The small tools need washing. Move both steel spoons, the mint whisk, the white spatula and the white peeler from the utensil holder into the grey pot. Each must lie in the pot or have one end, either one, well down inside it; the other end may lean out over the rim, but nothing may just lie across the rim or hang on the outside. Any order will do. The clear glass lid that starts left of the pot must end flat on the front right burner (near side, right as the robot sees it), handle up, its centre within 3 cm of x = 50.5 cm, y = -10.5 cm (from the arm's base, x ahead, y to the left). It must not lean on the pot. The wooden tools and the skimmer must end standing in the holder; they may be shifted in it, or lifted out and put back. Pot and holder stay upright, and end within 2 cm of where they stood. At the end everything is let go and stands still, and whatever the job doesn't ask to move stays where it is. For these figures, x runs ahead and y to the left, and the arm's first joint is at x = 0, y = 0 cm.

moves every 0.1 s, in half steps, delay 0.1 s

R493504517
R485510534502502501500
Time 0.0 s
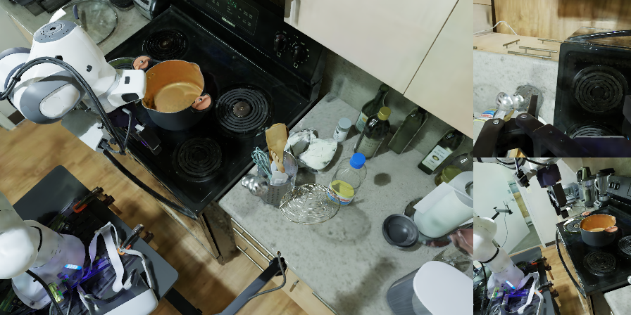C563 R440700359521597487426525562088e336624289

R474518560502504504500
R467524580504508505500
R474520570504506505500
R476520577505508504500
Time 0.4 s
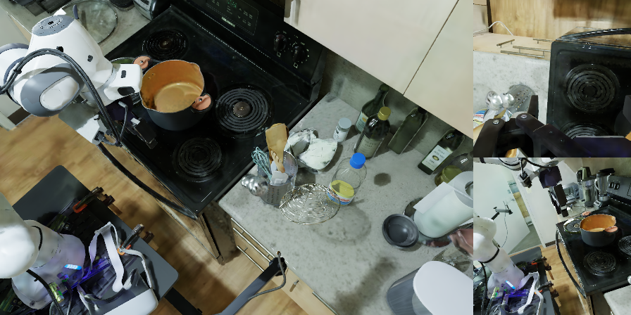C563 R436703366520597487426524563088e337623290

R477516582506508505500
R479514583506508505500
R475516588506508505490
R473518594505510506490
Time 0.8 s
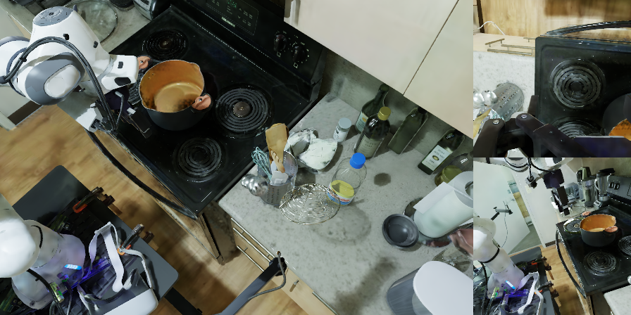C563 R431706377518598489427521565085e341621295

R475516588505508506492
R476518591505508506493
R475518596505510506493
R477516589505510506493
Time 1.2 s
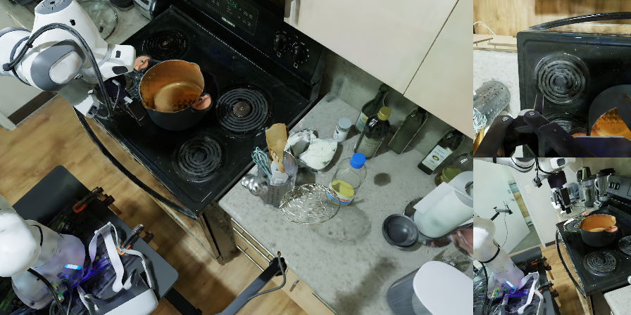C563 R426710389516598490428519567070e345620300

R474518593505510506494
R472520596505508506493
R474518590505508506495
R472518593505508506493
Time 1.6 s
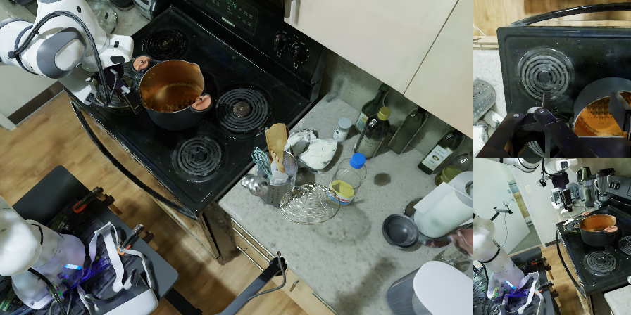C563 R421712399514599491430516569064e349619306

R471520598505510506493
R473518592505510506495
R470520595505510506493
R471520598507510508493
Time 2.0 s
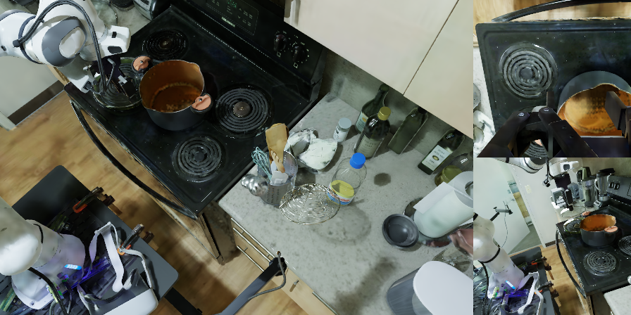C563 R416716410512599492431514571056e354618313

R473518592507508508500
R470518595506508509496
R468520598504508508495
R470518592505508506495
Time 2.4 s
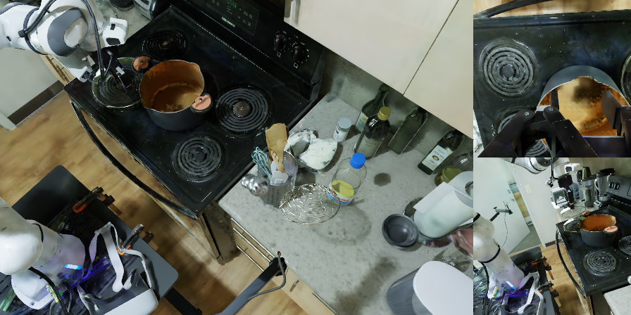C563 R412719421510599494433511573047e358619320

R469520596505510506500
R468522598505510506500
R472518593505510506500
R470520595504508508500
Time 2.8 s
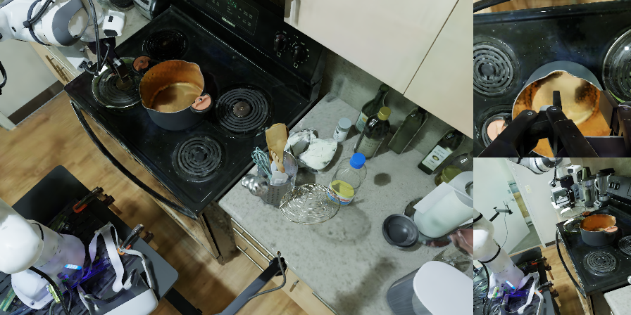C563 R406722433507600495435509575045e363620328

R470520599504508508500
R472520593505508506500
R471520598505510506500
R473520594505510506500
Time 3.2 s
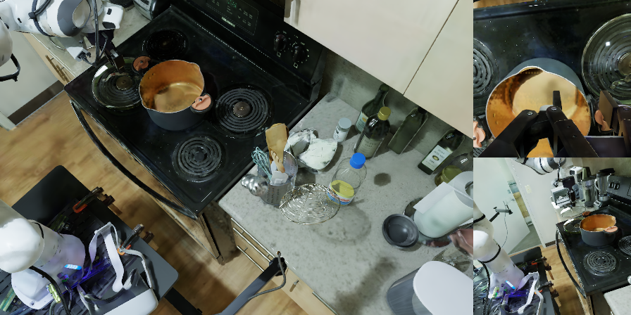C563 R400726446504600497437505578045e367624337

R474518590504508505500
R484512570503506502500
R488510561503506502500
R493508554
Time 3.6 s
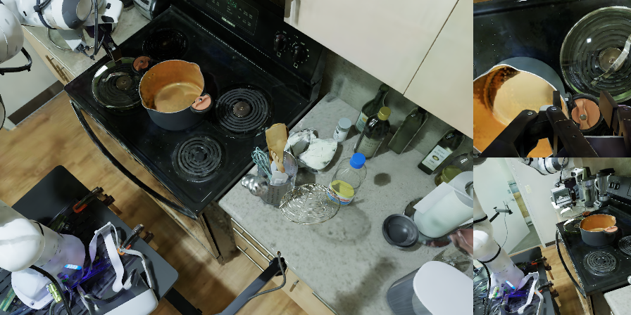C563 R396729454501600498439502579045e370626343

R493506550
R495504548
R497504542501504498500
R497504538
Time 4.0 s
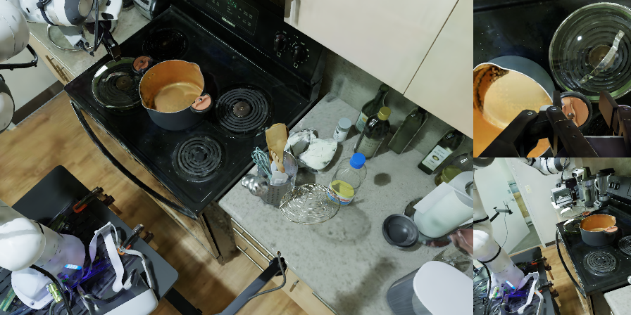C563 R394730460500600499440501580045e372629347

R498502533
R499502532501504498500
R498502530
R501500526
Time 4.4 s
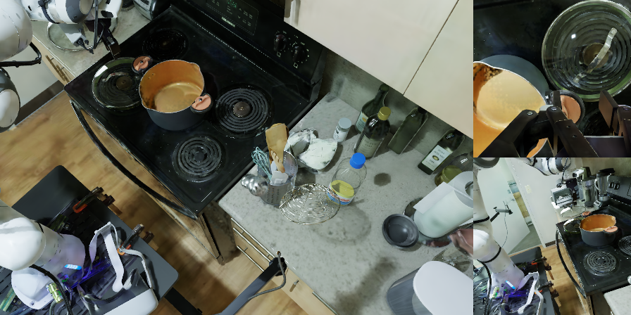C563 R393731463499600500440500580045e372630350

R502498521
R505498516
R505496514
R505496511
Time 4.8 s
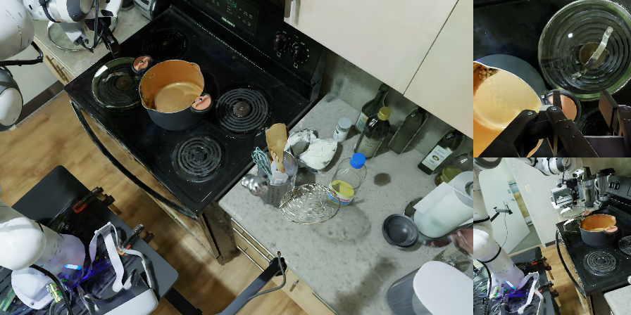C563 R393731464499600500441499580045e373631351

R505496511
R505496511
R505496511
R505496511
R505496511
R503498510
R502498504
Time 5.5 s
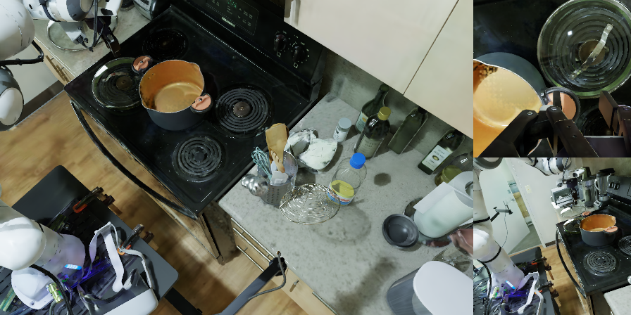C563 R393731466500600501441500581045e373631351

R502500501
hold
hold
hold
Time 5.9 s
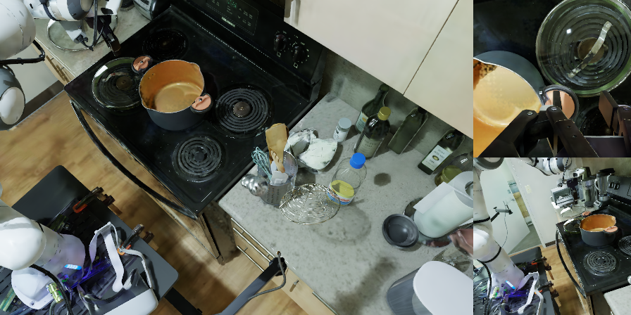C563 R393731466500600501441500581045e373631352

R501498496
R501498496
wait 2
R489522505499514502500
R480544510499528502500
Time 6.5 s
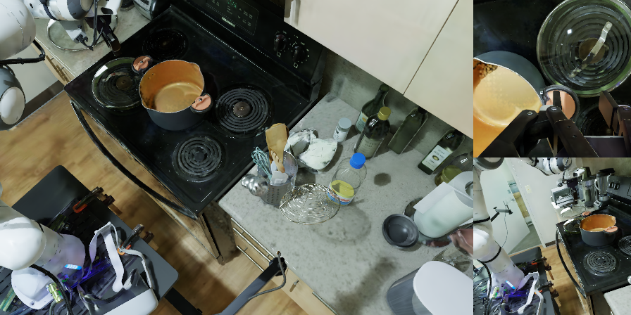C563 R393731466500600500442500582045e373632352

R471564516500540500500
R468576524500544500500
R470580528503546500500
R473580527504546498500
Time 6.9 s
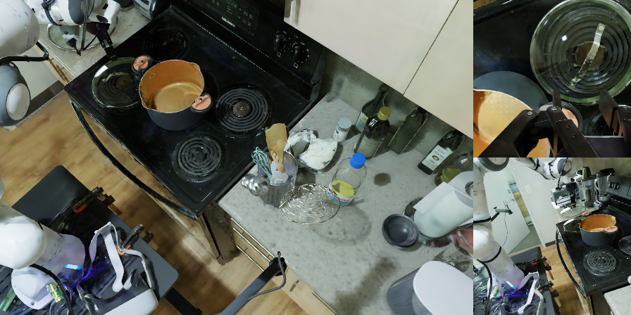C563 R388739467499600498459502591045e373634356

R477578528504546498500
R476576527504548498500
R479580525504544498500
R482586524504538498500
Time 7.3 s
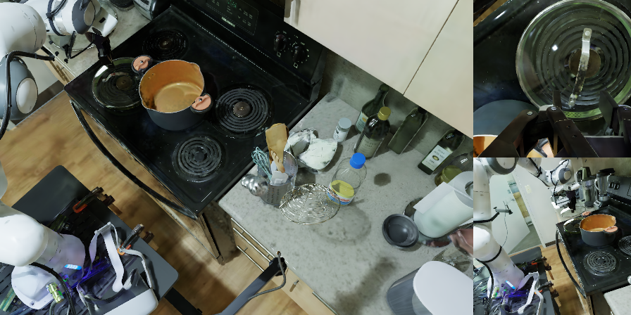C563 R383751470499600498482502598045e373639362

R493590520504526498500
R501590516504516498500
R508564513504508498500
R512550511506504499500
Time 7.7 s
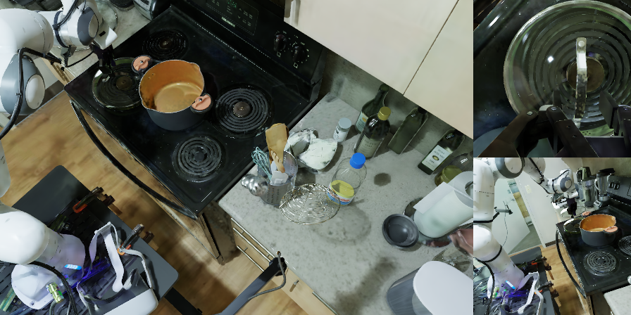C563 R380764471499600497495503600045e373643367

R512538511506502499500
R510528510507502498500
R509524509
R507516508
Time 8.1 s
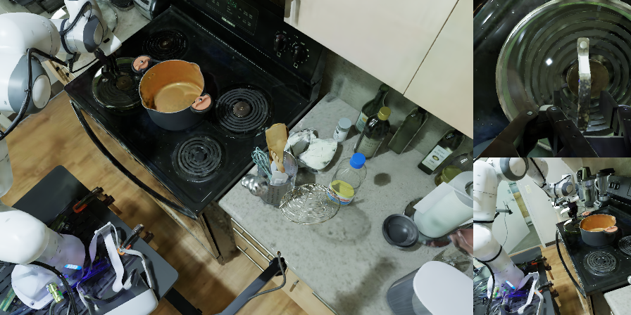C563 R381771472499600498496502600045e374646370

R508510506
R508504506504500498460
R508502506504500498460
R506502505504500498460
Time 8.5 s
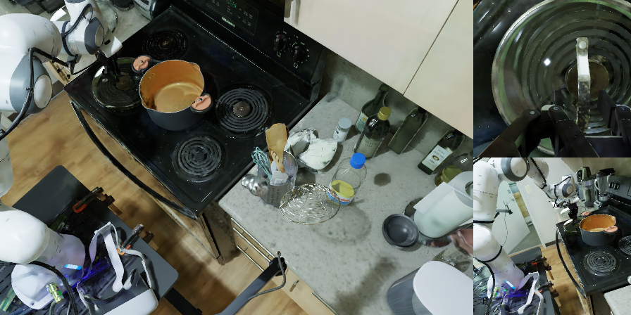C563 R381772472499600498496502600032e374647370

R505502504503500500468
R503502502503500500478
R504502501501500498486
R504502501501500498486
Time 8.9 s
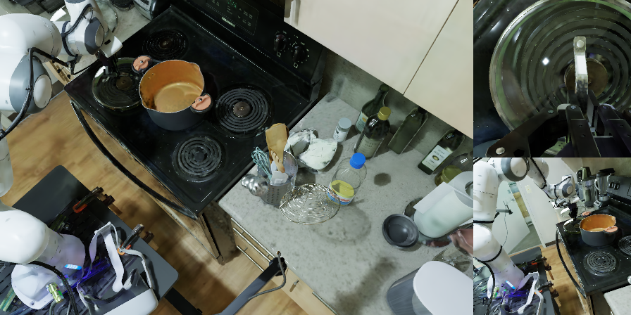C563 R381772473499600499496501600014e374647370

R504502501501500498486
R504502501
R504502501
R504502501
R504502501
R502486501
R500472503
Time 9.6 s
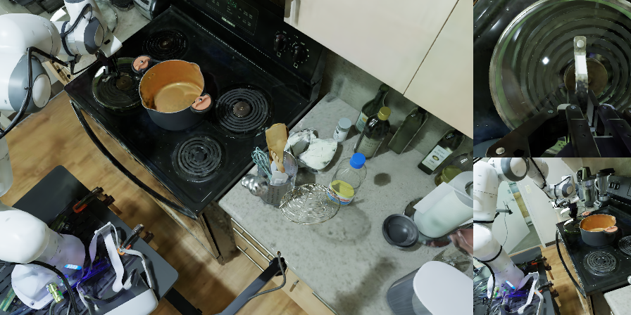C563 R381772473500600499496501600014e373647371

R499456502
R498442503
R496442502
R496446499
R495454494
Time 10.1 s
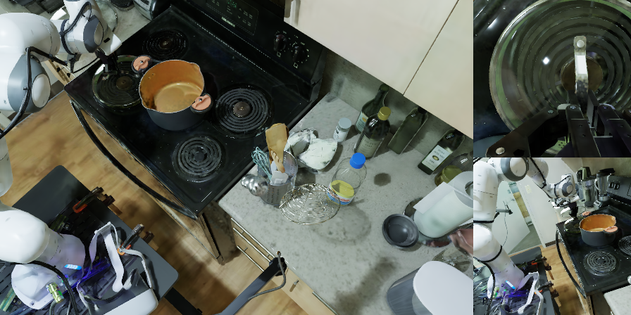C563 R381770474500600500496500600014e373647370

R494460491
R494462491
R494462491
R493464492
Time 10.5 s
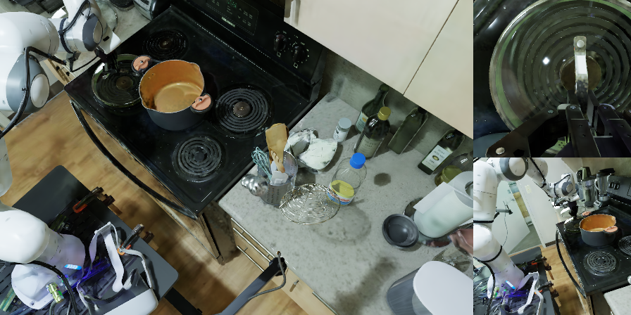C563 R381769474501600500496500600014e373646370

R493470492
R493474492
R492480494
R492484494
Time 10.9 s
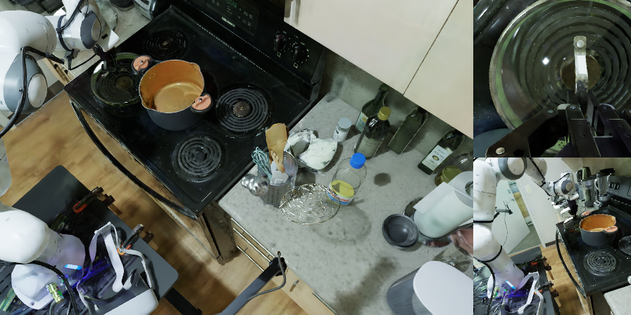C563 R381767474501600500496501600014e373645369

R492486494
R494488495
R479482467
R464480444
R454478424
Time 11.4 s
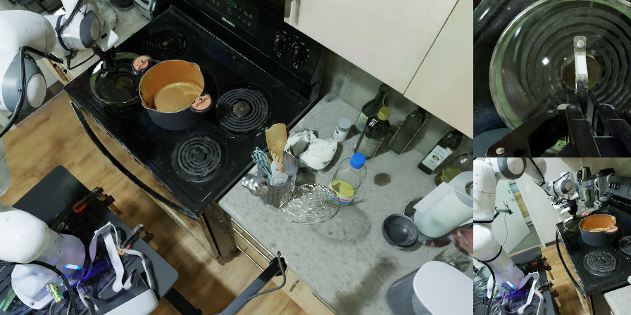C563 R381766472501600499496501600014e372643367

R447476409
R448474402
R452474403505500504490
R463478398506500502490
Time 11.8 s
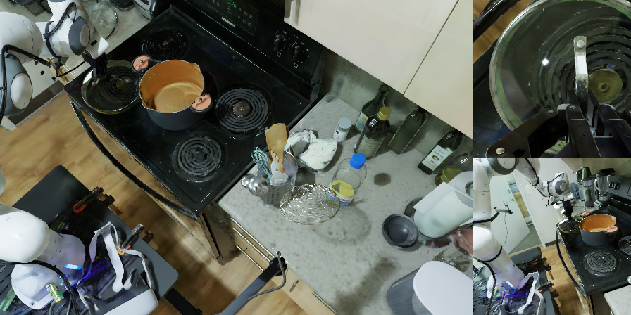C563 R375764462501600497496503600014e369638362

R471480394506502502490
R477482396506502502490
R488484395506502502490
R498484394506500502490
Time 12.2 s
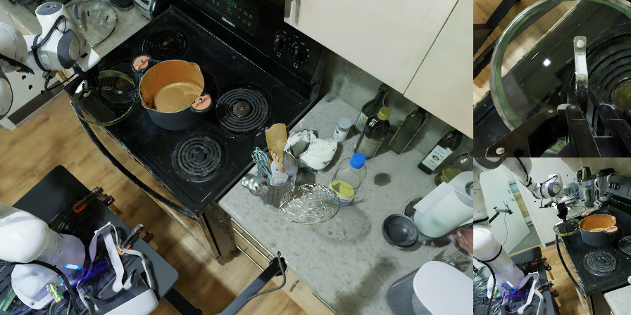C563 R371763449501600497496503600014e366631353

R504486399506500502490
R514486399506498502490
R519488400508496503490
R522488405508496503490
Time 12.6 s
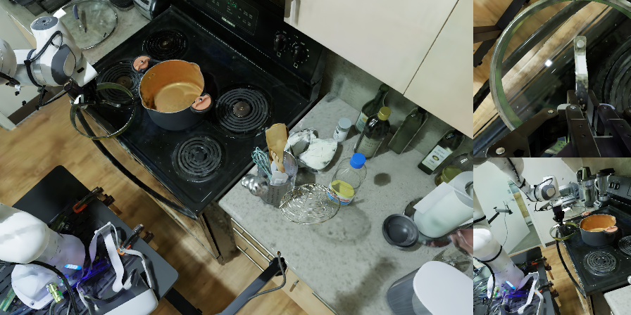C563 R372762435501600496498504600014e364625343

R531488406507494500490
R538488407507494500490
R539488412507494500490
R547488415507496500490
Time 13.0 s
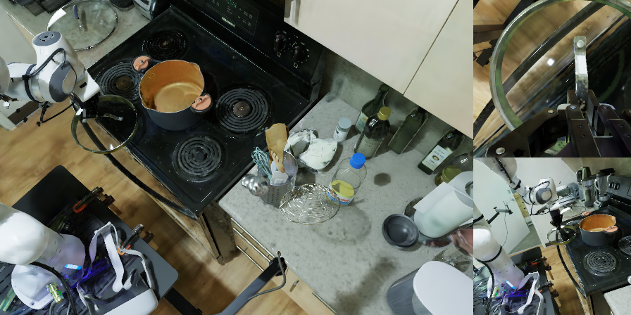C563 R376762421500600496498504600014e362622334

R554488416507496500490
R557488423507496500490
R562488426508494499490
R566488430508494499490
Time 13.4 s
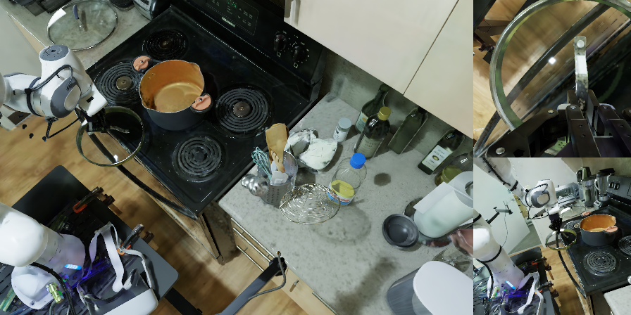C563 R383762409500600496498504600014e360620326

R566490434508494499490
R572490439508496499490
R577490442508496499490
R578492448507496500490
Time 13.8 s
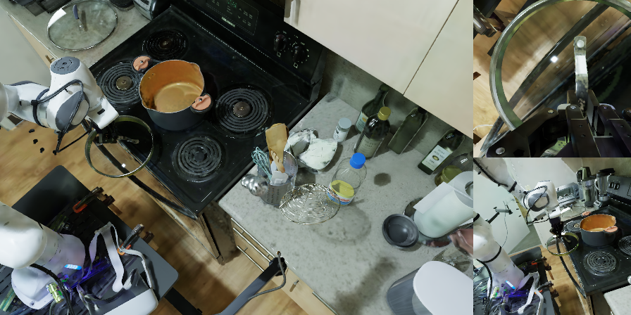C563 R394762398499600497498503600014e360619319

R583492451507494500490
R586492457507494498490
R586494461507494498490
R591494467505494496490
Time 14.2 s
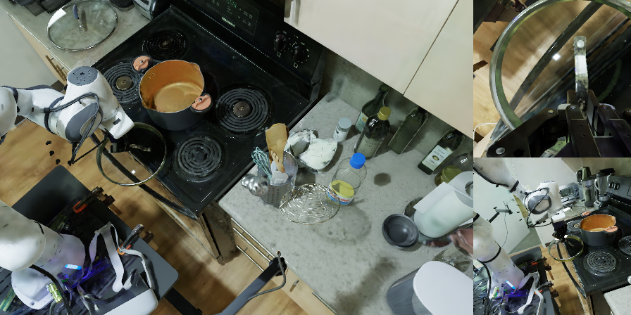C563 R404761391498600498499502600014e361619317

R597494469505492496490
R598494475504492495490
R605498485504492495490
R612502493501492496490
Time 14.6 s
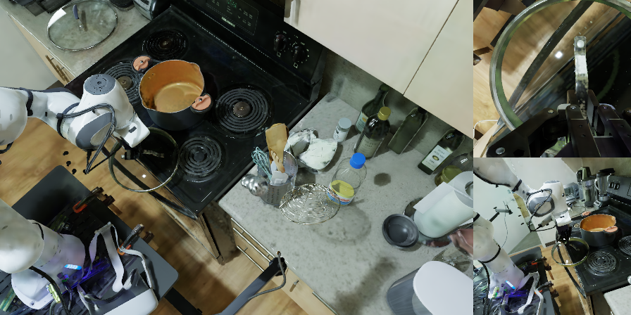C563 R416761386498600499499501600014e363619316

R610506499501492496490
R614514507500492497490
R615518515498492496490
R609520517498492496490
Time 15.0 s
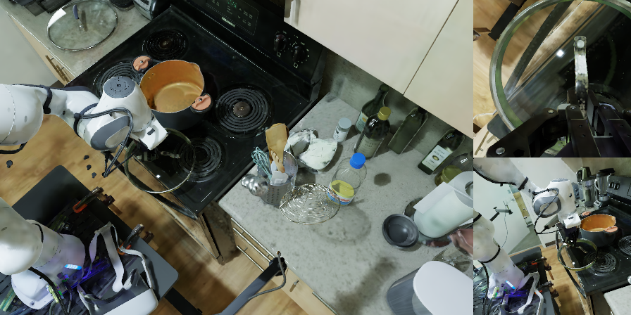C563 R429760385499600501499499600014e367619319

R609524527498492499490
R608526535498492499490
R602526537498494499490
R593530536
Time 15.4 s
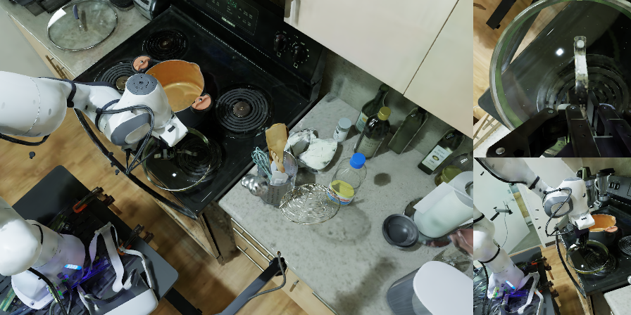C563 R442762387500600500498500600014e374622327

R581532535
R570532529500494503490
R557528524500494503490
R541530518500494503490
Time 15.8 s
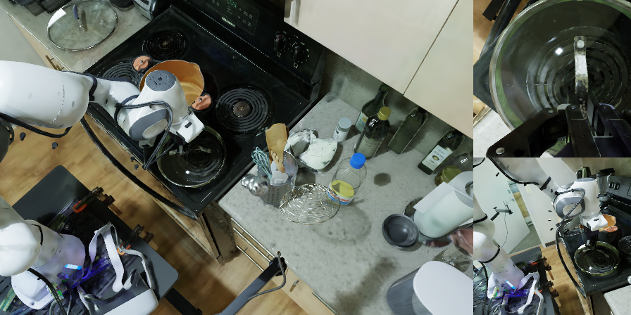C563 R452765391501600499498501600014e381626334

R529530511
R519530509
R515524506
R515522506
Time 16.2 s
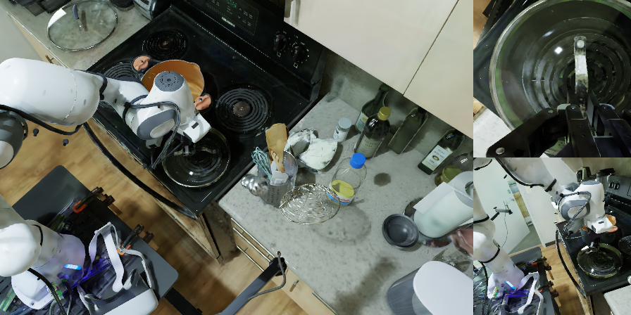C563 R455770392500600498498502600014e385628337

R516522509
R517522510504496501490
R517526510506496499490
R517520510506496499526
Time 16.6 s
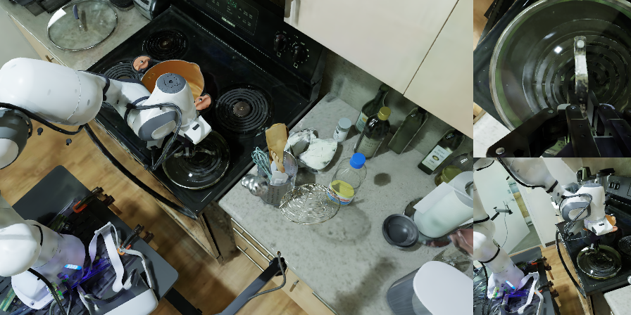C563 R454771392499600498498502600014e386629338

R517516510504494498526
R516510509504494498526
R512512507503494500516
R509516501503494500507
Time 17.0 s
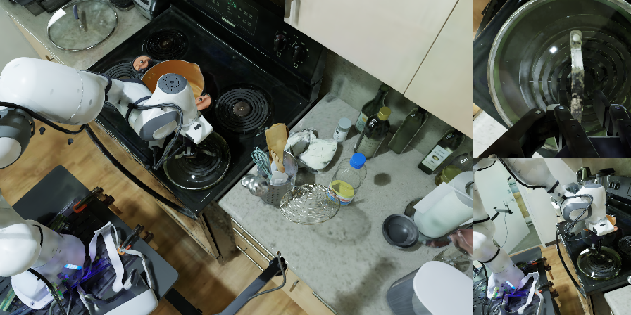C563 R456771393500600499498501600041e386629339

R507518500
R506518499
R506518499
R506518499
R506518499
R506518499
R504518501
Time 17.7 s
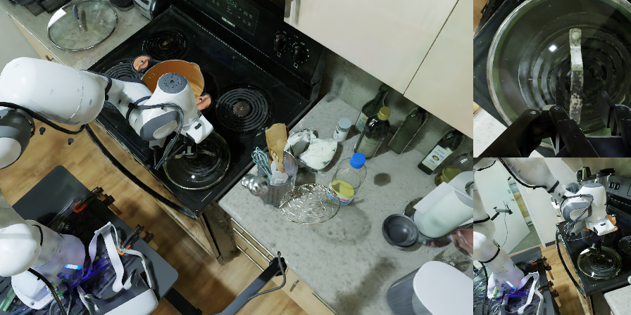C563 R456771393500600499497501600040e386629339

R502518501
R500512503
R499508504
R499504504
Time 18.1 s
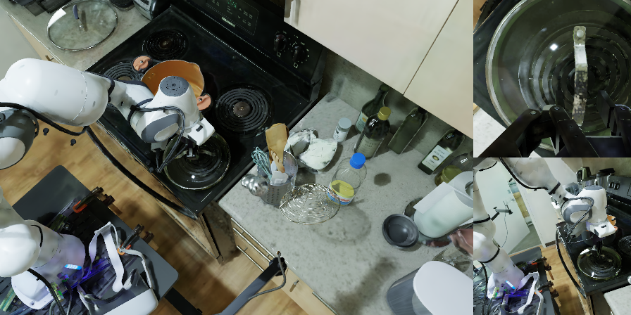C563 R457773393500600499496501600040e388630340

R499504504
R499504504
R499504504
R500502503
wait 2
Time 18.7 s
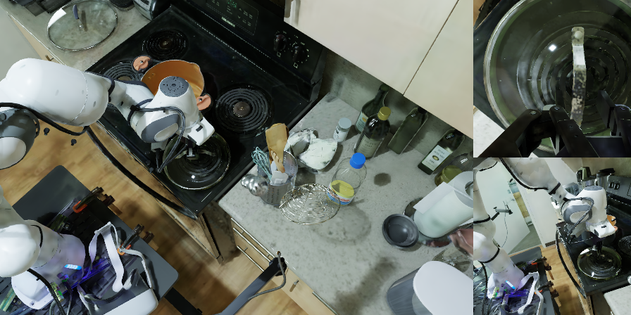C563 R457774393500600500496500600040e388630339

hold
R507482498
R512462494501498498500
R531440481500492493500
R545422466501488488500
R563408447500484483510
R576404434499480477510
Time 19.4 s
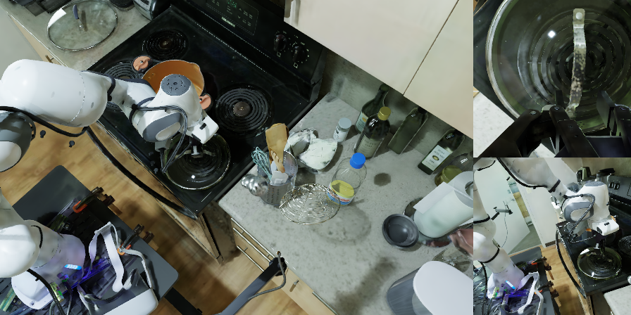C563 R462768392504600502492498600041e387629337

R581404426498478476516
R581408426499476474508
R580412427499476474515
R579414429501476476508
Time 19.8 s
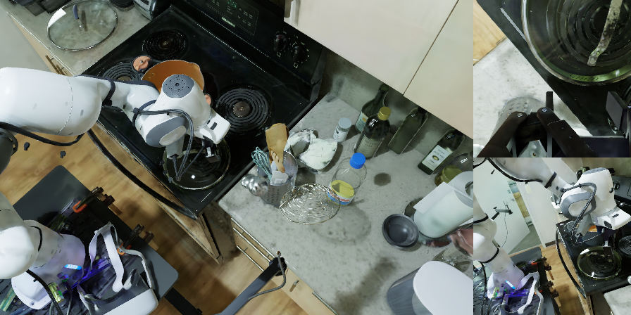C563 R479753383517598505480498598061e384625329

R575412431501476476514
R576410434501476476508
R576406437499476474507
R575404441501478476500
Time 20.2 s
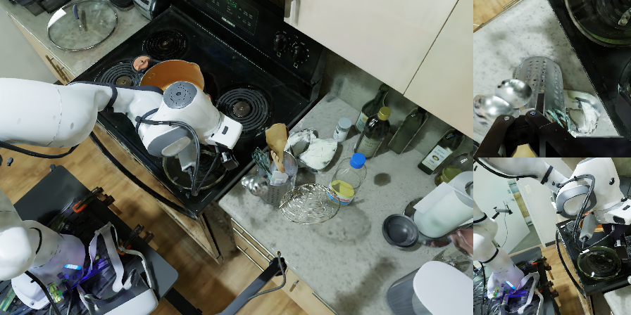C563 R490743374527596509471499596076e382623324

R577404442499478477500
R576406444501478478500
R577408445502478477500
R580410445502478477500
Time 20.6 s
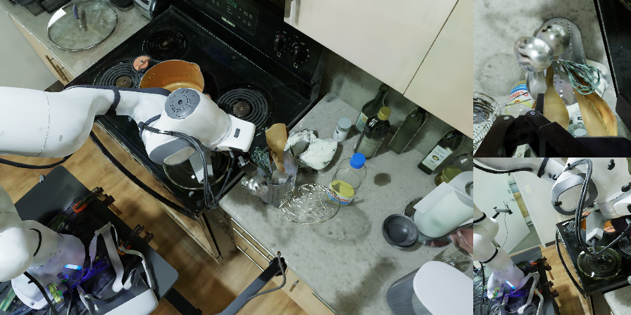C563 R505728365539591514459504591076e380622320

R553438462502484484500
R527462480500490490500
R506482495500494497500
R498490503
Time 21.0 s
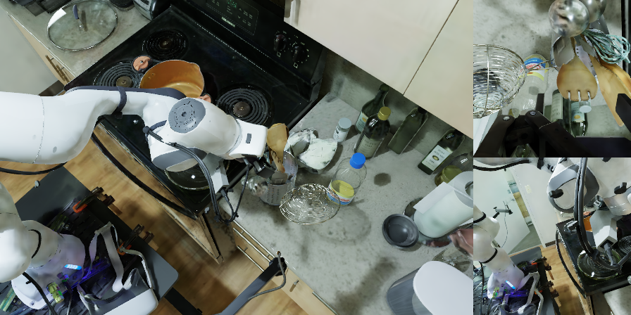C563 R512721359544588516454506589076e380622319

R495492504
R495492504
R495492504
R495492504
R495492504
R495492504
R494494501
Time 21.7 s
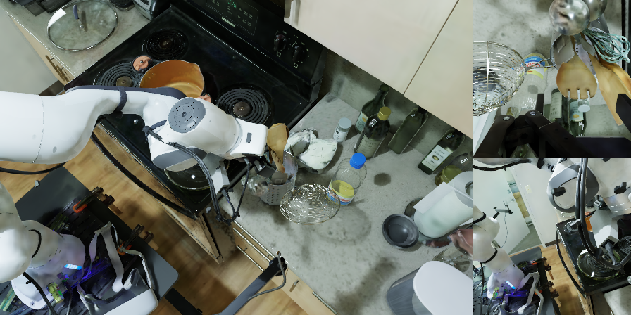C563 R512721360544588517453506588076e380622319

R496496499
R495498496
R495500496
R495500496
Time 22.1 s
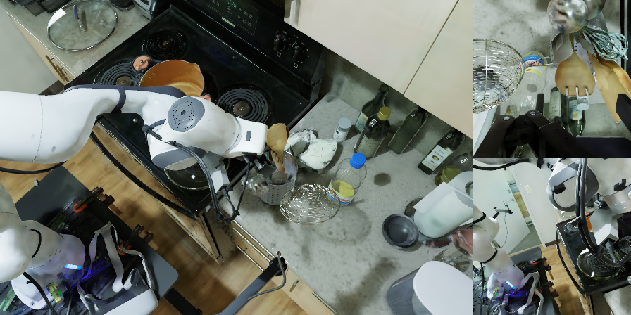C563 R512720360544588517453506588076e380622319

R495500496
R495500496
R495500496
R494500498
R496500499
hold
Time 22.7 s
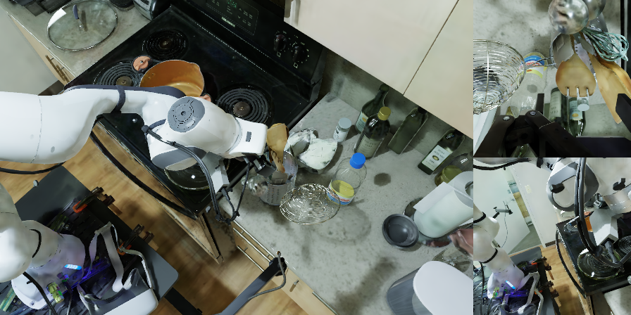C563 R512720360544588517453506588076e380622318

hold
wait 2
R506518505
R516536509500498500500
R524552515498496499500
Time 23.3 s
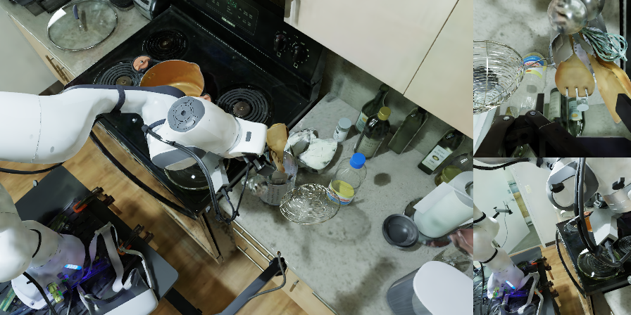C563 R512721360543589518453505588076e380622319

R534564518
R546568521498496496500
R552566523499496494500
R554562525499498494500
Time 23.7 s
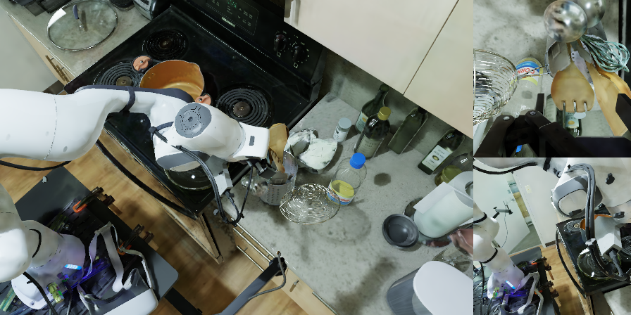C563 R513729362541589519450505587076e385624322

R553560519
R549552514
R546546511
R541534508
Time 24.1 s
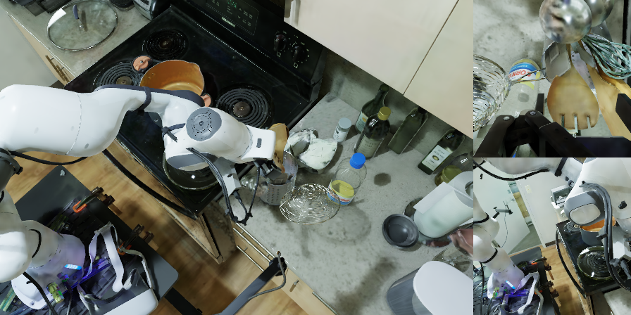C563 R516735364541589518450505586076e390627326

R537526507
R531518505
R526514504
R524510505501500496460
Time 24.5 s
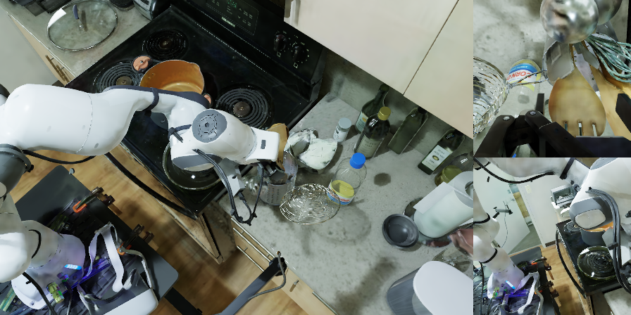C563 R518738365541589518450506586076e393629327

R522510504501500496460
R522510504501500496460
R520512503501500496460
R520512503501502496460
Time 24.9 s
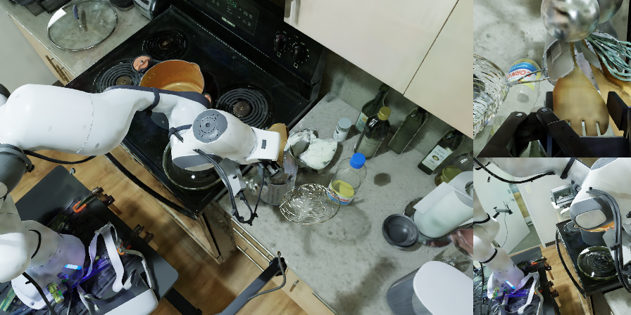C563 R519738365541589519449506586060e393629327

R519512504501502496460
R519512504501502496460
R519512504
R519512504
R519512504
R519512504
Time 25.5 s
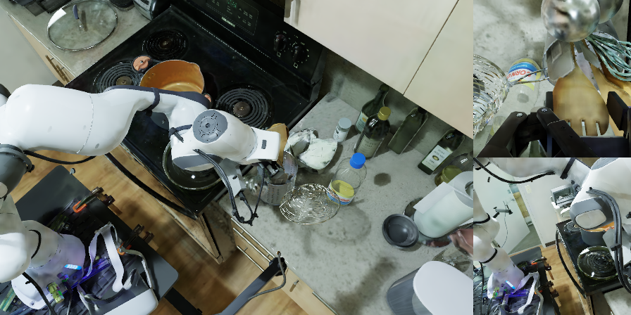C563 R519738365542589519449506586060e393629327

R518502503
R512494501
R506480499
R501464498
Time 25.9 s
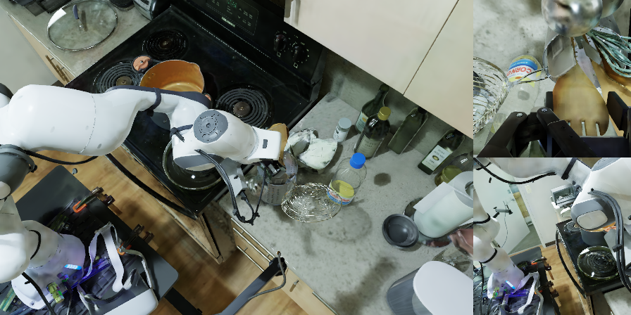C563 R520738365543588519449506586059e394629327

R497442498
R491424496
R483410493
R476402492
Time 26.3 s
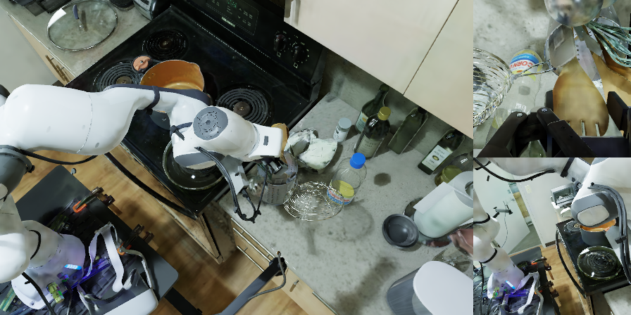C563 R521733366544588519449507586059e392628326

R471402492
R467406491
R465412490
R465416487
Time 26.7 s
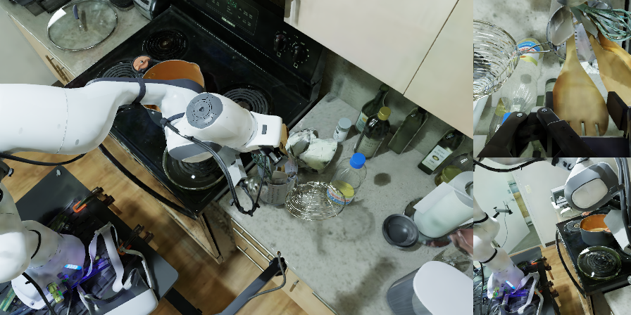C563 R520719366545587520449507586059e386625323

R465418487498504506490
R466420485498504506490
R466420485496504505490
R466420485496504505490
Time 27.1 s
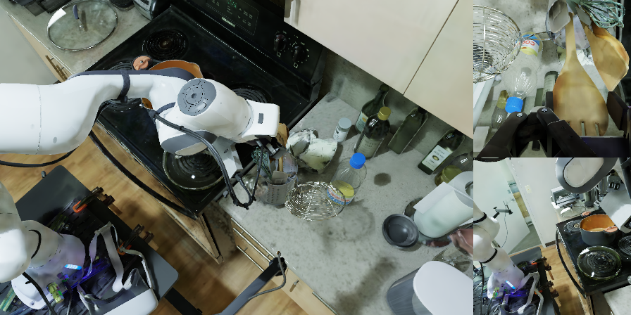C563 R518709366545587521448506585059e381623320

R469442485496504505490
R475464484498504503490
R479484485496504505490
R482494484496504505490
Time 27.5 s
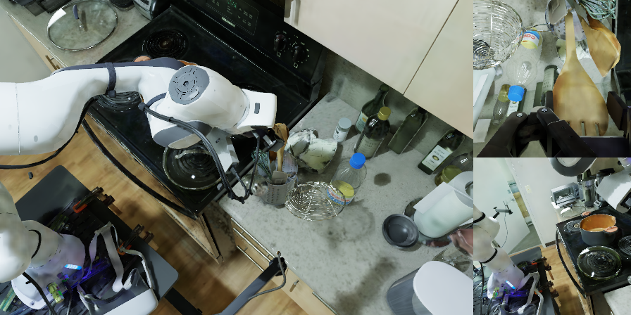C563 R517701366545587521448506585059e378621318

R481498486496504505490
R481496486496504505490
R481496486496504505490
R481496486496504505490
R482496487496504505490
R482496487496504505490
R484494488
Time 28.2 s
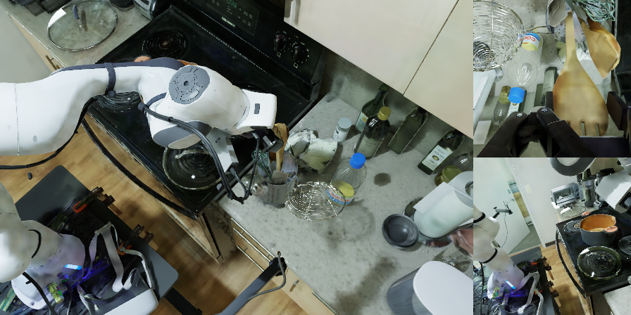C563 R516701365544588520449506586059e378621317

R485492489
R485492489
R488492493
R489494495
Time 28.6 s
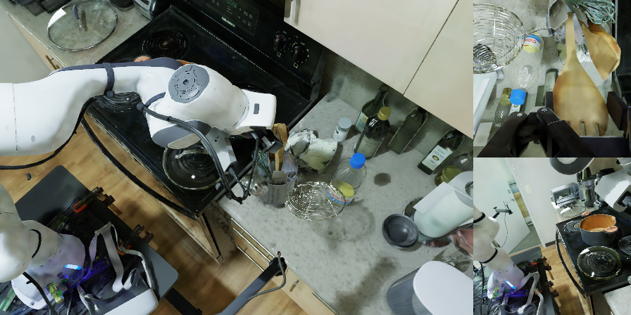C563 R516701365543588520449506586059e377621317

R489496495
R490498493
R490498493
R490498493
R489498495
R491498496
R491498496
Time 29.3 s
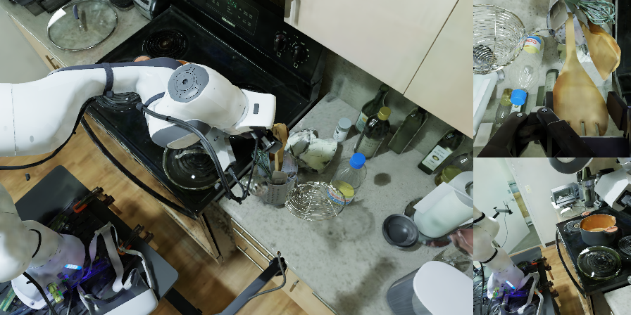C563 R516701364543588519449506586059e377621317

R491498496
R492498497
R492498497
R510492500
R527484500498502503490
R549482508496502505490
R567482517497500508490
R580498529495500511490
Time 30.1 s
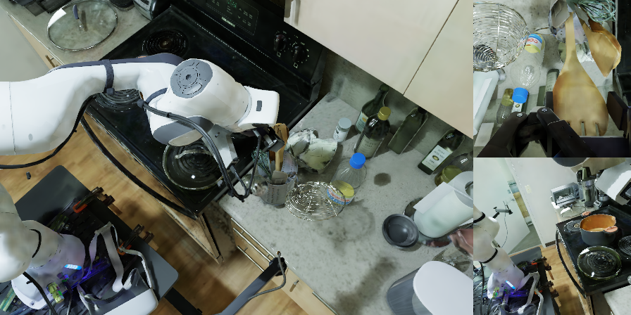C563 R517698364542589519449506586059e379622318

R589512541495500514490
R589534545494500515490
R586552545494500515490
R572572538495502514490
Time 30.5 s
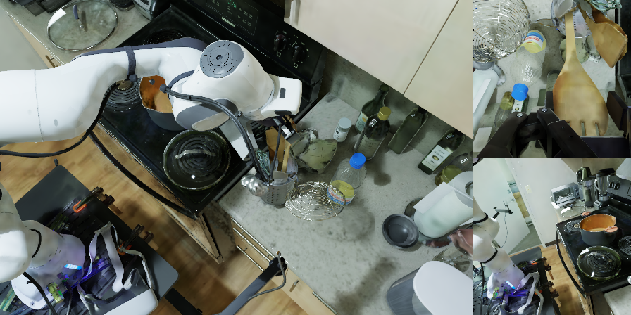C563 R527699369536592514449506586059e389627325

R559584528496502512490
R547588520497502510490
R540588517499502509490
R534584515499502509490
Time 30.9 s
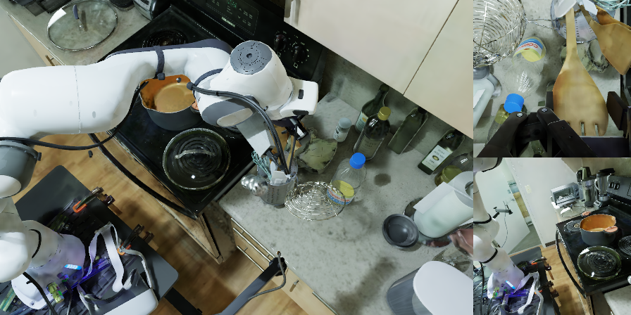C563 R532712371530595510449507585059e398633331

R529580514500502507490
R528576513501502506490
R526574512501502506490
R526568512
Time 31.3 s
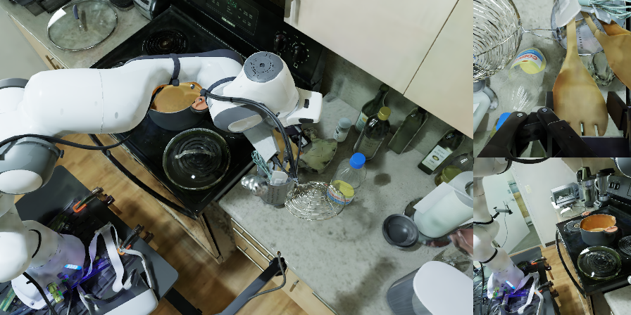C563 R533722372527596507448508585059e403637333

R522566511504502505490
R521564513505502504490
R520546517506502502490
R521536515506502499490
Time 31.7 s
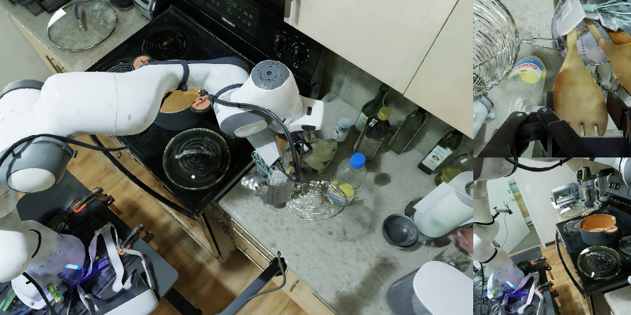C563 R534731371523597505448508585059e406640335

R521528515506502499490
R522526514506502499490
R522528514506502499490
R521528513506502499490
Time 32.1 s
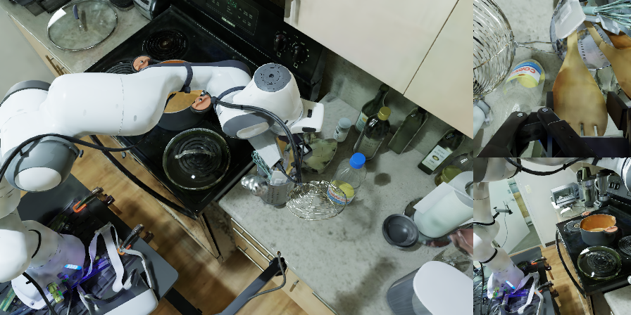C563 R534734372523597504448508585059e408641336

R522530511506502499490
R522526511507502498490
R522522511508502499460
R519516511508502499460
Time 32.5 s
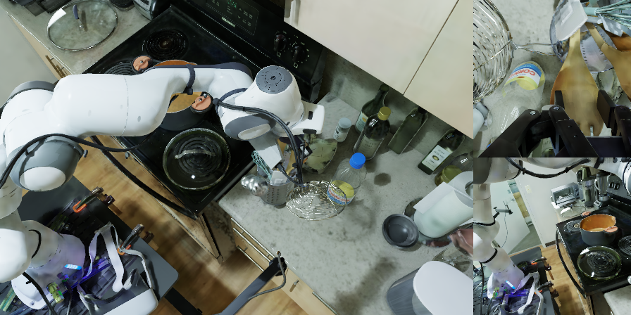C563 R534736372522597504448509585037e409642337

R518512513508502499539
R518512513507502498540
R517512515507500498540
R515512513507500498540
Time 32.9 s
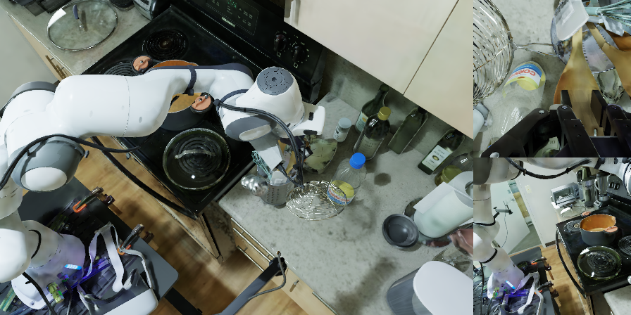C563 R535736371522597504448509585032e409643337

R515512513507500498535
R516512512507502498526
R515512511506502499517
R515512511506502499509
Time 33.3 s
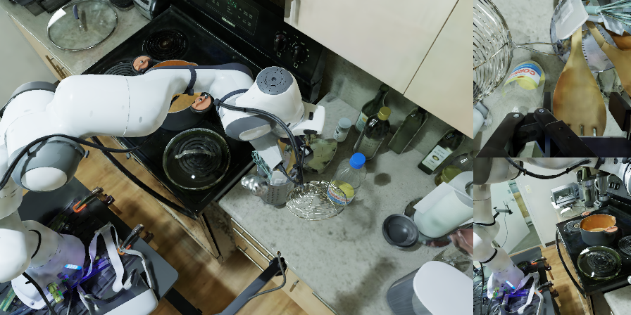C563 R535736372522597504448509585072e409643337

R515512511506502499500
R515512511507502500500
R515512511507502500500
R513512509506500499500
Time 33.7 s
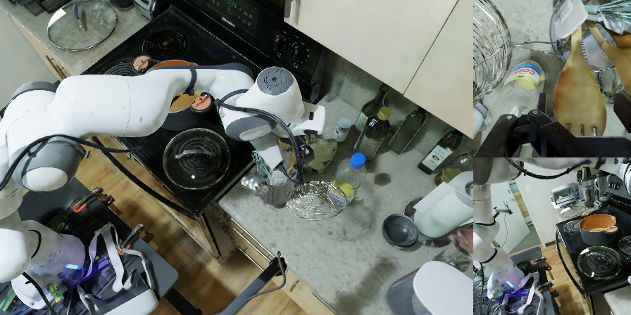C563 R535737372522597504449508585073e409643337

R511510508
R510508510
R510506510
R510506507
R510506507
R510506507
R510506507
R510506507
R510506507
R508506506
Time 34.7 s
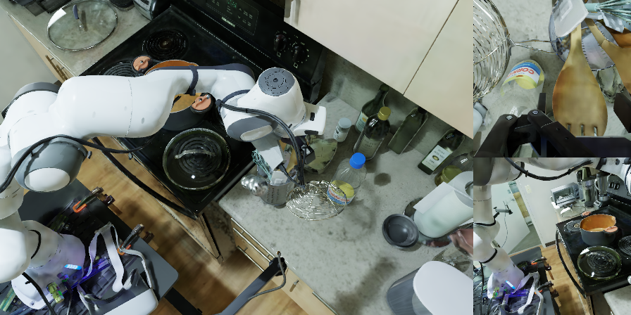C563 R536737372522597505449507585073e410644337

R506506505
R505504504
hold
hold
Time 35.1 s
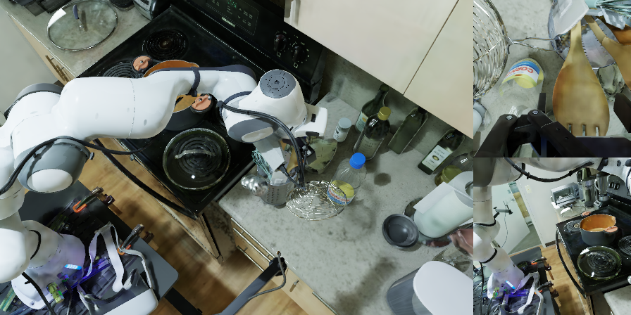C563 R537738373523597506449507586073e411644337

hold
hold
hold
hold
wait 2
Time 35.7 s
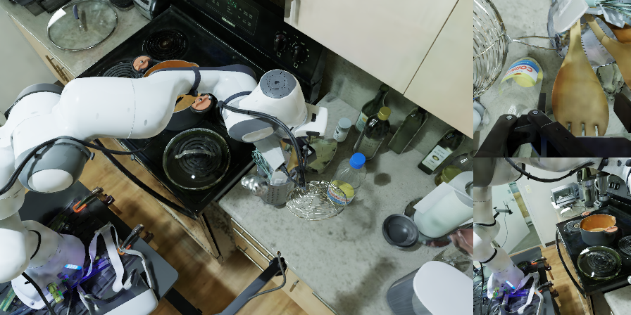C563 R537738373523597506449506586073e411645337

hold
hold
R489482495
R478466489498500499500
R453456476494500495493
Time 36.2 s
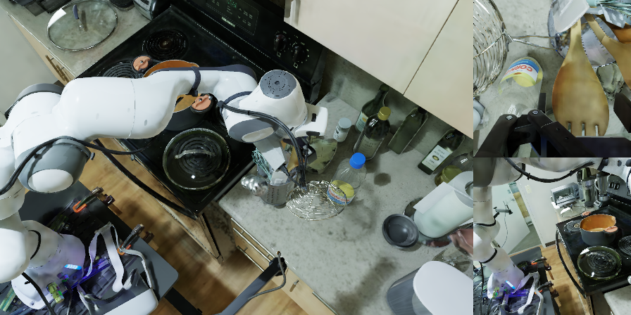C563 R537737373523597507448506585073e410643336

R426450463488498493493
R419458458485498494495
R397472462481498491490
R383486467478500489489
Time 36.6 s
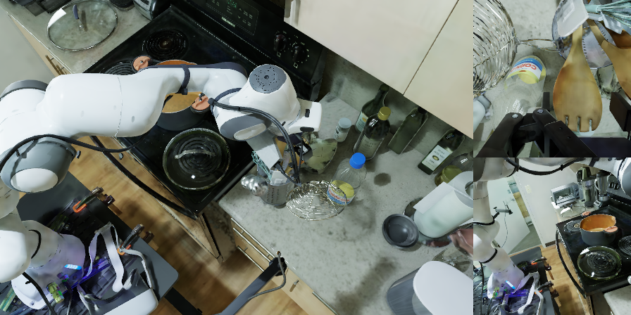C563 R533732371526596504446511584064e405639335

R378496470478500489493
R377508492477500488495
R382512508477500488495
R395516518479502487495
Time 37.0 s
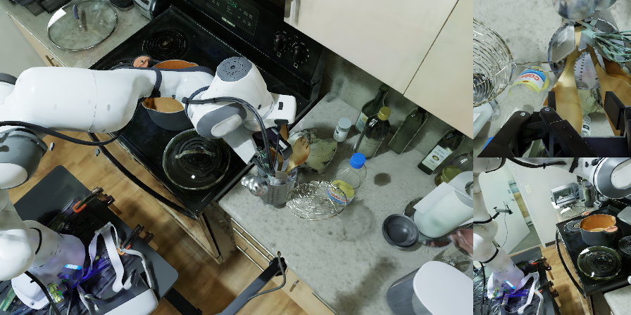C563 R519732371532594492445526580049e395632334

R419510513485502489500
R434508506487504491500
R445504497487504491500
R449502495489506492500
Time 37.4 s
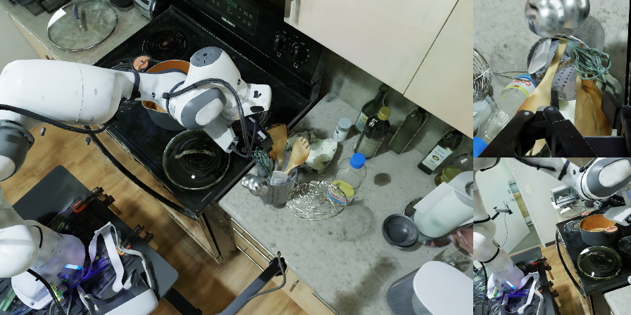C563 R511735376536592486445533577050e390630335

R452500497490506493500
R456498495490506493500
R460498490490506493500
R461496486491506496500
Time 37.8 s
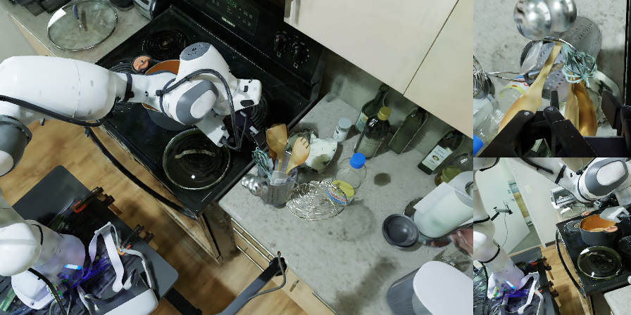C563 R507736380539590482446538576050e389629336

R462496484491506496500
R462494484491506496500
R464494481491506496500
R468492479492506497500
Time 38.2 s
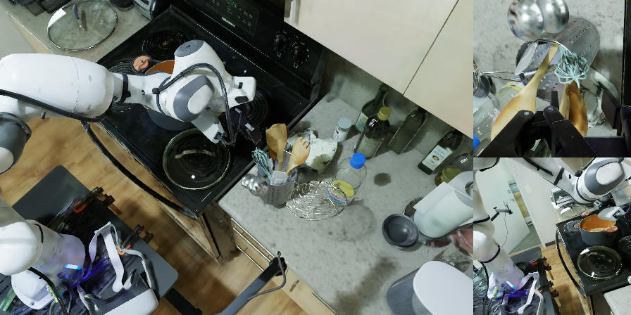C563 R505737381540589480447541575050e388629337

R472492474494506498500
R476490472494506498500
R477490471496506499500
R477490473497506498500
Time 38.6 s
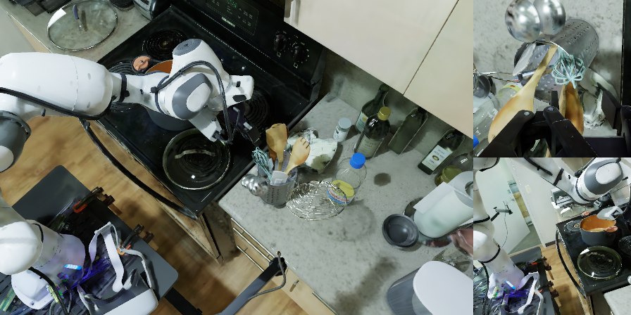C563 R504737382541589479447541574050e388629338

R476490475497506498500
R476490475497506498500
R476490475496506499500
R476490475496506499500
R476490475496506499500
R476490475496506499500
R476490475497506498500
R480492480
R483494485
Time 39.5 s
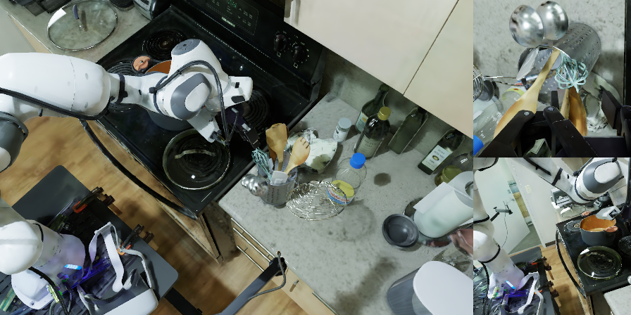C563 R503737380540589478449542575050e387629337

R488496489
R491498491
R493498492
R493498492
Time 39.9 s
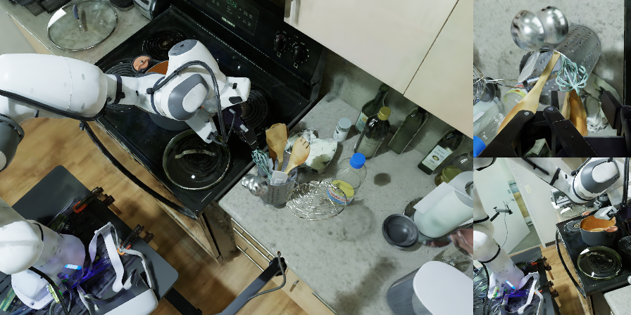C563 R502736379541589477449542575050e386628336

R494498495
R495498496
R497498498
hold
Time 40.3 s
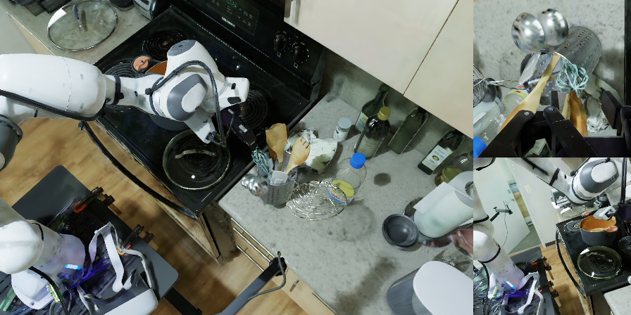C563 R502736379541588477450543575050e385628336

hold
R509520491
R517538487
R526556484
R537570487
R544574490
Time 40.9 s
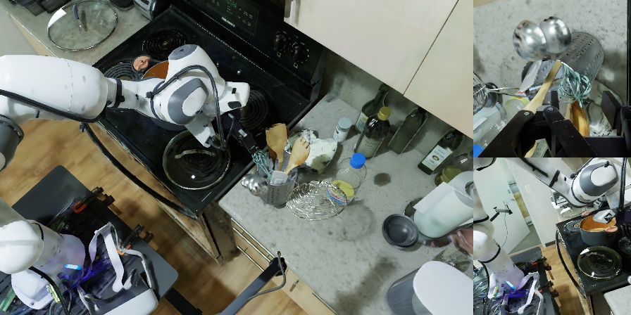C563 R502739376540588476450543575050e386628336

R546574491
R544564497
R542552501
R538538506
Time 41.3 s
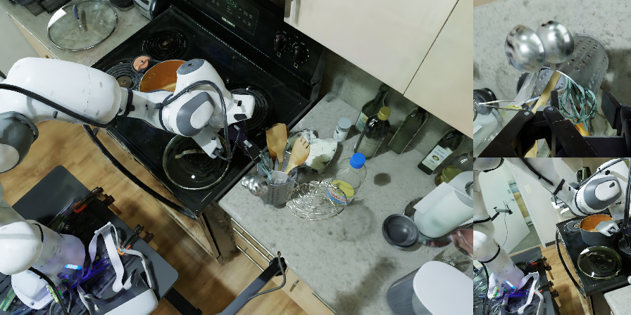C563 R504748373539589475450543575050e390631339

R537528507
R535520510
R532516511
R529514511502498497460
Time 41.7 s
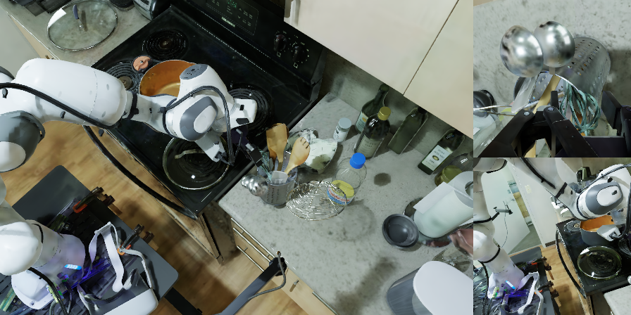C563 R505751373539588475450543575050e392633341

R529512511502498497460
R529512511502498497460
R529512511502498497464
R527512510501498498473
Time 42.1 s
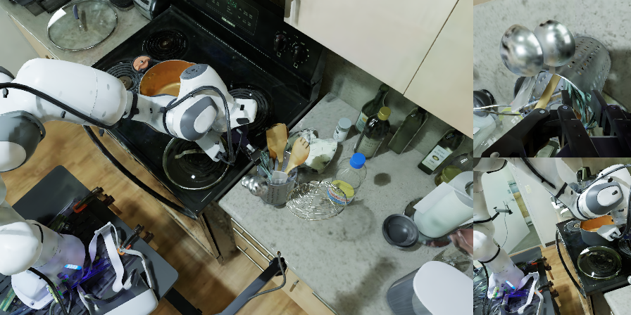C563 R506751373540588475450543575023e392633341

R527514510501498498481
R526514509501498498481
R522514507501498498481
R519514504
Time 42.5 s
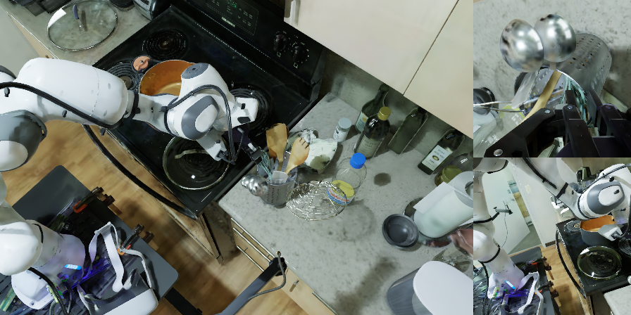C563 R507751373540588475450544575019e392633341

R519516504
R518516503
R518514503
R516506505502500501490
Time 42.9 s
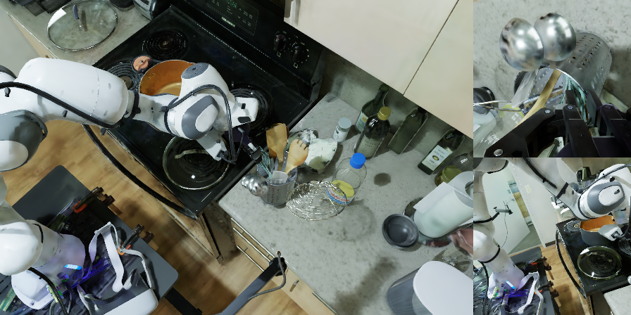C563 R507751374540588476450544575019e392633341

R515496506
R513480509505500504490
R509464511505500506490
R501444516506502509490
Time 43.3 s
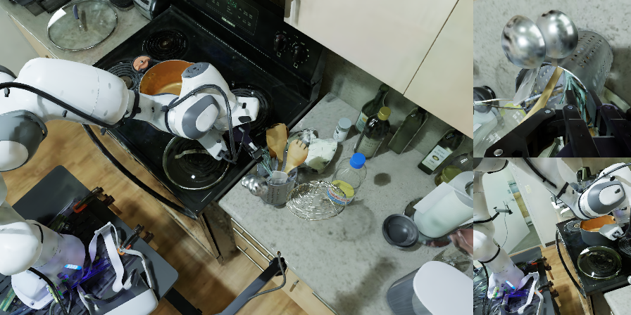C563 R508750374541588476451543575019e392633341

R490428517506500509490
R481418523506498509490
R472414524504498508490
R467416525502498507490
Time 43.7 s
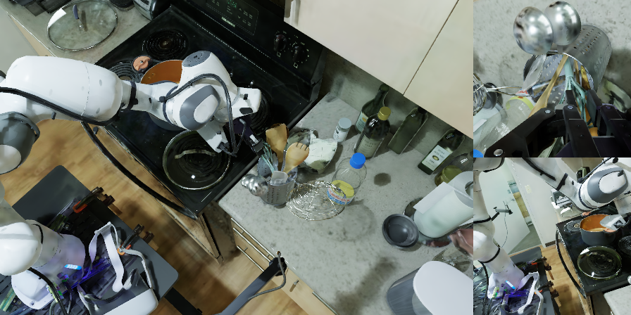C563 R507739376539589477451542577019e389630338

R463418527502496507490
R460422530502496504490
R458424531
R458426531499496502490
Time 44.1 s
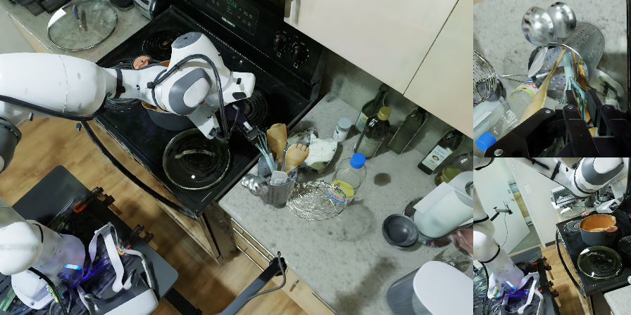C563 R503728380539589478451541577018e384627334

R456426530
R457426528496496499490
R458426527
R458426527
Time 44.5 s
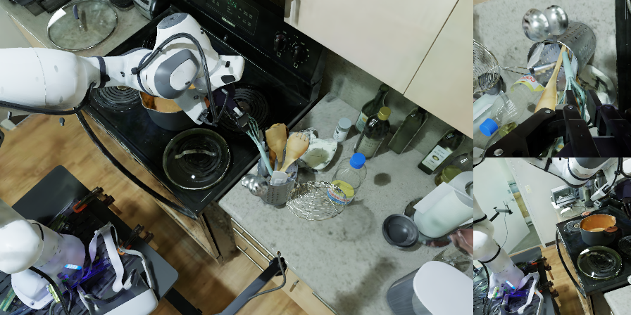C563 R498719383540589477450542576018e380624331

R457426528
R457424525
R457424525
R469444519
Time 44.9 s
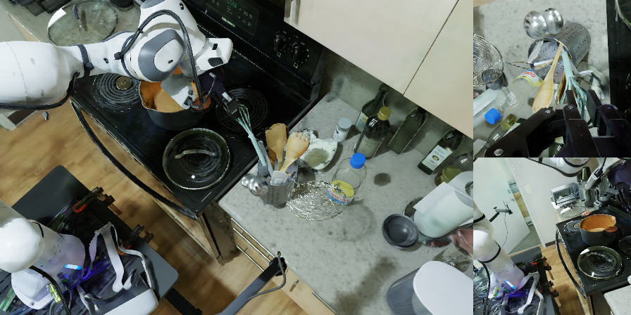C563 R491708388540589477450542575018e376622327

R482466511
R491484506
R496494502
R498496503
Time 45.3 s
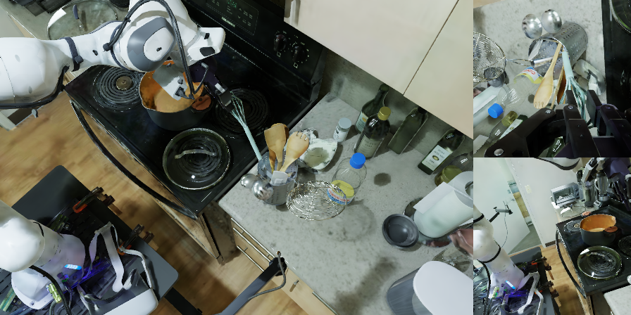C563 R489704389540589477450542576018e374622326

R498496503
R498496503
R498496503
R498496503
R499496504
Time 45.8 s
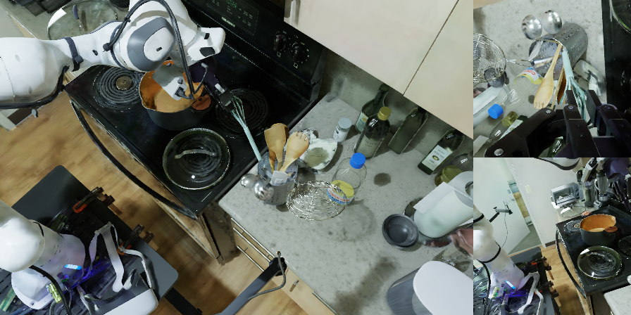C563 R489704389540589477450542575018e374622326

R499496504
R502496504
R503498502
R504498501
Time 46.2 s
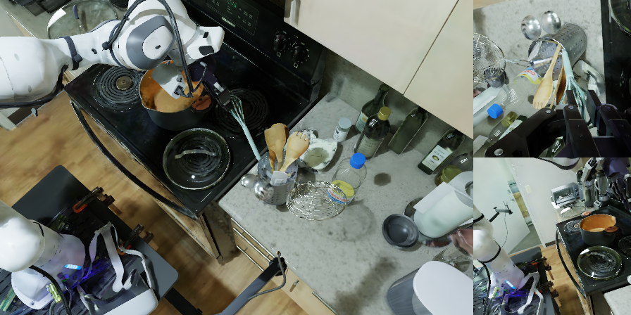C563 R488704389540589477450542575018e374622326

R503498500
R503498500
hold
hold
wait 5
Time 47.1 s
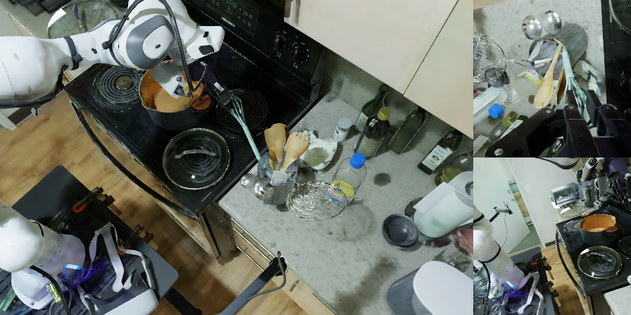C563 R488704389540589477450542575017e374622326

R489494512504500505490
R475488521510498510490
R451478536519498519490
R428470544526496526490
R434470536522494524490
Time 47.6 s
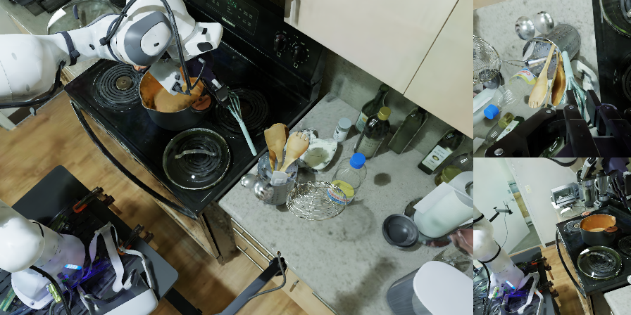C563 R485702392537591480449537578017e374621325

R426464533524492525490
R418464531526492526490
R416466530526492526490
R408468534527492527490
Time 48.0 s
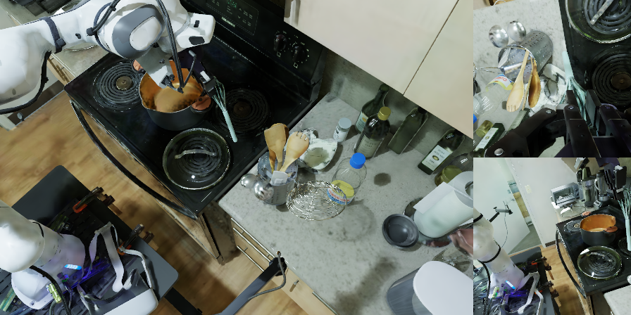C563 R475697398525596492445521581017e371620322

R403472538529492528490
R408478534527490527490
R408490542529490531490
R406502548532490534490
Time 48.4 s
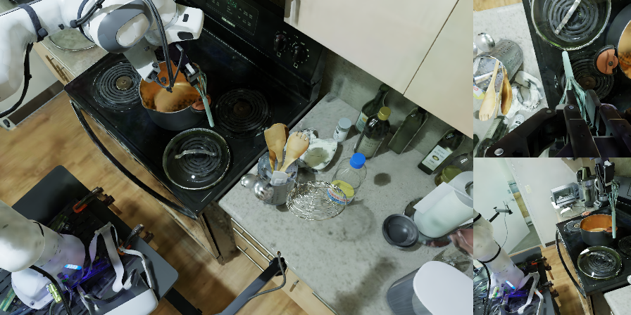C563 R465692403515599502442507582017e368619318

R424508536529492528490
R435526542530492527490
R439538550533492529490
R453538545529494524490
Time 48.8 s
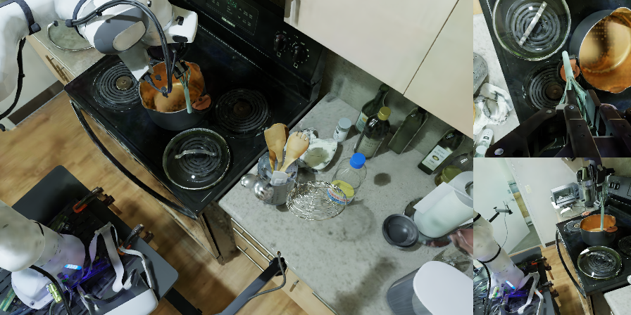C563 R453694411498599516441486579017e367619317

R469550549531494522490
R481562556532496521490
R489566559531496518490
R498576560530498517490
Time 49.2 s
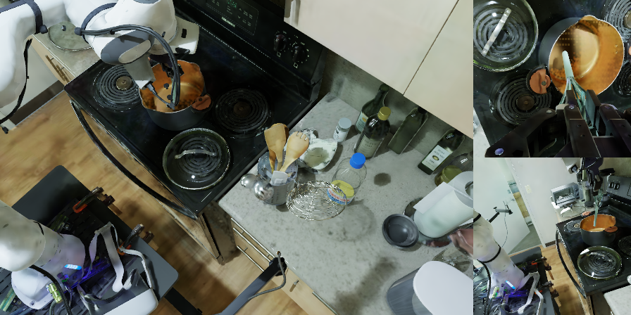C563 R448700417488596527442471576017e368620319

R501580563530498517490
R505576558527500514490
R510580557526500512490
R514582555525500511490
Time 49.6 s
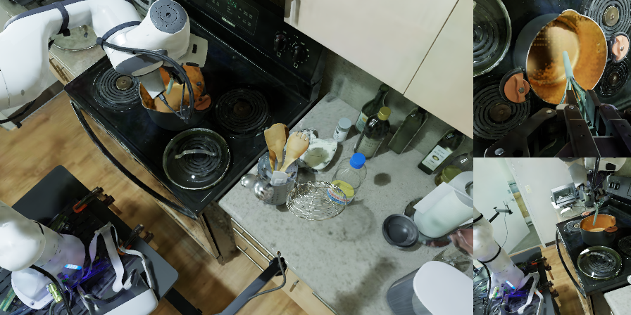C563 R446711425478590537444457571017e373621325

R515576551523500509490
R517580547521502508490
R520582547521502505490
R523576544519502504490
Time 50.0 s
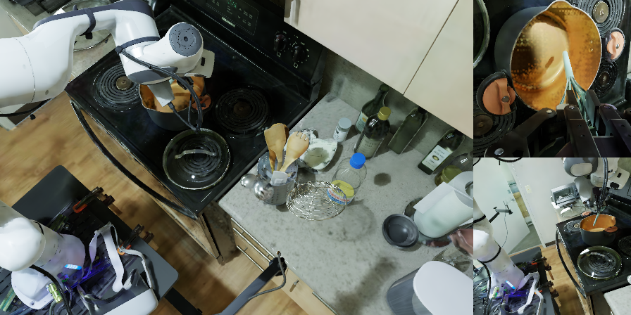C563 R446723432471585545447447566017e377624333

R524574542516504502490
R523568539514504501490
R523558537513504499490
R521548533510504500490
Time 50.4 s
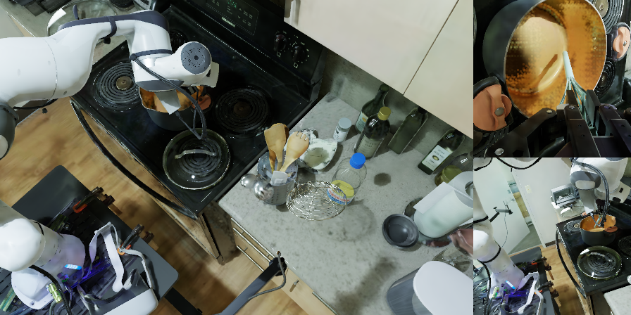C563 R446735438468581550449441563016e382628340

R521540525510504500490
R521532523510504497490
R521526518508504496490
R521522515508504496490
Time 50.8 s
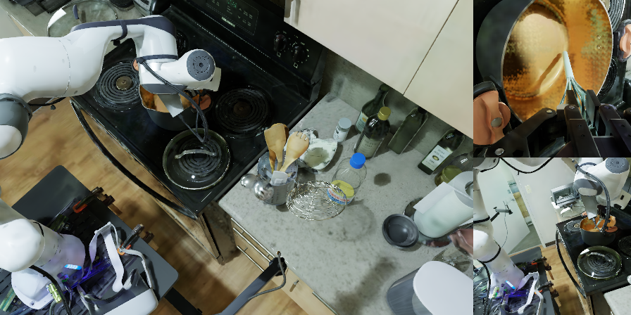C563 R445740440466579551450439562016e384630343

R519520514508504496490
R519518511508504496490
R519520511506506495490
R519516509506506495490
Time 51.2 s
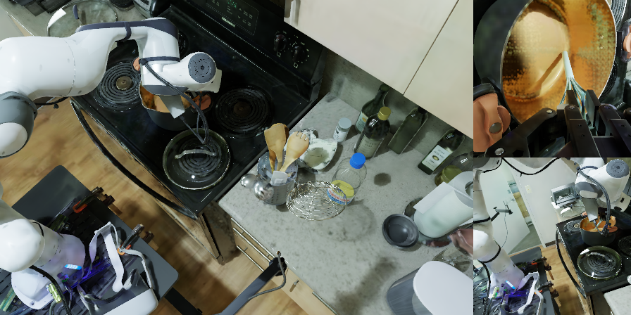C563 R445743442466579551450439561016e385632345

R519512509506506495490
R518508506506504495534
R518506506506504495534
R519504504505504496533
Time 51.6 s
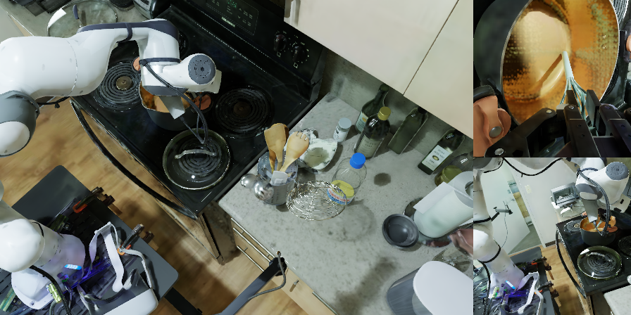C563 R445744442466579551450439561021e386632346

R519504504505506496524
R519504504505506496515
R519506504505506496506
R518506503505506496500
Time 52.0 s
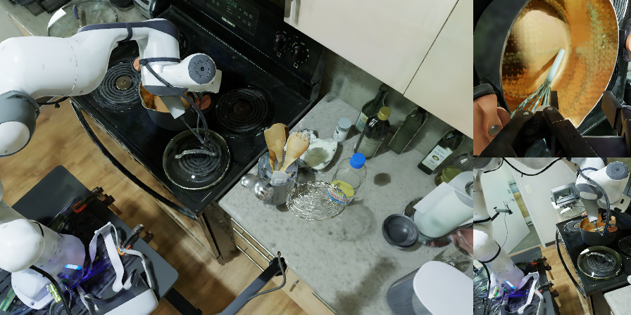C563 R445744442466579552450439561050e386632346

R518506503505504496500
R518506503505504496500
R518506503504504495500
R518506503504504495500
R518506503504504495500
R518508503504504495500
R519508501504504495500
R516506502505504496500
R513506502504504498500
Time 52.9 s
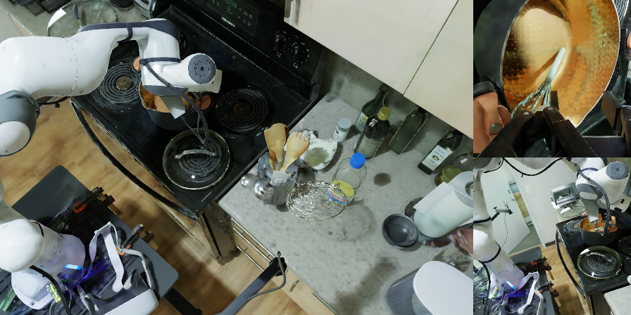C563 R446744443467579552450439561050e386632346

R513504502504504498500
R513504502504504498500
R513504502504504498500
R513504502504504498500
R512504501
R510504503
R509504501
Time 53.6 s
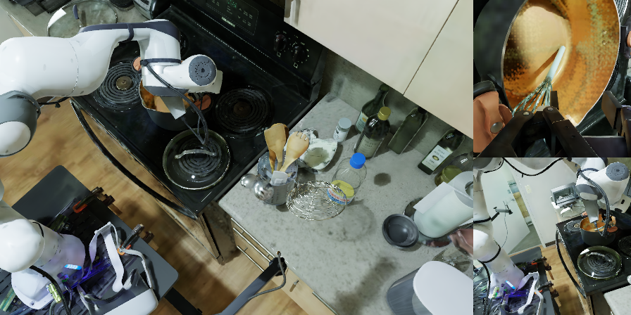C563 R446744443467578553450438561050e386632346

R509504501
R509502501
R507502500
R506502499
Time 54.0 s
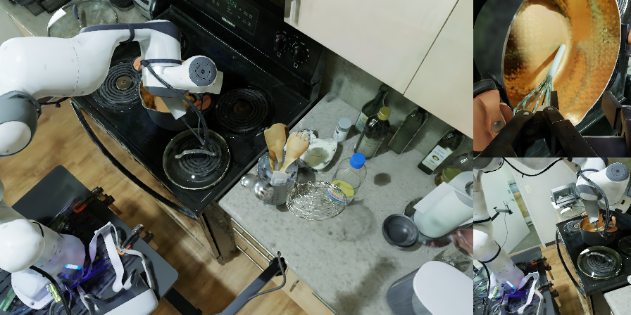C563 R447745443468578554451438561050e386633346

R506502499
R506502499
R504502501
R504502501
R503502500
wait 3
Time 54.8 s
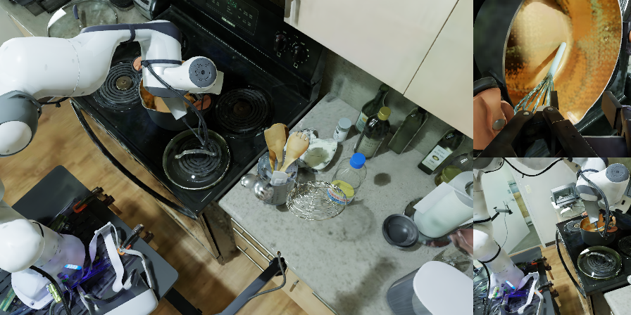C563 R448745443468578554451438561050e386633346

hold
R509490484500498497500
R518480469498496496500
R533476445496488492500
R541472423493482490500
R533472428493482492500
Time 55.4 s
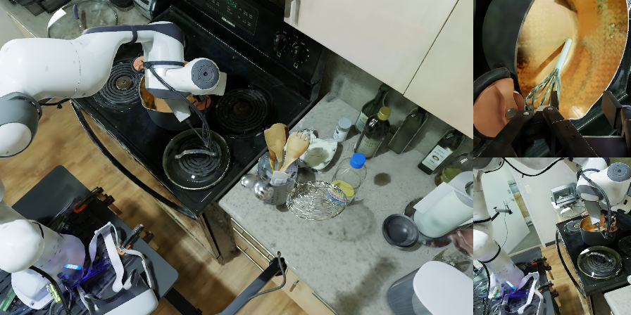C563 R452744440470579553447440560050e387632345

R532474422493478492500
R530480418493474490500
R530486418490472490500
R533488415490472490506
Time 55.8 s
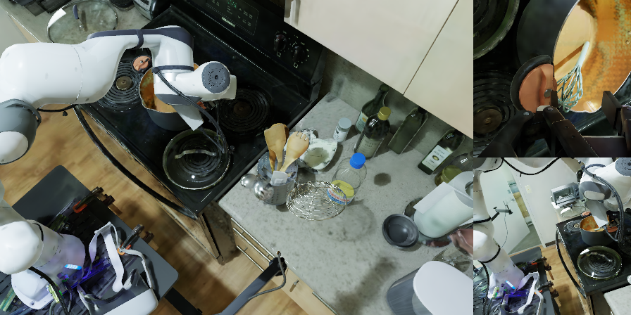C563 R460743428471582548437445555050e389632342

R536488410489472487506
R534490416489472487505
R537490413488472489500
R538488411488470489500
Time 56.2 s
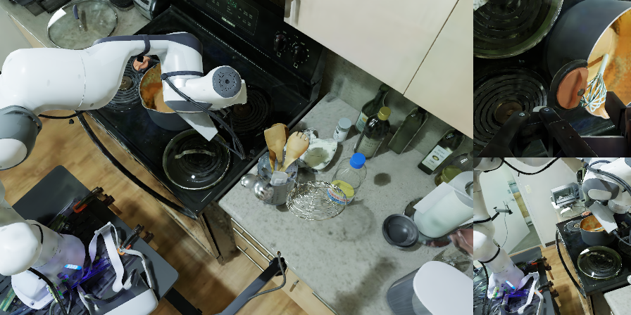C563 R466743419472586543428451550056e390632341

R537488416490472490500
R539490412490472490507
R541492411488472489507
R540492415488474489505
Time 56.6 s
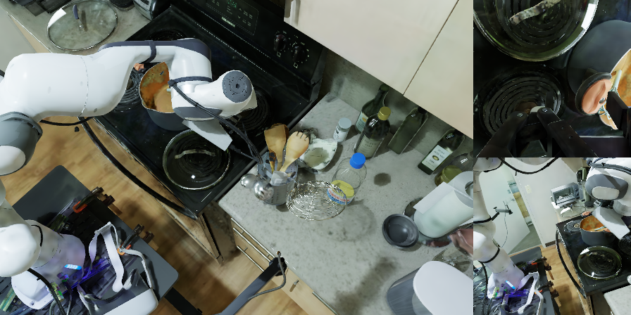C563 R473742407473589537419458541061e392632338

R541492413488474489500
R544492413487474491500
R541492416487474491500
R543492415487474491508
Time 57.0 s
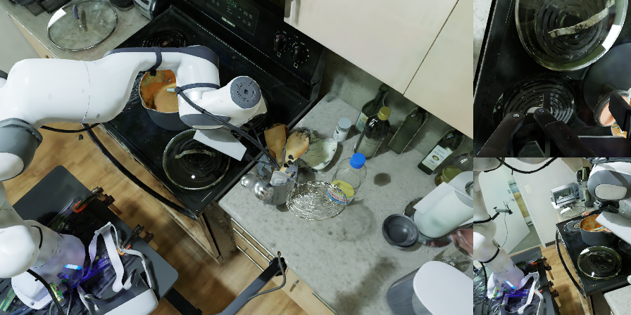C563 R480742396476592531412466533064e393632336

R547494413487474491508
R544494416487474491505
R547494413487474491500
R548492411487474491500
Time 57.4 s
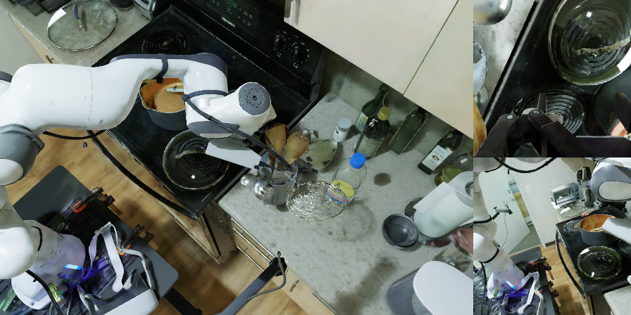C563 R487741385479594525406473523072e395632335

R544492416487476491500
R545490414487476491500
R548490411487474491500
R544490416487476491500
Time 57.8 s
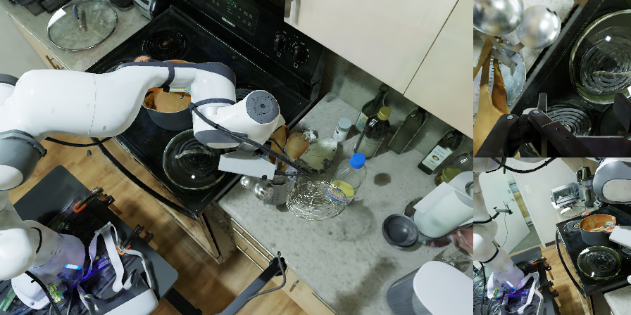C563 R496740372484597520402481512072e397633333

R548490414485476489500
R548492414485476489500
R547492418488476489500
R536494440489482492500
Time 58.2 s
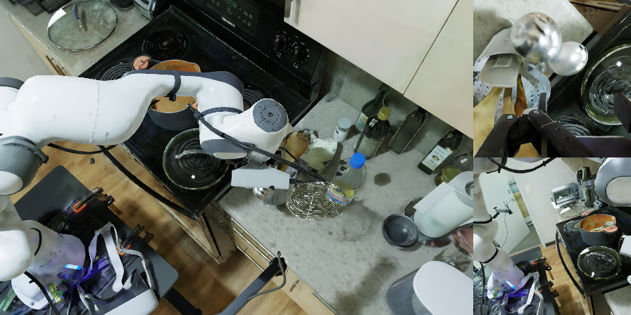C563 R502739361487598515401487501072e399633331

R533496448490486493500
R530498452489486492500
R529498454489488492500
R527498456490488493500
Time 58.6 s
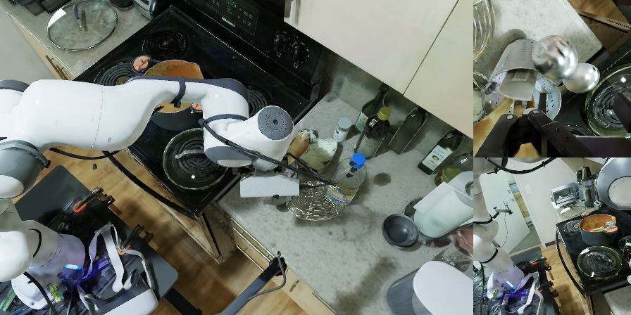C563 R506739355490599512401491494072e400634330

R524496461492490494500
R522496464491492496500
R520496465491494496500
R519496467491494496500
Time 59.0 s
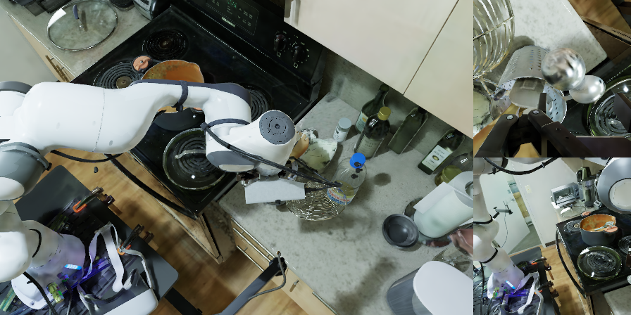C563 R508739352492599511401493491072e401634330

R519496467491492496500
R518496469491494496500
R514496473492496497500
R511496478492498497500
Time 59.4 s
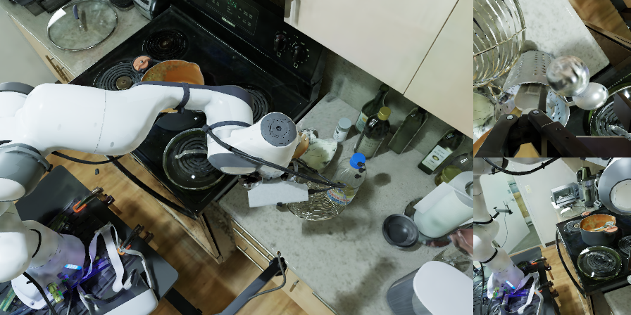C563 R510739350493599510401494489072e401634330

R509496481494498498500
R507496483493498500500
R507496483493498500500
R507496483493498500500
R506496482493498500500
R505496484493498500500
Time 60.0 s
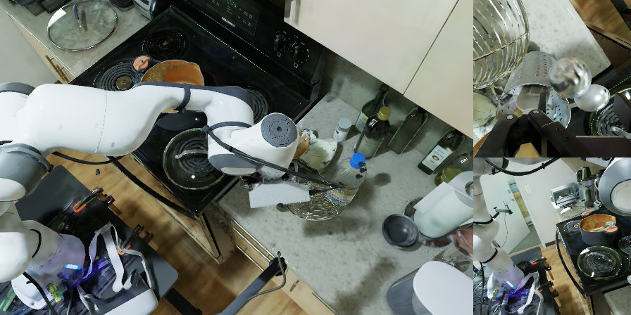C563 R510739349493599510401495488072e402634330

R503496485
R502496487
R502496487
R501496488
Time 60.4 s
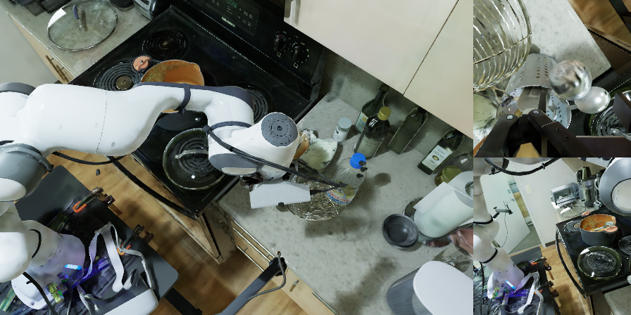C563 R511739349494599509401495488072e402634330

R501496491
R501498496
hold
hold
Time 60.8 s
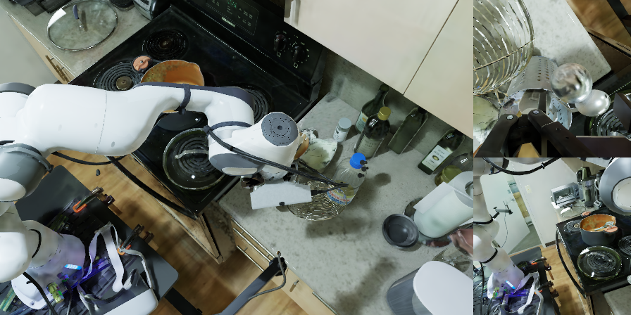C563 R511739348494600507401495487072e402634330

hold
R497498498
R497498498
R496498499
R496498499
R496498499
R496498499
R496498499
R497498500
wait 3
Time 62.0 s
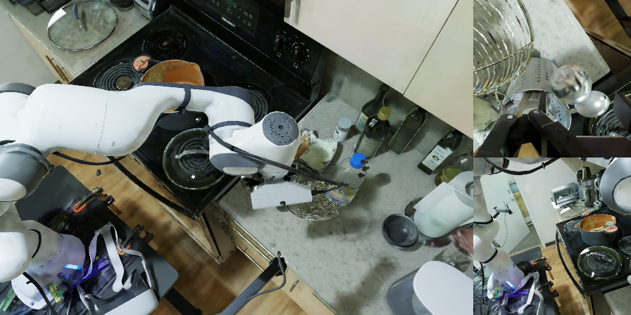C563 R511739347493600507401494487072e402635330

hold
R498522503497502500500
R496544505493502500500
R496564509490502500500
R498578513488502499500
R498578513492502497500
R500574510495502496500
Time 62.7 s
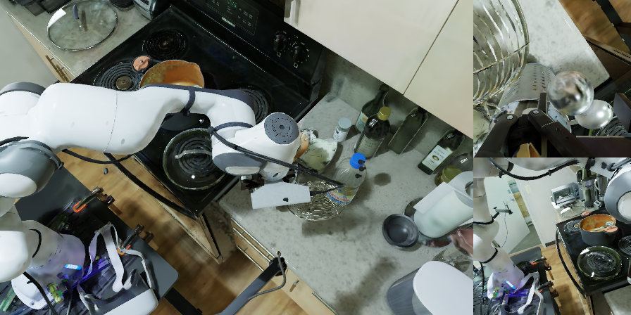C563 R510747348491600502401492487072e404637332

R498560506
R498548506
R497532508502502494500
R496522509504502495500
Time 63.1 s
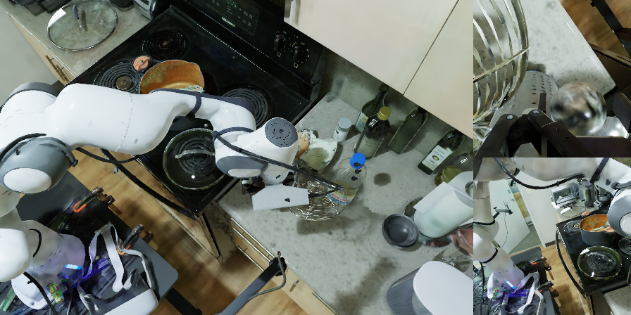C563 R510756348491600499401491487072e407641335

R496512509504502495500
R496508509504502495500
R497506508505502494460
R497506508505502494460
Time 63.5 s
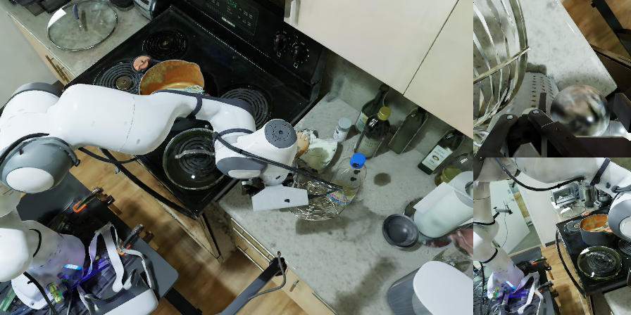C563 R510757348491600499401491487070e408641335

R496506509505502496460
R494506508505502496460
R494506508505502496460
R494506508505502496460
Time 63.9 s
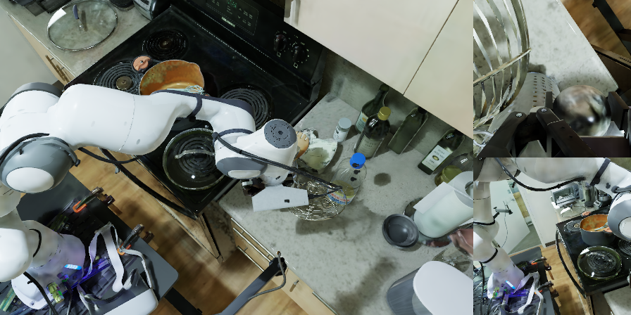C563 R510757348491600499401491487060e408641335

R494506508505502496490
R494506508505502496490
R494506508505502496490
R494506508505502496490
R492496504
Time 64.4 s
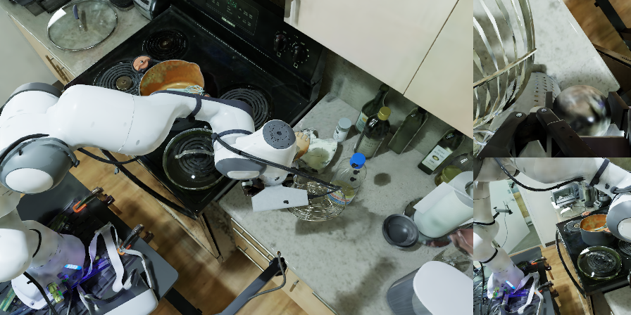C563 R511757348493600500401493487060e408641335

R492486501
R492470497
R494456491500502500490
R493434482
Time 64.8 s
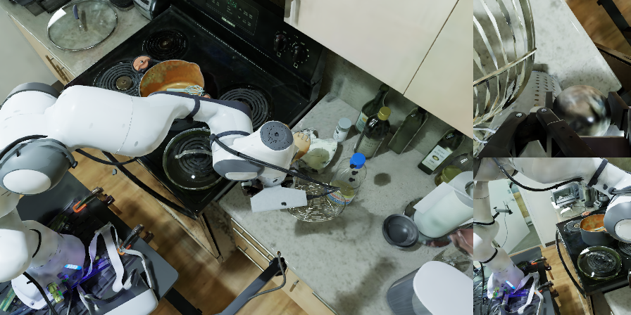C563 R511757348494600500401494487060e407640334

R490418473
R487406463
R483402458
R481404454
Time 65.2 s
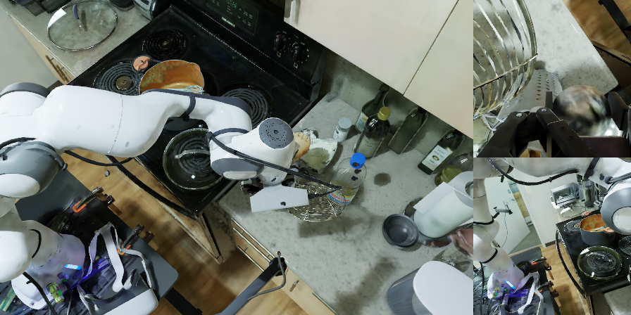C563 R511749346495600501401496487060e404637331

R480408453
R478412452
R478414452
R478416452
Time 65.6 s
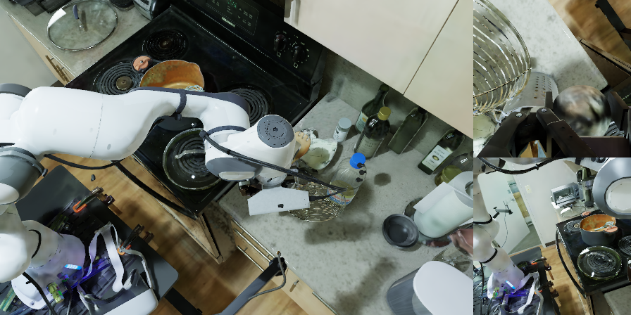C563 R510737340495600502401496488060e399632327

R478416452
R479416455
R477416456
R480416460
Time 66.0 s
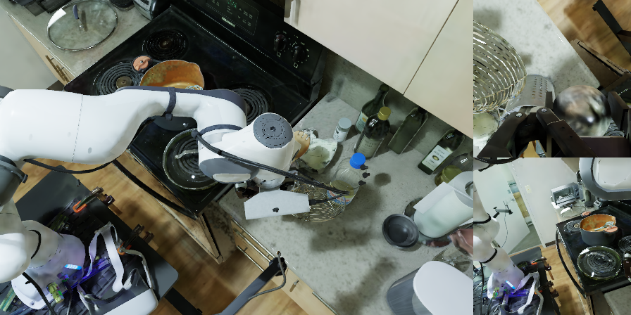C563 R508728335496600502401496489060e396629324

R483416463
R486416468
R490414470
R493414475496498505490
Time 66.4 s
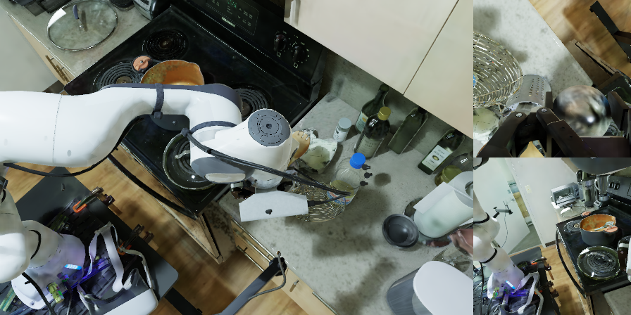C563 R506719332496600502401496489060e392627321

R495414479495498504490
R497434480495498504490
R497454483495498504490
R495472484495500504490
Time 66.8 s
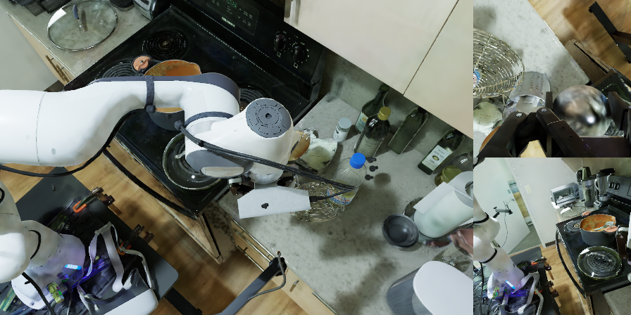C563 R506710331496600502401496488060e390626320

R495480484494500505490
R495482484494500505490
R496480485496500505490
R496480485496500505490
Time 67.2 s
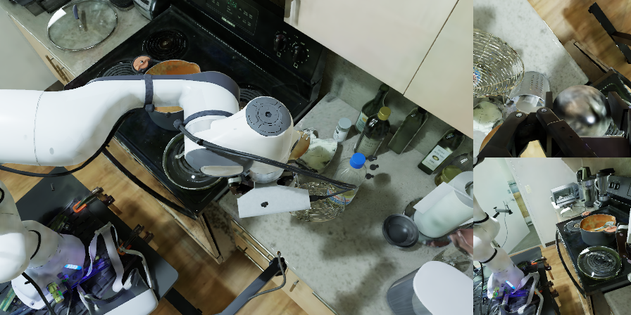C563 R506709331496600502401496488060e390626319

R496480485496500505490
R481476499496498505490
R466470512499496504490
R445470531505490506490
R426470547510484507490
R427474543511484508490
R420482548514480508490
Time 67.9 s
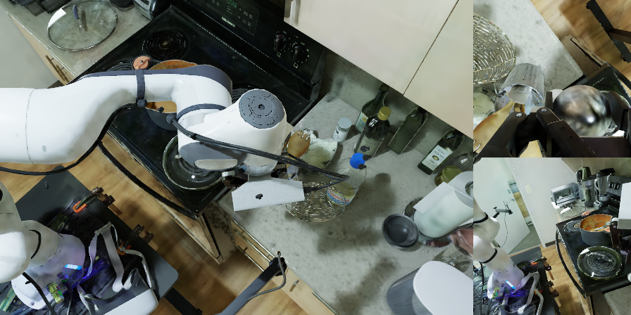C563 R501708336494600504401495484060e387624319

R418490551519478509490
R418494554520476510490
R418498561521474508490
R418502564522474507490
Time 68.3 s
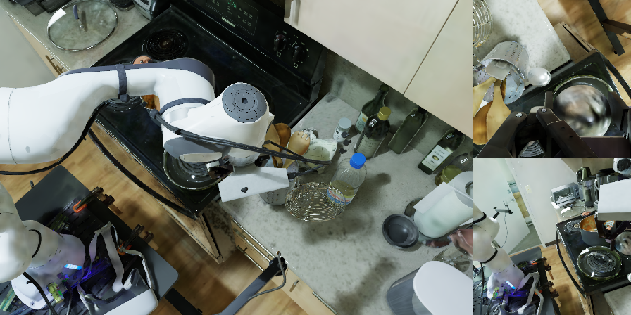C563 R492708344490599510403493475060e381622317

R424502563522476507490
R426504565522476504490
R430506565520476503490
R434508563519476501490
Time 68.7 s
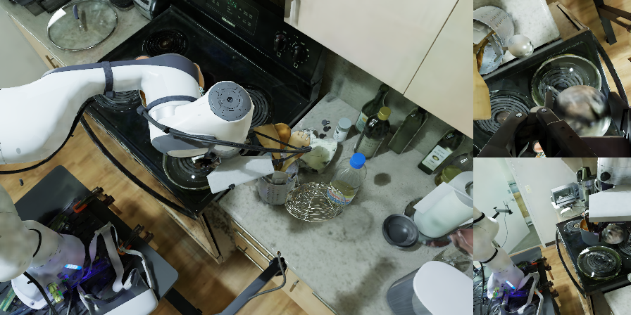C563 R480711355485597517408492462060e376621315

R434510566519476501490
R434510566517478500490
R438510564517478500490
R437512566516480499490
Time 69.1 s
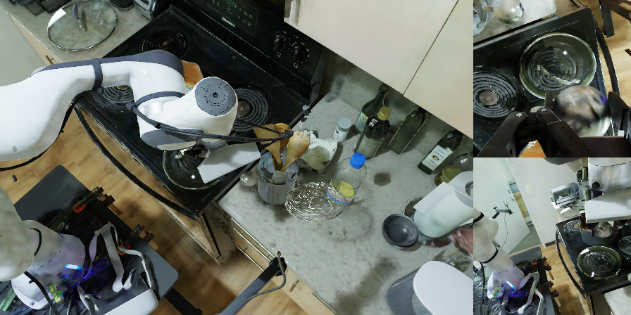C563 R471715365482596521412494453060e373620314

R439512567517480497490
R441512564514482498490
R442514566512482497490
R443516567512482497490
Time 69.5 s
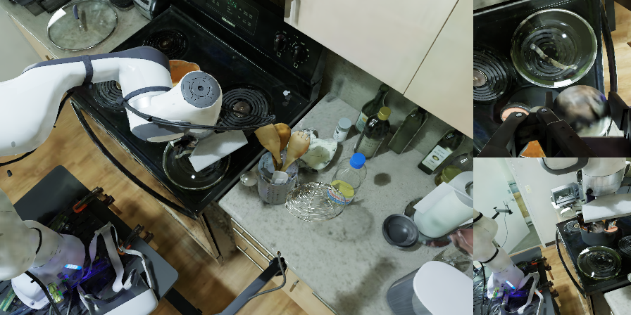C563 R463719374481595524416496446060e370619314

R444516566512484497490
R446518567511484495490
R446520567508484496490
R450518565508486496490
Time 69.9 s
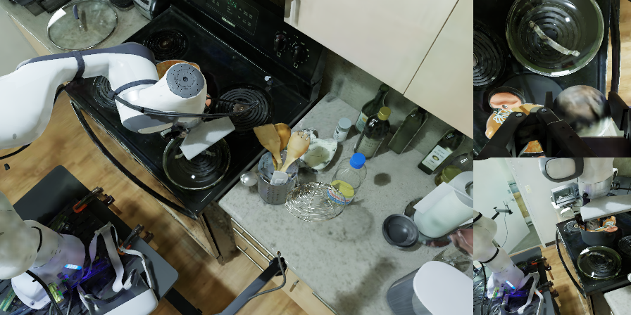C563 R454725386481595524420500439060e369619315

R452522566508488496490
R453526567506488495490
R456526564505490496490
R459532567504492495490
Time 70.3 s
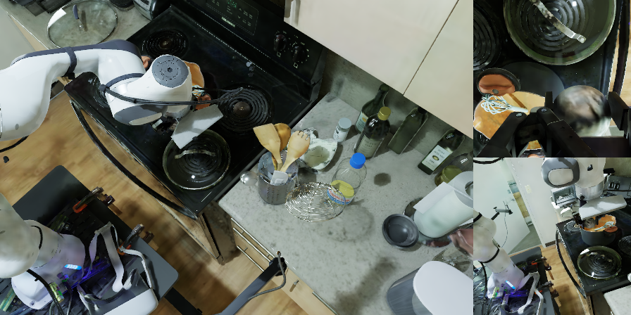C563 R448729394483595525424503435060e368619316

R462538569501494496490
R466540567501496496490
R468548568500498497490
R469554569500498497490
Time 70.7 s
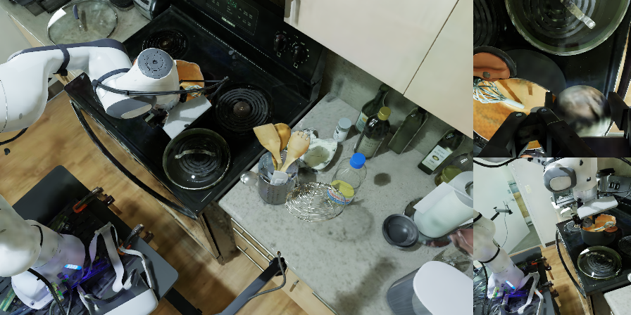C563 R441735404485596524427506431060e368620319

R474554566500500497490
R480556562498500499490
R484554555498502499490
R490548547
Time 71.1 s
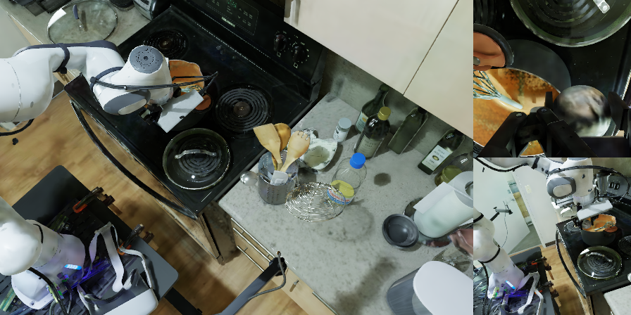C563 R435744412488597522429507430060e371621325

R494540542500502500490
R496532536
R502518528
R504514525
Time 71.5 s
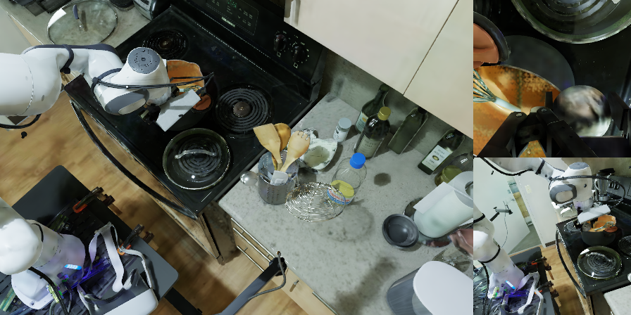C563 R433751416489597521429507430060e373622330

R504510525
R504510525
R503512527
R504514528500502500490
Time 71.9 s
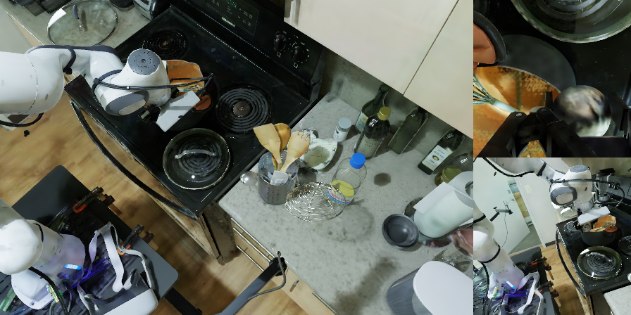C563 R433753417489597521429507430060e374623332

R506514526
R505510524
R506506522
R509502519500502503514
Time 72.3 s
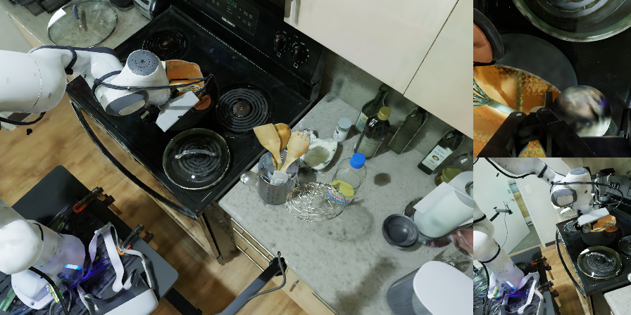C563 R432756418490597521429508430060e375624333

R509498519500502503513
R509496519500502503513
R509496519500502503507
R509496519
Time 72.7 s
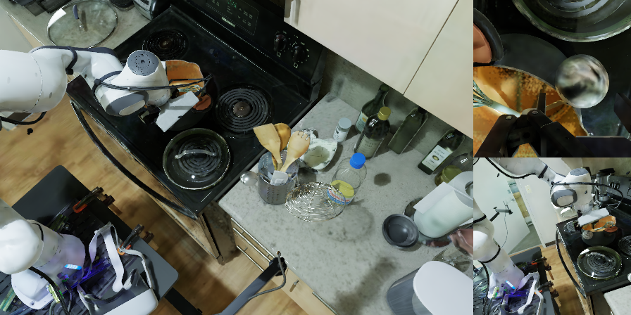C563 R432756418490597521429508430073e375624334

R510498517
R508498516
R508498516
R508498516
R508498516
R508498516
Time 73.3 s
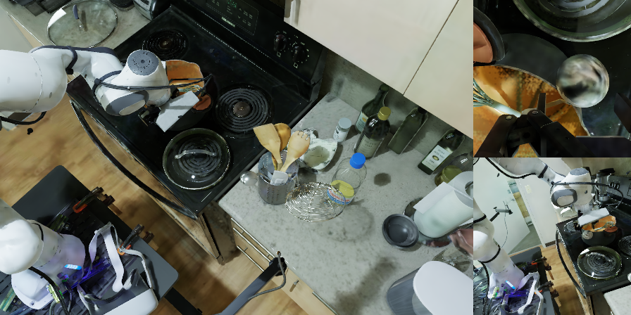C563 R432756419490597521429508430073e375624334

R507500515
R503500510
R502502504
hold
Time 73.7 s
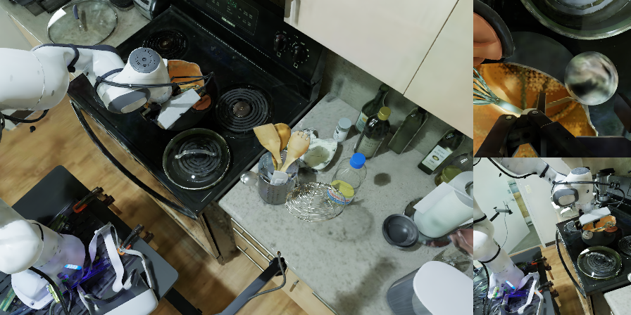C563 R433756421490597522428508431073e376624335

hold
R498498496
R498498496
R498498496
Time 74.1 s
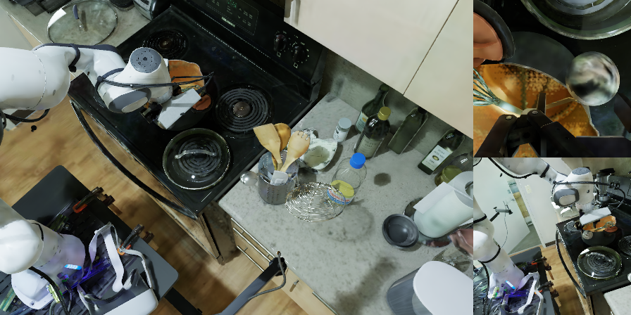C563 R433756421490597522428508431073e376624335

hold
hold
hold
hold
hold
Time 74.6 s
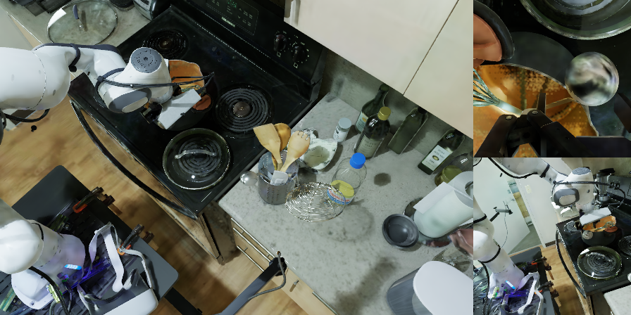C563 R433756421490597521428507431073e376624335

hold
hold
hold
R509484491500504500500
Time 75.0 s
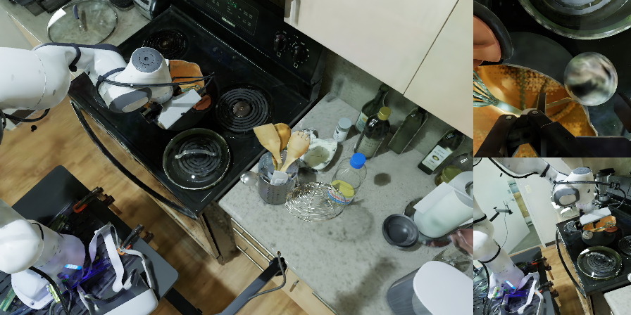C563 R433756421489597521428507431073e376624335

R516470482500510500500
R531462468497524500500
R540458455494534501500
R549462444493542500500
R553468435492546501500
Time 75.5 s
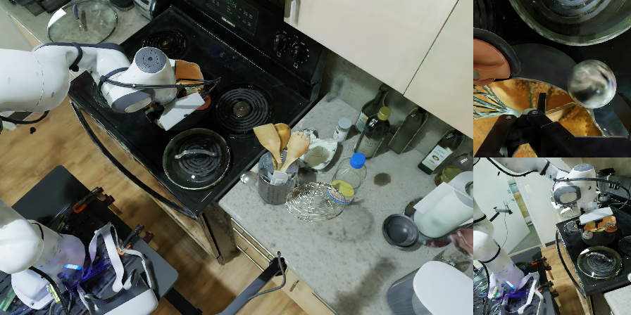C563 R438752418490597522420505440073e376624333

R555476431490548500500
R556480427490550500500
R556484427488550499500
R555484429487552501500
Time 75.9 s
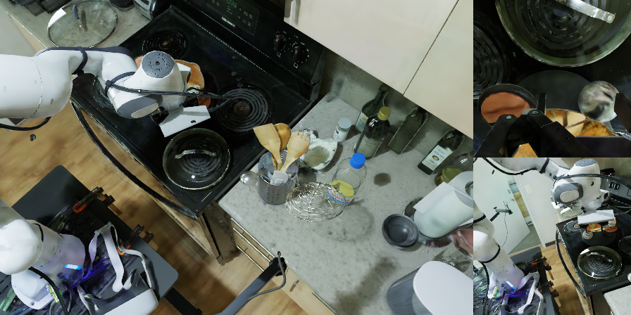C563 R447749410494598521407502463073e376623330

R555484429489552502495
R556484430490552500495
R561484430490550500495
R562482429488550499500
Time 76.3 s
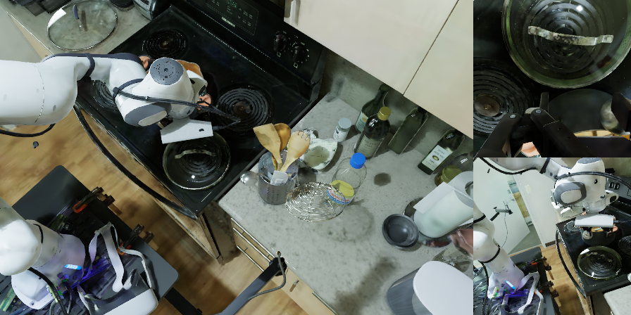C563 R457748399498598517400499492068e377623328

R562482429487550501500
R564482430487552501500
R565482431489552502500
R568484431487552501500
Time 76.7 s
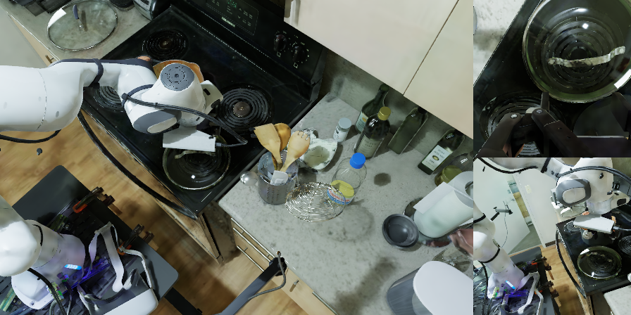C563 R466745390500599514402498520067e378623326

R572486429487550501500
R575488428487550501500
R578488428487550501500
R578488428487552501500
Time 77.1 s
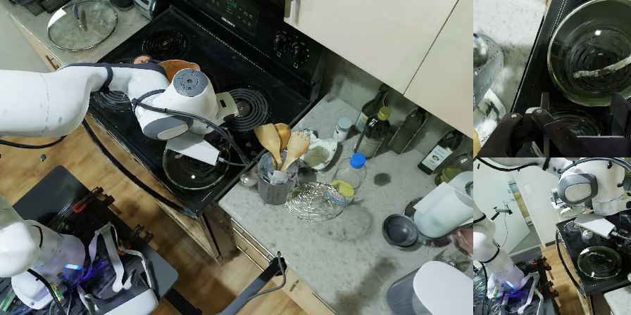C563 R475742381502599511409497542067e380623325

R558494448487536501500
R558494448487536501500
R562494446487538501500
R551496453487530501500
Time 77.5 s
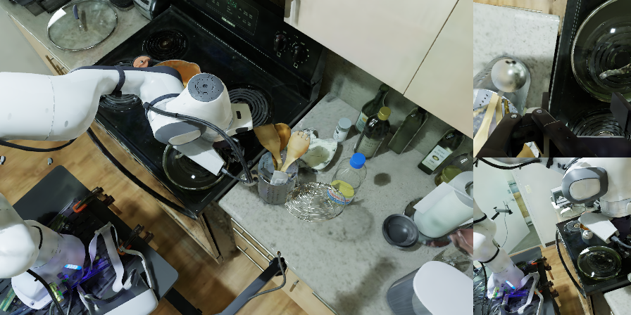C563 R483740373502600507421497561067e383624326

R554496450487530501500
R551496453487530501500
R551498453487530501500
R542500463490522500500
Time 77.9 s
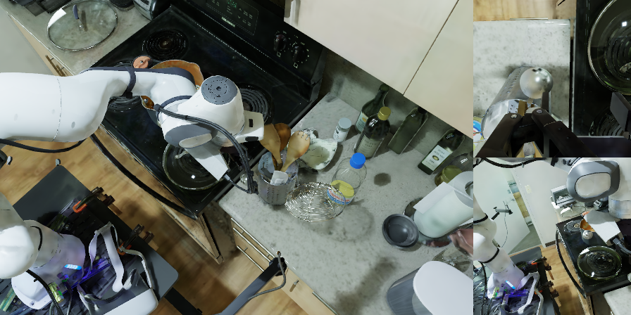C563 R491738366501600504433498574067e386625327

R538502466490520500500
R532502469490518500500
R530502472490518500500
R527502473491516499500
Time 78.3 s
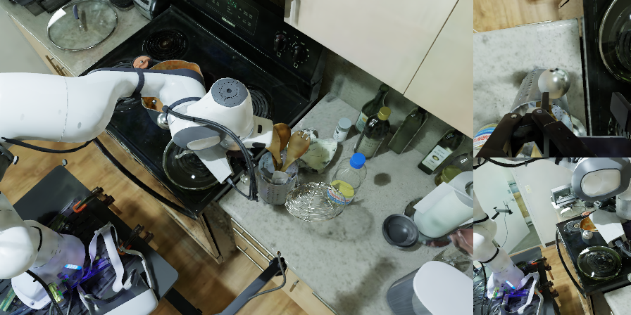C563 R494737363501600502440499580067e388626328

R526504474491514499500
R524504473491512499500
R524504473490512500500
R522502474490510500500
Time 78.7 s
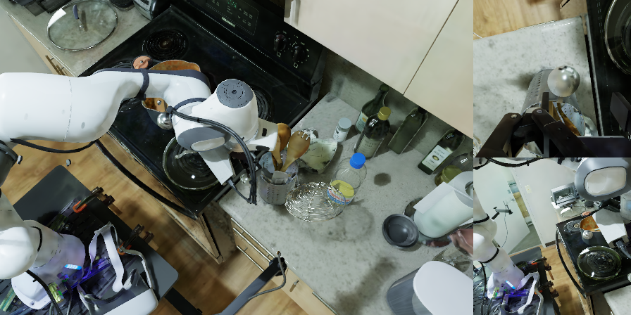C563 R497737361501600501445500584067e389627328

R518504479493508500500
R516504482493504500500
R512506484493502500500
R508504486493502500500
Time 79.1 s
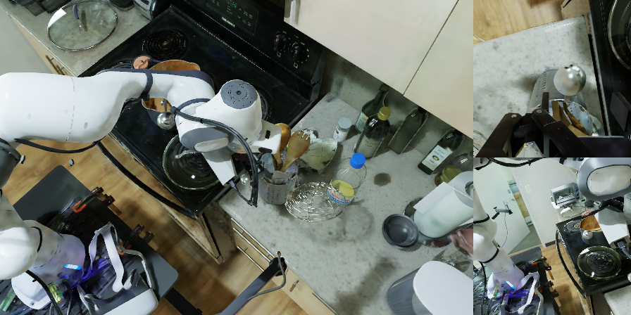C563 R499737360501600501448500585067e390628329

R508504486493502500500
R507504488493502500500
R508504486493502500500
R508506486494502498500
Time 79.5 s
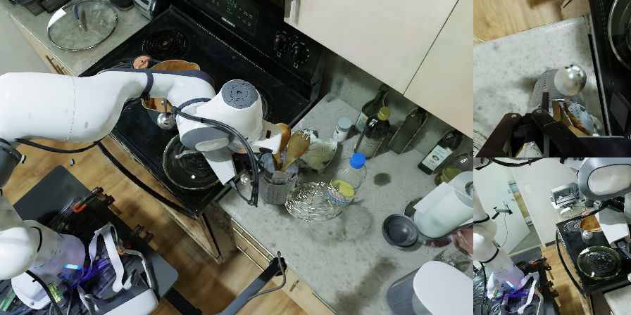C563 R499737360501600500448500586067e390628329

R508506486494500498500
R508506486494500498500
R508506486494500498500
R508506486494500498500
R508506486494500498500
R507506490
R506504495
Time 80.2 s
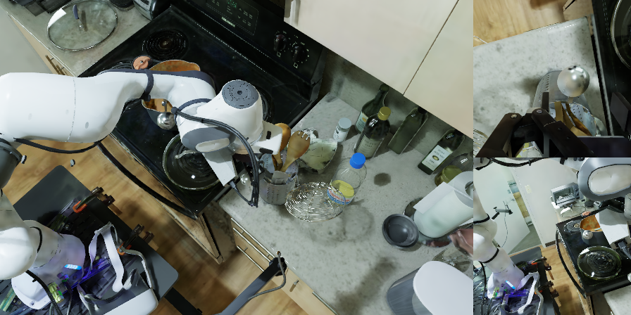C563 R499737359501600499448501586067e391628329

R504502501
R505500504
R505500504
R502500504
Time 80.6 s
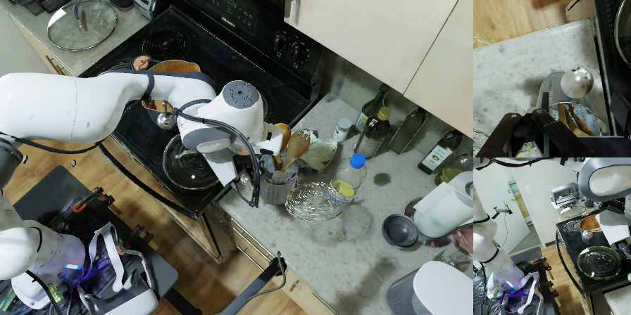C563 R499738358501600498448502586067e391628329

hold
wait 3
R504524505
R504548508
R506572512502500501500
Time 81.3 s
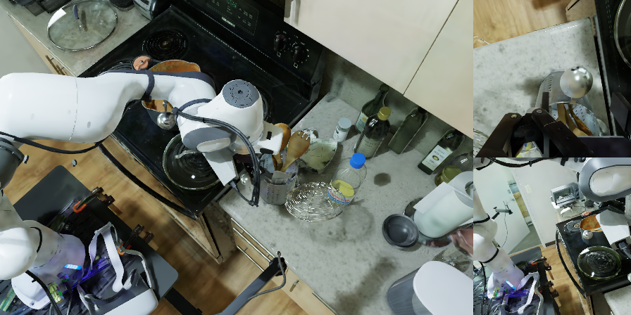C563 R499738358501600498448503586067e392629330

R503586512
R502586511
R500580510506502502500
R499564509507502500500
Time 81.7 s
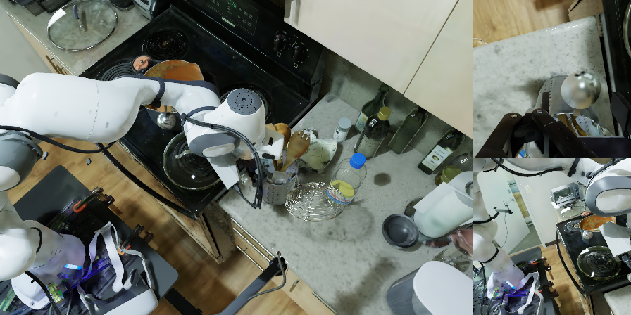C563 R501750359500600496448504585067e396632333

R497548508507500500500
R495530506507500500500
R495520506507498500500
R495510506508498499500
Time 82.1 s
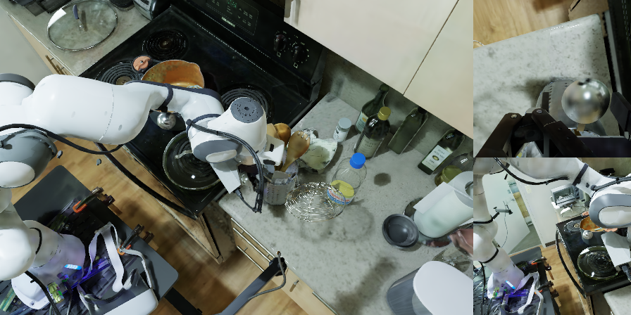C563 R501757359500600495449504586067e399635335

R495506506508498499500
R494504505508498499460
R494502505507498500460
R491504506507498500460
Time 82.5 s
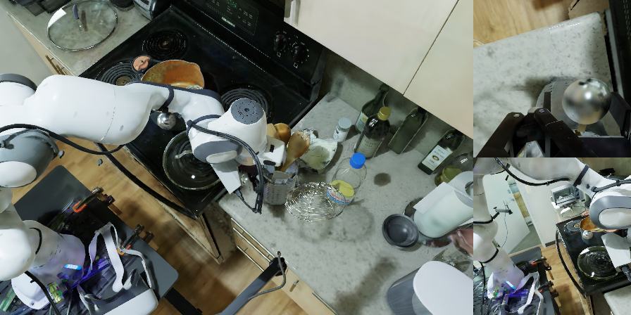C563 R501758360500600496449504586059e400635336

R491504506507498500460
R491502506507498500460
R491504506507498500460
R491504506507498500460
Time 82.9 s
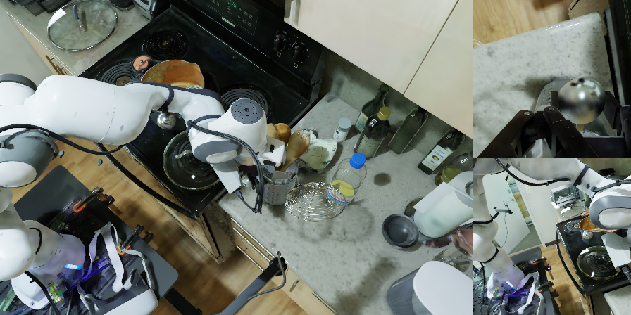C563 R501758360500600496449504586049e400635336

R491504506507498500490
R491504506507498500490
R491504506507498500490
R490502503507498500490
R489492502
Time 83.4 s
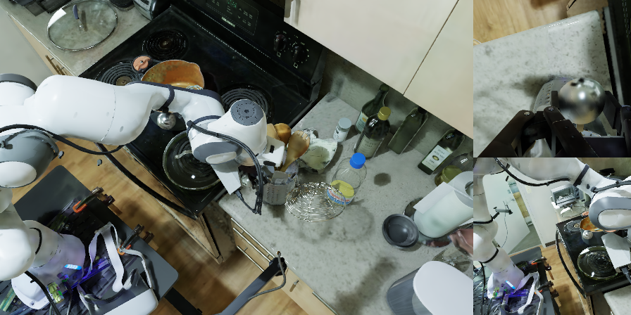C563 R501758360501600497450503586049e400635335

R486484499
R482468497500498503490
R479452495
R471432492502496504490
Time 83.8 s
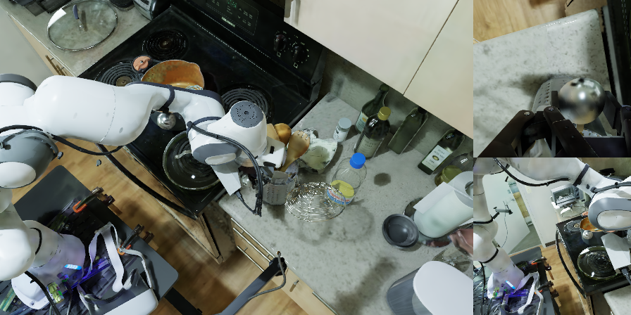C563 R501758360501600499449502586049e399635335

R465418487
R459410482
R454408474
R452410470
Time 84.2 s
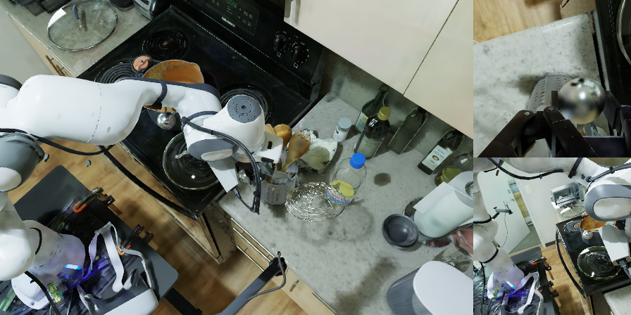C563 R499749361500600501449499586049e395631332

R449414468
R448416469
R445418470
R445420470
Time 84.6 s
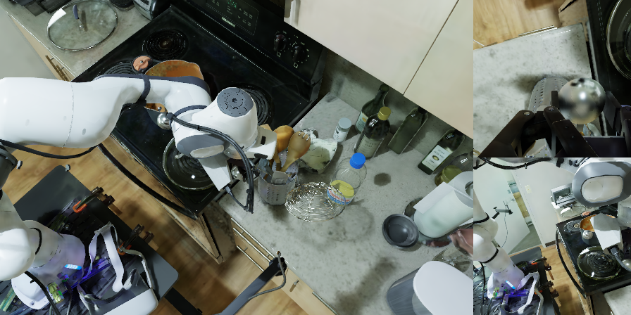C563 R495738358500600502447498585049e388626326

R444422471
R442422470496504499490
R442424470
R442424470
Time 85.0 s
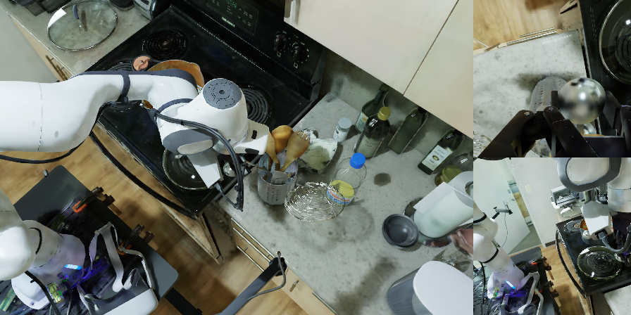C563 R490728356501600502447499585049e381623321

R442424470
R446422473
R450422473
R453420476496504499490
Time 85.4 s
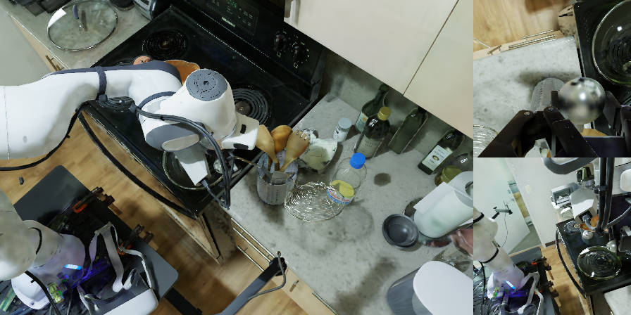C563 R485718354501600502447499585049e374620315

R459420478
R470440480496504499490
R477462483496504499490
R483480485494504501490
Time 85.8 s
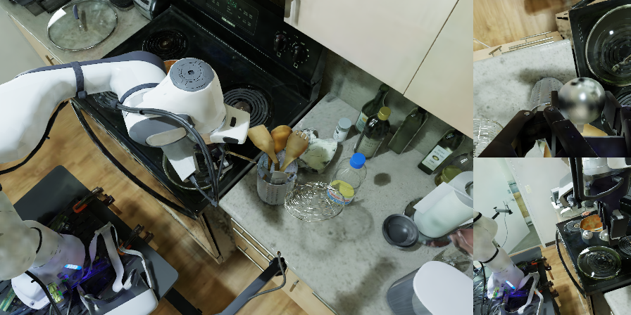C563 R481708353502600504446498584049e369619310

R488492486492504501490
R488494486492504501490
R489494487492504501490
R491492486493506500490
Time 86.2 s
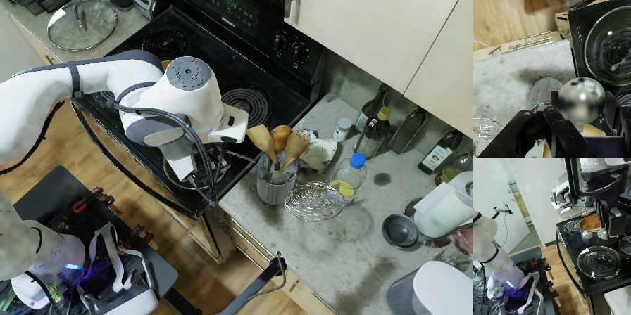C563 R480708353502600504446498584049e368619310

R492492487493506500490
R492492487493504500490
R492490487493504500490
R492490487493504500490
R492490487493504500490
R492490487493504500490
R492490487493504500490
R491490491494504501490
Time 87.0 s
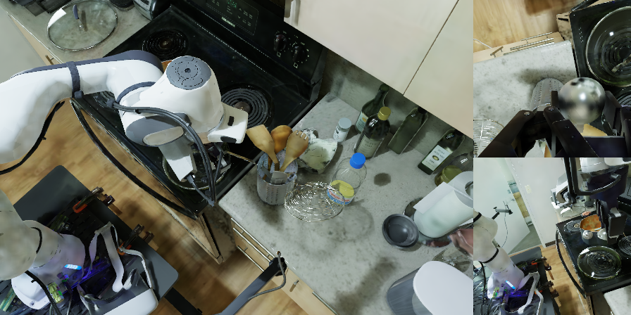C563 R480708352502600502447499585049e368619310

R493492492
R496494495
R499496494
R501498496
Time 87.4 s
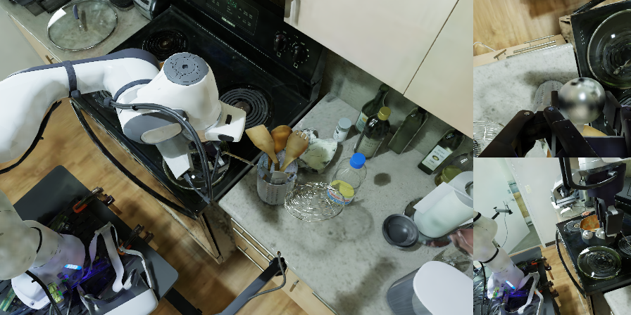C563 R479707351502600500448500585049e367619309

R501498496
hold
hold
hold
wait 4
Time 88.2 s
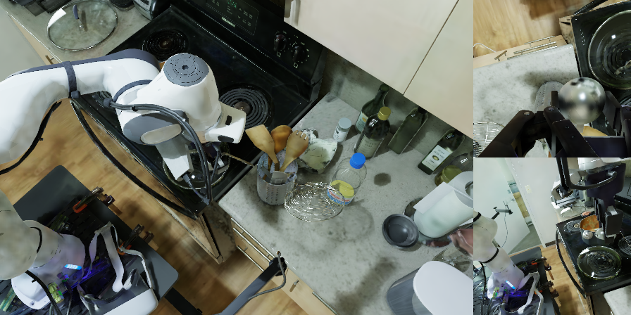C563 R479707351501600500448500585049e367619309

hold
R487500515501500498490
R472500532505498496490
R452500549506498495490
R435502562508496493490
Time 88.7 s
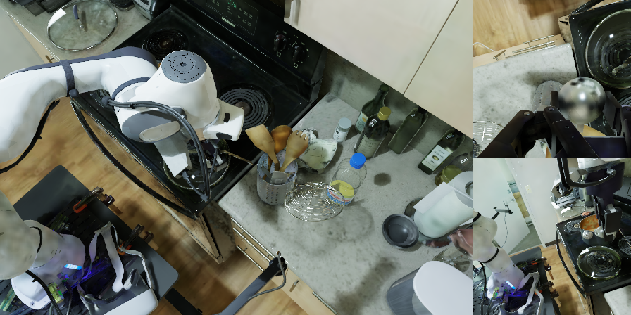C563 R478706353502600501448500585049e366619308

R439504557509498491490
R436506557510496490490
R433506555511496491490
R431508554510496493490
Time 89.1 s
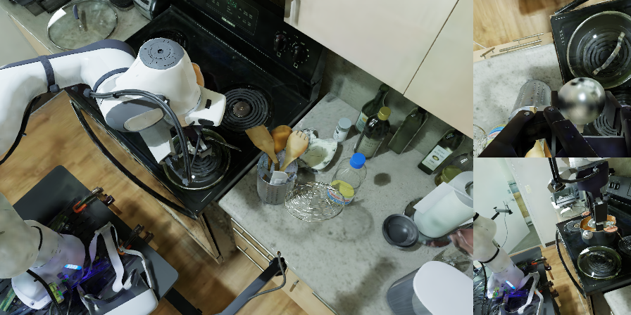C563 R469705362503600504446498584049e361619305

R428506558510496493490
R425506562512496494490
R426508560512498494490
R425508562512498497490
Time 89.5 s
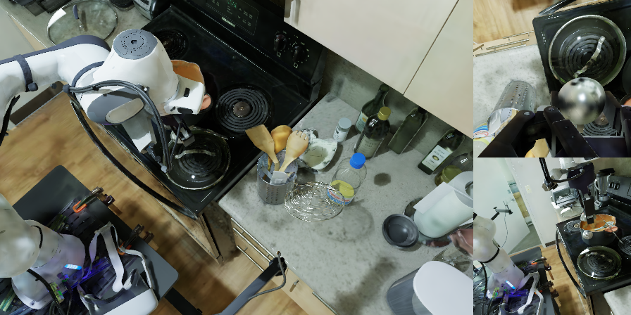C563 R458705370505600506444497583049e356619301

R421510564512498497490
R424510563513498499490
R423512565513498499490
R423514568513498499490
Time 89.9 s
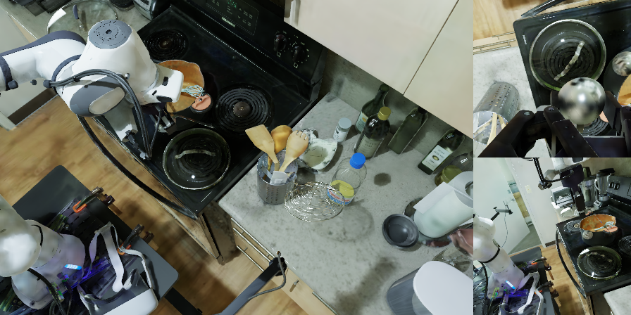C563 R447705379505599509442496582049e352619298

R427514566513498499490
R426518567510500500490
R426522567510500500490
R430522565510500500490
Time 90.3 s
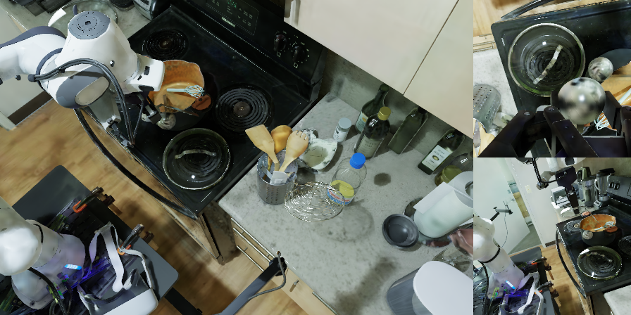C563 R437706388505599511441494580049e350620297

R433528568508502499490
R435532569508504499490
R438534568508504499490
R442544572506504499490
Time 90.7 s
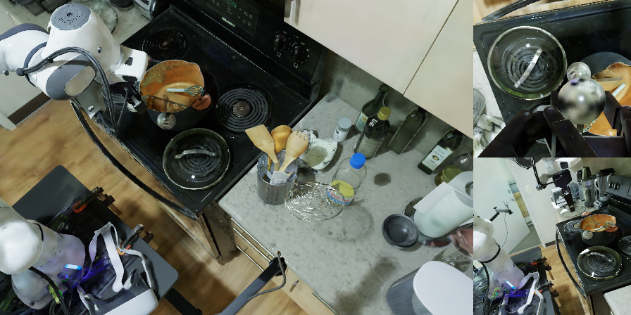C563 R425709399506599512441494580049e349620298

R448552574504506498490
R456558574502506497490
R466568577501508496490
R473576577499508494490
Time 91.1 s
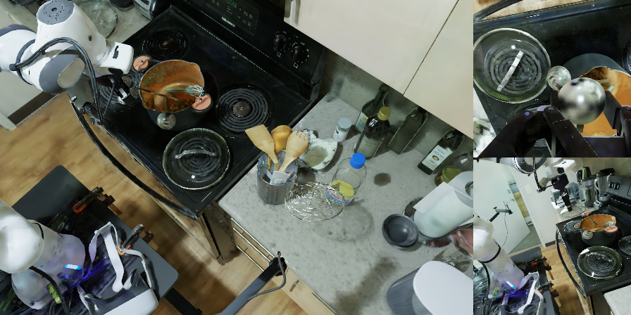C563 R418714407509599512442495581049e349619301

R481576573498508493490
R494584570497510490490
R501586570495510489490
R506584569495510489490
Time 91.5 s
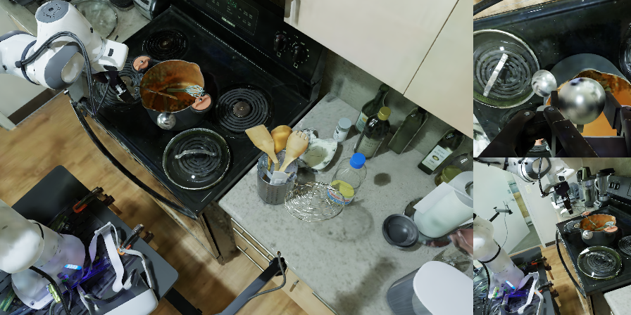C563 R413723416513599510445499584049e353618310

R515588568495510489490
R523592567495510489490
R526592563497510490490
R528592557498508493490
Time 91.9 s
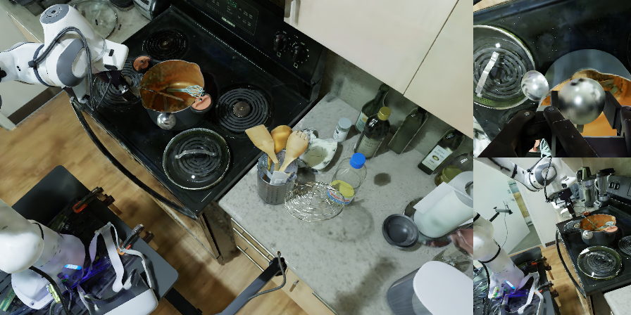C563 R414736424522597505450507586049e360619322

R528586550498506496490
R525576543500506497490
R522566538
R518556533
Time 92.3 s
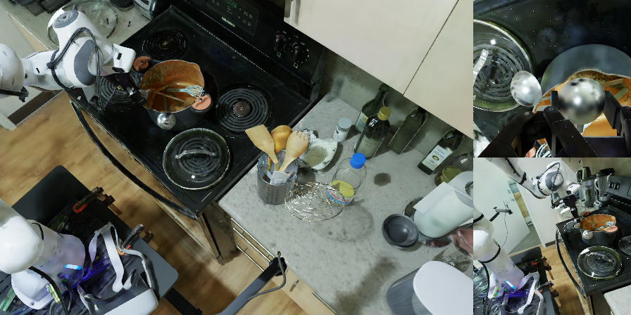C563 R417745428525597502453510588049e366621331

R513540527
R512534524503502500490
R513530519
R511532518
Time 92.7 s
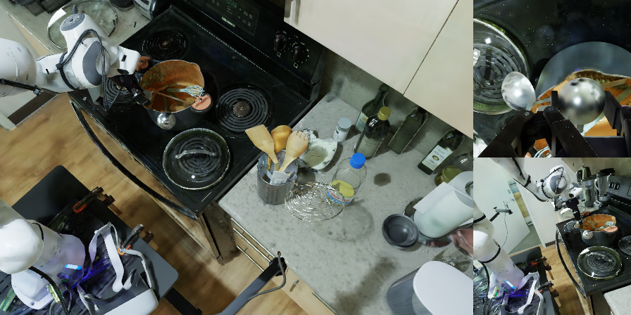C563 R419750430526596501454511588049e370623335

R510534517
R508534516
R511534515
R511530513
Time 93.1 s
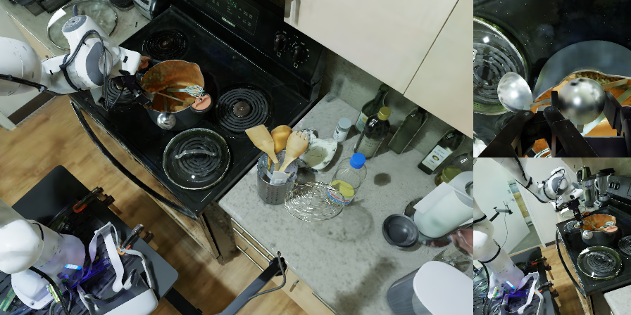C563 R419752431527596501454512588049e371624337

R511526513
R507522510503500502514
R507518510503500502514
R505516511503500502514
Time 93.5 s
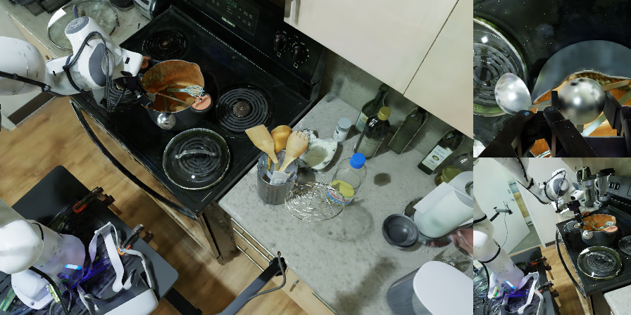C563 R420754431527596501455512588056e372625338

R506516509505500504508
R504518508
R502518507
R502520507
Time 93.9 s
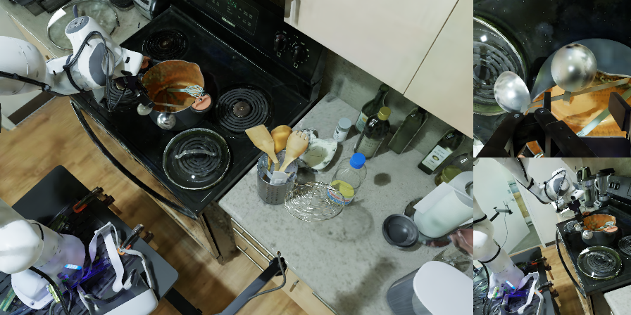C563 R420753432527596501455511588063e372625338

R502520507
R502520507
R502520507
R502520507
R502518504
R500512503
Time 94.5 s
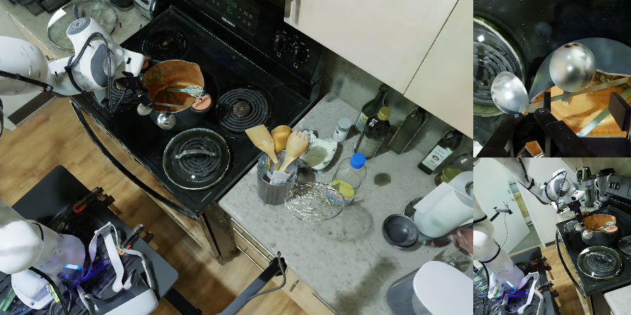C563 R421755432526597503455510589063e373625339

R499506502
R496500502
R496498502
R496496502
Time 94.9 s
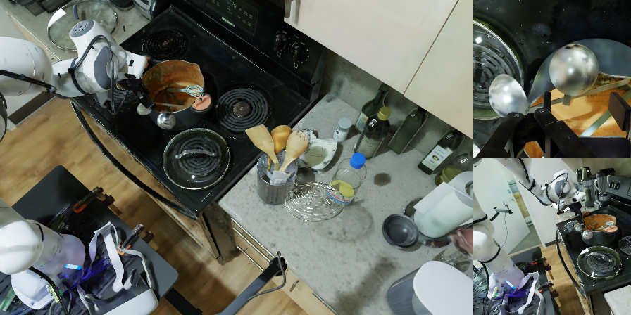C563 R421756432525597503455509589063e374626340

R496498502
R496498502
R496498502
R496498502
R496498502
R497498500
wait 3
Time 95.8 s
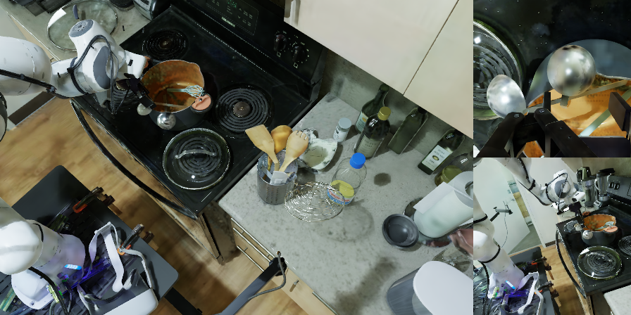C563 R420756433525597503455509589063e374625339

R506482492497502500500
R512466484497504500500
R532456466496510502500
R546448447495514504500
R542454446495512504500
R546460440494512505500
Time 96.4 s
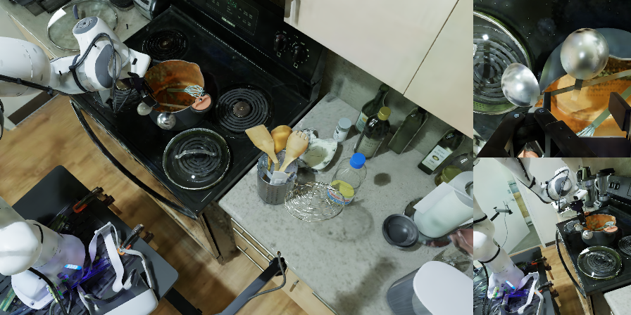C563 R427751429526597502460509591063e373624337

R548466434492514507500
R547470433494514508500
R552472429494516508492
R554472426494516508492
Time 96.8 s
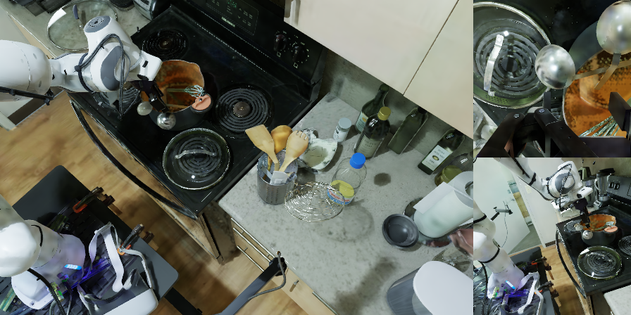C563 R436748422524597498467510594061e373623333

R548472431495514506495
R551472431497514508495
R549472429497514508495
R544474433496514509495
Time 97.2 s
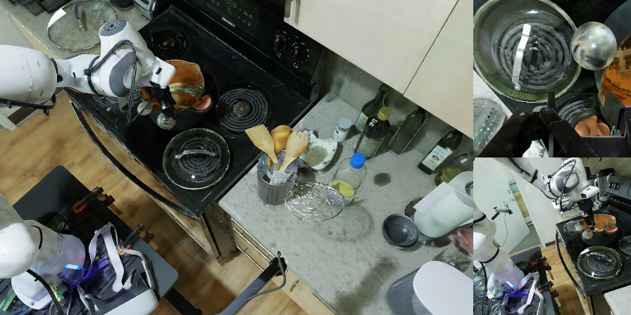C563 R446745412522597495475510596050e374623331

R548474431496514509495
R548472431497514510495
R544474436499512509495
R546474434499512509494
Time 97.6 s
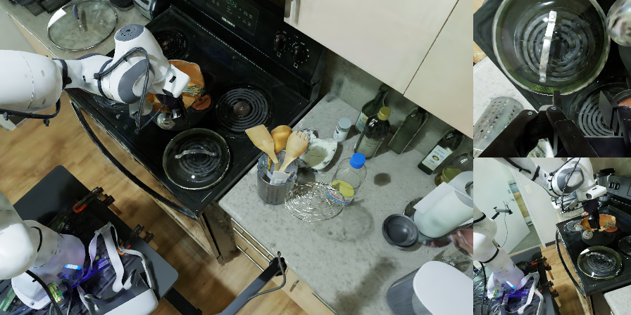C563 R455743404520598493482511598045e374622329

R547474433499514509494
R543474437500512510500
R546474437500514510495
R547474435500514510495
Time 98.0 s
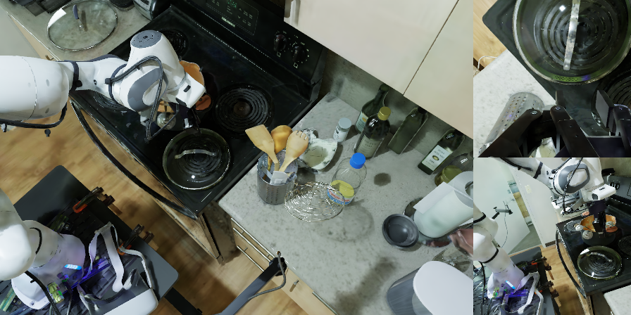C563 R465740393518598491490511599038e376622327

R544476440500512510500
R547478443499512512495
R550480442499514512495
R549484449502512511500
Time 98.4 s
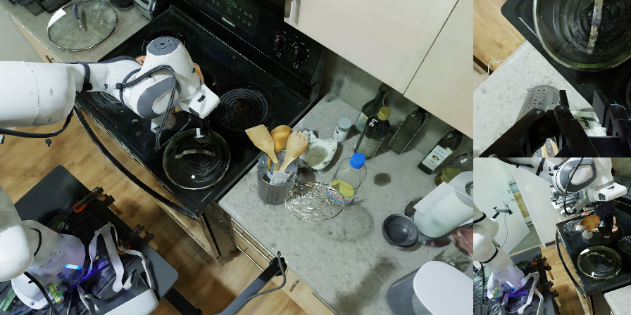C563 R473737385516598490496511599030e377622325

R555488451502512511500
R561490450501514513500
R557492455499512512500
R564494460499514512500
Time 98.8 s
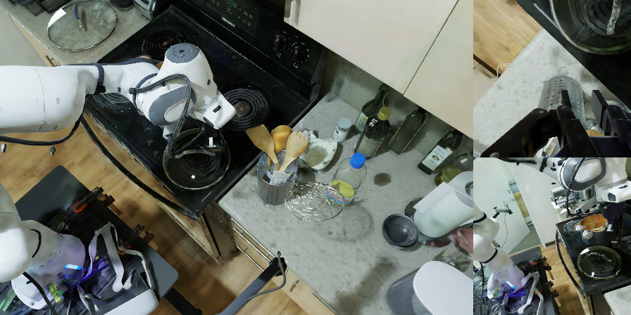C563 R482735376514598489504510599028e380623325

R569496464499514512500
R565498468499514512500
R573500472499514512500
R579502476499516512500
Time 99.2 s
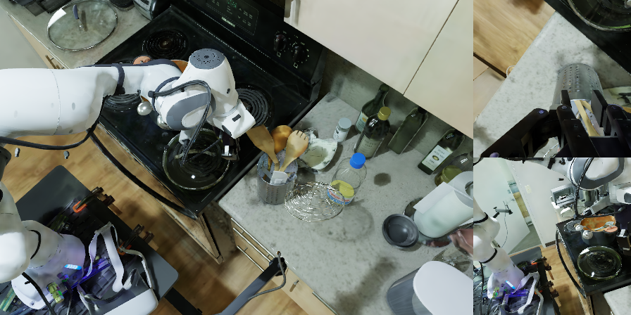C563 R493734369511599487512512599028e387626326

R575502483499514512500
R581506490496514512500
R582510496496514512500
R579510501496514512500
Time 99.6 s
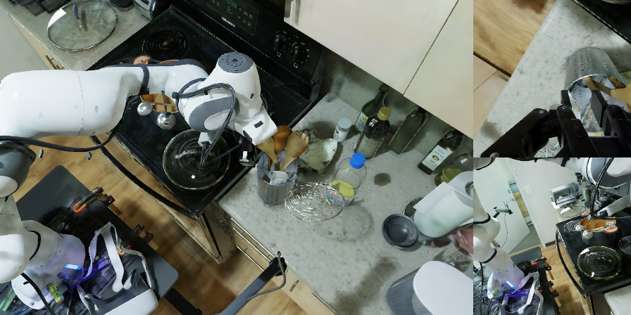C563 R506734363507598484521514597028e396631329

R558510505497512510500
R550510509497510508500
R542506513497510508500
R537504514497512508500
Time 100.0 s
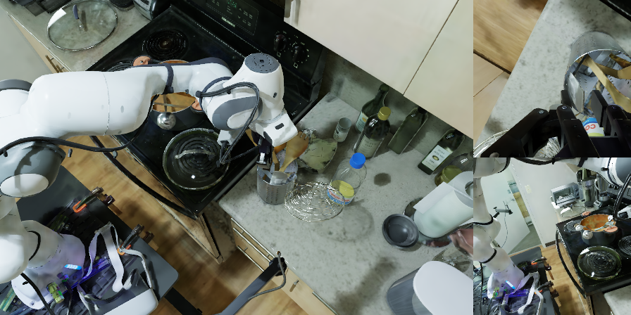C563 R515736362504598481524517595028e404637333

R532502514498512506500
R528502513500510507500
R523502512500510507500
R521500513501508506500
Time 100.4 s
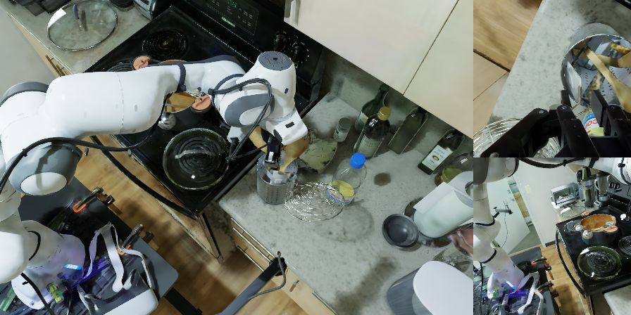C563 R519737363503598480527519594028e409642335

R519500511499508504500
R516500512499508504500
R511500513499508504500
R506498512501506506500
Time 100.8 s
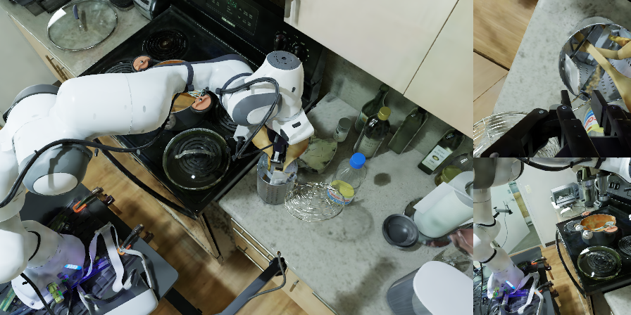C563 R523738363502598479529520594028e412645336

R499496512501506506500
R497496510501504506500
R495494511502504504500
R493494510502504504500
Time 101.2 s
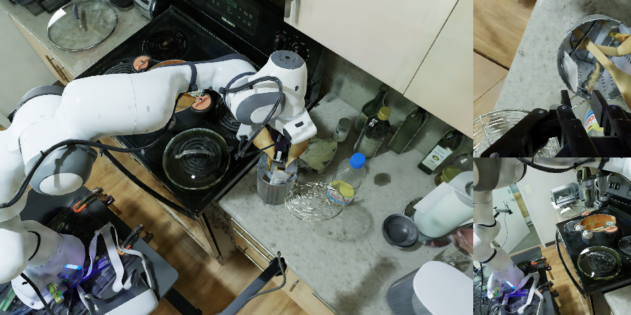C563 R524738363502598478530520593028e413646336

R493494510502504504500
R493494510502504504500
R493496510502504504500
R493496510502504504500
R491496509502504504500
R491496509502504504500
R491496509502504504500
R491496509502504504500
R490496510502504504500
R493496510
R496496509
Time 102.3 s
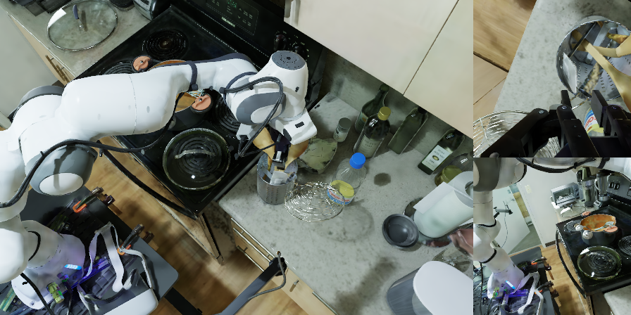C563 R523738363500598479531520593028e413647336

R497496508
R496498505
R496498505
R496498505
R496498505
R495498506
R495498506
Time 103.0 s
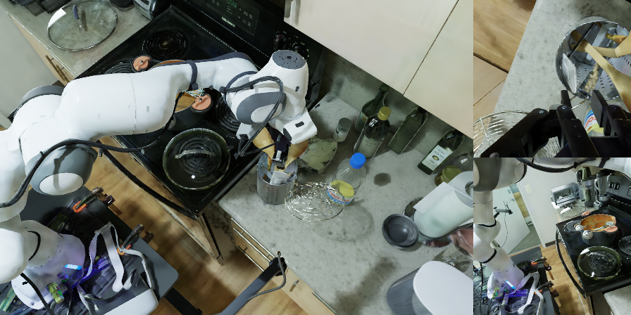C563 R523737363500598479531520593028e413647336

R498500506
R499500504
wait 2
R498498503
R498498503
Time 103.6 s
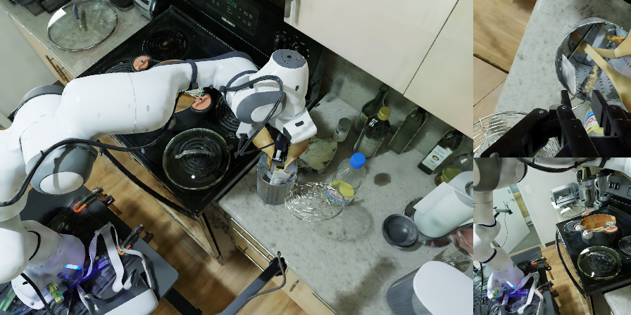C563 R523737364500598479531520593028e413647337

hold
hold
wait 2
R500522497494498505500
R499544492489496512500
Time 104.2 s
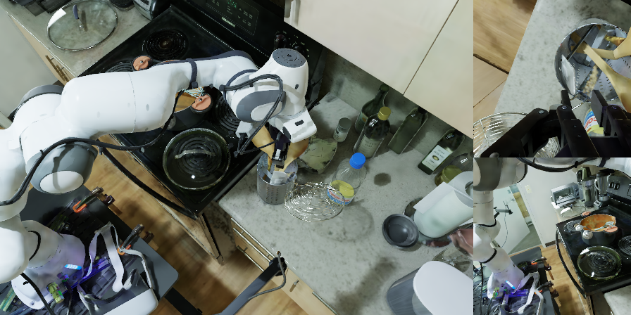C563 R523737364499598479531520593028e413648337

R503564490484494515500
R508574486481490516500
R513572482483490510500
R514564478486490505500
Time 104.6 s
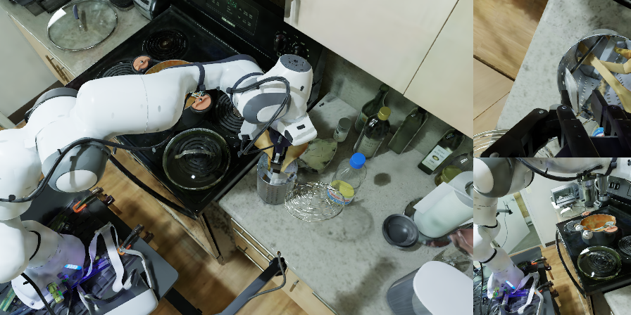C563 R521748363491596473529529591028e417654340

R512548477490490503500
R511532475493490500500
R513518479494490498500
R513510482497490498500
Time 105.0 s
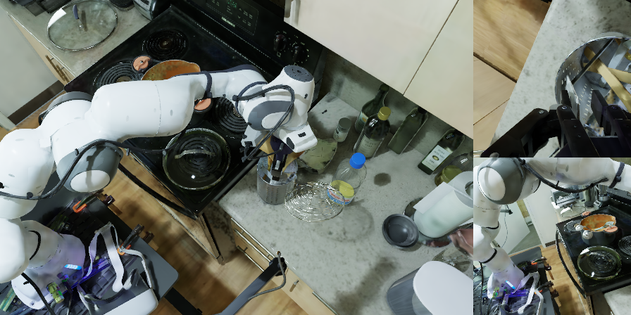C563 R520755361488595470527533590028e420658342

R515506486498490496500
R514504488498490496500
R514502488498492496472
R514502488498492496472
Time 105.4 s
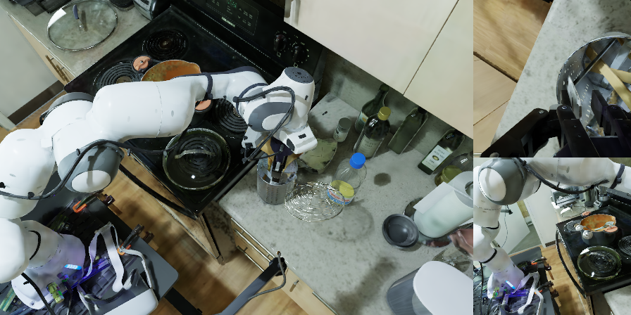C563 R520755361488594469527533590027e420659342

R514502488498492496475
R513502489498492496485
R511502491498490496495
R511502491500492497495
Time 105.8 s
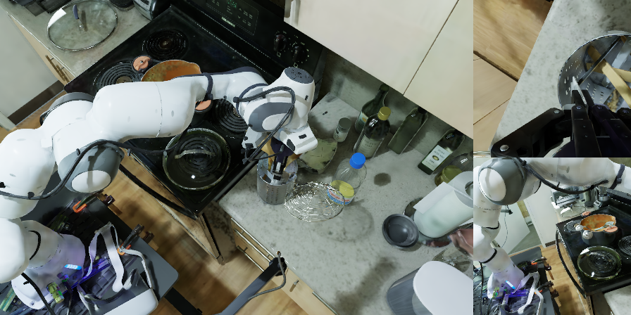C563 R521755361489594469527533590005e420659342

R510502493500492497495
R510502493500494497495
R510502493498494496495
R510502493498494496496
R510502493498494496496
R510484493500494497496
R512466494500494497496
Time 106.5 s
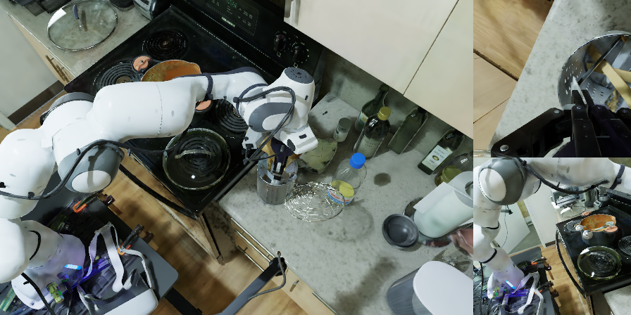C563 R521756361489594469526533591005e420659342

R513446489501496496496
R511430485500498497496
R508418476500504497496
R504414468498506499496
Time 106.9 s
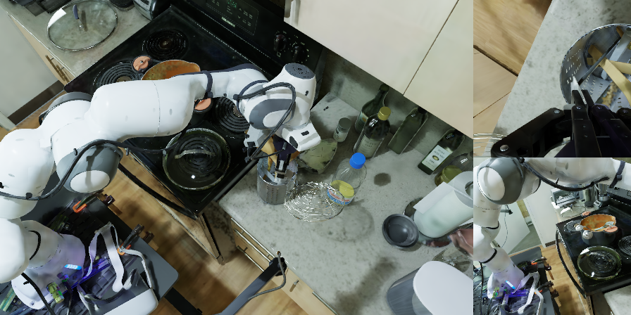C563 R524749360491595469527533591005e420658341

R501414461501512498496
R500416456502516497496
R493424458505524496496
R488434466509528494496
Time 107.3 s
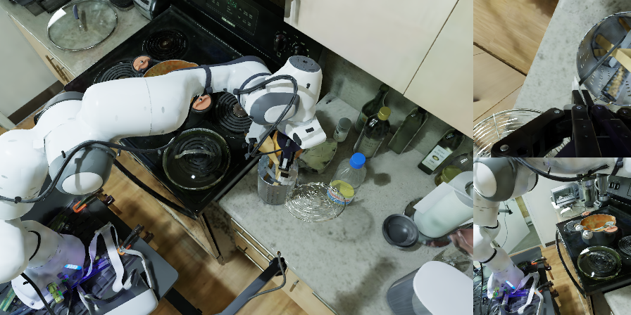C563 R525739355492595469532532589005e418654339

R481442471512532494496
R478448476513532492496
R475464484511526495496
R473478493508518499496
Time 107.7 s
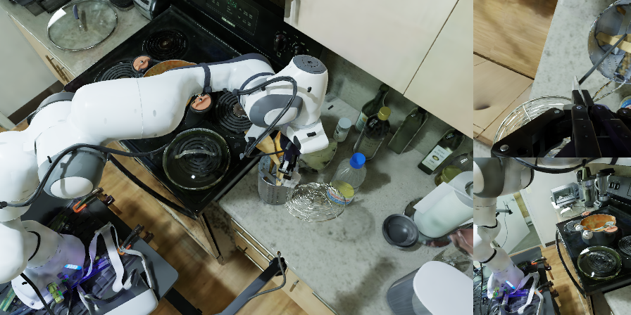C563 R526732351492596472543528586005e417651336

R476490499507510500496
R476496502506508502496
R478498503506506502496
R479496505506506502496
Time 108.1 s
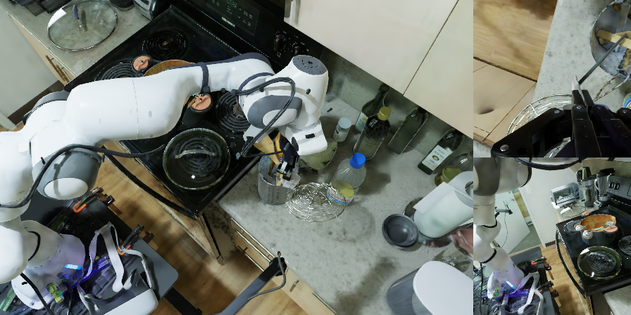C563 R525731350492596473547527584005e416650335

R479496505507506500496
R479494505507506500496
R480494503507506500496
R480494503507504500496
R482494504507504500496
R482494504507504500496
R482494504507504500496
R482494504507504500496
R482494504507504500496
R483496503504504501496
R487498501
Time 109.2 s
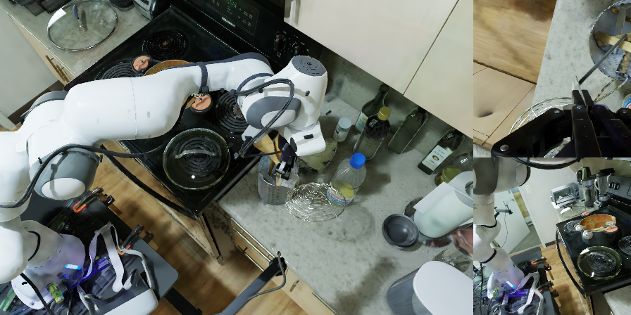C563 R524730350492597476548525584005e415648335

R492500501
R496504502
R498506503
R498506503
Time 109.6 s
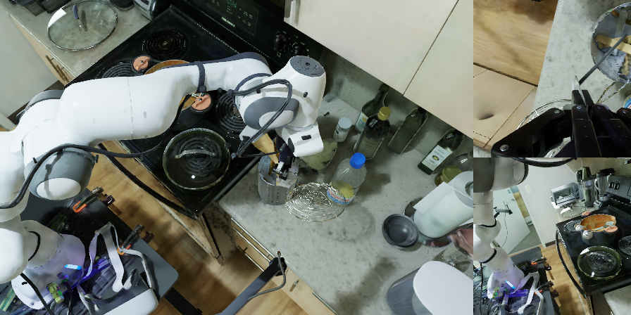C563 R523730350491597476548525584005e414647334

R498504503
R499502504
R499502504
R499502504
R495500506500488493496
R490496510499476484496
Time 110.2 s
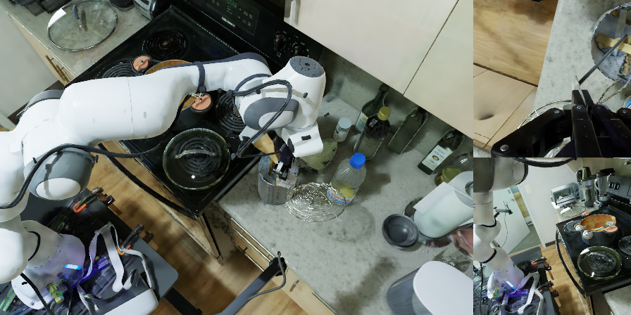C563 R523730350492597476548525584005e414646334

R480492510498464479496
R470486508495456476496
R465482507491454476496
R464482506491452476496
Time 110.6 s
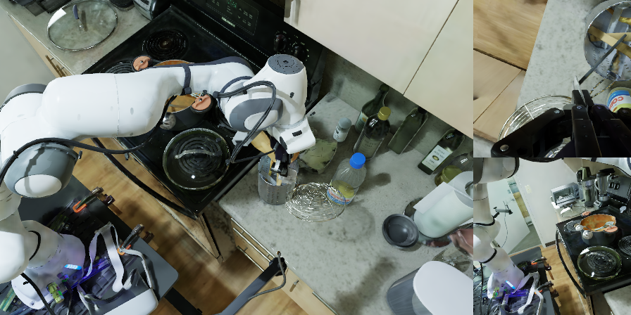C563 R524729353506597477539519590005e407640333

R464484506488452476496
R464486506488450476496
R468488506487450478496
R470488508487450478496
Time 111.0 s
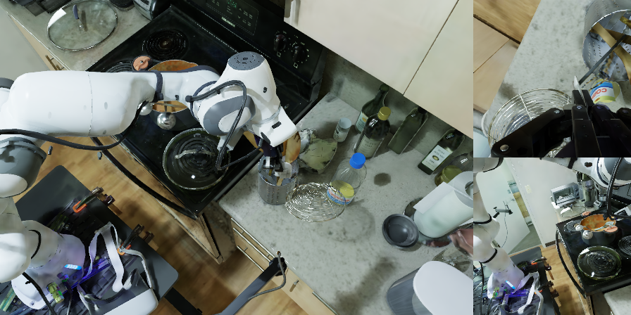C563 R520727355524594476522519596005e397632330

R472488507484450478496
R477488508484450478496
R480490507481450479496
R482490507481450479496
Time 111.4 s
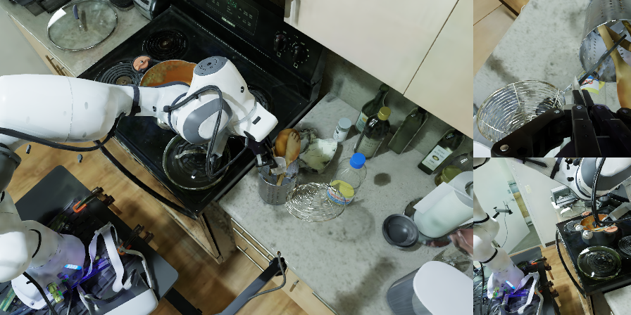C563 R517726357540589478503522597005e389627326

R486490509480450480496
R487490511480452480496
R489488512480452480496
R492488511480452480496
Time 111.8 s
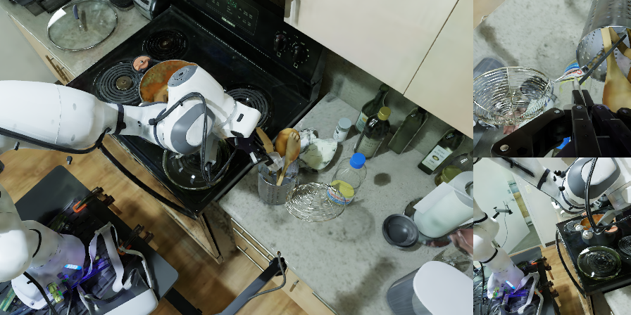C563 R514725360555582484481532593005e384624323

R493488512481454481496
R495488514480454483496
R498488516480456483496
R500488517479456482496
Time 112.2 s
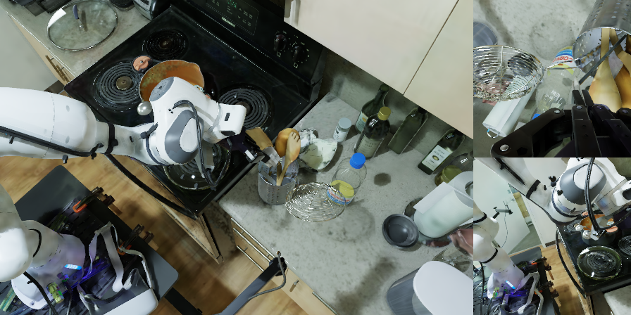C563 R512725362564576491465540585005e382623321

R501490518477456483496
R503490517476454485496
R504490518478454486496
R507488518478454486496
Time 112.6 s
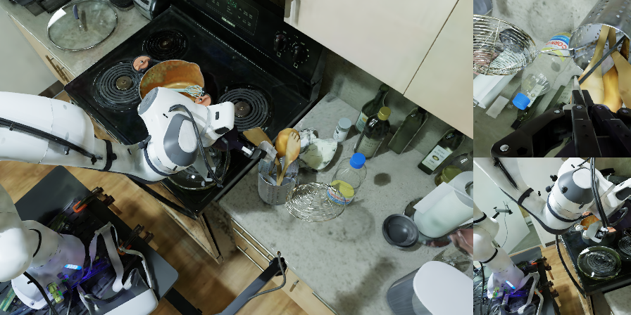C563 R511725365571571500448551569005e382623320

R510488517477456488496
R513488517477456488496
R519488511481468489496
R523486512480466490496
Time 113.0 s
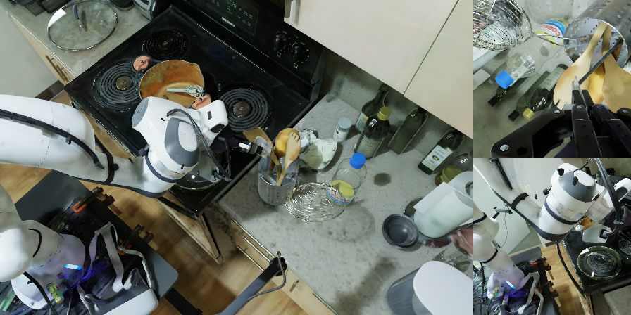C563 R508725368572569508439558554005e382623319

R527486514480464490496
R529488511481468491496
R534492505484478491496
R534496500488486493496
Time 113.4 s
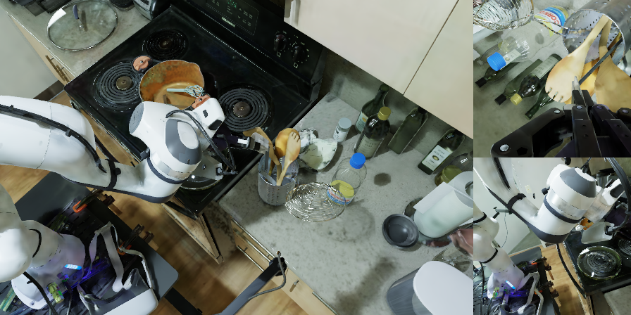C563 R507723370572568514434562542004e382623319

R534498500489490495496
R533498502492492494496
R533498502492492494496
R533498502494492495496
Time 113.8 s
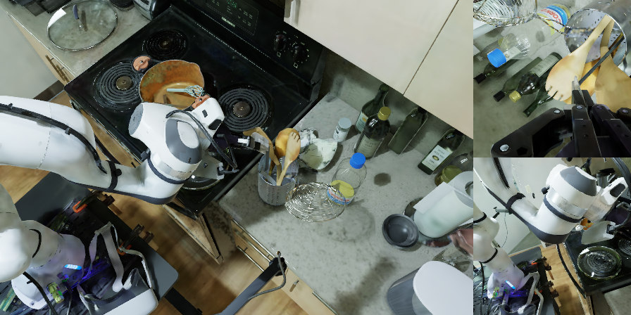C563 R507723370572567515433563539004e382623319

R534498500494494495496
R534500500494496495496
R534500500494496495496
R534500500494496495496
R534500500494496495496
R534500500494496495496
R534500500494496495496
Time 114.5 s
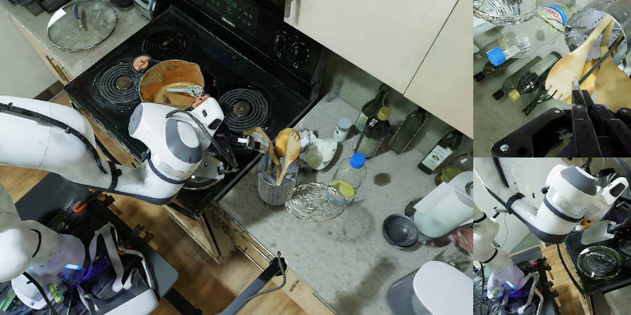C563 R507723370572567515433563539004e382623319

R532500501495496496496
R524500501
R513498502
R506496502
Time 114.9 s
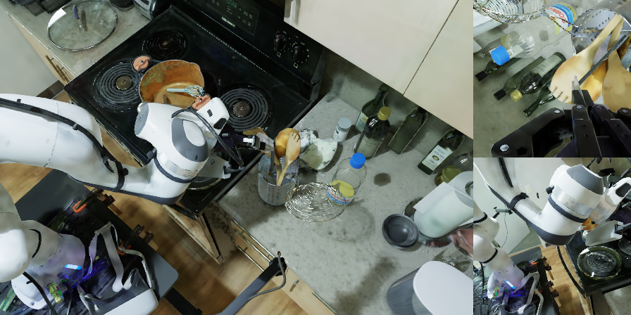C563 R511723370573567515433565537004e384624320

R503496502
R502494501
R502494501
R502496501
R500496500
R500496500
R500496500
R502496501
R502502501
R503506502
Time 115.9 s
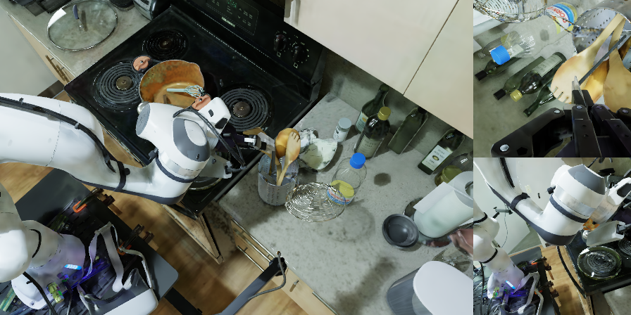C563 R511724370573567515433565536004e385624321

R503512502
R504510505
R505512506
R504512508
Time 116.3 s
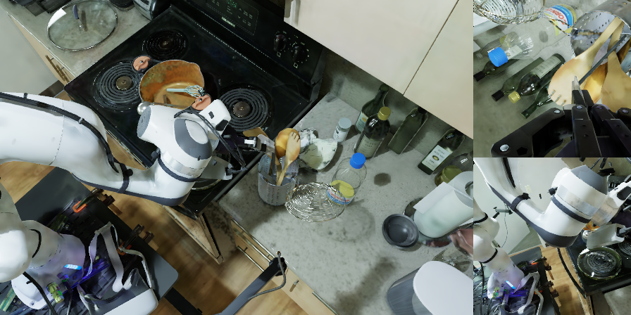C563 R511726370573567514433565535004e386625321

R504514508
R503514510
R504508508
R504508508
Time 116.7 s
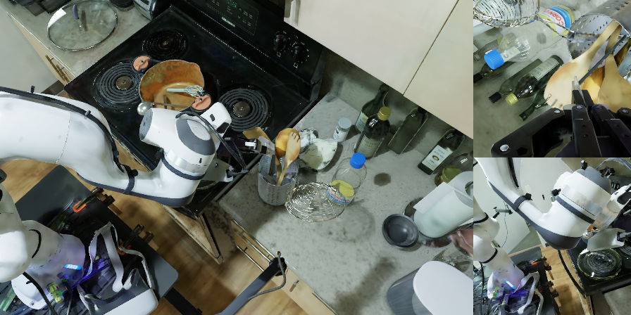C563 R511729370573567514433565535004e388625322

R504508508
R504510508
R504512508
R506510509
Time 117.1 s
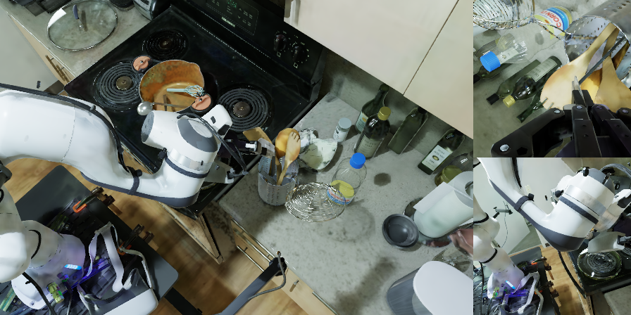C563 R512731370573567515433565535004e389626323

R506512509
R506512509
R506512509
R507512508
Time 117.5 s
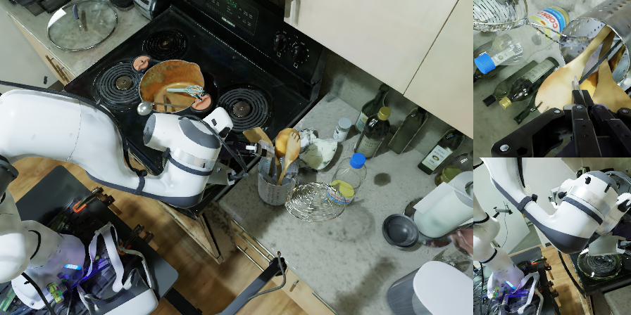C563 R512734370572567515432565535004e391627324

R505510506
R507510508501502498496
R508508506
R508510506
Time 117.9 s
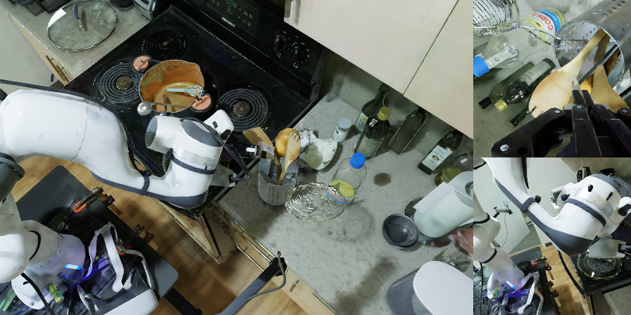C563 R511737370571568515432564535004e393628324

R508510506
R508510506
R507510508
R507510508
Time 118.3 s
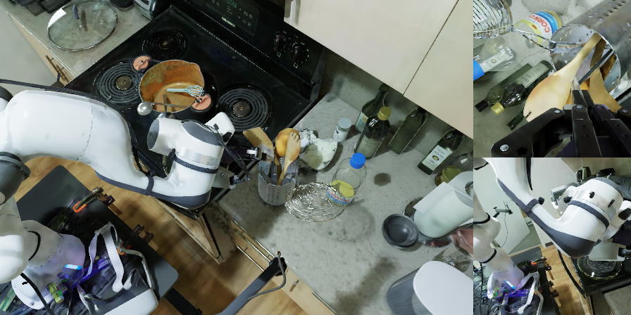C563 R511740370571569515431564535004e394629325

R505510506
R505510506
R506510505
R506506505
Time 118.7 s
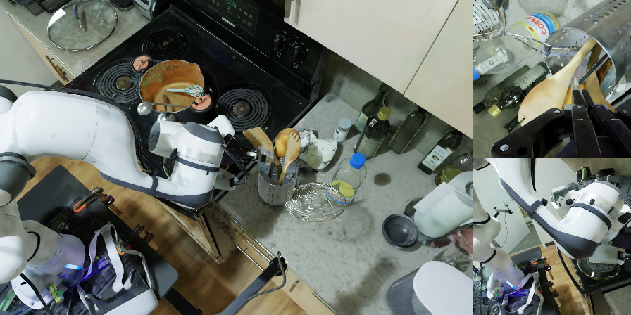C563 R511742370571568515431564535004e396630325

R504506505498500496496
R502506504497498498496
R499510504
R499508504
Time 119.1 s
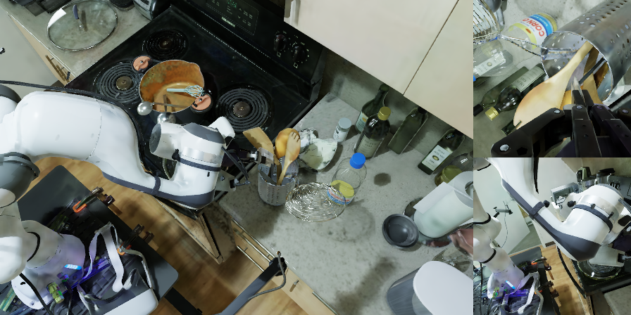C563 R511745370571569515431564535005e397630325

R498500503493494502496
R496490502489492505496
R493484502487490508496
R493480502488488506496
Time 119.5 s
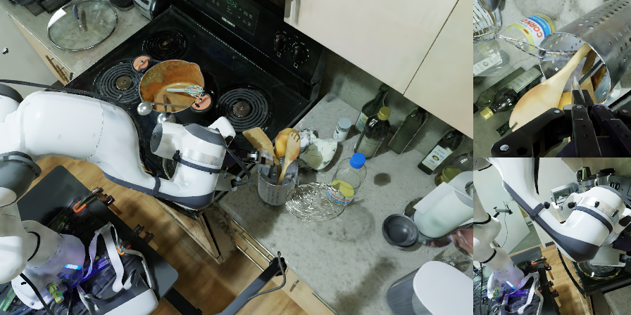C563 R511745369570570515429563531005e397630326

R494478505491488506496
R492478504491488506496
R493482502492492504496
R490482503492492504496
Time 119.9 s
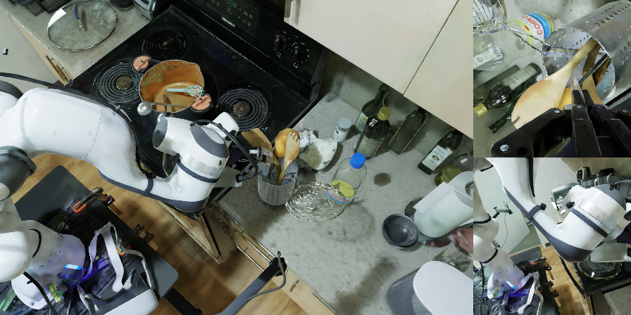C563 R512742370566573515426562524005e395630328

R488484503491492506496
R487482501491490506496
R482486497491492506496
R477490491494494505496
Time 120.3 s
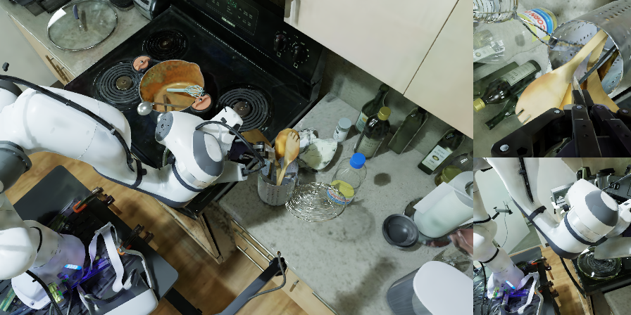C563 R513740372565575515424562520005e394630330

R474490488495498504496
R475488487
R477488488
R478490489
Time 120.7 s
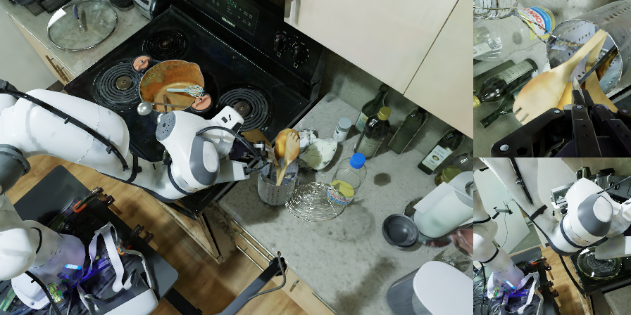C563 R513740372564576516423561517005e394629329

R478490489
R480490490
R480490490
R480490490
R480490490
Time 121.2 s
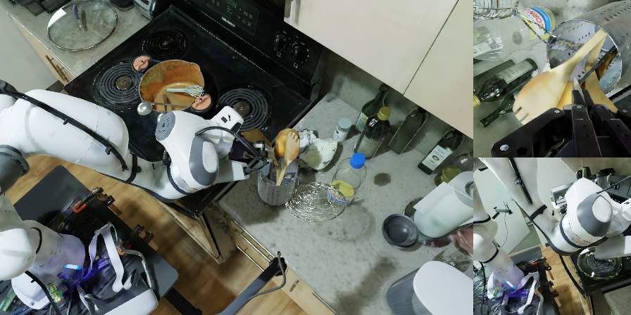C563 R513740372564576516423561517004e393629328

R480490490
R481492489
R484494491
R490498493
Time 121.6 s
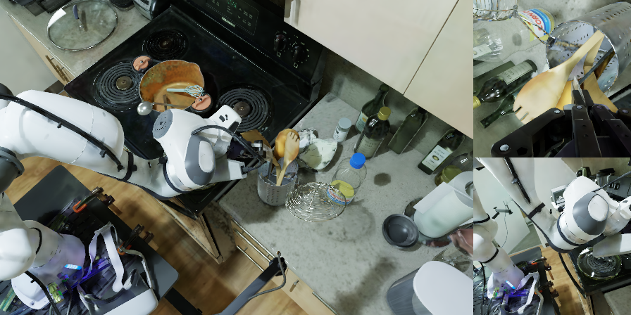C563 R511739371563576514423561517005e392628327

R496500495
R501502496
R502504497
R502504497
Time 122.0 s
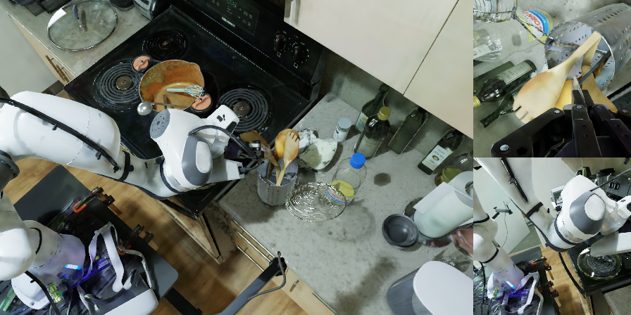C563 R510738371563576514423561517005e391627326

R502504497
R502504497
R502504497
R502504497
R502502497
R502502497
R502502497
R504496498494496501496
R506488499492494501496
R506482499489490502496
R503474500488488503496
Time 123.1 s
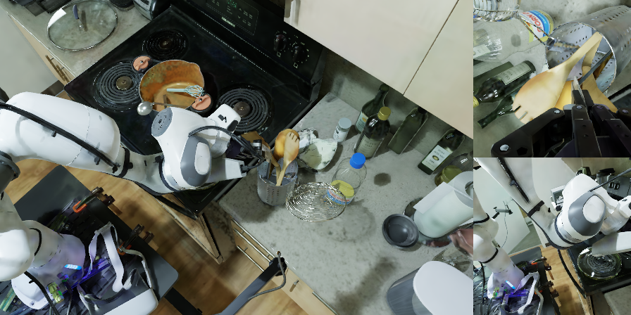C563 R511738371562577513422561514005e391627325

R503470500488488503496
R502468501488488503496
R499476502492492501496
R498484503496494499496
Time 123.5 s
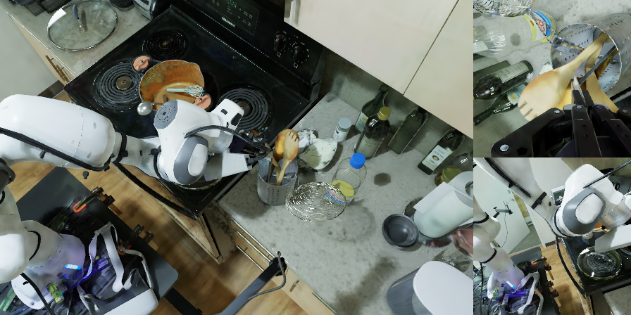C563 R511734370560579511420560505005e389626323

R498492503
R500496503
R502496504
R504494505
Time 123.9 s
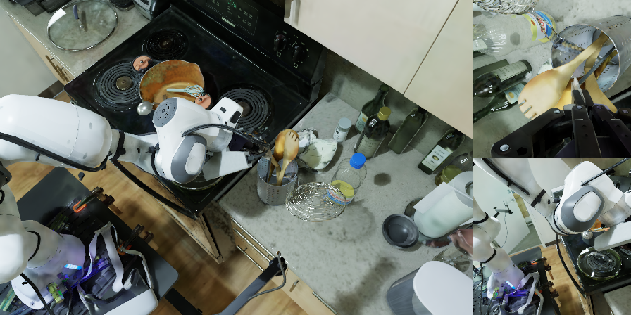C563 R511734370560580511420560503005e388625322

R504492505
R504492505
R504492505
R504492505
R504492505
R504494505
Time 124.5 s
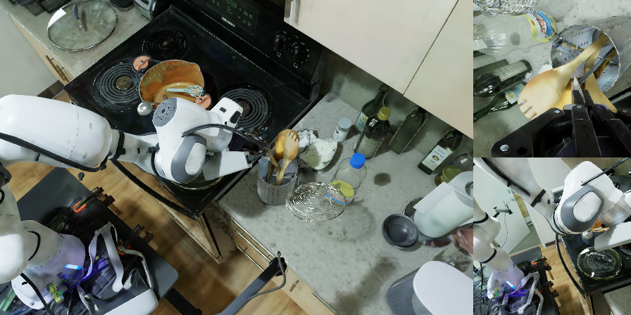C563 R511734370560580511420560503004e388625322

R504496505
R503498502
R503498502
R503498502
R503498502
R502500504
R502500504
R502500504
R502500504
R502500504
R502500504
R502500504
R502500504
R504490505
R504480508
R505464511
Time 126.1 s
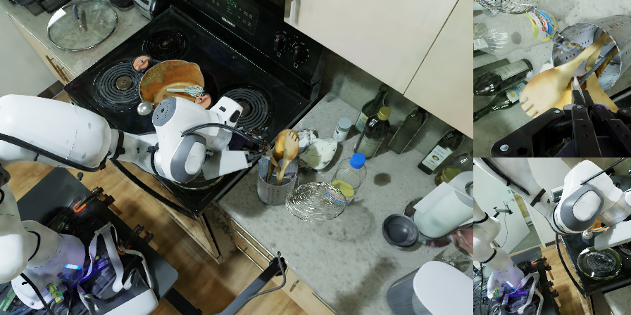C563 R511733371560579511420560504004e387625322

R506452509
R505438506
R504428505
R502422507
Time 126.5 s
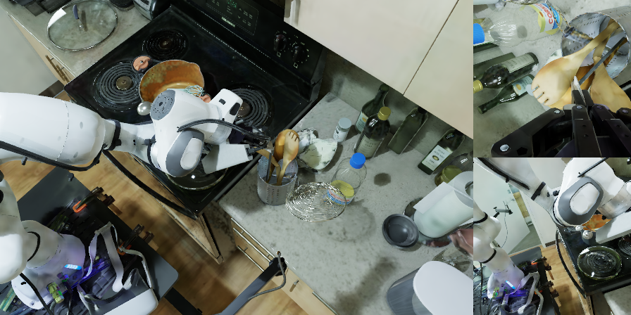C563 R512726373561578513421561505004e385624321

R502420507
R502420507
R502422507
R492420511497502508496
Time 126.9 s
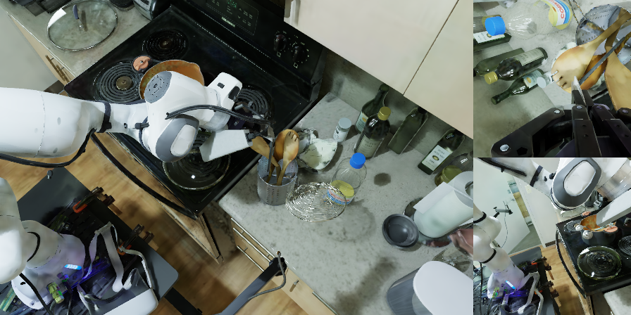C563 R512714376561578513421561505004e379622319

R481418516500504510496
R457430528504508518496
R437446536508512523496
R432464535508512526496
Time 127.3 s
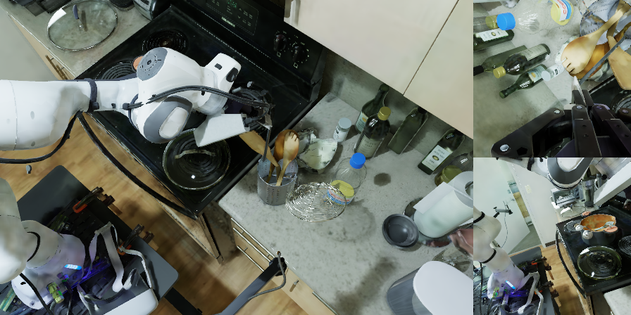C563 R509702378558581512418557508004e373620318

R426480540510514527496
R422492542510518530496
R433498538510518527496
R433504545510520527496
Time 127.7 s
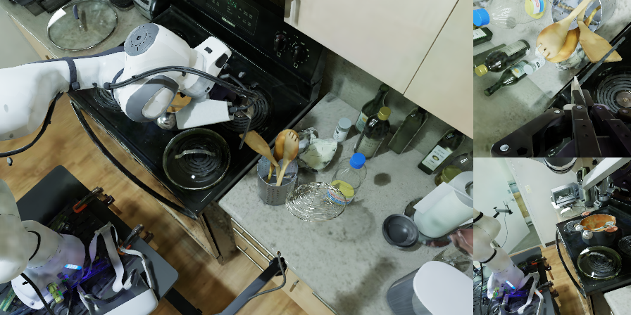C563 R496698385547587514412544517004e367619316

R433508550512524528496
R440510548510524527496
R440512555510524527496
R441516561509526529496
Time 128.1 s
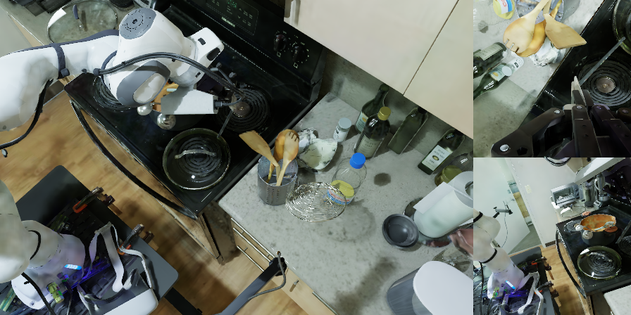C563 R488700392538591514410534526004e366619317

R449516557507526528496
R454522566506526526496
R458528574504528528496
R464530573504526525496
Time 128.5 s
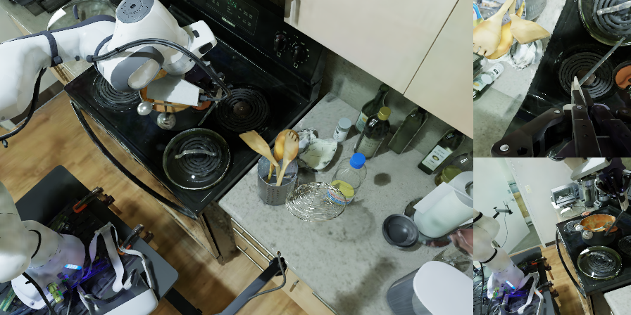C563 R478701400529595514410522537004e366619318

R468534578503526527496
R470536582503528527496
R476534577502526524496
R480538582501526523496
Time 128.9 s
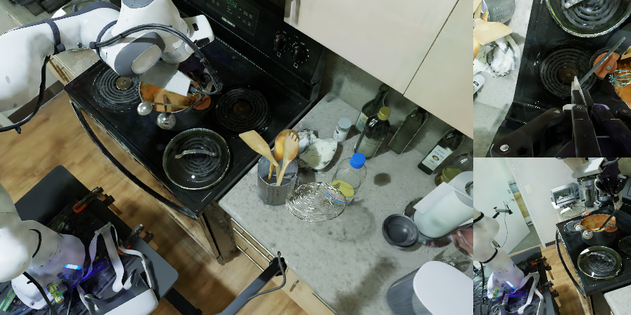C563 R471706410520597514413511548004e370620323

R479542586498528523496
R483540581498526523496
R486544587496526522496
R488548588496526522496
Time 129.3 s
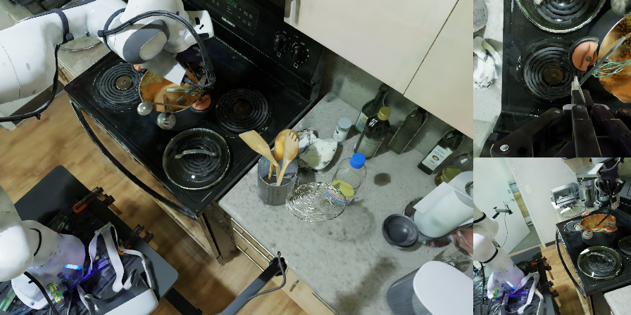C563 R467711421512598512418503557004e376623328

R493546581496524519496
R493550584494522518496
R493556584494522518496
R495552578494520515496
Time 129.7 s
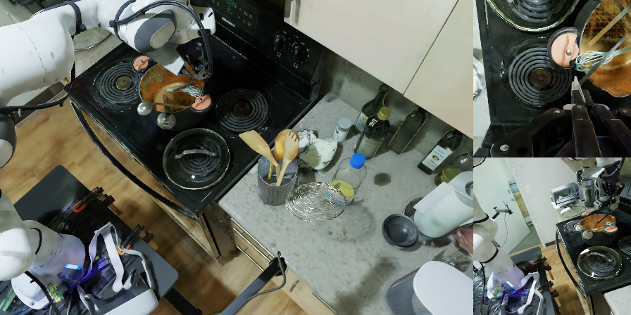C563 R464717431506599510424498565004e383627336

R496560576494520515496
R496566576492520514496
R498562570492520514496
R498570568492518511496
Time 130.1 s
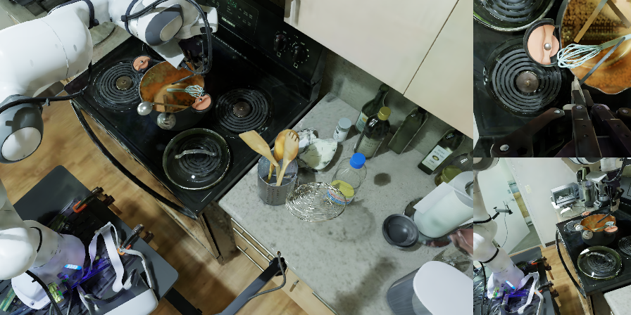C563 R462725441501600508429495571004e389633343

R496576566490516510496
R496574556491514509496
R495574548491512506496
R497570538491510506496
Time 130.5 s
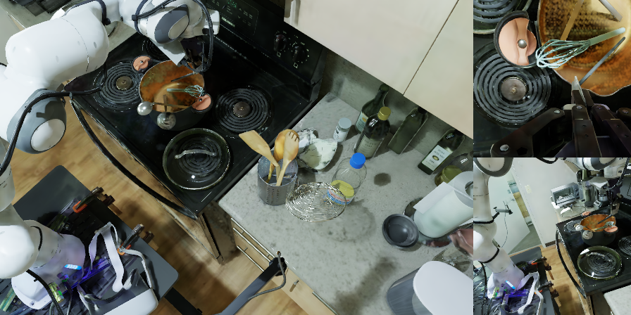C563 R460736451496600506434493575004e394640351

R499564529492510504496
R501556526492508501496
R503546520493508500496
R504538518494506498496
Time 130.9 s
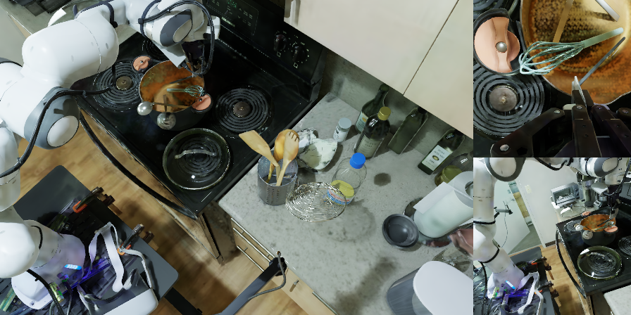C563 R458743454494600505436492576004e396644355

R507534515495506496496
R508532513495504496496
R509530511495504496496
R509530509496504495496
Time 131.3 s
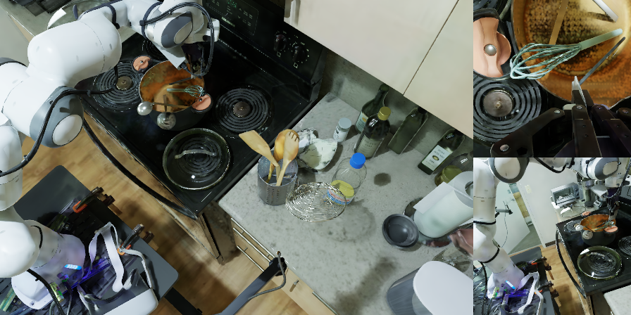C563 R457746455493600504436492577004e397646357

R509532509496504495496
R509528509496506495496
R508526506496506495496
R509520504496504495522
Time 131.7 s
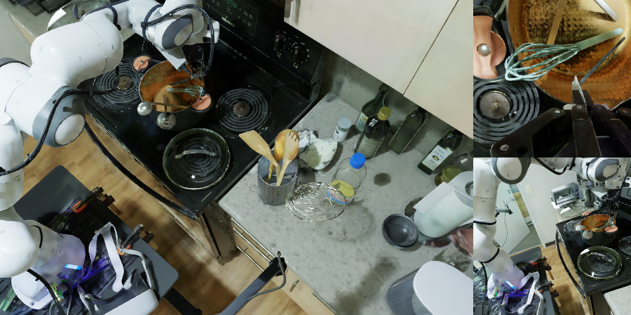C563 R456748456493600504437492577004e397647357

R510518503496504495522
R509516501495504496520
R509516501495504496511
R509516501495504496500
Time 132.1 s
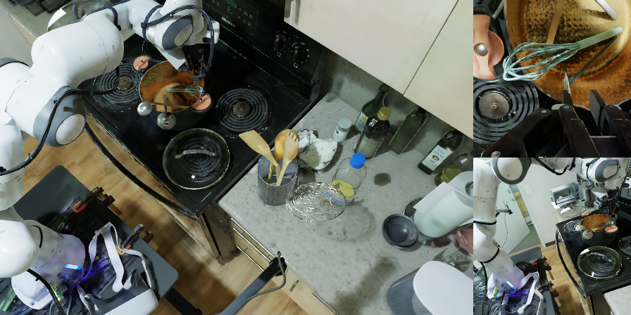C563 R456749456493600505437492577026e397647358

R509516501495504496500
R509516501495504496500
R509514501495504496500
R508512503
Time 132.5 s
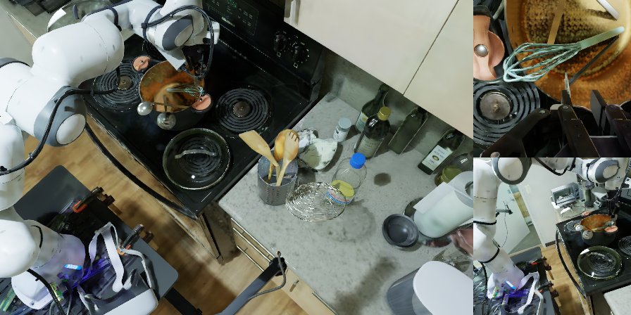C563 R457750456493600504438493578027e398648358

R506506502
R504502501
R506500499
R506498499
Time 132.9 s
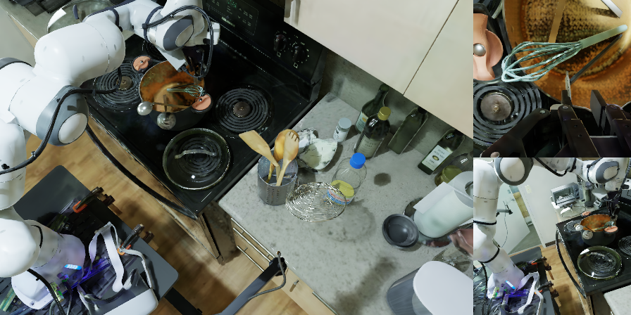C563 R457751456494600503438494578027e398648359

R504498498
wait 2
R505480496
R505462494
R507434478
R505412459
R507402426494498501500
R508402401495496504500
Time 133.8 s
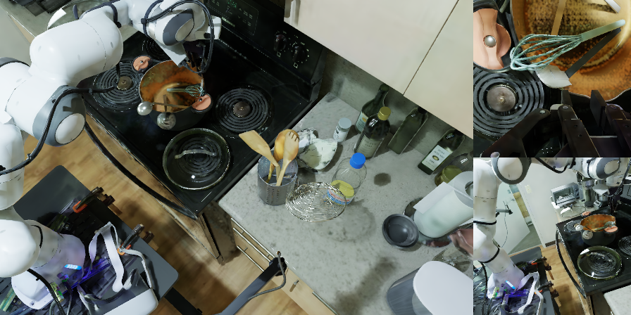C563 R459744456495600504439494579027e397646357

R509422385494496505500
R506444376495494506500
R498466387495494506500
R496478390497494508500
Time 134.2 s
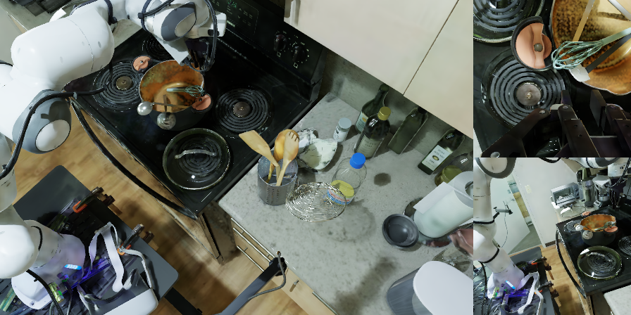C563 R465732443496600501439497579027e395640350

R495484392496492509500
R492486400497492510500
R497486399497492510500
R501486397500494510500
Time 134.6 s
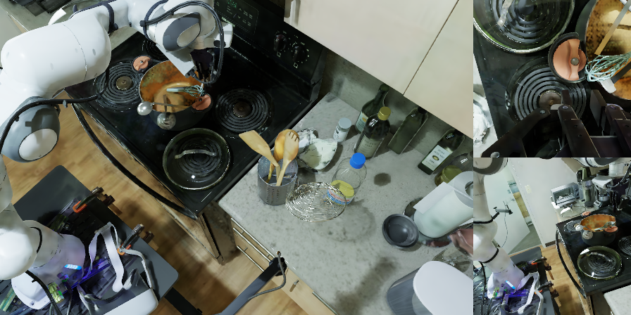C563 R469731430495600498438499579027e394636345

R498488404500494510500
R502490402500494510500
R505492402499494512500
R502494412500494510500
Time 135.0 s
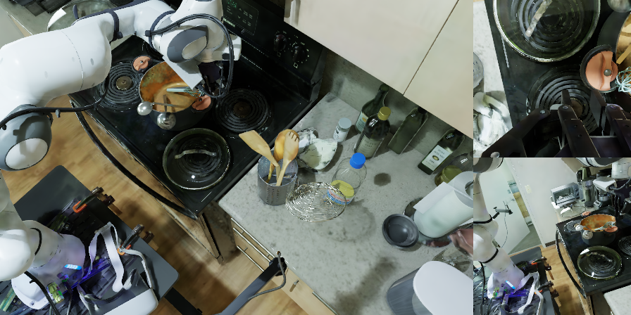C563 R474730417494600495438500578027e393633341

R508496411500494510500
R512498412500492510500
R510496418500492510500
R516498417500492510500
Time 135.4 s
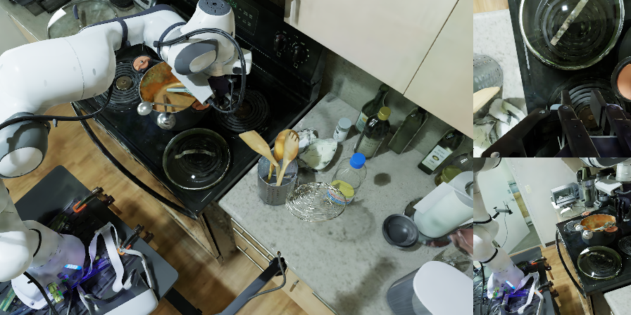C563 R480731404492599493437500578027e394632337

R520500415500492510500
R519500423500494510500
R527502423499494509500
R533506425499492509500
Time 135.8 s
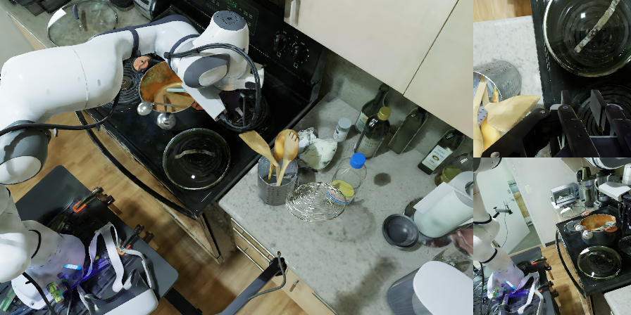C563 R486731394490599492437500577027e396633335

R533508435499492509500
R544512436497492510500
R552514436496492509500
R552516442497492508500
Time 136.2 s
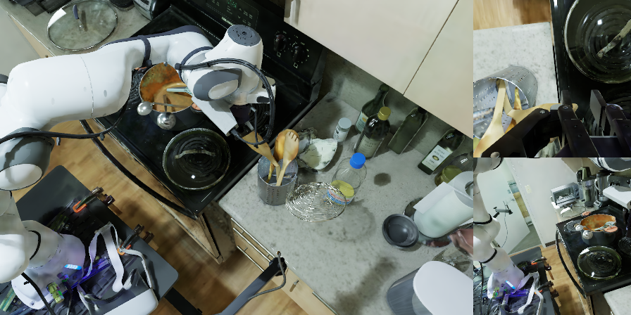C563 R493732382488599490436500577027e399634333

R560520442497490508500
R564524443496490509500
R559522449497492508500
R563532452497492508500
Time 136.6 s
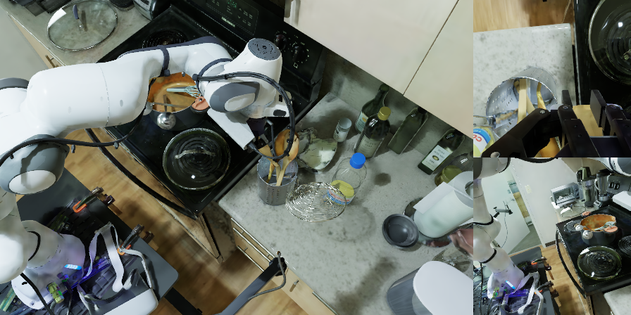C563 R501735375487598488435501576027e404638333

R560536455497492508500
R555538459497492508500
R541528471498492506500
R531528478498492506500
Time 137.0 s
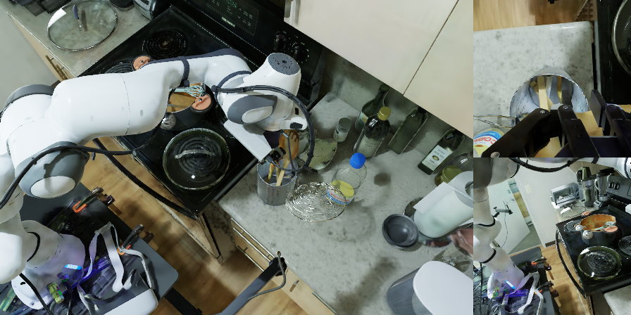C563 R509741368486598486435501576027e411643334

R523526482499492504500
R519524484501494506500
R516522485501494506500
R516520485502494504500
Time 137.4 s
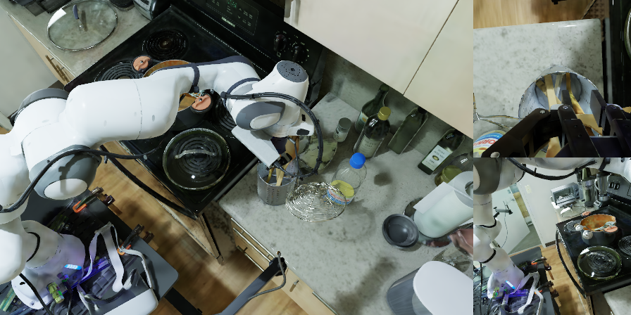C563 R513746366485598484434502575027e415648335

R513518485502494504500
R512516487502494504500
R511514488502494504500
R513514489502494504500
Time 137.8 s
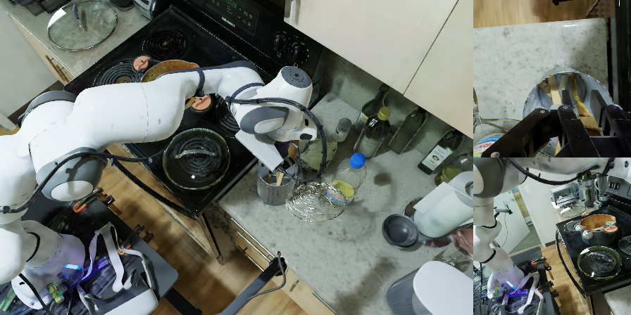C563 R514748365484597484434502575027e416650335

R510512490503494502500
R509508491503494502500
R506504492502494501500
R506500495502494501500
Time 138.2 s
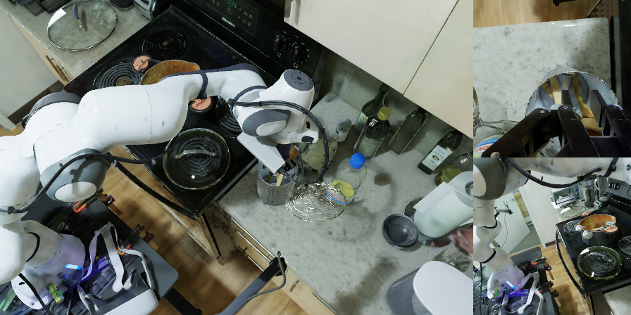C563 R515750364484597484434501575027e417651335

R506500495502494501500
R505500496503494502500
R504500495503494502500
R504500495503494502500
R504500495503494502500
R504500495503494502500
R502500494503494502500
R502502494503494502500
R502502494
R502502497
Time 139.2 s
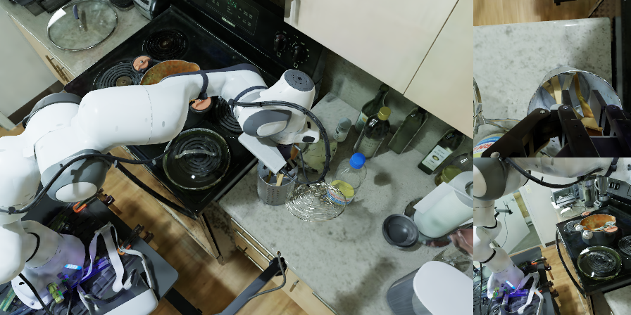C563 R516750364484597484433501574027e418651335

hold
hold
hold
R501522496499496504500
R498544493497494508500
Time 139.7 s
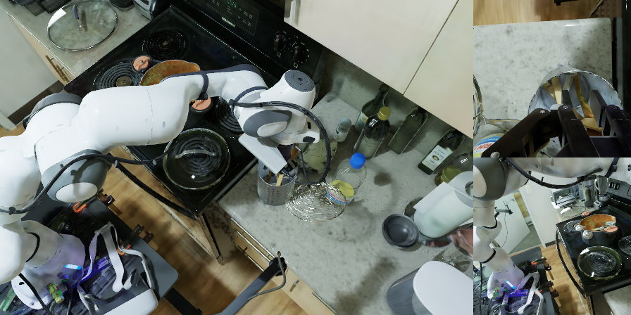C563 R516750363484597484432501573027e418652335

R496560492496492509500
R496564492494492508500
R499546494496494505500
R501536496
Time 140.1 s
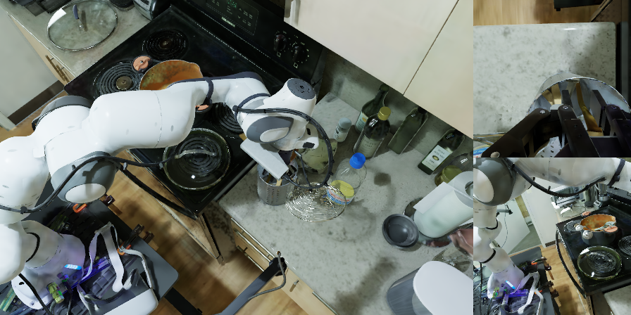C563 R515758362481596481430500572027e420655336

R502526497
R502522497
R502516497
R501516496
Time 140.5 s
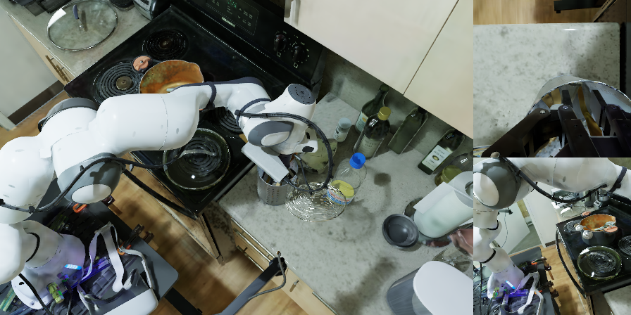C563 R515763362480596481430499571027e422657336

R499516494
R498518493
R496516495
R496516495
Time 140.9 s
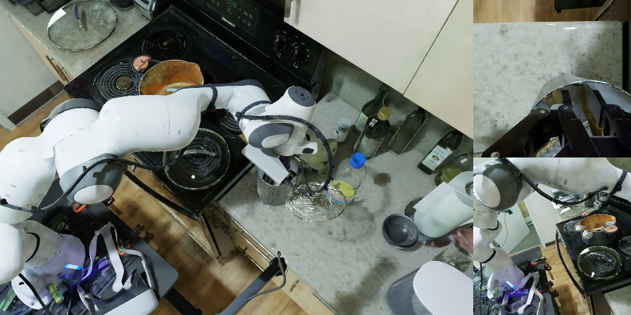C563 R515765362480596481430499571027e422658336

R495514494
R495512494
R495510494
R495506494
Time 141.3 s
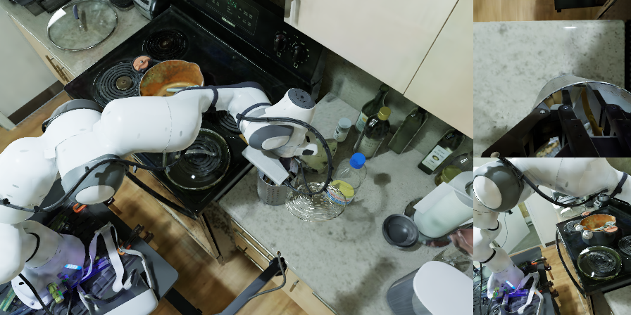C563 R515766362480596481430499571027e422659337

R494504495
R494504495
R494502495
R494502495
R494502495
R494502495
R494502495
R494502495
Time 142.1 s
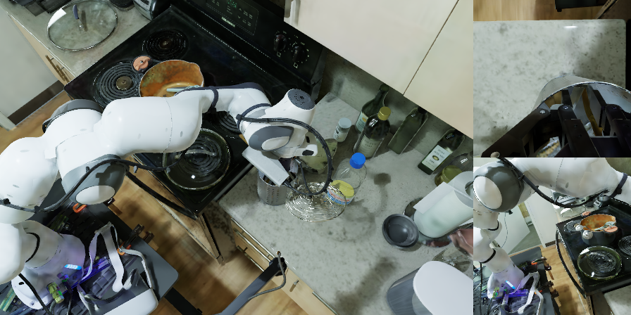C563 R515767362480596481430500571027e423659337

R492498497
R492496497
R492496497
R492496497
R492496497
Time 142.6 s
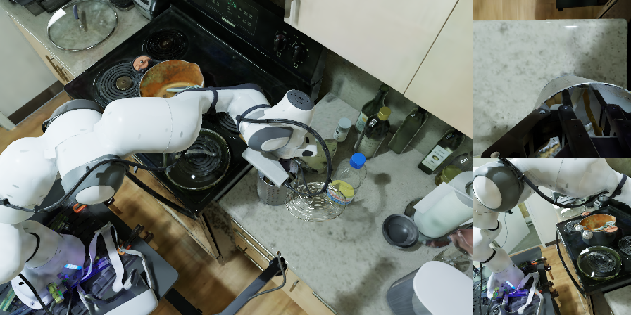C563 R515768361481596481429500571027e422659336

R492496497
R492496497
R496498499
hold
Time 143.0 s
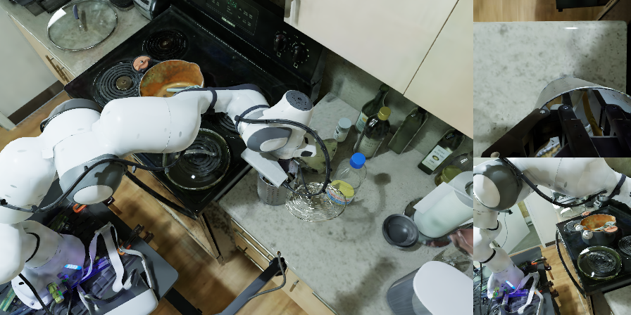C563 R514767361481596481429500571027e422658336

hold
hold
R497498500499500502491
R496498499499500502491
R496498499499500502493
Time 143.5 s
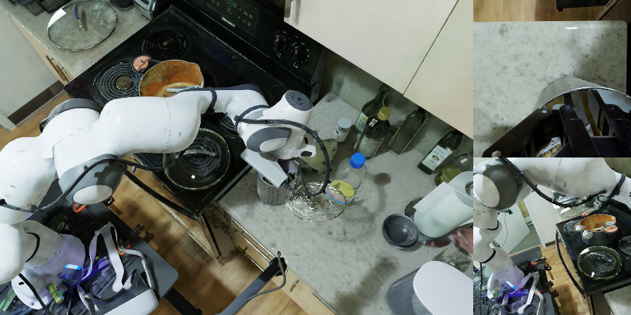C563 R514767361481596481429500570021e422658336

R496498499
R496498499
R496498499
R496498499
R496498499
R496498499500500500483
R497498500500500500483
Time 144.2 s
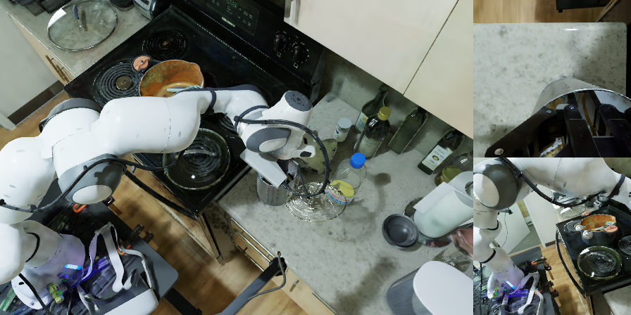C563 R514768361481596480429500570016e422658336

R497498500500502500484
hold
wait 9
R500496503
R500492503
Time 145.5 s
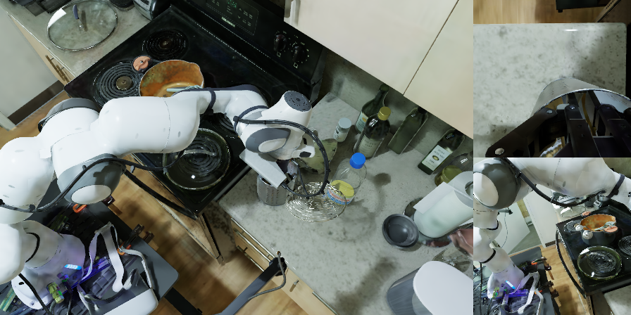C563 R513767361481596481429500571016e421657336

R502486504
R504482505
R505476506
R507472508
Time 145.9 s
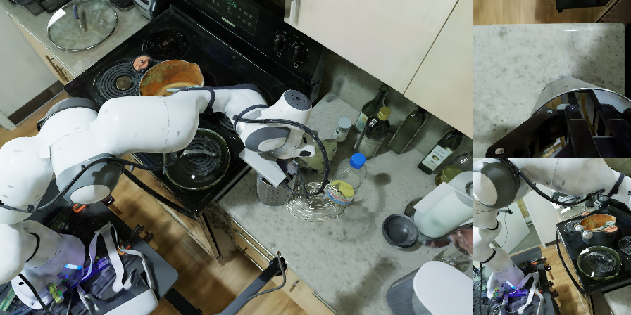C563 R513766361481596481429500571016e421657336

R510470510
R512470511
R515472513
R518474513
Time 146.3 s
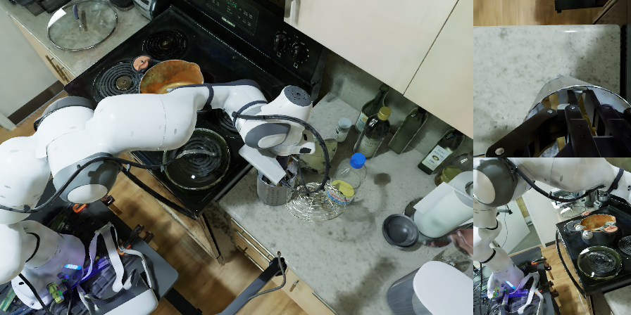C563 R513762362481596481429500571015e420655336

R518476513
R518480513
R518484513
R516486512
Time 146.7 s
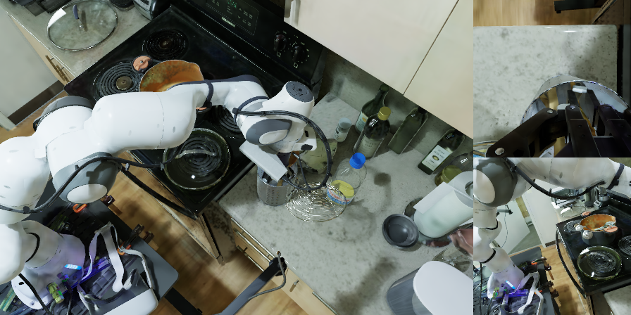C563 R514760362480596481429500571015e420655336

R516490512
R516494509
R513496509499500502495
R510498507
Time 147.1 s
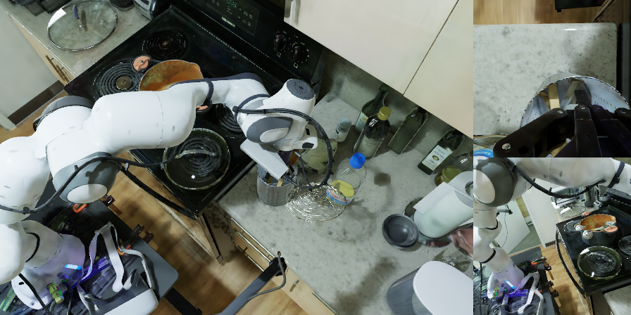C563 R514758363481596481430500571000e420655336

R500500500500500500500
R500500500
hold
hold
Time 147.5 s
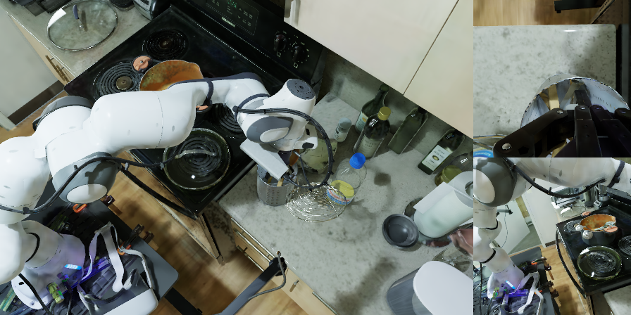C563 R514758362480596481430500571000e420655336

hold
R502502504
R502502504
R502502504
R506472505508500493500
R510444507512500487500
R511418508519500481514
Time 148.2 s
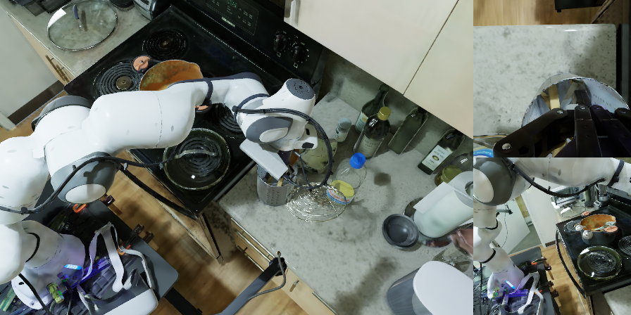C563 R515757362482597482430500571000e419653335

R507402508523500479500
R505394511525500479513
R506394512528498478500
R511394518531498478523
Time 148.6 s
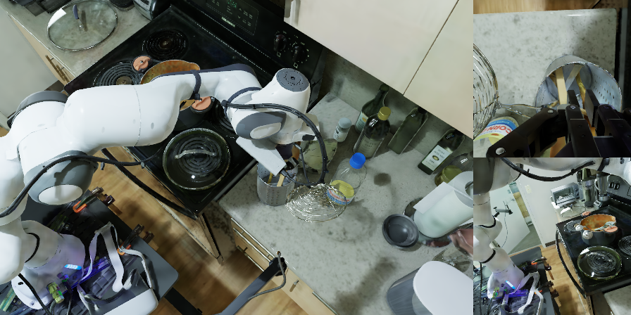C563 R518742363493599490431503572015e413645331

R518396523532498476521
R538414536530498475539
R553430549530498475530
R555460550524496481539
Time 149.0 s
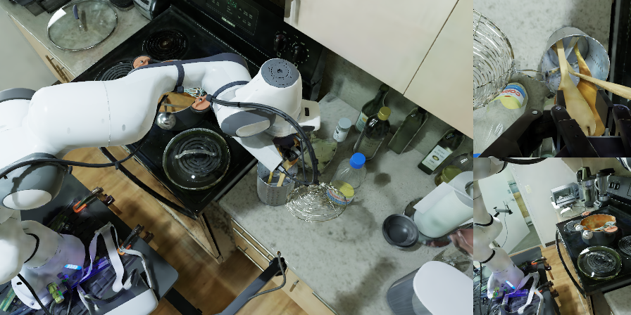C563 R523726366507600504433502574042e406637327

R550484544517496487530
R543496536513496492521
R541500532512496494511
R543502529509496494500
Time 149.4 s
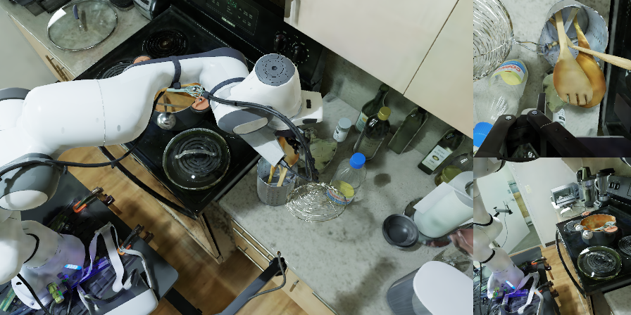C563 R527721371515598511433501574077e405636327

R544504527509496494500
R544504527509496494500
R544504527508496496500
R543504526510496497500
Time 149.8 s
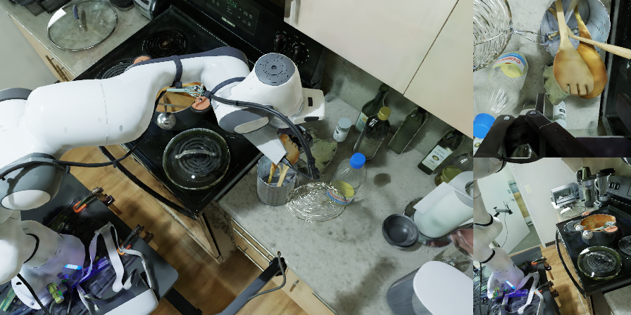C563 R529720373517598513433502575076e406637327

R539504524508496499500
R535506520507496498500
R530506517507496498500
R527506517506494499500
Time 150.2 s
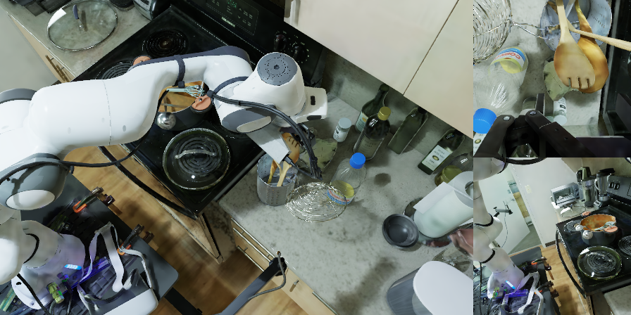C563 R531720374518597514434502575076e407638327

R525506516506494499500
R527506514506494499500
R527506514506496499500
R527506514506496499500
R527506514506494499500
R527506514506494499500
R527506514506494499500
R525506516506494499500
R525506516506494499500
R523506512
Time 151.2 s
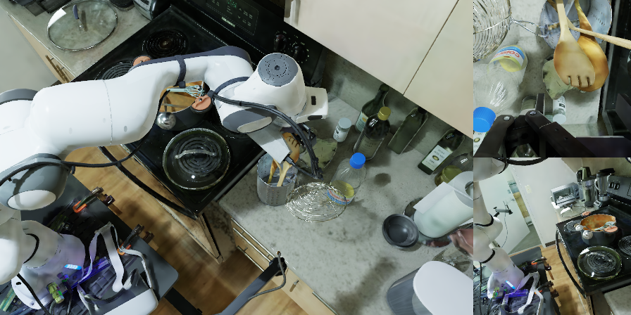C563 R531721375517597515433501574076e407638327

R522502511
R520498510
R519498511
R519498511
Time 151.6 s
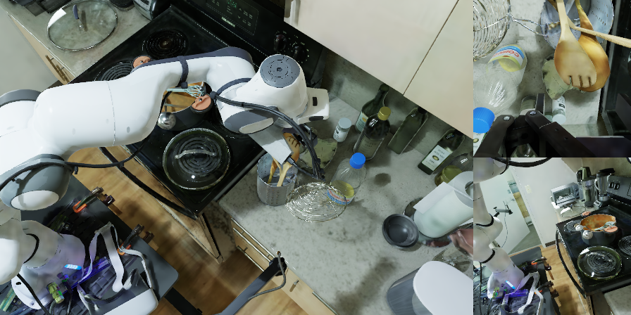C563 R532721375517597515433501574076e408639328

R517498510
R517498510
R517498510
R517498510
R517498510
R517500507
R512502504
R508502503
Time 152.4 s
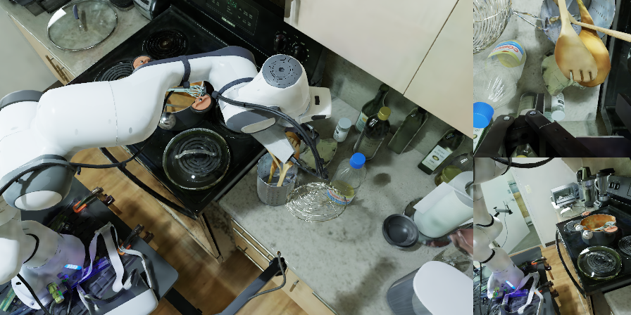C563 R534721376518597516432500573076e409639328

hold
hold
hold
hold
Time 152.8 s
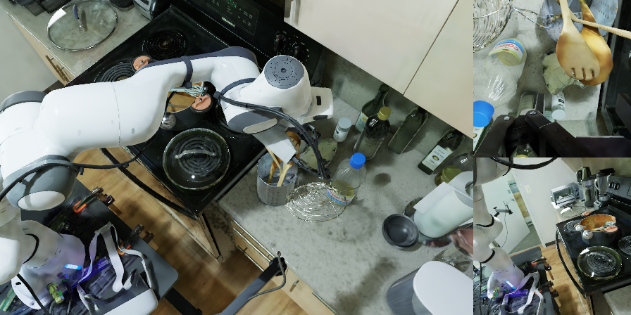C563 R535721376518597517432500573076e410640328

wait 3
R490516500488512503500
R483532500475522504500
R477544498464532506500
R477550498456538505500
R488558493463532503500
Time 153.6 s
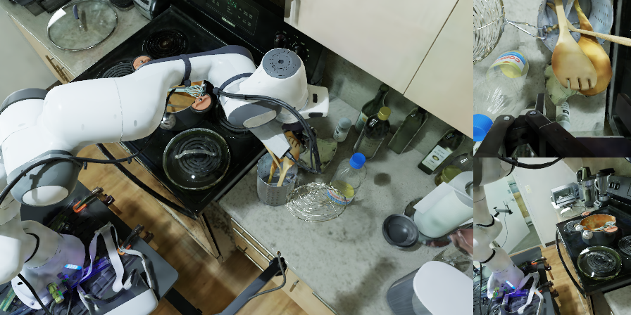C563 R531727377515599504439506579076e410642332

R501562486470526500500
R512566477480518497500
R520564470485512497500
R520550473489510495500
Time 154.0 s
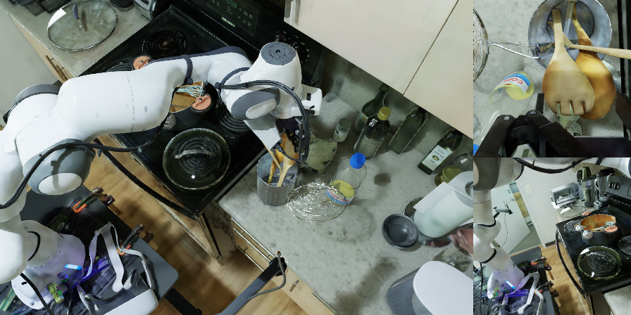C563 R529736378513599495445512583076e412646336

R521538478490508493500
R518522486493506492500
R515512489493506492500
R514502488493506492500
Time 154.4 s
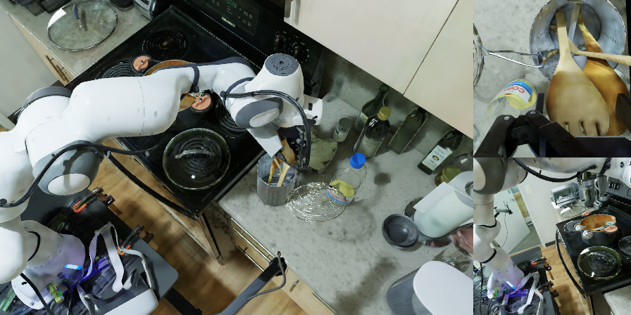C563 R531744376512599493446512583076e414649337

R512498487493506492500
R512496487493506492460
R511496488493506492460
R511496488493504492460
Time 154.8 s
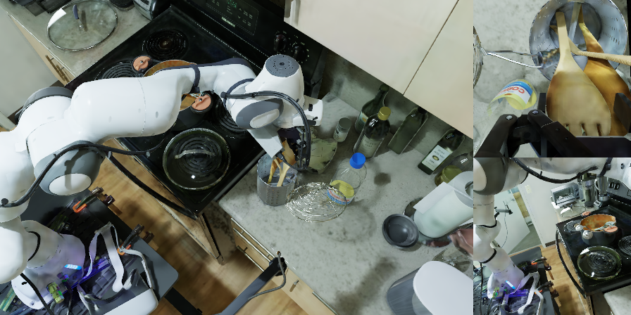C563 R531744376512599493446512583068e415649337

R511496488493504492460
R511496488493504492460
R511496488493504492460
R511496488493504492490
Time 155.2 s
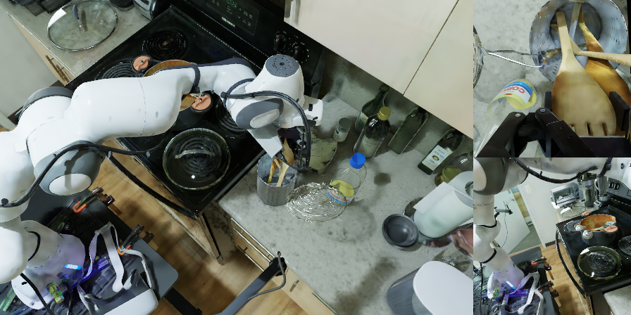C563 R531744376512599493447513583062e415649337

R510496490494504495490
R506498492495504496490
R504498495
R502478497500502497490
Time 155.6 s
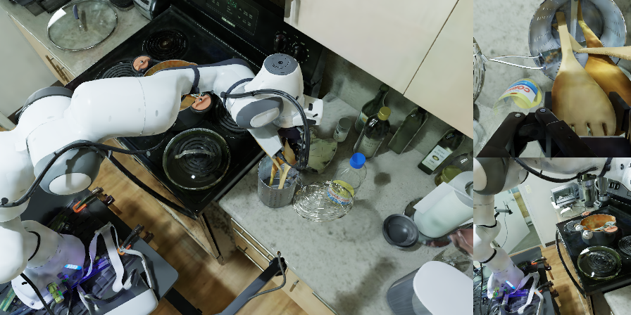C563 R532743375514599491448515584062e415649337

R504460498501500496490
R504438498502500494490
R500422500505500494490
R494410501506500495490
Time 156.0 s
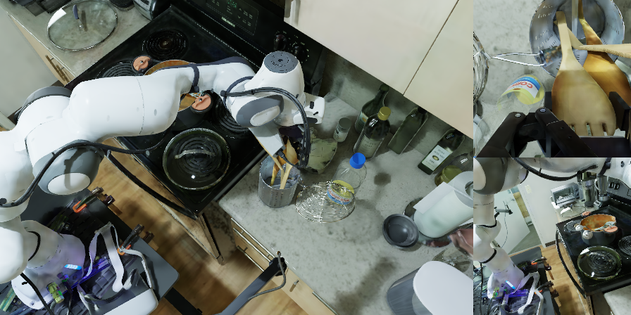C563 R533740375516598491449516584062e414648337

R488406499508500496490
R486404499508500496490
R481404499508500499490
R478406499510500500490
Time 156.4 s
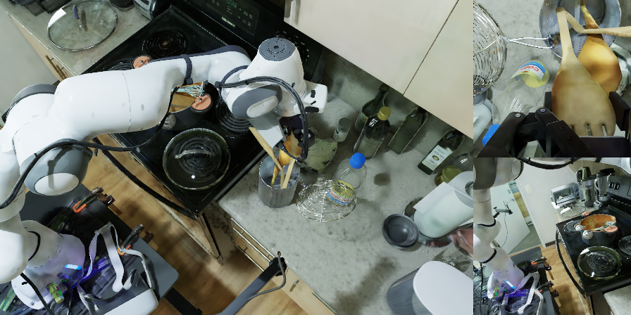C563 R535727376521598494450516585062e411644335

R477406498512500501490
R474408496513500502490
R470410493514500501490
R467410491516502502490
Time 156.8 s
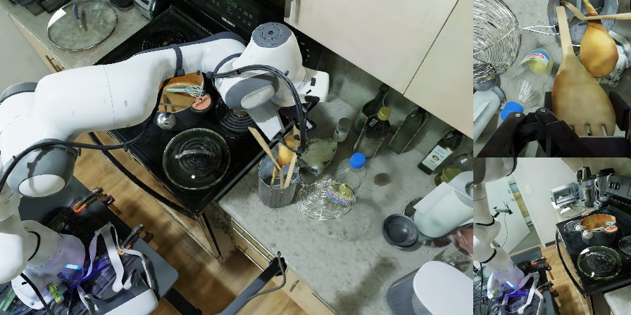C563 R536714375526597497452515586062e407640333

R464412488517502500490
R470422490521504498490
R476432492525506496490
R482456497525506496490
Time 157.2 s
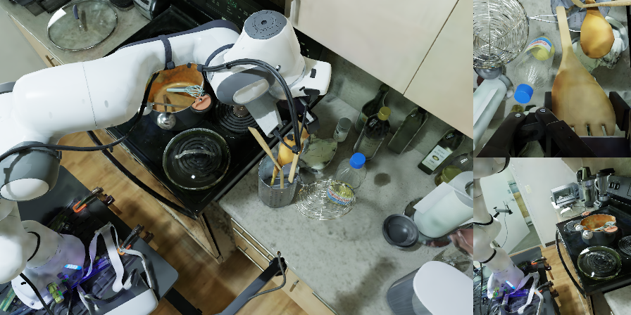C563 R536699374530595504456511589062e403636330

R487476501524506495490
R491490506521506495490
R490496507518504496490
R484498508516504499490
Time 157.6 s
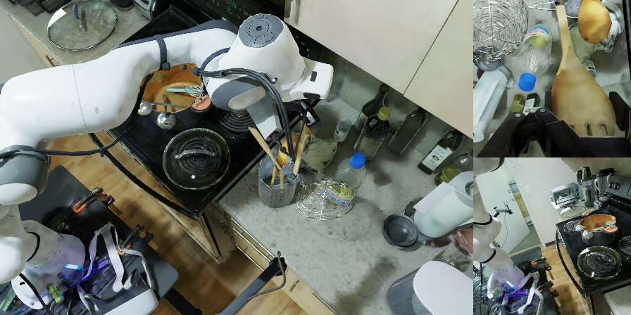C563 R538696373534593510459506591062e402634328

R480498507512502501490
R476498505510502503490
R475496507508500503490
R474496506508500503490
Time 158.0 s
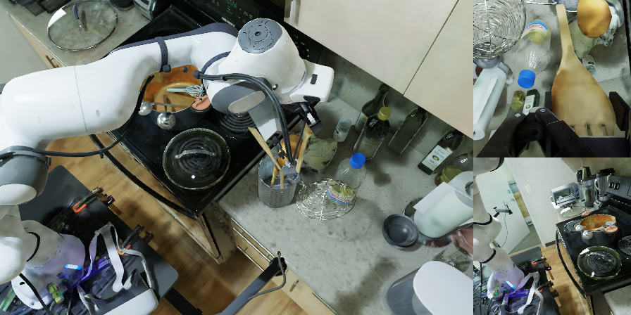C563 R539696373536593511460504591062e401634328

R474496506508500503490
R474496506508500503490
R474496506508500503490
R474496506508500503490
R476496505508500503490
R483498503
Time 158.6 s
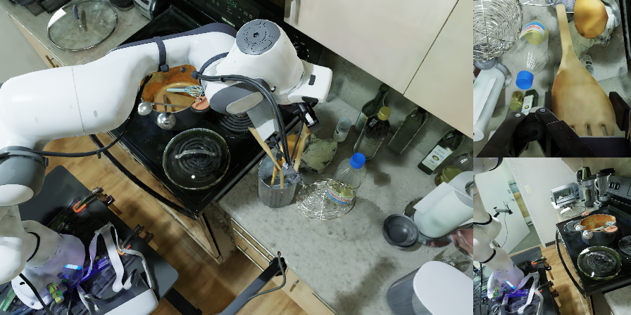C563 R538696374536593513460502592062e400633327

R490500500
R496502499
hold
hold
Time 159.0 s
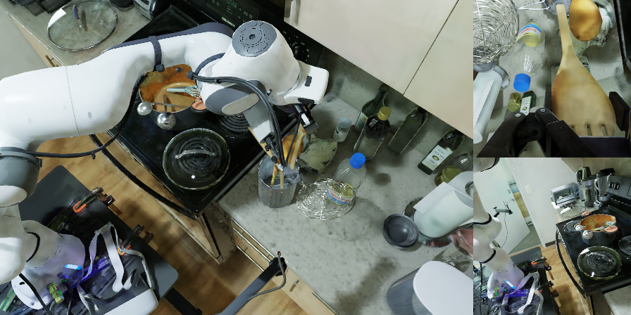C563 R536695374535593514461501592062e399632327

hold
hold
hold
hold
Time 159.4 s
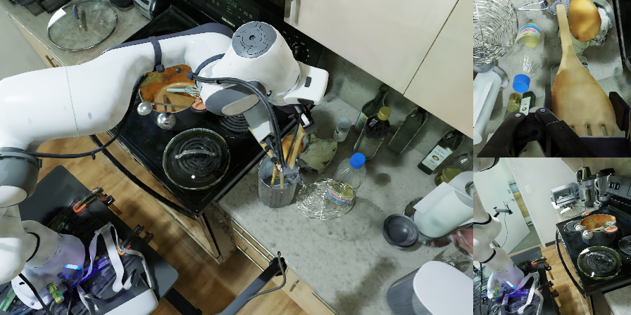C563 R536696374535593515461500592062e399632327

R509504511498504499490
R518508523498508499490
R518526523498510499490
R520542520498510499490
R521560513497508498490
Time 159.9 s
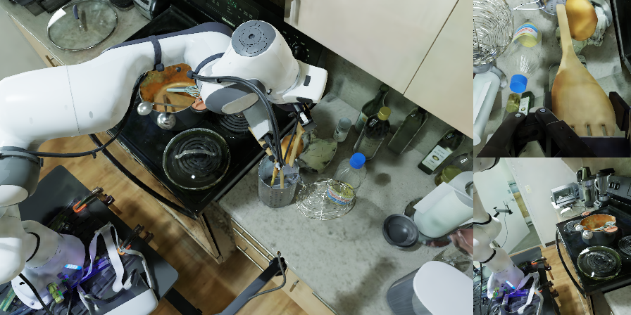C563 R536697376535592515462499593062e399632327

R518572506497506498490
R513580502497504498490
R509582501
R506580502
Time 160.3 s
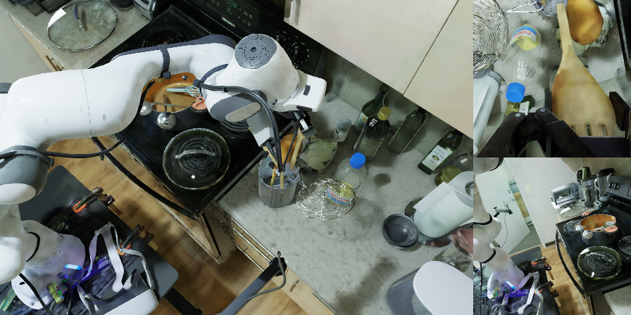C563 R537708376536592515463499593062e401634328

R503578502498504496490
R505576504
R505570504
R505554504
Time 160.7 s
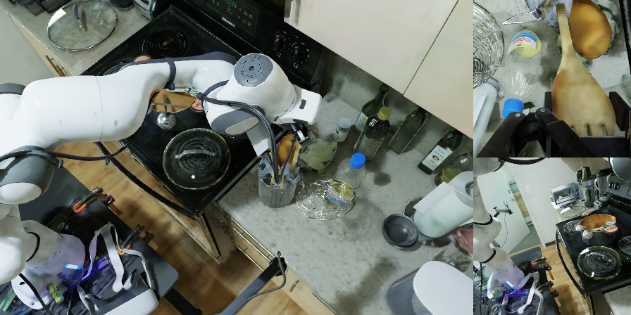C563 R537719376537592515464499593062e403635329

R506544505
R508536506
R507534508
R509528509
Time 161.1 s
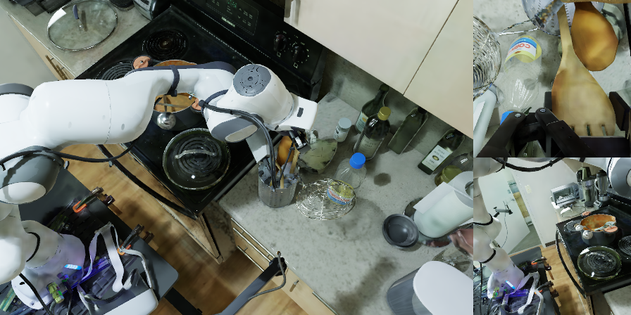C563 R536724376537592515464500593062e404636329

R510526507
R510524507
R510526507
R510528507
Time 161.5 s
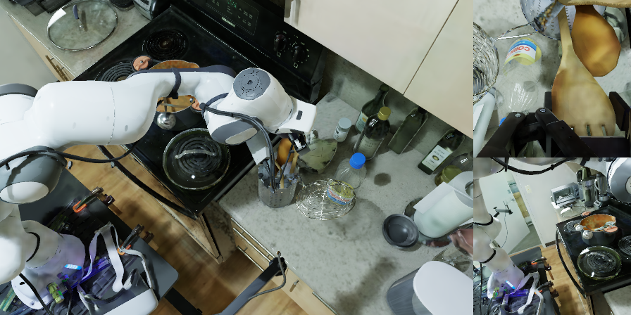C563 R536727376537592515464500593062e404636330

R510526507
R510520507
R510514507
R510510507
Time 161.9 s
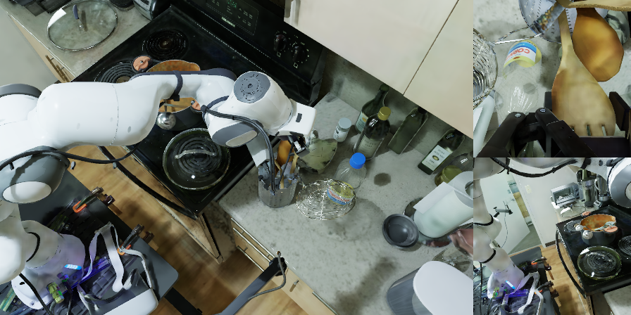C563 R536729376537592514464500593062e405637330

R510508507
R510508507
R510506507
R509502504
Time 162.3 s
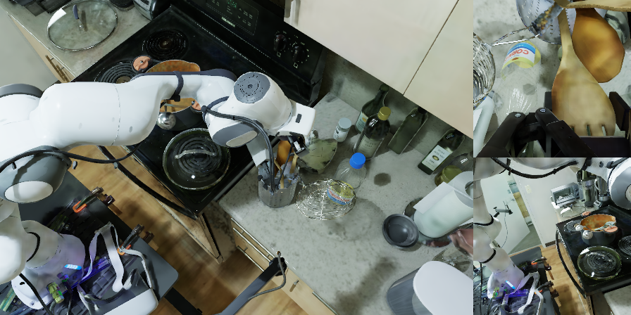C563 R536730377537592515465500593062e405637330

R510498500
R510496500
R510494500
R510494500
R510494500
R510494500
R510494500
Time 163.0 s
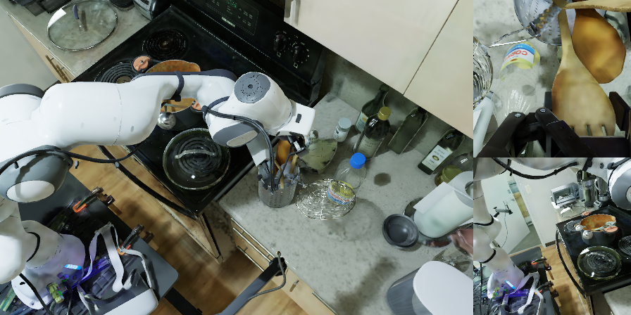C563 R536731377537592515465499594062e406638330

R508496499
R507498498
R502500497
hold
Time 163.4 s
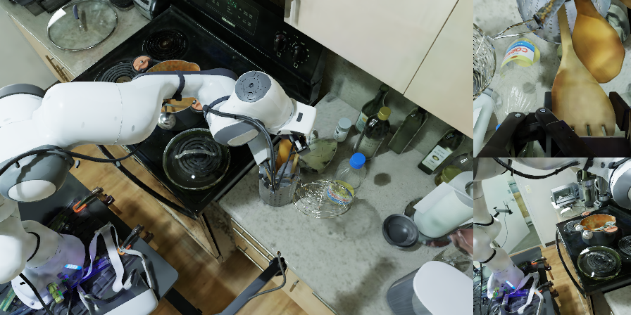C563 R537730377538592515465500594062e406638331

hold
hold
hold
hold
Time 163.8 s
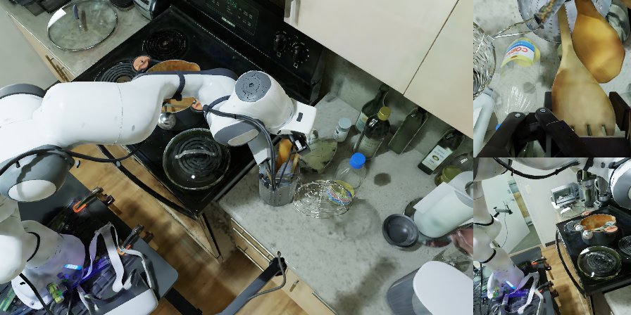C563 R537730377538591514465500594062e406638331

hold
hold
hold
R498506496500500500490
R496510495501500498490
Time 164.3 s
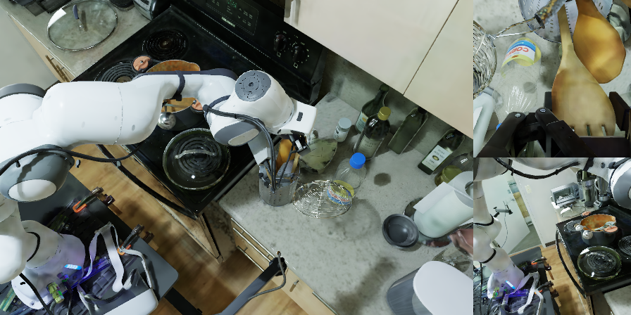C563 R538730377538592514465500594062e406638331

R495512496
R492516497502498497490
R491518496504498495490
R490518497504498495490
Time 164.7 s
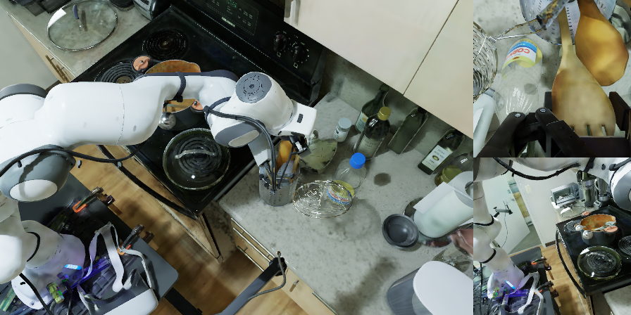C563 R538732377538591514465501594062e407638331

R488518496504498495490
R488518496504498495490
R488516496504498495490
R488516496504498495490
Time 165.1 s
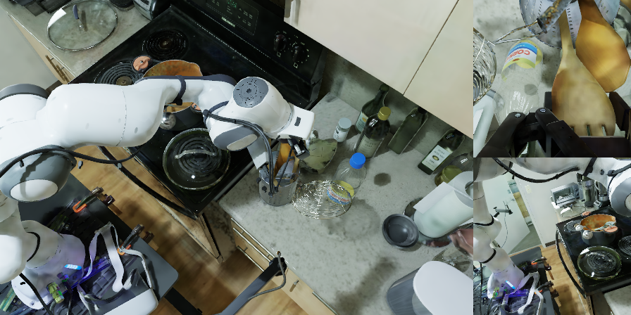C563 R537734376539591514465501594062e407639331

R488514496
R488514496
R488516499
R488516499
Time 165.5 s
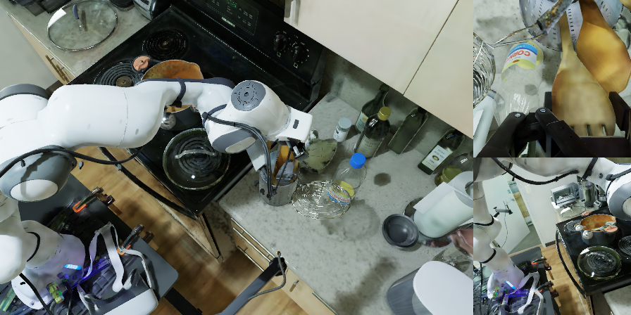C563 R537736376540590514465501594062e407639331

R488516499
R488516499
R488514499
R488514499
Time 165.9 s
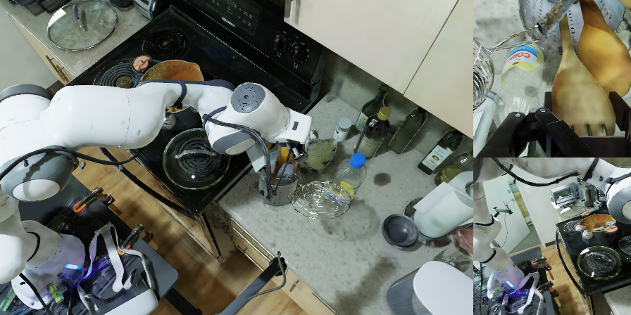C563 R537738376540590514465501594062e407639331

R488510499
R488508499
R488504499
R488504499
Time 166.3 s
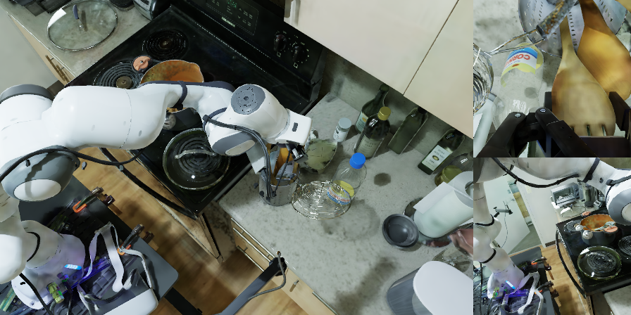C563 R537739376540590514465501594062e407639331

R488504499
R488504499
R488502499
R490502500
R490502500
R490500500
R490498500
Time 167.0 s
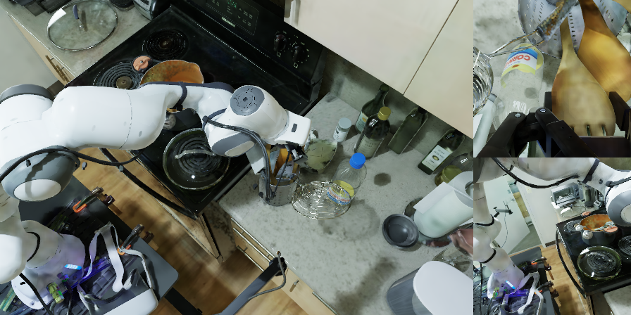C563 R537739376541590514465501594062e407639331

R490498500
R490498500
R490498500
R490498500
R490498500
R490498500
R490498500
R492498501
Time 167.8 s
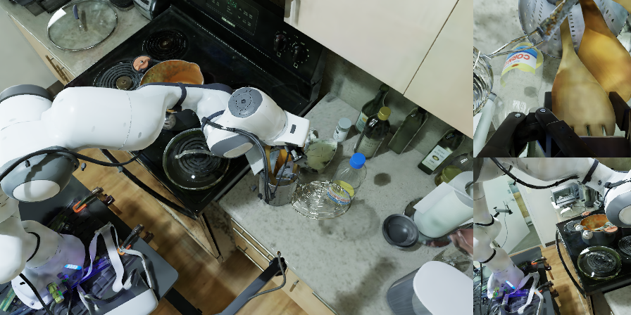C563 R536739375542590515465501594062e407639331

R493498502
R493498502
R496498502
R496498502
R496498502
R496498502
R496498502
R496498502499500504490
R496498505498500506490
R496498505496500509490
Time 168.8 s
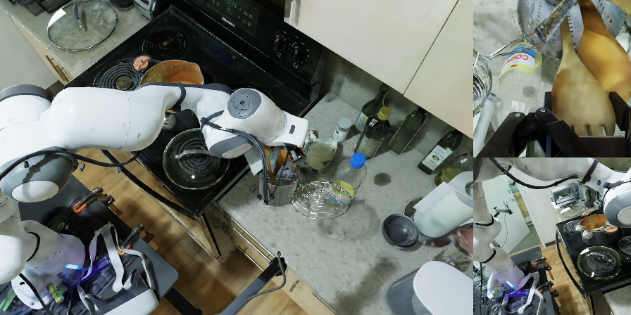C563 R536739376541590516464500593062e407639331

R499498504496500509490
R504498505495500511490
R509498504495500511490
R514498505495500511490
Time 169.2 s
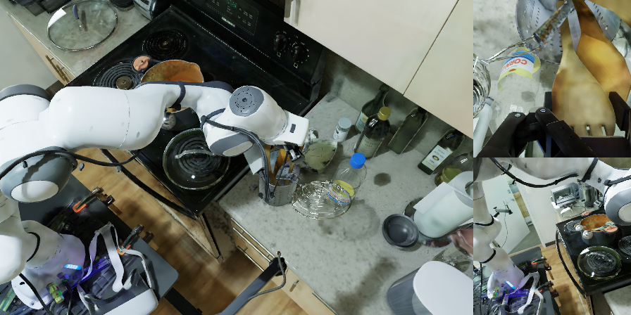C563 R534739376537592515464500593062e407639331

R515500506496502509490
R518504506496502509490
R521508505494502508490
R524510505494502508490
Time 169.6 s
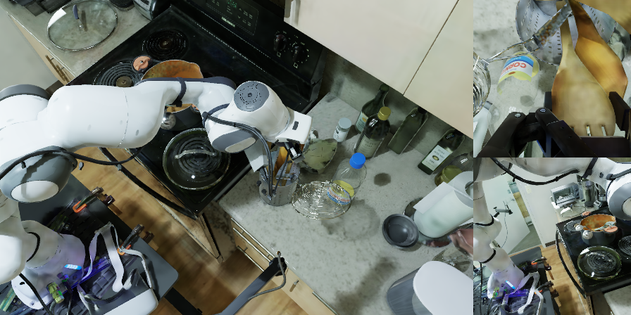C563 R534738376534593514464499593062e407639331

R525512506493502510490
R526512504493502510490
R525510503494502508490
R525510503495502504490
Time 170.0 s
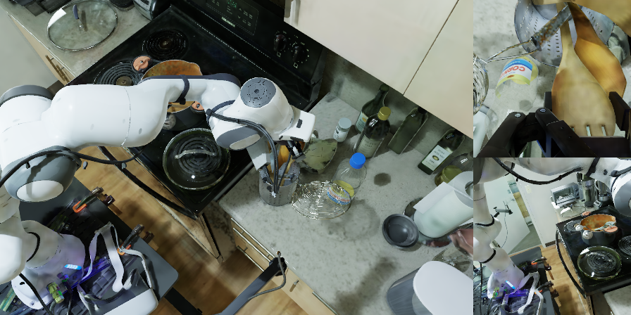C563 R534739377531594513464499593062e408640331

R522508501
R522508501
R520508500
R520506500
R520506500
R520506500
R520506500
R520506500
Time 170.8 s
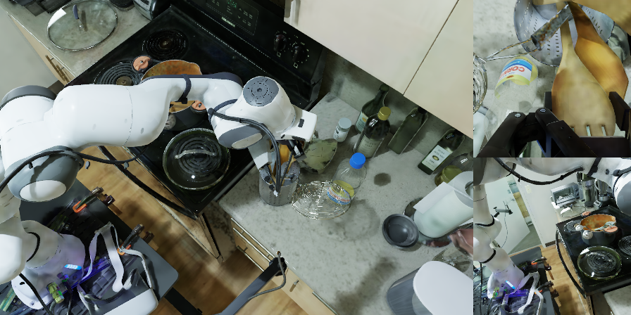C563 R535739377530595513463499593062e409641332

R520506500
R518504499
R513500499
R508498499
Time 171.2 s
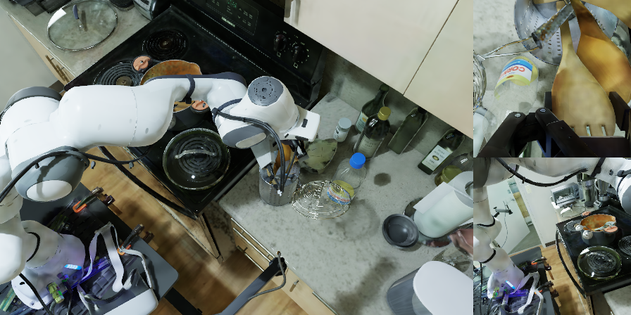C563 R536740377529595512463499593062e411643332

R505496496
R502496497
R502496497
R502496497
R502496497
R502496497
R502496497
R502496497
R502498497
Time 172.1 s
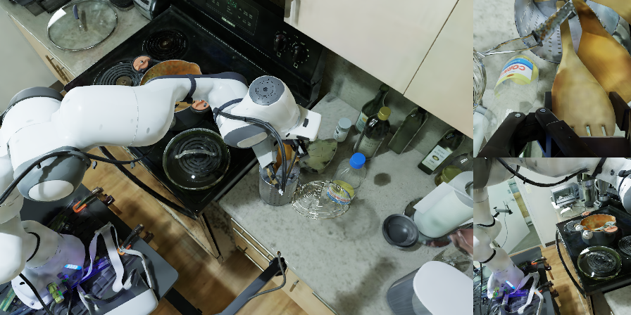C563 R537740377529595512464500593062e411643333

hold
hold
hold
hold
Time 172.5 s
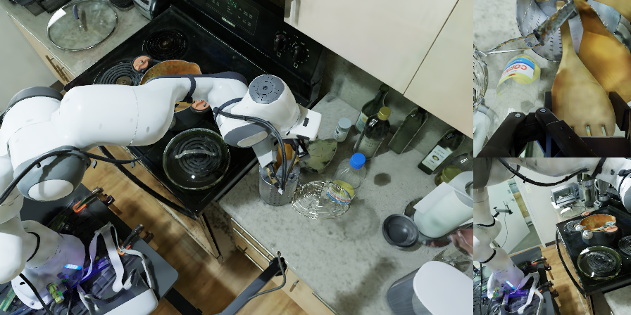C563 R537740377530595511464501593062e411643333

R497492498504492498490
R495482496508484493490
R495476494511474491490
R490470493516466492490
R483470493518464493490
R478468493516462495490
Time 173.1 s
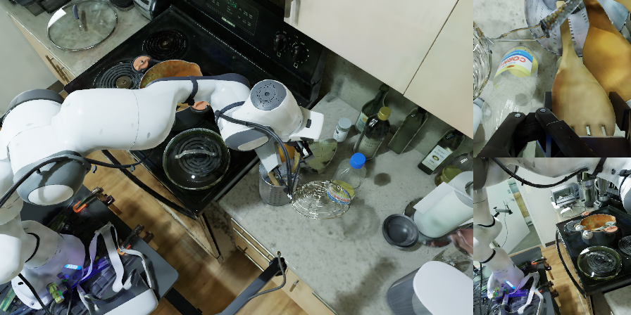C563 R539738376530594516455499589062e411643330

R475468497516462495490
R476468499516460495490
R474470498518460496490
R475472497518460496490
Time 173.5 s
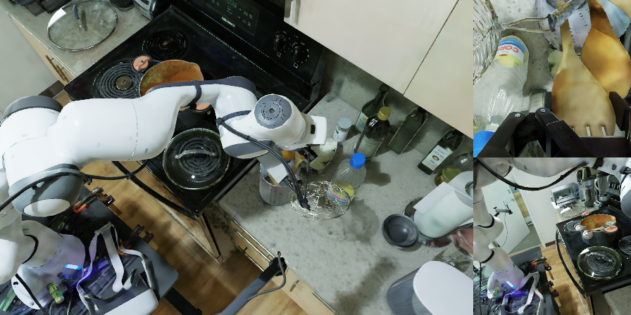C563 R538736375528592527440495580062e412641325

R478476493518462499490
R480482493520464500490
R484484495523464502490
R491484499523464502490
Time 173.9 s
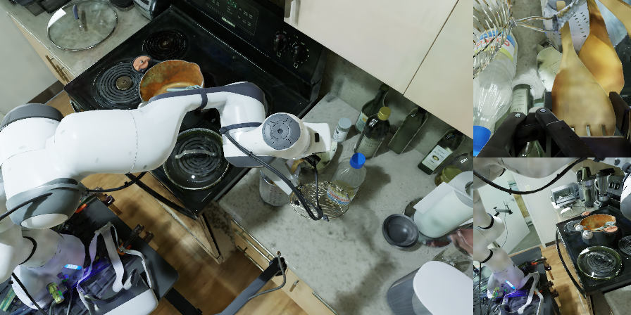C563 R537735373522590537428489568062e413641320

R497488500526464502490
R503492502526464502490
R506496505526464502490
R509496504527466500490
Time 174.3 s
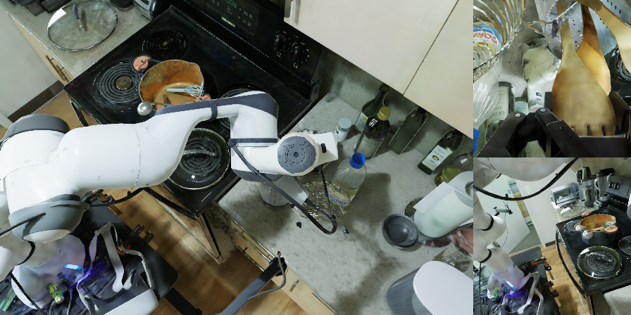C563 R535734370510587548417481553062e416644315

R507500510526472499490
R507502515524478498490
R504498518520484497490
R503492522515490496490
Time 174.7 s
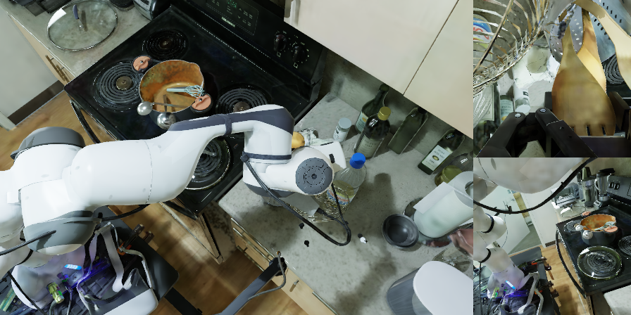C563 R535737368503584554413476542062e419648312

R502486521514494495490
R502482521512494494490
R501482518511496495490
R501482516511496495490
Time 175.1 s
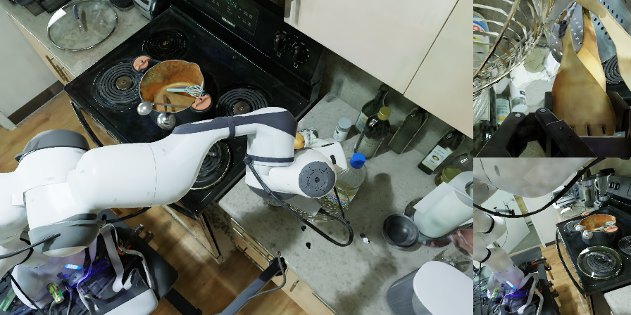C563 R536737369503583555412476541062e420649311

R501484513511496495490
R501484513511496495490
R501484513511496495490
R501484513511496495490
R501484513511496495490
R500488510510498497490
R501492506506498499490
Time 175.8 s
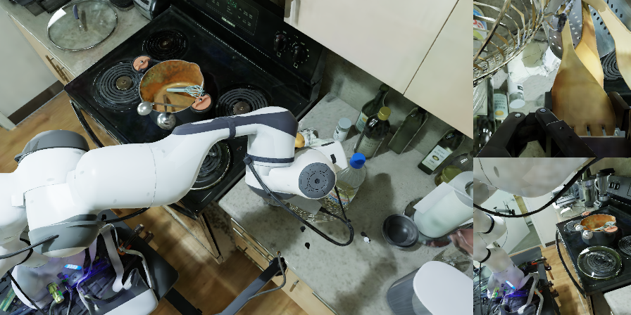C563 R536736370503582558411476539062e420649311

R498498503
hold
hold
hold
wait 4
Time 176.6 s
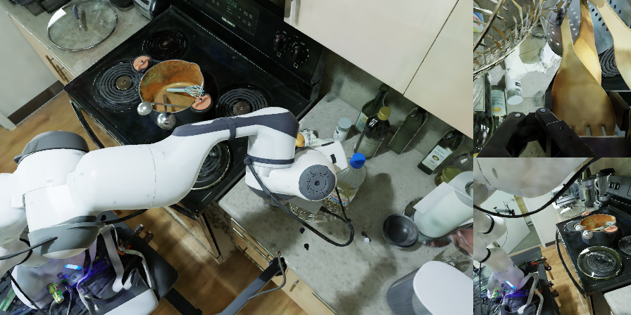C563 R536735371503581559411475538062e420649311

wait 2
R499498504498502499490
R499496509494504498490
R496496512492506497490
R497496515490508497490
R495496514488510496490
R492496511486510495490
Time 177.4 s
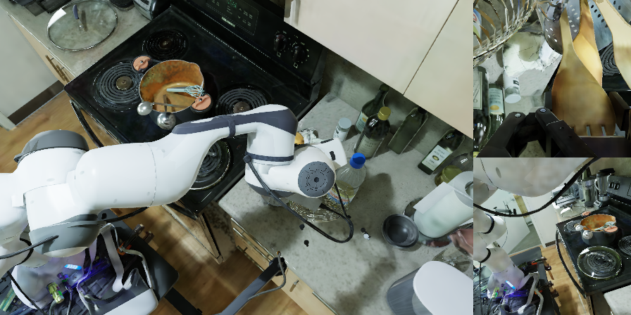C563 R536735373503581559411476538062e420649311

R489498509485508494490
R485498507483508493490
R484500505483506493490
R482500504483506493490
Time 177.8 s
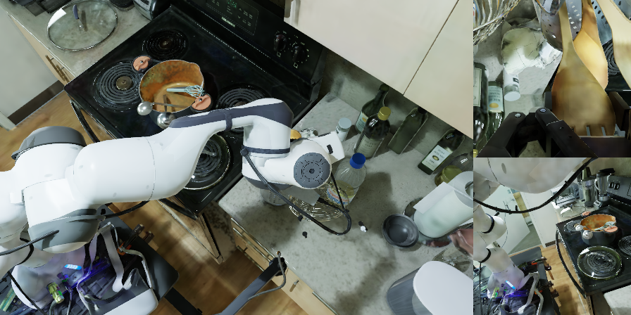C563 R535735376506582557410479539062e419648313

R484500498484506495490
R488500493487506498490
R491500489487506498490
R493500485490508497490
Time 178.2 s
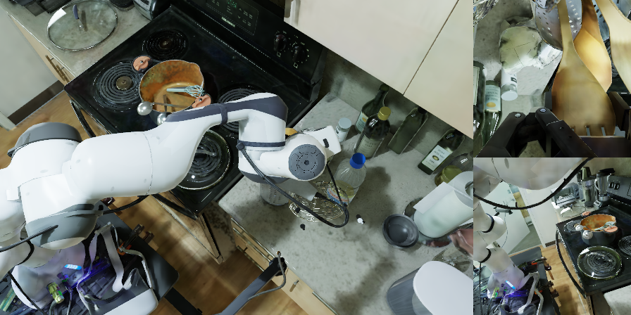C563 R534735378506583556410480539062e419647314

R493500485490508497490
R493500485490508497490
R493500485490508497490
R492498487488508499490
R491498489488506499490
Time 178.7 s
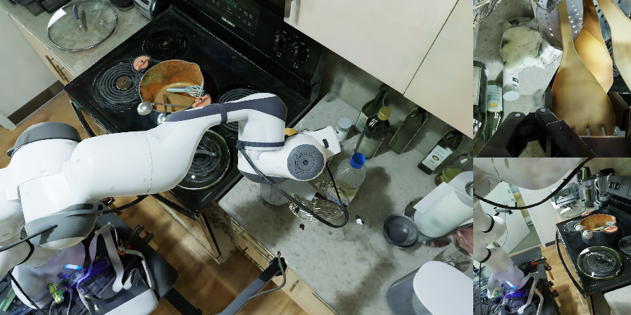C563 R534735378507583556410481540062e418646314

R492500487490504497490
R494500488491504499490
R495502486491504499490
R495502486491504499490
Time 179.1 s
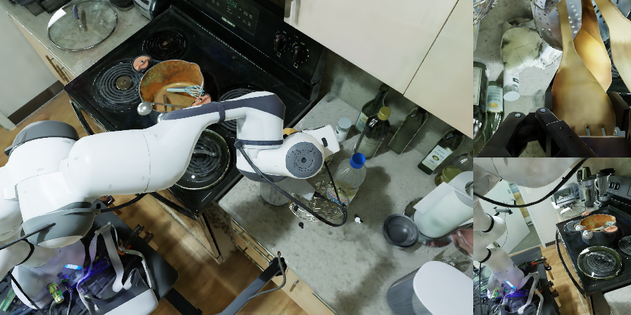C563 R534734378507583555410481540062e418646314

R494502488491504499490
R494502488491504499490
R494502488491504499490
R495500489491504499490
R495500489491504499490
R494500491493504500490
R496500492493502500490
R496502492494502498490
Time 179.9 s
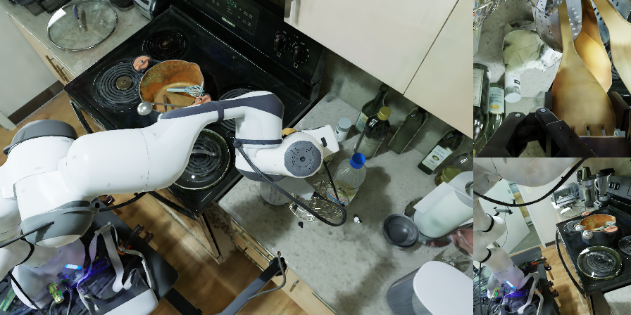C563 R534734377508584554411482541062e417645314

R496502492496502499490
R496502492
R496502492
R496502492
R496502492497504498490
R495502494
R494502495500506497490
R494500498502506497490
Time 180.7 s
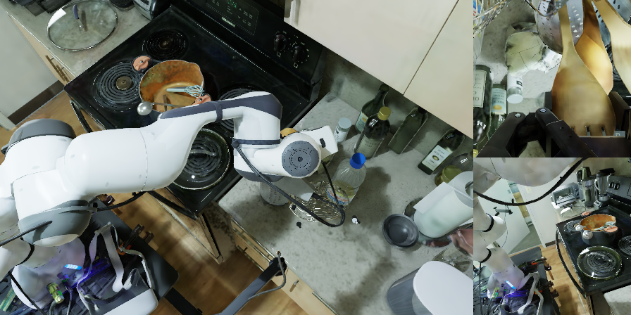C563 R534735376510584553411484542062e416644314

R494498501505506496490
R495496504508506496490
R495496504510506497490
R495496504511504495490
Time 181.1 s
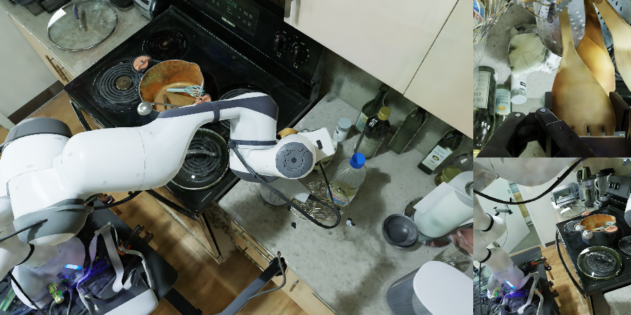C563 R533736376512584553412485545062e415643314

R495494504508502496490
R496492505508500496490
R497490508507498498490
R497490508507498498490
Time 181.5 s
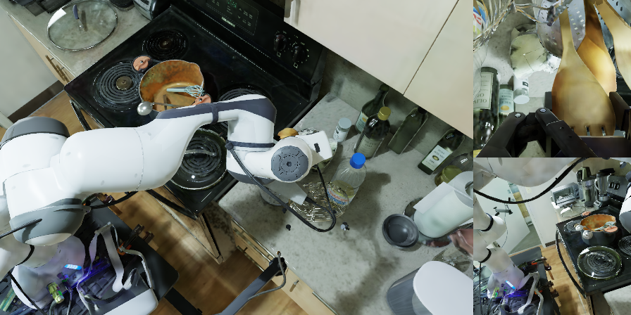C563 R533736375514583553413485547062e415642314

R499492509507498498490
R499492509507498498490
R499492509507498498490
R499492509507498498490
R499492509507498498490
R498492506505498496490
R499496504
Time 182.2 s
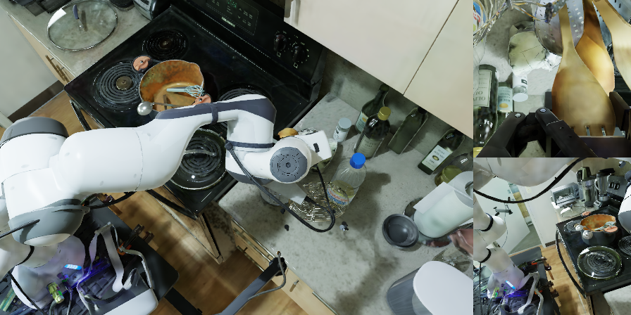C563 R533735376515582555413484546062e414642314

hold
hold
hold
hold
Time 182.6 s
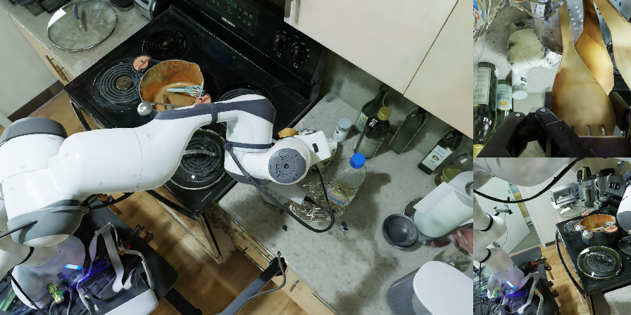C563 R533735376515582555413485546062e414642314

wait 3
R500502500
R500504500
R499506502
R499508502
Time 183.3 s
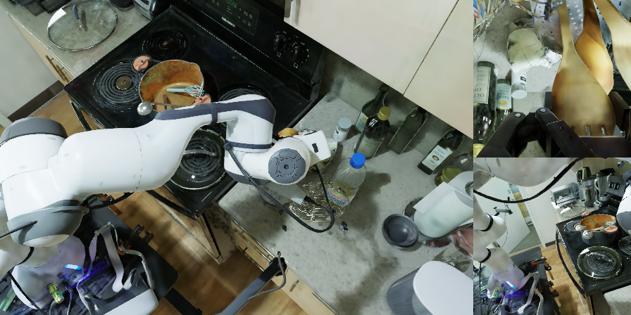C563 R533735376515582556412485546062e414642314

R499510502
R500510503
R502510501
R502510501
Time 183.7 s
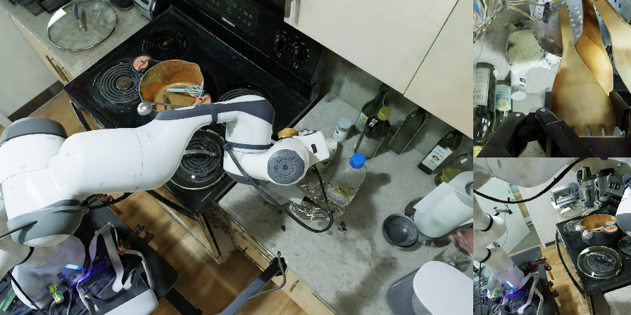C563 R532736376515582556412485546062e414642314

R503512502
R503512502
R503512502
R504514505
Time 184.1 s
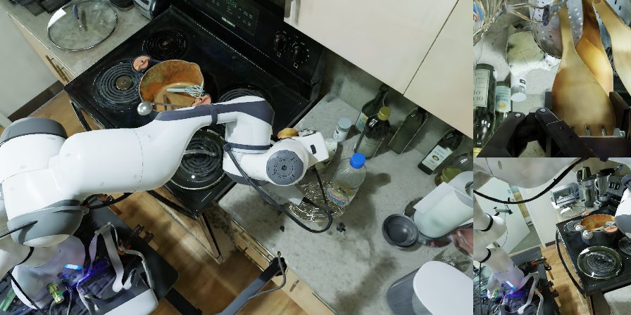C563 R532737376515582555412485546062e414642314

R504514505
R504514505
R506512505
R506510505
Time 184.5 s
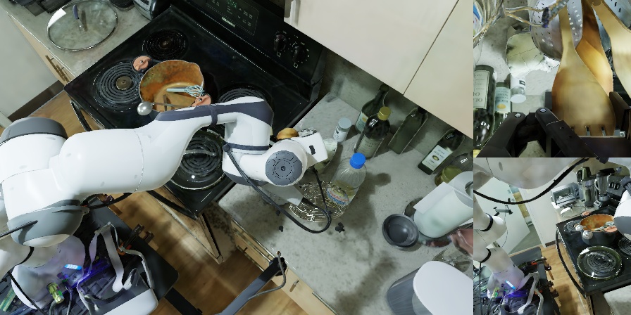C563 R531738376515582555412485546062e414642314

R506510505
R506510505
R506510505
R506508505
R506508505
R506508505
R506508505
R506508505
R508508503
R508504503
R508502503
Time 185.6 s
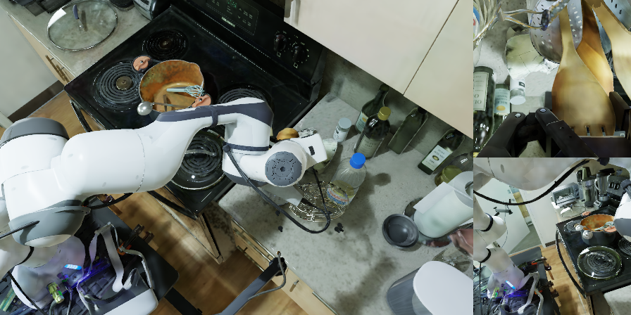C563 R531739376515582555413485546062e414642314

R508500503
R508500503
R500500500
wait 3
R502500501497498500490
hold
R503498502494496501490
R505498504493494502490
R506498505490494503490
R506498505490492503490
R508500503489494505490
R507500500490494507490
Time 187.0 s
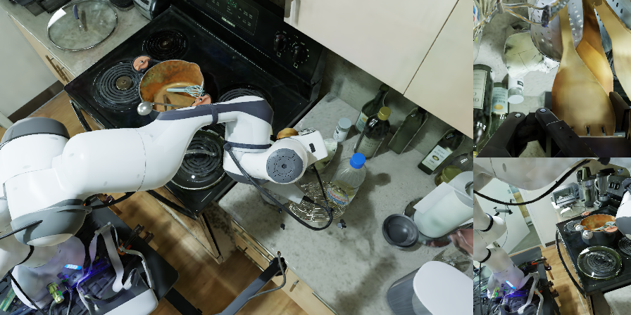C563 R531739377514582555411486544062e415643314

R507502500489496509490
R508502499487498508490
R508502499486498509490
R507502498486498509490
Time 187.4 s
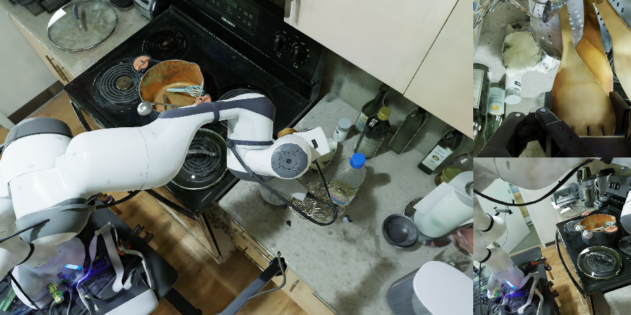C563 R532739379512584553410487541062e416644315

R508502496486498509490
R508502496486498509490
R506502495486500509490
R506502495486500509490
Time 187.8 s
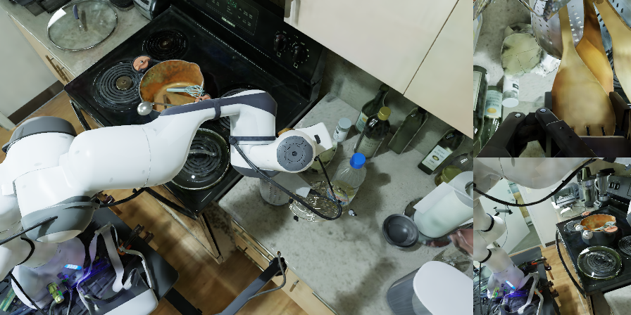C563 R532739379509586551409486540062e417645316

R506504495486502509490
R506504495484502508490
R506504495484502508490
R506504495484502508490
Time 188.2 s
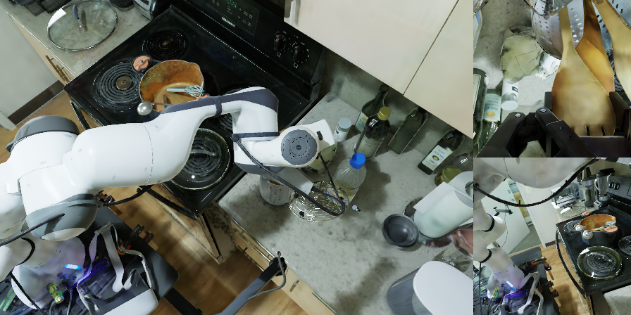C563 R533739380507587548409486539062e418646317

R506504495484502508490
R506504495484502508490
R506504495484502508490
R508504493484502508490
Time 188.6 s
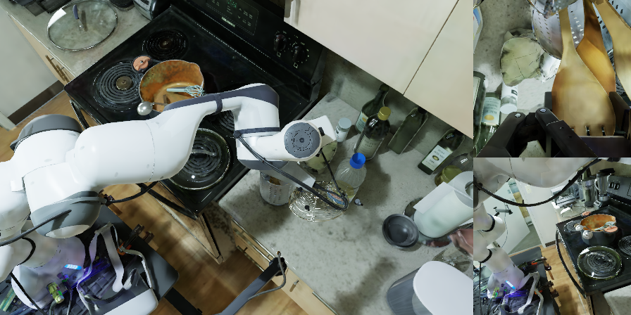C563 R533740381506589546409486539062e419647319

R506504492484502508490
R506504492481504509490
R506504492481504509490
R508504493481504509490
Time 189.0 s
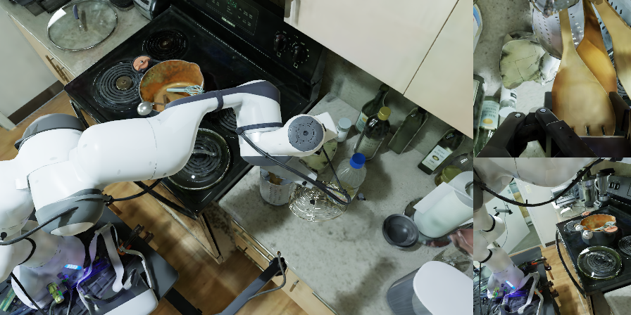C563 R533740381504590543409486539062e420649320

R507504490485504507490
R505504489486504505490
R505502486489504505490
R505502486489504505490
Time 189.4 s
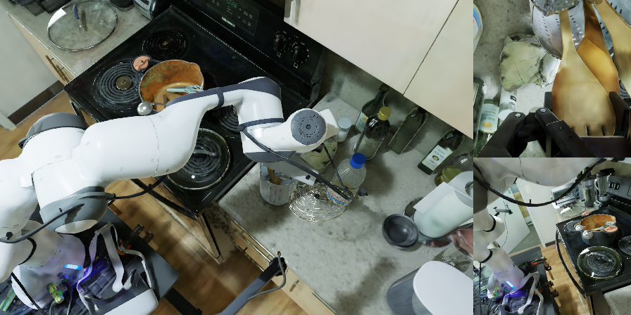C563 R533740382503591541409486539062e420650321

R505502486489504505490
R505502486489504505490
R502502487489504505490
R502502487489504505490
R503502490490504503490
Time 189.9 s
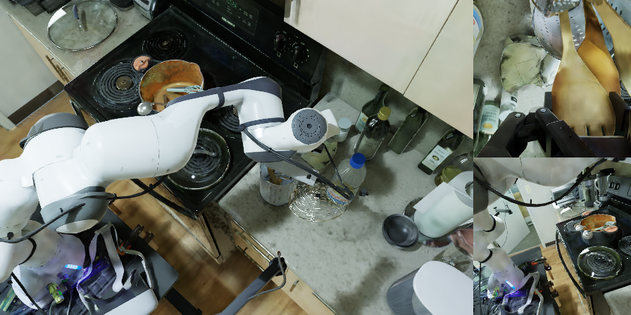C563 R534740382503592540409485540062e421650321

R503502490490502503490
R503502490490502503490
R503502490492502504490
R503502490493504502490
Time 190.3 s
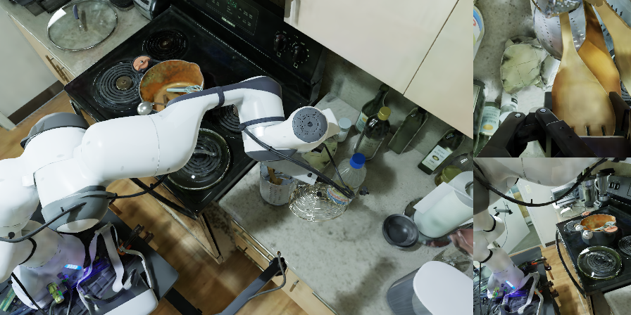C563 R534740382502592539409486539062e421651322

R503502490493504502490
R501500491493504502490
R501500491493504502490
R501500491493504502490
R501500491493502502490
R501500491493502502490
R500500493493502502490
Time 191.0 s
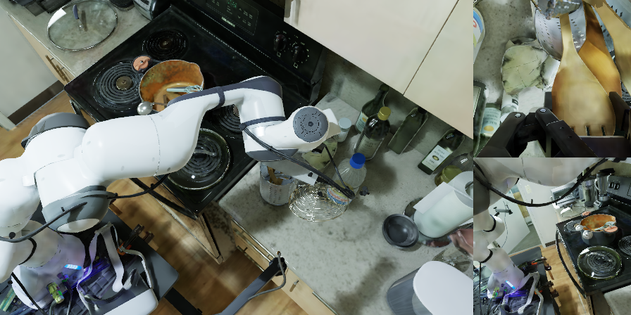C563 R534740381502592538410485540062e421651322

R502500494494502501490
R502500494
R502500494
R502500494
R502500494
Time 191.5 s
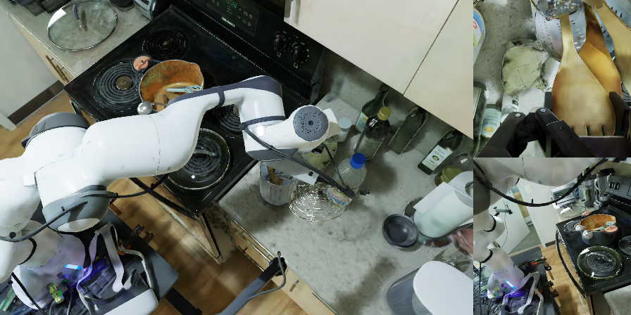C563 R534740381502593538410486540062e421651322

R501500496
hold
hold
hold
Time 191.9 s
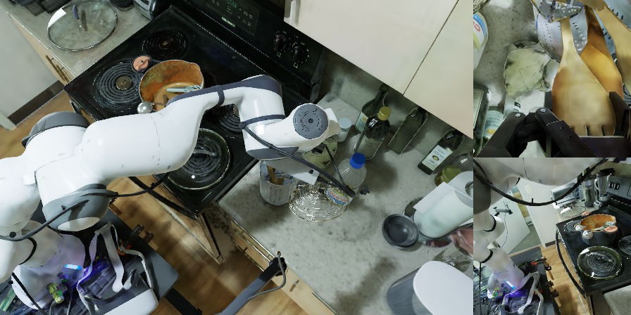C563 R534740381502593536410486541062e421651322

hold
hold
hold
hold
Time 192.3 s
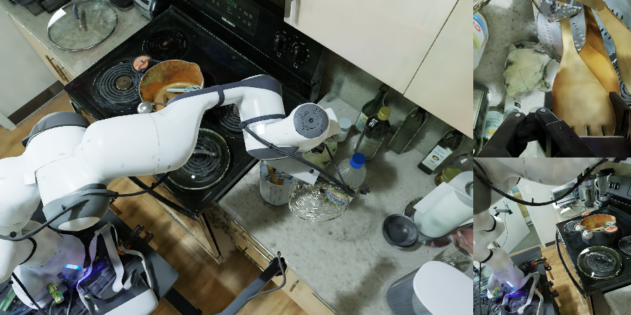C563 R534740381502593536410486541062e421651322

hold
hold
R498502499
R498502499502500501514
R498502499500500500512
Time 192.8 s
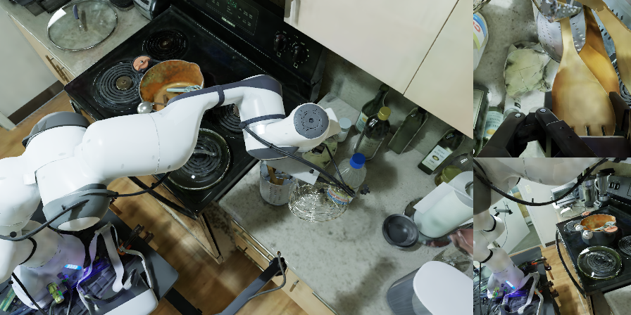C563 R534740380502593536410486541062e421651322

R500502500500500500512
R500502500500500500505
hold
hold
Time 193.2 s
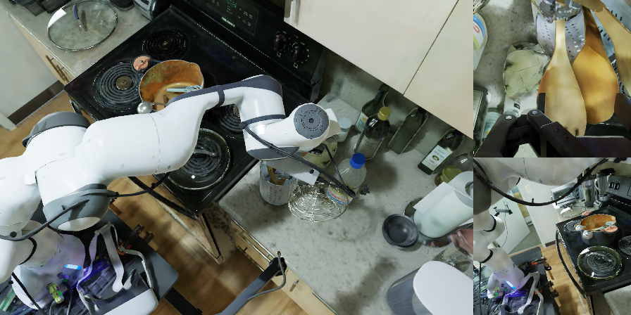C563 R534741380502593536410486541073e421651322

hold
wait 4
R502480494
R501460486
R497442478
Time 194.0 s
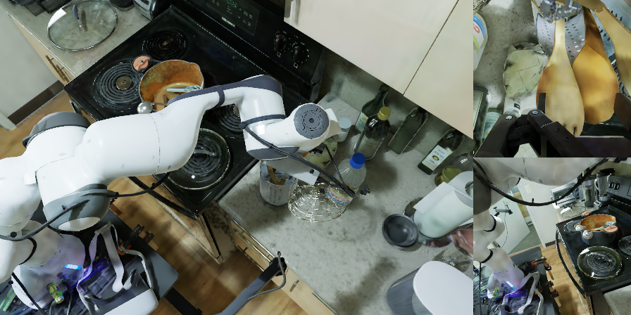C563 R534740380502593536410486541073e421651322

R490430470497502500500
R470436470485504504500
R450448473472506504500
R439468485465508504500
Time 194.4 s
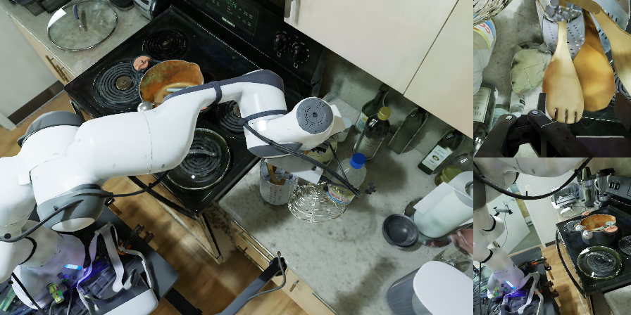C563 R534733377502595532411487543073e419649322

R435482494465508504500
R436492496468508504500
R450498491478506503500
R456498485483506503500
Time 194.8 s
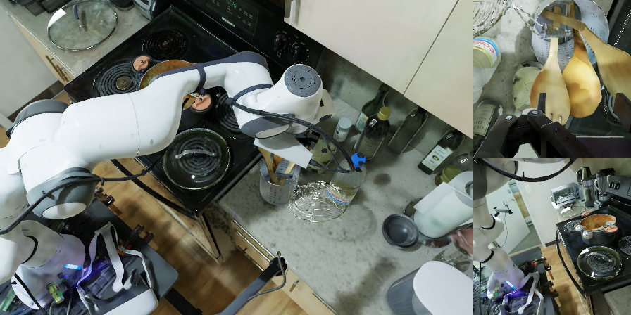C563 R528730377502599515412494548073e416646326

R460498480485504504500
R458496479485504504500
R456494485485504504500
R455494490484504501500
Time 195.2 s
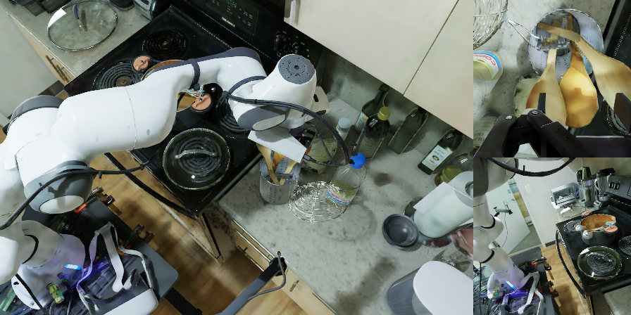C563 R526731376501600507414497550073e414645328

R455494490484504501500
R460494490489502502500
R467494491493500502500
R474494488
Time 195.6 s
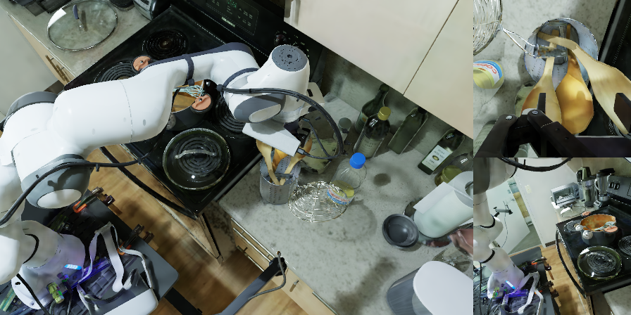C563 R523730376501600501414500552073e413644330

R477494488
R477494488
R477494491
R479494492
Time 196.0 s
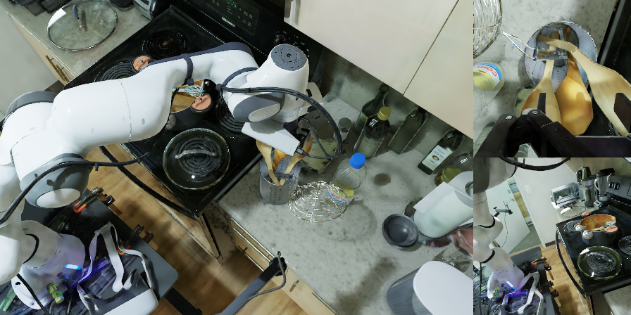C563 R522730375500600500415500552073e412643330

R480496493
R482498494
R484500495
R484500495
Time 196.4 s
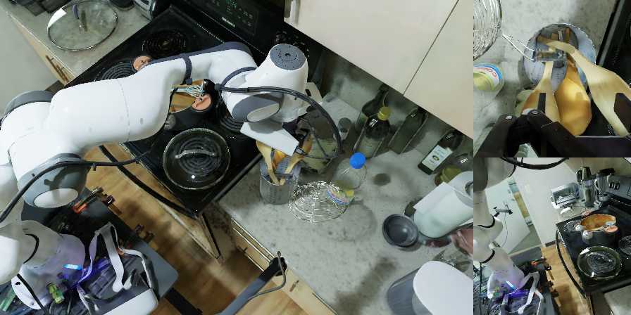C563 R522730375500600500415500552073e412643330

R484498495
R484498495
R485498497
R485498497
R485498497
R485498497
R485498497
R485498497
R490498497
R494498498
hold
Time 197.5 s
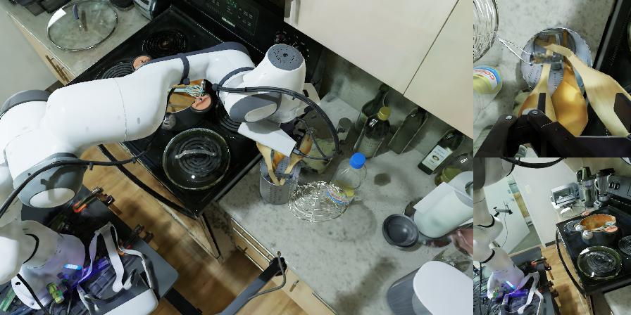C563 R520730375500600499414500552073e411642329

hold
hold
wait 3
R519502511502514494500
R539502518504526488500
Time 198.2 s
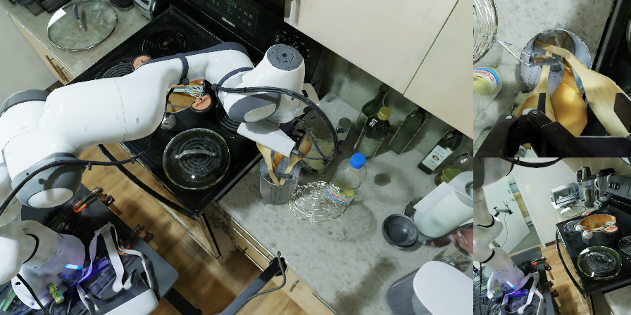C563 R520730374500600499415500552073e411641329

R553504526505538484500
R561506532505542484500
R567512534503544482500
R574514537504544481500
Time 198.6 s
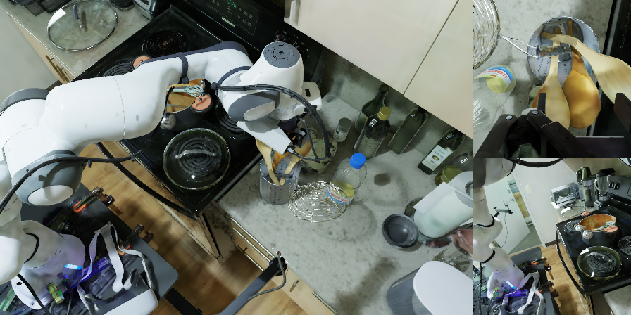C563 R525729377508600501427505568073e411642331

R580518536504546481500
R583520536504546481500
R574536527501534486500
R563552522500524490500
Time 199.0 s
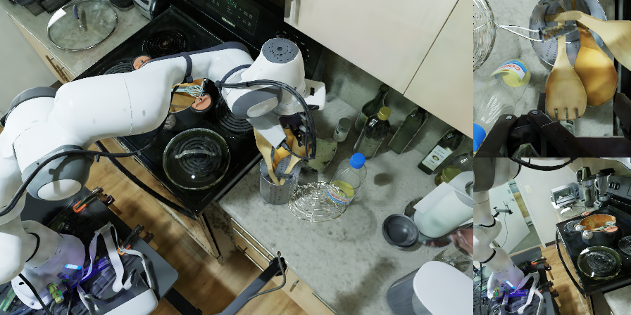C563 R532730381516599500442509581073e413645334

R554564515500514493500
R547568510499508494500
R540558507500504497500
R534548508
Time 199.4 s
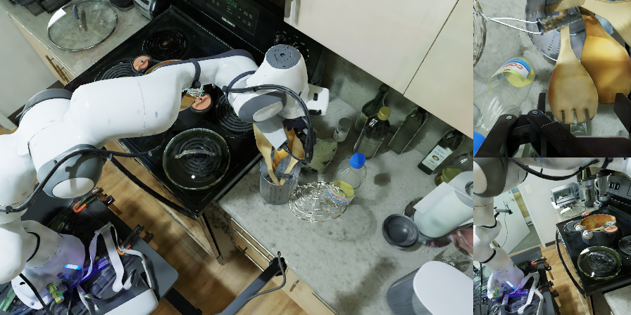C563 R536737382518598499448510585073e416650336

R531534508
R529524508
R527516507500504497460
R526514509500504497460
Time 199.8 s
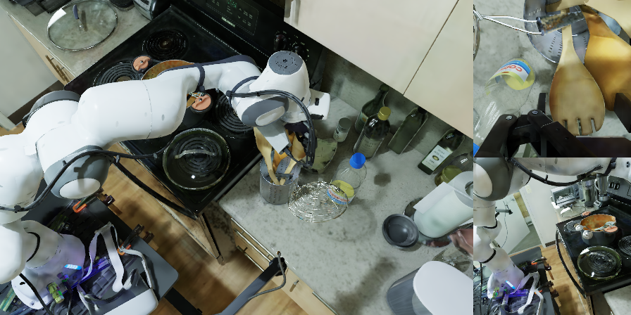C563 R538741382518598499448510585070e417652337

R523514509500502497460
R523514509500502497460
R523514509500502497460
R522514507500502497460
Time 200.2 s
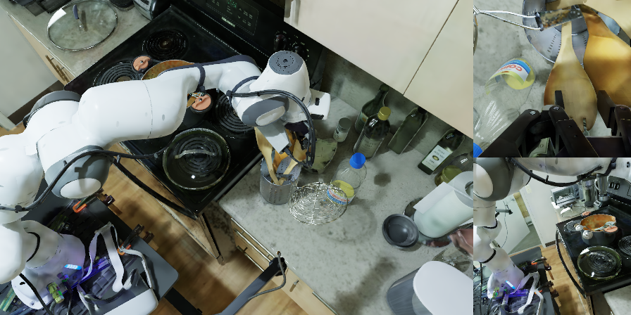C563 R538741382518598499448511585031e417652337

R522514507500502497469
R521514508500502497479
R521514508500502497488
R521514508
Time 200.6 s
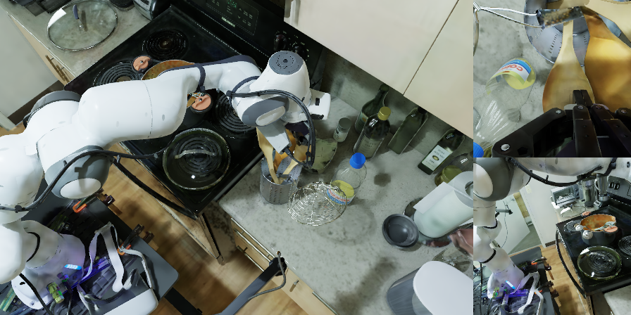C563 R538741382518598499448511585000e418652337

R521514508
R521514508
R520514510
R516512509
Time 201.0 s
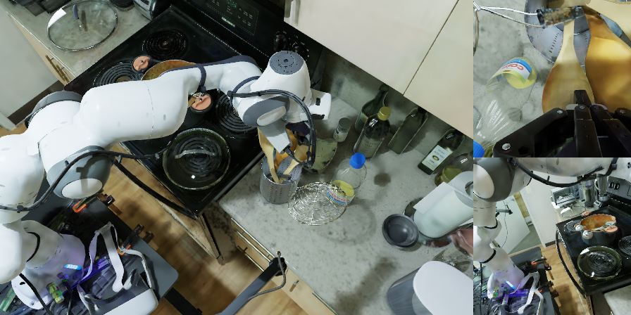C563 R539742382519598498448511585000e418653337

R510508507
R506502505
R505500504
R499490502506498495500
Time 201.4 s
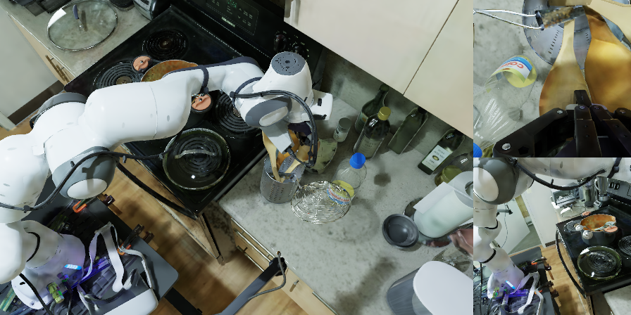C563 R540743382519598498449512585000e419655338

R496480499510496493500
R488478493514496488500
R477474488517494490500
R463472486519494491500
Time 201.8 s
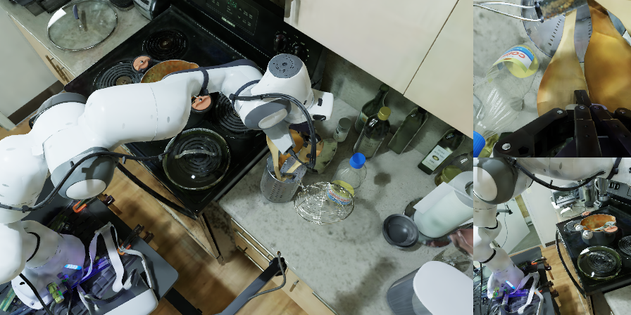C563 R543742383525597501449512585000e419654337

R455472487520492493500
R452472487521492491500
R449474488521490491500
R451478486520490490500
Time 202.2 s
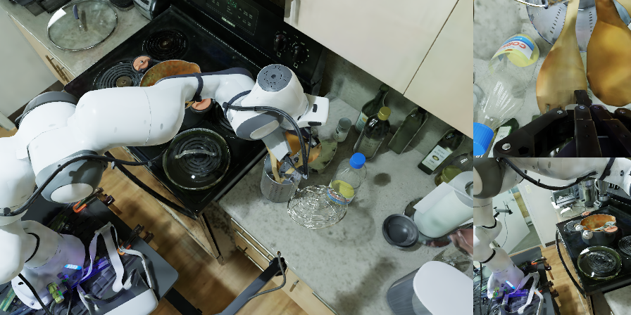C563 R543739382533594511449509586000e415648333

R451480486520490490500
R452482485519492491500
R452484485519492491500
R453486486517492490500
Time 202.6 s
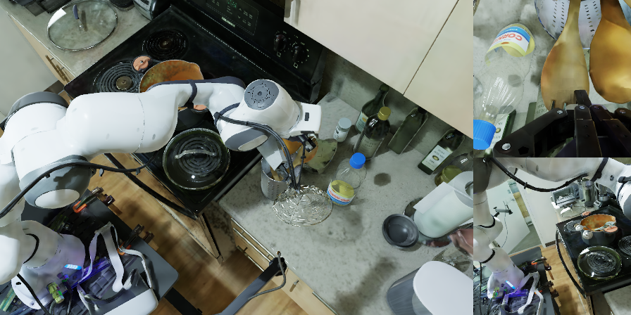C563 R542738381539590518448505585000e413644329

R453488486517492490500
R457490488512492494500
R458490489507494498500
R464488491503494500500
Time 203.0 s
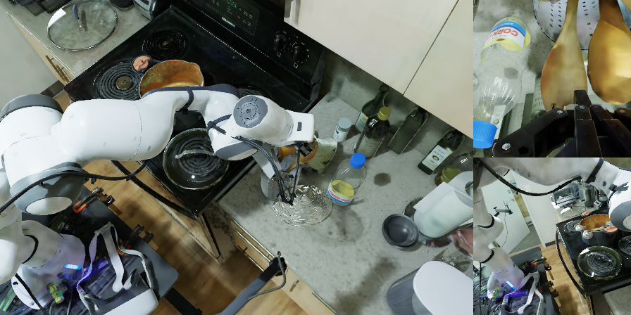C563 R540738380543586525447502585000e411641326

R466486495
R468486496
R471488496
R472488494
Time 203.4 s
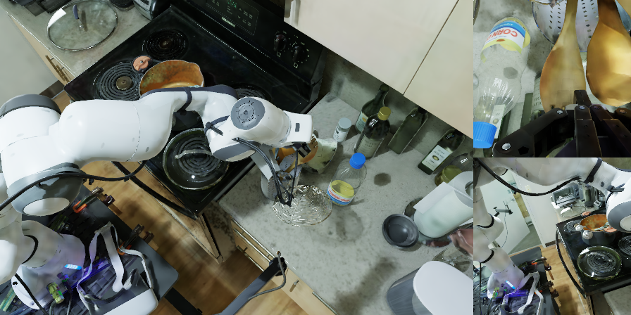C563 R539738380544586526446502584000e410640326

R472488494
R472488494
R472488494
R475490494
R480494493
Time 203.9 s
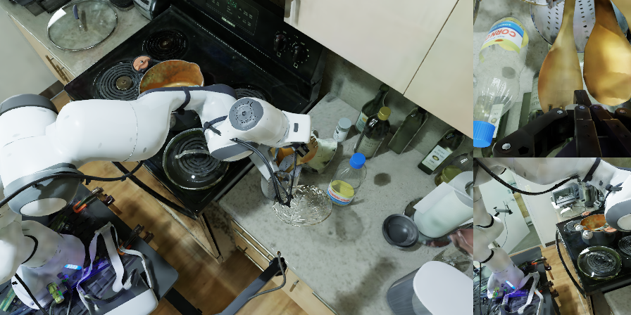C563 R537737379543586527445501584000e409639325

R488498496
R496502499
hold
R503504502
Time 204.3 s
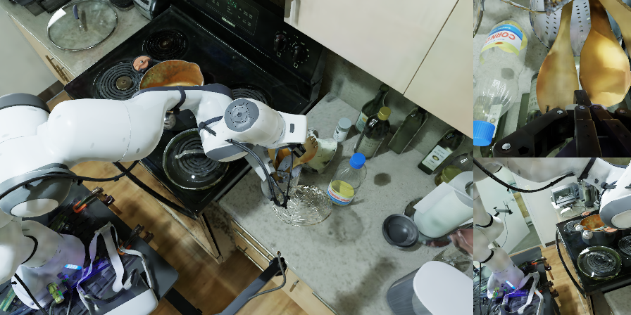C563 R535736379543586527445501583000e408638324

R504504501
R504504501
R504504501
R506504502
R505502504
R505502504
R505502504
R506502502
R506502502
R506502502
R506502502
R500504500499494502500
R495506496495488504500
R488510493489478505500
R479512492487470508500
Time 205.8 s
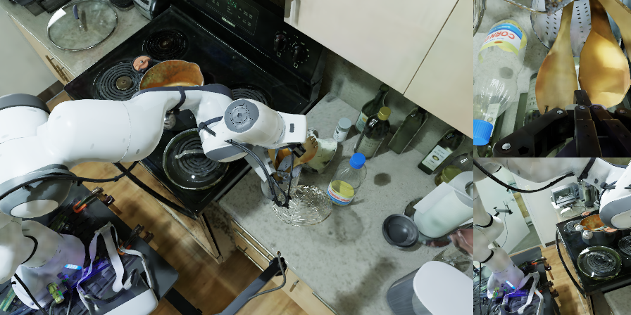C563 R535736379542586528442502581000e408637324

R471514489483462510514
R468510486480458510500
R469508485480456510505
R469504485477454511500
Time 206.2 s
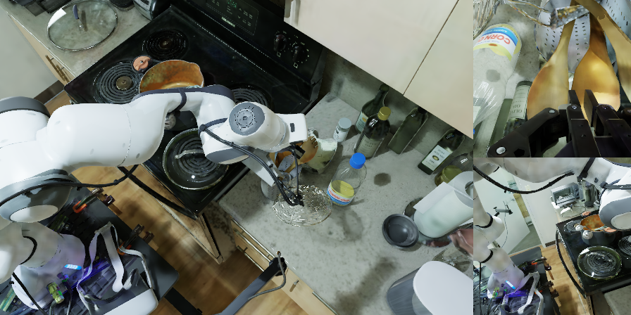C563 R531739377534590528428506569013e408637322

R469502482477454511500
R470502480476454509505
R470504480476454509510
R469504478476454509508
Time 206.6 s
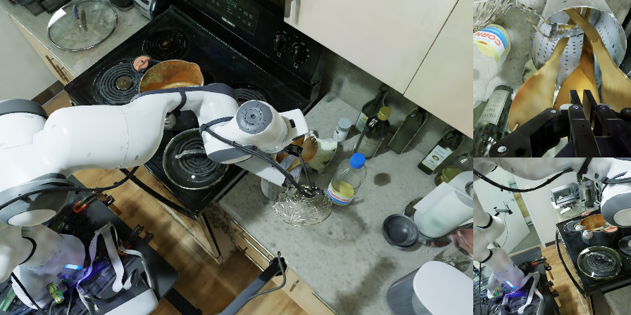C563 R526741376524593526413508549012e408637320

R469506478476454509508
R471504476474454508500
R472504474474454508506
R473504476474454508500
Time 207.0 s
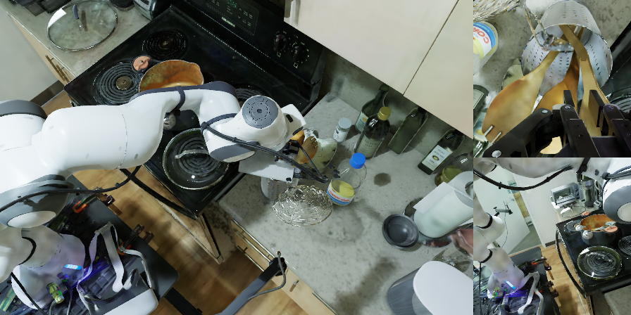C563 R520743374513597521403508523023e408637320

R474504474474454508500
R476504472474454508500
R477504473477458508500
R482504474478462506500
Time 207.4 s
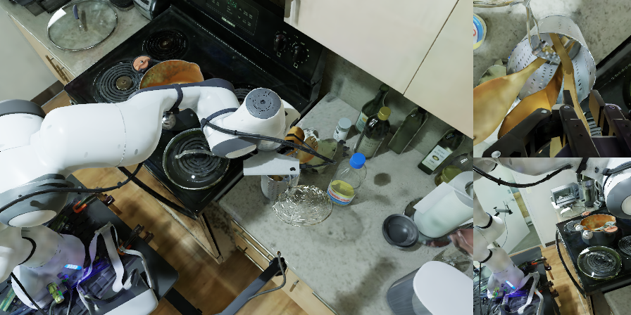C563 R515744372507599514400507502024e408637320

R486504475481468506500
R489502477481472506500
R489502477481474506500
R491502479482474504500
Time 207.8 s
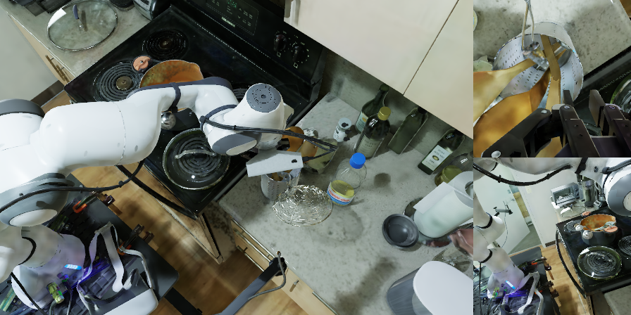C563 R512745371502600508401504484024e408637320

R494502481482478504500
R500500483486486502500
R503498485489492502500
R508496486492496501500
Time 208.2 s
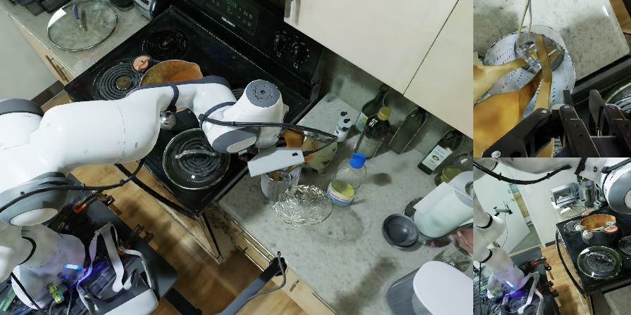C563 R510746370500600504403501474024e408637321

R508496486492498501500
R509496487492500501500
R509496487492500501500
R509496487492500501500
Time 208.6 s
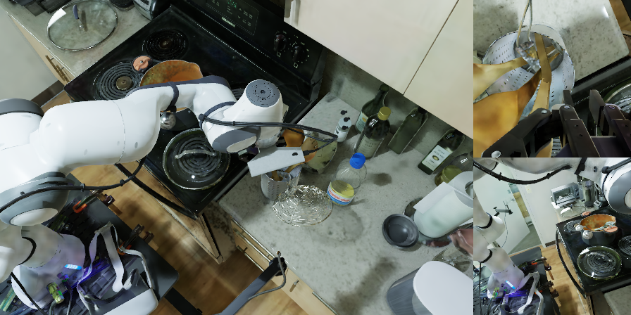C563 R509746370500600504404501473024e408637321

R509496487492500501500
R509498487492500501500
R509498487492500501500
R509498487492500501500
R509498487492500501500
R509498487492500501500
R510498490493502500500
R509502494
R506504499
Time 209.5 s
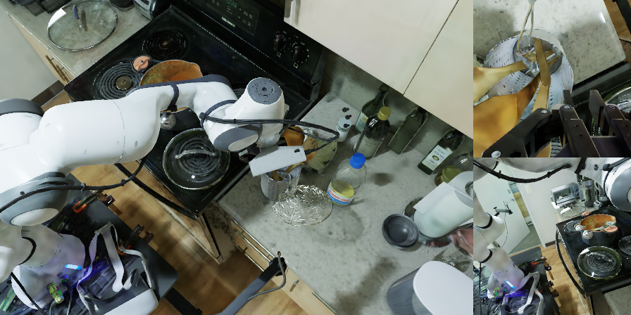C563 R510745368500600501404500471024e408637321

R504506501
R504504501
R503504500
R504502498
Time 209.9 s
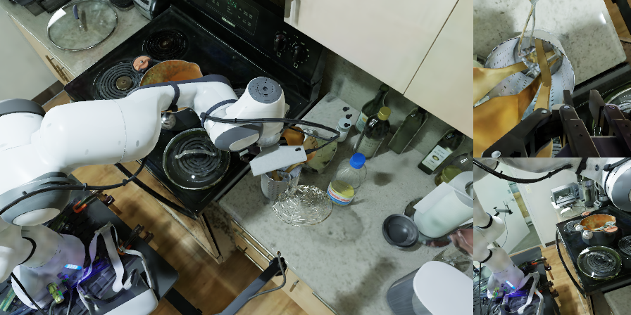C563 R510745368500600501404500471024e408637321

hold
hold
hold
hold
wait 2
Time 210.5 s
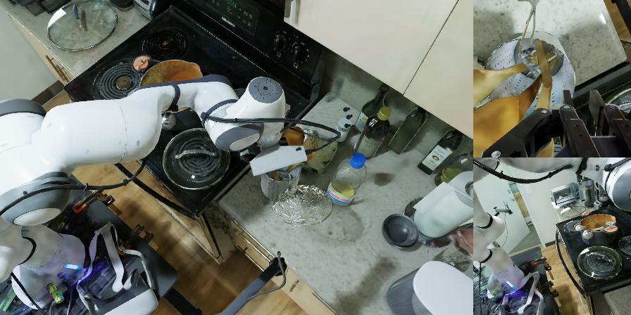C563 R511745368500600500404500473024e408637321

hold
hold
hold
hold
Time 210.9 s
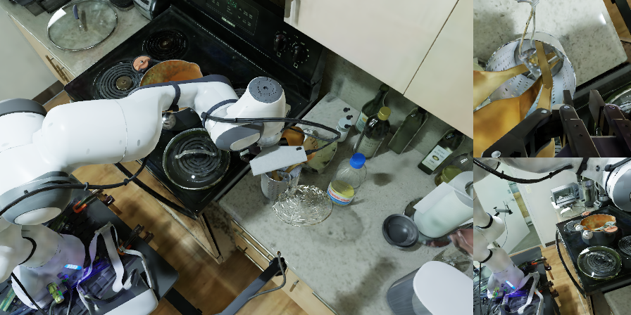C563 R511746368500600500404500473024e409638321

R500516500
R500532500
R500546500
R502556501
R505558504
R505558504
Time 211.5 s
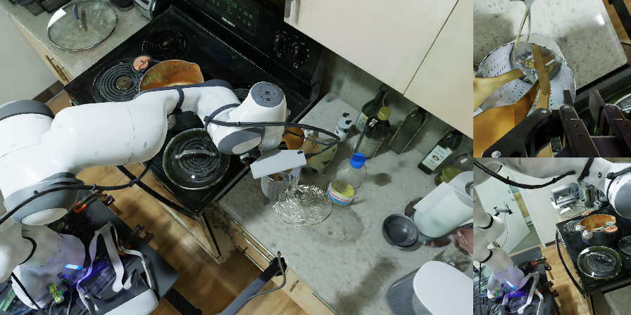C563 R510752368498600499404498473024e411640322

R505550504
R502542504
R500528503
R500518503
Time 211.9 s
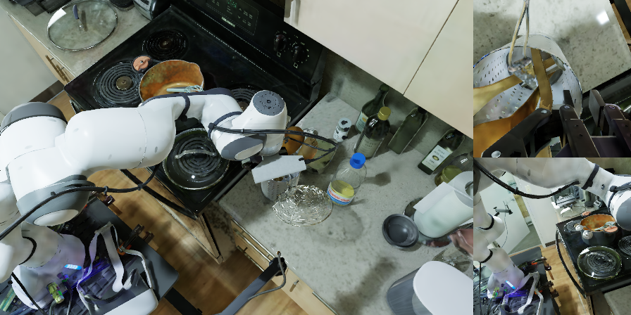C563 R511759368498600499404497473024e414642322

R502510501502500494476
R500504500502500494476
R499502502502500494480
R499502502504500495490
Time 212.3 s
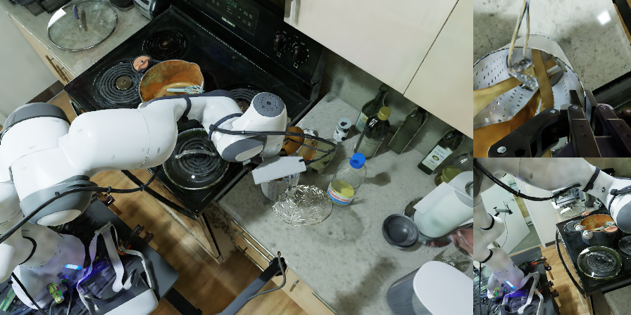C563 R511760368498600499404498473006e414643322

R498502499502500497495
R497502498502500497495
R497502498502500497495
R497502498
R497502498
R497502498
R497502498
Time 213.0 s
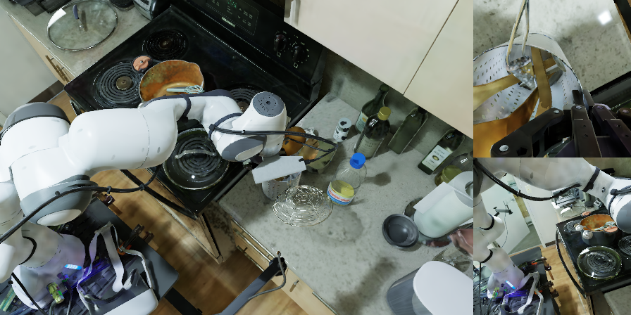C563 R511760368498600499404498473005e414643322

R497502498502502497495
R495502496501504498495
R491500499501510498495
R488500499500514500495
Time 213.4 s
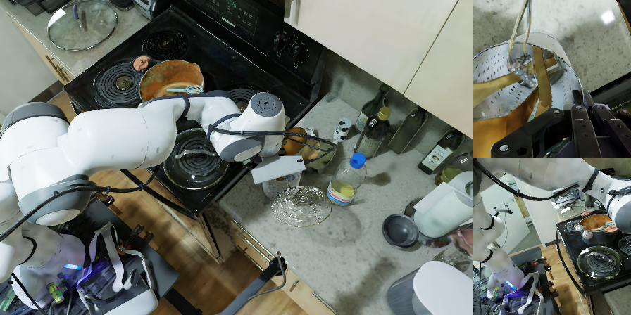C563 R512760369500600500403500474005e414643322

R484500498500520500495
R480500500499524502495
R477500501499526502495
R473500503500528503495
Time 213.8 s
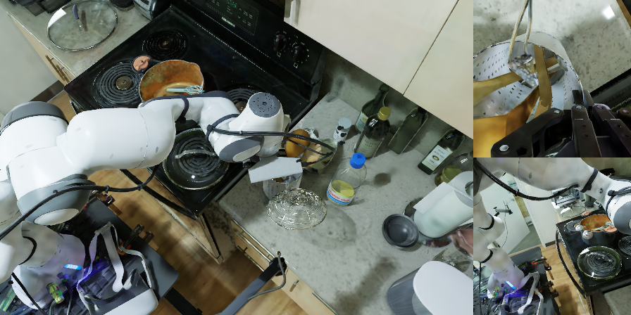C563 R511760369501600500401501484005e413642323

R470500503500530503495
R469500505500532503495
R467500508502532504495
R466500510502532504495
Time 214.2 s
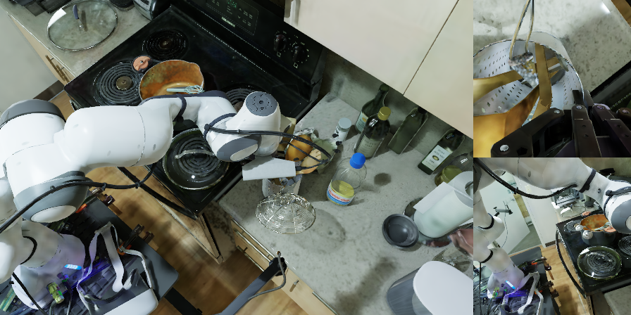C563 R511760369502600499400502497005e412642323

R467500511502532504496
R469500512502530504496
R471500513504526505496
R472500512504522505496
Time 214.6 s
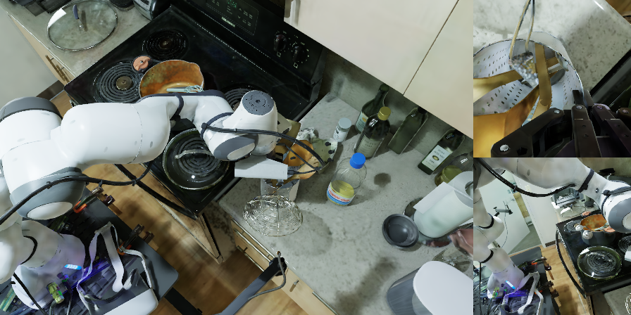C563 R509760369502600499401502512005e411641324

R475502511504518505496
R475502511504514505496
R476502512502508504496
R476502512502506504496
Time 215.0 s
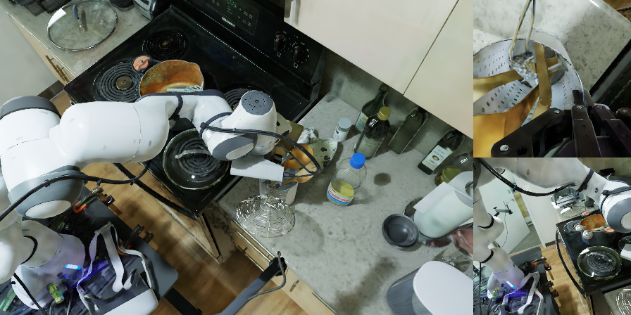C563 R508760369502600499402502520005e411640325

R477502511502504504520
R477502511504502505520
R477502511504502505518
R483498510502502504508
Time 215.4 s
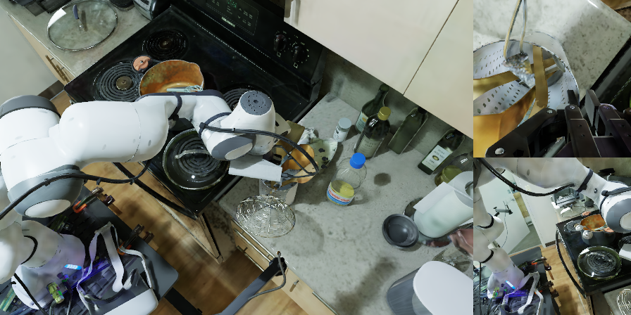C563 R507761370501600499402502521020e411640325

R489492509
R490490510
R491490509
R491490509
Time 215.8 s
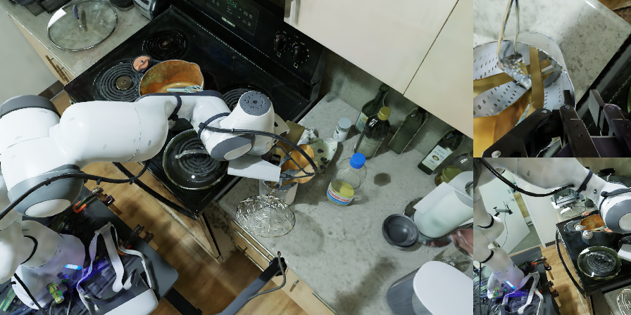C563 R506762370501600499402501521024e411640325

R491490509
R492490507
R494492505
R494470505
R493448502
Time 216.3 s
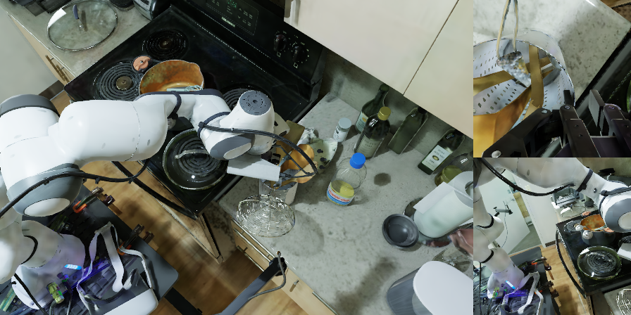C563 R506761371501600500402501522024e410640325

R493430500
R493418500
R494416498
R496418499
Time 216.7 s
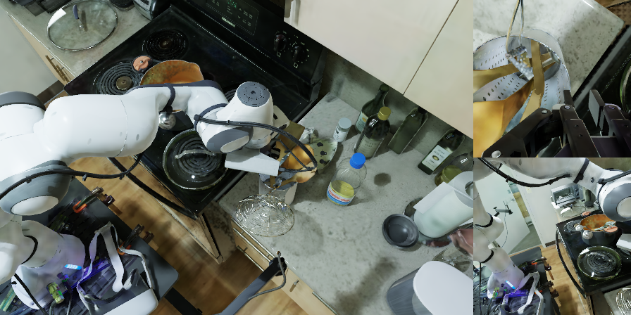C563 R506752371502600500403502523024e406637325

R498444499
R500470500
R500492500501496506500
R502504501501496506500
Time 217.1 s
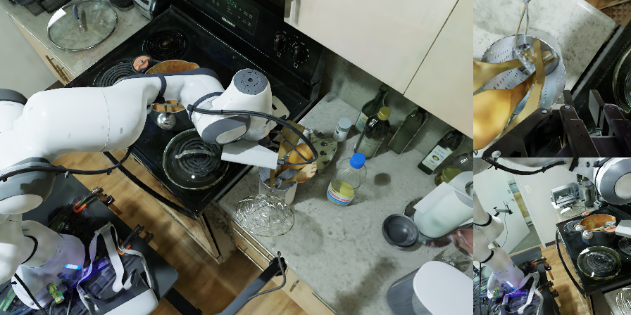C563 R505742371502600500403502524024e402633324

R504506501502496504500
R506504502
R507504500
R507504500
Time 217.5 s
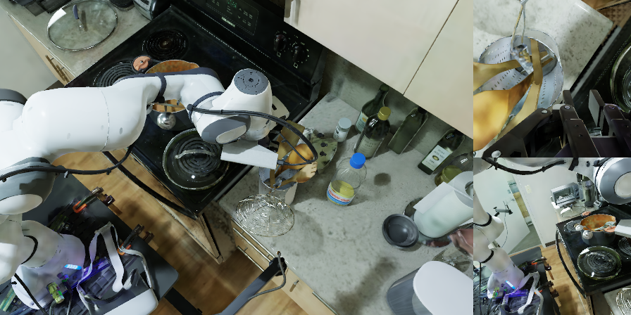C563 R505742371501600500403501524024e402633324

R507504500
R507504500
R507504500
R509504501
R508504503
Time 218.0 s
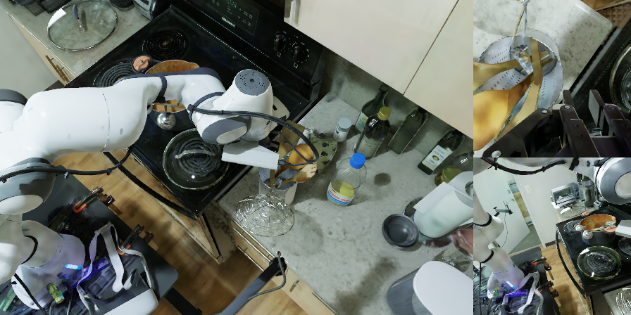C563 R505742370500600500403500522024e402634324

R505504504
R502502504
R502502504
hold
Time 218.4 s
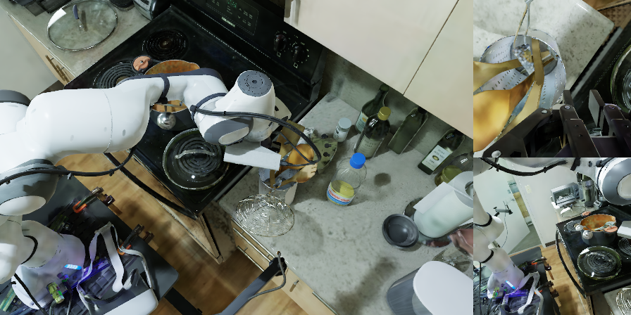C563 R506743371500600500402500522024e403634324

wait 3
R503480502500516500508
R506458502499532502508
R509440501497546500513
R510430500497554500507
R512436497498556499511
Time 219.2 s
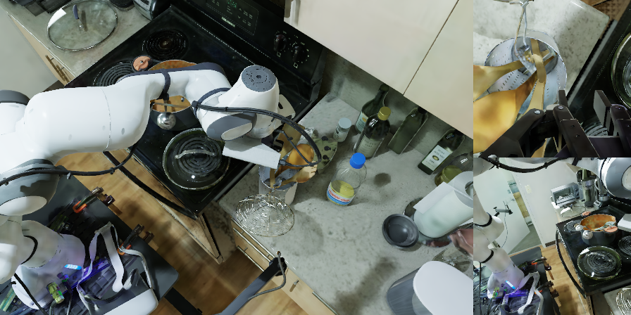C563 R507737371499600501407498537039e403634324

R514444495497558498506
R523462489496560499509
R529478487496560499500
R539490484496560499506
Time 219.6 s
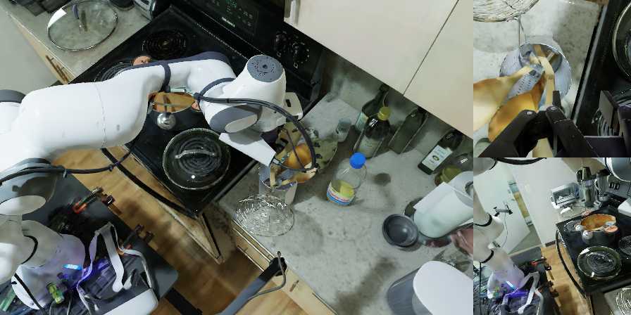C563 R510730370499600501419498558047e404634324

R548502485496560499500
R552508486497560500505
R554510490497560500500
R554510490496560502505
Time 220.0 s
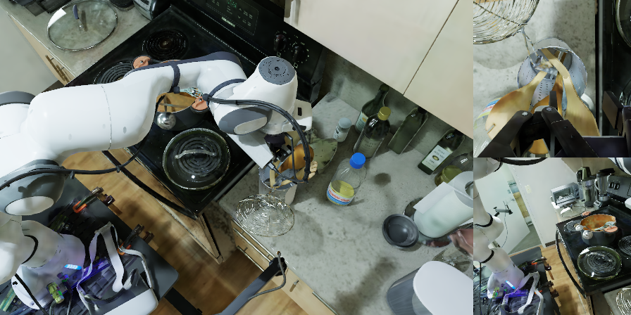C563 R516730368499600501438498578053e407637325

R557508490494560501500
R557506490496560499506
R557504490496560499500
R557504490496560499506
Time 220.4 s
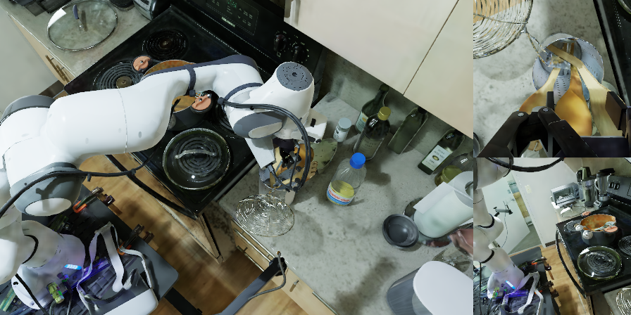C563 R523731365498600501462498593060e412642326

R557504490496560499500
R559504491496560499505
R559506491494560501500
R559506491493560500507
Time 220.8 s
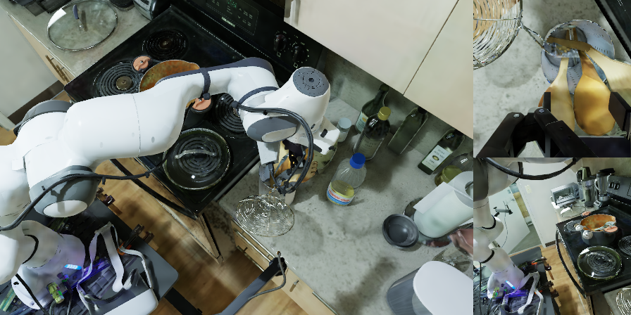C563 R530732363497600502489498599065e418648327

R561506490493560500500
R558504492494556498506
R554504495494552498500
R548502495494544498500
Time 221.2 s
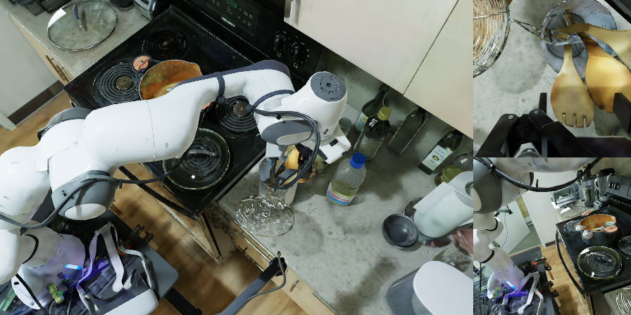C563 R537733361496600502516498599072e423656329

R536500499494532498500
R530500500495528496500
R528500498495526496500
R527498497494528498500
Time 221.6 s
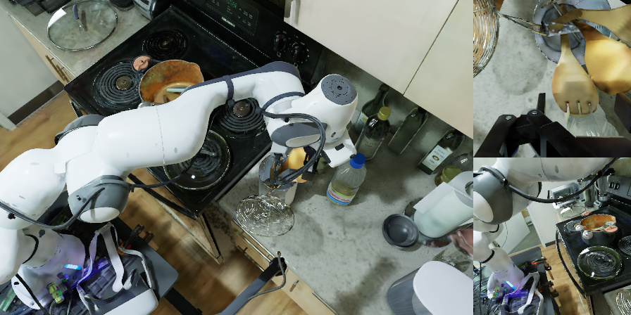C563 R541733360496600503531499595074e428664329

R528498496494528498500
R531500495494528498500
R525500496495522496500
R521500498495516496500e514540508
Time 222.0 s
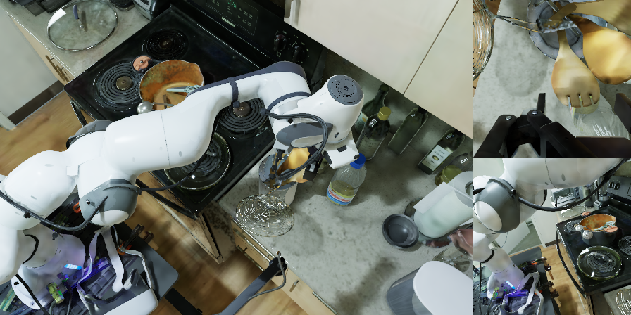C563 R543733359495600502539500592074e430669329

R516500499495512496500
R511496498495510496500
R510496500495510496500
R507496498495510496500
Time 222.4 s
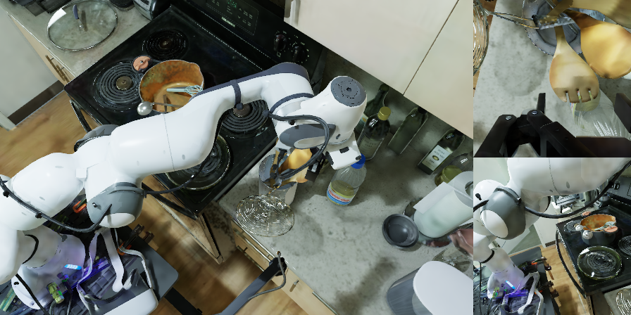C563 R545734359496600503542499591074e432673330

R507496498495510496500
R505496496495508496500
R507496498495508496500
R507496498495508496500
R505496496495508496500
R508512493490508497500
R509530491484510498500
R509542491481510499500
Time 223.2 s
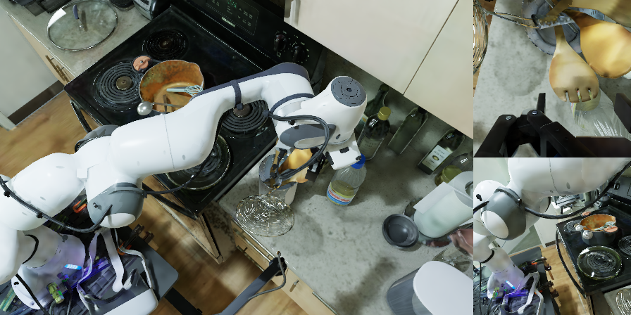C563 R545734359495600502542500591074e432674330

R510548493478510496500
R508542493481510496500
R501530491485512497500
R500514483490518500500
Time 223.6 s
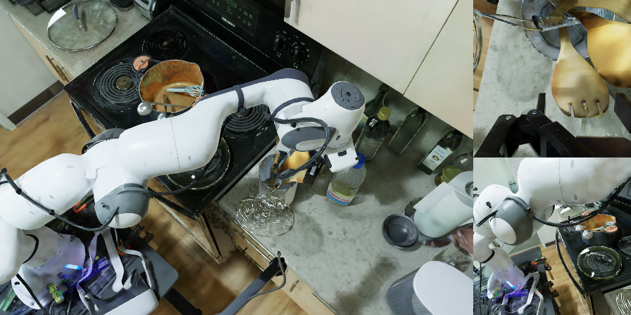C563 R544743359492600499544505590074e433679331

R500504473493524502500
R496502468497530508500
R496502468500532510500
R499510482501526508500
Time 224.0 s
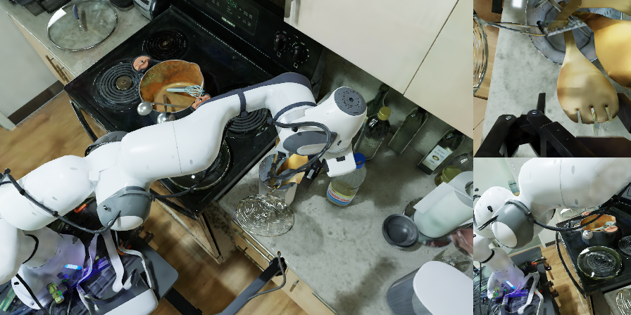C563 R542743356488599499551507586074e434681330

R499516494501518506500
R500516507499512504500
R498514513499510504500
R497512515499510504500
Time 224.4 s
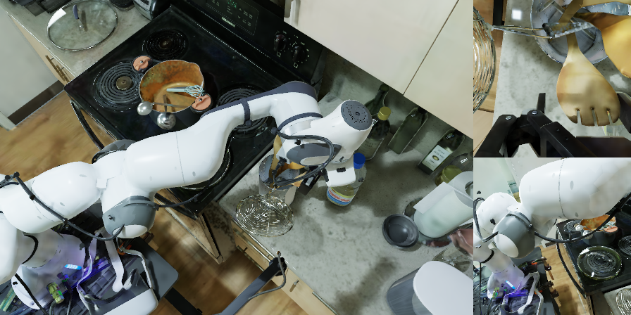C563 R541746354484599502555507583074e436687328

R497510510499510504500
R500506507499510502500
R502502504499508502500
R505498504497508500500
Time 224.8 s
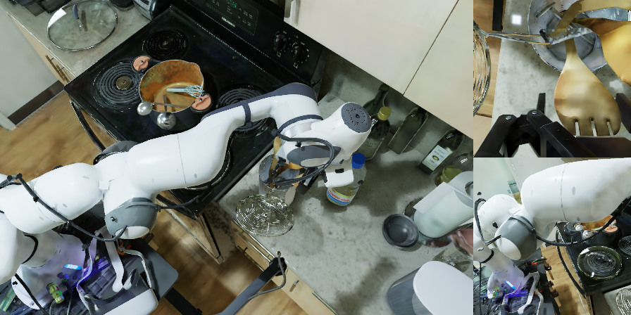C563 R540748355483598504556507583074e436688328

R505496504497508500500
R505496504496508499500
R504498505496508499500
R502498504496508499500
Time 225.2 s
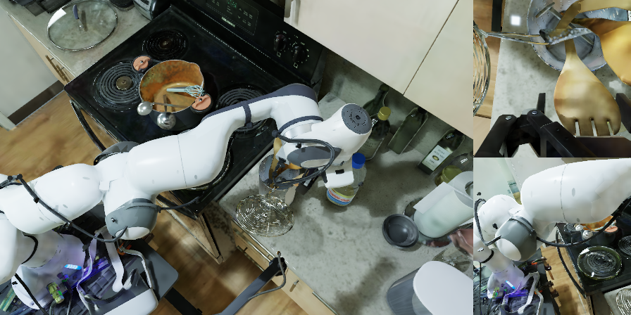C563 R540748355483598504556506582074e436688327

R503498502496506499500
R503498502496506499500
R503500502496506499500
R502500501494506501500
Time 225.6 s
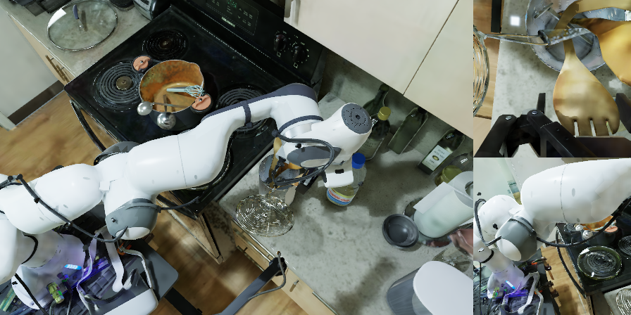C563 R540748355483598504557506582074e436688327

R502502504496512499500
R500502507494520498500
R501502506495518496500
R501500506495512496500e486440505
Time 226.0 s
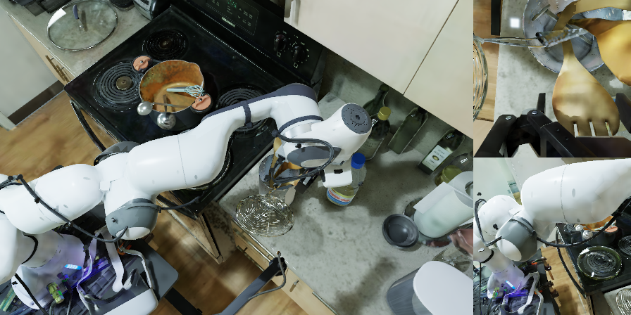C563 R540748355483598505560507580074e436688328

R501500506497508498460e486440505
R497498500495506496460
R496494495494506498460e488446506
R495492496494504498460e488452506
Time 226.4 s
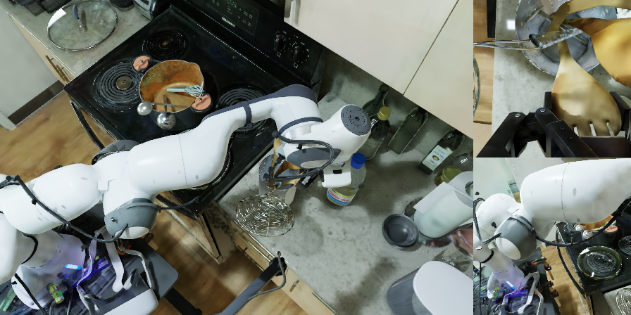C563 R541749357483598506562506578062e436687327

R495492496494504498460
R495492496494504498460
R495492496494504498490
R495492496494504498490e494472505
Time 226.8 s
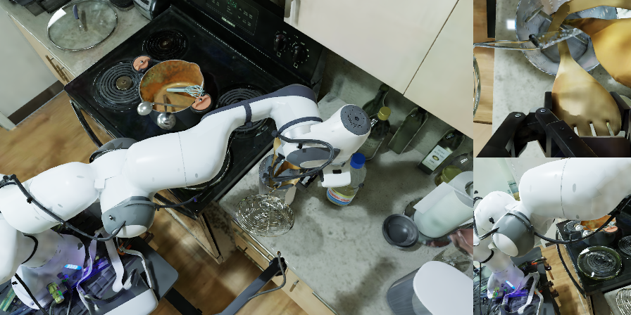C563 R541749357483598506562506578061e435684328

R495492496494504498490e494474505
R495492496494504498490e494476505
R495492496494504498490e494478505
R497492498494504498490e494480505
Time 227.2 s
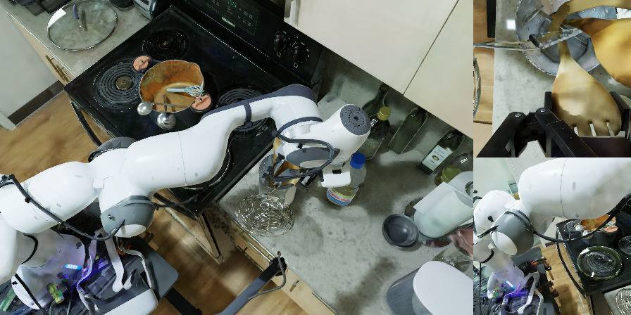C563 R540749357484598506563506578061e435683328

R497492498494504498490e494480505
R498492496494504498490e494480505
R498492496494504498490e494480505
R497492498494504498490
R497492498494504498490
R497492498494504498490e494480505
R497492498494504498490e494480505
R498492496494504498490e494480505
R498492496494504498490e494480505
R497492498494504498490
R497492498494504498490
R497484500494500488490e476422509
R498476503494494478490e452366512
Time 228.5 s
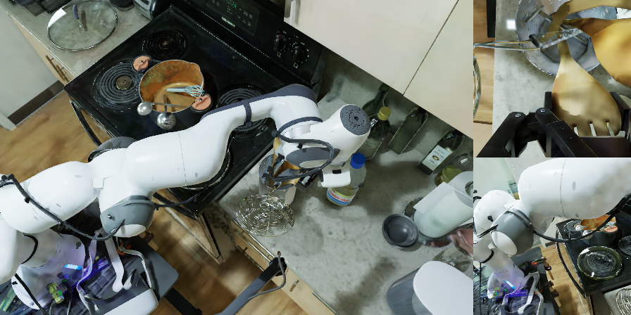C563 R541749357484599506563506578061e434682328

R495470506492488470490e431330514
R483466503491484469490e420324511
R468466494488478472490
R459468488488474472490
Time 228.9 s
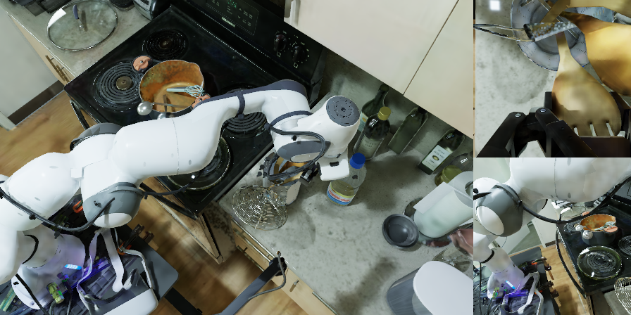C563 R545746360498600506559497581061e430669329

R456468485489472475490
R455470484489470475490
R456472483489468475490
R457472484491466476490
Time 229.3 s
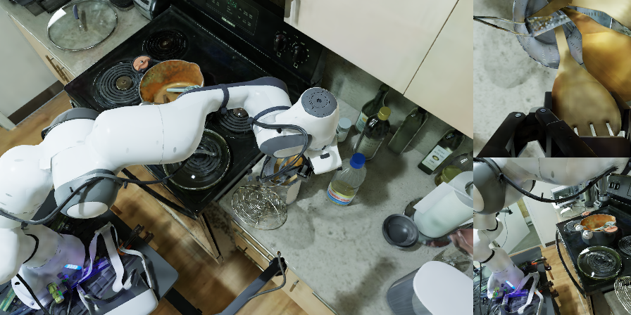C563 R544742362510599505547491588061e423656329

R459474485493464480490
R461476486495462484490
R464476488496462485490
R467476491497460483490
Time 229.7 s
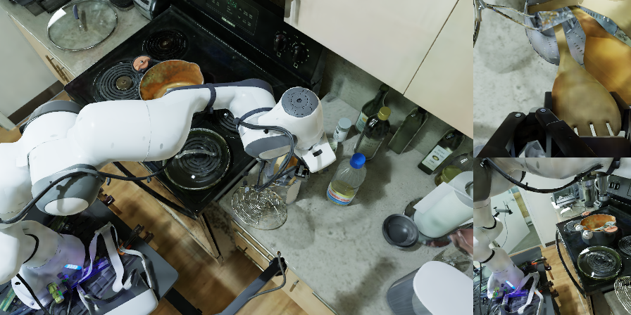C563 R542739362519598507529488595061e417648328

R469476492499460484490
R469476492499460484490
R469476495501460486490
R468476496501460486490
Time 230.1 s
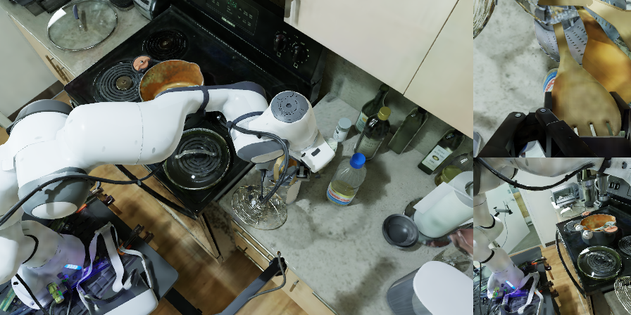C563 R541737362523597511510486599061e414644325

R468476499502462487490
R468476499503462485490
R471480499505462486490
R474482496505460489490
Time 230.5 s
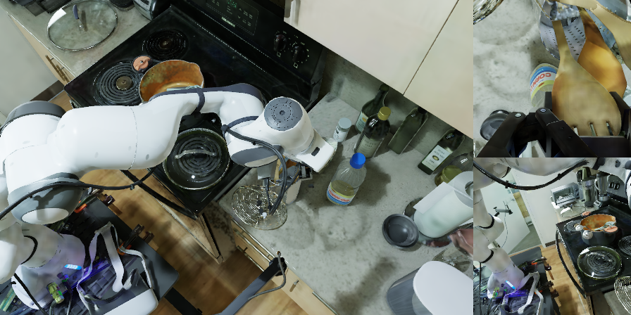C563 R540734364526595518490484598061e413641322

R476486492507460490490
R477488491507460490490
R479490492507462490490
R478492493507462490490
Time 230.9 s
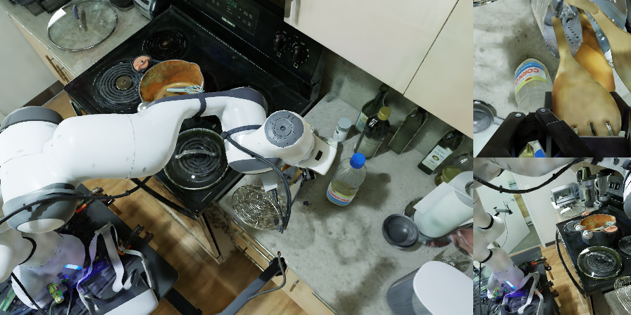C563 R540733363524593527474480594061e412641318

R478492496508462493490
R478494496508460493490
R478496496506460495490
R482496497506460495490
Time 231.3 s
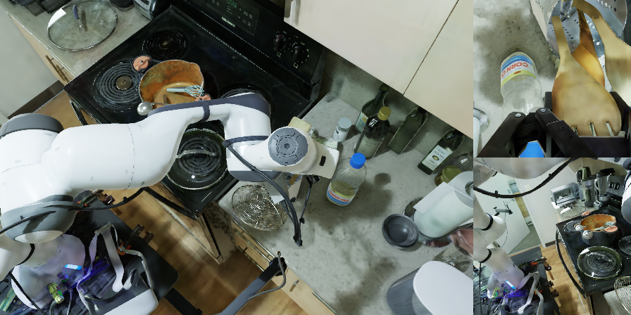C563 R539732363522591536456476587061e413640314

R486498499505472496490
R492500501502482497490
R494502505501490498490
R495504506501494498490
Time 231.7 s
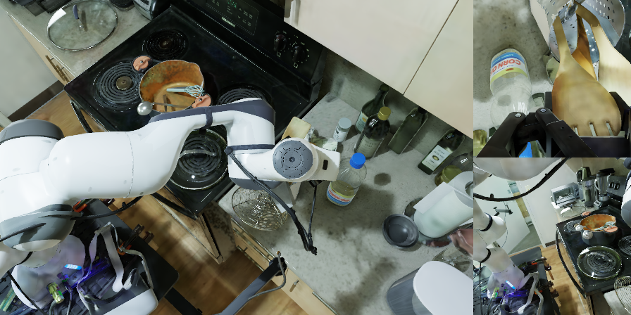C563 R537731362518589541445475580061e413641312

R495504506
R495502504
R496502502
R497502500
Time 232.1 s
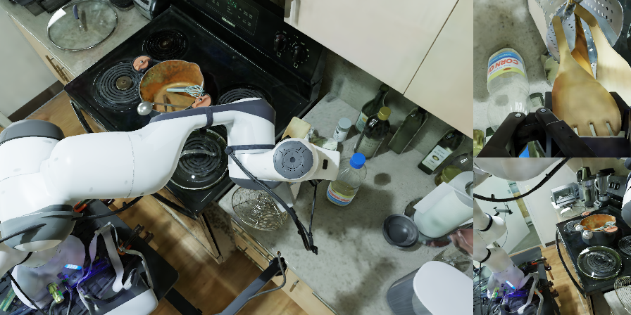C563 R537731362518589542445474579061e413641312

R497502500
R496502499
R494502501
R494502501
R496502502
R494502501
R494502501
R494502501
R494502501
R494502501
R496502499
R496504499
R496504499
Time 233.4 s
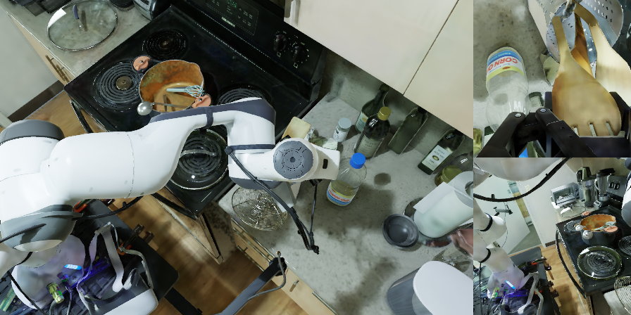C563 R537731363518589542444474579061e413641312

R496504499
R496502499
R496502499
R496502499
R496502499
R496502499
R497502498
R497502498
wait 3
R500496500497506498490
R503492502495510496490
R505486504494516495490
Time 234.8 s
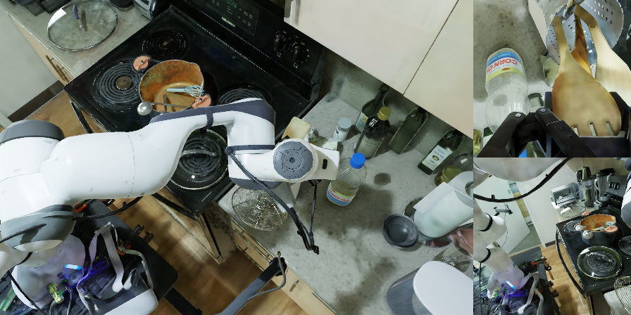C563 R537732363518589542444474578061e413641312

R504482505494520495490
R502480501494522495490
R500476493495522494490
R501478486498522496490
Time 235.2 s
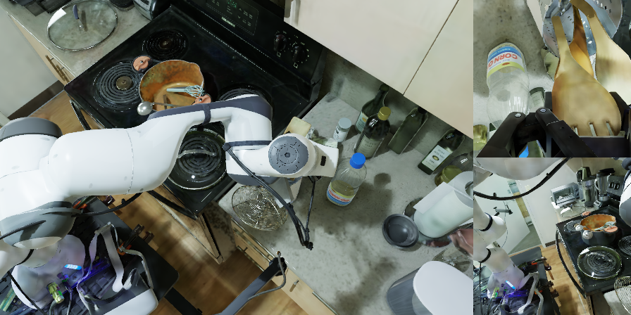C563 R539730365523588541449475582061e412640313

R499482482501522496490
R500490483506522499490
R500496483509520501490
R499498484506516502490
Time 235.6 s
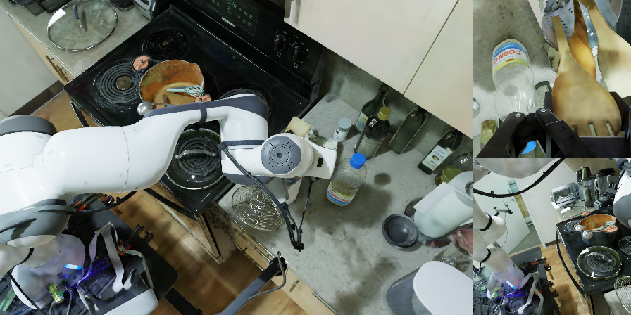C563 R539729364527587542454473585061e411639313

R499496487503512502490
R498494493500508500490
R497492498500506500490
R497492498500506500490
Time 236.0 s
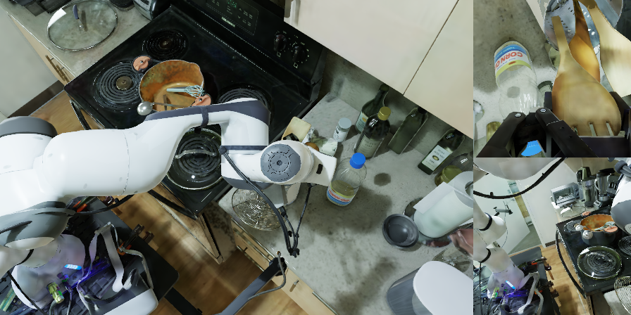C563 R539729362527586543457471585061e411639312

R497492498497506500490
R497492498497506500490
R497492498497506500490
R497492498497506500490
R497492498497506500490
R497492498497506500490
R497492498
R497496498
R498500496
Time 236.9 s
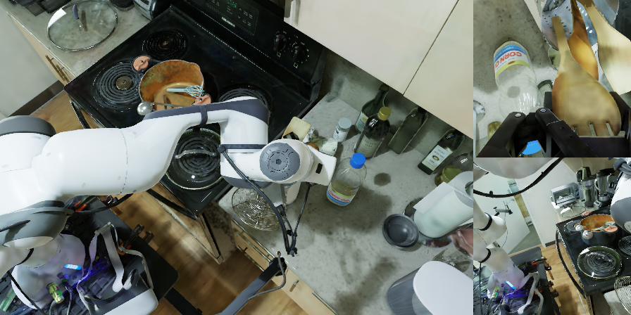C563 R539728363527586543459470586061e410638312

R499502494
R500504493
R502504494
R502504494
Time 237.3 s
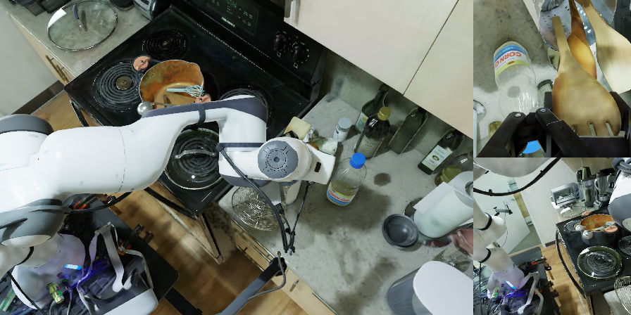C563 R539728363528586542459471586061e410638313

R502504494
R502504494
R502504494
R502504494
R502502497
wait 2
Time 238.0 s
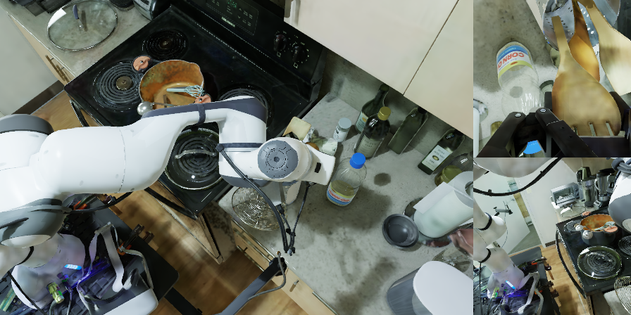C563 R539728362528587541459472587061e410638313

hold
R500506503501494498490
R499510504501488496490
R498516506502482494490
R499520509501478491490
R500516510503484492490
R503516512505486494490
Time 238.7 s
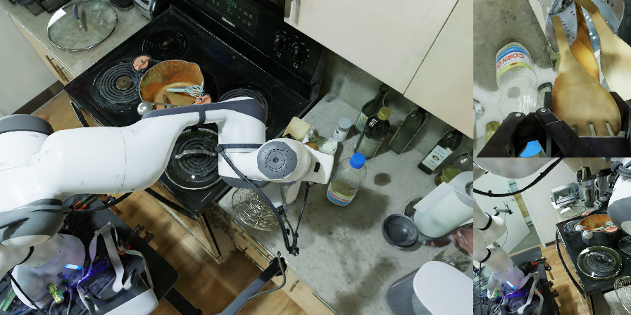C563 R538730362527587541454474585061e410638313

R505518514504488495490
R506514512505490496490
R508516513505490496490
R509520514505490496490
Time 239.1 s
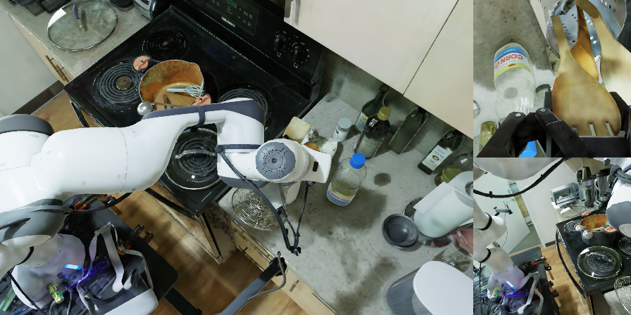C563 R537731362527587541451476584061e410638313

R509516514505490496490
R511514513505492496490
R510510510505494496490
R510506510505494496490
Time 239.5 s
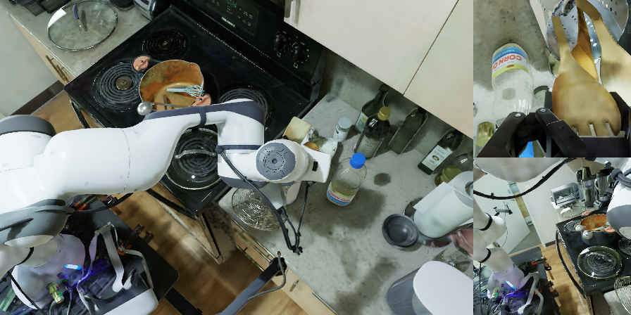C563 R537733363526587541449476583061e410638313

R510506510505494496490
R509506509505494496490
R509506509504494498490
R509506509506494499490
R509506509506494499490
R509506509506494499490
R509506509506494499490
R509506509506494499490
R510506507506494499490
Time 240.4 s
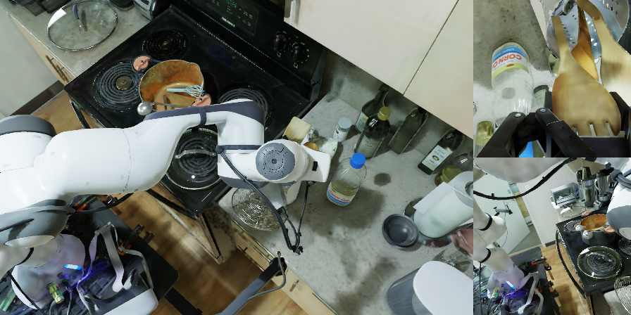C563 R537733363527587542449476582061e410638313

R510502507506496499490
R511498505
R510496507
R507494508
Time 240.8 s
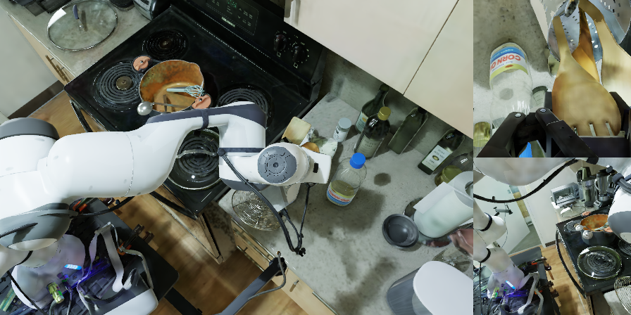C563 R537734363526587543447476581061e411639312

R507494508
R507494508
R507494508
R507494508
R507494508
R506496505
R503498502
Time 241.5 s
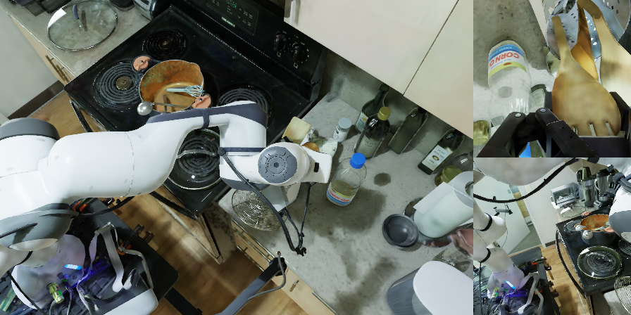C563 R538734364526586544447475581061e412639312

hold
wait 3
R500502503
R501506506499496502490
R500510507
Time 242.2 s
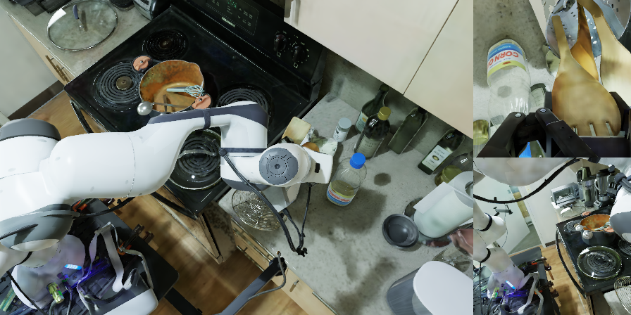C563 R538734364526586544447475581061e412640312

R501514508
R501516506496498502490
R501518506495498504490
R504516505492500507490
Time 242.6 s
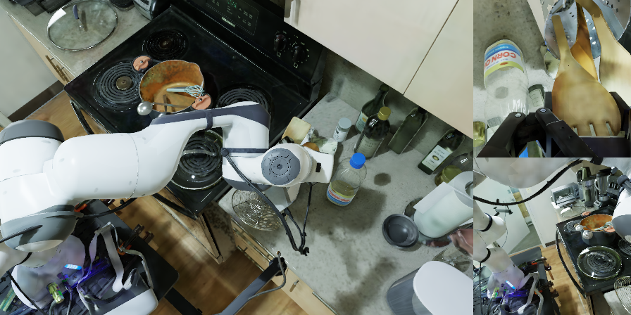C563 R538735365525586545446474580061e413641312

R502516504490502507490
R504516501489504509490
R505516496487508511490
R505516496487510511490
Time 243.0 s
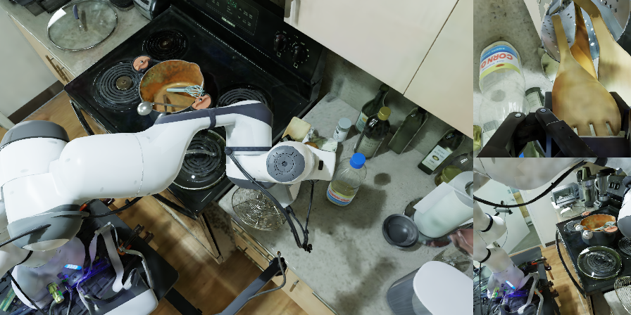C563 R539737367523587545446473580061e415642312

R505516494486510509490
R503516492486510509490
R503514490487510511490
R501514488487510511490
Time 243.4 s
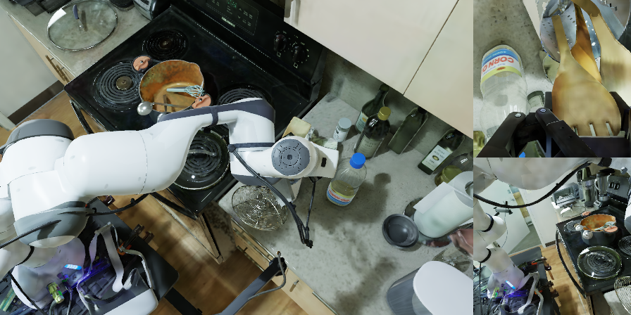C563 R540738368521588542449473582061e416644314

R504512488487512511490
R504510488487512511490
R504510488487512511490
R503508490487510508490
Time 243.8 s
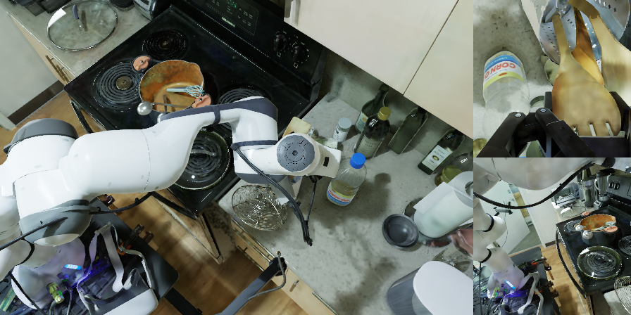C563 R540738368518590540453472584061e417645315

R501508488488508506490
R500508490489506505490
R498508489490506503490
R498508489490506503490
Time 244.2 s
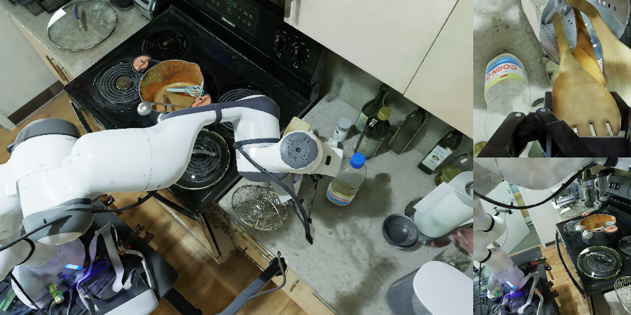C563 R541739368518590539454473584061e418646316

R498506489490506503490
R498506489490506503490
R498506489490506503490
R498506489490506503490
R498506489490506503490
R497504490492504501490
R498502493494504501490
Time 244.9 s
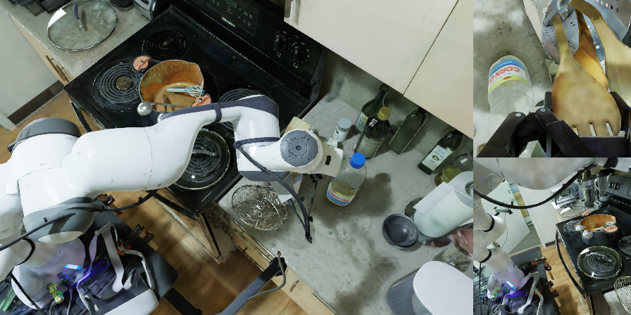C563 R541739367517591537455474586061e418646316

R499500494
R499500494
R499498494
R499498494
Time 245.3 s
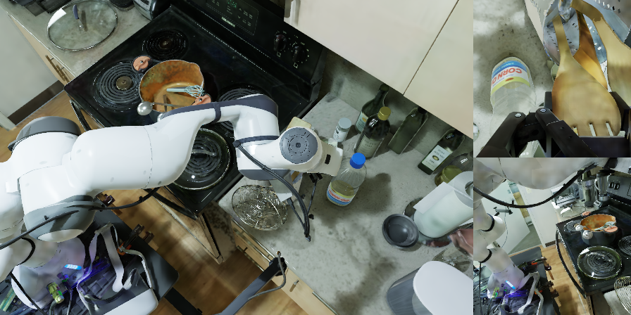C563 R541740367517592535456475586061e418646317

R498498496
R498498496
R498500496
R498500496
R498500496
R498500496
R498500496
R498498496
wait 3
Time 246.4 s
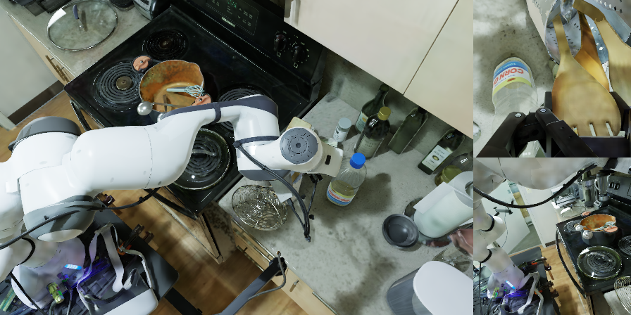C563 R541740366518592535457476587061e418646317

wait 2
R497490498503500500490
R498482496
R498472493506502499490
R498464489508504499490
R497458488510508500490
R495456486510510503490
R493456490512510504490
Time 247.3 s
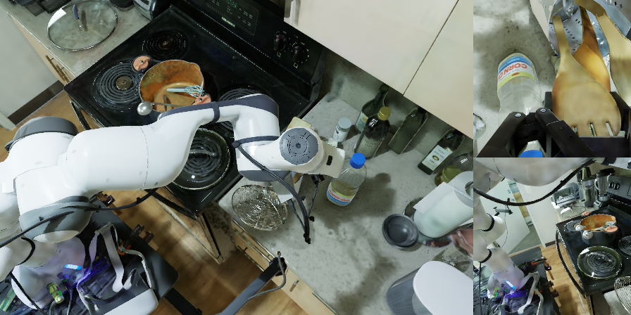C563 R542735364520592535459475588061e417645316

R493456492510512503490
R491466499509514501490
R488476503506518499490
R485484507501520498490
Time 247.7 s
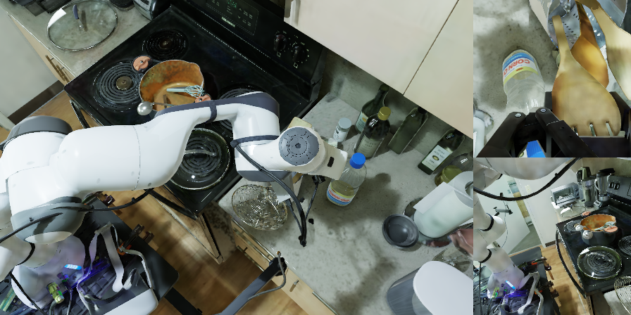C563 R543730363521591536464474589061e415643315

R482490507498520496490
R482494507496522495490
R482494504495522494490
R482496501492522494490
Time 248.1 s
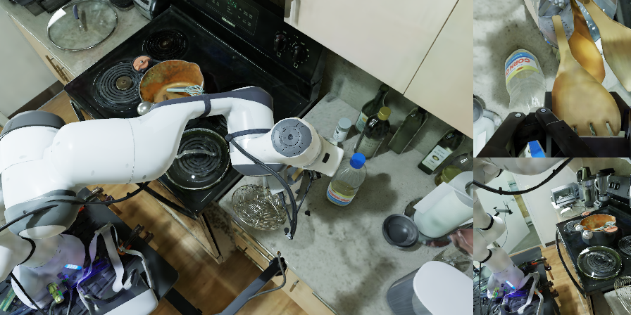C563 R542729364526591532474474593061e413641318

R481494499492522494490
R482494497492520494490
R482494497493520492490
R484496498493520492490
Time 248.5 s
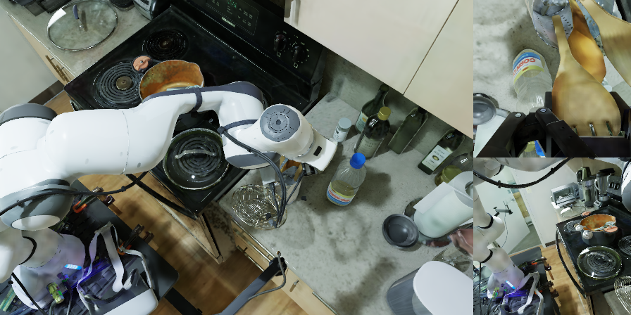C563 R541728365530592526482478596061e410639320

R484498498493520492490
R483506500494516495490
R484512501496512495490
R487510498498508496490
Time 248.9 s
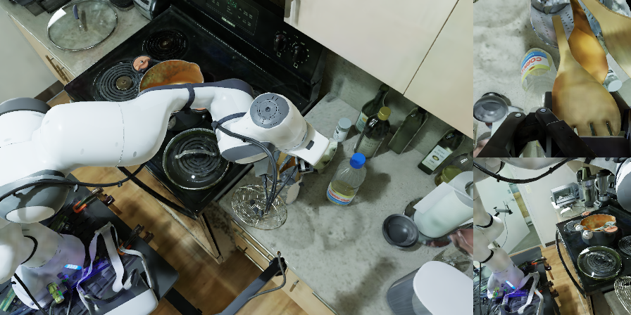C563 R540728366533592520491483598061e409638322

R489508495
R490504493
R492500494
R491500496
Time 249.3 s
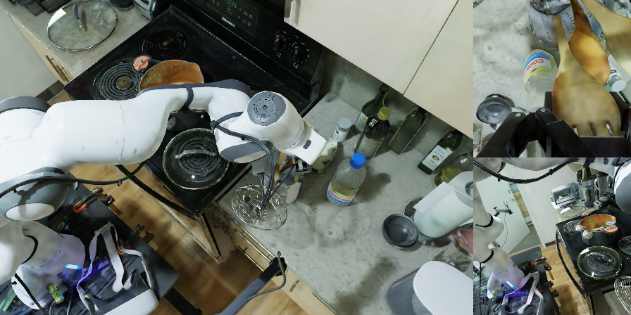C563 R540729366534592518493483598061e408638323

R491500499
R491500499
R493500500
R493500500
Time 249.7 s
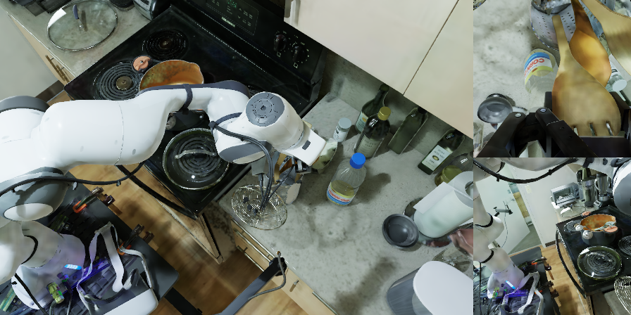C563 R540729365535592518494483598061e408637323

R493500500
R493500500
R493500500
R493500500
R494500501
hold
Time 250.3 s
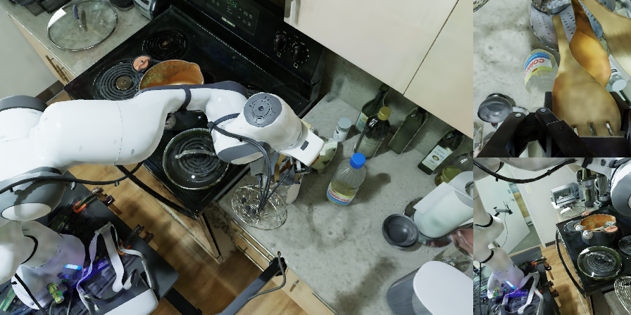C563 R539729365535592518493483598061e407637323

hold
hold
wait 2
R502502501498504499490
R502502501498508499490
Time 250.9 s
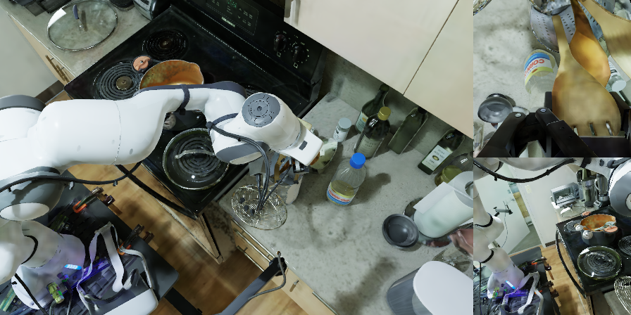C563 R539729365536592518494484598061e407637323

R500504503496510499490
R499504502496512499490
R500506500496512499490
R500506500496512499490
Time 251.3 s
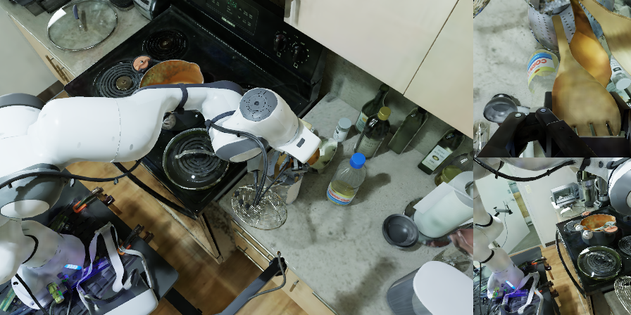C563 R539729366537592514498485599061e406637324

R501510498497510498490
R503512500497506498490
R503516500
R504518498
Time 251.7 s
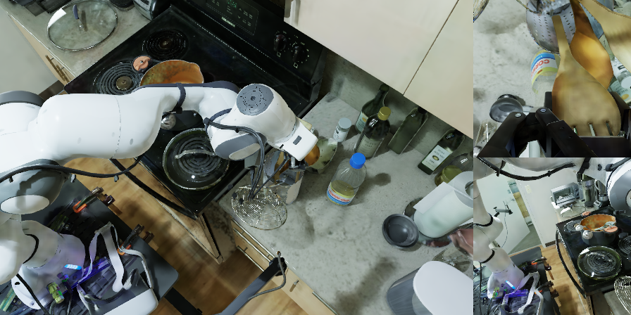C563 R538730366538592511503487599061e406637325

R506518499
R507520498497502500490
R508516499
R509514501
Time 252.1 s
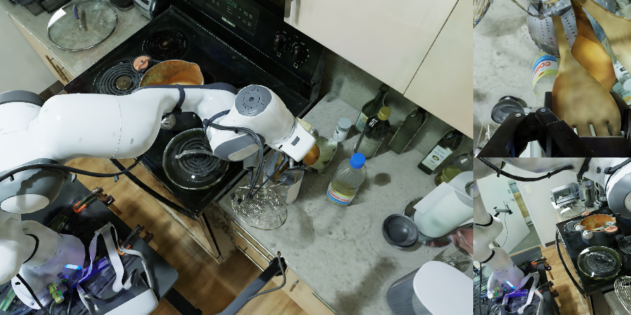C563 R538732366538592510504488599061e406637326

R510512503
R512512501
R513512499
R513512499
R513512499
R512512501
R512512501
R512510501
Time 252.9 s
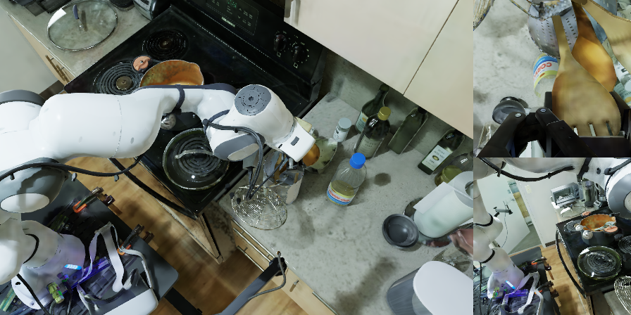C563 R537732366538592510504488599061e406637326

R512506501
R512504501
R510504503
R510502503
R510502503
R510502503
R510502503
R510502503
R510502503
R510502503
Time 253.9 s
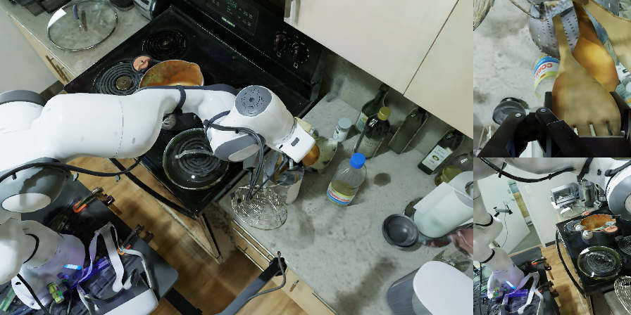C563 R538733366538592510504488599061e407637326

R508502503
R504500501
hold
hold
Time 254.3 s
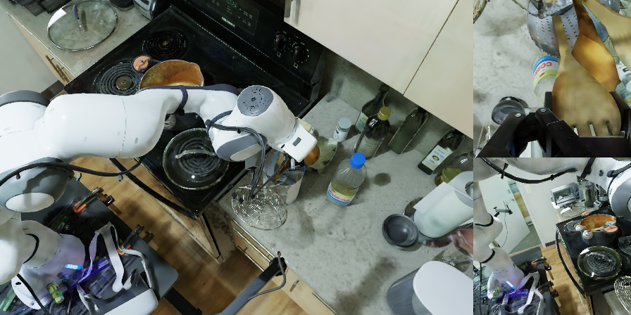C563 R539734366538592510504488599061e407638327

hold
R500502500
R500506497
R500510497
R501512498
R500512500
R500512500
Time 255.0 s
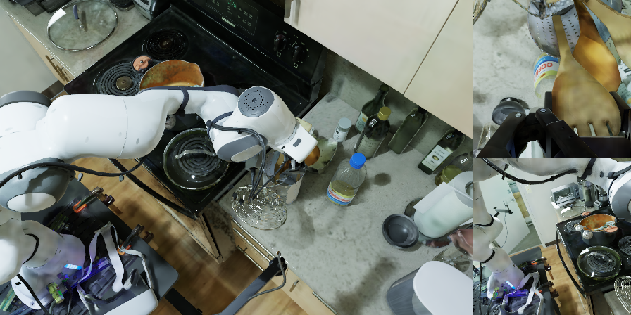C563 R539735366538592509504488599061e408638327

R500512500
R500512500
R500512500
R499512502
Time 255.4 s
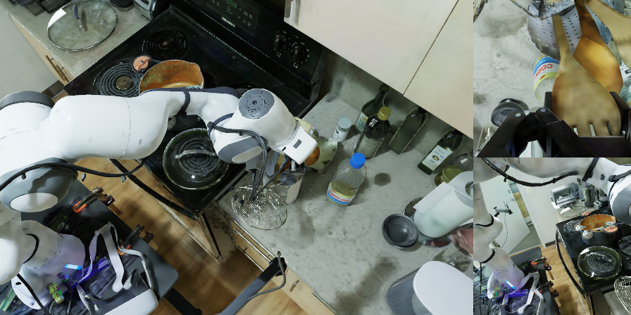C563 R539736366538592509504488599061e409639327

R497514500
R497516500
R497512500
R496510499
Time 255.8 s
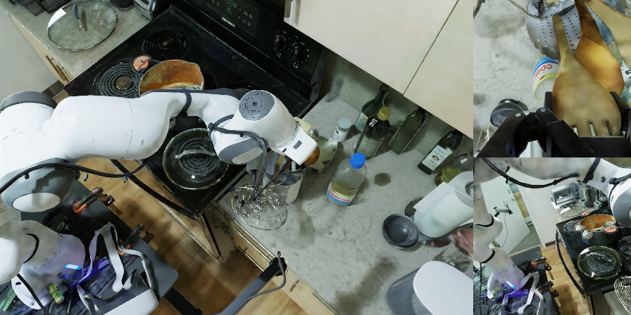C563 R540738367539592510504488599061e409639327

R496506499
R496506499
R496506499
R496506499
R496506499
R496506499
R496506499
R496506499
R496506499
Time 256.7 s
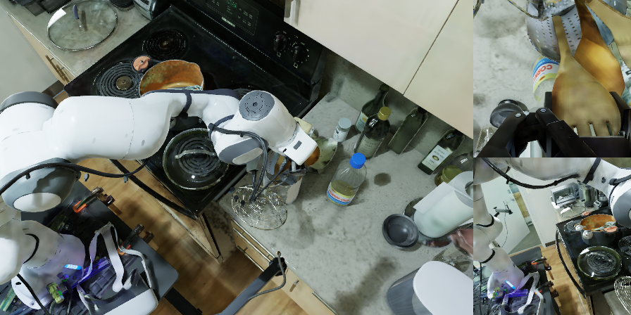C563 R540738367539592510504488599061e409640327

R496504499
R496504499
R496502499
R496502499
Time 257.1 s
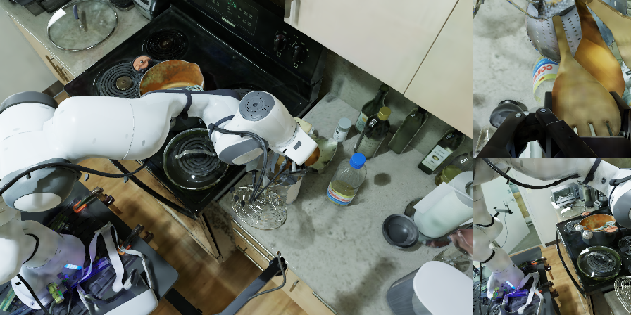C563 R540738367539592510504488599061e409640327

R497502498499504502490
R497502498499508502490
R497500498499512502490
R498500496500514503490
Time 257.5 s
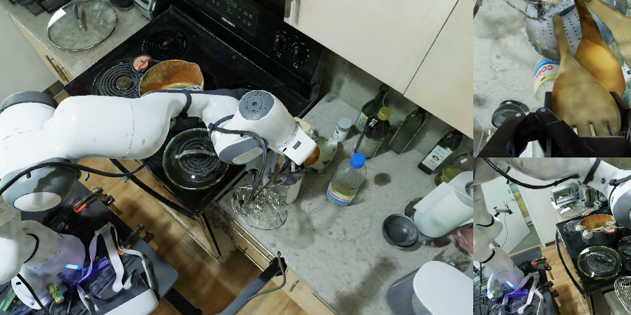C563 R540738367539592509506488599061e409640328

R498500496500516503490
R499498494500516503490
R501498496500516503490
R501492496500516503490
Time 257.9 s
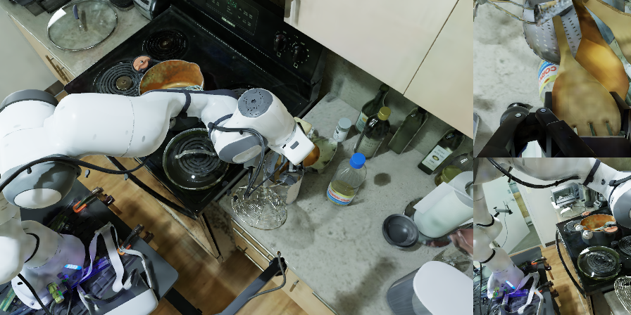C563 R539739366539592506514488598061e409640329

R502486494499514502490
R502482494498514503490
R502482494498510503490
R502482497498506503490
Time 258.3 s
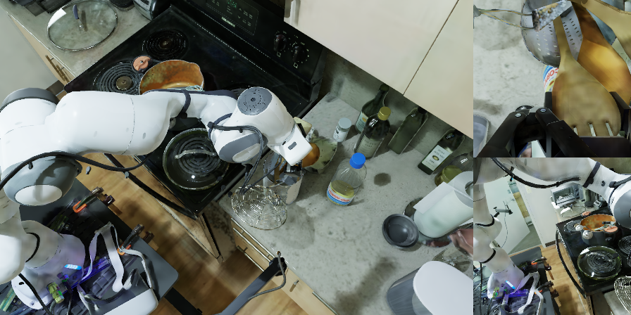C563 R539740366539592504521488597061e409640330

R505480496
R505480496
R507480498
R506480499
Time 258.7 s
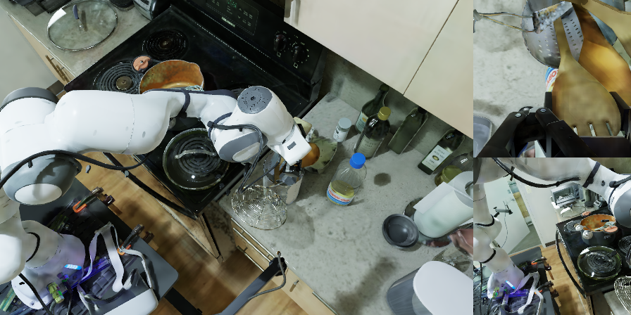C563 R539740365538592503522488597061e409640330

R506480499
R506480499
R506480499
R506480499
R506482499
R503488500
R501494498
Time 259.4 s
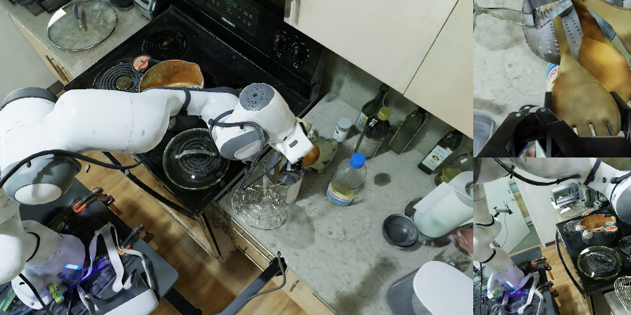C563 R540738365538593502523489597061e409640330

hold
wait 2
R499494502
R498488503498498499490
R498482506
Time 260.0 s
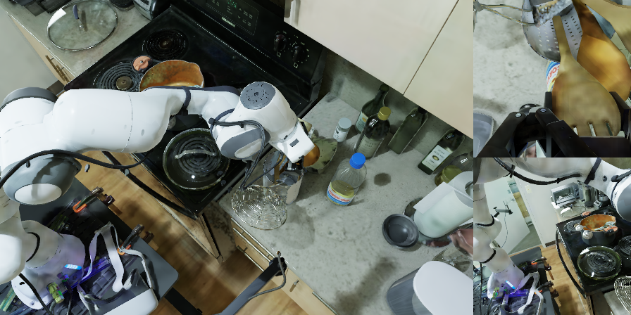C563 R540738365538593502523489597061e409640330

R498476506497496500490
R495474506
R496472505497494500490
R495470504497492500490
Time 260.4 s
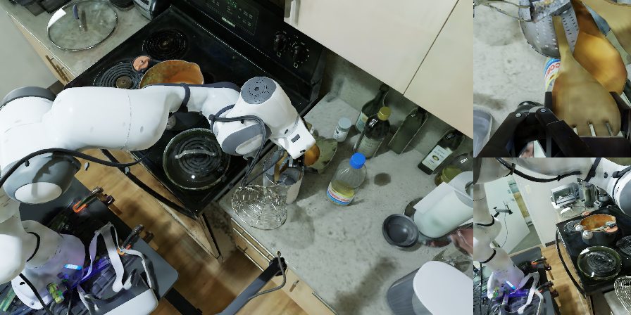C563 R540735367538593501522490597061e409640331

R495472504497490500490
R493478502497490500490
R493484502499492502490
R493490502499492502490
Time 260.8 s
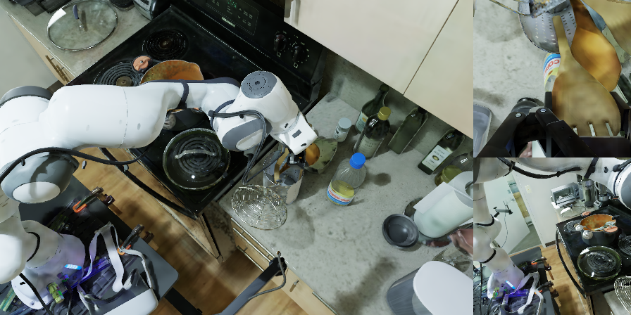C563 R541732367538593500520491598061e408640331

R493494500499494502490
R494494501500494500490
R494494501500494500490
R493494502500494500490
R493494502500494500490
R494494501500494500490
R494494501500494500490
R494494501500494500490
R494494501500494500490
R494494501500494500490
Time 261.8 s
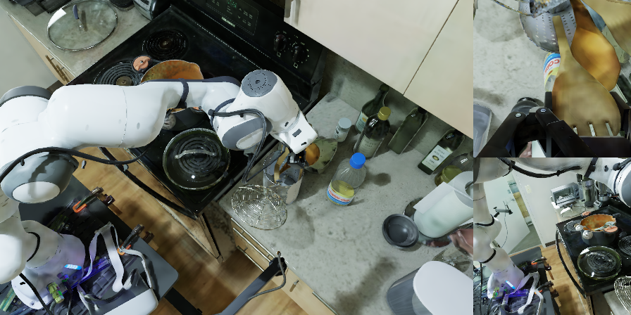C563 R540732367538593500520491598061e408640331

R494496501500494500490
R494496501
R493498500
R493500500
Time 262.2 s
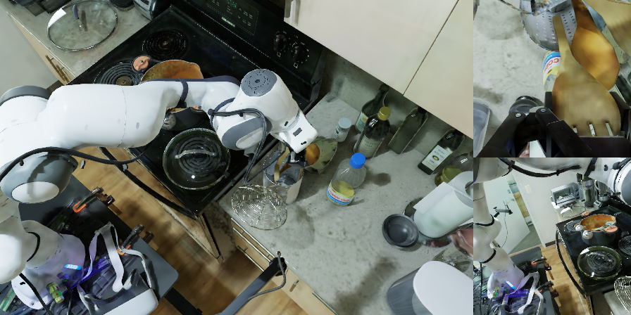C563 R540731367538593500518492598061e408639331

R493500500
R493500500
R493500500
R493500500
R493502500
R496502499
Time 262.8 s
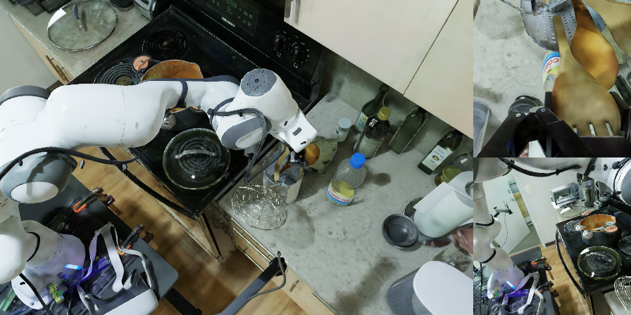C563 R540731367538593501517492598061e407639330

hold
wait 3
R499506502500502500490
R499508502496504499490
R499510502
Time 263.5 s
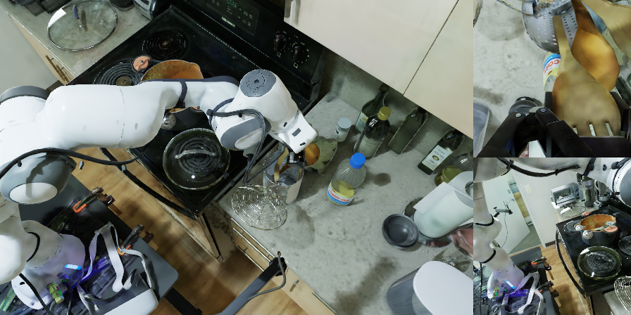C563 R539732367537593501517492598061e407639330

R500512503496504499490
R503512502497504498490
R504514501497506498490
R507514500497506498490
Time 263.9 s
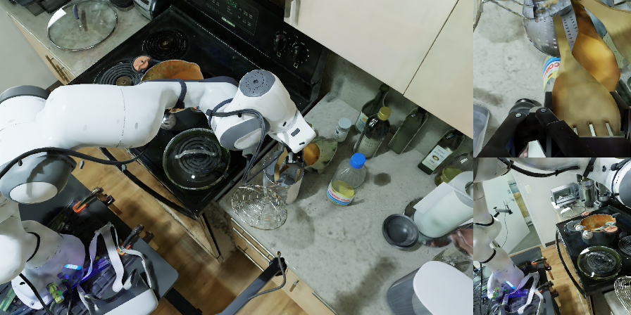C563 R539733367537593500517493598061e407639330

R509516501498506496490
R509512501498506496490
R512510501498506496490
R513508502498506496490
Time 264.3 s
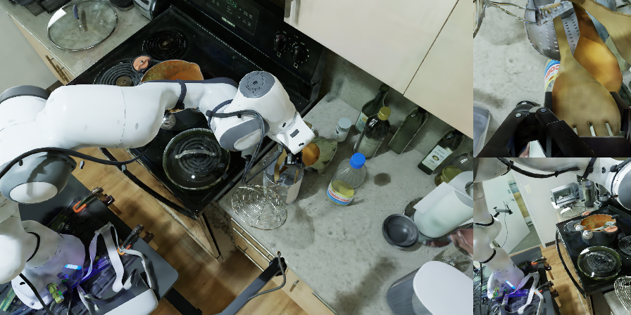C563 R538734367536593500517493598061e407639330

R513506502498506496490
R513506502498506496490
R513506502498506496490
R513506502498506496490
R513506502498506496490
R513506502498504496490
R513506502
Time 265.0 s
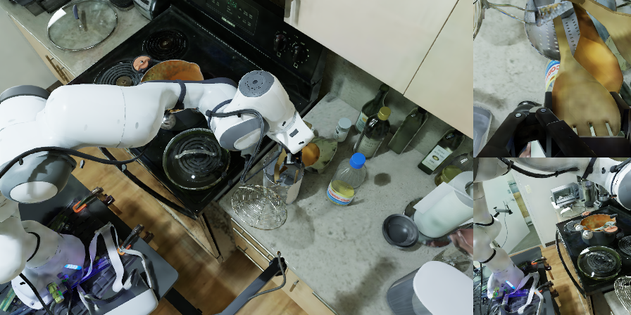C563 R538734367536593499518494598061e407639331

R513504502
R512502501
R513500499
R513500499
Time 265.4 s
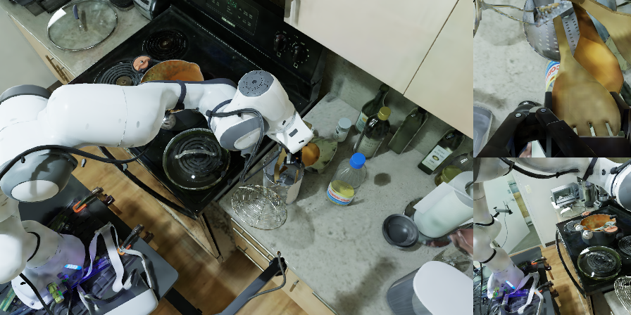C563 R538735367537593499519494598061e407639331

R512500501
R512500501
R512500501
R512500501
R512500501
R512500501
R509500501
R507500500
R504500501
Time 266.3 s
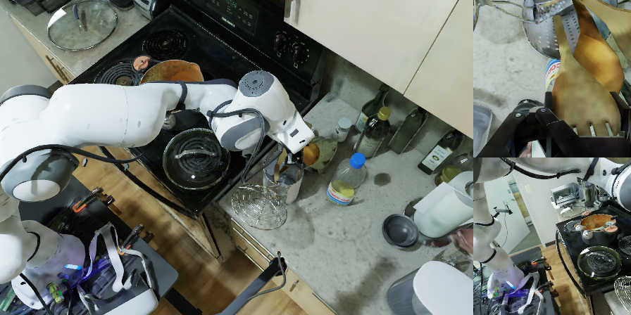C563 R539735367538593498519494598061e408640331

R504498501
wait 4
R503504500
R503508500
R500510500
R502510501
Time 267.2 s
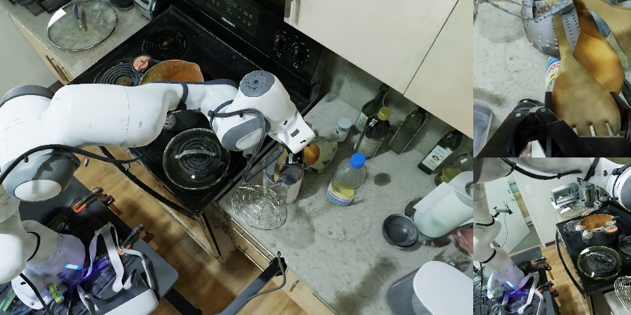C563 R540735367538593498519494598061e408640332

R502510501
R503510500
R503510500
R501510498
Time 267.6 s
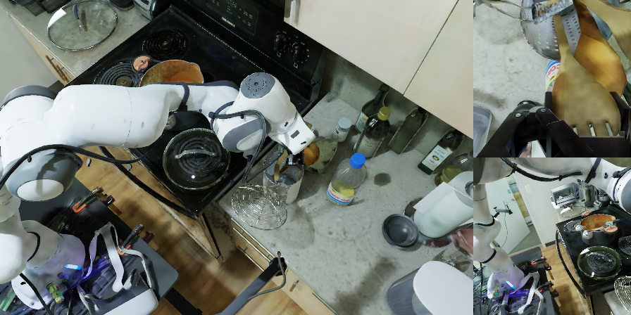C563 R540737367538593498519494598061e409641332

R500508500
R500506500
hold
hold
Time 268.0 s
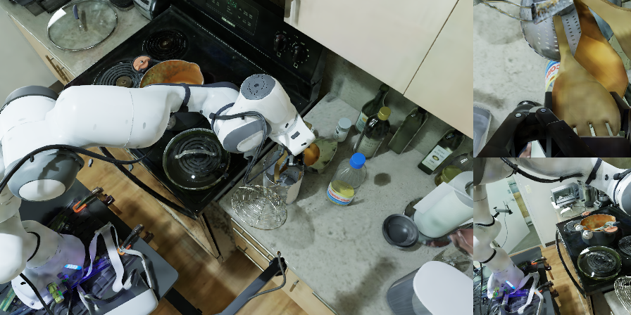C563 R540738367538593498519494598061e409641332

hold
hold
hold
hold
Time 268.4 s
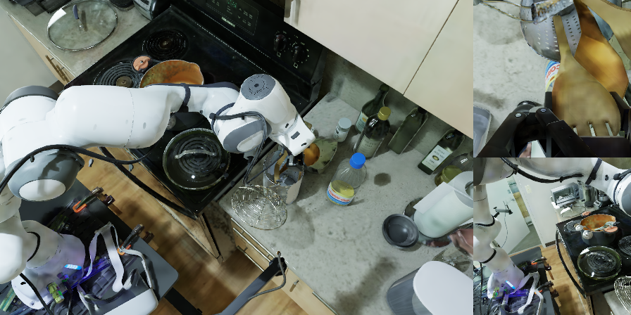C563 R540738367538593498519494598061e409641332

hold
hold
hold
hold
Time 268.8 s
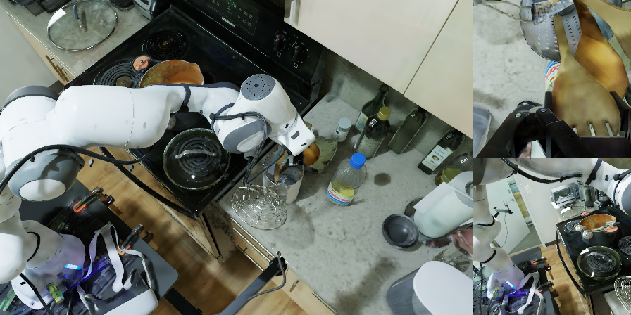C563 R540738367538593498519494598061e409641332

hold
R500502500500500503490
R501502498502502507490
R504504498503502510490
R504504498503502512490
R504506501505502514490
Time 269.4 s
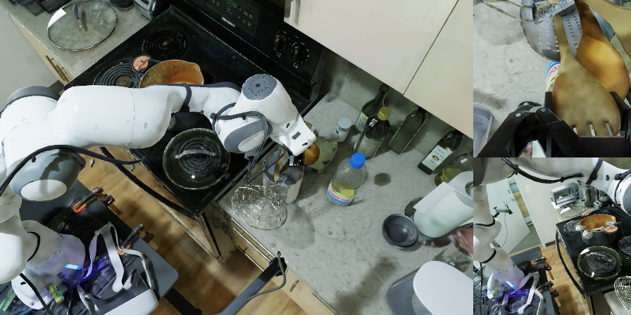C563 R541738367537593498520495598061e410642332

R503506502507500515490
R502506507507498515490
R501506508507496518490
R500506510507496518490
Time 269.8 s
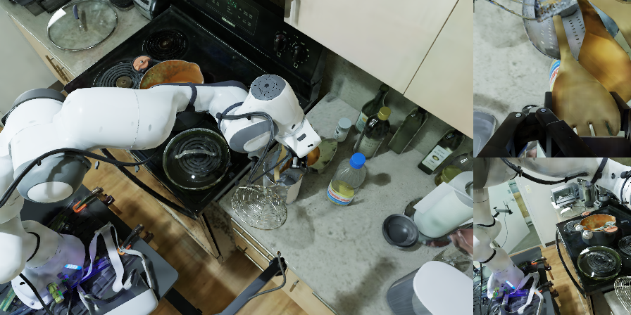C563 R542739366533594497522495597061e412644332

R500504510507494518490
R500504510507494518490
R499504512507494518490
R497504510508494516490
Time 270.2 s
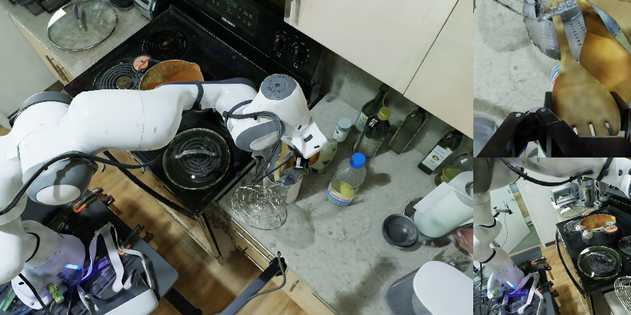C563 R543739365528596497523496597061e414646332

R496502512509494511490
R493502512509494509490
R491500513507494508490
R491498513507494508490
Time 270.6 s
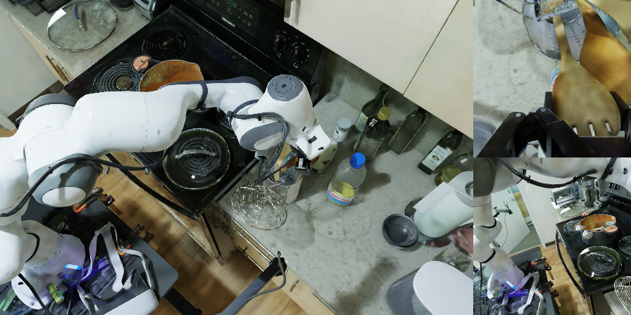C563 R543740365526597498523495597061e416648332

R492498511507494508490
R492498511507494508490
R492498511507494508490
R492498511507494508490
R492498511507494508490
R491500509505494506490
R494500505502496504490
R495500504
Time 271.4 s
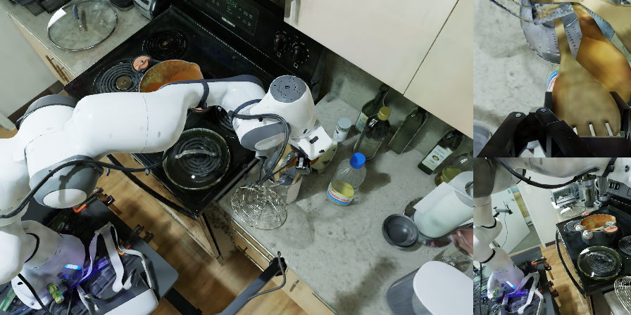C563 R543739366524597501521494598061e416648331

R498502503
R498502503
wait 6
R498500499500504500490
R498500499500508500490
R500500497499514502490
R500500497499518502490
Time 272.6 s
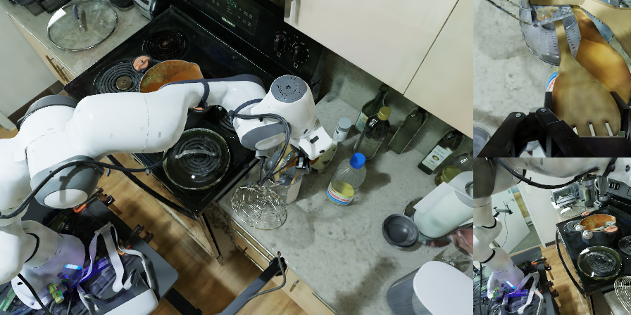C563 R542740367523597501521494598061e416648331

R501500496499520502490
R502500494497520500490
R502500494497522500490
R503500492497522500490
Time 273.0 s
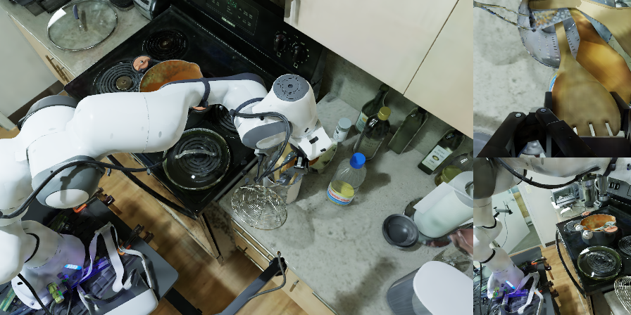C563 R542740366521598500528494596061e417649331

R505502494497520500490
R506502492498518503490
R509504491500516507490
R511504491501514508490
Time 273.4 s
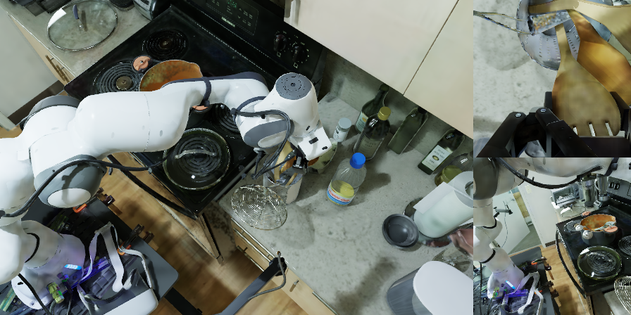C563 R541740366519598499534494594061e417650332

R514506491503514510490
R515508489503512510490
R515510489502512511490
R514510491502510511490
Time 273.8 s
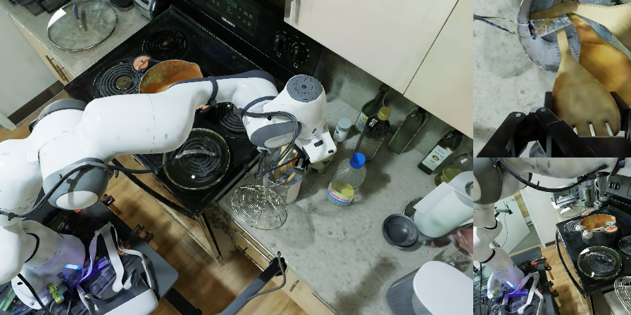C563 R542741365513599500538495592061e420653332

R515510493503508512490
R516510495505508511490
R515506496502506507490
R513504499
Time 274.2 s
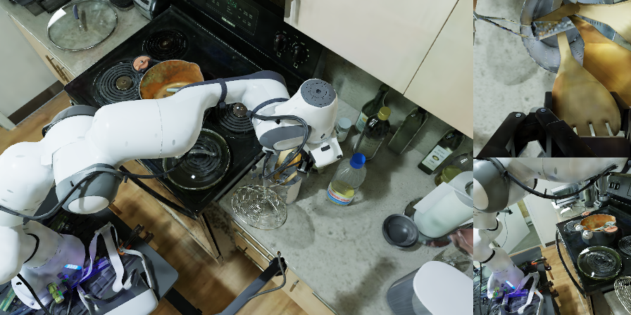C563 R543743363505600502541496591061e424658332

R509502501
R508500503
R506498499
R506498499
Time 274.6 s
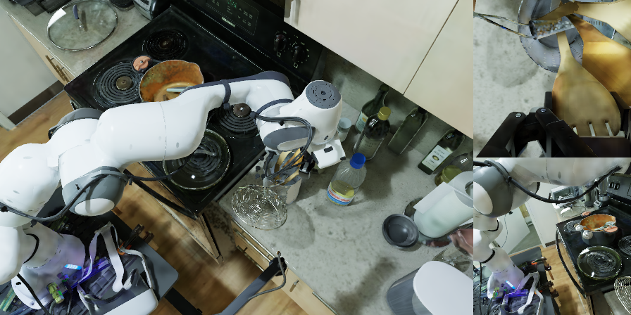C563 R543743364505600502541496591061e425660332

R504498498
R504498498
R504498498
R504498498
R504498498
R504498498
R504498498
R504500498
R502500497
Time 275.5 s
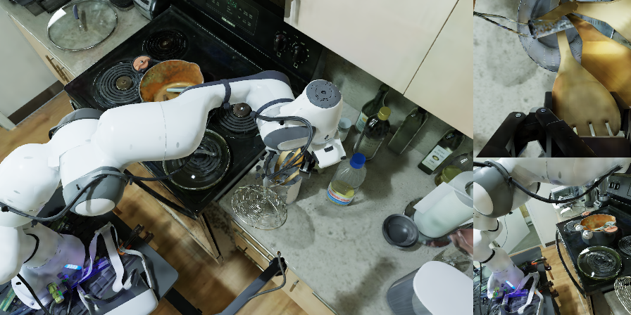C563 R543743364505600502541496591061e425660332

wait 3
R500496500498502493490
R498490503495500489490
R495486506492498484490
R488484506487496481490
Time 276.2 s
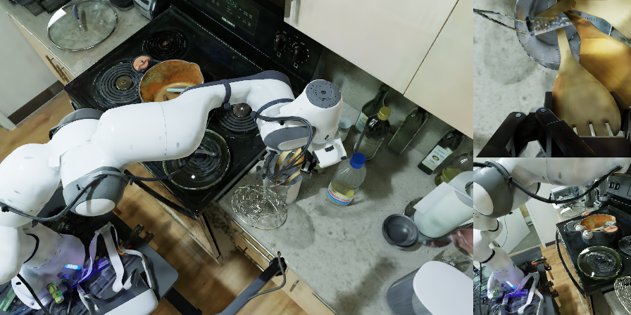C563 R545742365507600503541495591061e425660332

R480482503483494480490
R476480499480494480490
R474480496480494480490
R475480494480494480490
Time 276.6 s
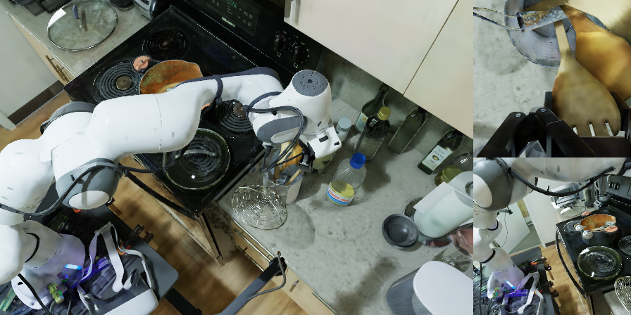C563 R545741368515599498537496593061e422657334

R474482491481494481490
R474484491480492483490
R476486492480490483490
R476486492480490483490
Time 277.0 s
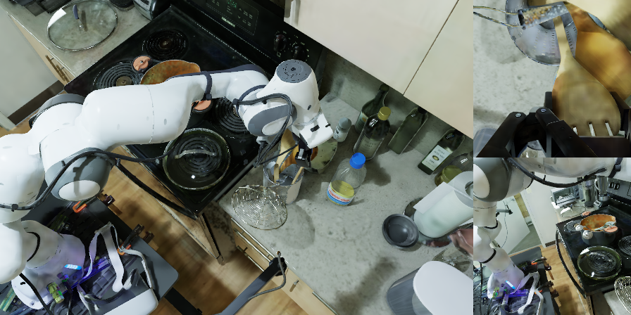C563 R544740370523597490533502595061e418653337

R477488491485492487490
R479488487490496490490
R483488483495498494490
R487488481495500494490
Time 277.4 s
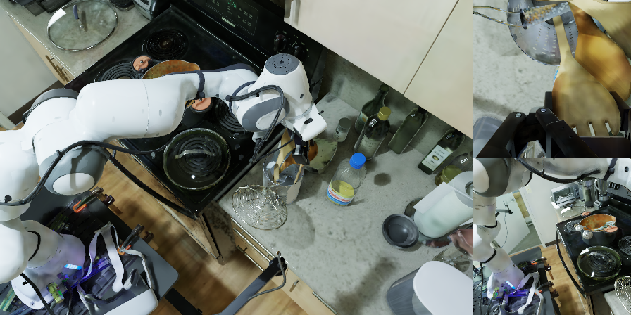C563 R543740371526596487530505595061e416651338

R489490482495500494490
R486490485495498494490
R488492486496498495490
R487490488496498495490
R487490488496498495490
R487490488496498495490
R487490488496498495490
R487490488496498495490
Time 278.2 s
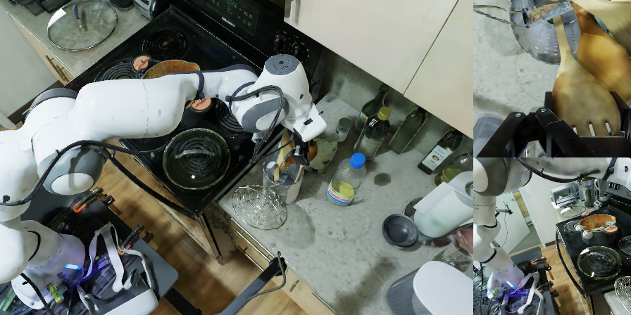C563 R543739370527595487530505595061e415650338

R485494487496500495490
R482504487
R483514490
R486520492
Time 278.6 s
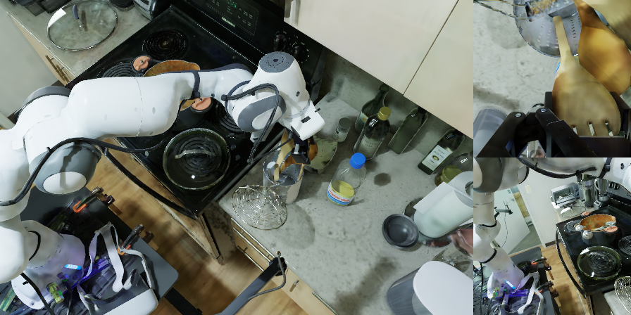C563 R542736369530595486529504595061e414648337

R490520493
R492520494
R494516495
R495512496
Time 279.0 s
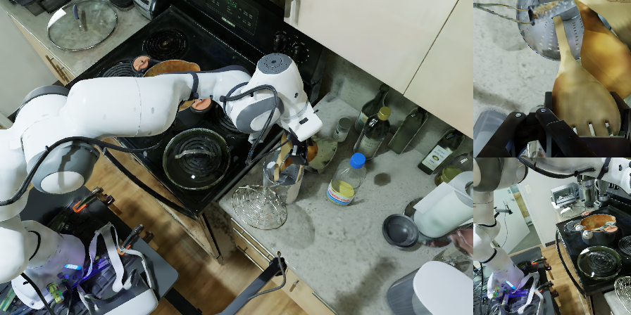C563 R542737369529595486530505595061e413647337

R497510498
R497508498
R497508498
R497508498
R497510498
R497508498
R497506498
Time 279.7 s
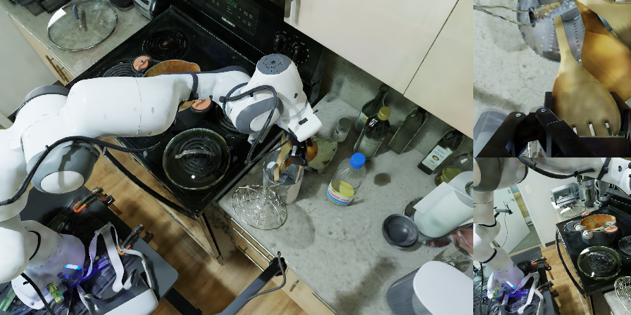C563 R541737369529595486530505595061e413647337

R500504497
R500504497
R500504497
R500504500
hold
R496504495500504500490
R495504489501510498490
R493504485502516497490
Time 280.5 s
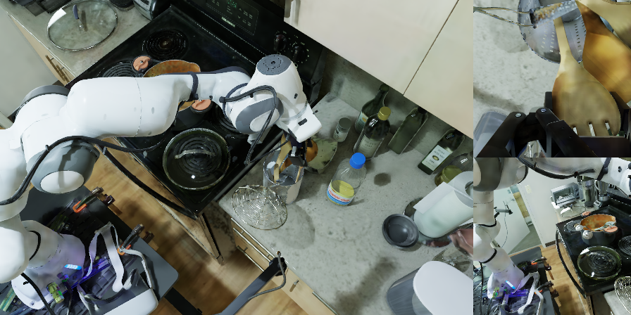C563 R541738368529595485531505595061e413647337

R490502483502518497490
R489506487501512498490
R491508491501508498490
R494508495
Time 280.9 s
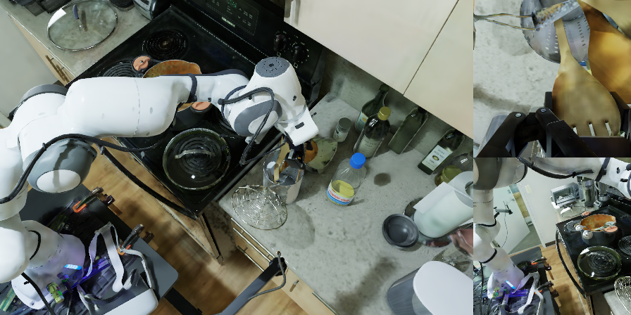C563 R540738366529594484538504592061e412646337

R497506498
R496504499500500500518
R497502500500500500518
R497502500500500500518
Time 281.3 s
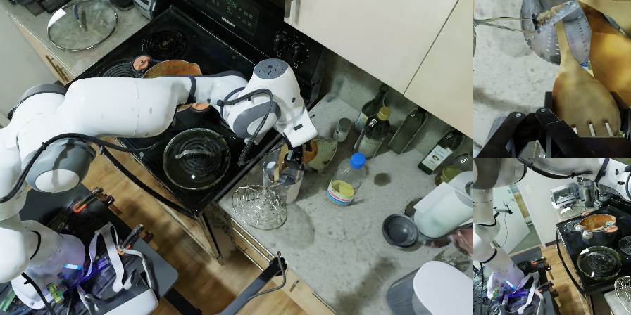C563 R540739366530594484539503592067e412646337

R498502499500500500511
R498504499
R498504499
R498506499
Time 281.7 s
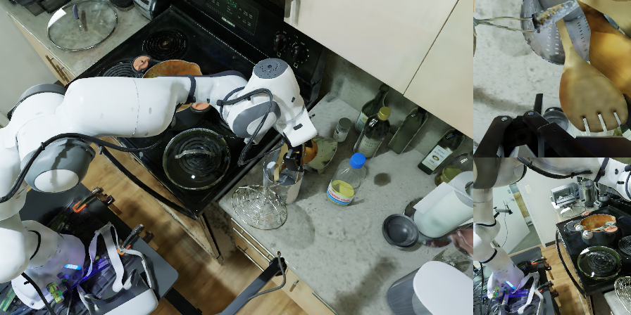C563 R540739366530594484539503592079e412646337

R498506499
R498504499
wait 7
R499486502
R496470505
R492454504
R486444505
R479436502
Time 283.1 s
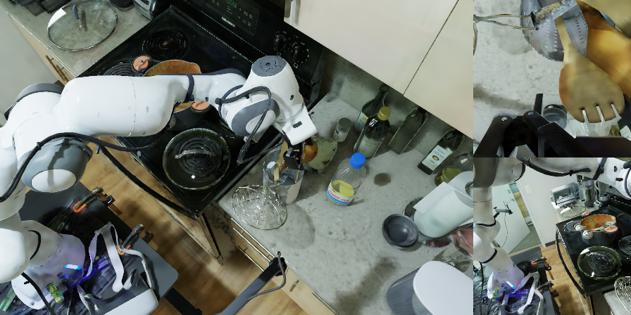C563 R540735367531594485539502592079e411644337

R471434499
R466432495
R463430493
R470452493496500505500
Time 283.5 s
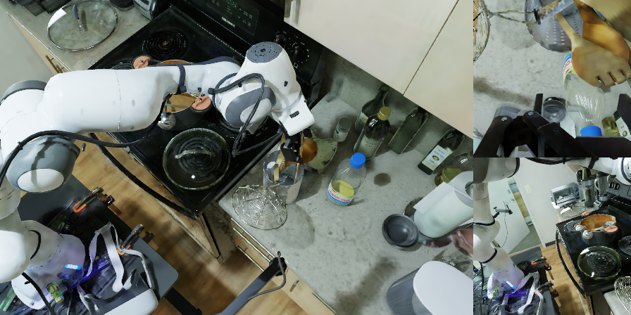C563 R537723367532594485539502592079e407640335

R476474495496500505500
R484494495496500505500
R488506496498500506500
R491506496
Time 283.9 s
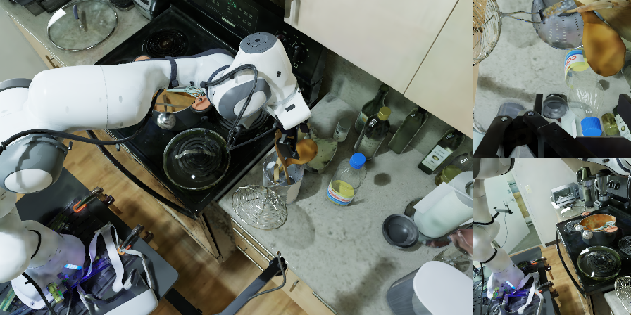C563 R535720367532594485539502592079e404638334

R492504497
R494502498
R494500498
R496500499
R496500499
R496500499
R496500499
R496500499
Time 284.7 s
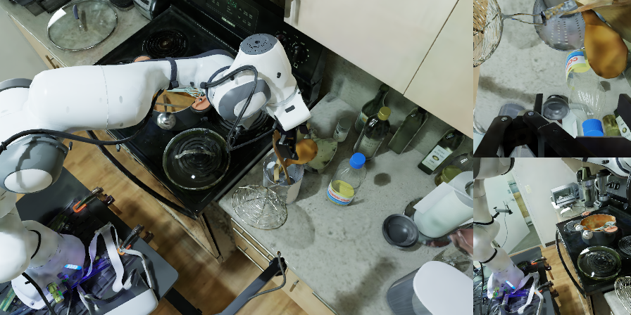C563 R535720366531594484539502592079e404638334

hold
hold
R500496503
R502496504
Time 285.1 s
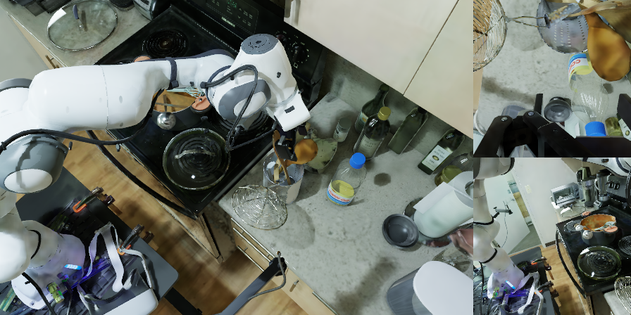C563 R534720366530594483540504592079e404638334

R502498504
R502500504
R502500504
R502502504
R502502504
R502502504
R502502504
R502502504
R479500522496492499500
R457498543491486499500
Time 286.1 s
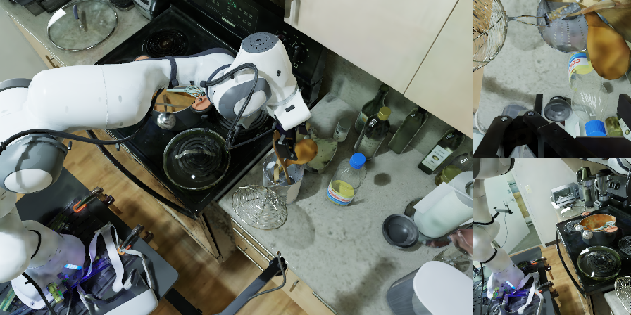C563 R534720366530594483539504592079e404638335

R453498540490486497500
R440504541488484496500
R438508531489486495500
R440510525489488495500
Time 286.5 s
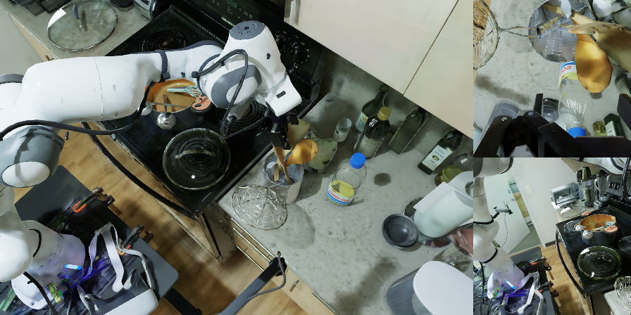C563 R528720375531593481531509595079e401636336

R455508514495492494500
R463510513496492492500
R470512510496494492500
R472514512498494493500
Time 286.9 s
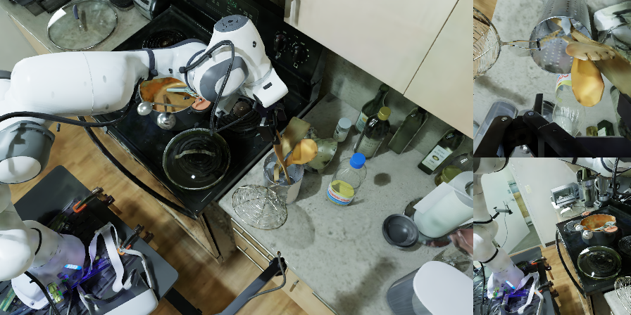C563 R522721378533592479526513596079e397634337

R473514513498496493500
R478512513499496492500
R480510510499496492500
R480510510500496493500
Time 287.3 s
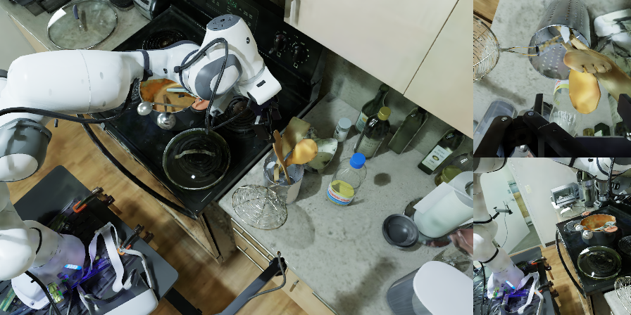C563 R519723380534592478524515596079e396633337

R480508510500496493500
R481508509500496493500
R486506505500498493500
R490504503502500494500
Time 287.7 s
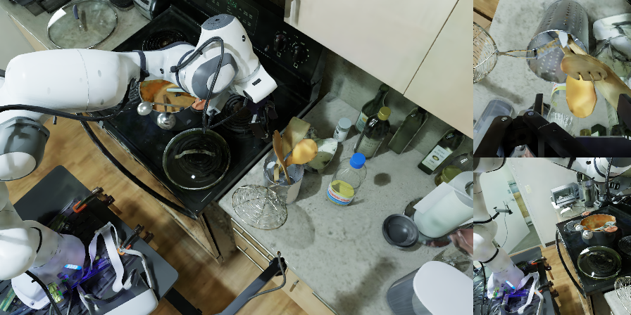C563 R517724382534591477522516596079e395633337

R493502502502500494500
R494502501502500494500
R494502501502500494500
R494502501502500494500
R494502501502500494500
R494502501502500494500
R494502501
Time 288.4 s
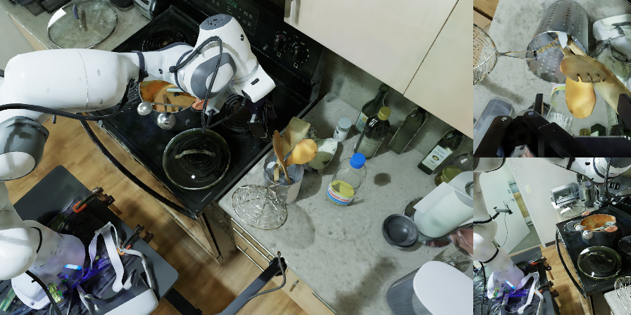C563 R517724382536591477522516596079e395633337

R496502499
hold
hold
hold
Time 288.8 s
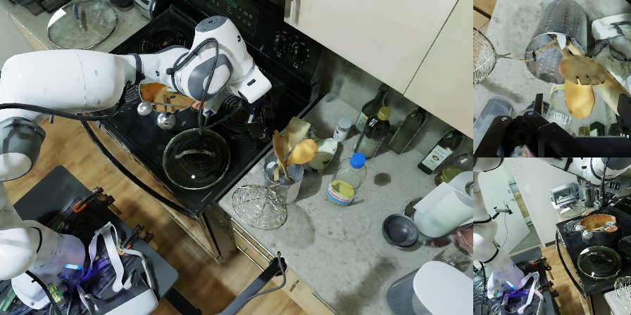C563 R516724382537590478522515596079e394632337

hold
hold
hold
hold
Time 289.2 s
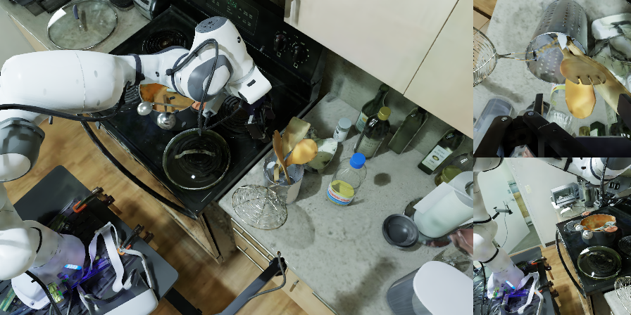C563 R516724382537590478522514596079e394632336

hold
R508516506497504500500
R515532511493508500500
R521548513490510497500
R528560516487512498500
R532564511488510499500
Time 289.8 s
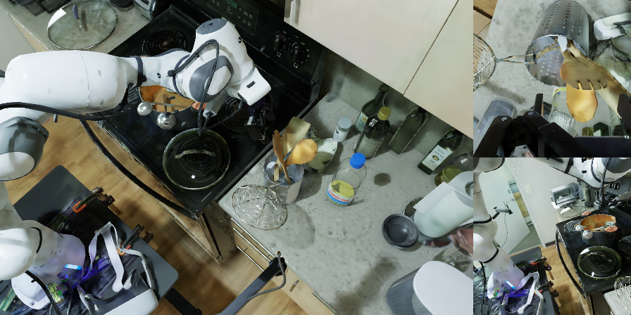C563 R516727382537590476525516596079e395633338

R534560508490508500500
R530542502493506500500
R531532498494504498500
R531528495
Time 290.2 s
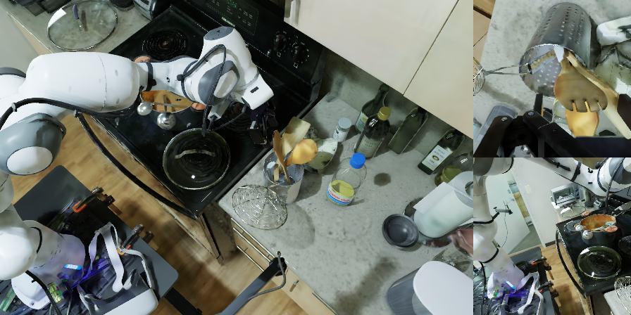C563 R518736383536589472527519594079e399637341

R530526492
R529524494
R528524496
R527522497
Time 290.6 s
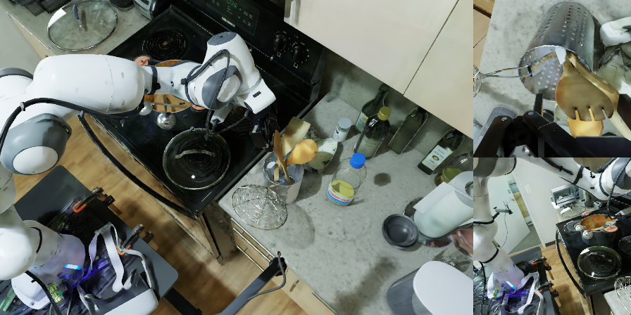C563 R519739381535589471528520594079e401639342

R526522499
R526518499
R524516501
R524514501
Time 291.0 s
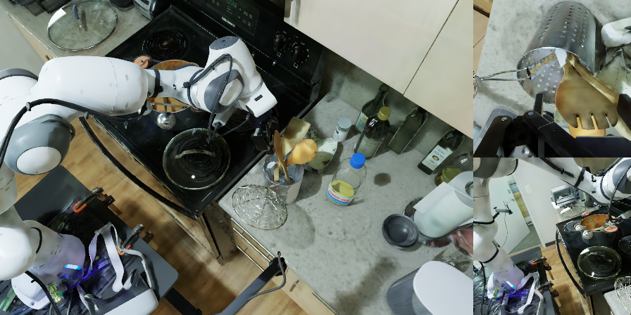C563 R520742381535589471528520594079e402640343

R523512499
R522510501
R522506501498502499460
R522506501498502499460
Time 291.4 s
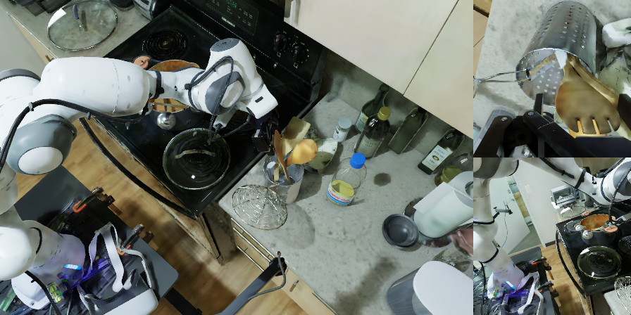C563 R520743380535589471528520594077e402640343

R520504503498502499460
R520506503498502499460
R518506503498502499460
R518506503498502499460
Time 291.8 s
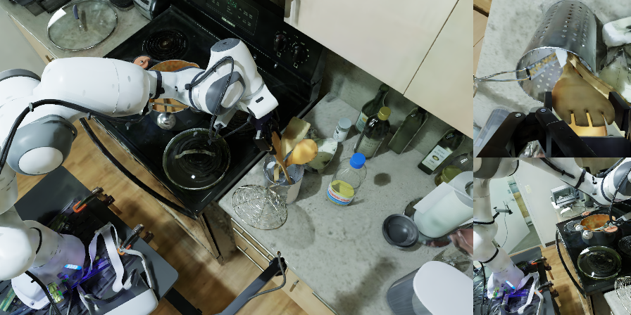C563 R521743380535589471528519594061e402640343

R518506503498502499460
R518506503
R518506503
R516506502
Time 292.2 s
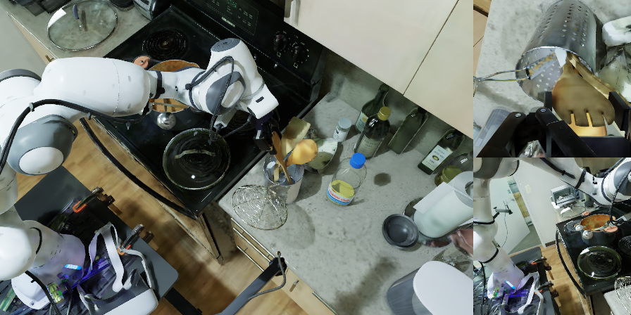C563 R521743380536589471528519594061e403641343

R513506502
R506508502
R502508501
R497508500
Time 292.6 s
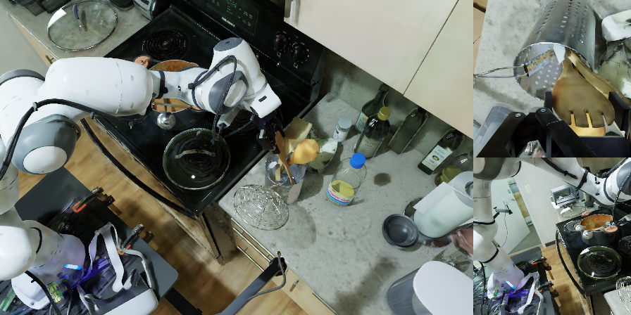C563 R523743380537588470529519594061e403642344

R497508500
R496508499
R494508501
R494508501
R494508501
R494498498499498504490
R494490498501496508490
R502484487506500512490
R511480478513504517490
R518478469517508517490
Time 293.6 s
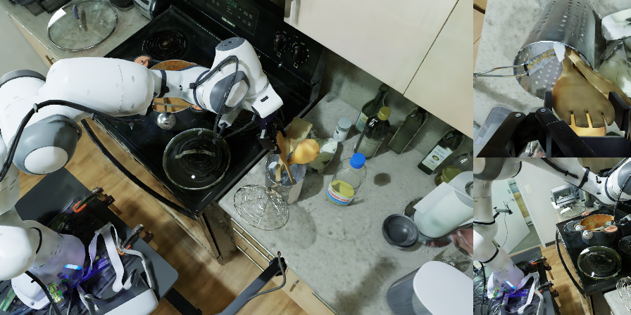C563 R525742379534590472530518594061e405642343

R522478467520510520490
R521480468521510518490
R520482470521512518490
R517486473521512518490
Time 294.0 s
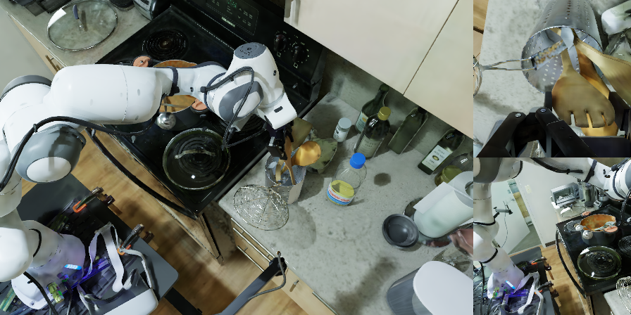C563 R529740374527594478536511593061e407643340

R515488476520514517490
R514490478520514517490
R510492480520514517490
R510494480520514517490
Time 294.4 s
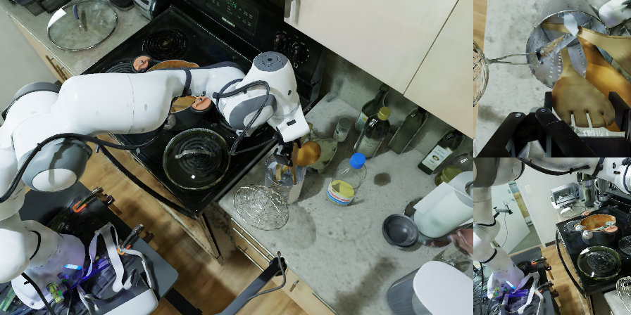C563 R533739369520597485545505589061e411645337

R509496481521514518490
R507496483521514518490
R507498483521514518490
R503502485524514518490
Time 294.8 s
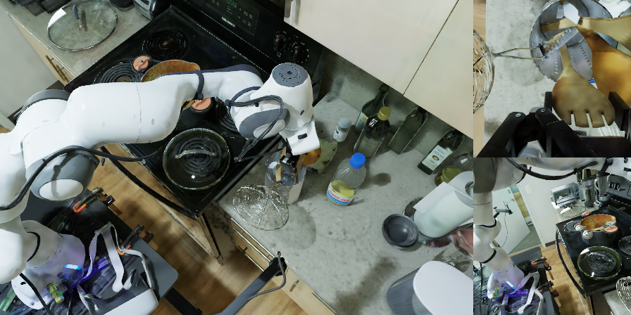C563 R536738364513599492554500584061e415647334

R499504487524514518490
R495508489527512517490
R492512494527512517490
R491516496529510518490
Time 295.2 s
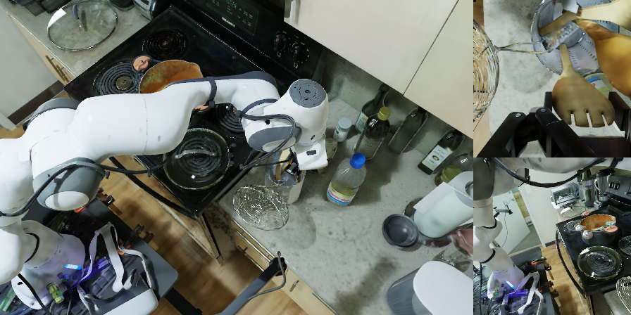C563 R538738359508600501563495578061e418650330

R488518499529510518490
R488518503522506514490
R488518506521504513490
R488520506518504513490
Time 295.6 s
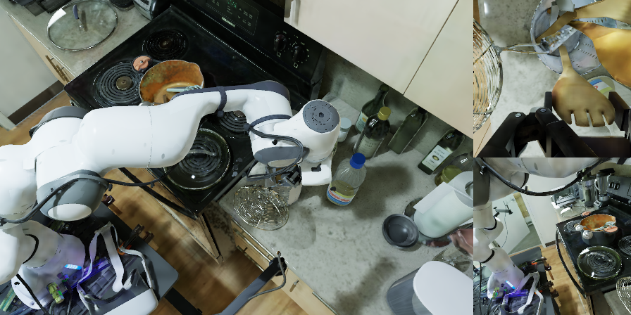C563 R538739356503599511569490572061e420651326

R488522503519504514490
R488526503521502513490
R488530503521500513490
R487528508517498510490
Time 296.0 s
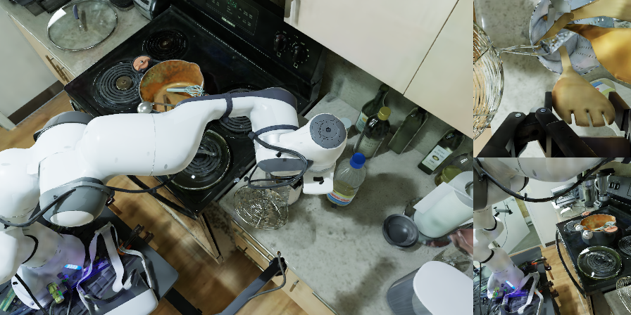C563 R539740354500598518572488568061e422652324

R487524511511496508490
R486522512508494506490
R485520514505494506490
R485520514505494506490
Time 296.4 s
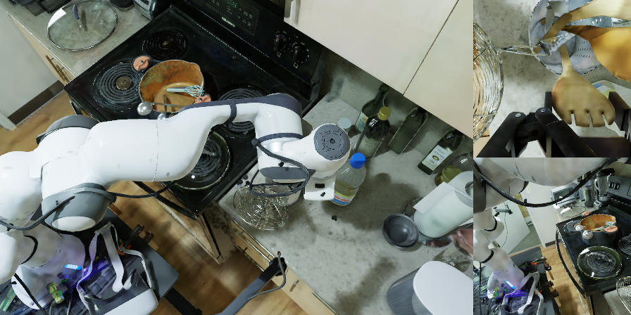C563 R539741354499598521573486566061e423653323

R485520514505494506490
R485520514505494506490
R485520514506494505490
R483520513506494505490
R483520513506494505490
R483520513506494505490
R483520513506494505490
R483520513506494505490
R483512513505494504490
R485504511502494501490
R486508509505494504490
R486510509508494506490
R486510509508494506490
R486510509508494506490
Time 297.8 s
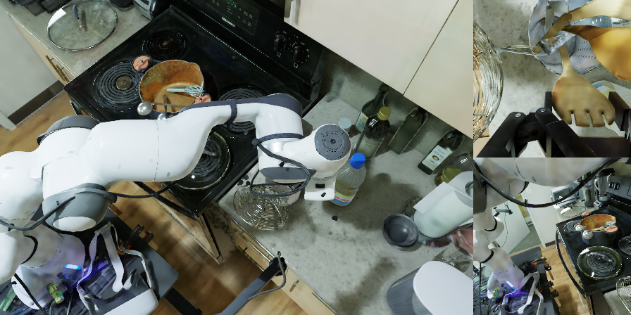C563 R539741354499598522574486566061e423654323

R486510509508494506490
R486510509506494505490
R486508509506494505490
R486508509506494505490
R486508509506494505490
R486508509506494505490
R486508509506494505490
R486508509506494505490
R486508509506494505490
R486508509506494505490
R485504511506494505490
R486500509506494505490
R486498509506494505490
R486496509506494505490
R486496509506494505490
R486496509506494505490
R485496511506494505490
R485496511506494505490
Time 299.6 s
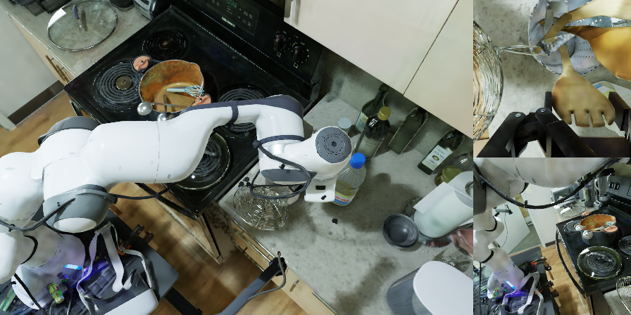C563 R539741354498597523574486566061e423654322

R489494509505494504490
R490494507505494504490
R491494509503496502490
R491494509503496502490
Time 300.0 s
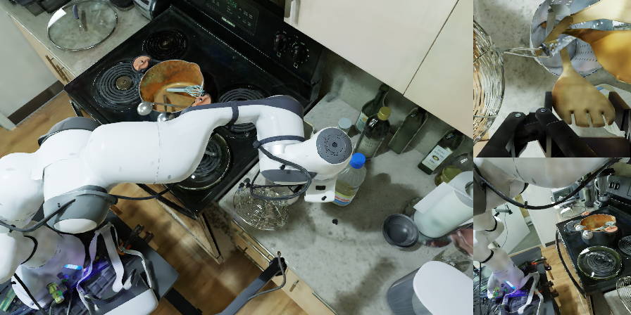C563 R538741354497597523573486567061e423654322

R491494509
R491494509
R491494509
R491494509
R494494505
R496492502
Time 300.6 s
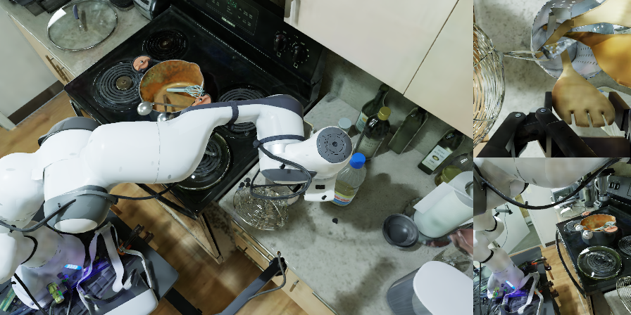C563 R538741355496597523572487568061e423654322

R500492500
R501492498
R500492500
R502492501
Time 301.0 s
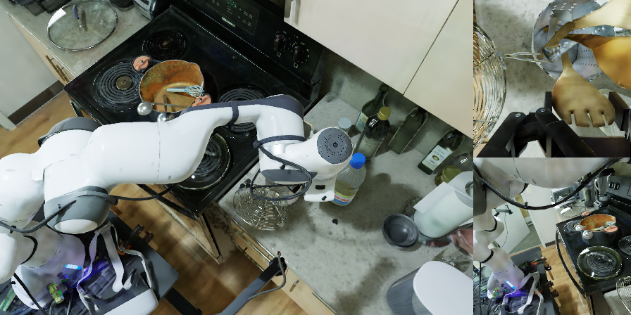C563 R537741355495597524572487568061e423654322

R502492501
R502492501
R502492501
R502492501
R501492498
R501494498
R498496499
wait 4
R500498497502500501490
R504502495503500502490
R506504492505498504490
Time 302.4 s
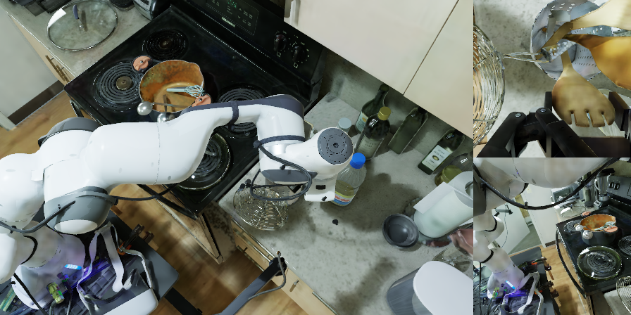C563 R537741355495597525572486568061e424654322

R511506491506498502490
R512508494
R510508497
R507506500500500500517
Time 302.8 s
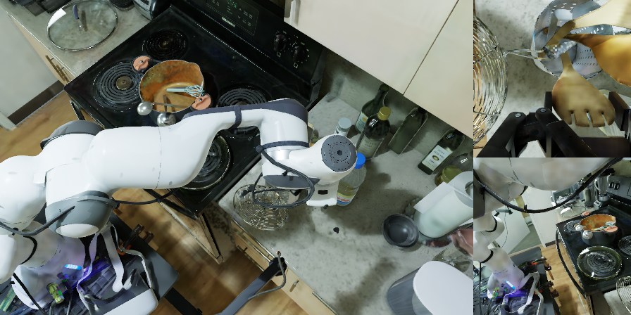C563 R538741353494596527572485568061e424655321

R508504503500500500517
R505502504500500500517
R506504502500500500511
R504506501
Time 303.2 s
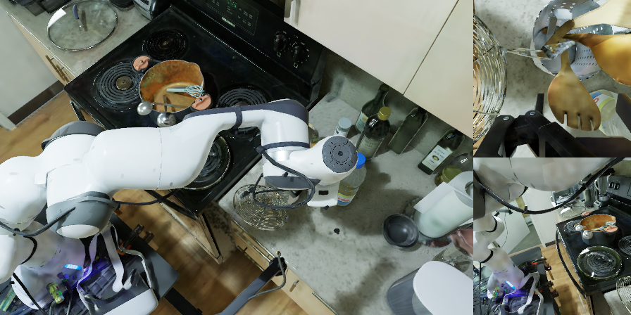C563 R538740353494596527572485568077e424655320

R504506501
R504506501
R504506501
R504506501
R504506501
R504506501
R504504501
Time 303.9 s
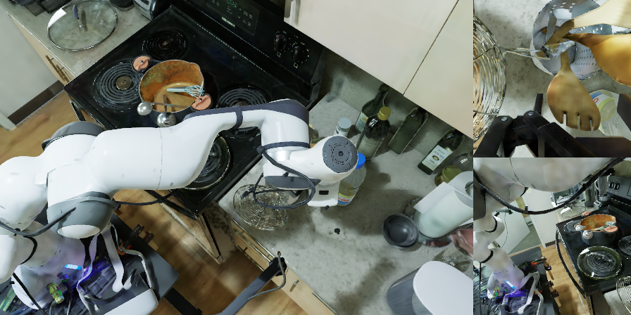C563 R538741354494596528572485568078e425656320

R503502500
hold
hold
hold
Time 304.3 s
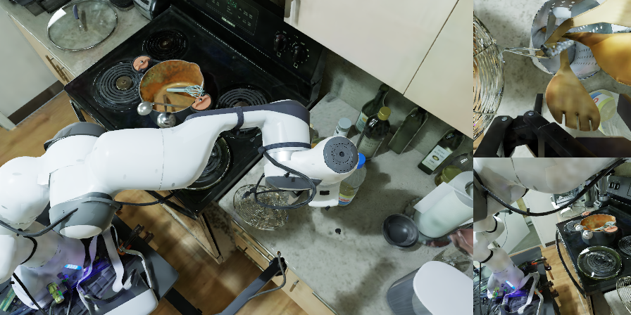C563 R539741354494596528572485568078e425656320

R502484494
R503468490
R503452485
R503442485498502499500
R494434491492502494500
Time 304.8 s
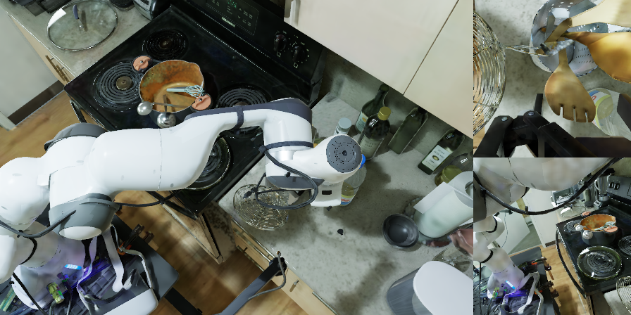C563 R539737353494596528571485568078e425656320

R487428498490502490500
R474422506483502485500
R462420507477502481500
R463444500479504485500
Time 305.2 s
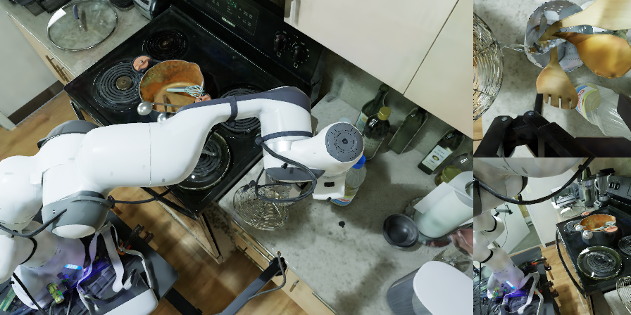C563 R540727354498596527570482569078e423653320

R466470492483506490500
R473492483486506495500
R482506474488508496500
R488508476491506496500
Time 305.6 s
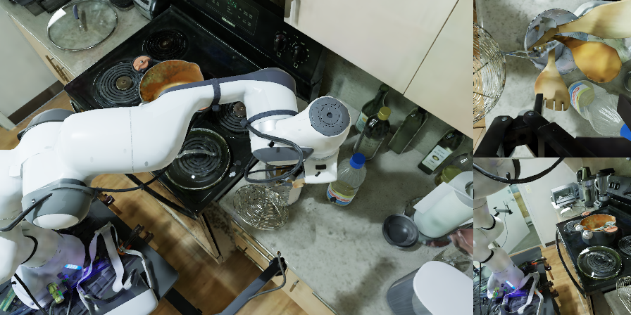C563 R537721356502597523568482571078e418647322

R490506480491506496500
R490500483491506496500
R489498485491506496500
R489498485491506496500
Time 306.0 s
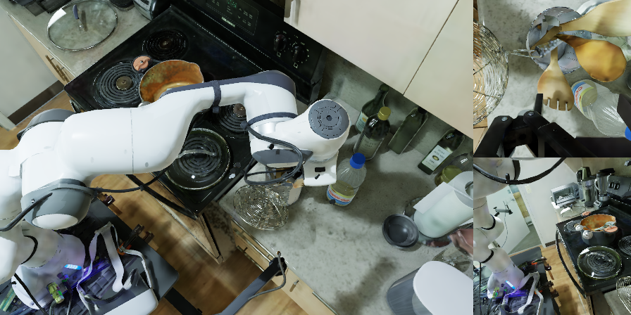C563 R537722356502597522569483570078e417646322

R489498485491506496500
R489498485491506496500
R489498485491506496500
R487500488492504497500
R484506491
R485512494
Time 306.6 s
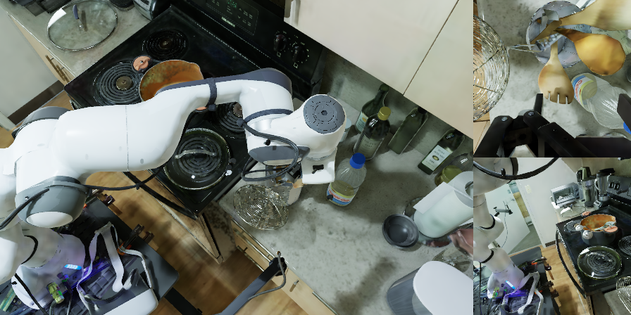C563 R538720354505598519570483570078e416645322

R489516495
R492518494
R494518495
R494518495
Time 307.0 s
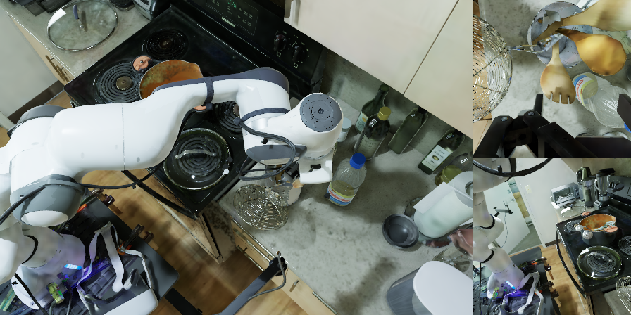C563 R537720354505598519570483570078e415644322

R494516495
R495514496
R497510498
R496510499
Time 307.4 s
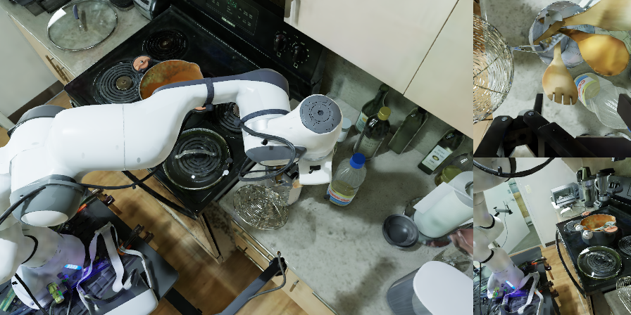C563 R536721354505598519570483570078e415644322

R496510499
R496510499
R491518506499494502500
R486526509498486503500
R476546522498476503491
R469564532498466503491
R463574540496456505479
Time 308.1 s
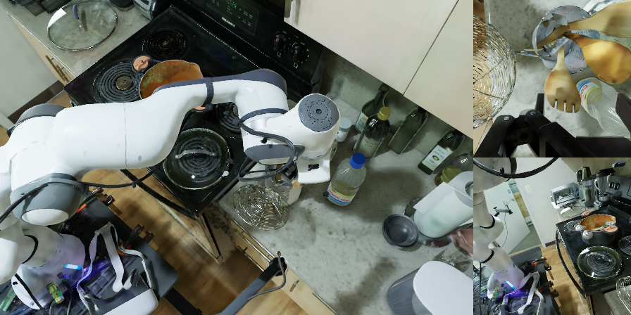C563 R533725356502598517565485575069e415644323

R461576543495452504486
R465572544495450504475
R468570544498448503485
R469570542498448503477
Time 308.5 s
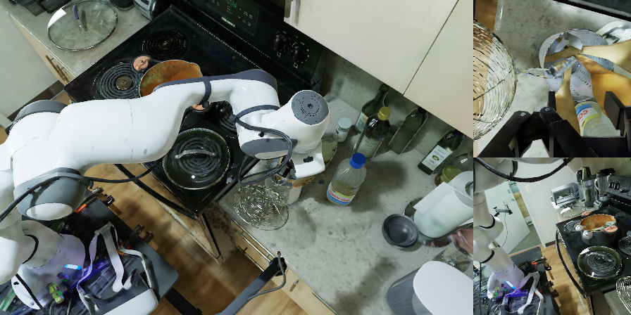C563 R527733362497599514549489586051e414644325

R472572542498448503486
R483556530499462502494
R489554525500468503500
R491552519500474503500
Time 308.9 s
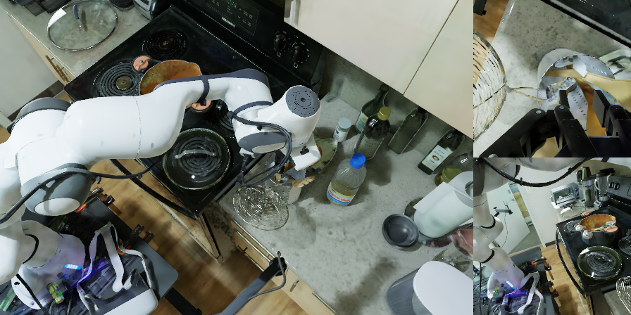C563 R522742367493599511531492595032e415645327

R493550517500476503500
R495548516502478501500
R497544518502480501500
R501536513502484501500
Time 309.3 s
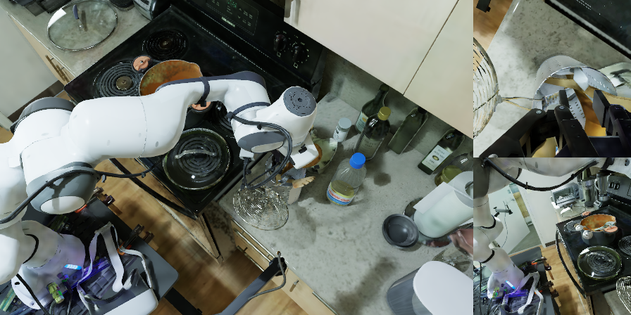C563 R519747369491599509521493598032e416647328

R502532511502486501500
R506530509502488501500
R506532509502490501500
R506532509503492500500
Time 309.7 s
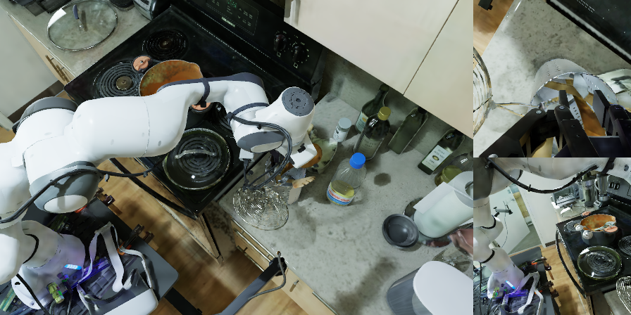C563 R519750370490599508518494598032e416647329

R506530509503492500500
R505528506503492500500
R505522506502492501500
R506518505503494502500
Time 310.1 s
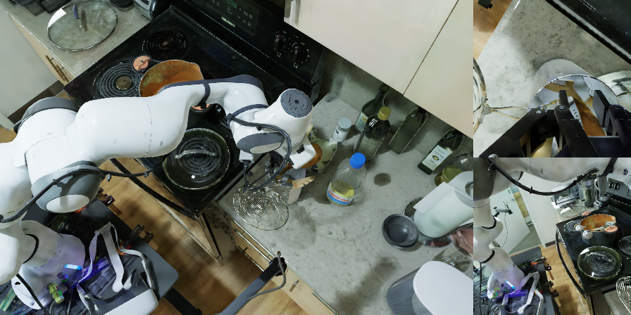C563 R518752370490599507517494598032e417648329

R508516506503494502500
R508516506503494502500
R508514506503494502500
R508514506503494502500
R508514506504494501500
R508514506504494501500
R508514506504494501500
R508514506503494502500
R507514508503494502500
R508514506
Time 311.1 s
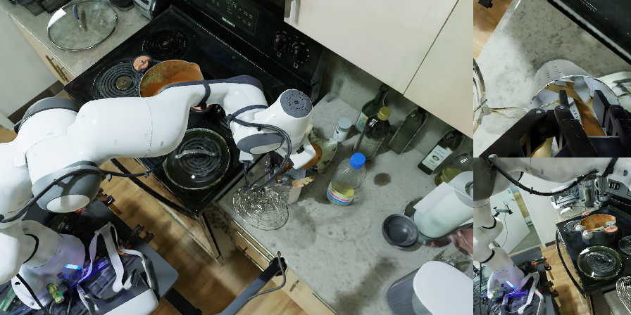C563 R518753371490599507516494599032e417648329

R508510506
R509508504
R509508504
R509508504
R509508504
R509508504
R509508504
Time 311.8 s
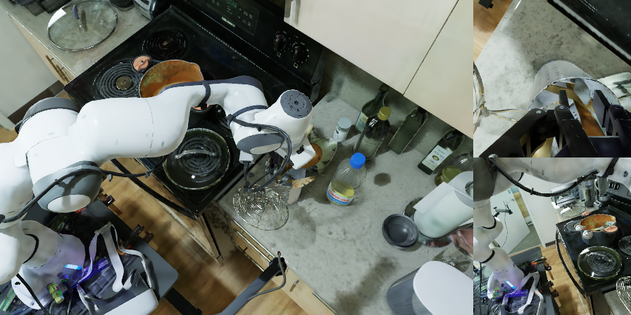C563 R518753371490599507516494599032e417648329

R509506504
R509504504
R508502503
R505500504
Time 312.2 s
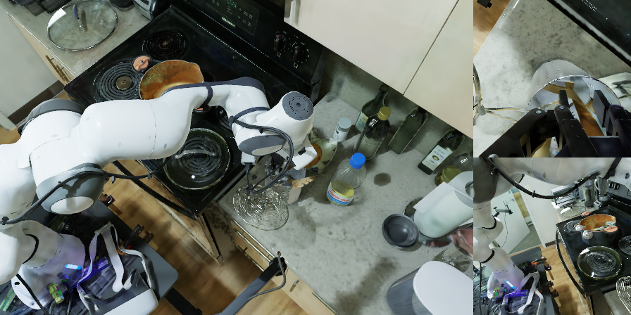C563 R519754371490599508514493599032e418649329

hold
R496498502
R494498501
R494496498
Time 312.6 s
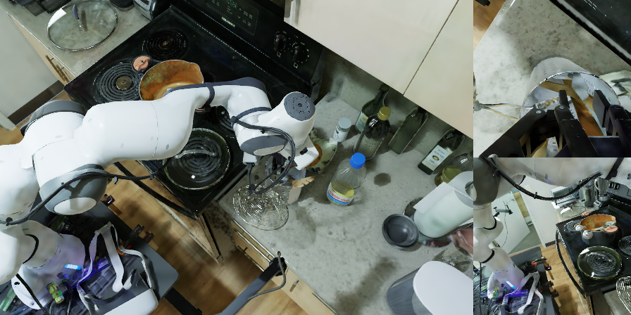C563 R520755371490599509514493599032e419650329

R494496498
R493502500
R492508501
R490514503
R490518503
R492520501
R494518501
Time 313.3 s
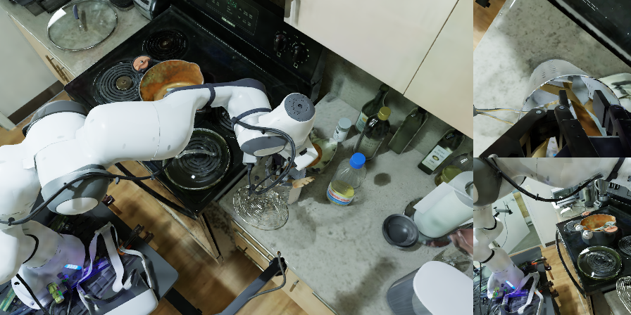C563 R519757372489599509514493599032e419651329

R494516501
R494516501
R494516501
R493518500
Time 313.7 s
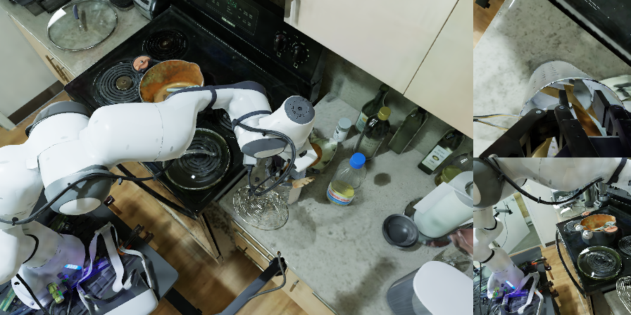C563 R519759372489599509514493599032e420652330

R491518499
R491514499
R490514497
R490514497
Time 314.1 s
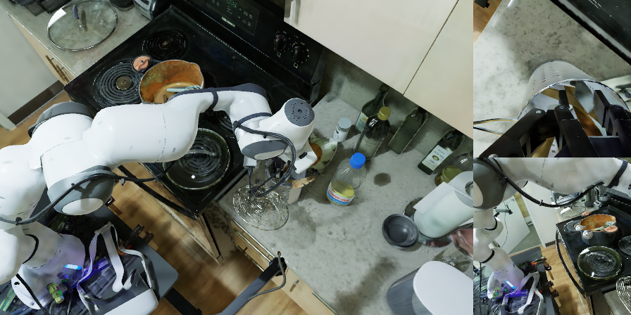C563 R520762372489599509514493599032e421653330

R488512496
R488512496
R488510496
R488506496
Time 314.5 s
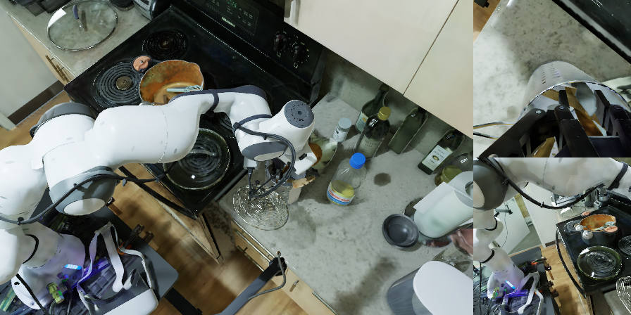C563 R519763372489599509514493599032e421654330

R488504496
R488502496
R488502496
R488502496
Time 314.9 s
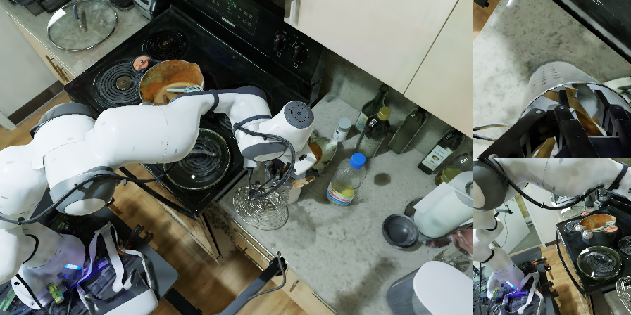C563 R519764372489599509514493599032e421654330

R488500496
R490496497
R491492499
R493488500
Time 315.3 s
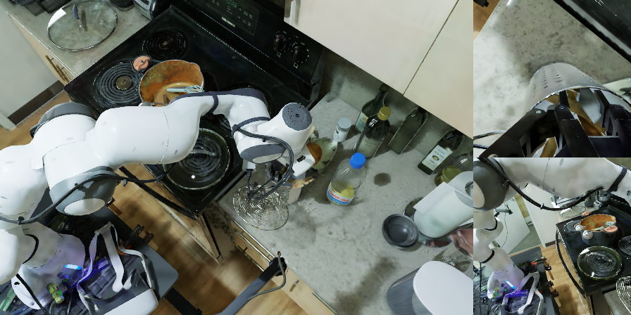C563 R519765372489599509514493599032e421654330

R494490498
R494490498
R496492499
R496492499
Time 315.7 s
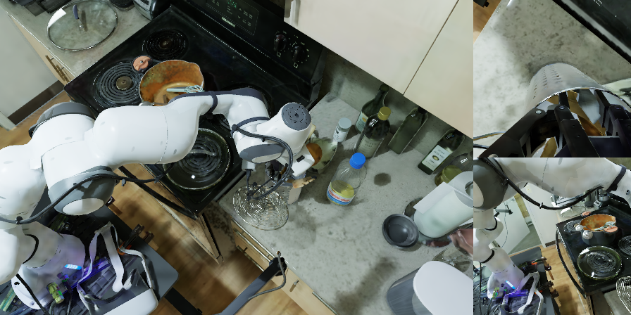C563 R518765372489599509514493599032e421653330

R496492499
R496492499
R496492499
R496492499
R497492500
R497494500
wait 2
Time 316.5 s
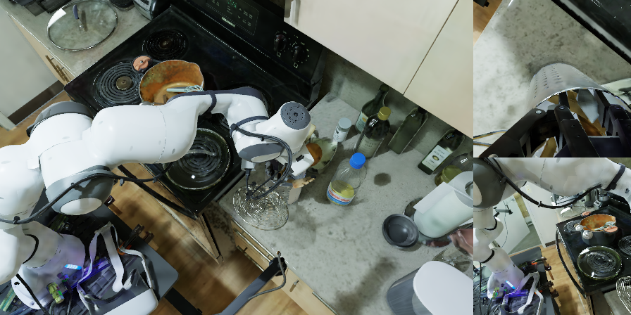C563 R518764371489599509514493599032e420652330

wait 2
R499504502
R500504500
R500506500
R499508502
R499508502500500500468
R499506502500500500468
R500506500500500500472
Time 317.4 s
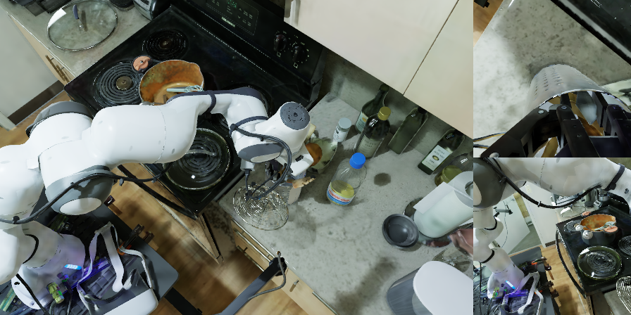C563 R518764371489599508514493599021e420652330

R502506501500500500479
R502506501500500500483
R502504501501500498483
R502504501501500498483
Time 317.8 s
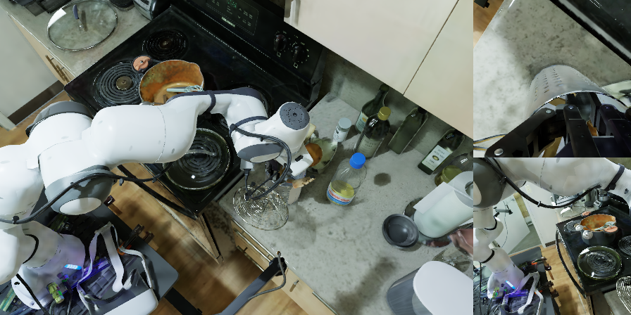C563 R518764371489599508514493599018e420652330

R502504501
R502504501
R502504501
R502504501
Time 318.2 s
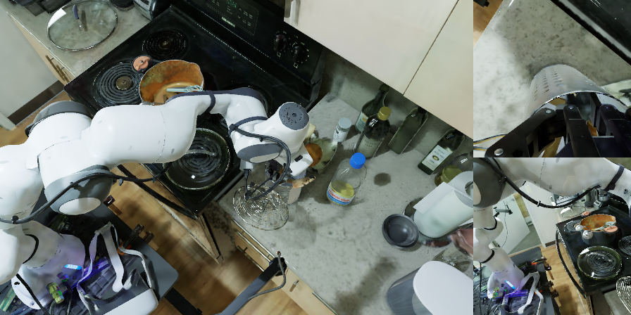C563 R518764371490599509514493599018e420652330

R502504501
R502504501
R502504501
R502504501
R502504501
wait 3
R499498502
R497492500
R497486500500500503490
R500478500501500506490
R500464500503502510490
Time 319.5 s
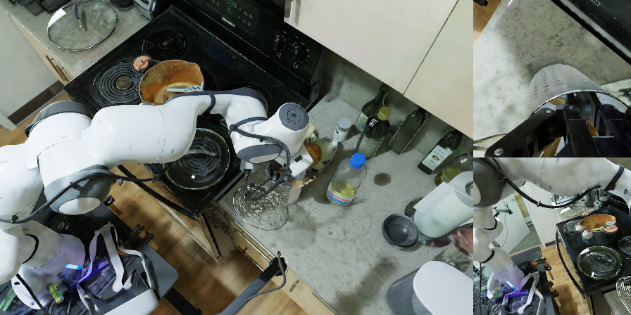C563 R518764372490599509514492599018e420652330

R500448500503502512490
R500430497502502514490
R500416497502500514490
R495410496503500512490
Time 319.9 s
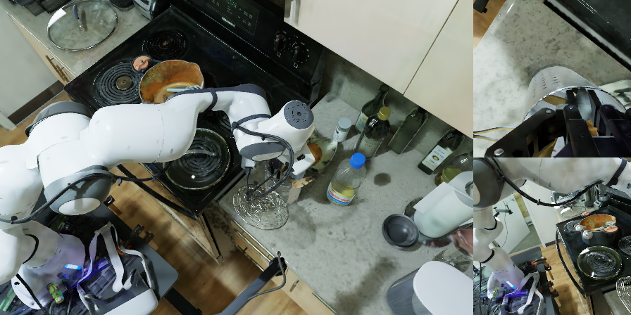C563 R517760372486598511515492598018e420651329

R494406495503500510490
R486404495502500507490
R482404494
R478404496
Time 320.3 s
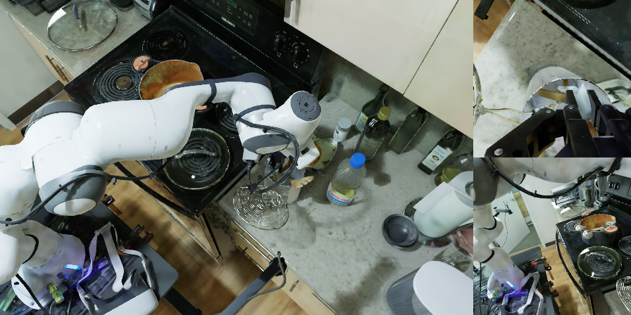C563 R517750372484598512515491598018e418649329

R475406497500502503490
R472406497499502502490
R468408496
R466410495497502500490
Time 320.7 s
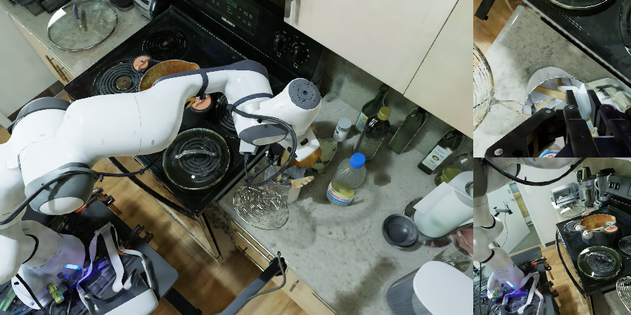C563 R516738373485598513515490598018e415645328

R464412496496502499490
R463412493496504499490
R463412493494504501490
R465410490493504502490
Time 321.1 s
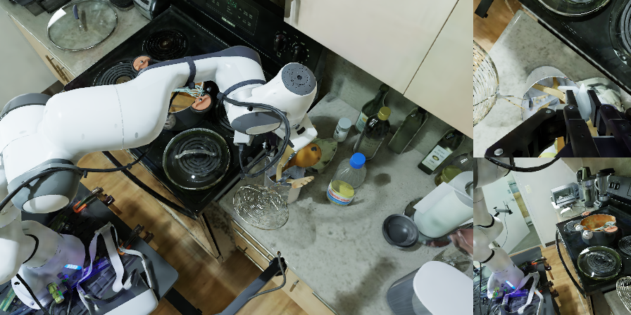C563 R514727374487598513513489599018e410641327

R468412489493506502490
R475412489494506505490
R483410493494506505490
R490432493494506505490
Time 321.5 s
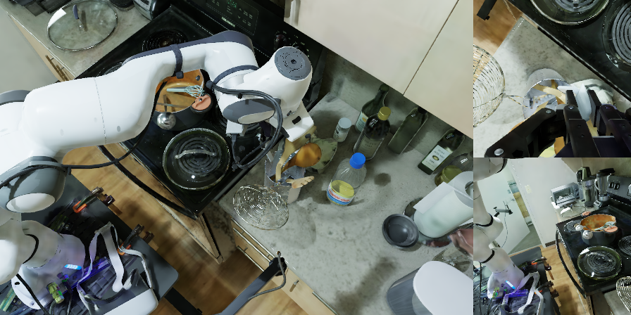C563 R510717374487598513512489599018e407637326

R495452494495506504490
R496472492495506504490
R494482491494506505490
R494482491494506505490
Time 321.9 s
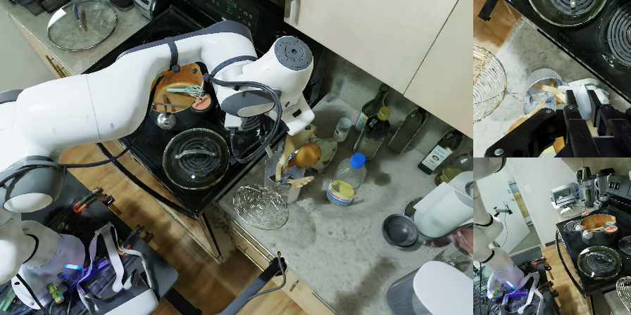C563 R510712374487598513512489599018e406637326

R494482491495506504490
R496482492495506504490
R496482492495506504490
R496482492495506504490
R496482492495506504490
R496482492495506504490
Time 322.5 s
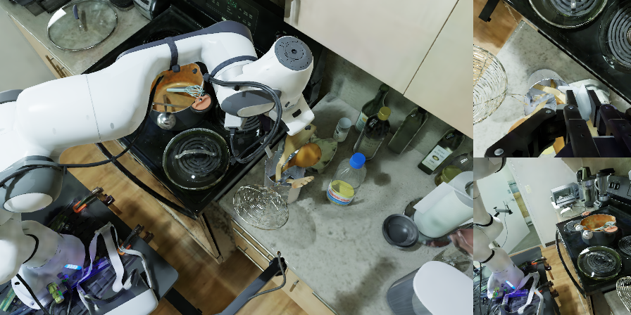C563 R510712374486598513512489599018e406637326

R499484492495506504490
R501488491496504502490
R504494491
R506500492
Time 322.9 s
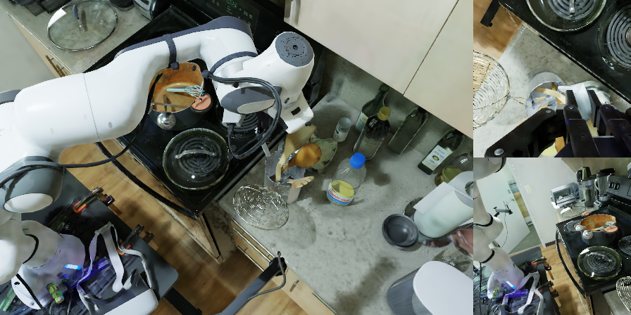C563 R509709374485598513515490598018e406637326

R505502494
R505504494
R505504494
R505504494
R505504494
R505504494
R505502494
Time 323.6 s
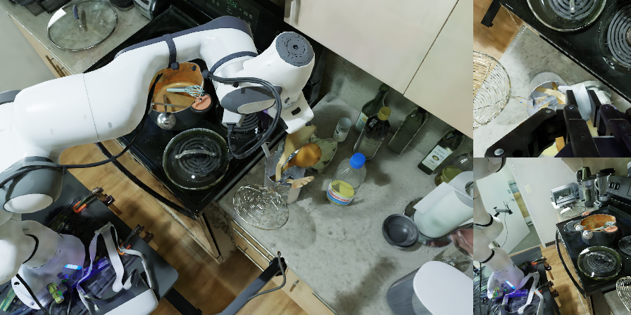C563 R509709374485598512515490598017e406637326

R505502496
R504502498
hold
hold
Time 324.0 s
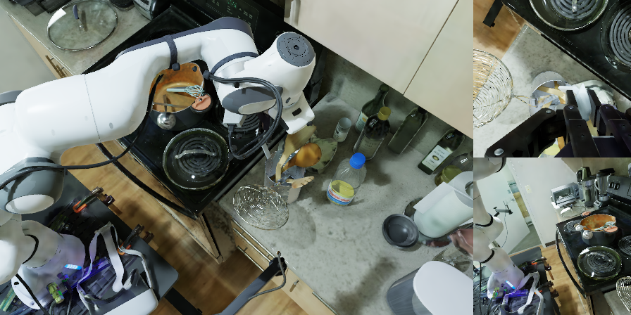C563 R509709373485598511515491598017e406637326

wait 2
R486502512
R468504524500498497490
R443506538
R423508545500496493490
R427506536499498492490
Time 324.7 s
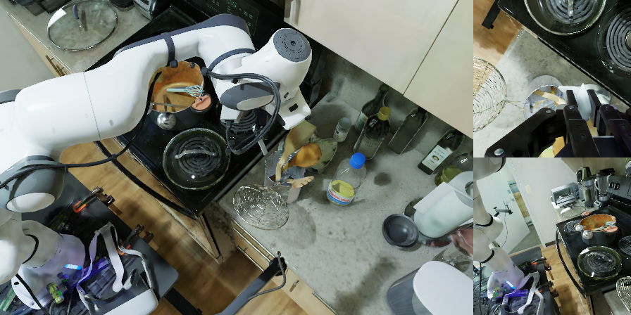C563 R506710377484598512514491599017e405636326

R416502530500498490490
R410500528498498489490
R410500526499498487490
R404500526499498487490
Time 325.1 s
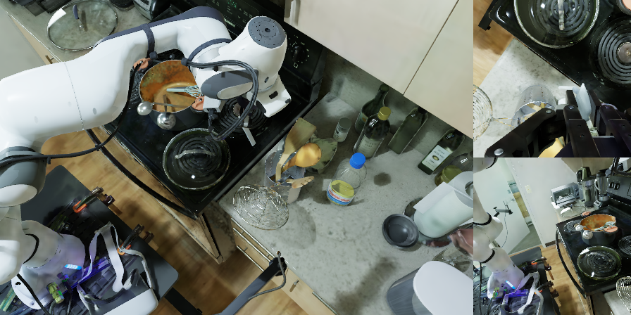C563 R495710386486598511512491599017e397631326

R398498527499498487490
R403500524499498487490
R403500524498498486490
R403500524498498486490
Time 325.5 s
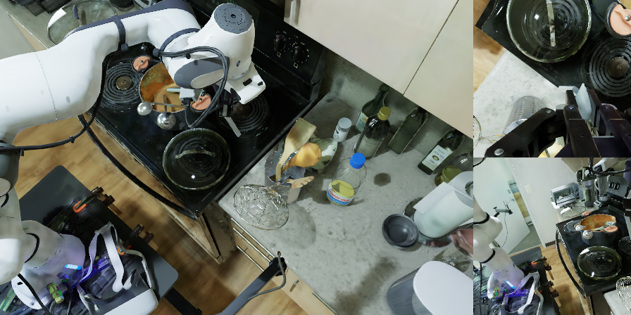C563 R485710392489599510510491599017e389626326

R409500520498498486490
R407500522498498486490
R408500524499498484490
R413502523499498484490
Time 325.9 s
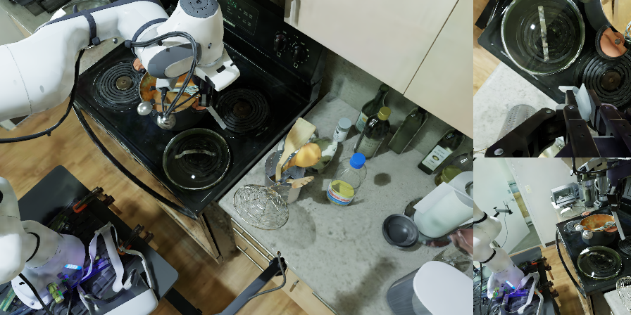C563 R473709399493599509507492599017e380623325

R412504525499498484490
R412506525499496484490
R419508523499498484490
R420512525499496484490
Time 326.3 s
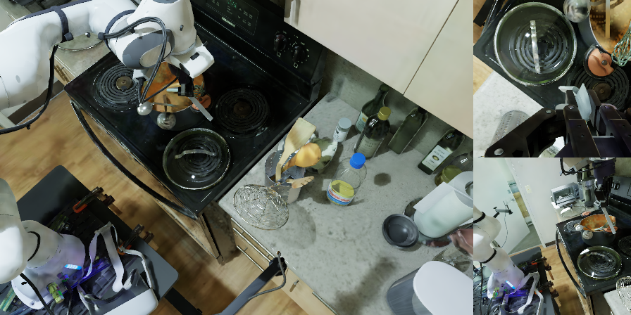C563 R461708406497600507504493600017e373621324

R417514529499496484490
R423516528501496486490
R425520532501496486490
R426522533501496486490
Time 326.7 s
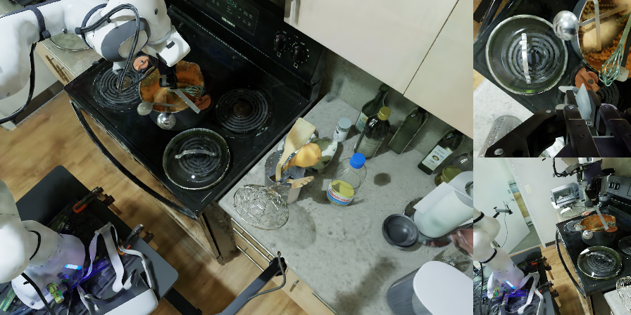C563 R448710415503600505500495600017e367620324

R433524530501496486490
R434530533501496486490
R437534536501496486490
R441534534501496486490
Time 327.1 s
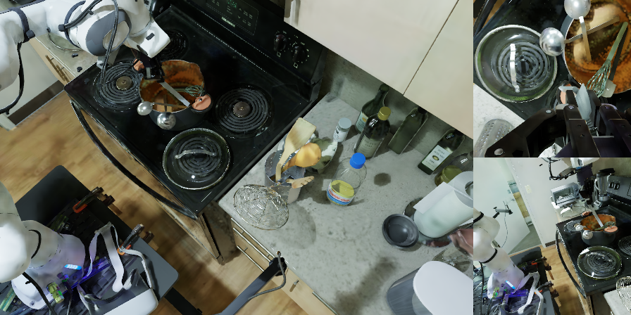C563 R437713423508600504497496600017e364620324

R443542538501496486490
R447550543501494486490
R451552543502494487490
R453562547503494490490
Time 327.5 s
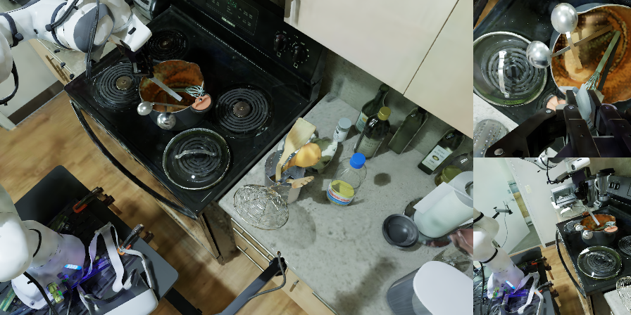C563 R429717430514599504494497600017e364620326

R456566550503494490490
R461566546503494492490
R463572547503494492490
R466578547503494492490
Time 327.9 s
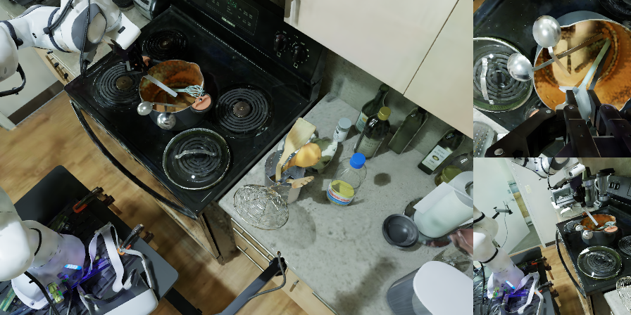C563 R422725438519598504491498600017e367622331

R470576545503494492490
R471582546502494494490
R474586546504494495490
R477582545502496497490
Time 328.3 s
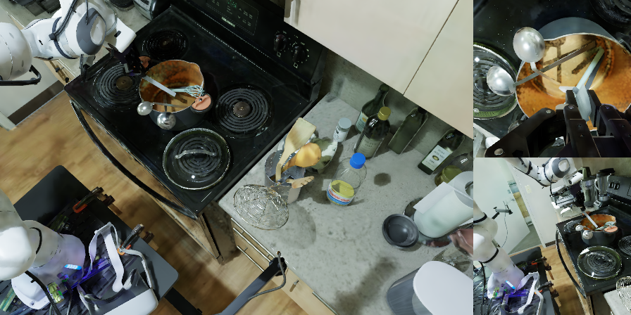C563 R418734444523597504489498599017e372624336

R483584540504496498490
R491578533
R496572526
R499562522503496500490
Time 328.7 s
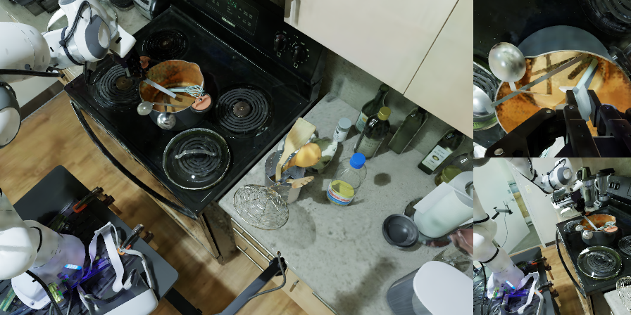C563 R416745449524597505487498599017e377628342

R500552517
R499542512
R500536507
R499530504
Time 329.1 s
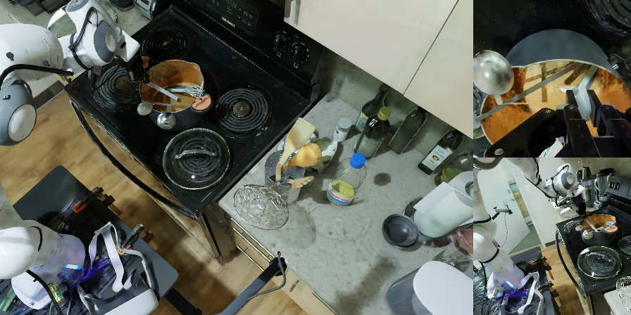C563 R416753452524597505487498599017e381631347

R500528503
R499526502
R499528502
R497524500
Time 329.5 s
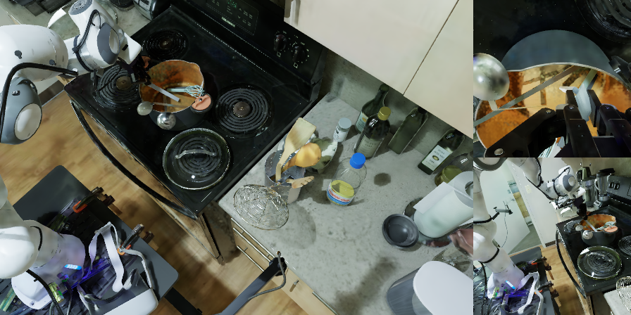C563 R416755452524597505487498599017e383632348

R498520499
R498516499502498497514
R498512499502498497513
R496510499504498498513
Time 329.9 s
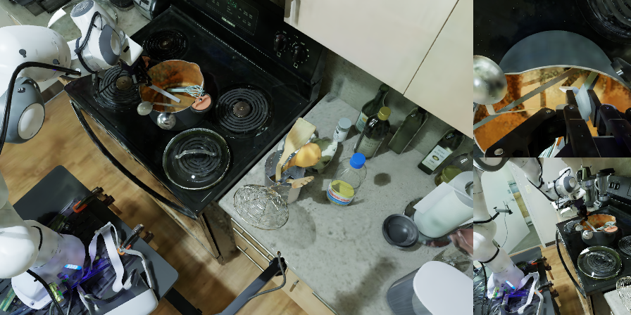C563 R417757452525597505487498599025e383633349

R496510499503498500505
R497510498
R498510496
R496510495
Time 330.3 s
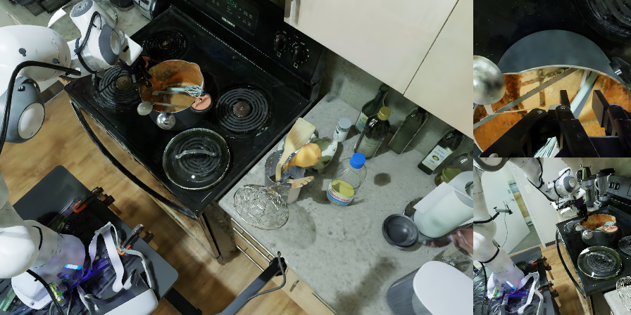C563 R417756453525597506487498599030e383633349

R495510496
R494510495
R494508495
R495508494
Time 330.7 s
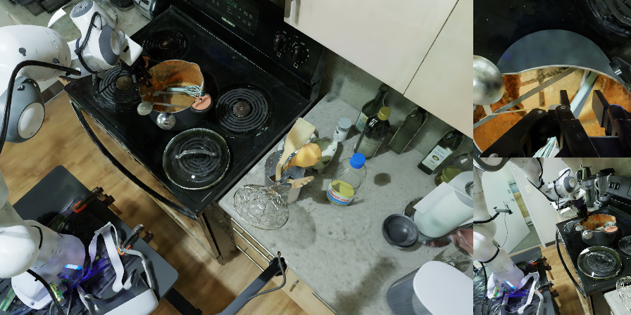C563 R417757453525597506487498599030e383633349

R496508495
R496508495
R495508494
R495508494
R495508494
R495508494
R495508494
R495508494
R496506492
R498502493
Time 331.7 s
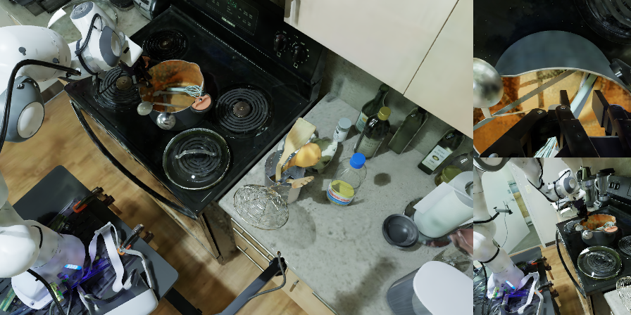C563 R416758453525597506486497599030e383633349

R498500496
R498498496
R498498496
R498498496
R499498494
R499498494
R499498494
R499498494
R501498496
R501496496
R500496497
R500496497
R500496497
R500496497
R500496497
R504480488500496500500
R510464480500492500500
R527452460496484502500
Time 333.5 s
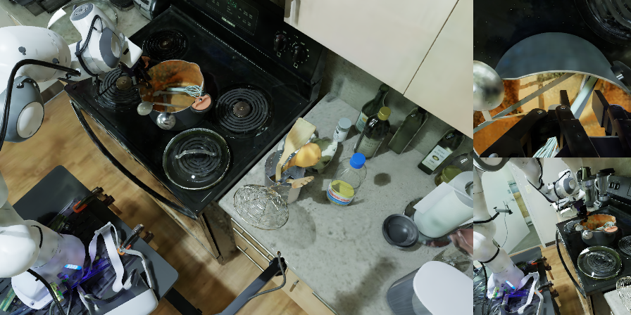C563 R416758452525597507486497599030e382633349

R542446442495478504500
R537454446496482505500
R542462439495478506500
R542468436494476508500
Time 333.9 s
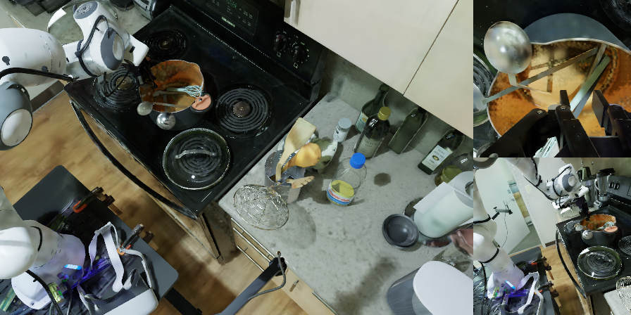C563 R424751447525597507478498597030e381629343

R539472440494476508500
R545474439495474506500
R549474437495472506500
R542478442497472508500
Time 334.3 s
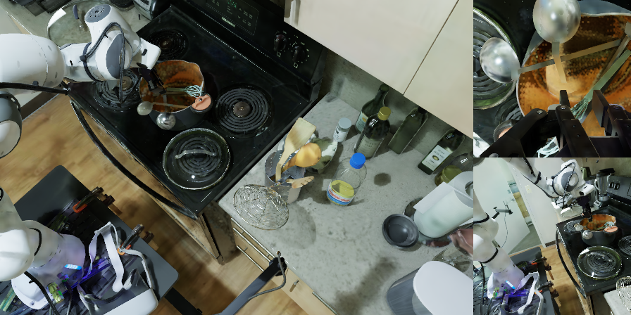C563 R432748438522597507467501594030e380626338

R546478440497472508500
R549478439497470508500
R546480444495472506500
R550480445495472506500
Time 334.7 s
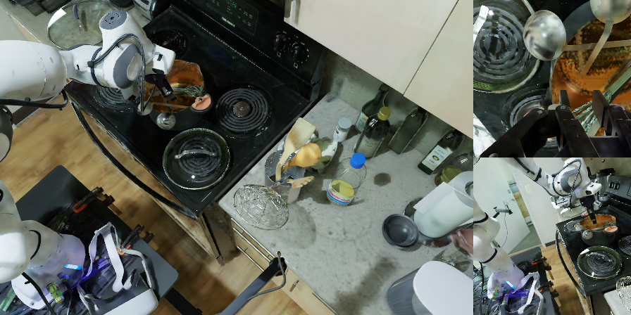C563 R443745428518598507453502588030e379625333

R551482443494472508500
R547484445494474508500
R551484441494472508500
R555484439493470510500
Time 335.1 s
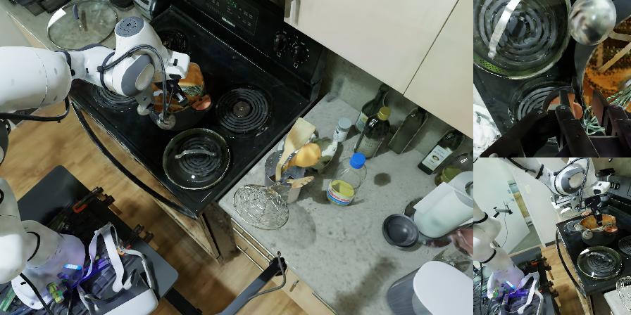C563 R451743421516598508443503582030e380624331

R550484445493474510500
R555482446493472510500
R558482448493472510500
R554482453493472510500
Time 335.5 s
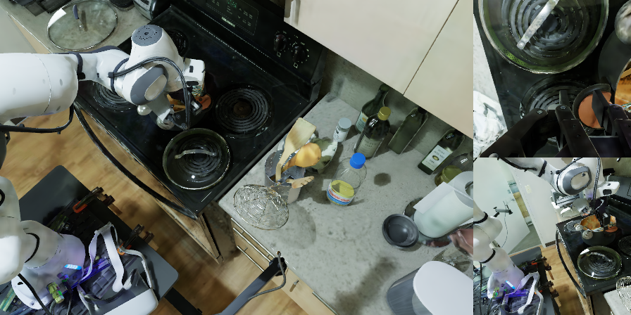C563 R461742410514599506432505573030e381624328

R560484452495472511500
R563488454495472511500
R560492459496474512500
R563496462496472512500
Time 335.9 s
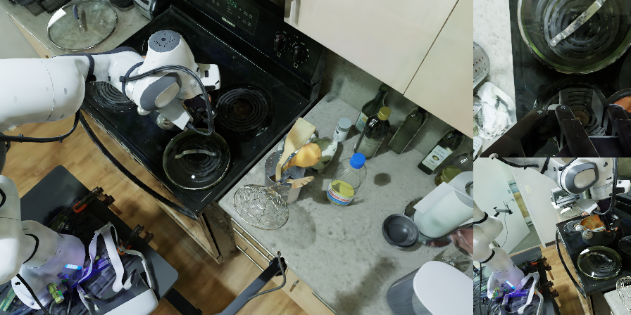C563 R470740402512599505424507565030e383624327

R567498462495470514500
R564500467497472515500
R568502465497472515500
R572502463498470513500
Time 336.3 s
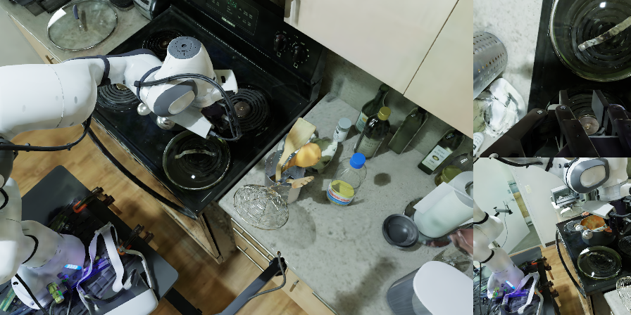C563 R479739394510599502416507554030e387625325

R568504468498472513500
R572504466498472513500
R576506464496470512500
R572506466496472512500
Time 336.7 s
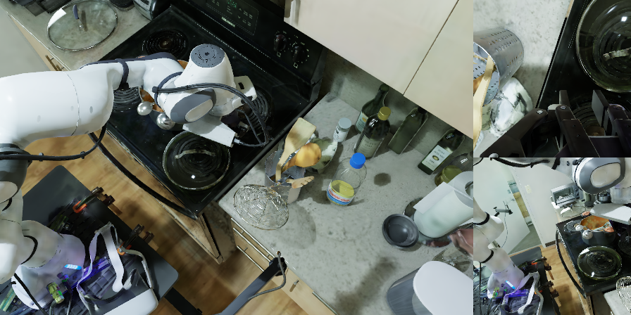C563 R489739386507600501410506543030e392628324

R577512462496472512500
R581514457495470511500
R577516462496472509500
R572522466496474509500
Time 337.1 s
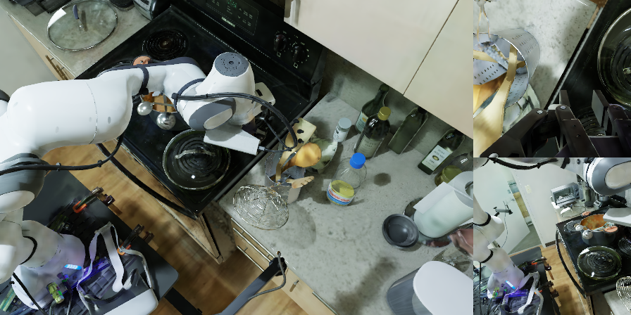C563 R499740379504600499405504531030e399631323

R563524472496478509500
R554524477496480509500
R547522483497482508500
R539518487498484506500
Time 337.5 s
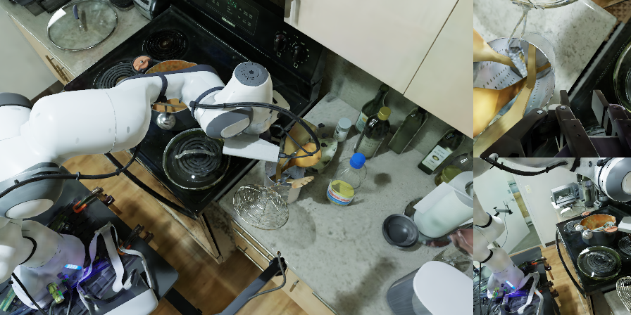C563 R507743373502600497402503521030e406636323

R533514489498488506500
R526514492498490506500
R522516494498492506500
R519518494498492506500
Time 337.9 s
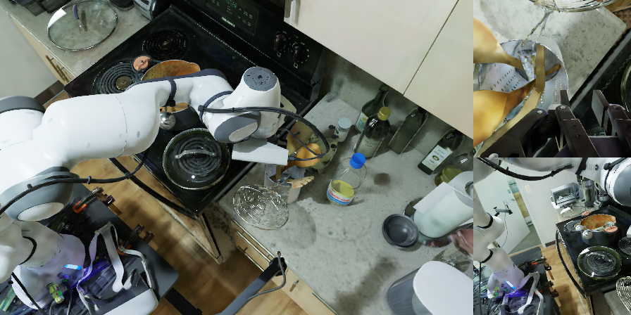C563 R510745372502600497402502518030e408638323

R516518495500492507500
R514516498501494506500
R512514497501496506500e517516507
R511508498499496504500e514514508
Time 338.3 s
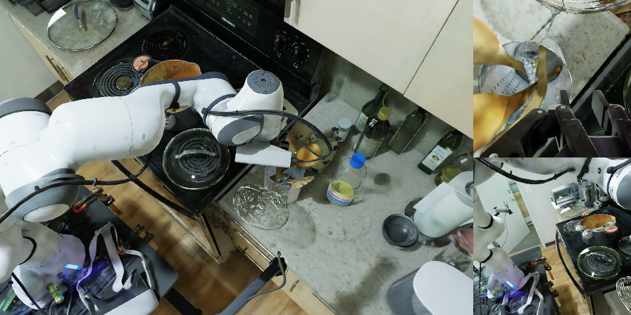C563 R511747371501600496401502516030e410639323

R510506503
R509502511502496504500
R509502511502496504500
R509502509502496504500
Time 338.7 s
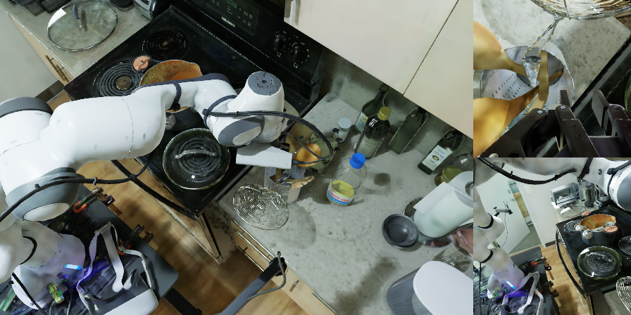C563 R512748370501600495401502516030e410639323

R509504509502496504500
R507504508504496505500
R509504509504496505500
R509504509504498505500
R509504509504498505500
R509504509504498505500
R507504510504498505500
R507504510504498505500
R507504510504498505500
R507504510504498505500
R507504510504498505500
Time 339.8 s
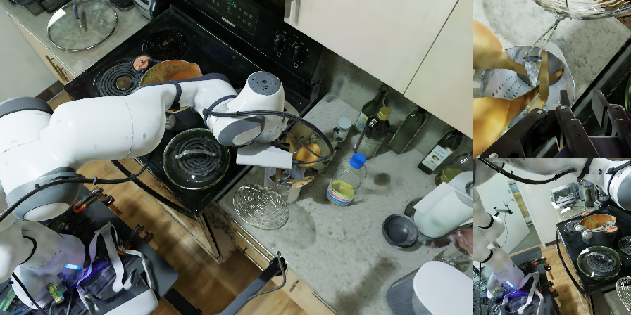C563 R512748370501600495401502515030e410640323

R506504509504498505500
R501502508
R499500504
R498498503
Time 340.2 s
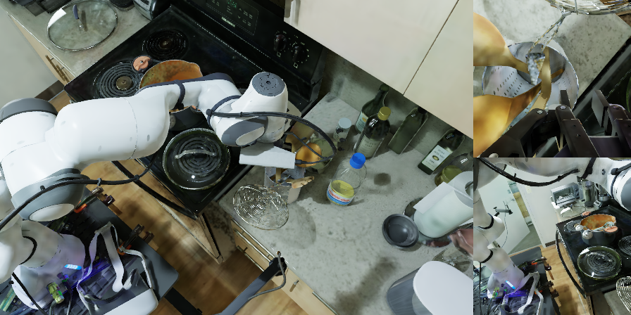C563 R513749371500600496401501515030e411641324

R496498502
R495498504
R495498504
R495498504
R495498504
R492512504
R491526506
R492544504
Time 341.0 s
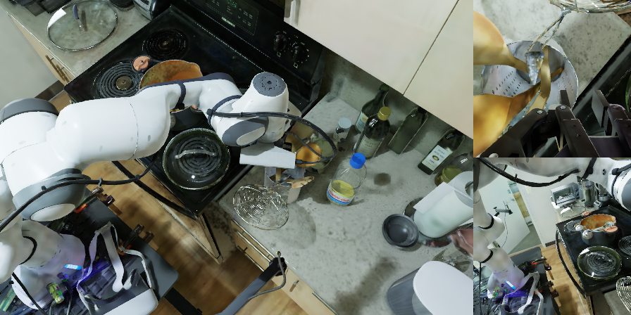C563 R513749371499600497401500515030e412641324

R494556501
R498556499
R501552498
R501540496
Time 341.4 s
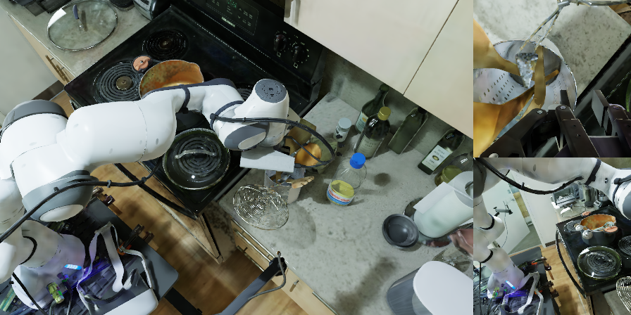C563 R512757372497600497401497514030e415644324

R502528494
R502516494
R502510494498500493500
R502504494498498493470
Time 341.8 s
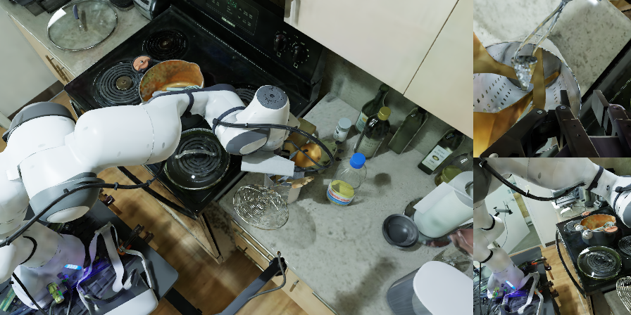C563 R512760372496600498401497515030e416645324

R502504494498498493470
R502504494498500493473
R500504493498500493483
R500504493496500495493
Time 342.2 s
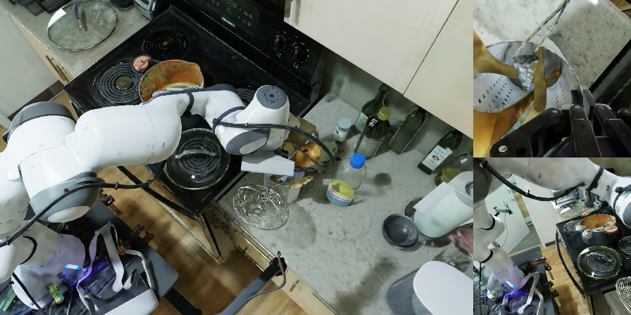C563 R512760372496600498401497515006e416646324

R500504493496500495495
R500504493496500495495
R500504493496500495495
R500504493
R500504493
R500504493
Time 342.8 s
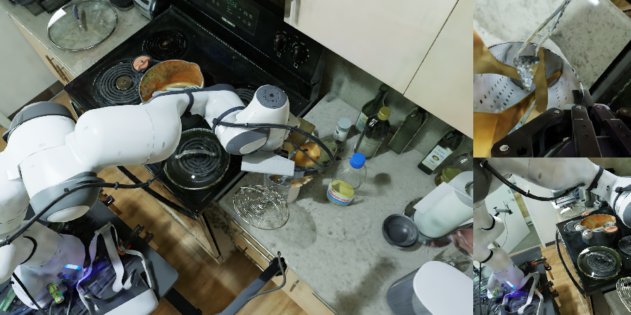C563 R512760372497600497401497514005e416645325

R498504493
R498502493
R498500493
R496498495
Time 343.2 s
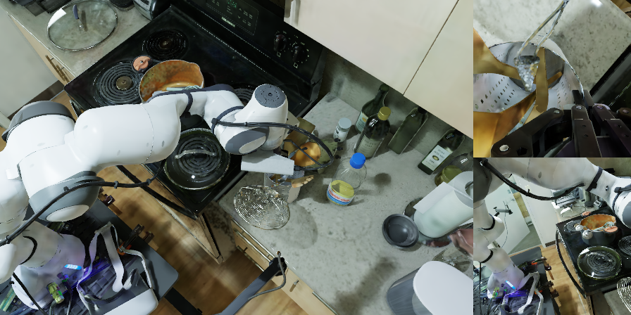C563 R512760372498600497401498514005e416645325

R495496494
R492494494
R489492495
R484492495
R479492495
R475494497
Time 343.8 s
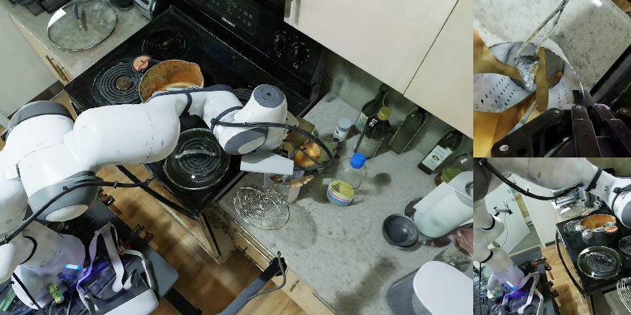C563 R512760372499600497401499514005e415645325

R472494497
R470494498
R467496498
R467498498
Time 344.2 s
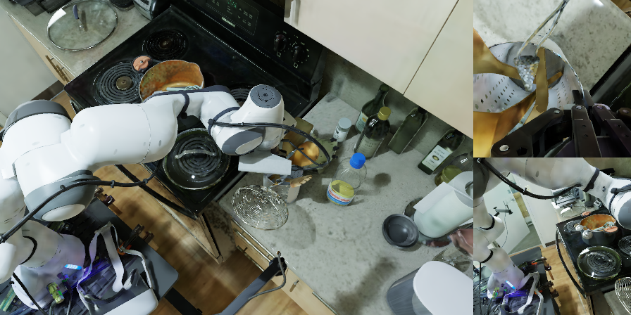C563 R511760372500600497401500513005e414644324

R465500497
R467502498
R467502498
R470504498
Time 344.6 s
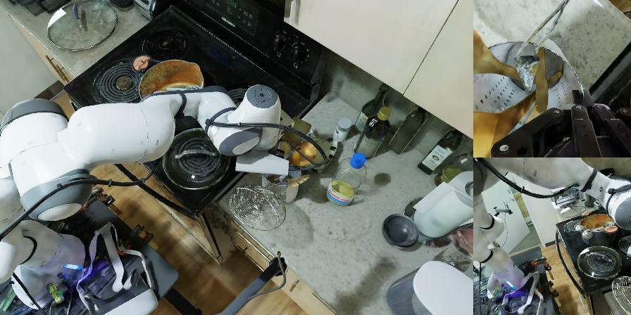C563 R510760372500600497401501513005e414643324

R472504497
R474504498
R475504497
R475504497
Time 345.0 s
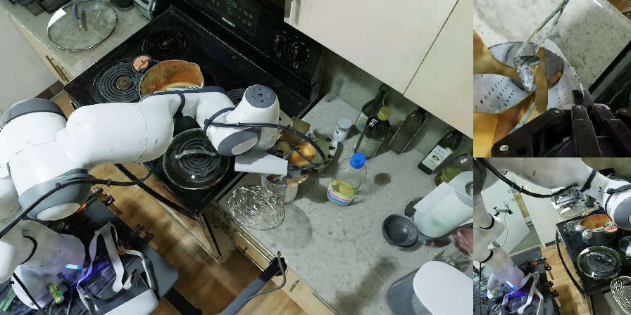C563 R509760372501600497401501513005e413642324

R477504498
R480504497
R480504497
R482504497
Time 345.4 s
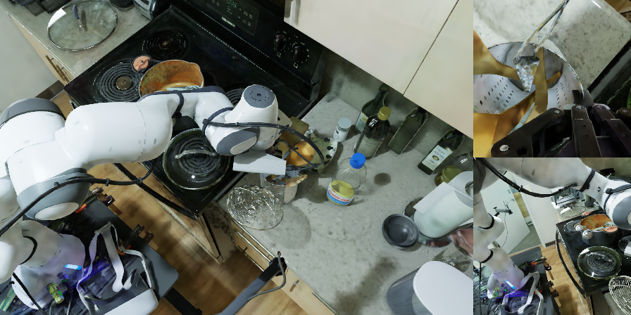C563 R508761372500600497401501514005e413642324

R485504497
R488504499
R490504497
R491504499
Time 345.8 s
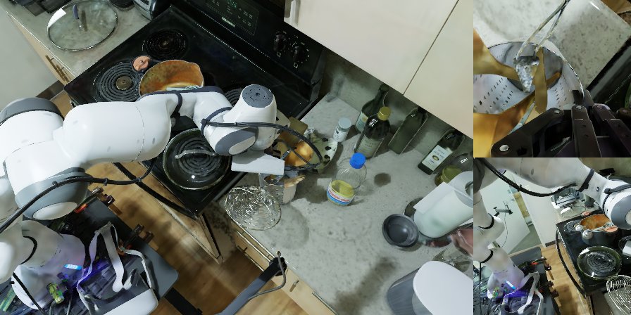C563 R507761372500600496401501514005e412642324

R494504498
R497504498
R500504497
R504504498
R507504498
R508504496
R507504498500500503525
R507504498500500503525
R510502497500500503523
R511500498500500503514
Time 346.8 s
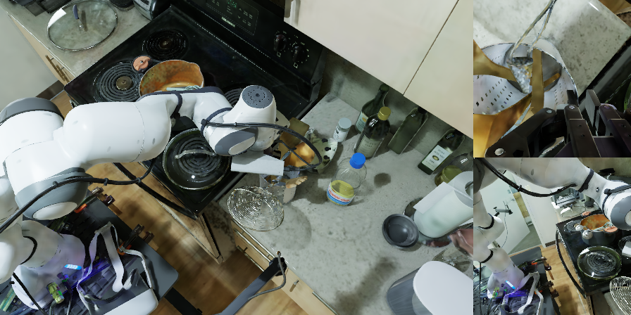C563 R507761371499600496401500514025e412642324

R513496499502500501505
R517494500
R517492500
R519490501
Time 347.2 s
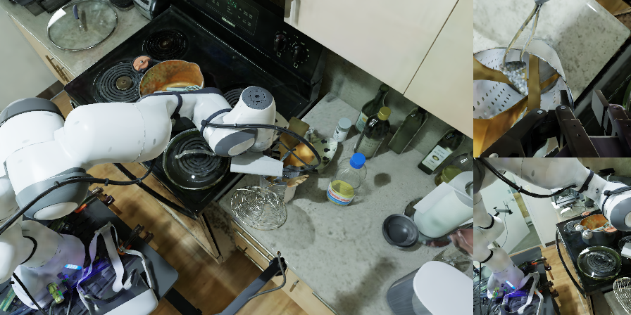C563 R506762371499600496401499514030e412642324

R519490501
R519490501
R519490501
R519490501
R519468501
R516446505
R508426506
R499412509
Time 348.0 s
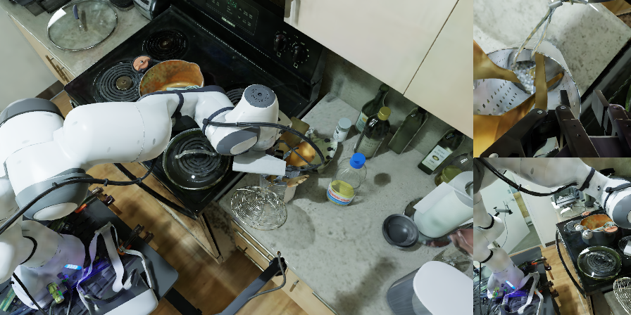C563 R508759371500600496401500515030e412641324

R483400510
R471392513
R459388515
R452386515
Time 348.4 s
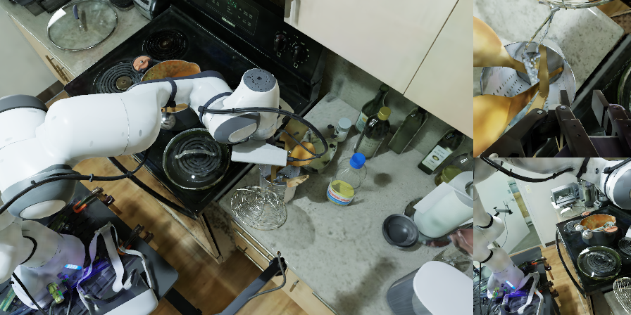C563 R507744372500600495401501516030e407637324

R448388514505496504500
R445390511505496504500
R455424507503496502500
R466456502
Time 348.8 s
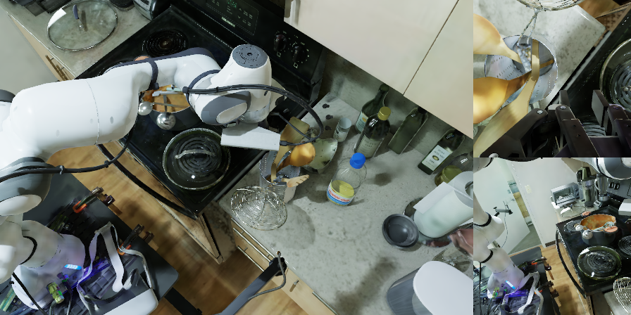C563 R502728374500600495401501516030e400632323

R476484499505496504500
R480500500504496505500
R483502500504496505500
R486500502505496504500
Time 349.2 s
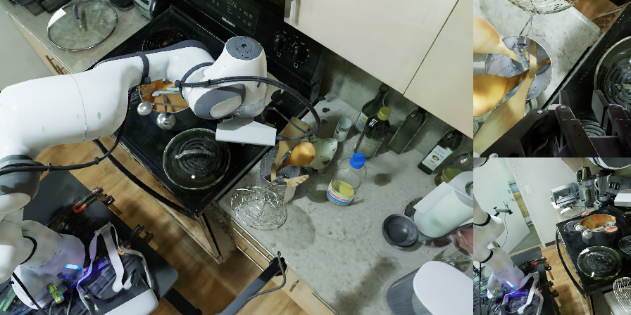C563 R501726374500600494401501516030e398630323

R488498503505496504500
R488498503505496504500
R488498503505496504500
R486498505505496504500
R486498505505496504500
R488496503
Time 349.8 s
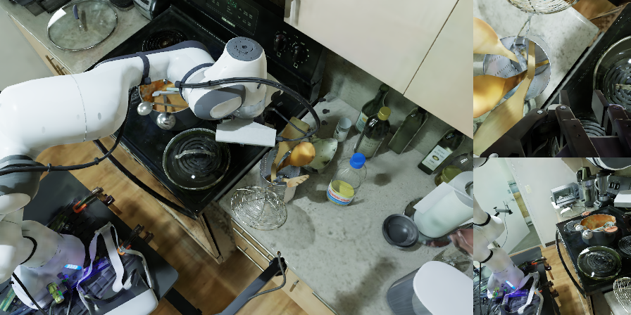C563 R501726374500600495401500515030e398630323

R490496503
R490496503
R492496501
R492496501
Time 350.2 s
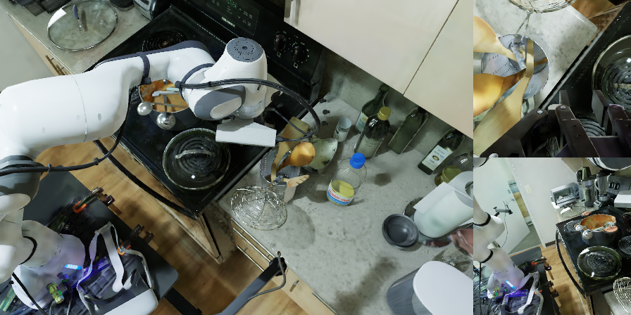C563 R500726374499600496401500515030e398630323

R492496501
R493496500
R494496498
R497496498
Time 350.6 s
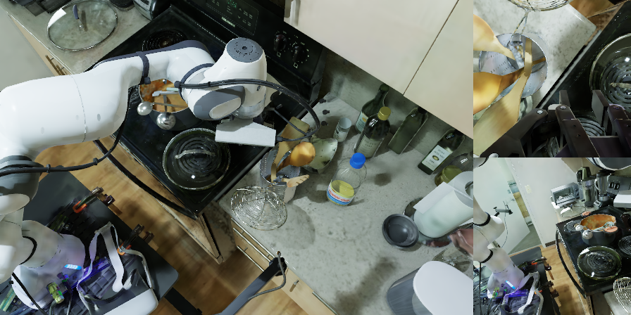C563 R500726374499600496401499514030e397630322

hold
hold
hold
hold
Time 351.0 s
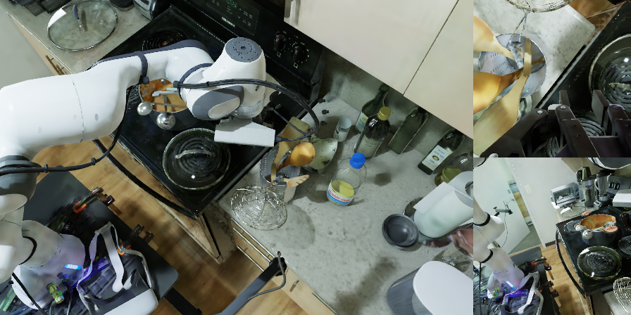C563 R499726374499600496401499514030e397630322

hold
hold
hold
hold
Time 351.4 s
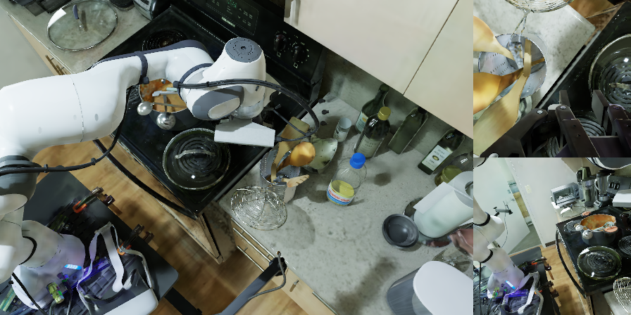C563 R499726374499600496401499514030e397630322

hold
hold
hold
hold
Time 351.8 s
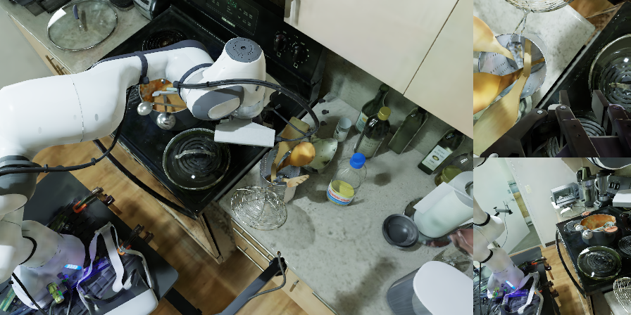C563 R499726374499600496401499514030e397630322

hold
hold
hold
hold
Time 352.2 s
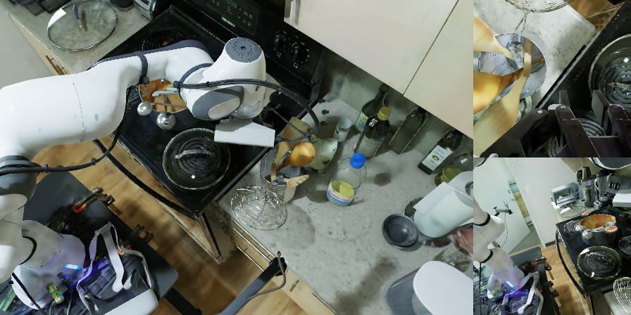C563 R499726374499600496401499514030e397630322

done
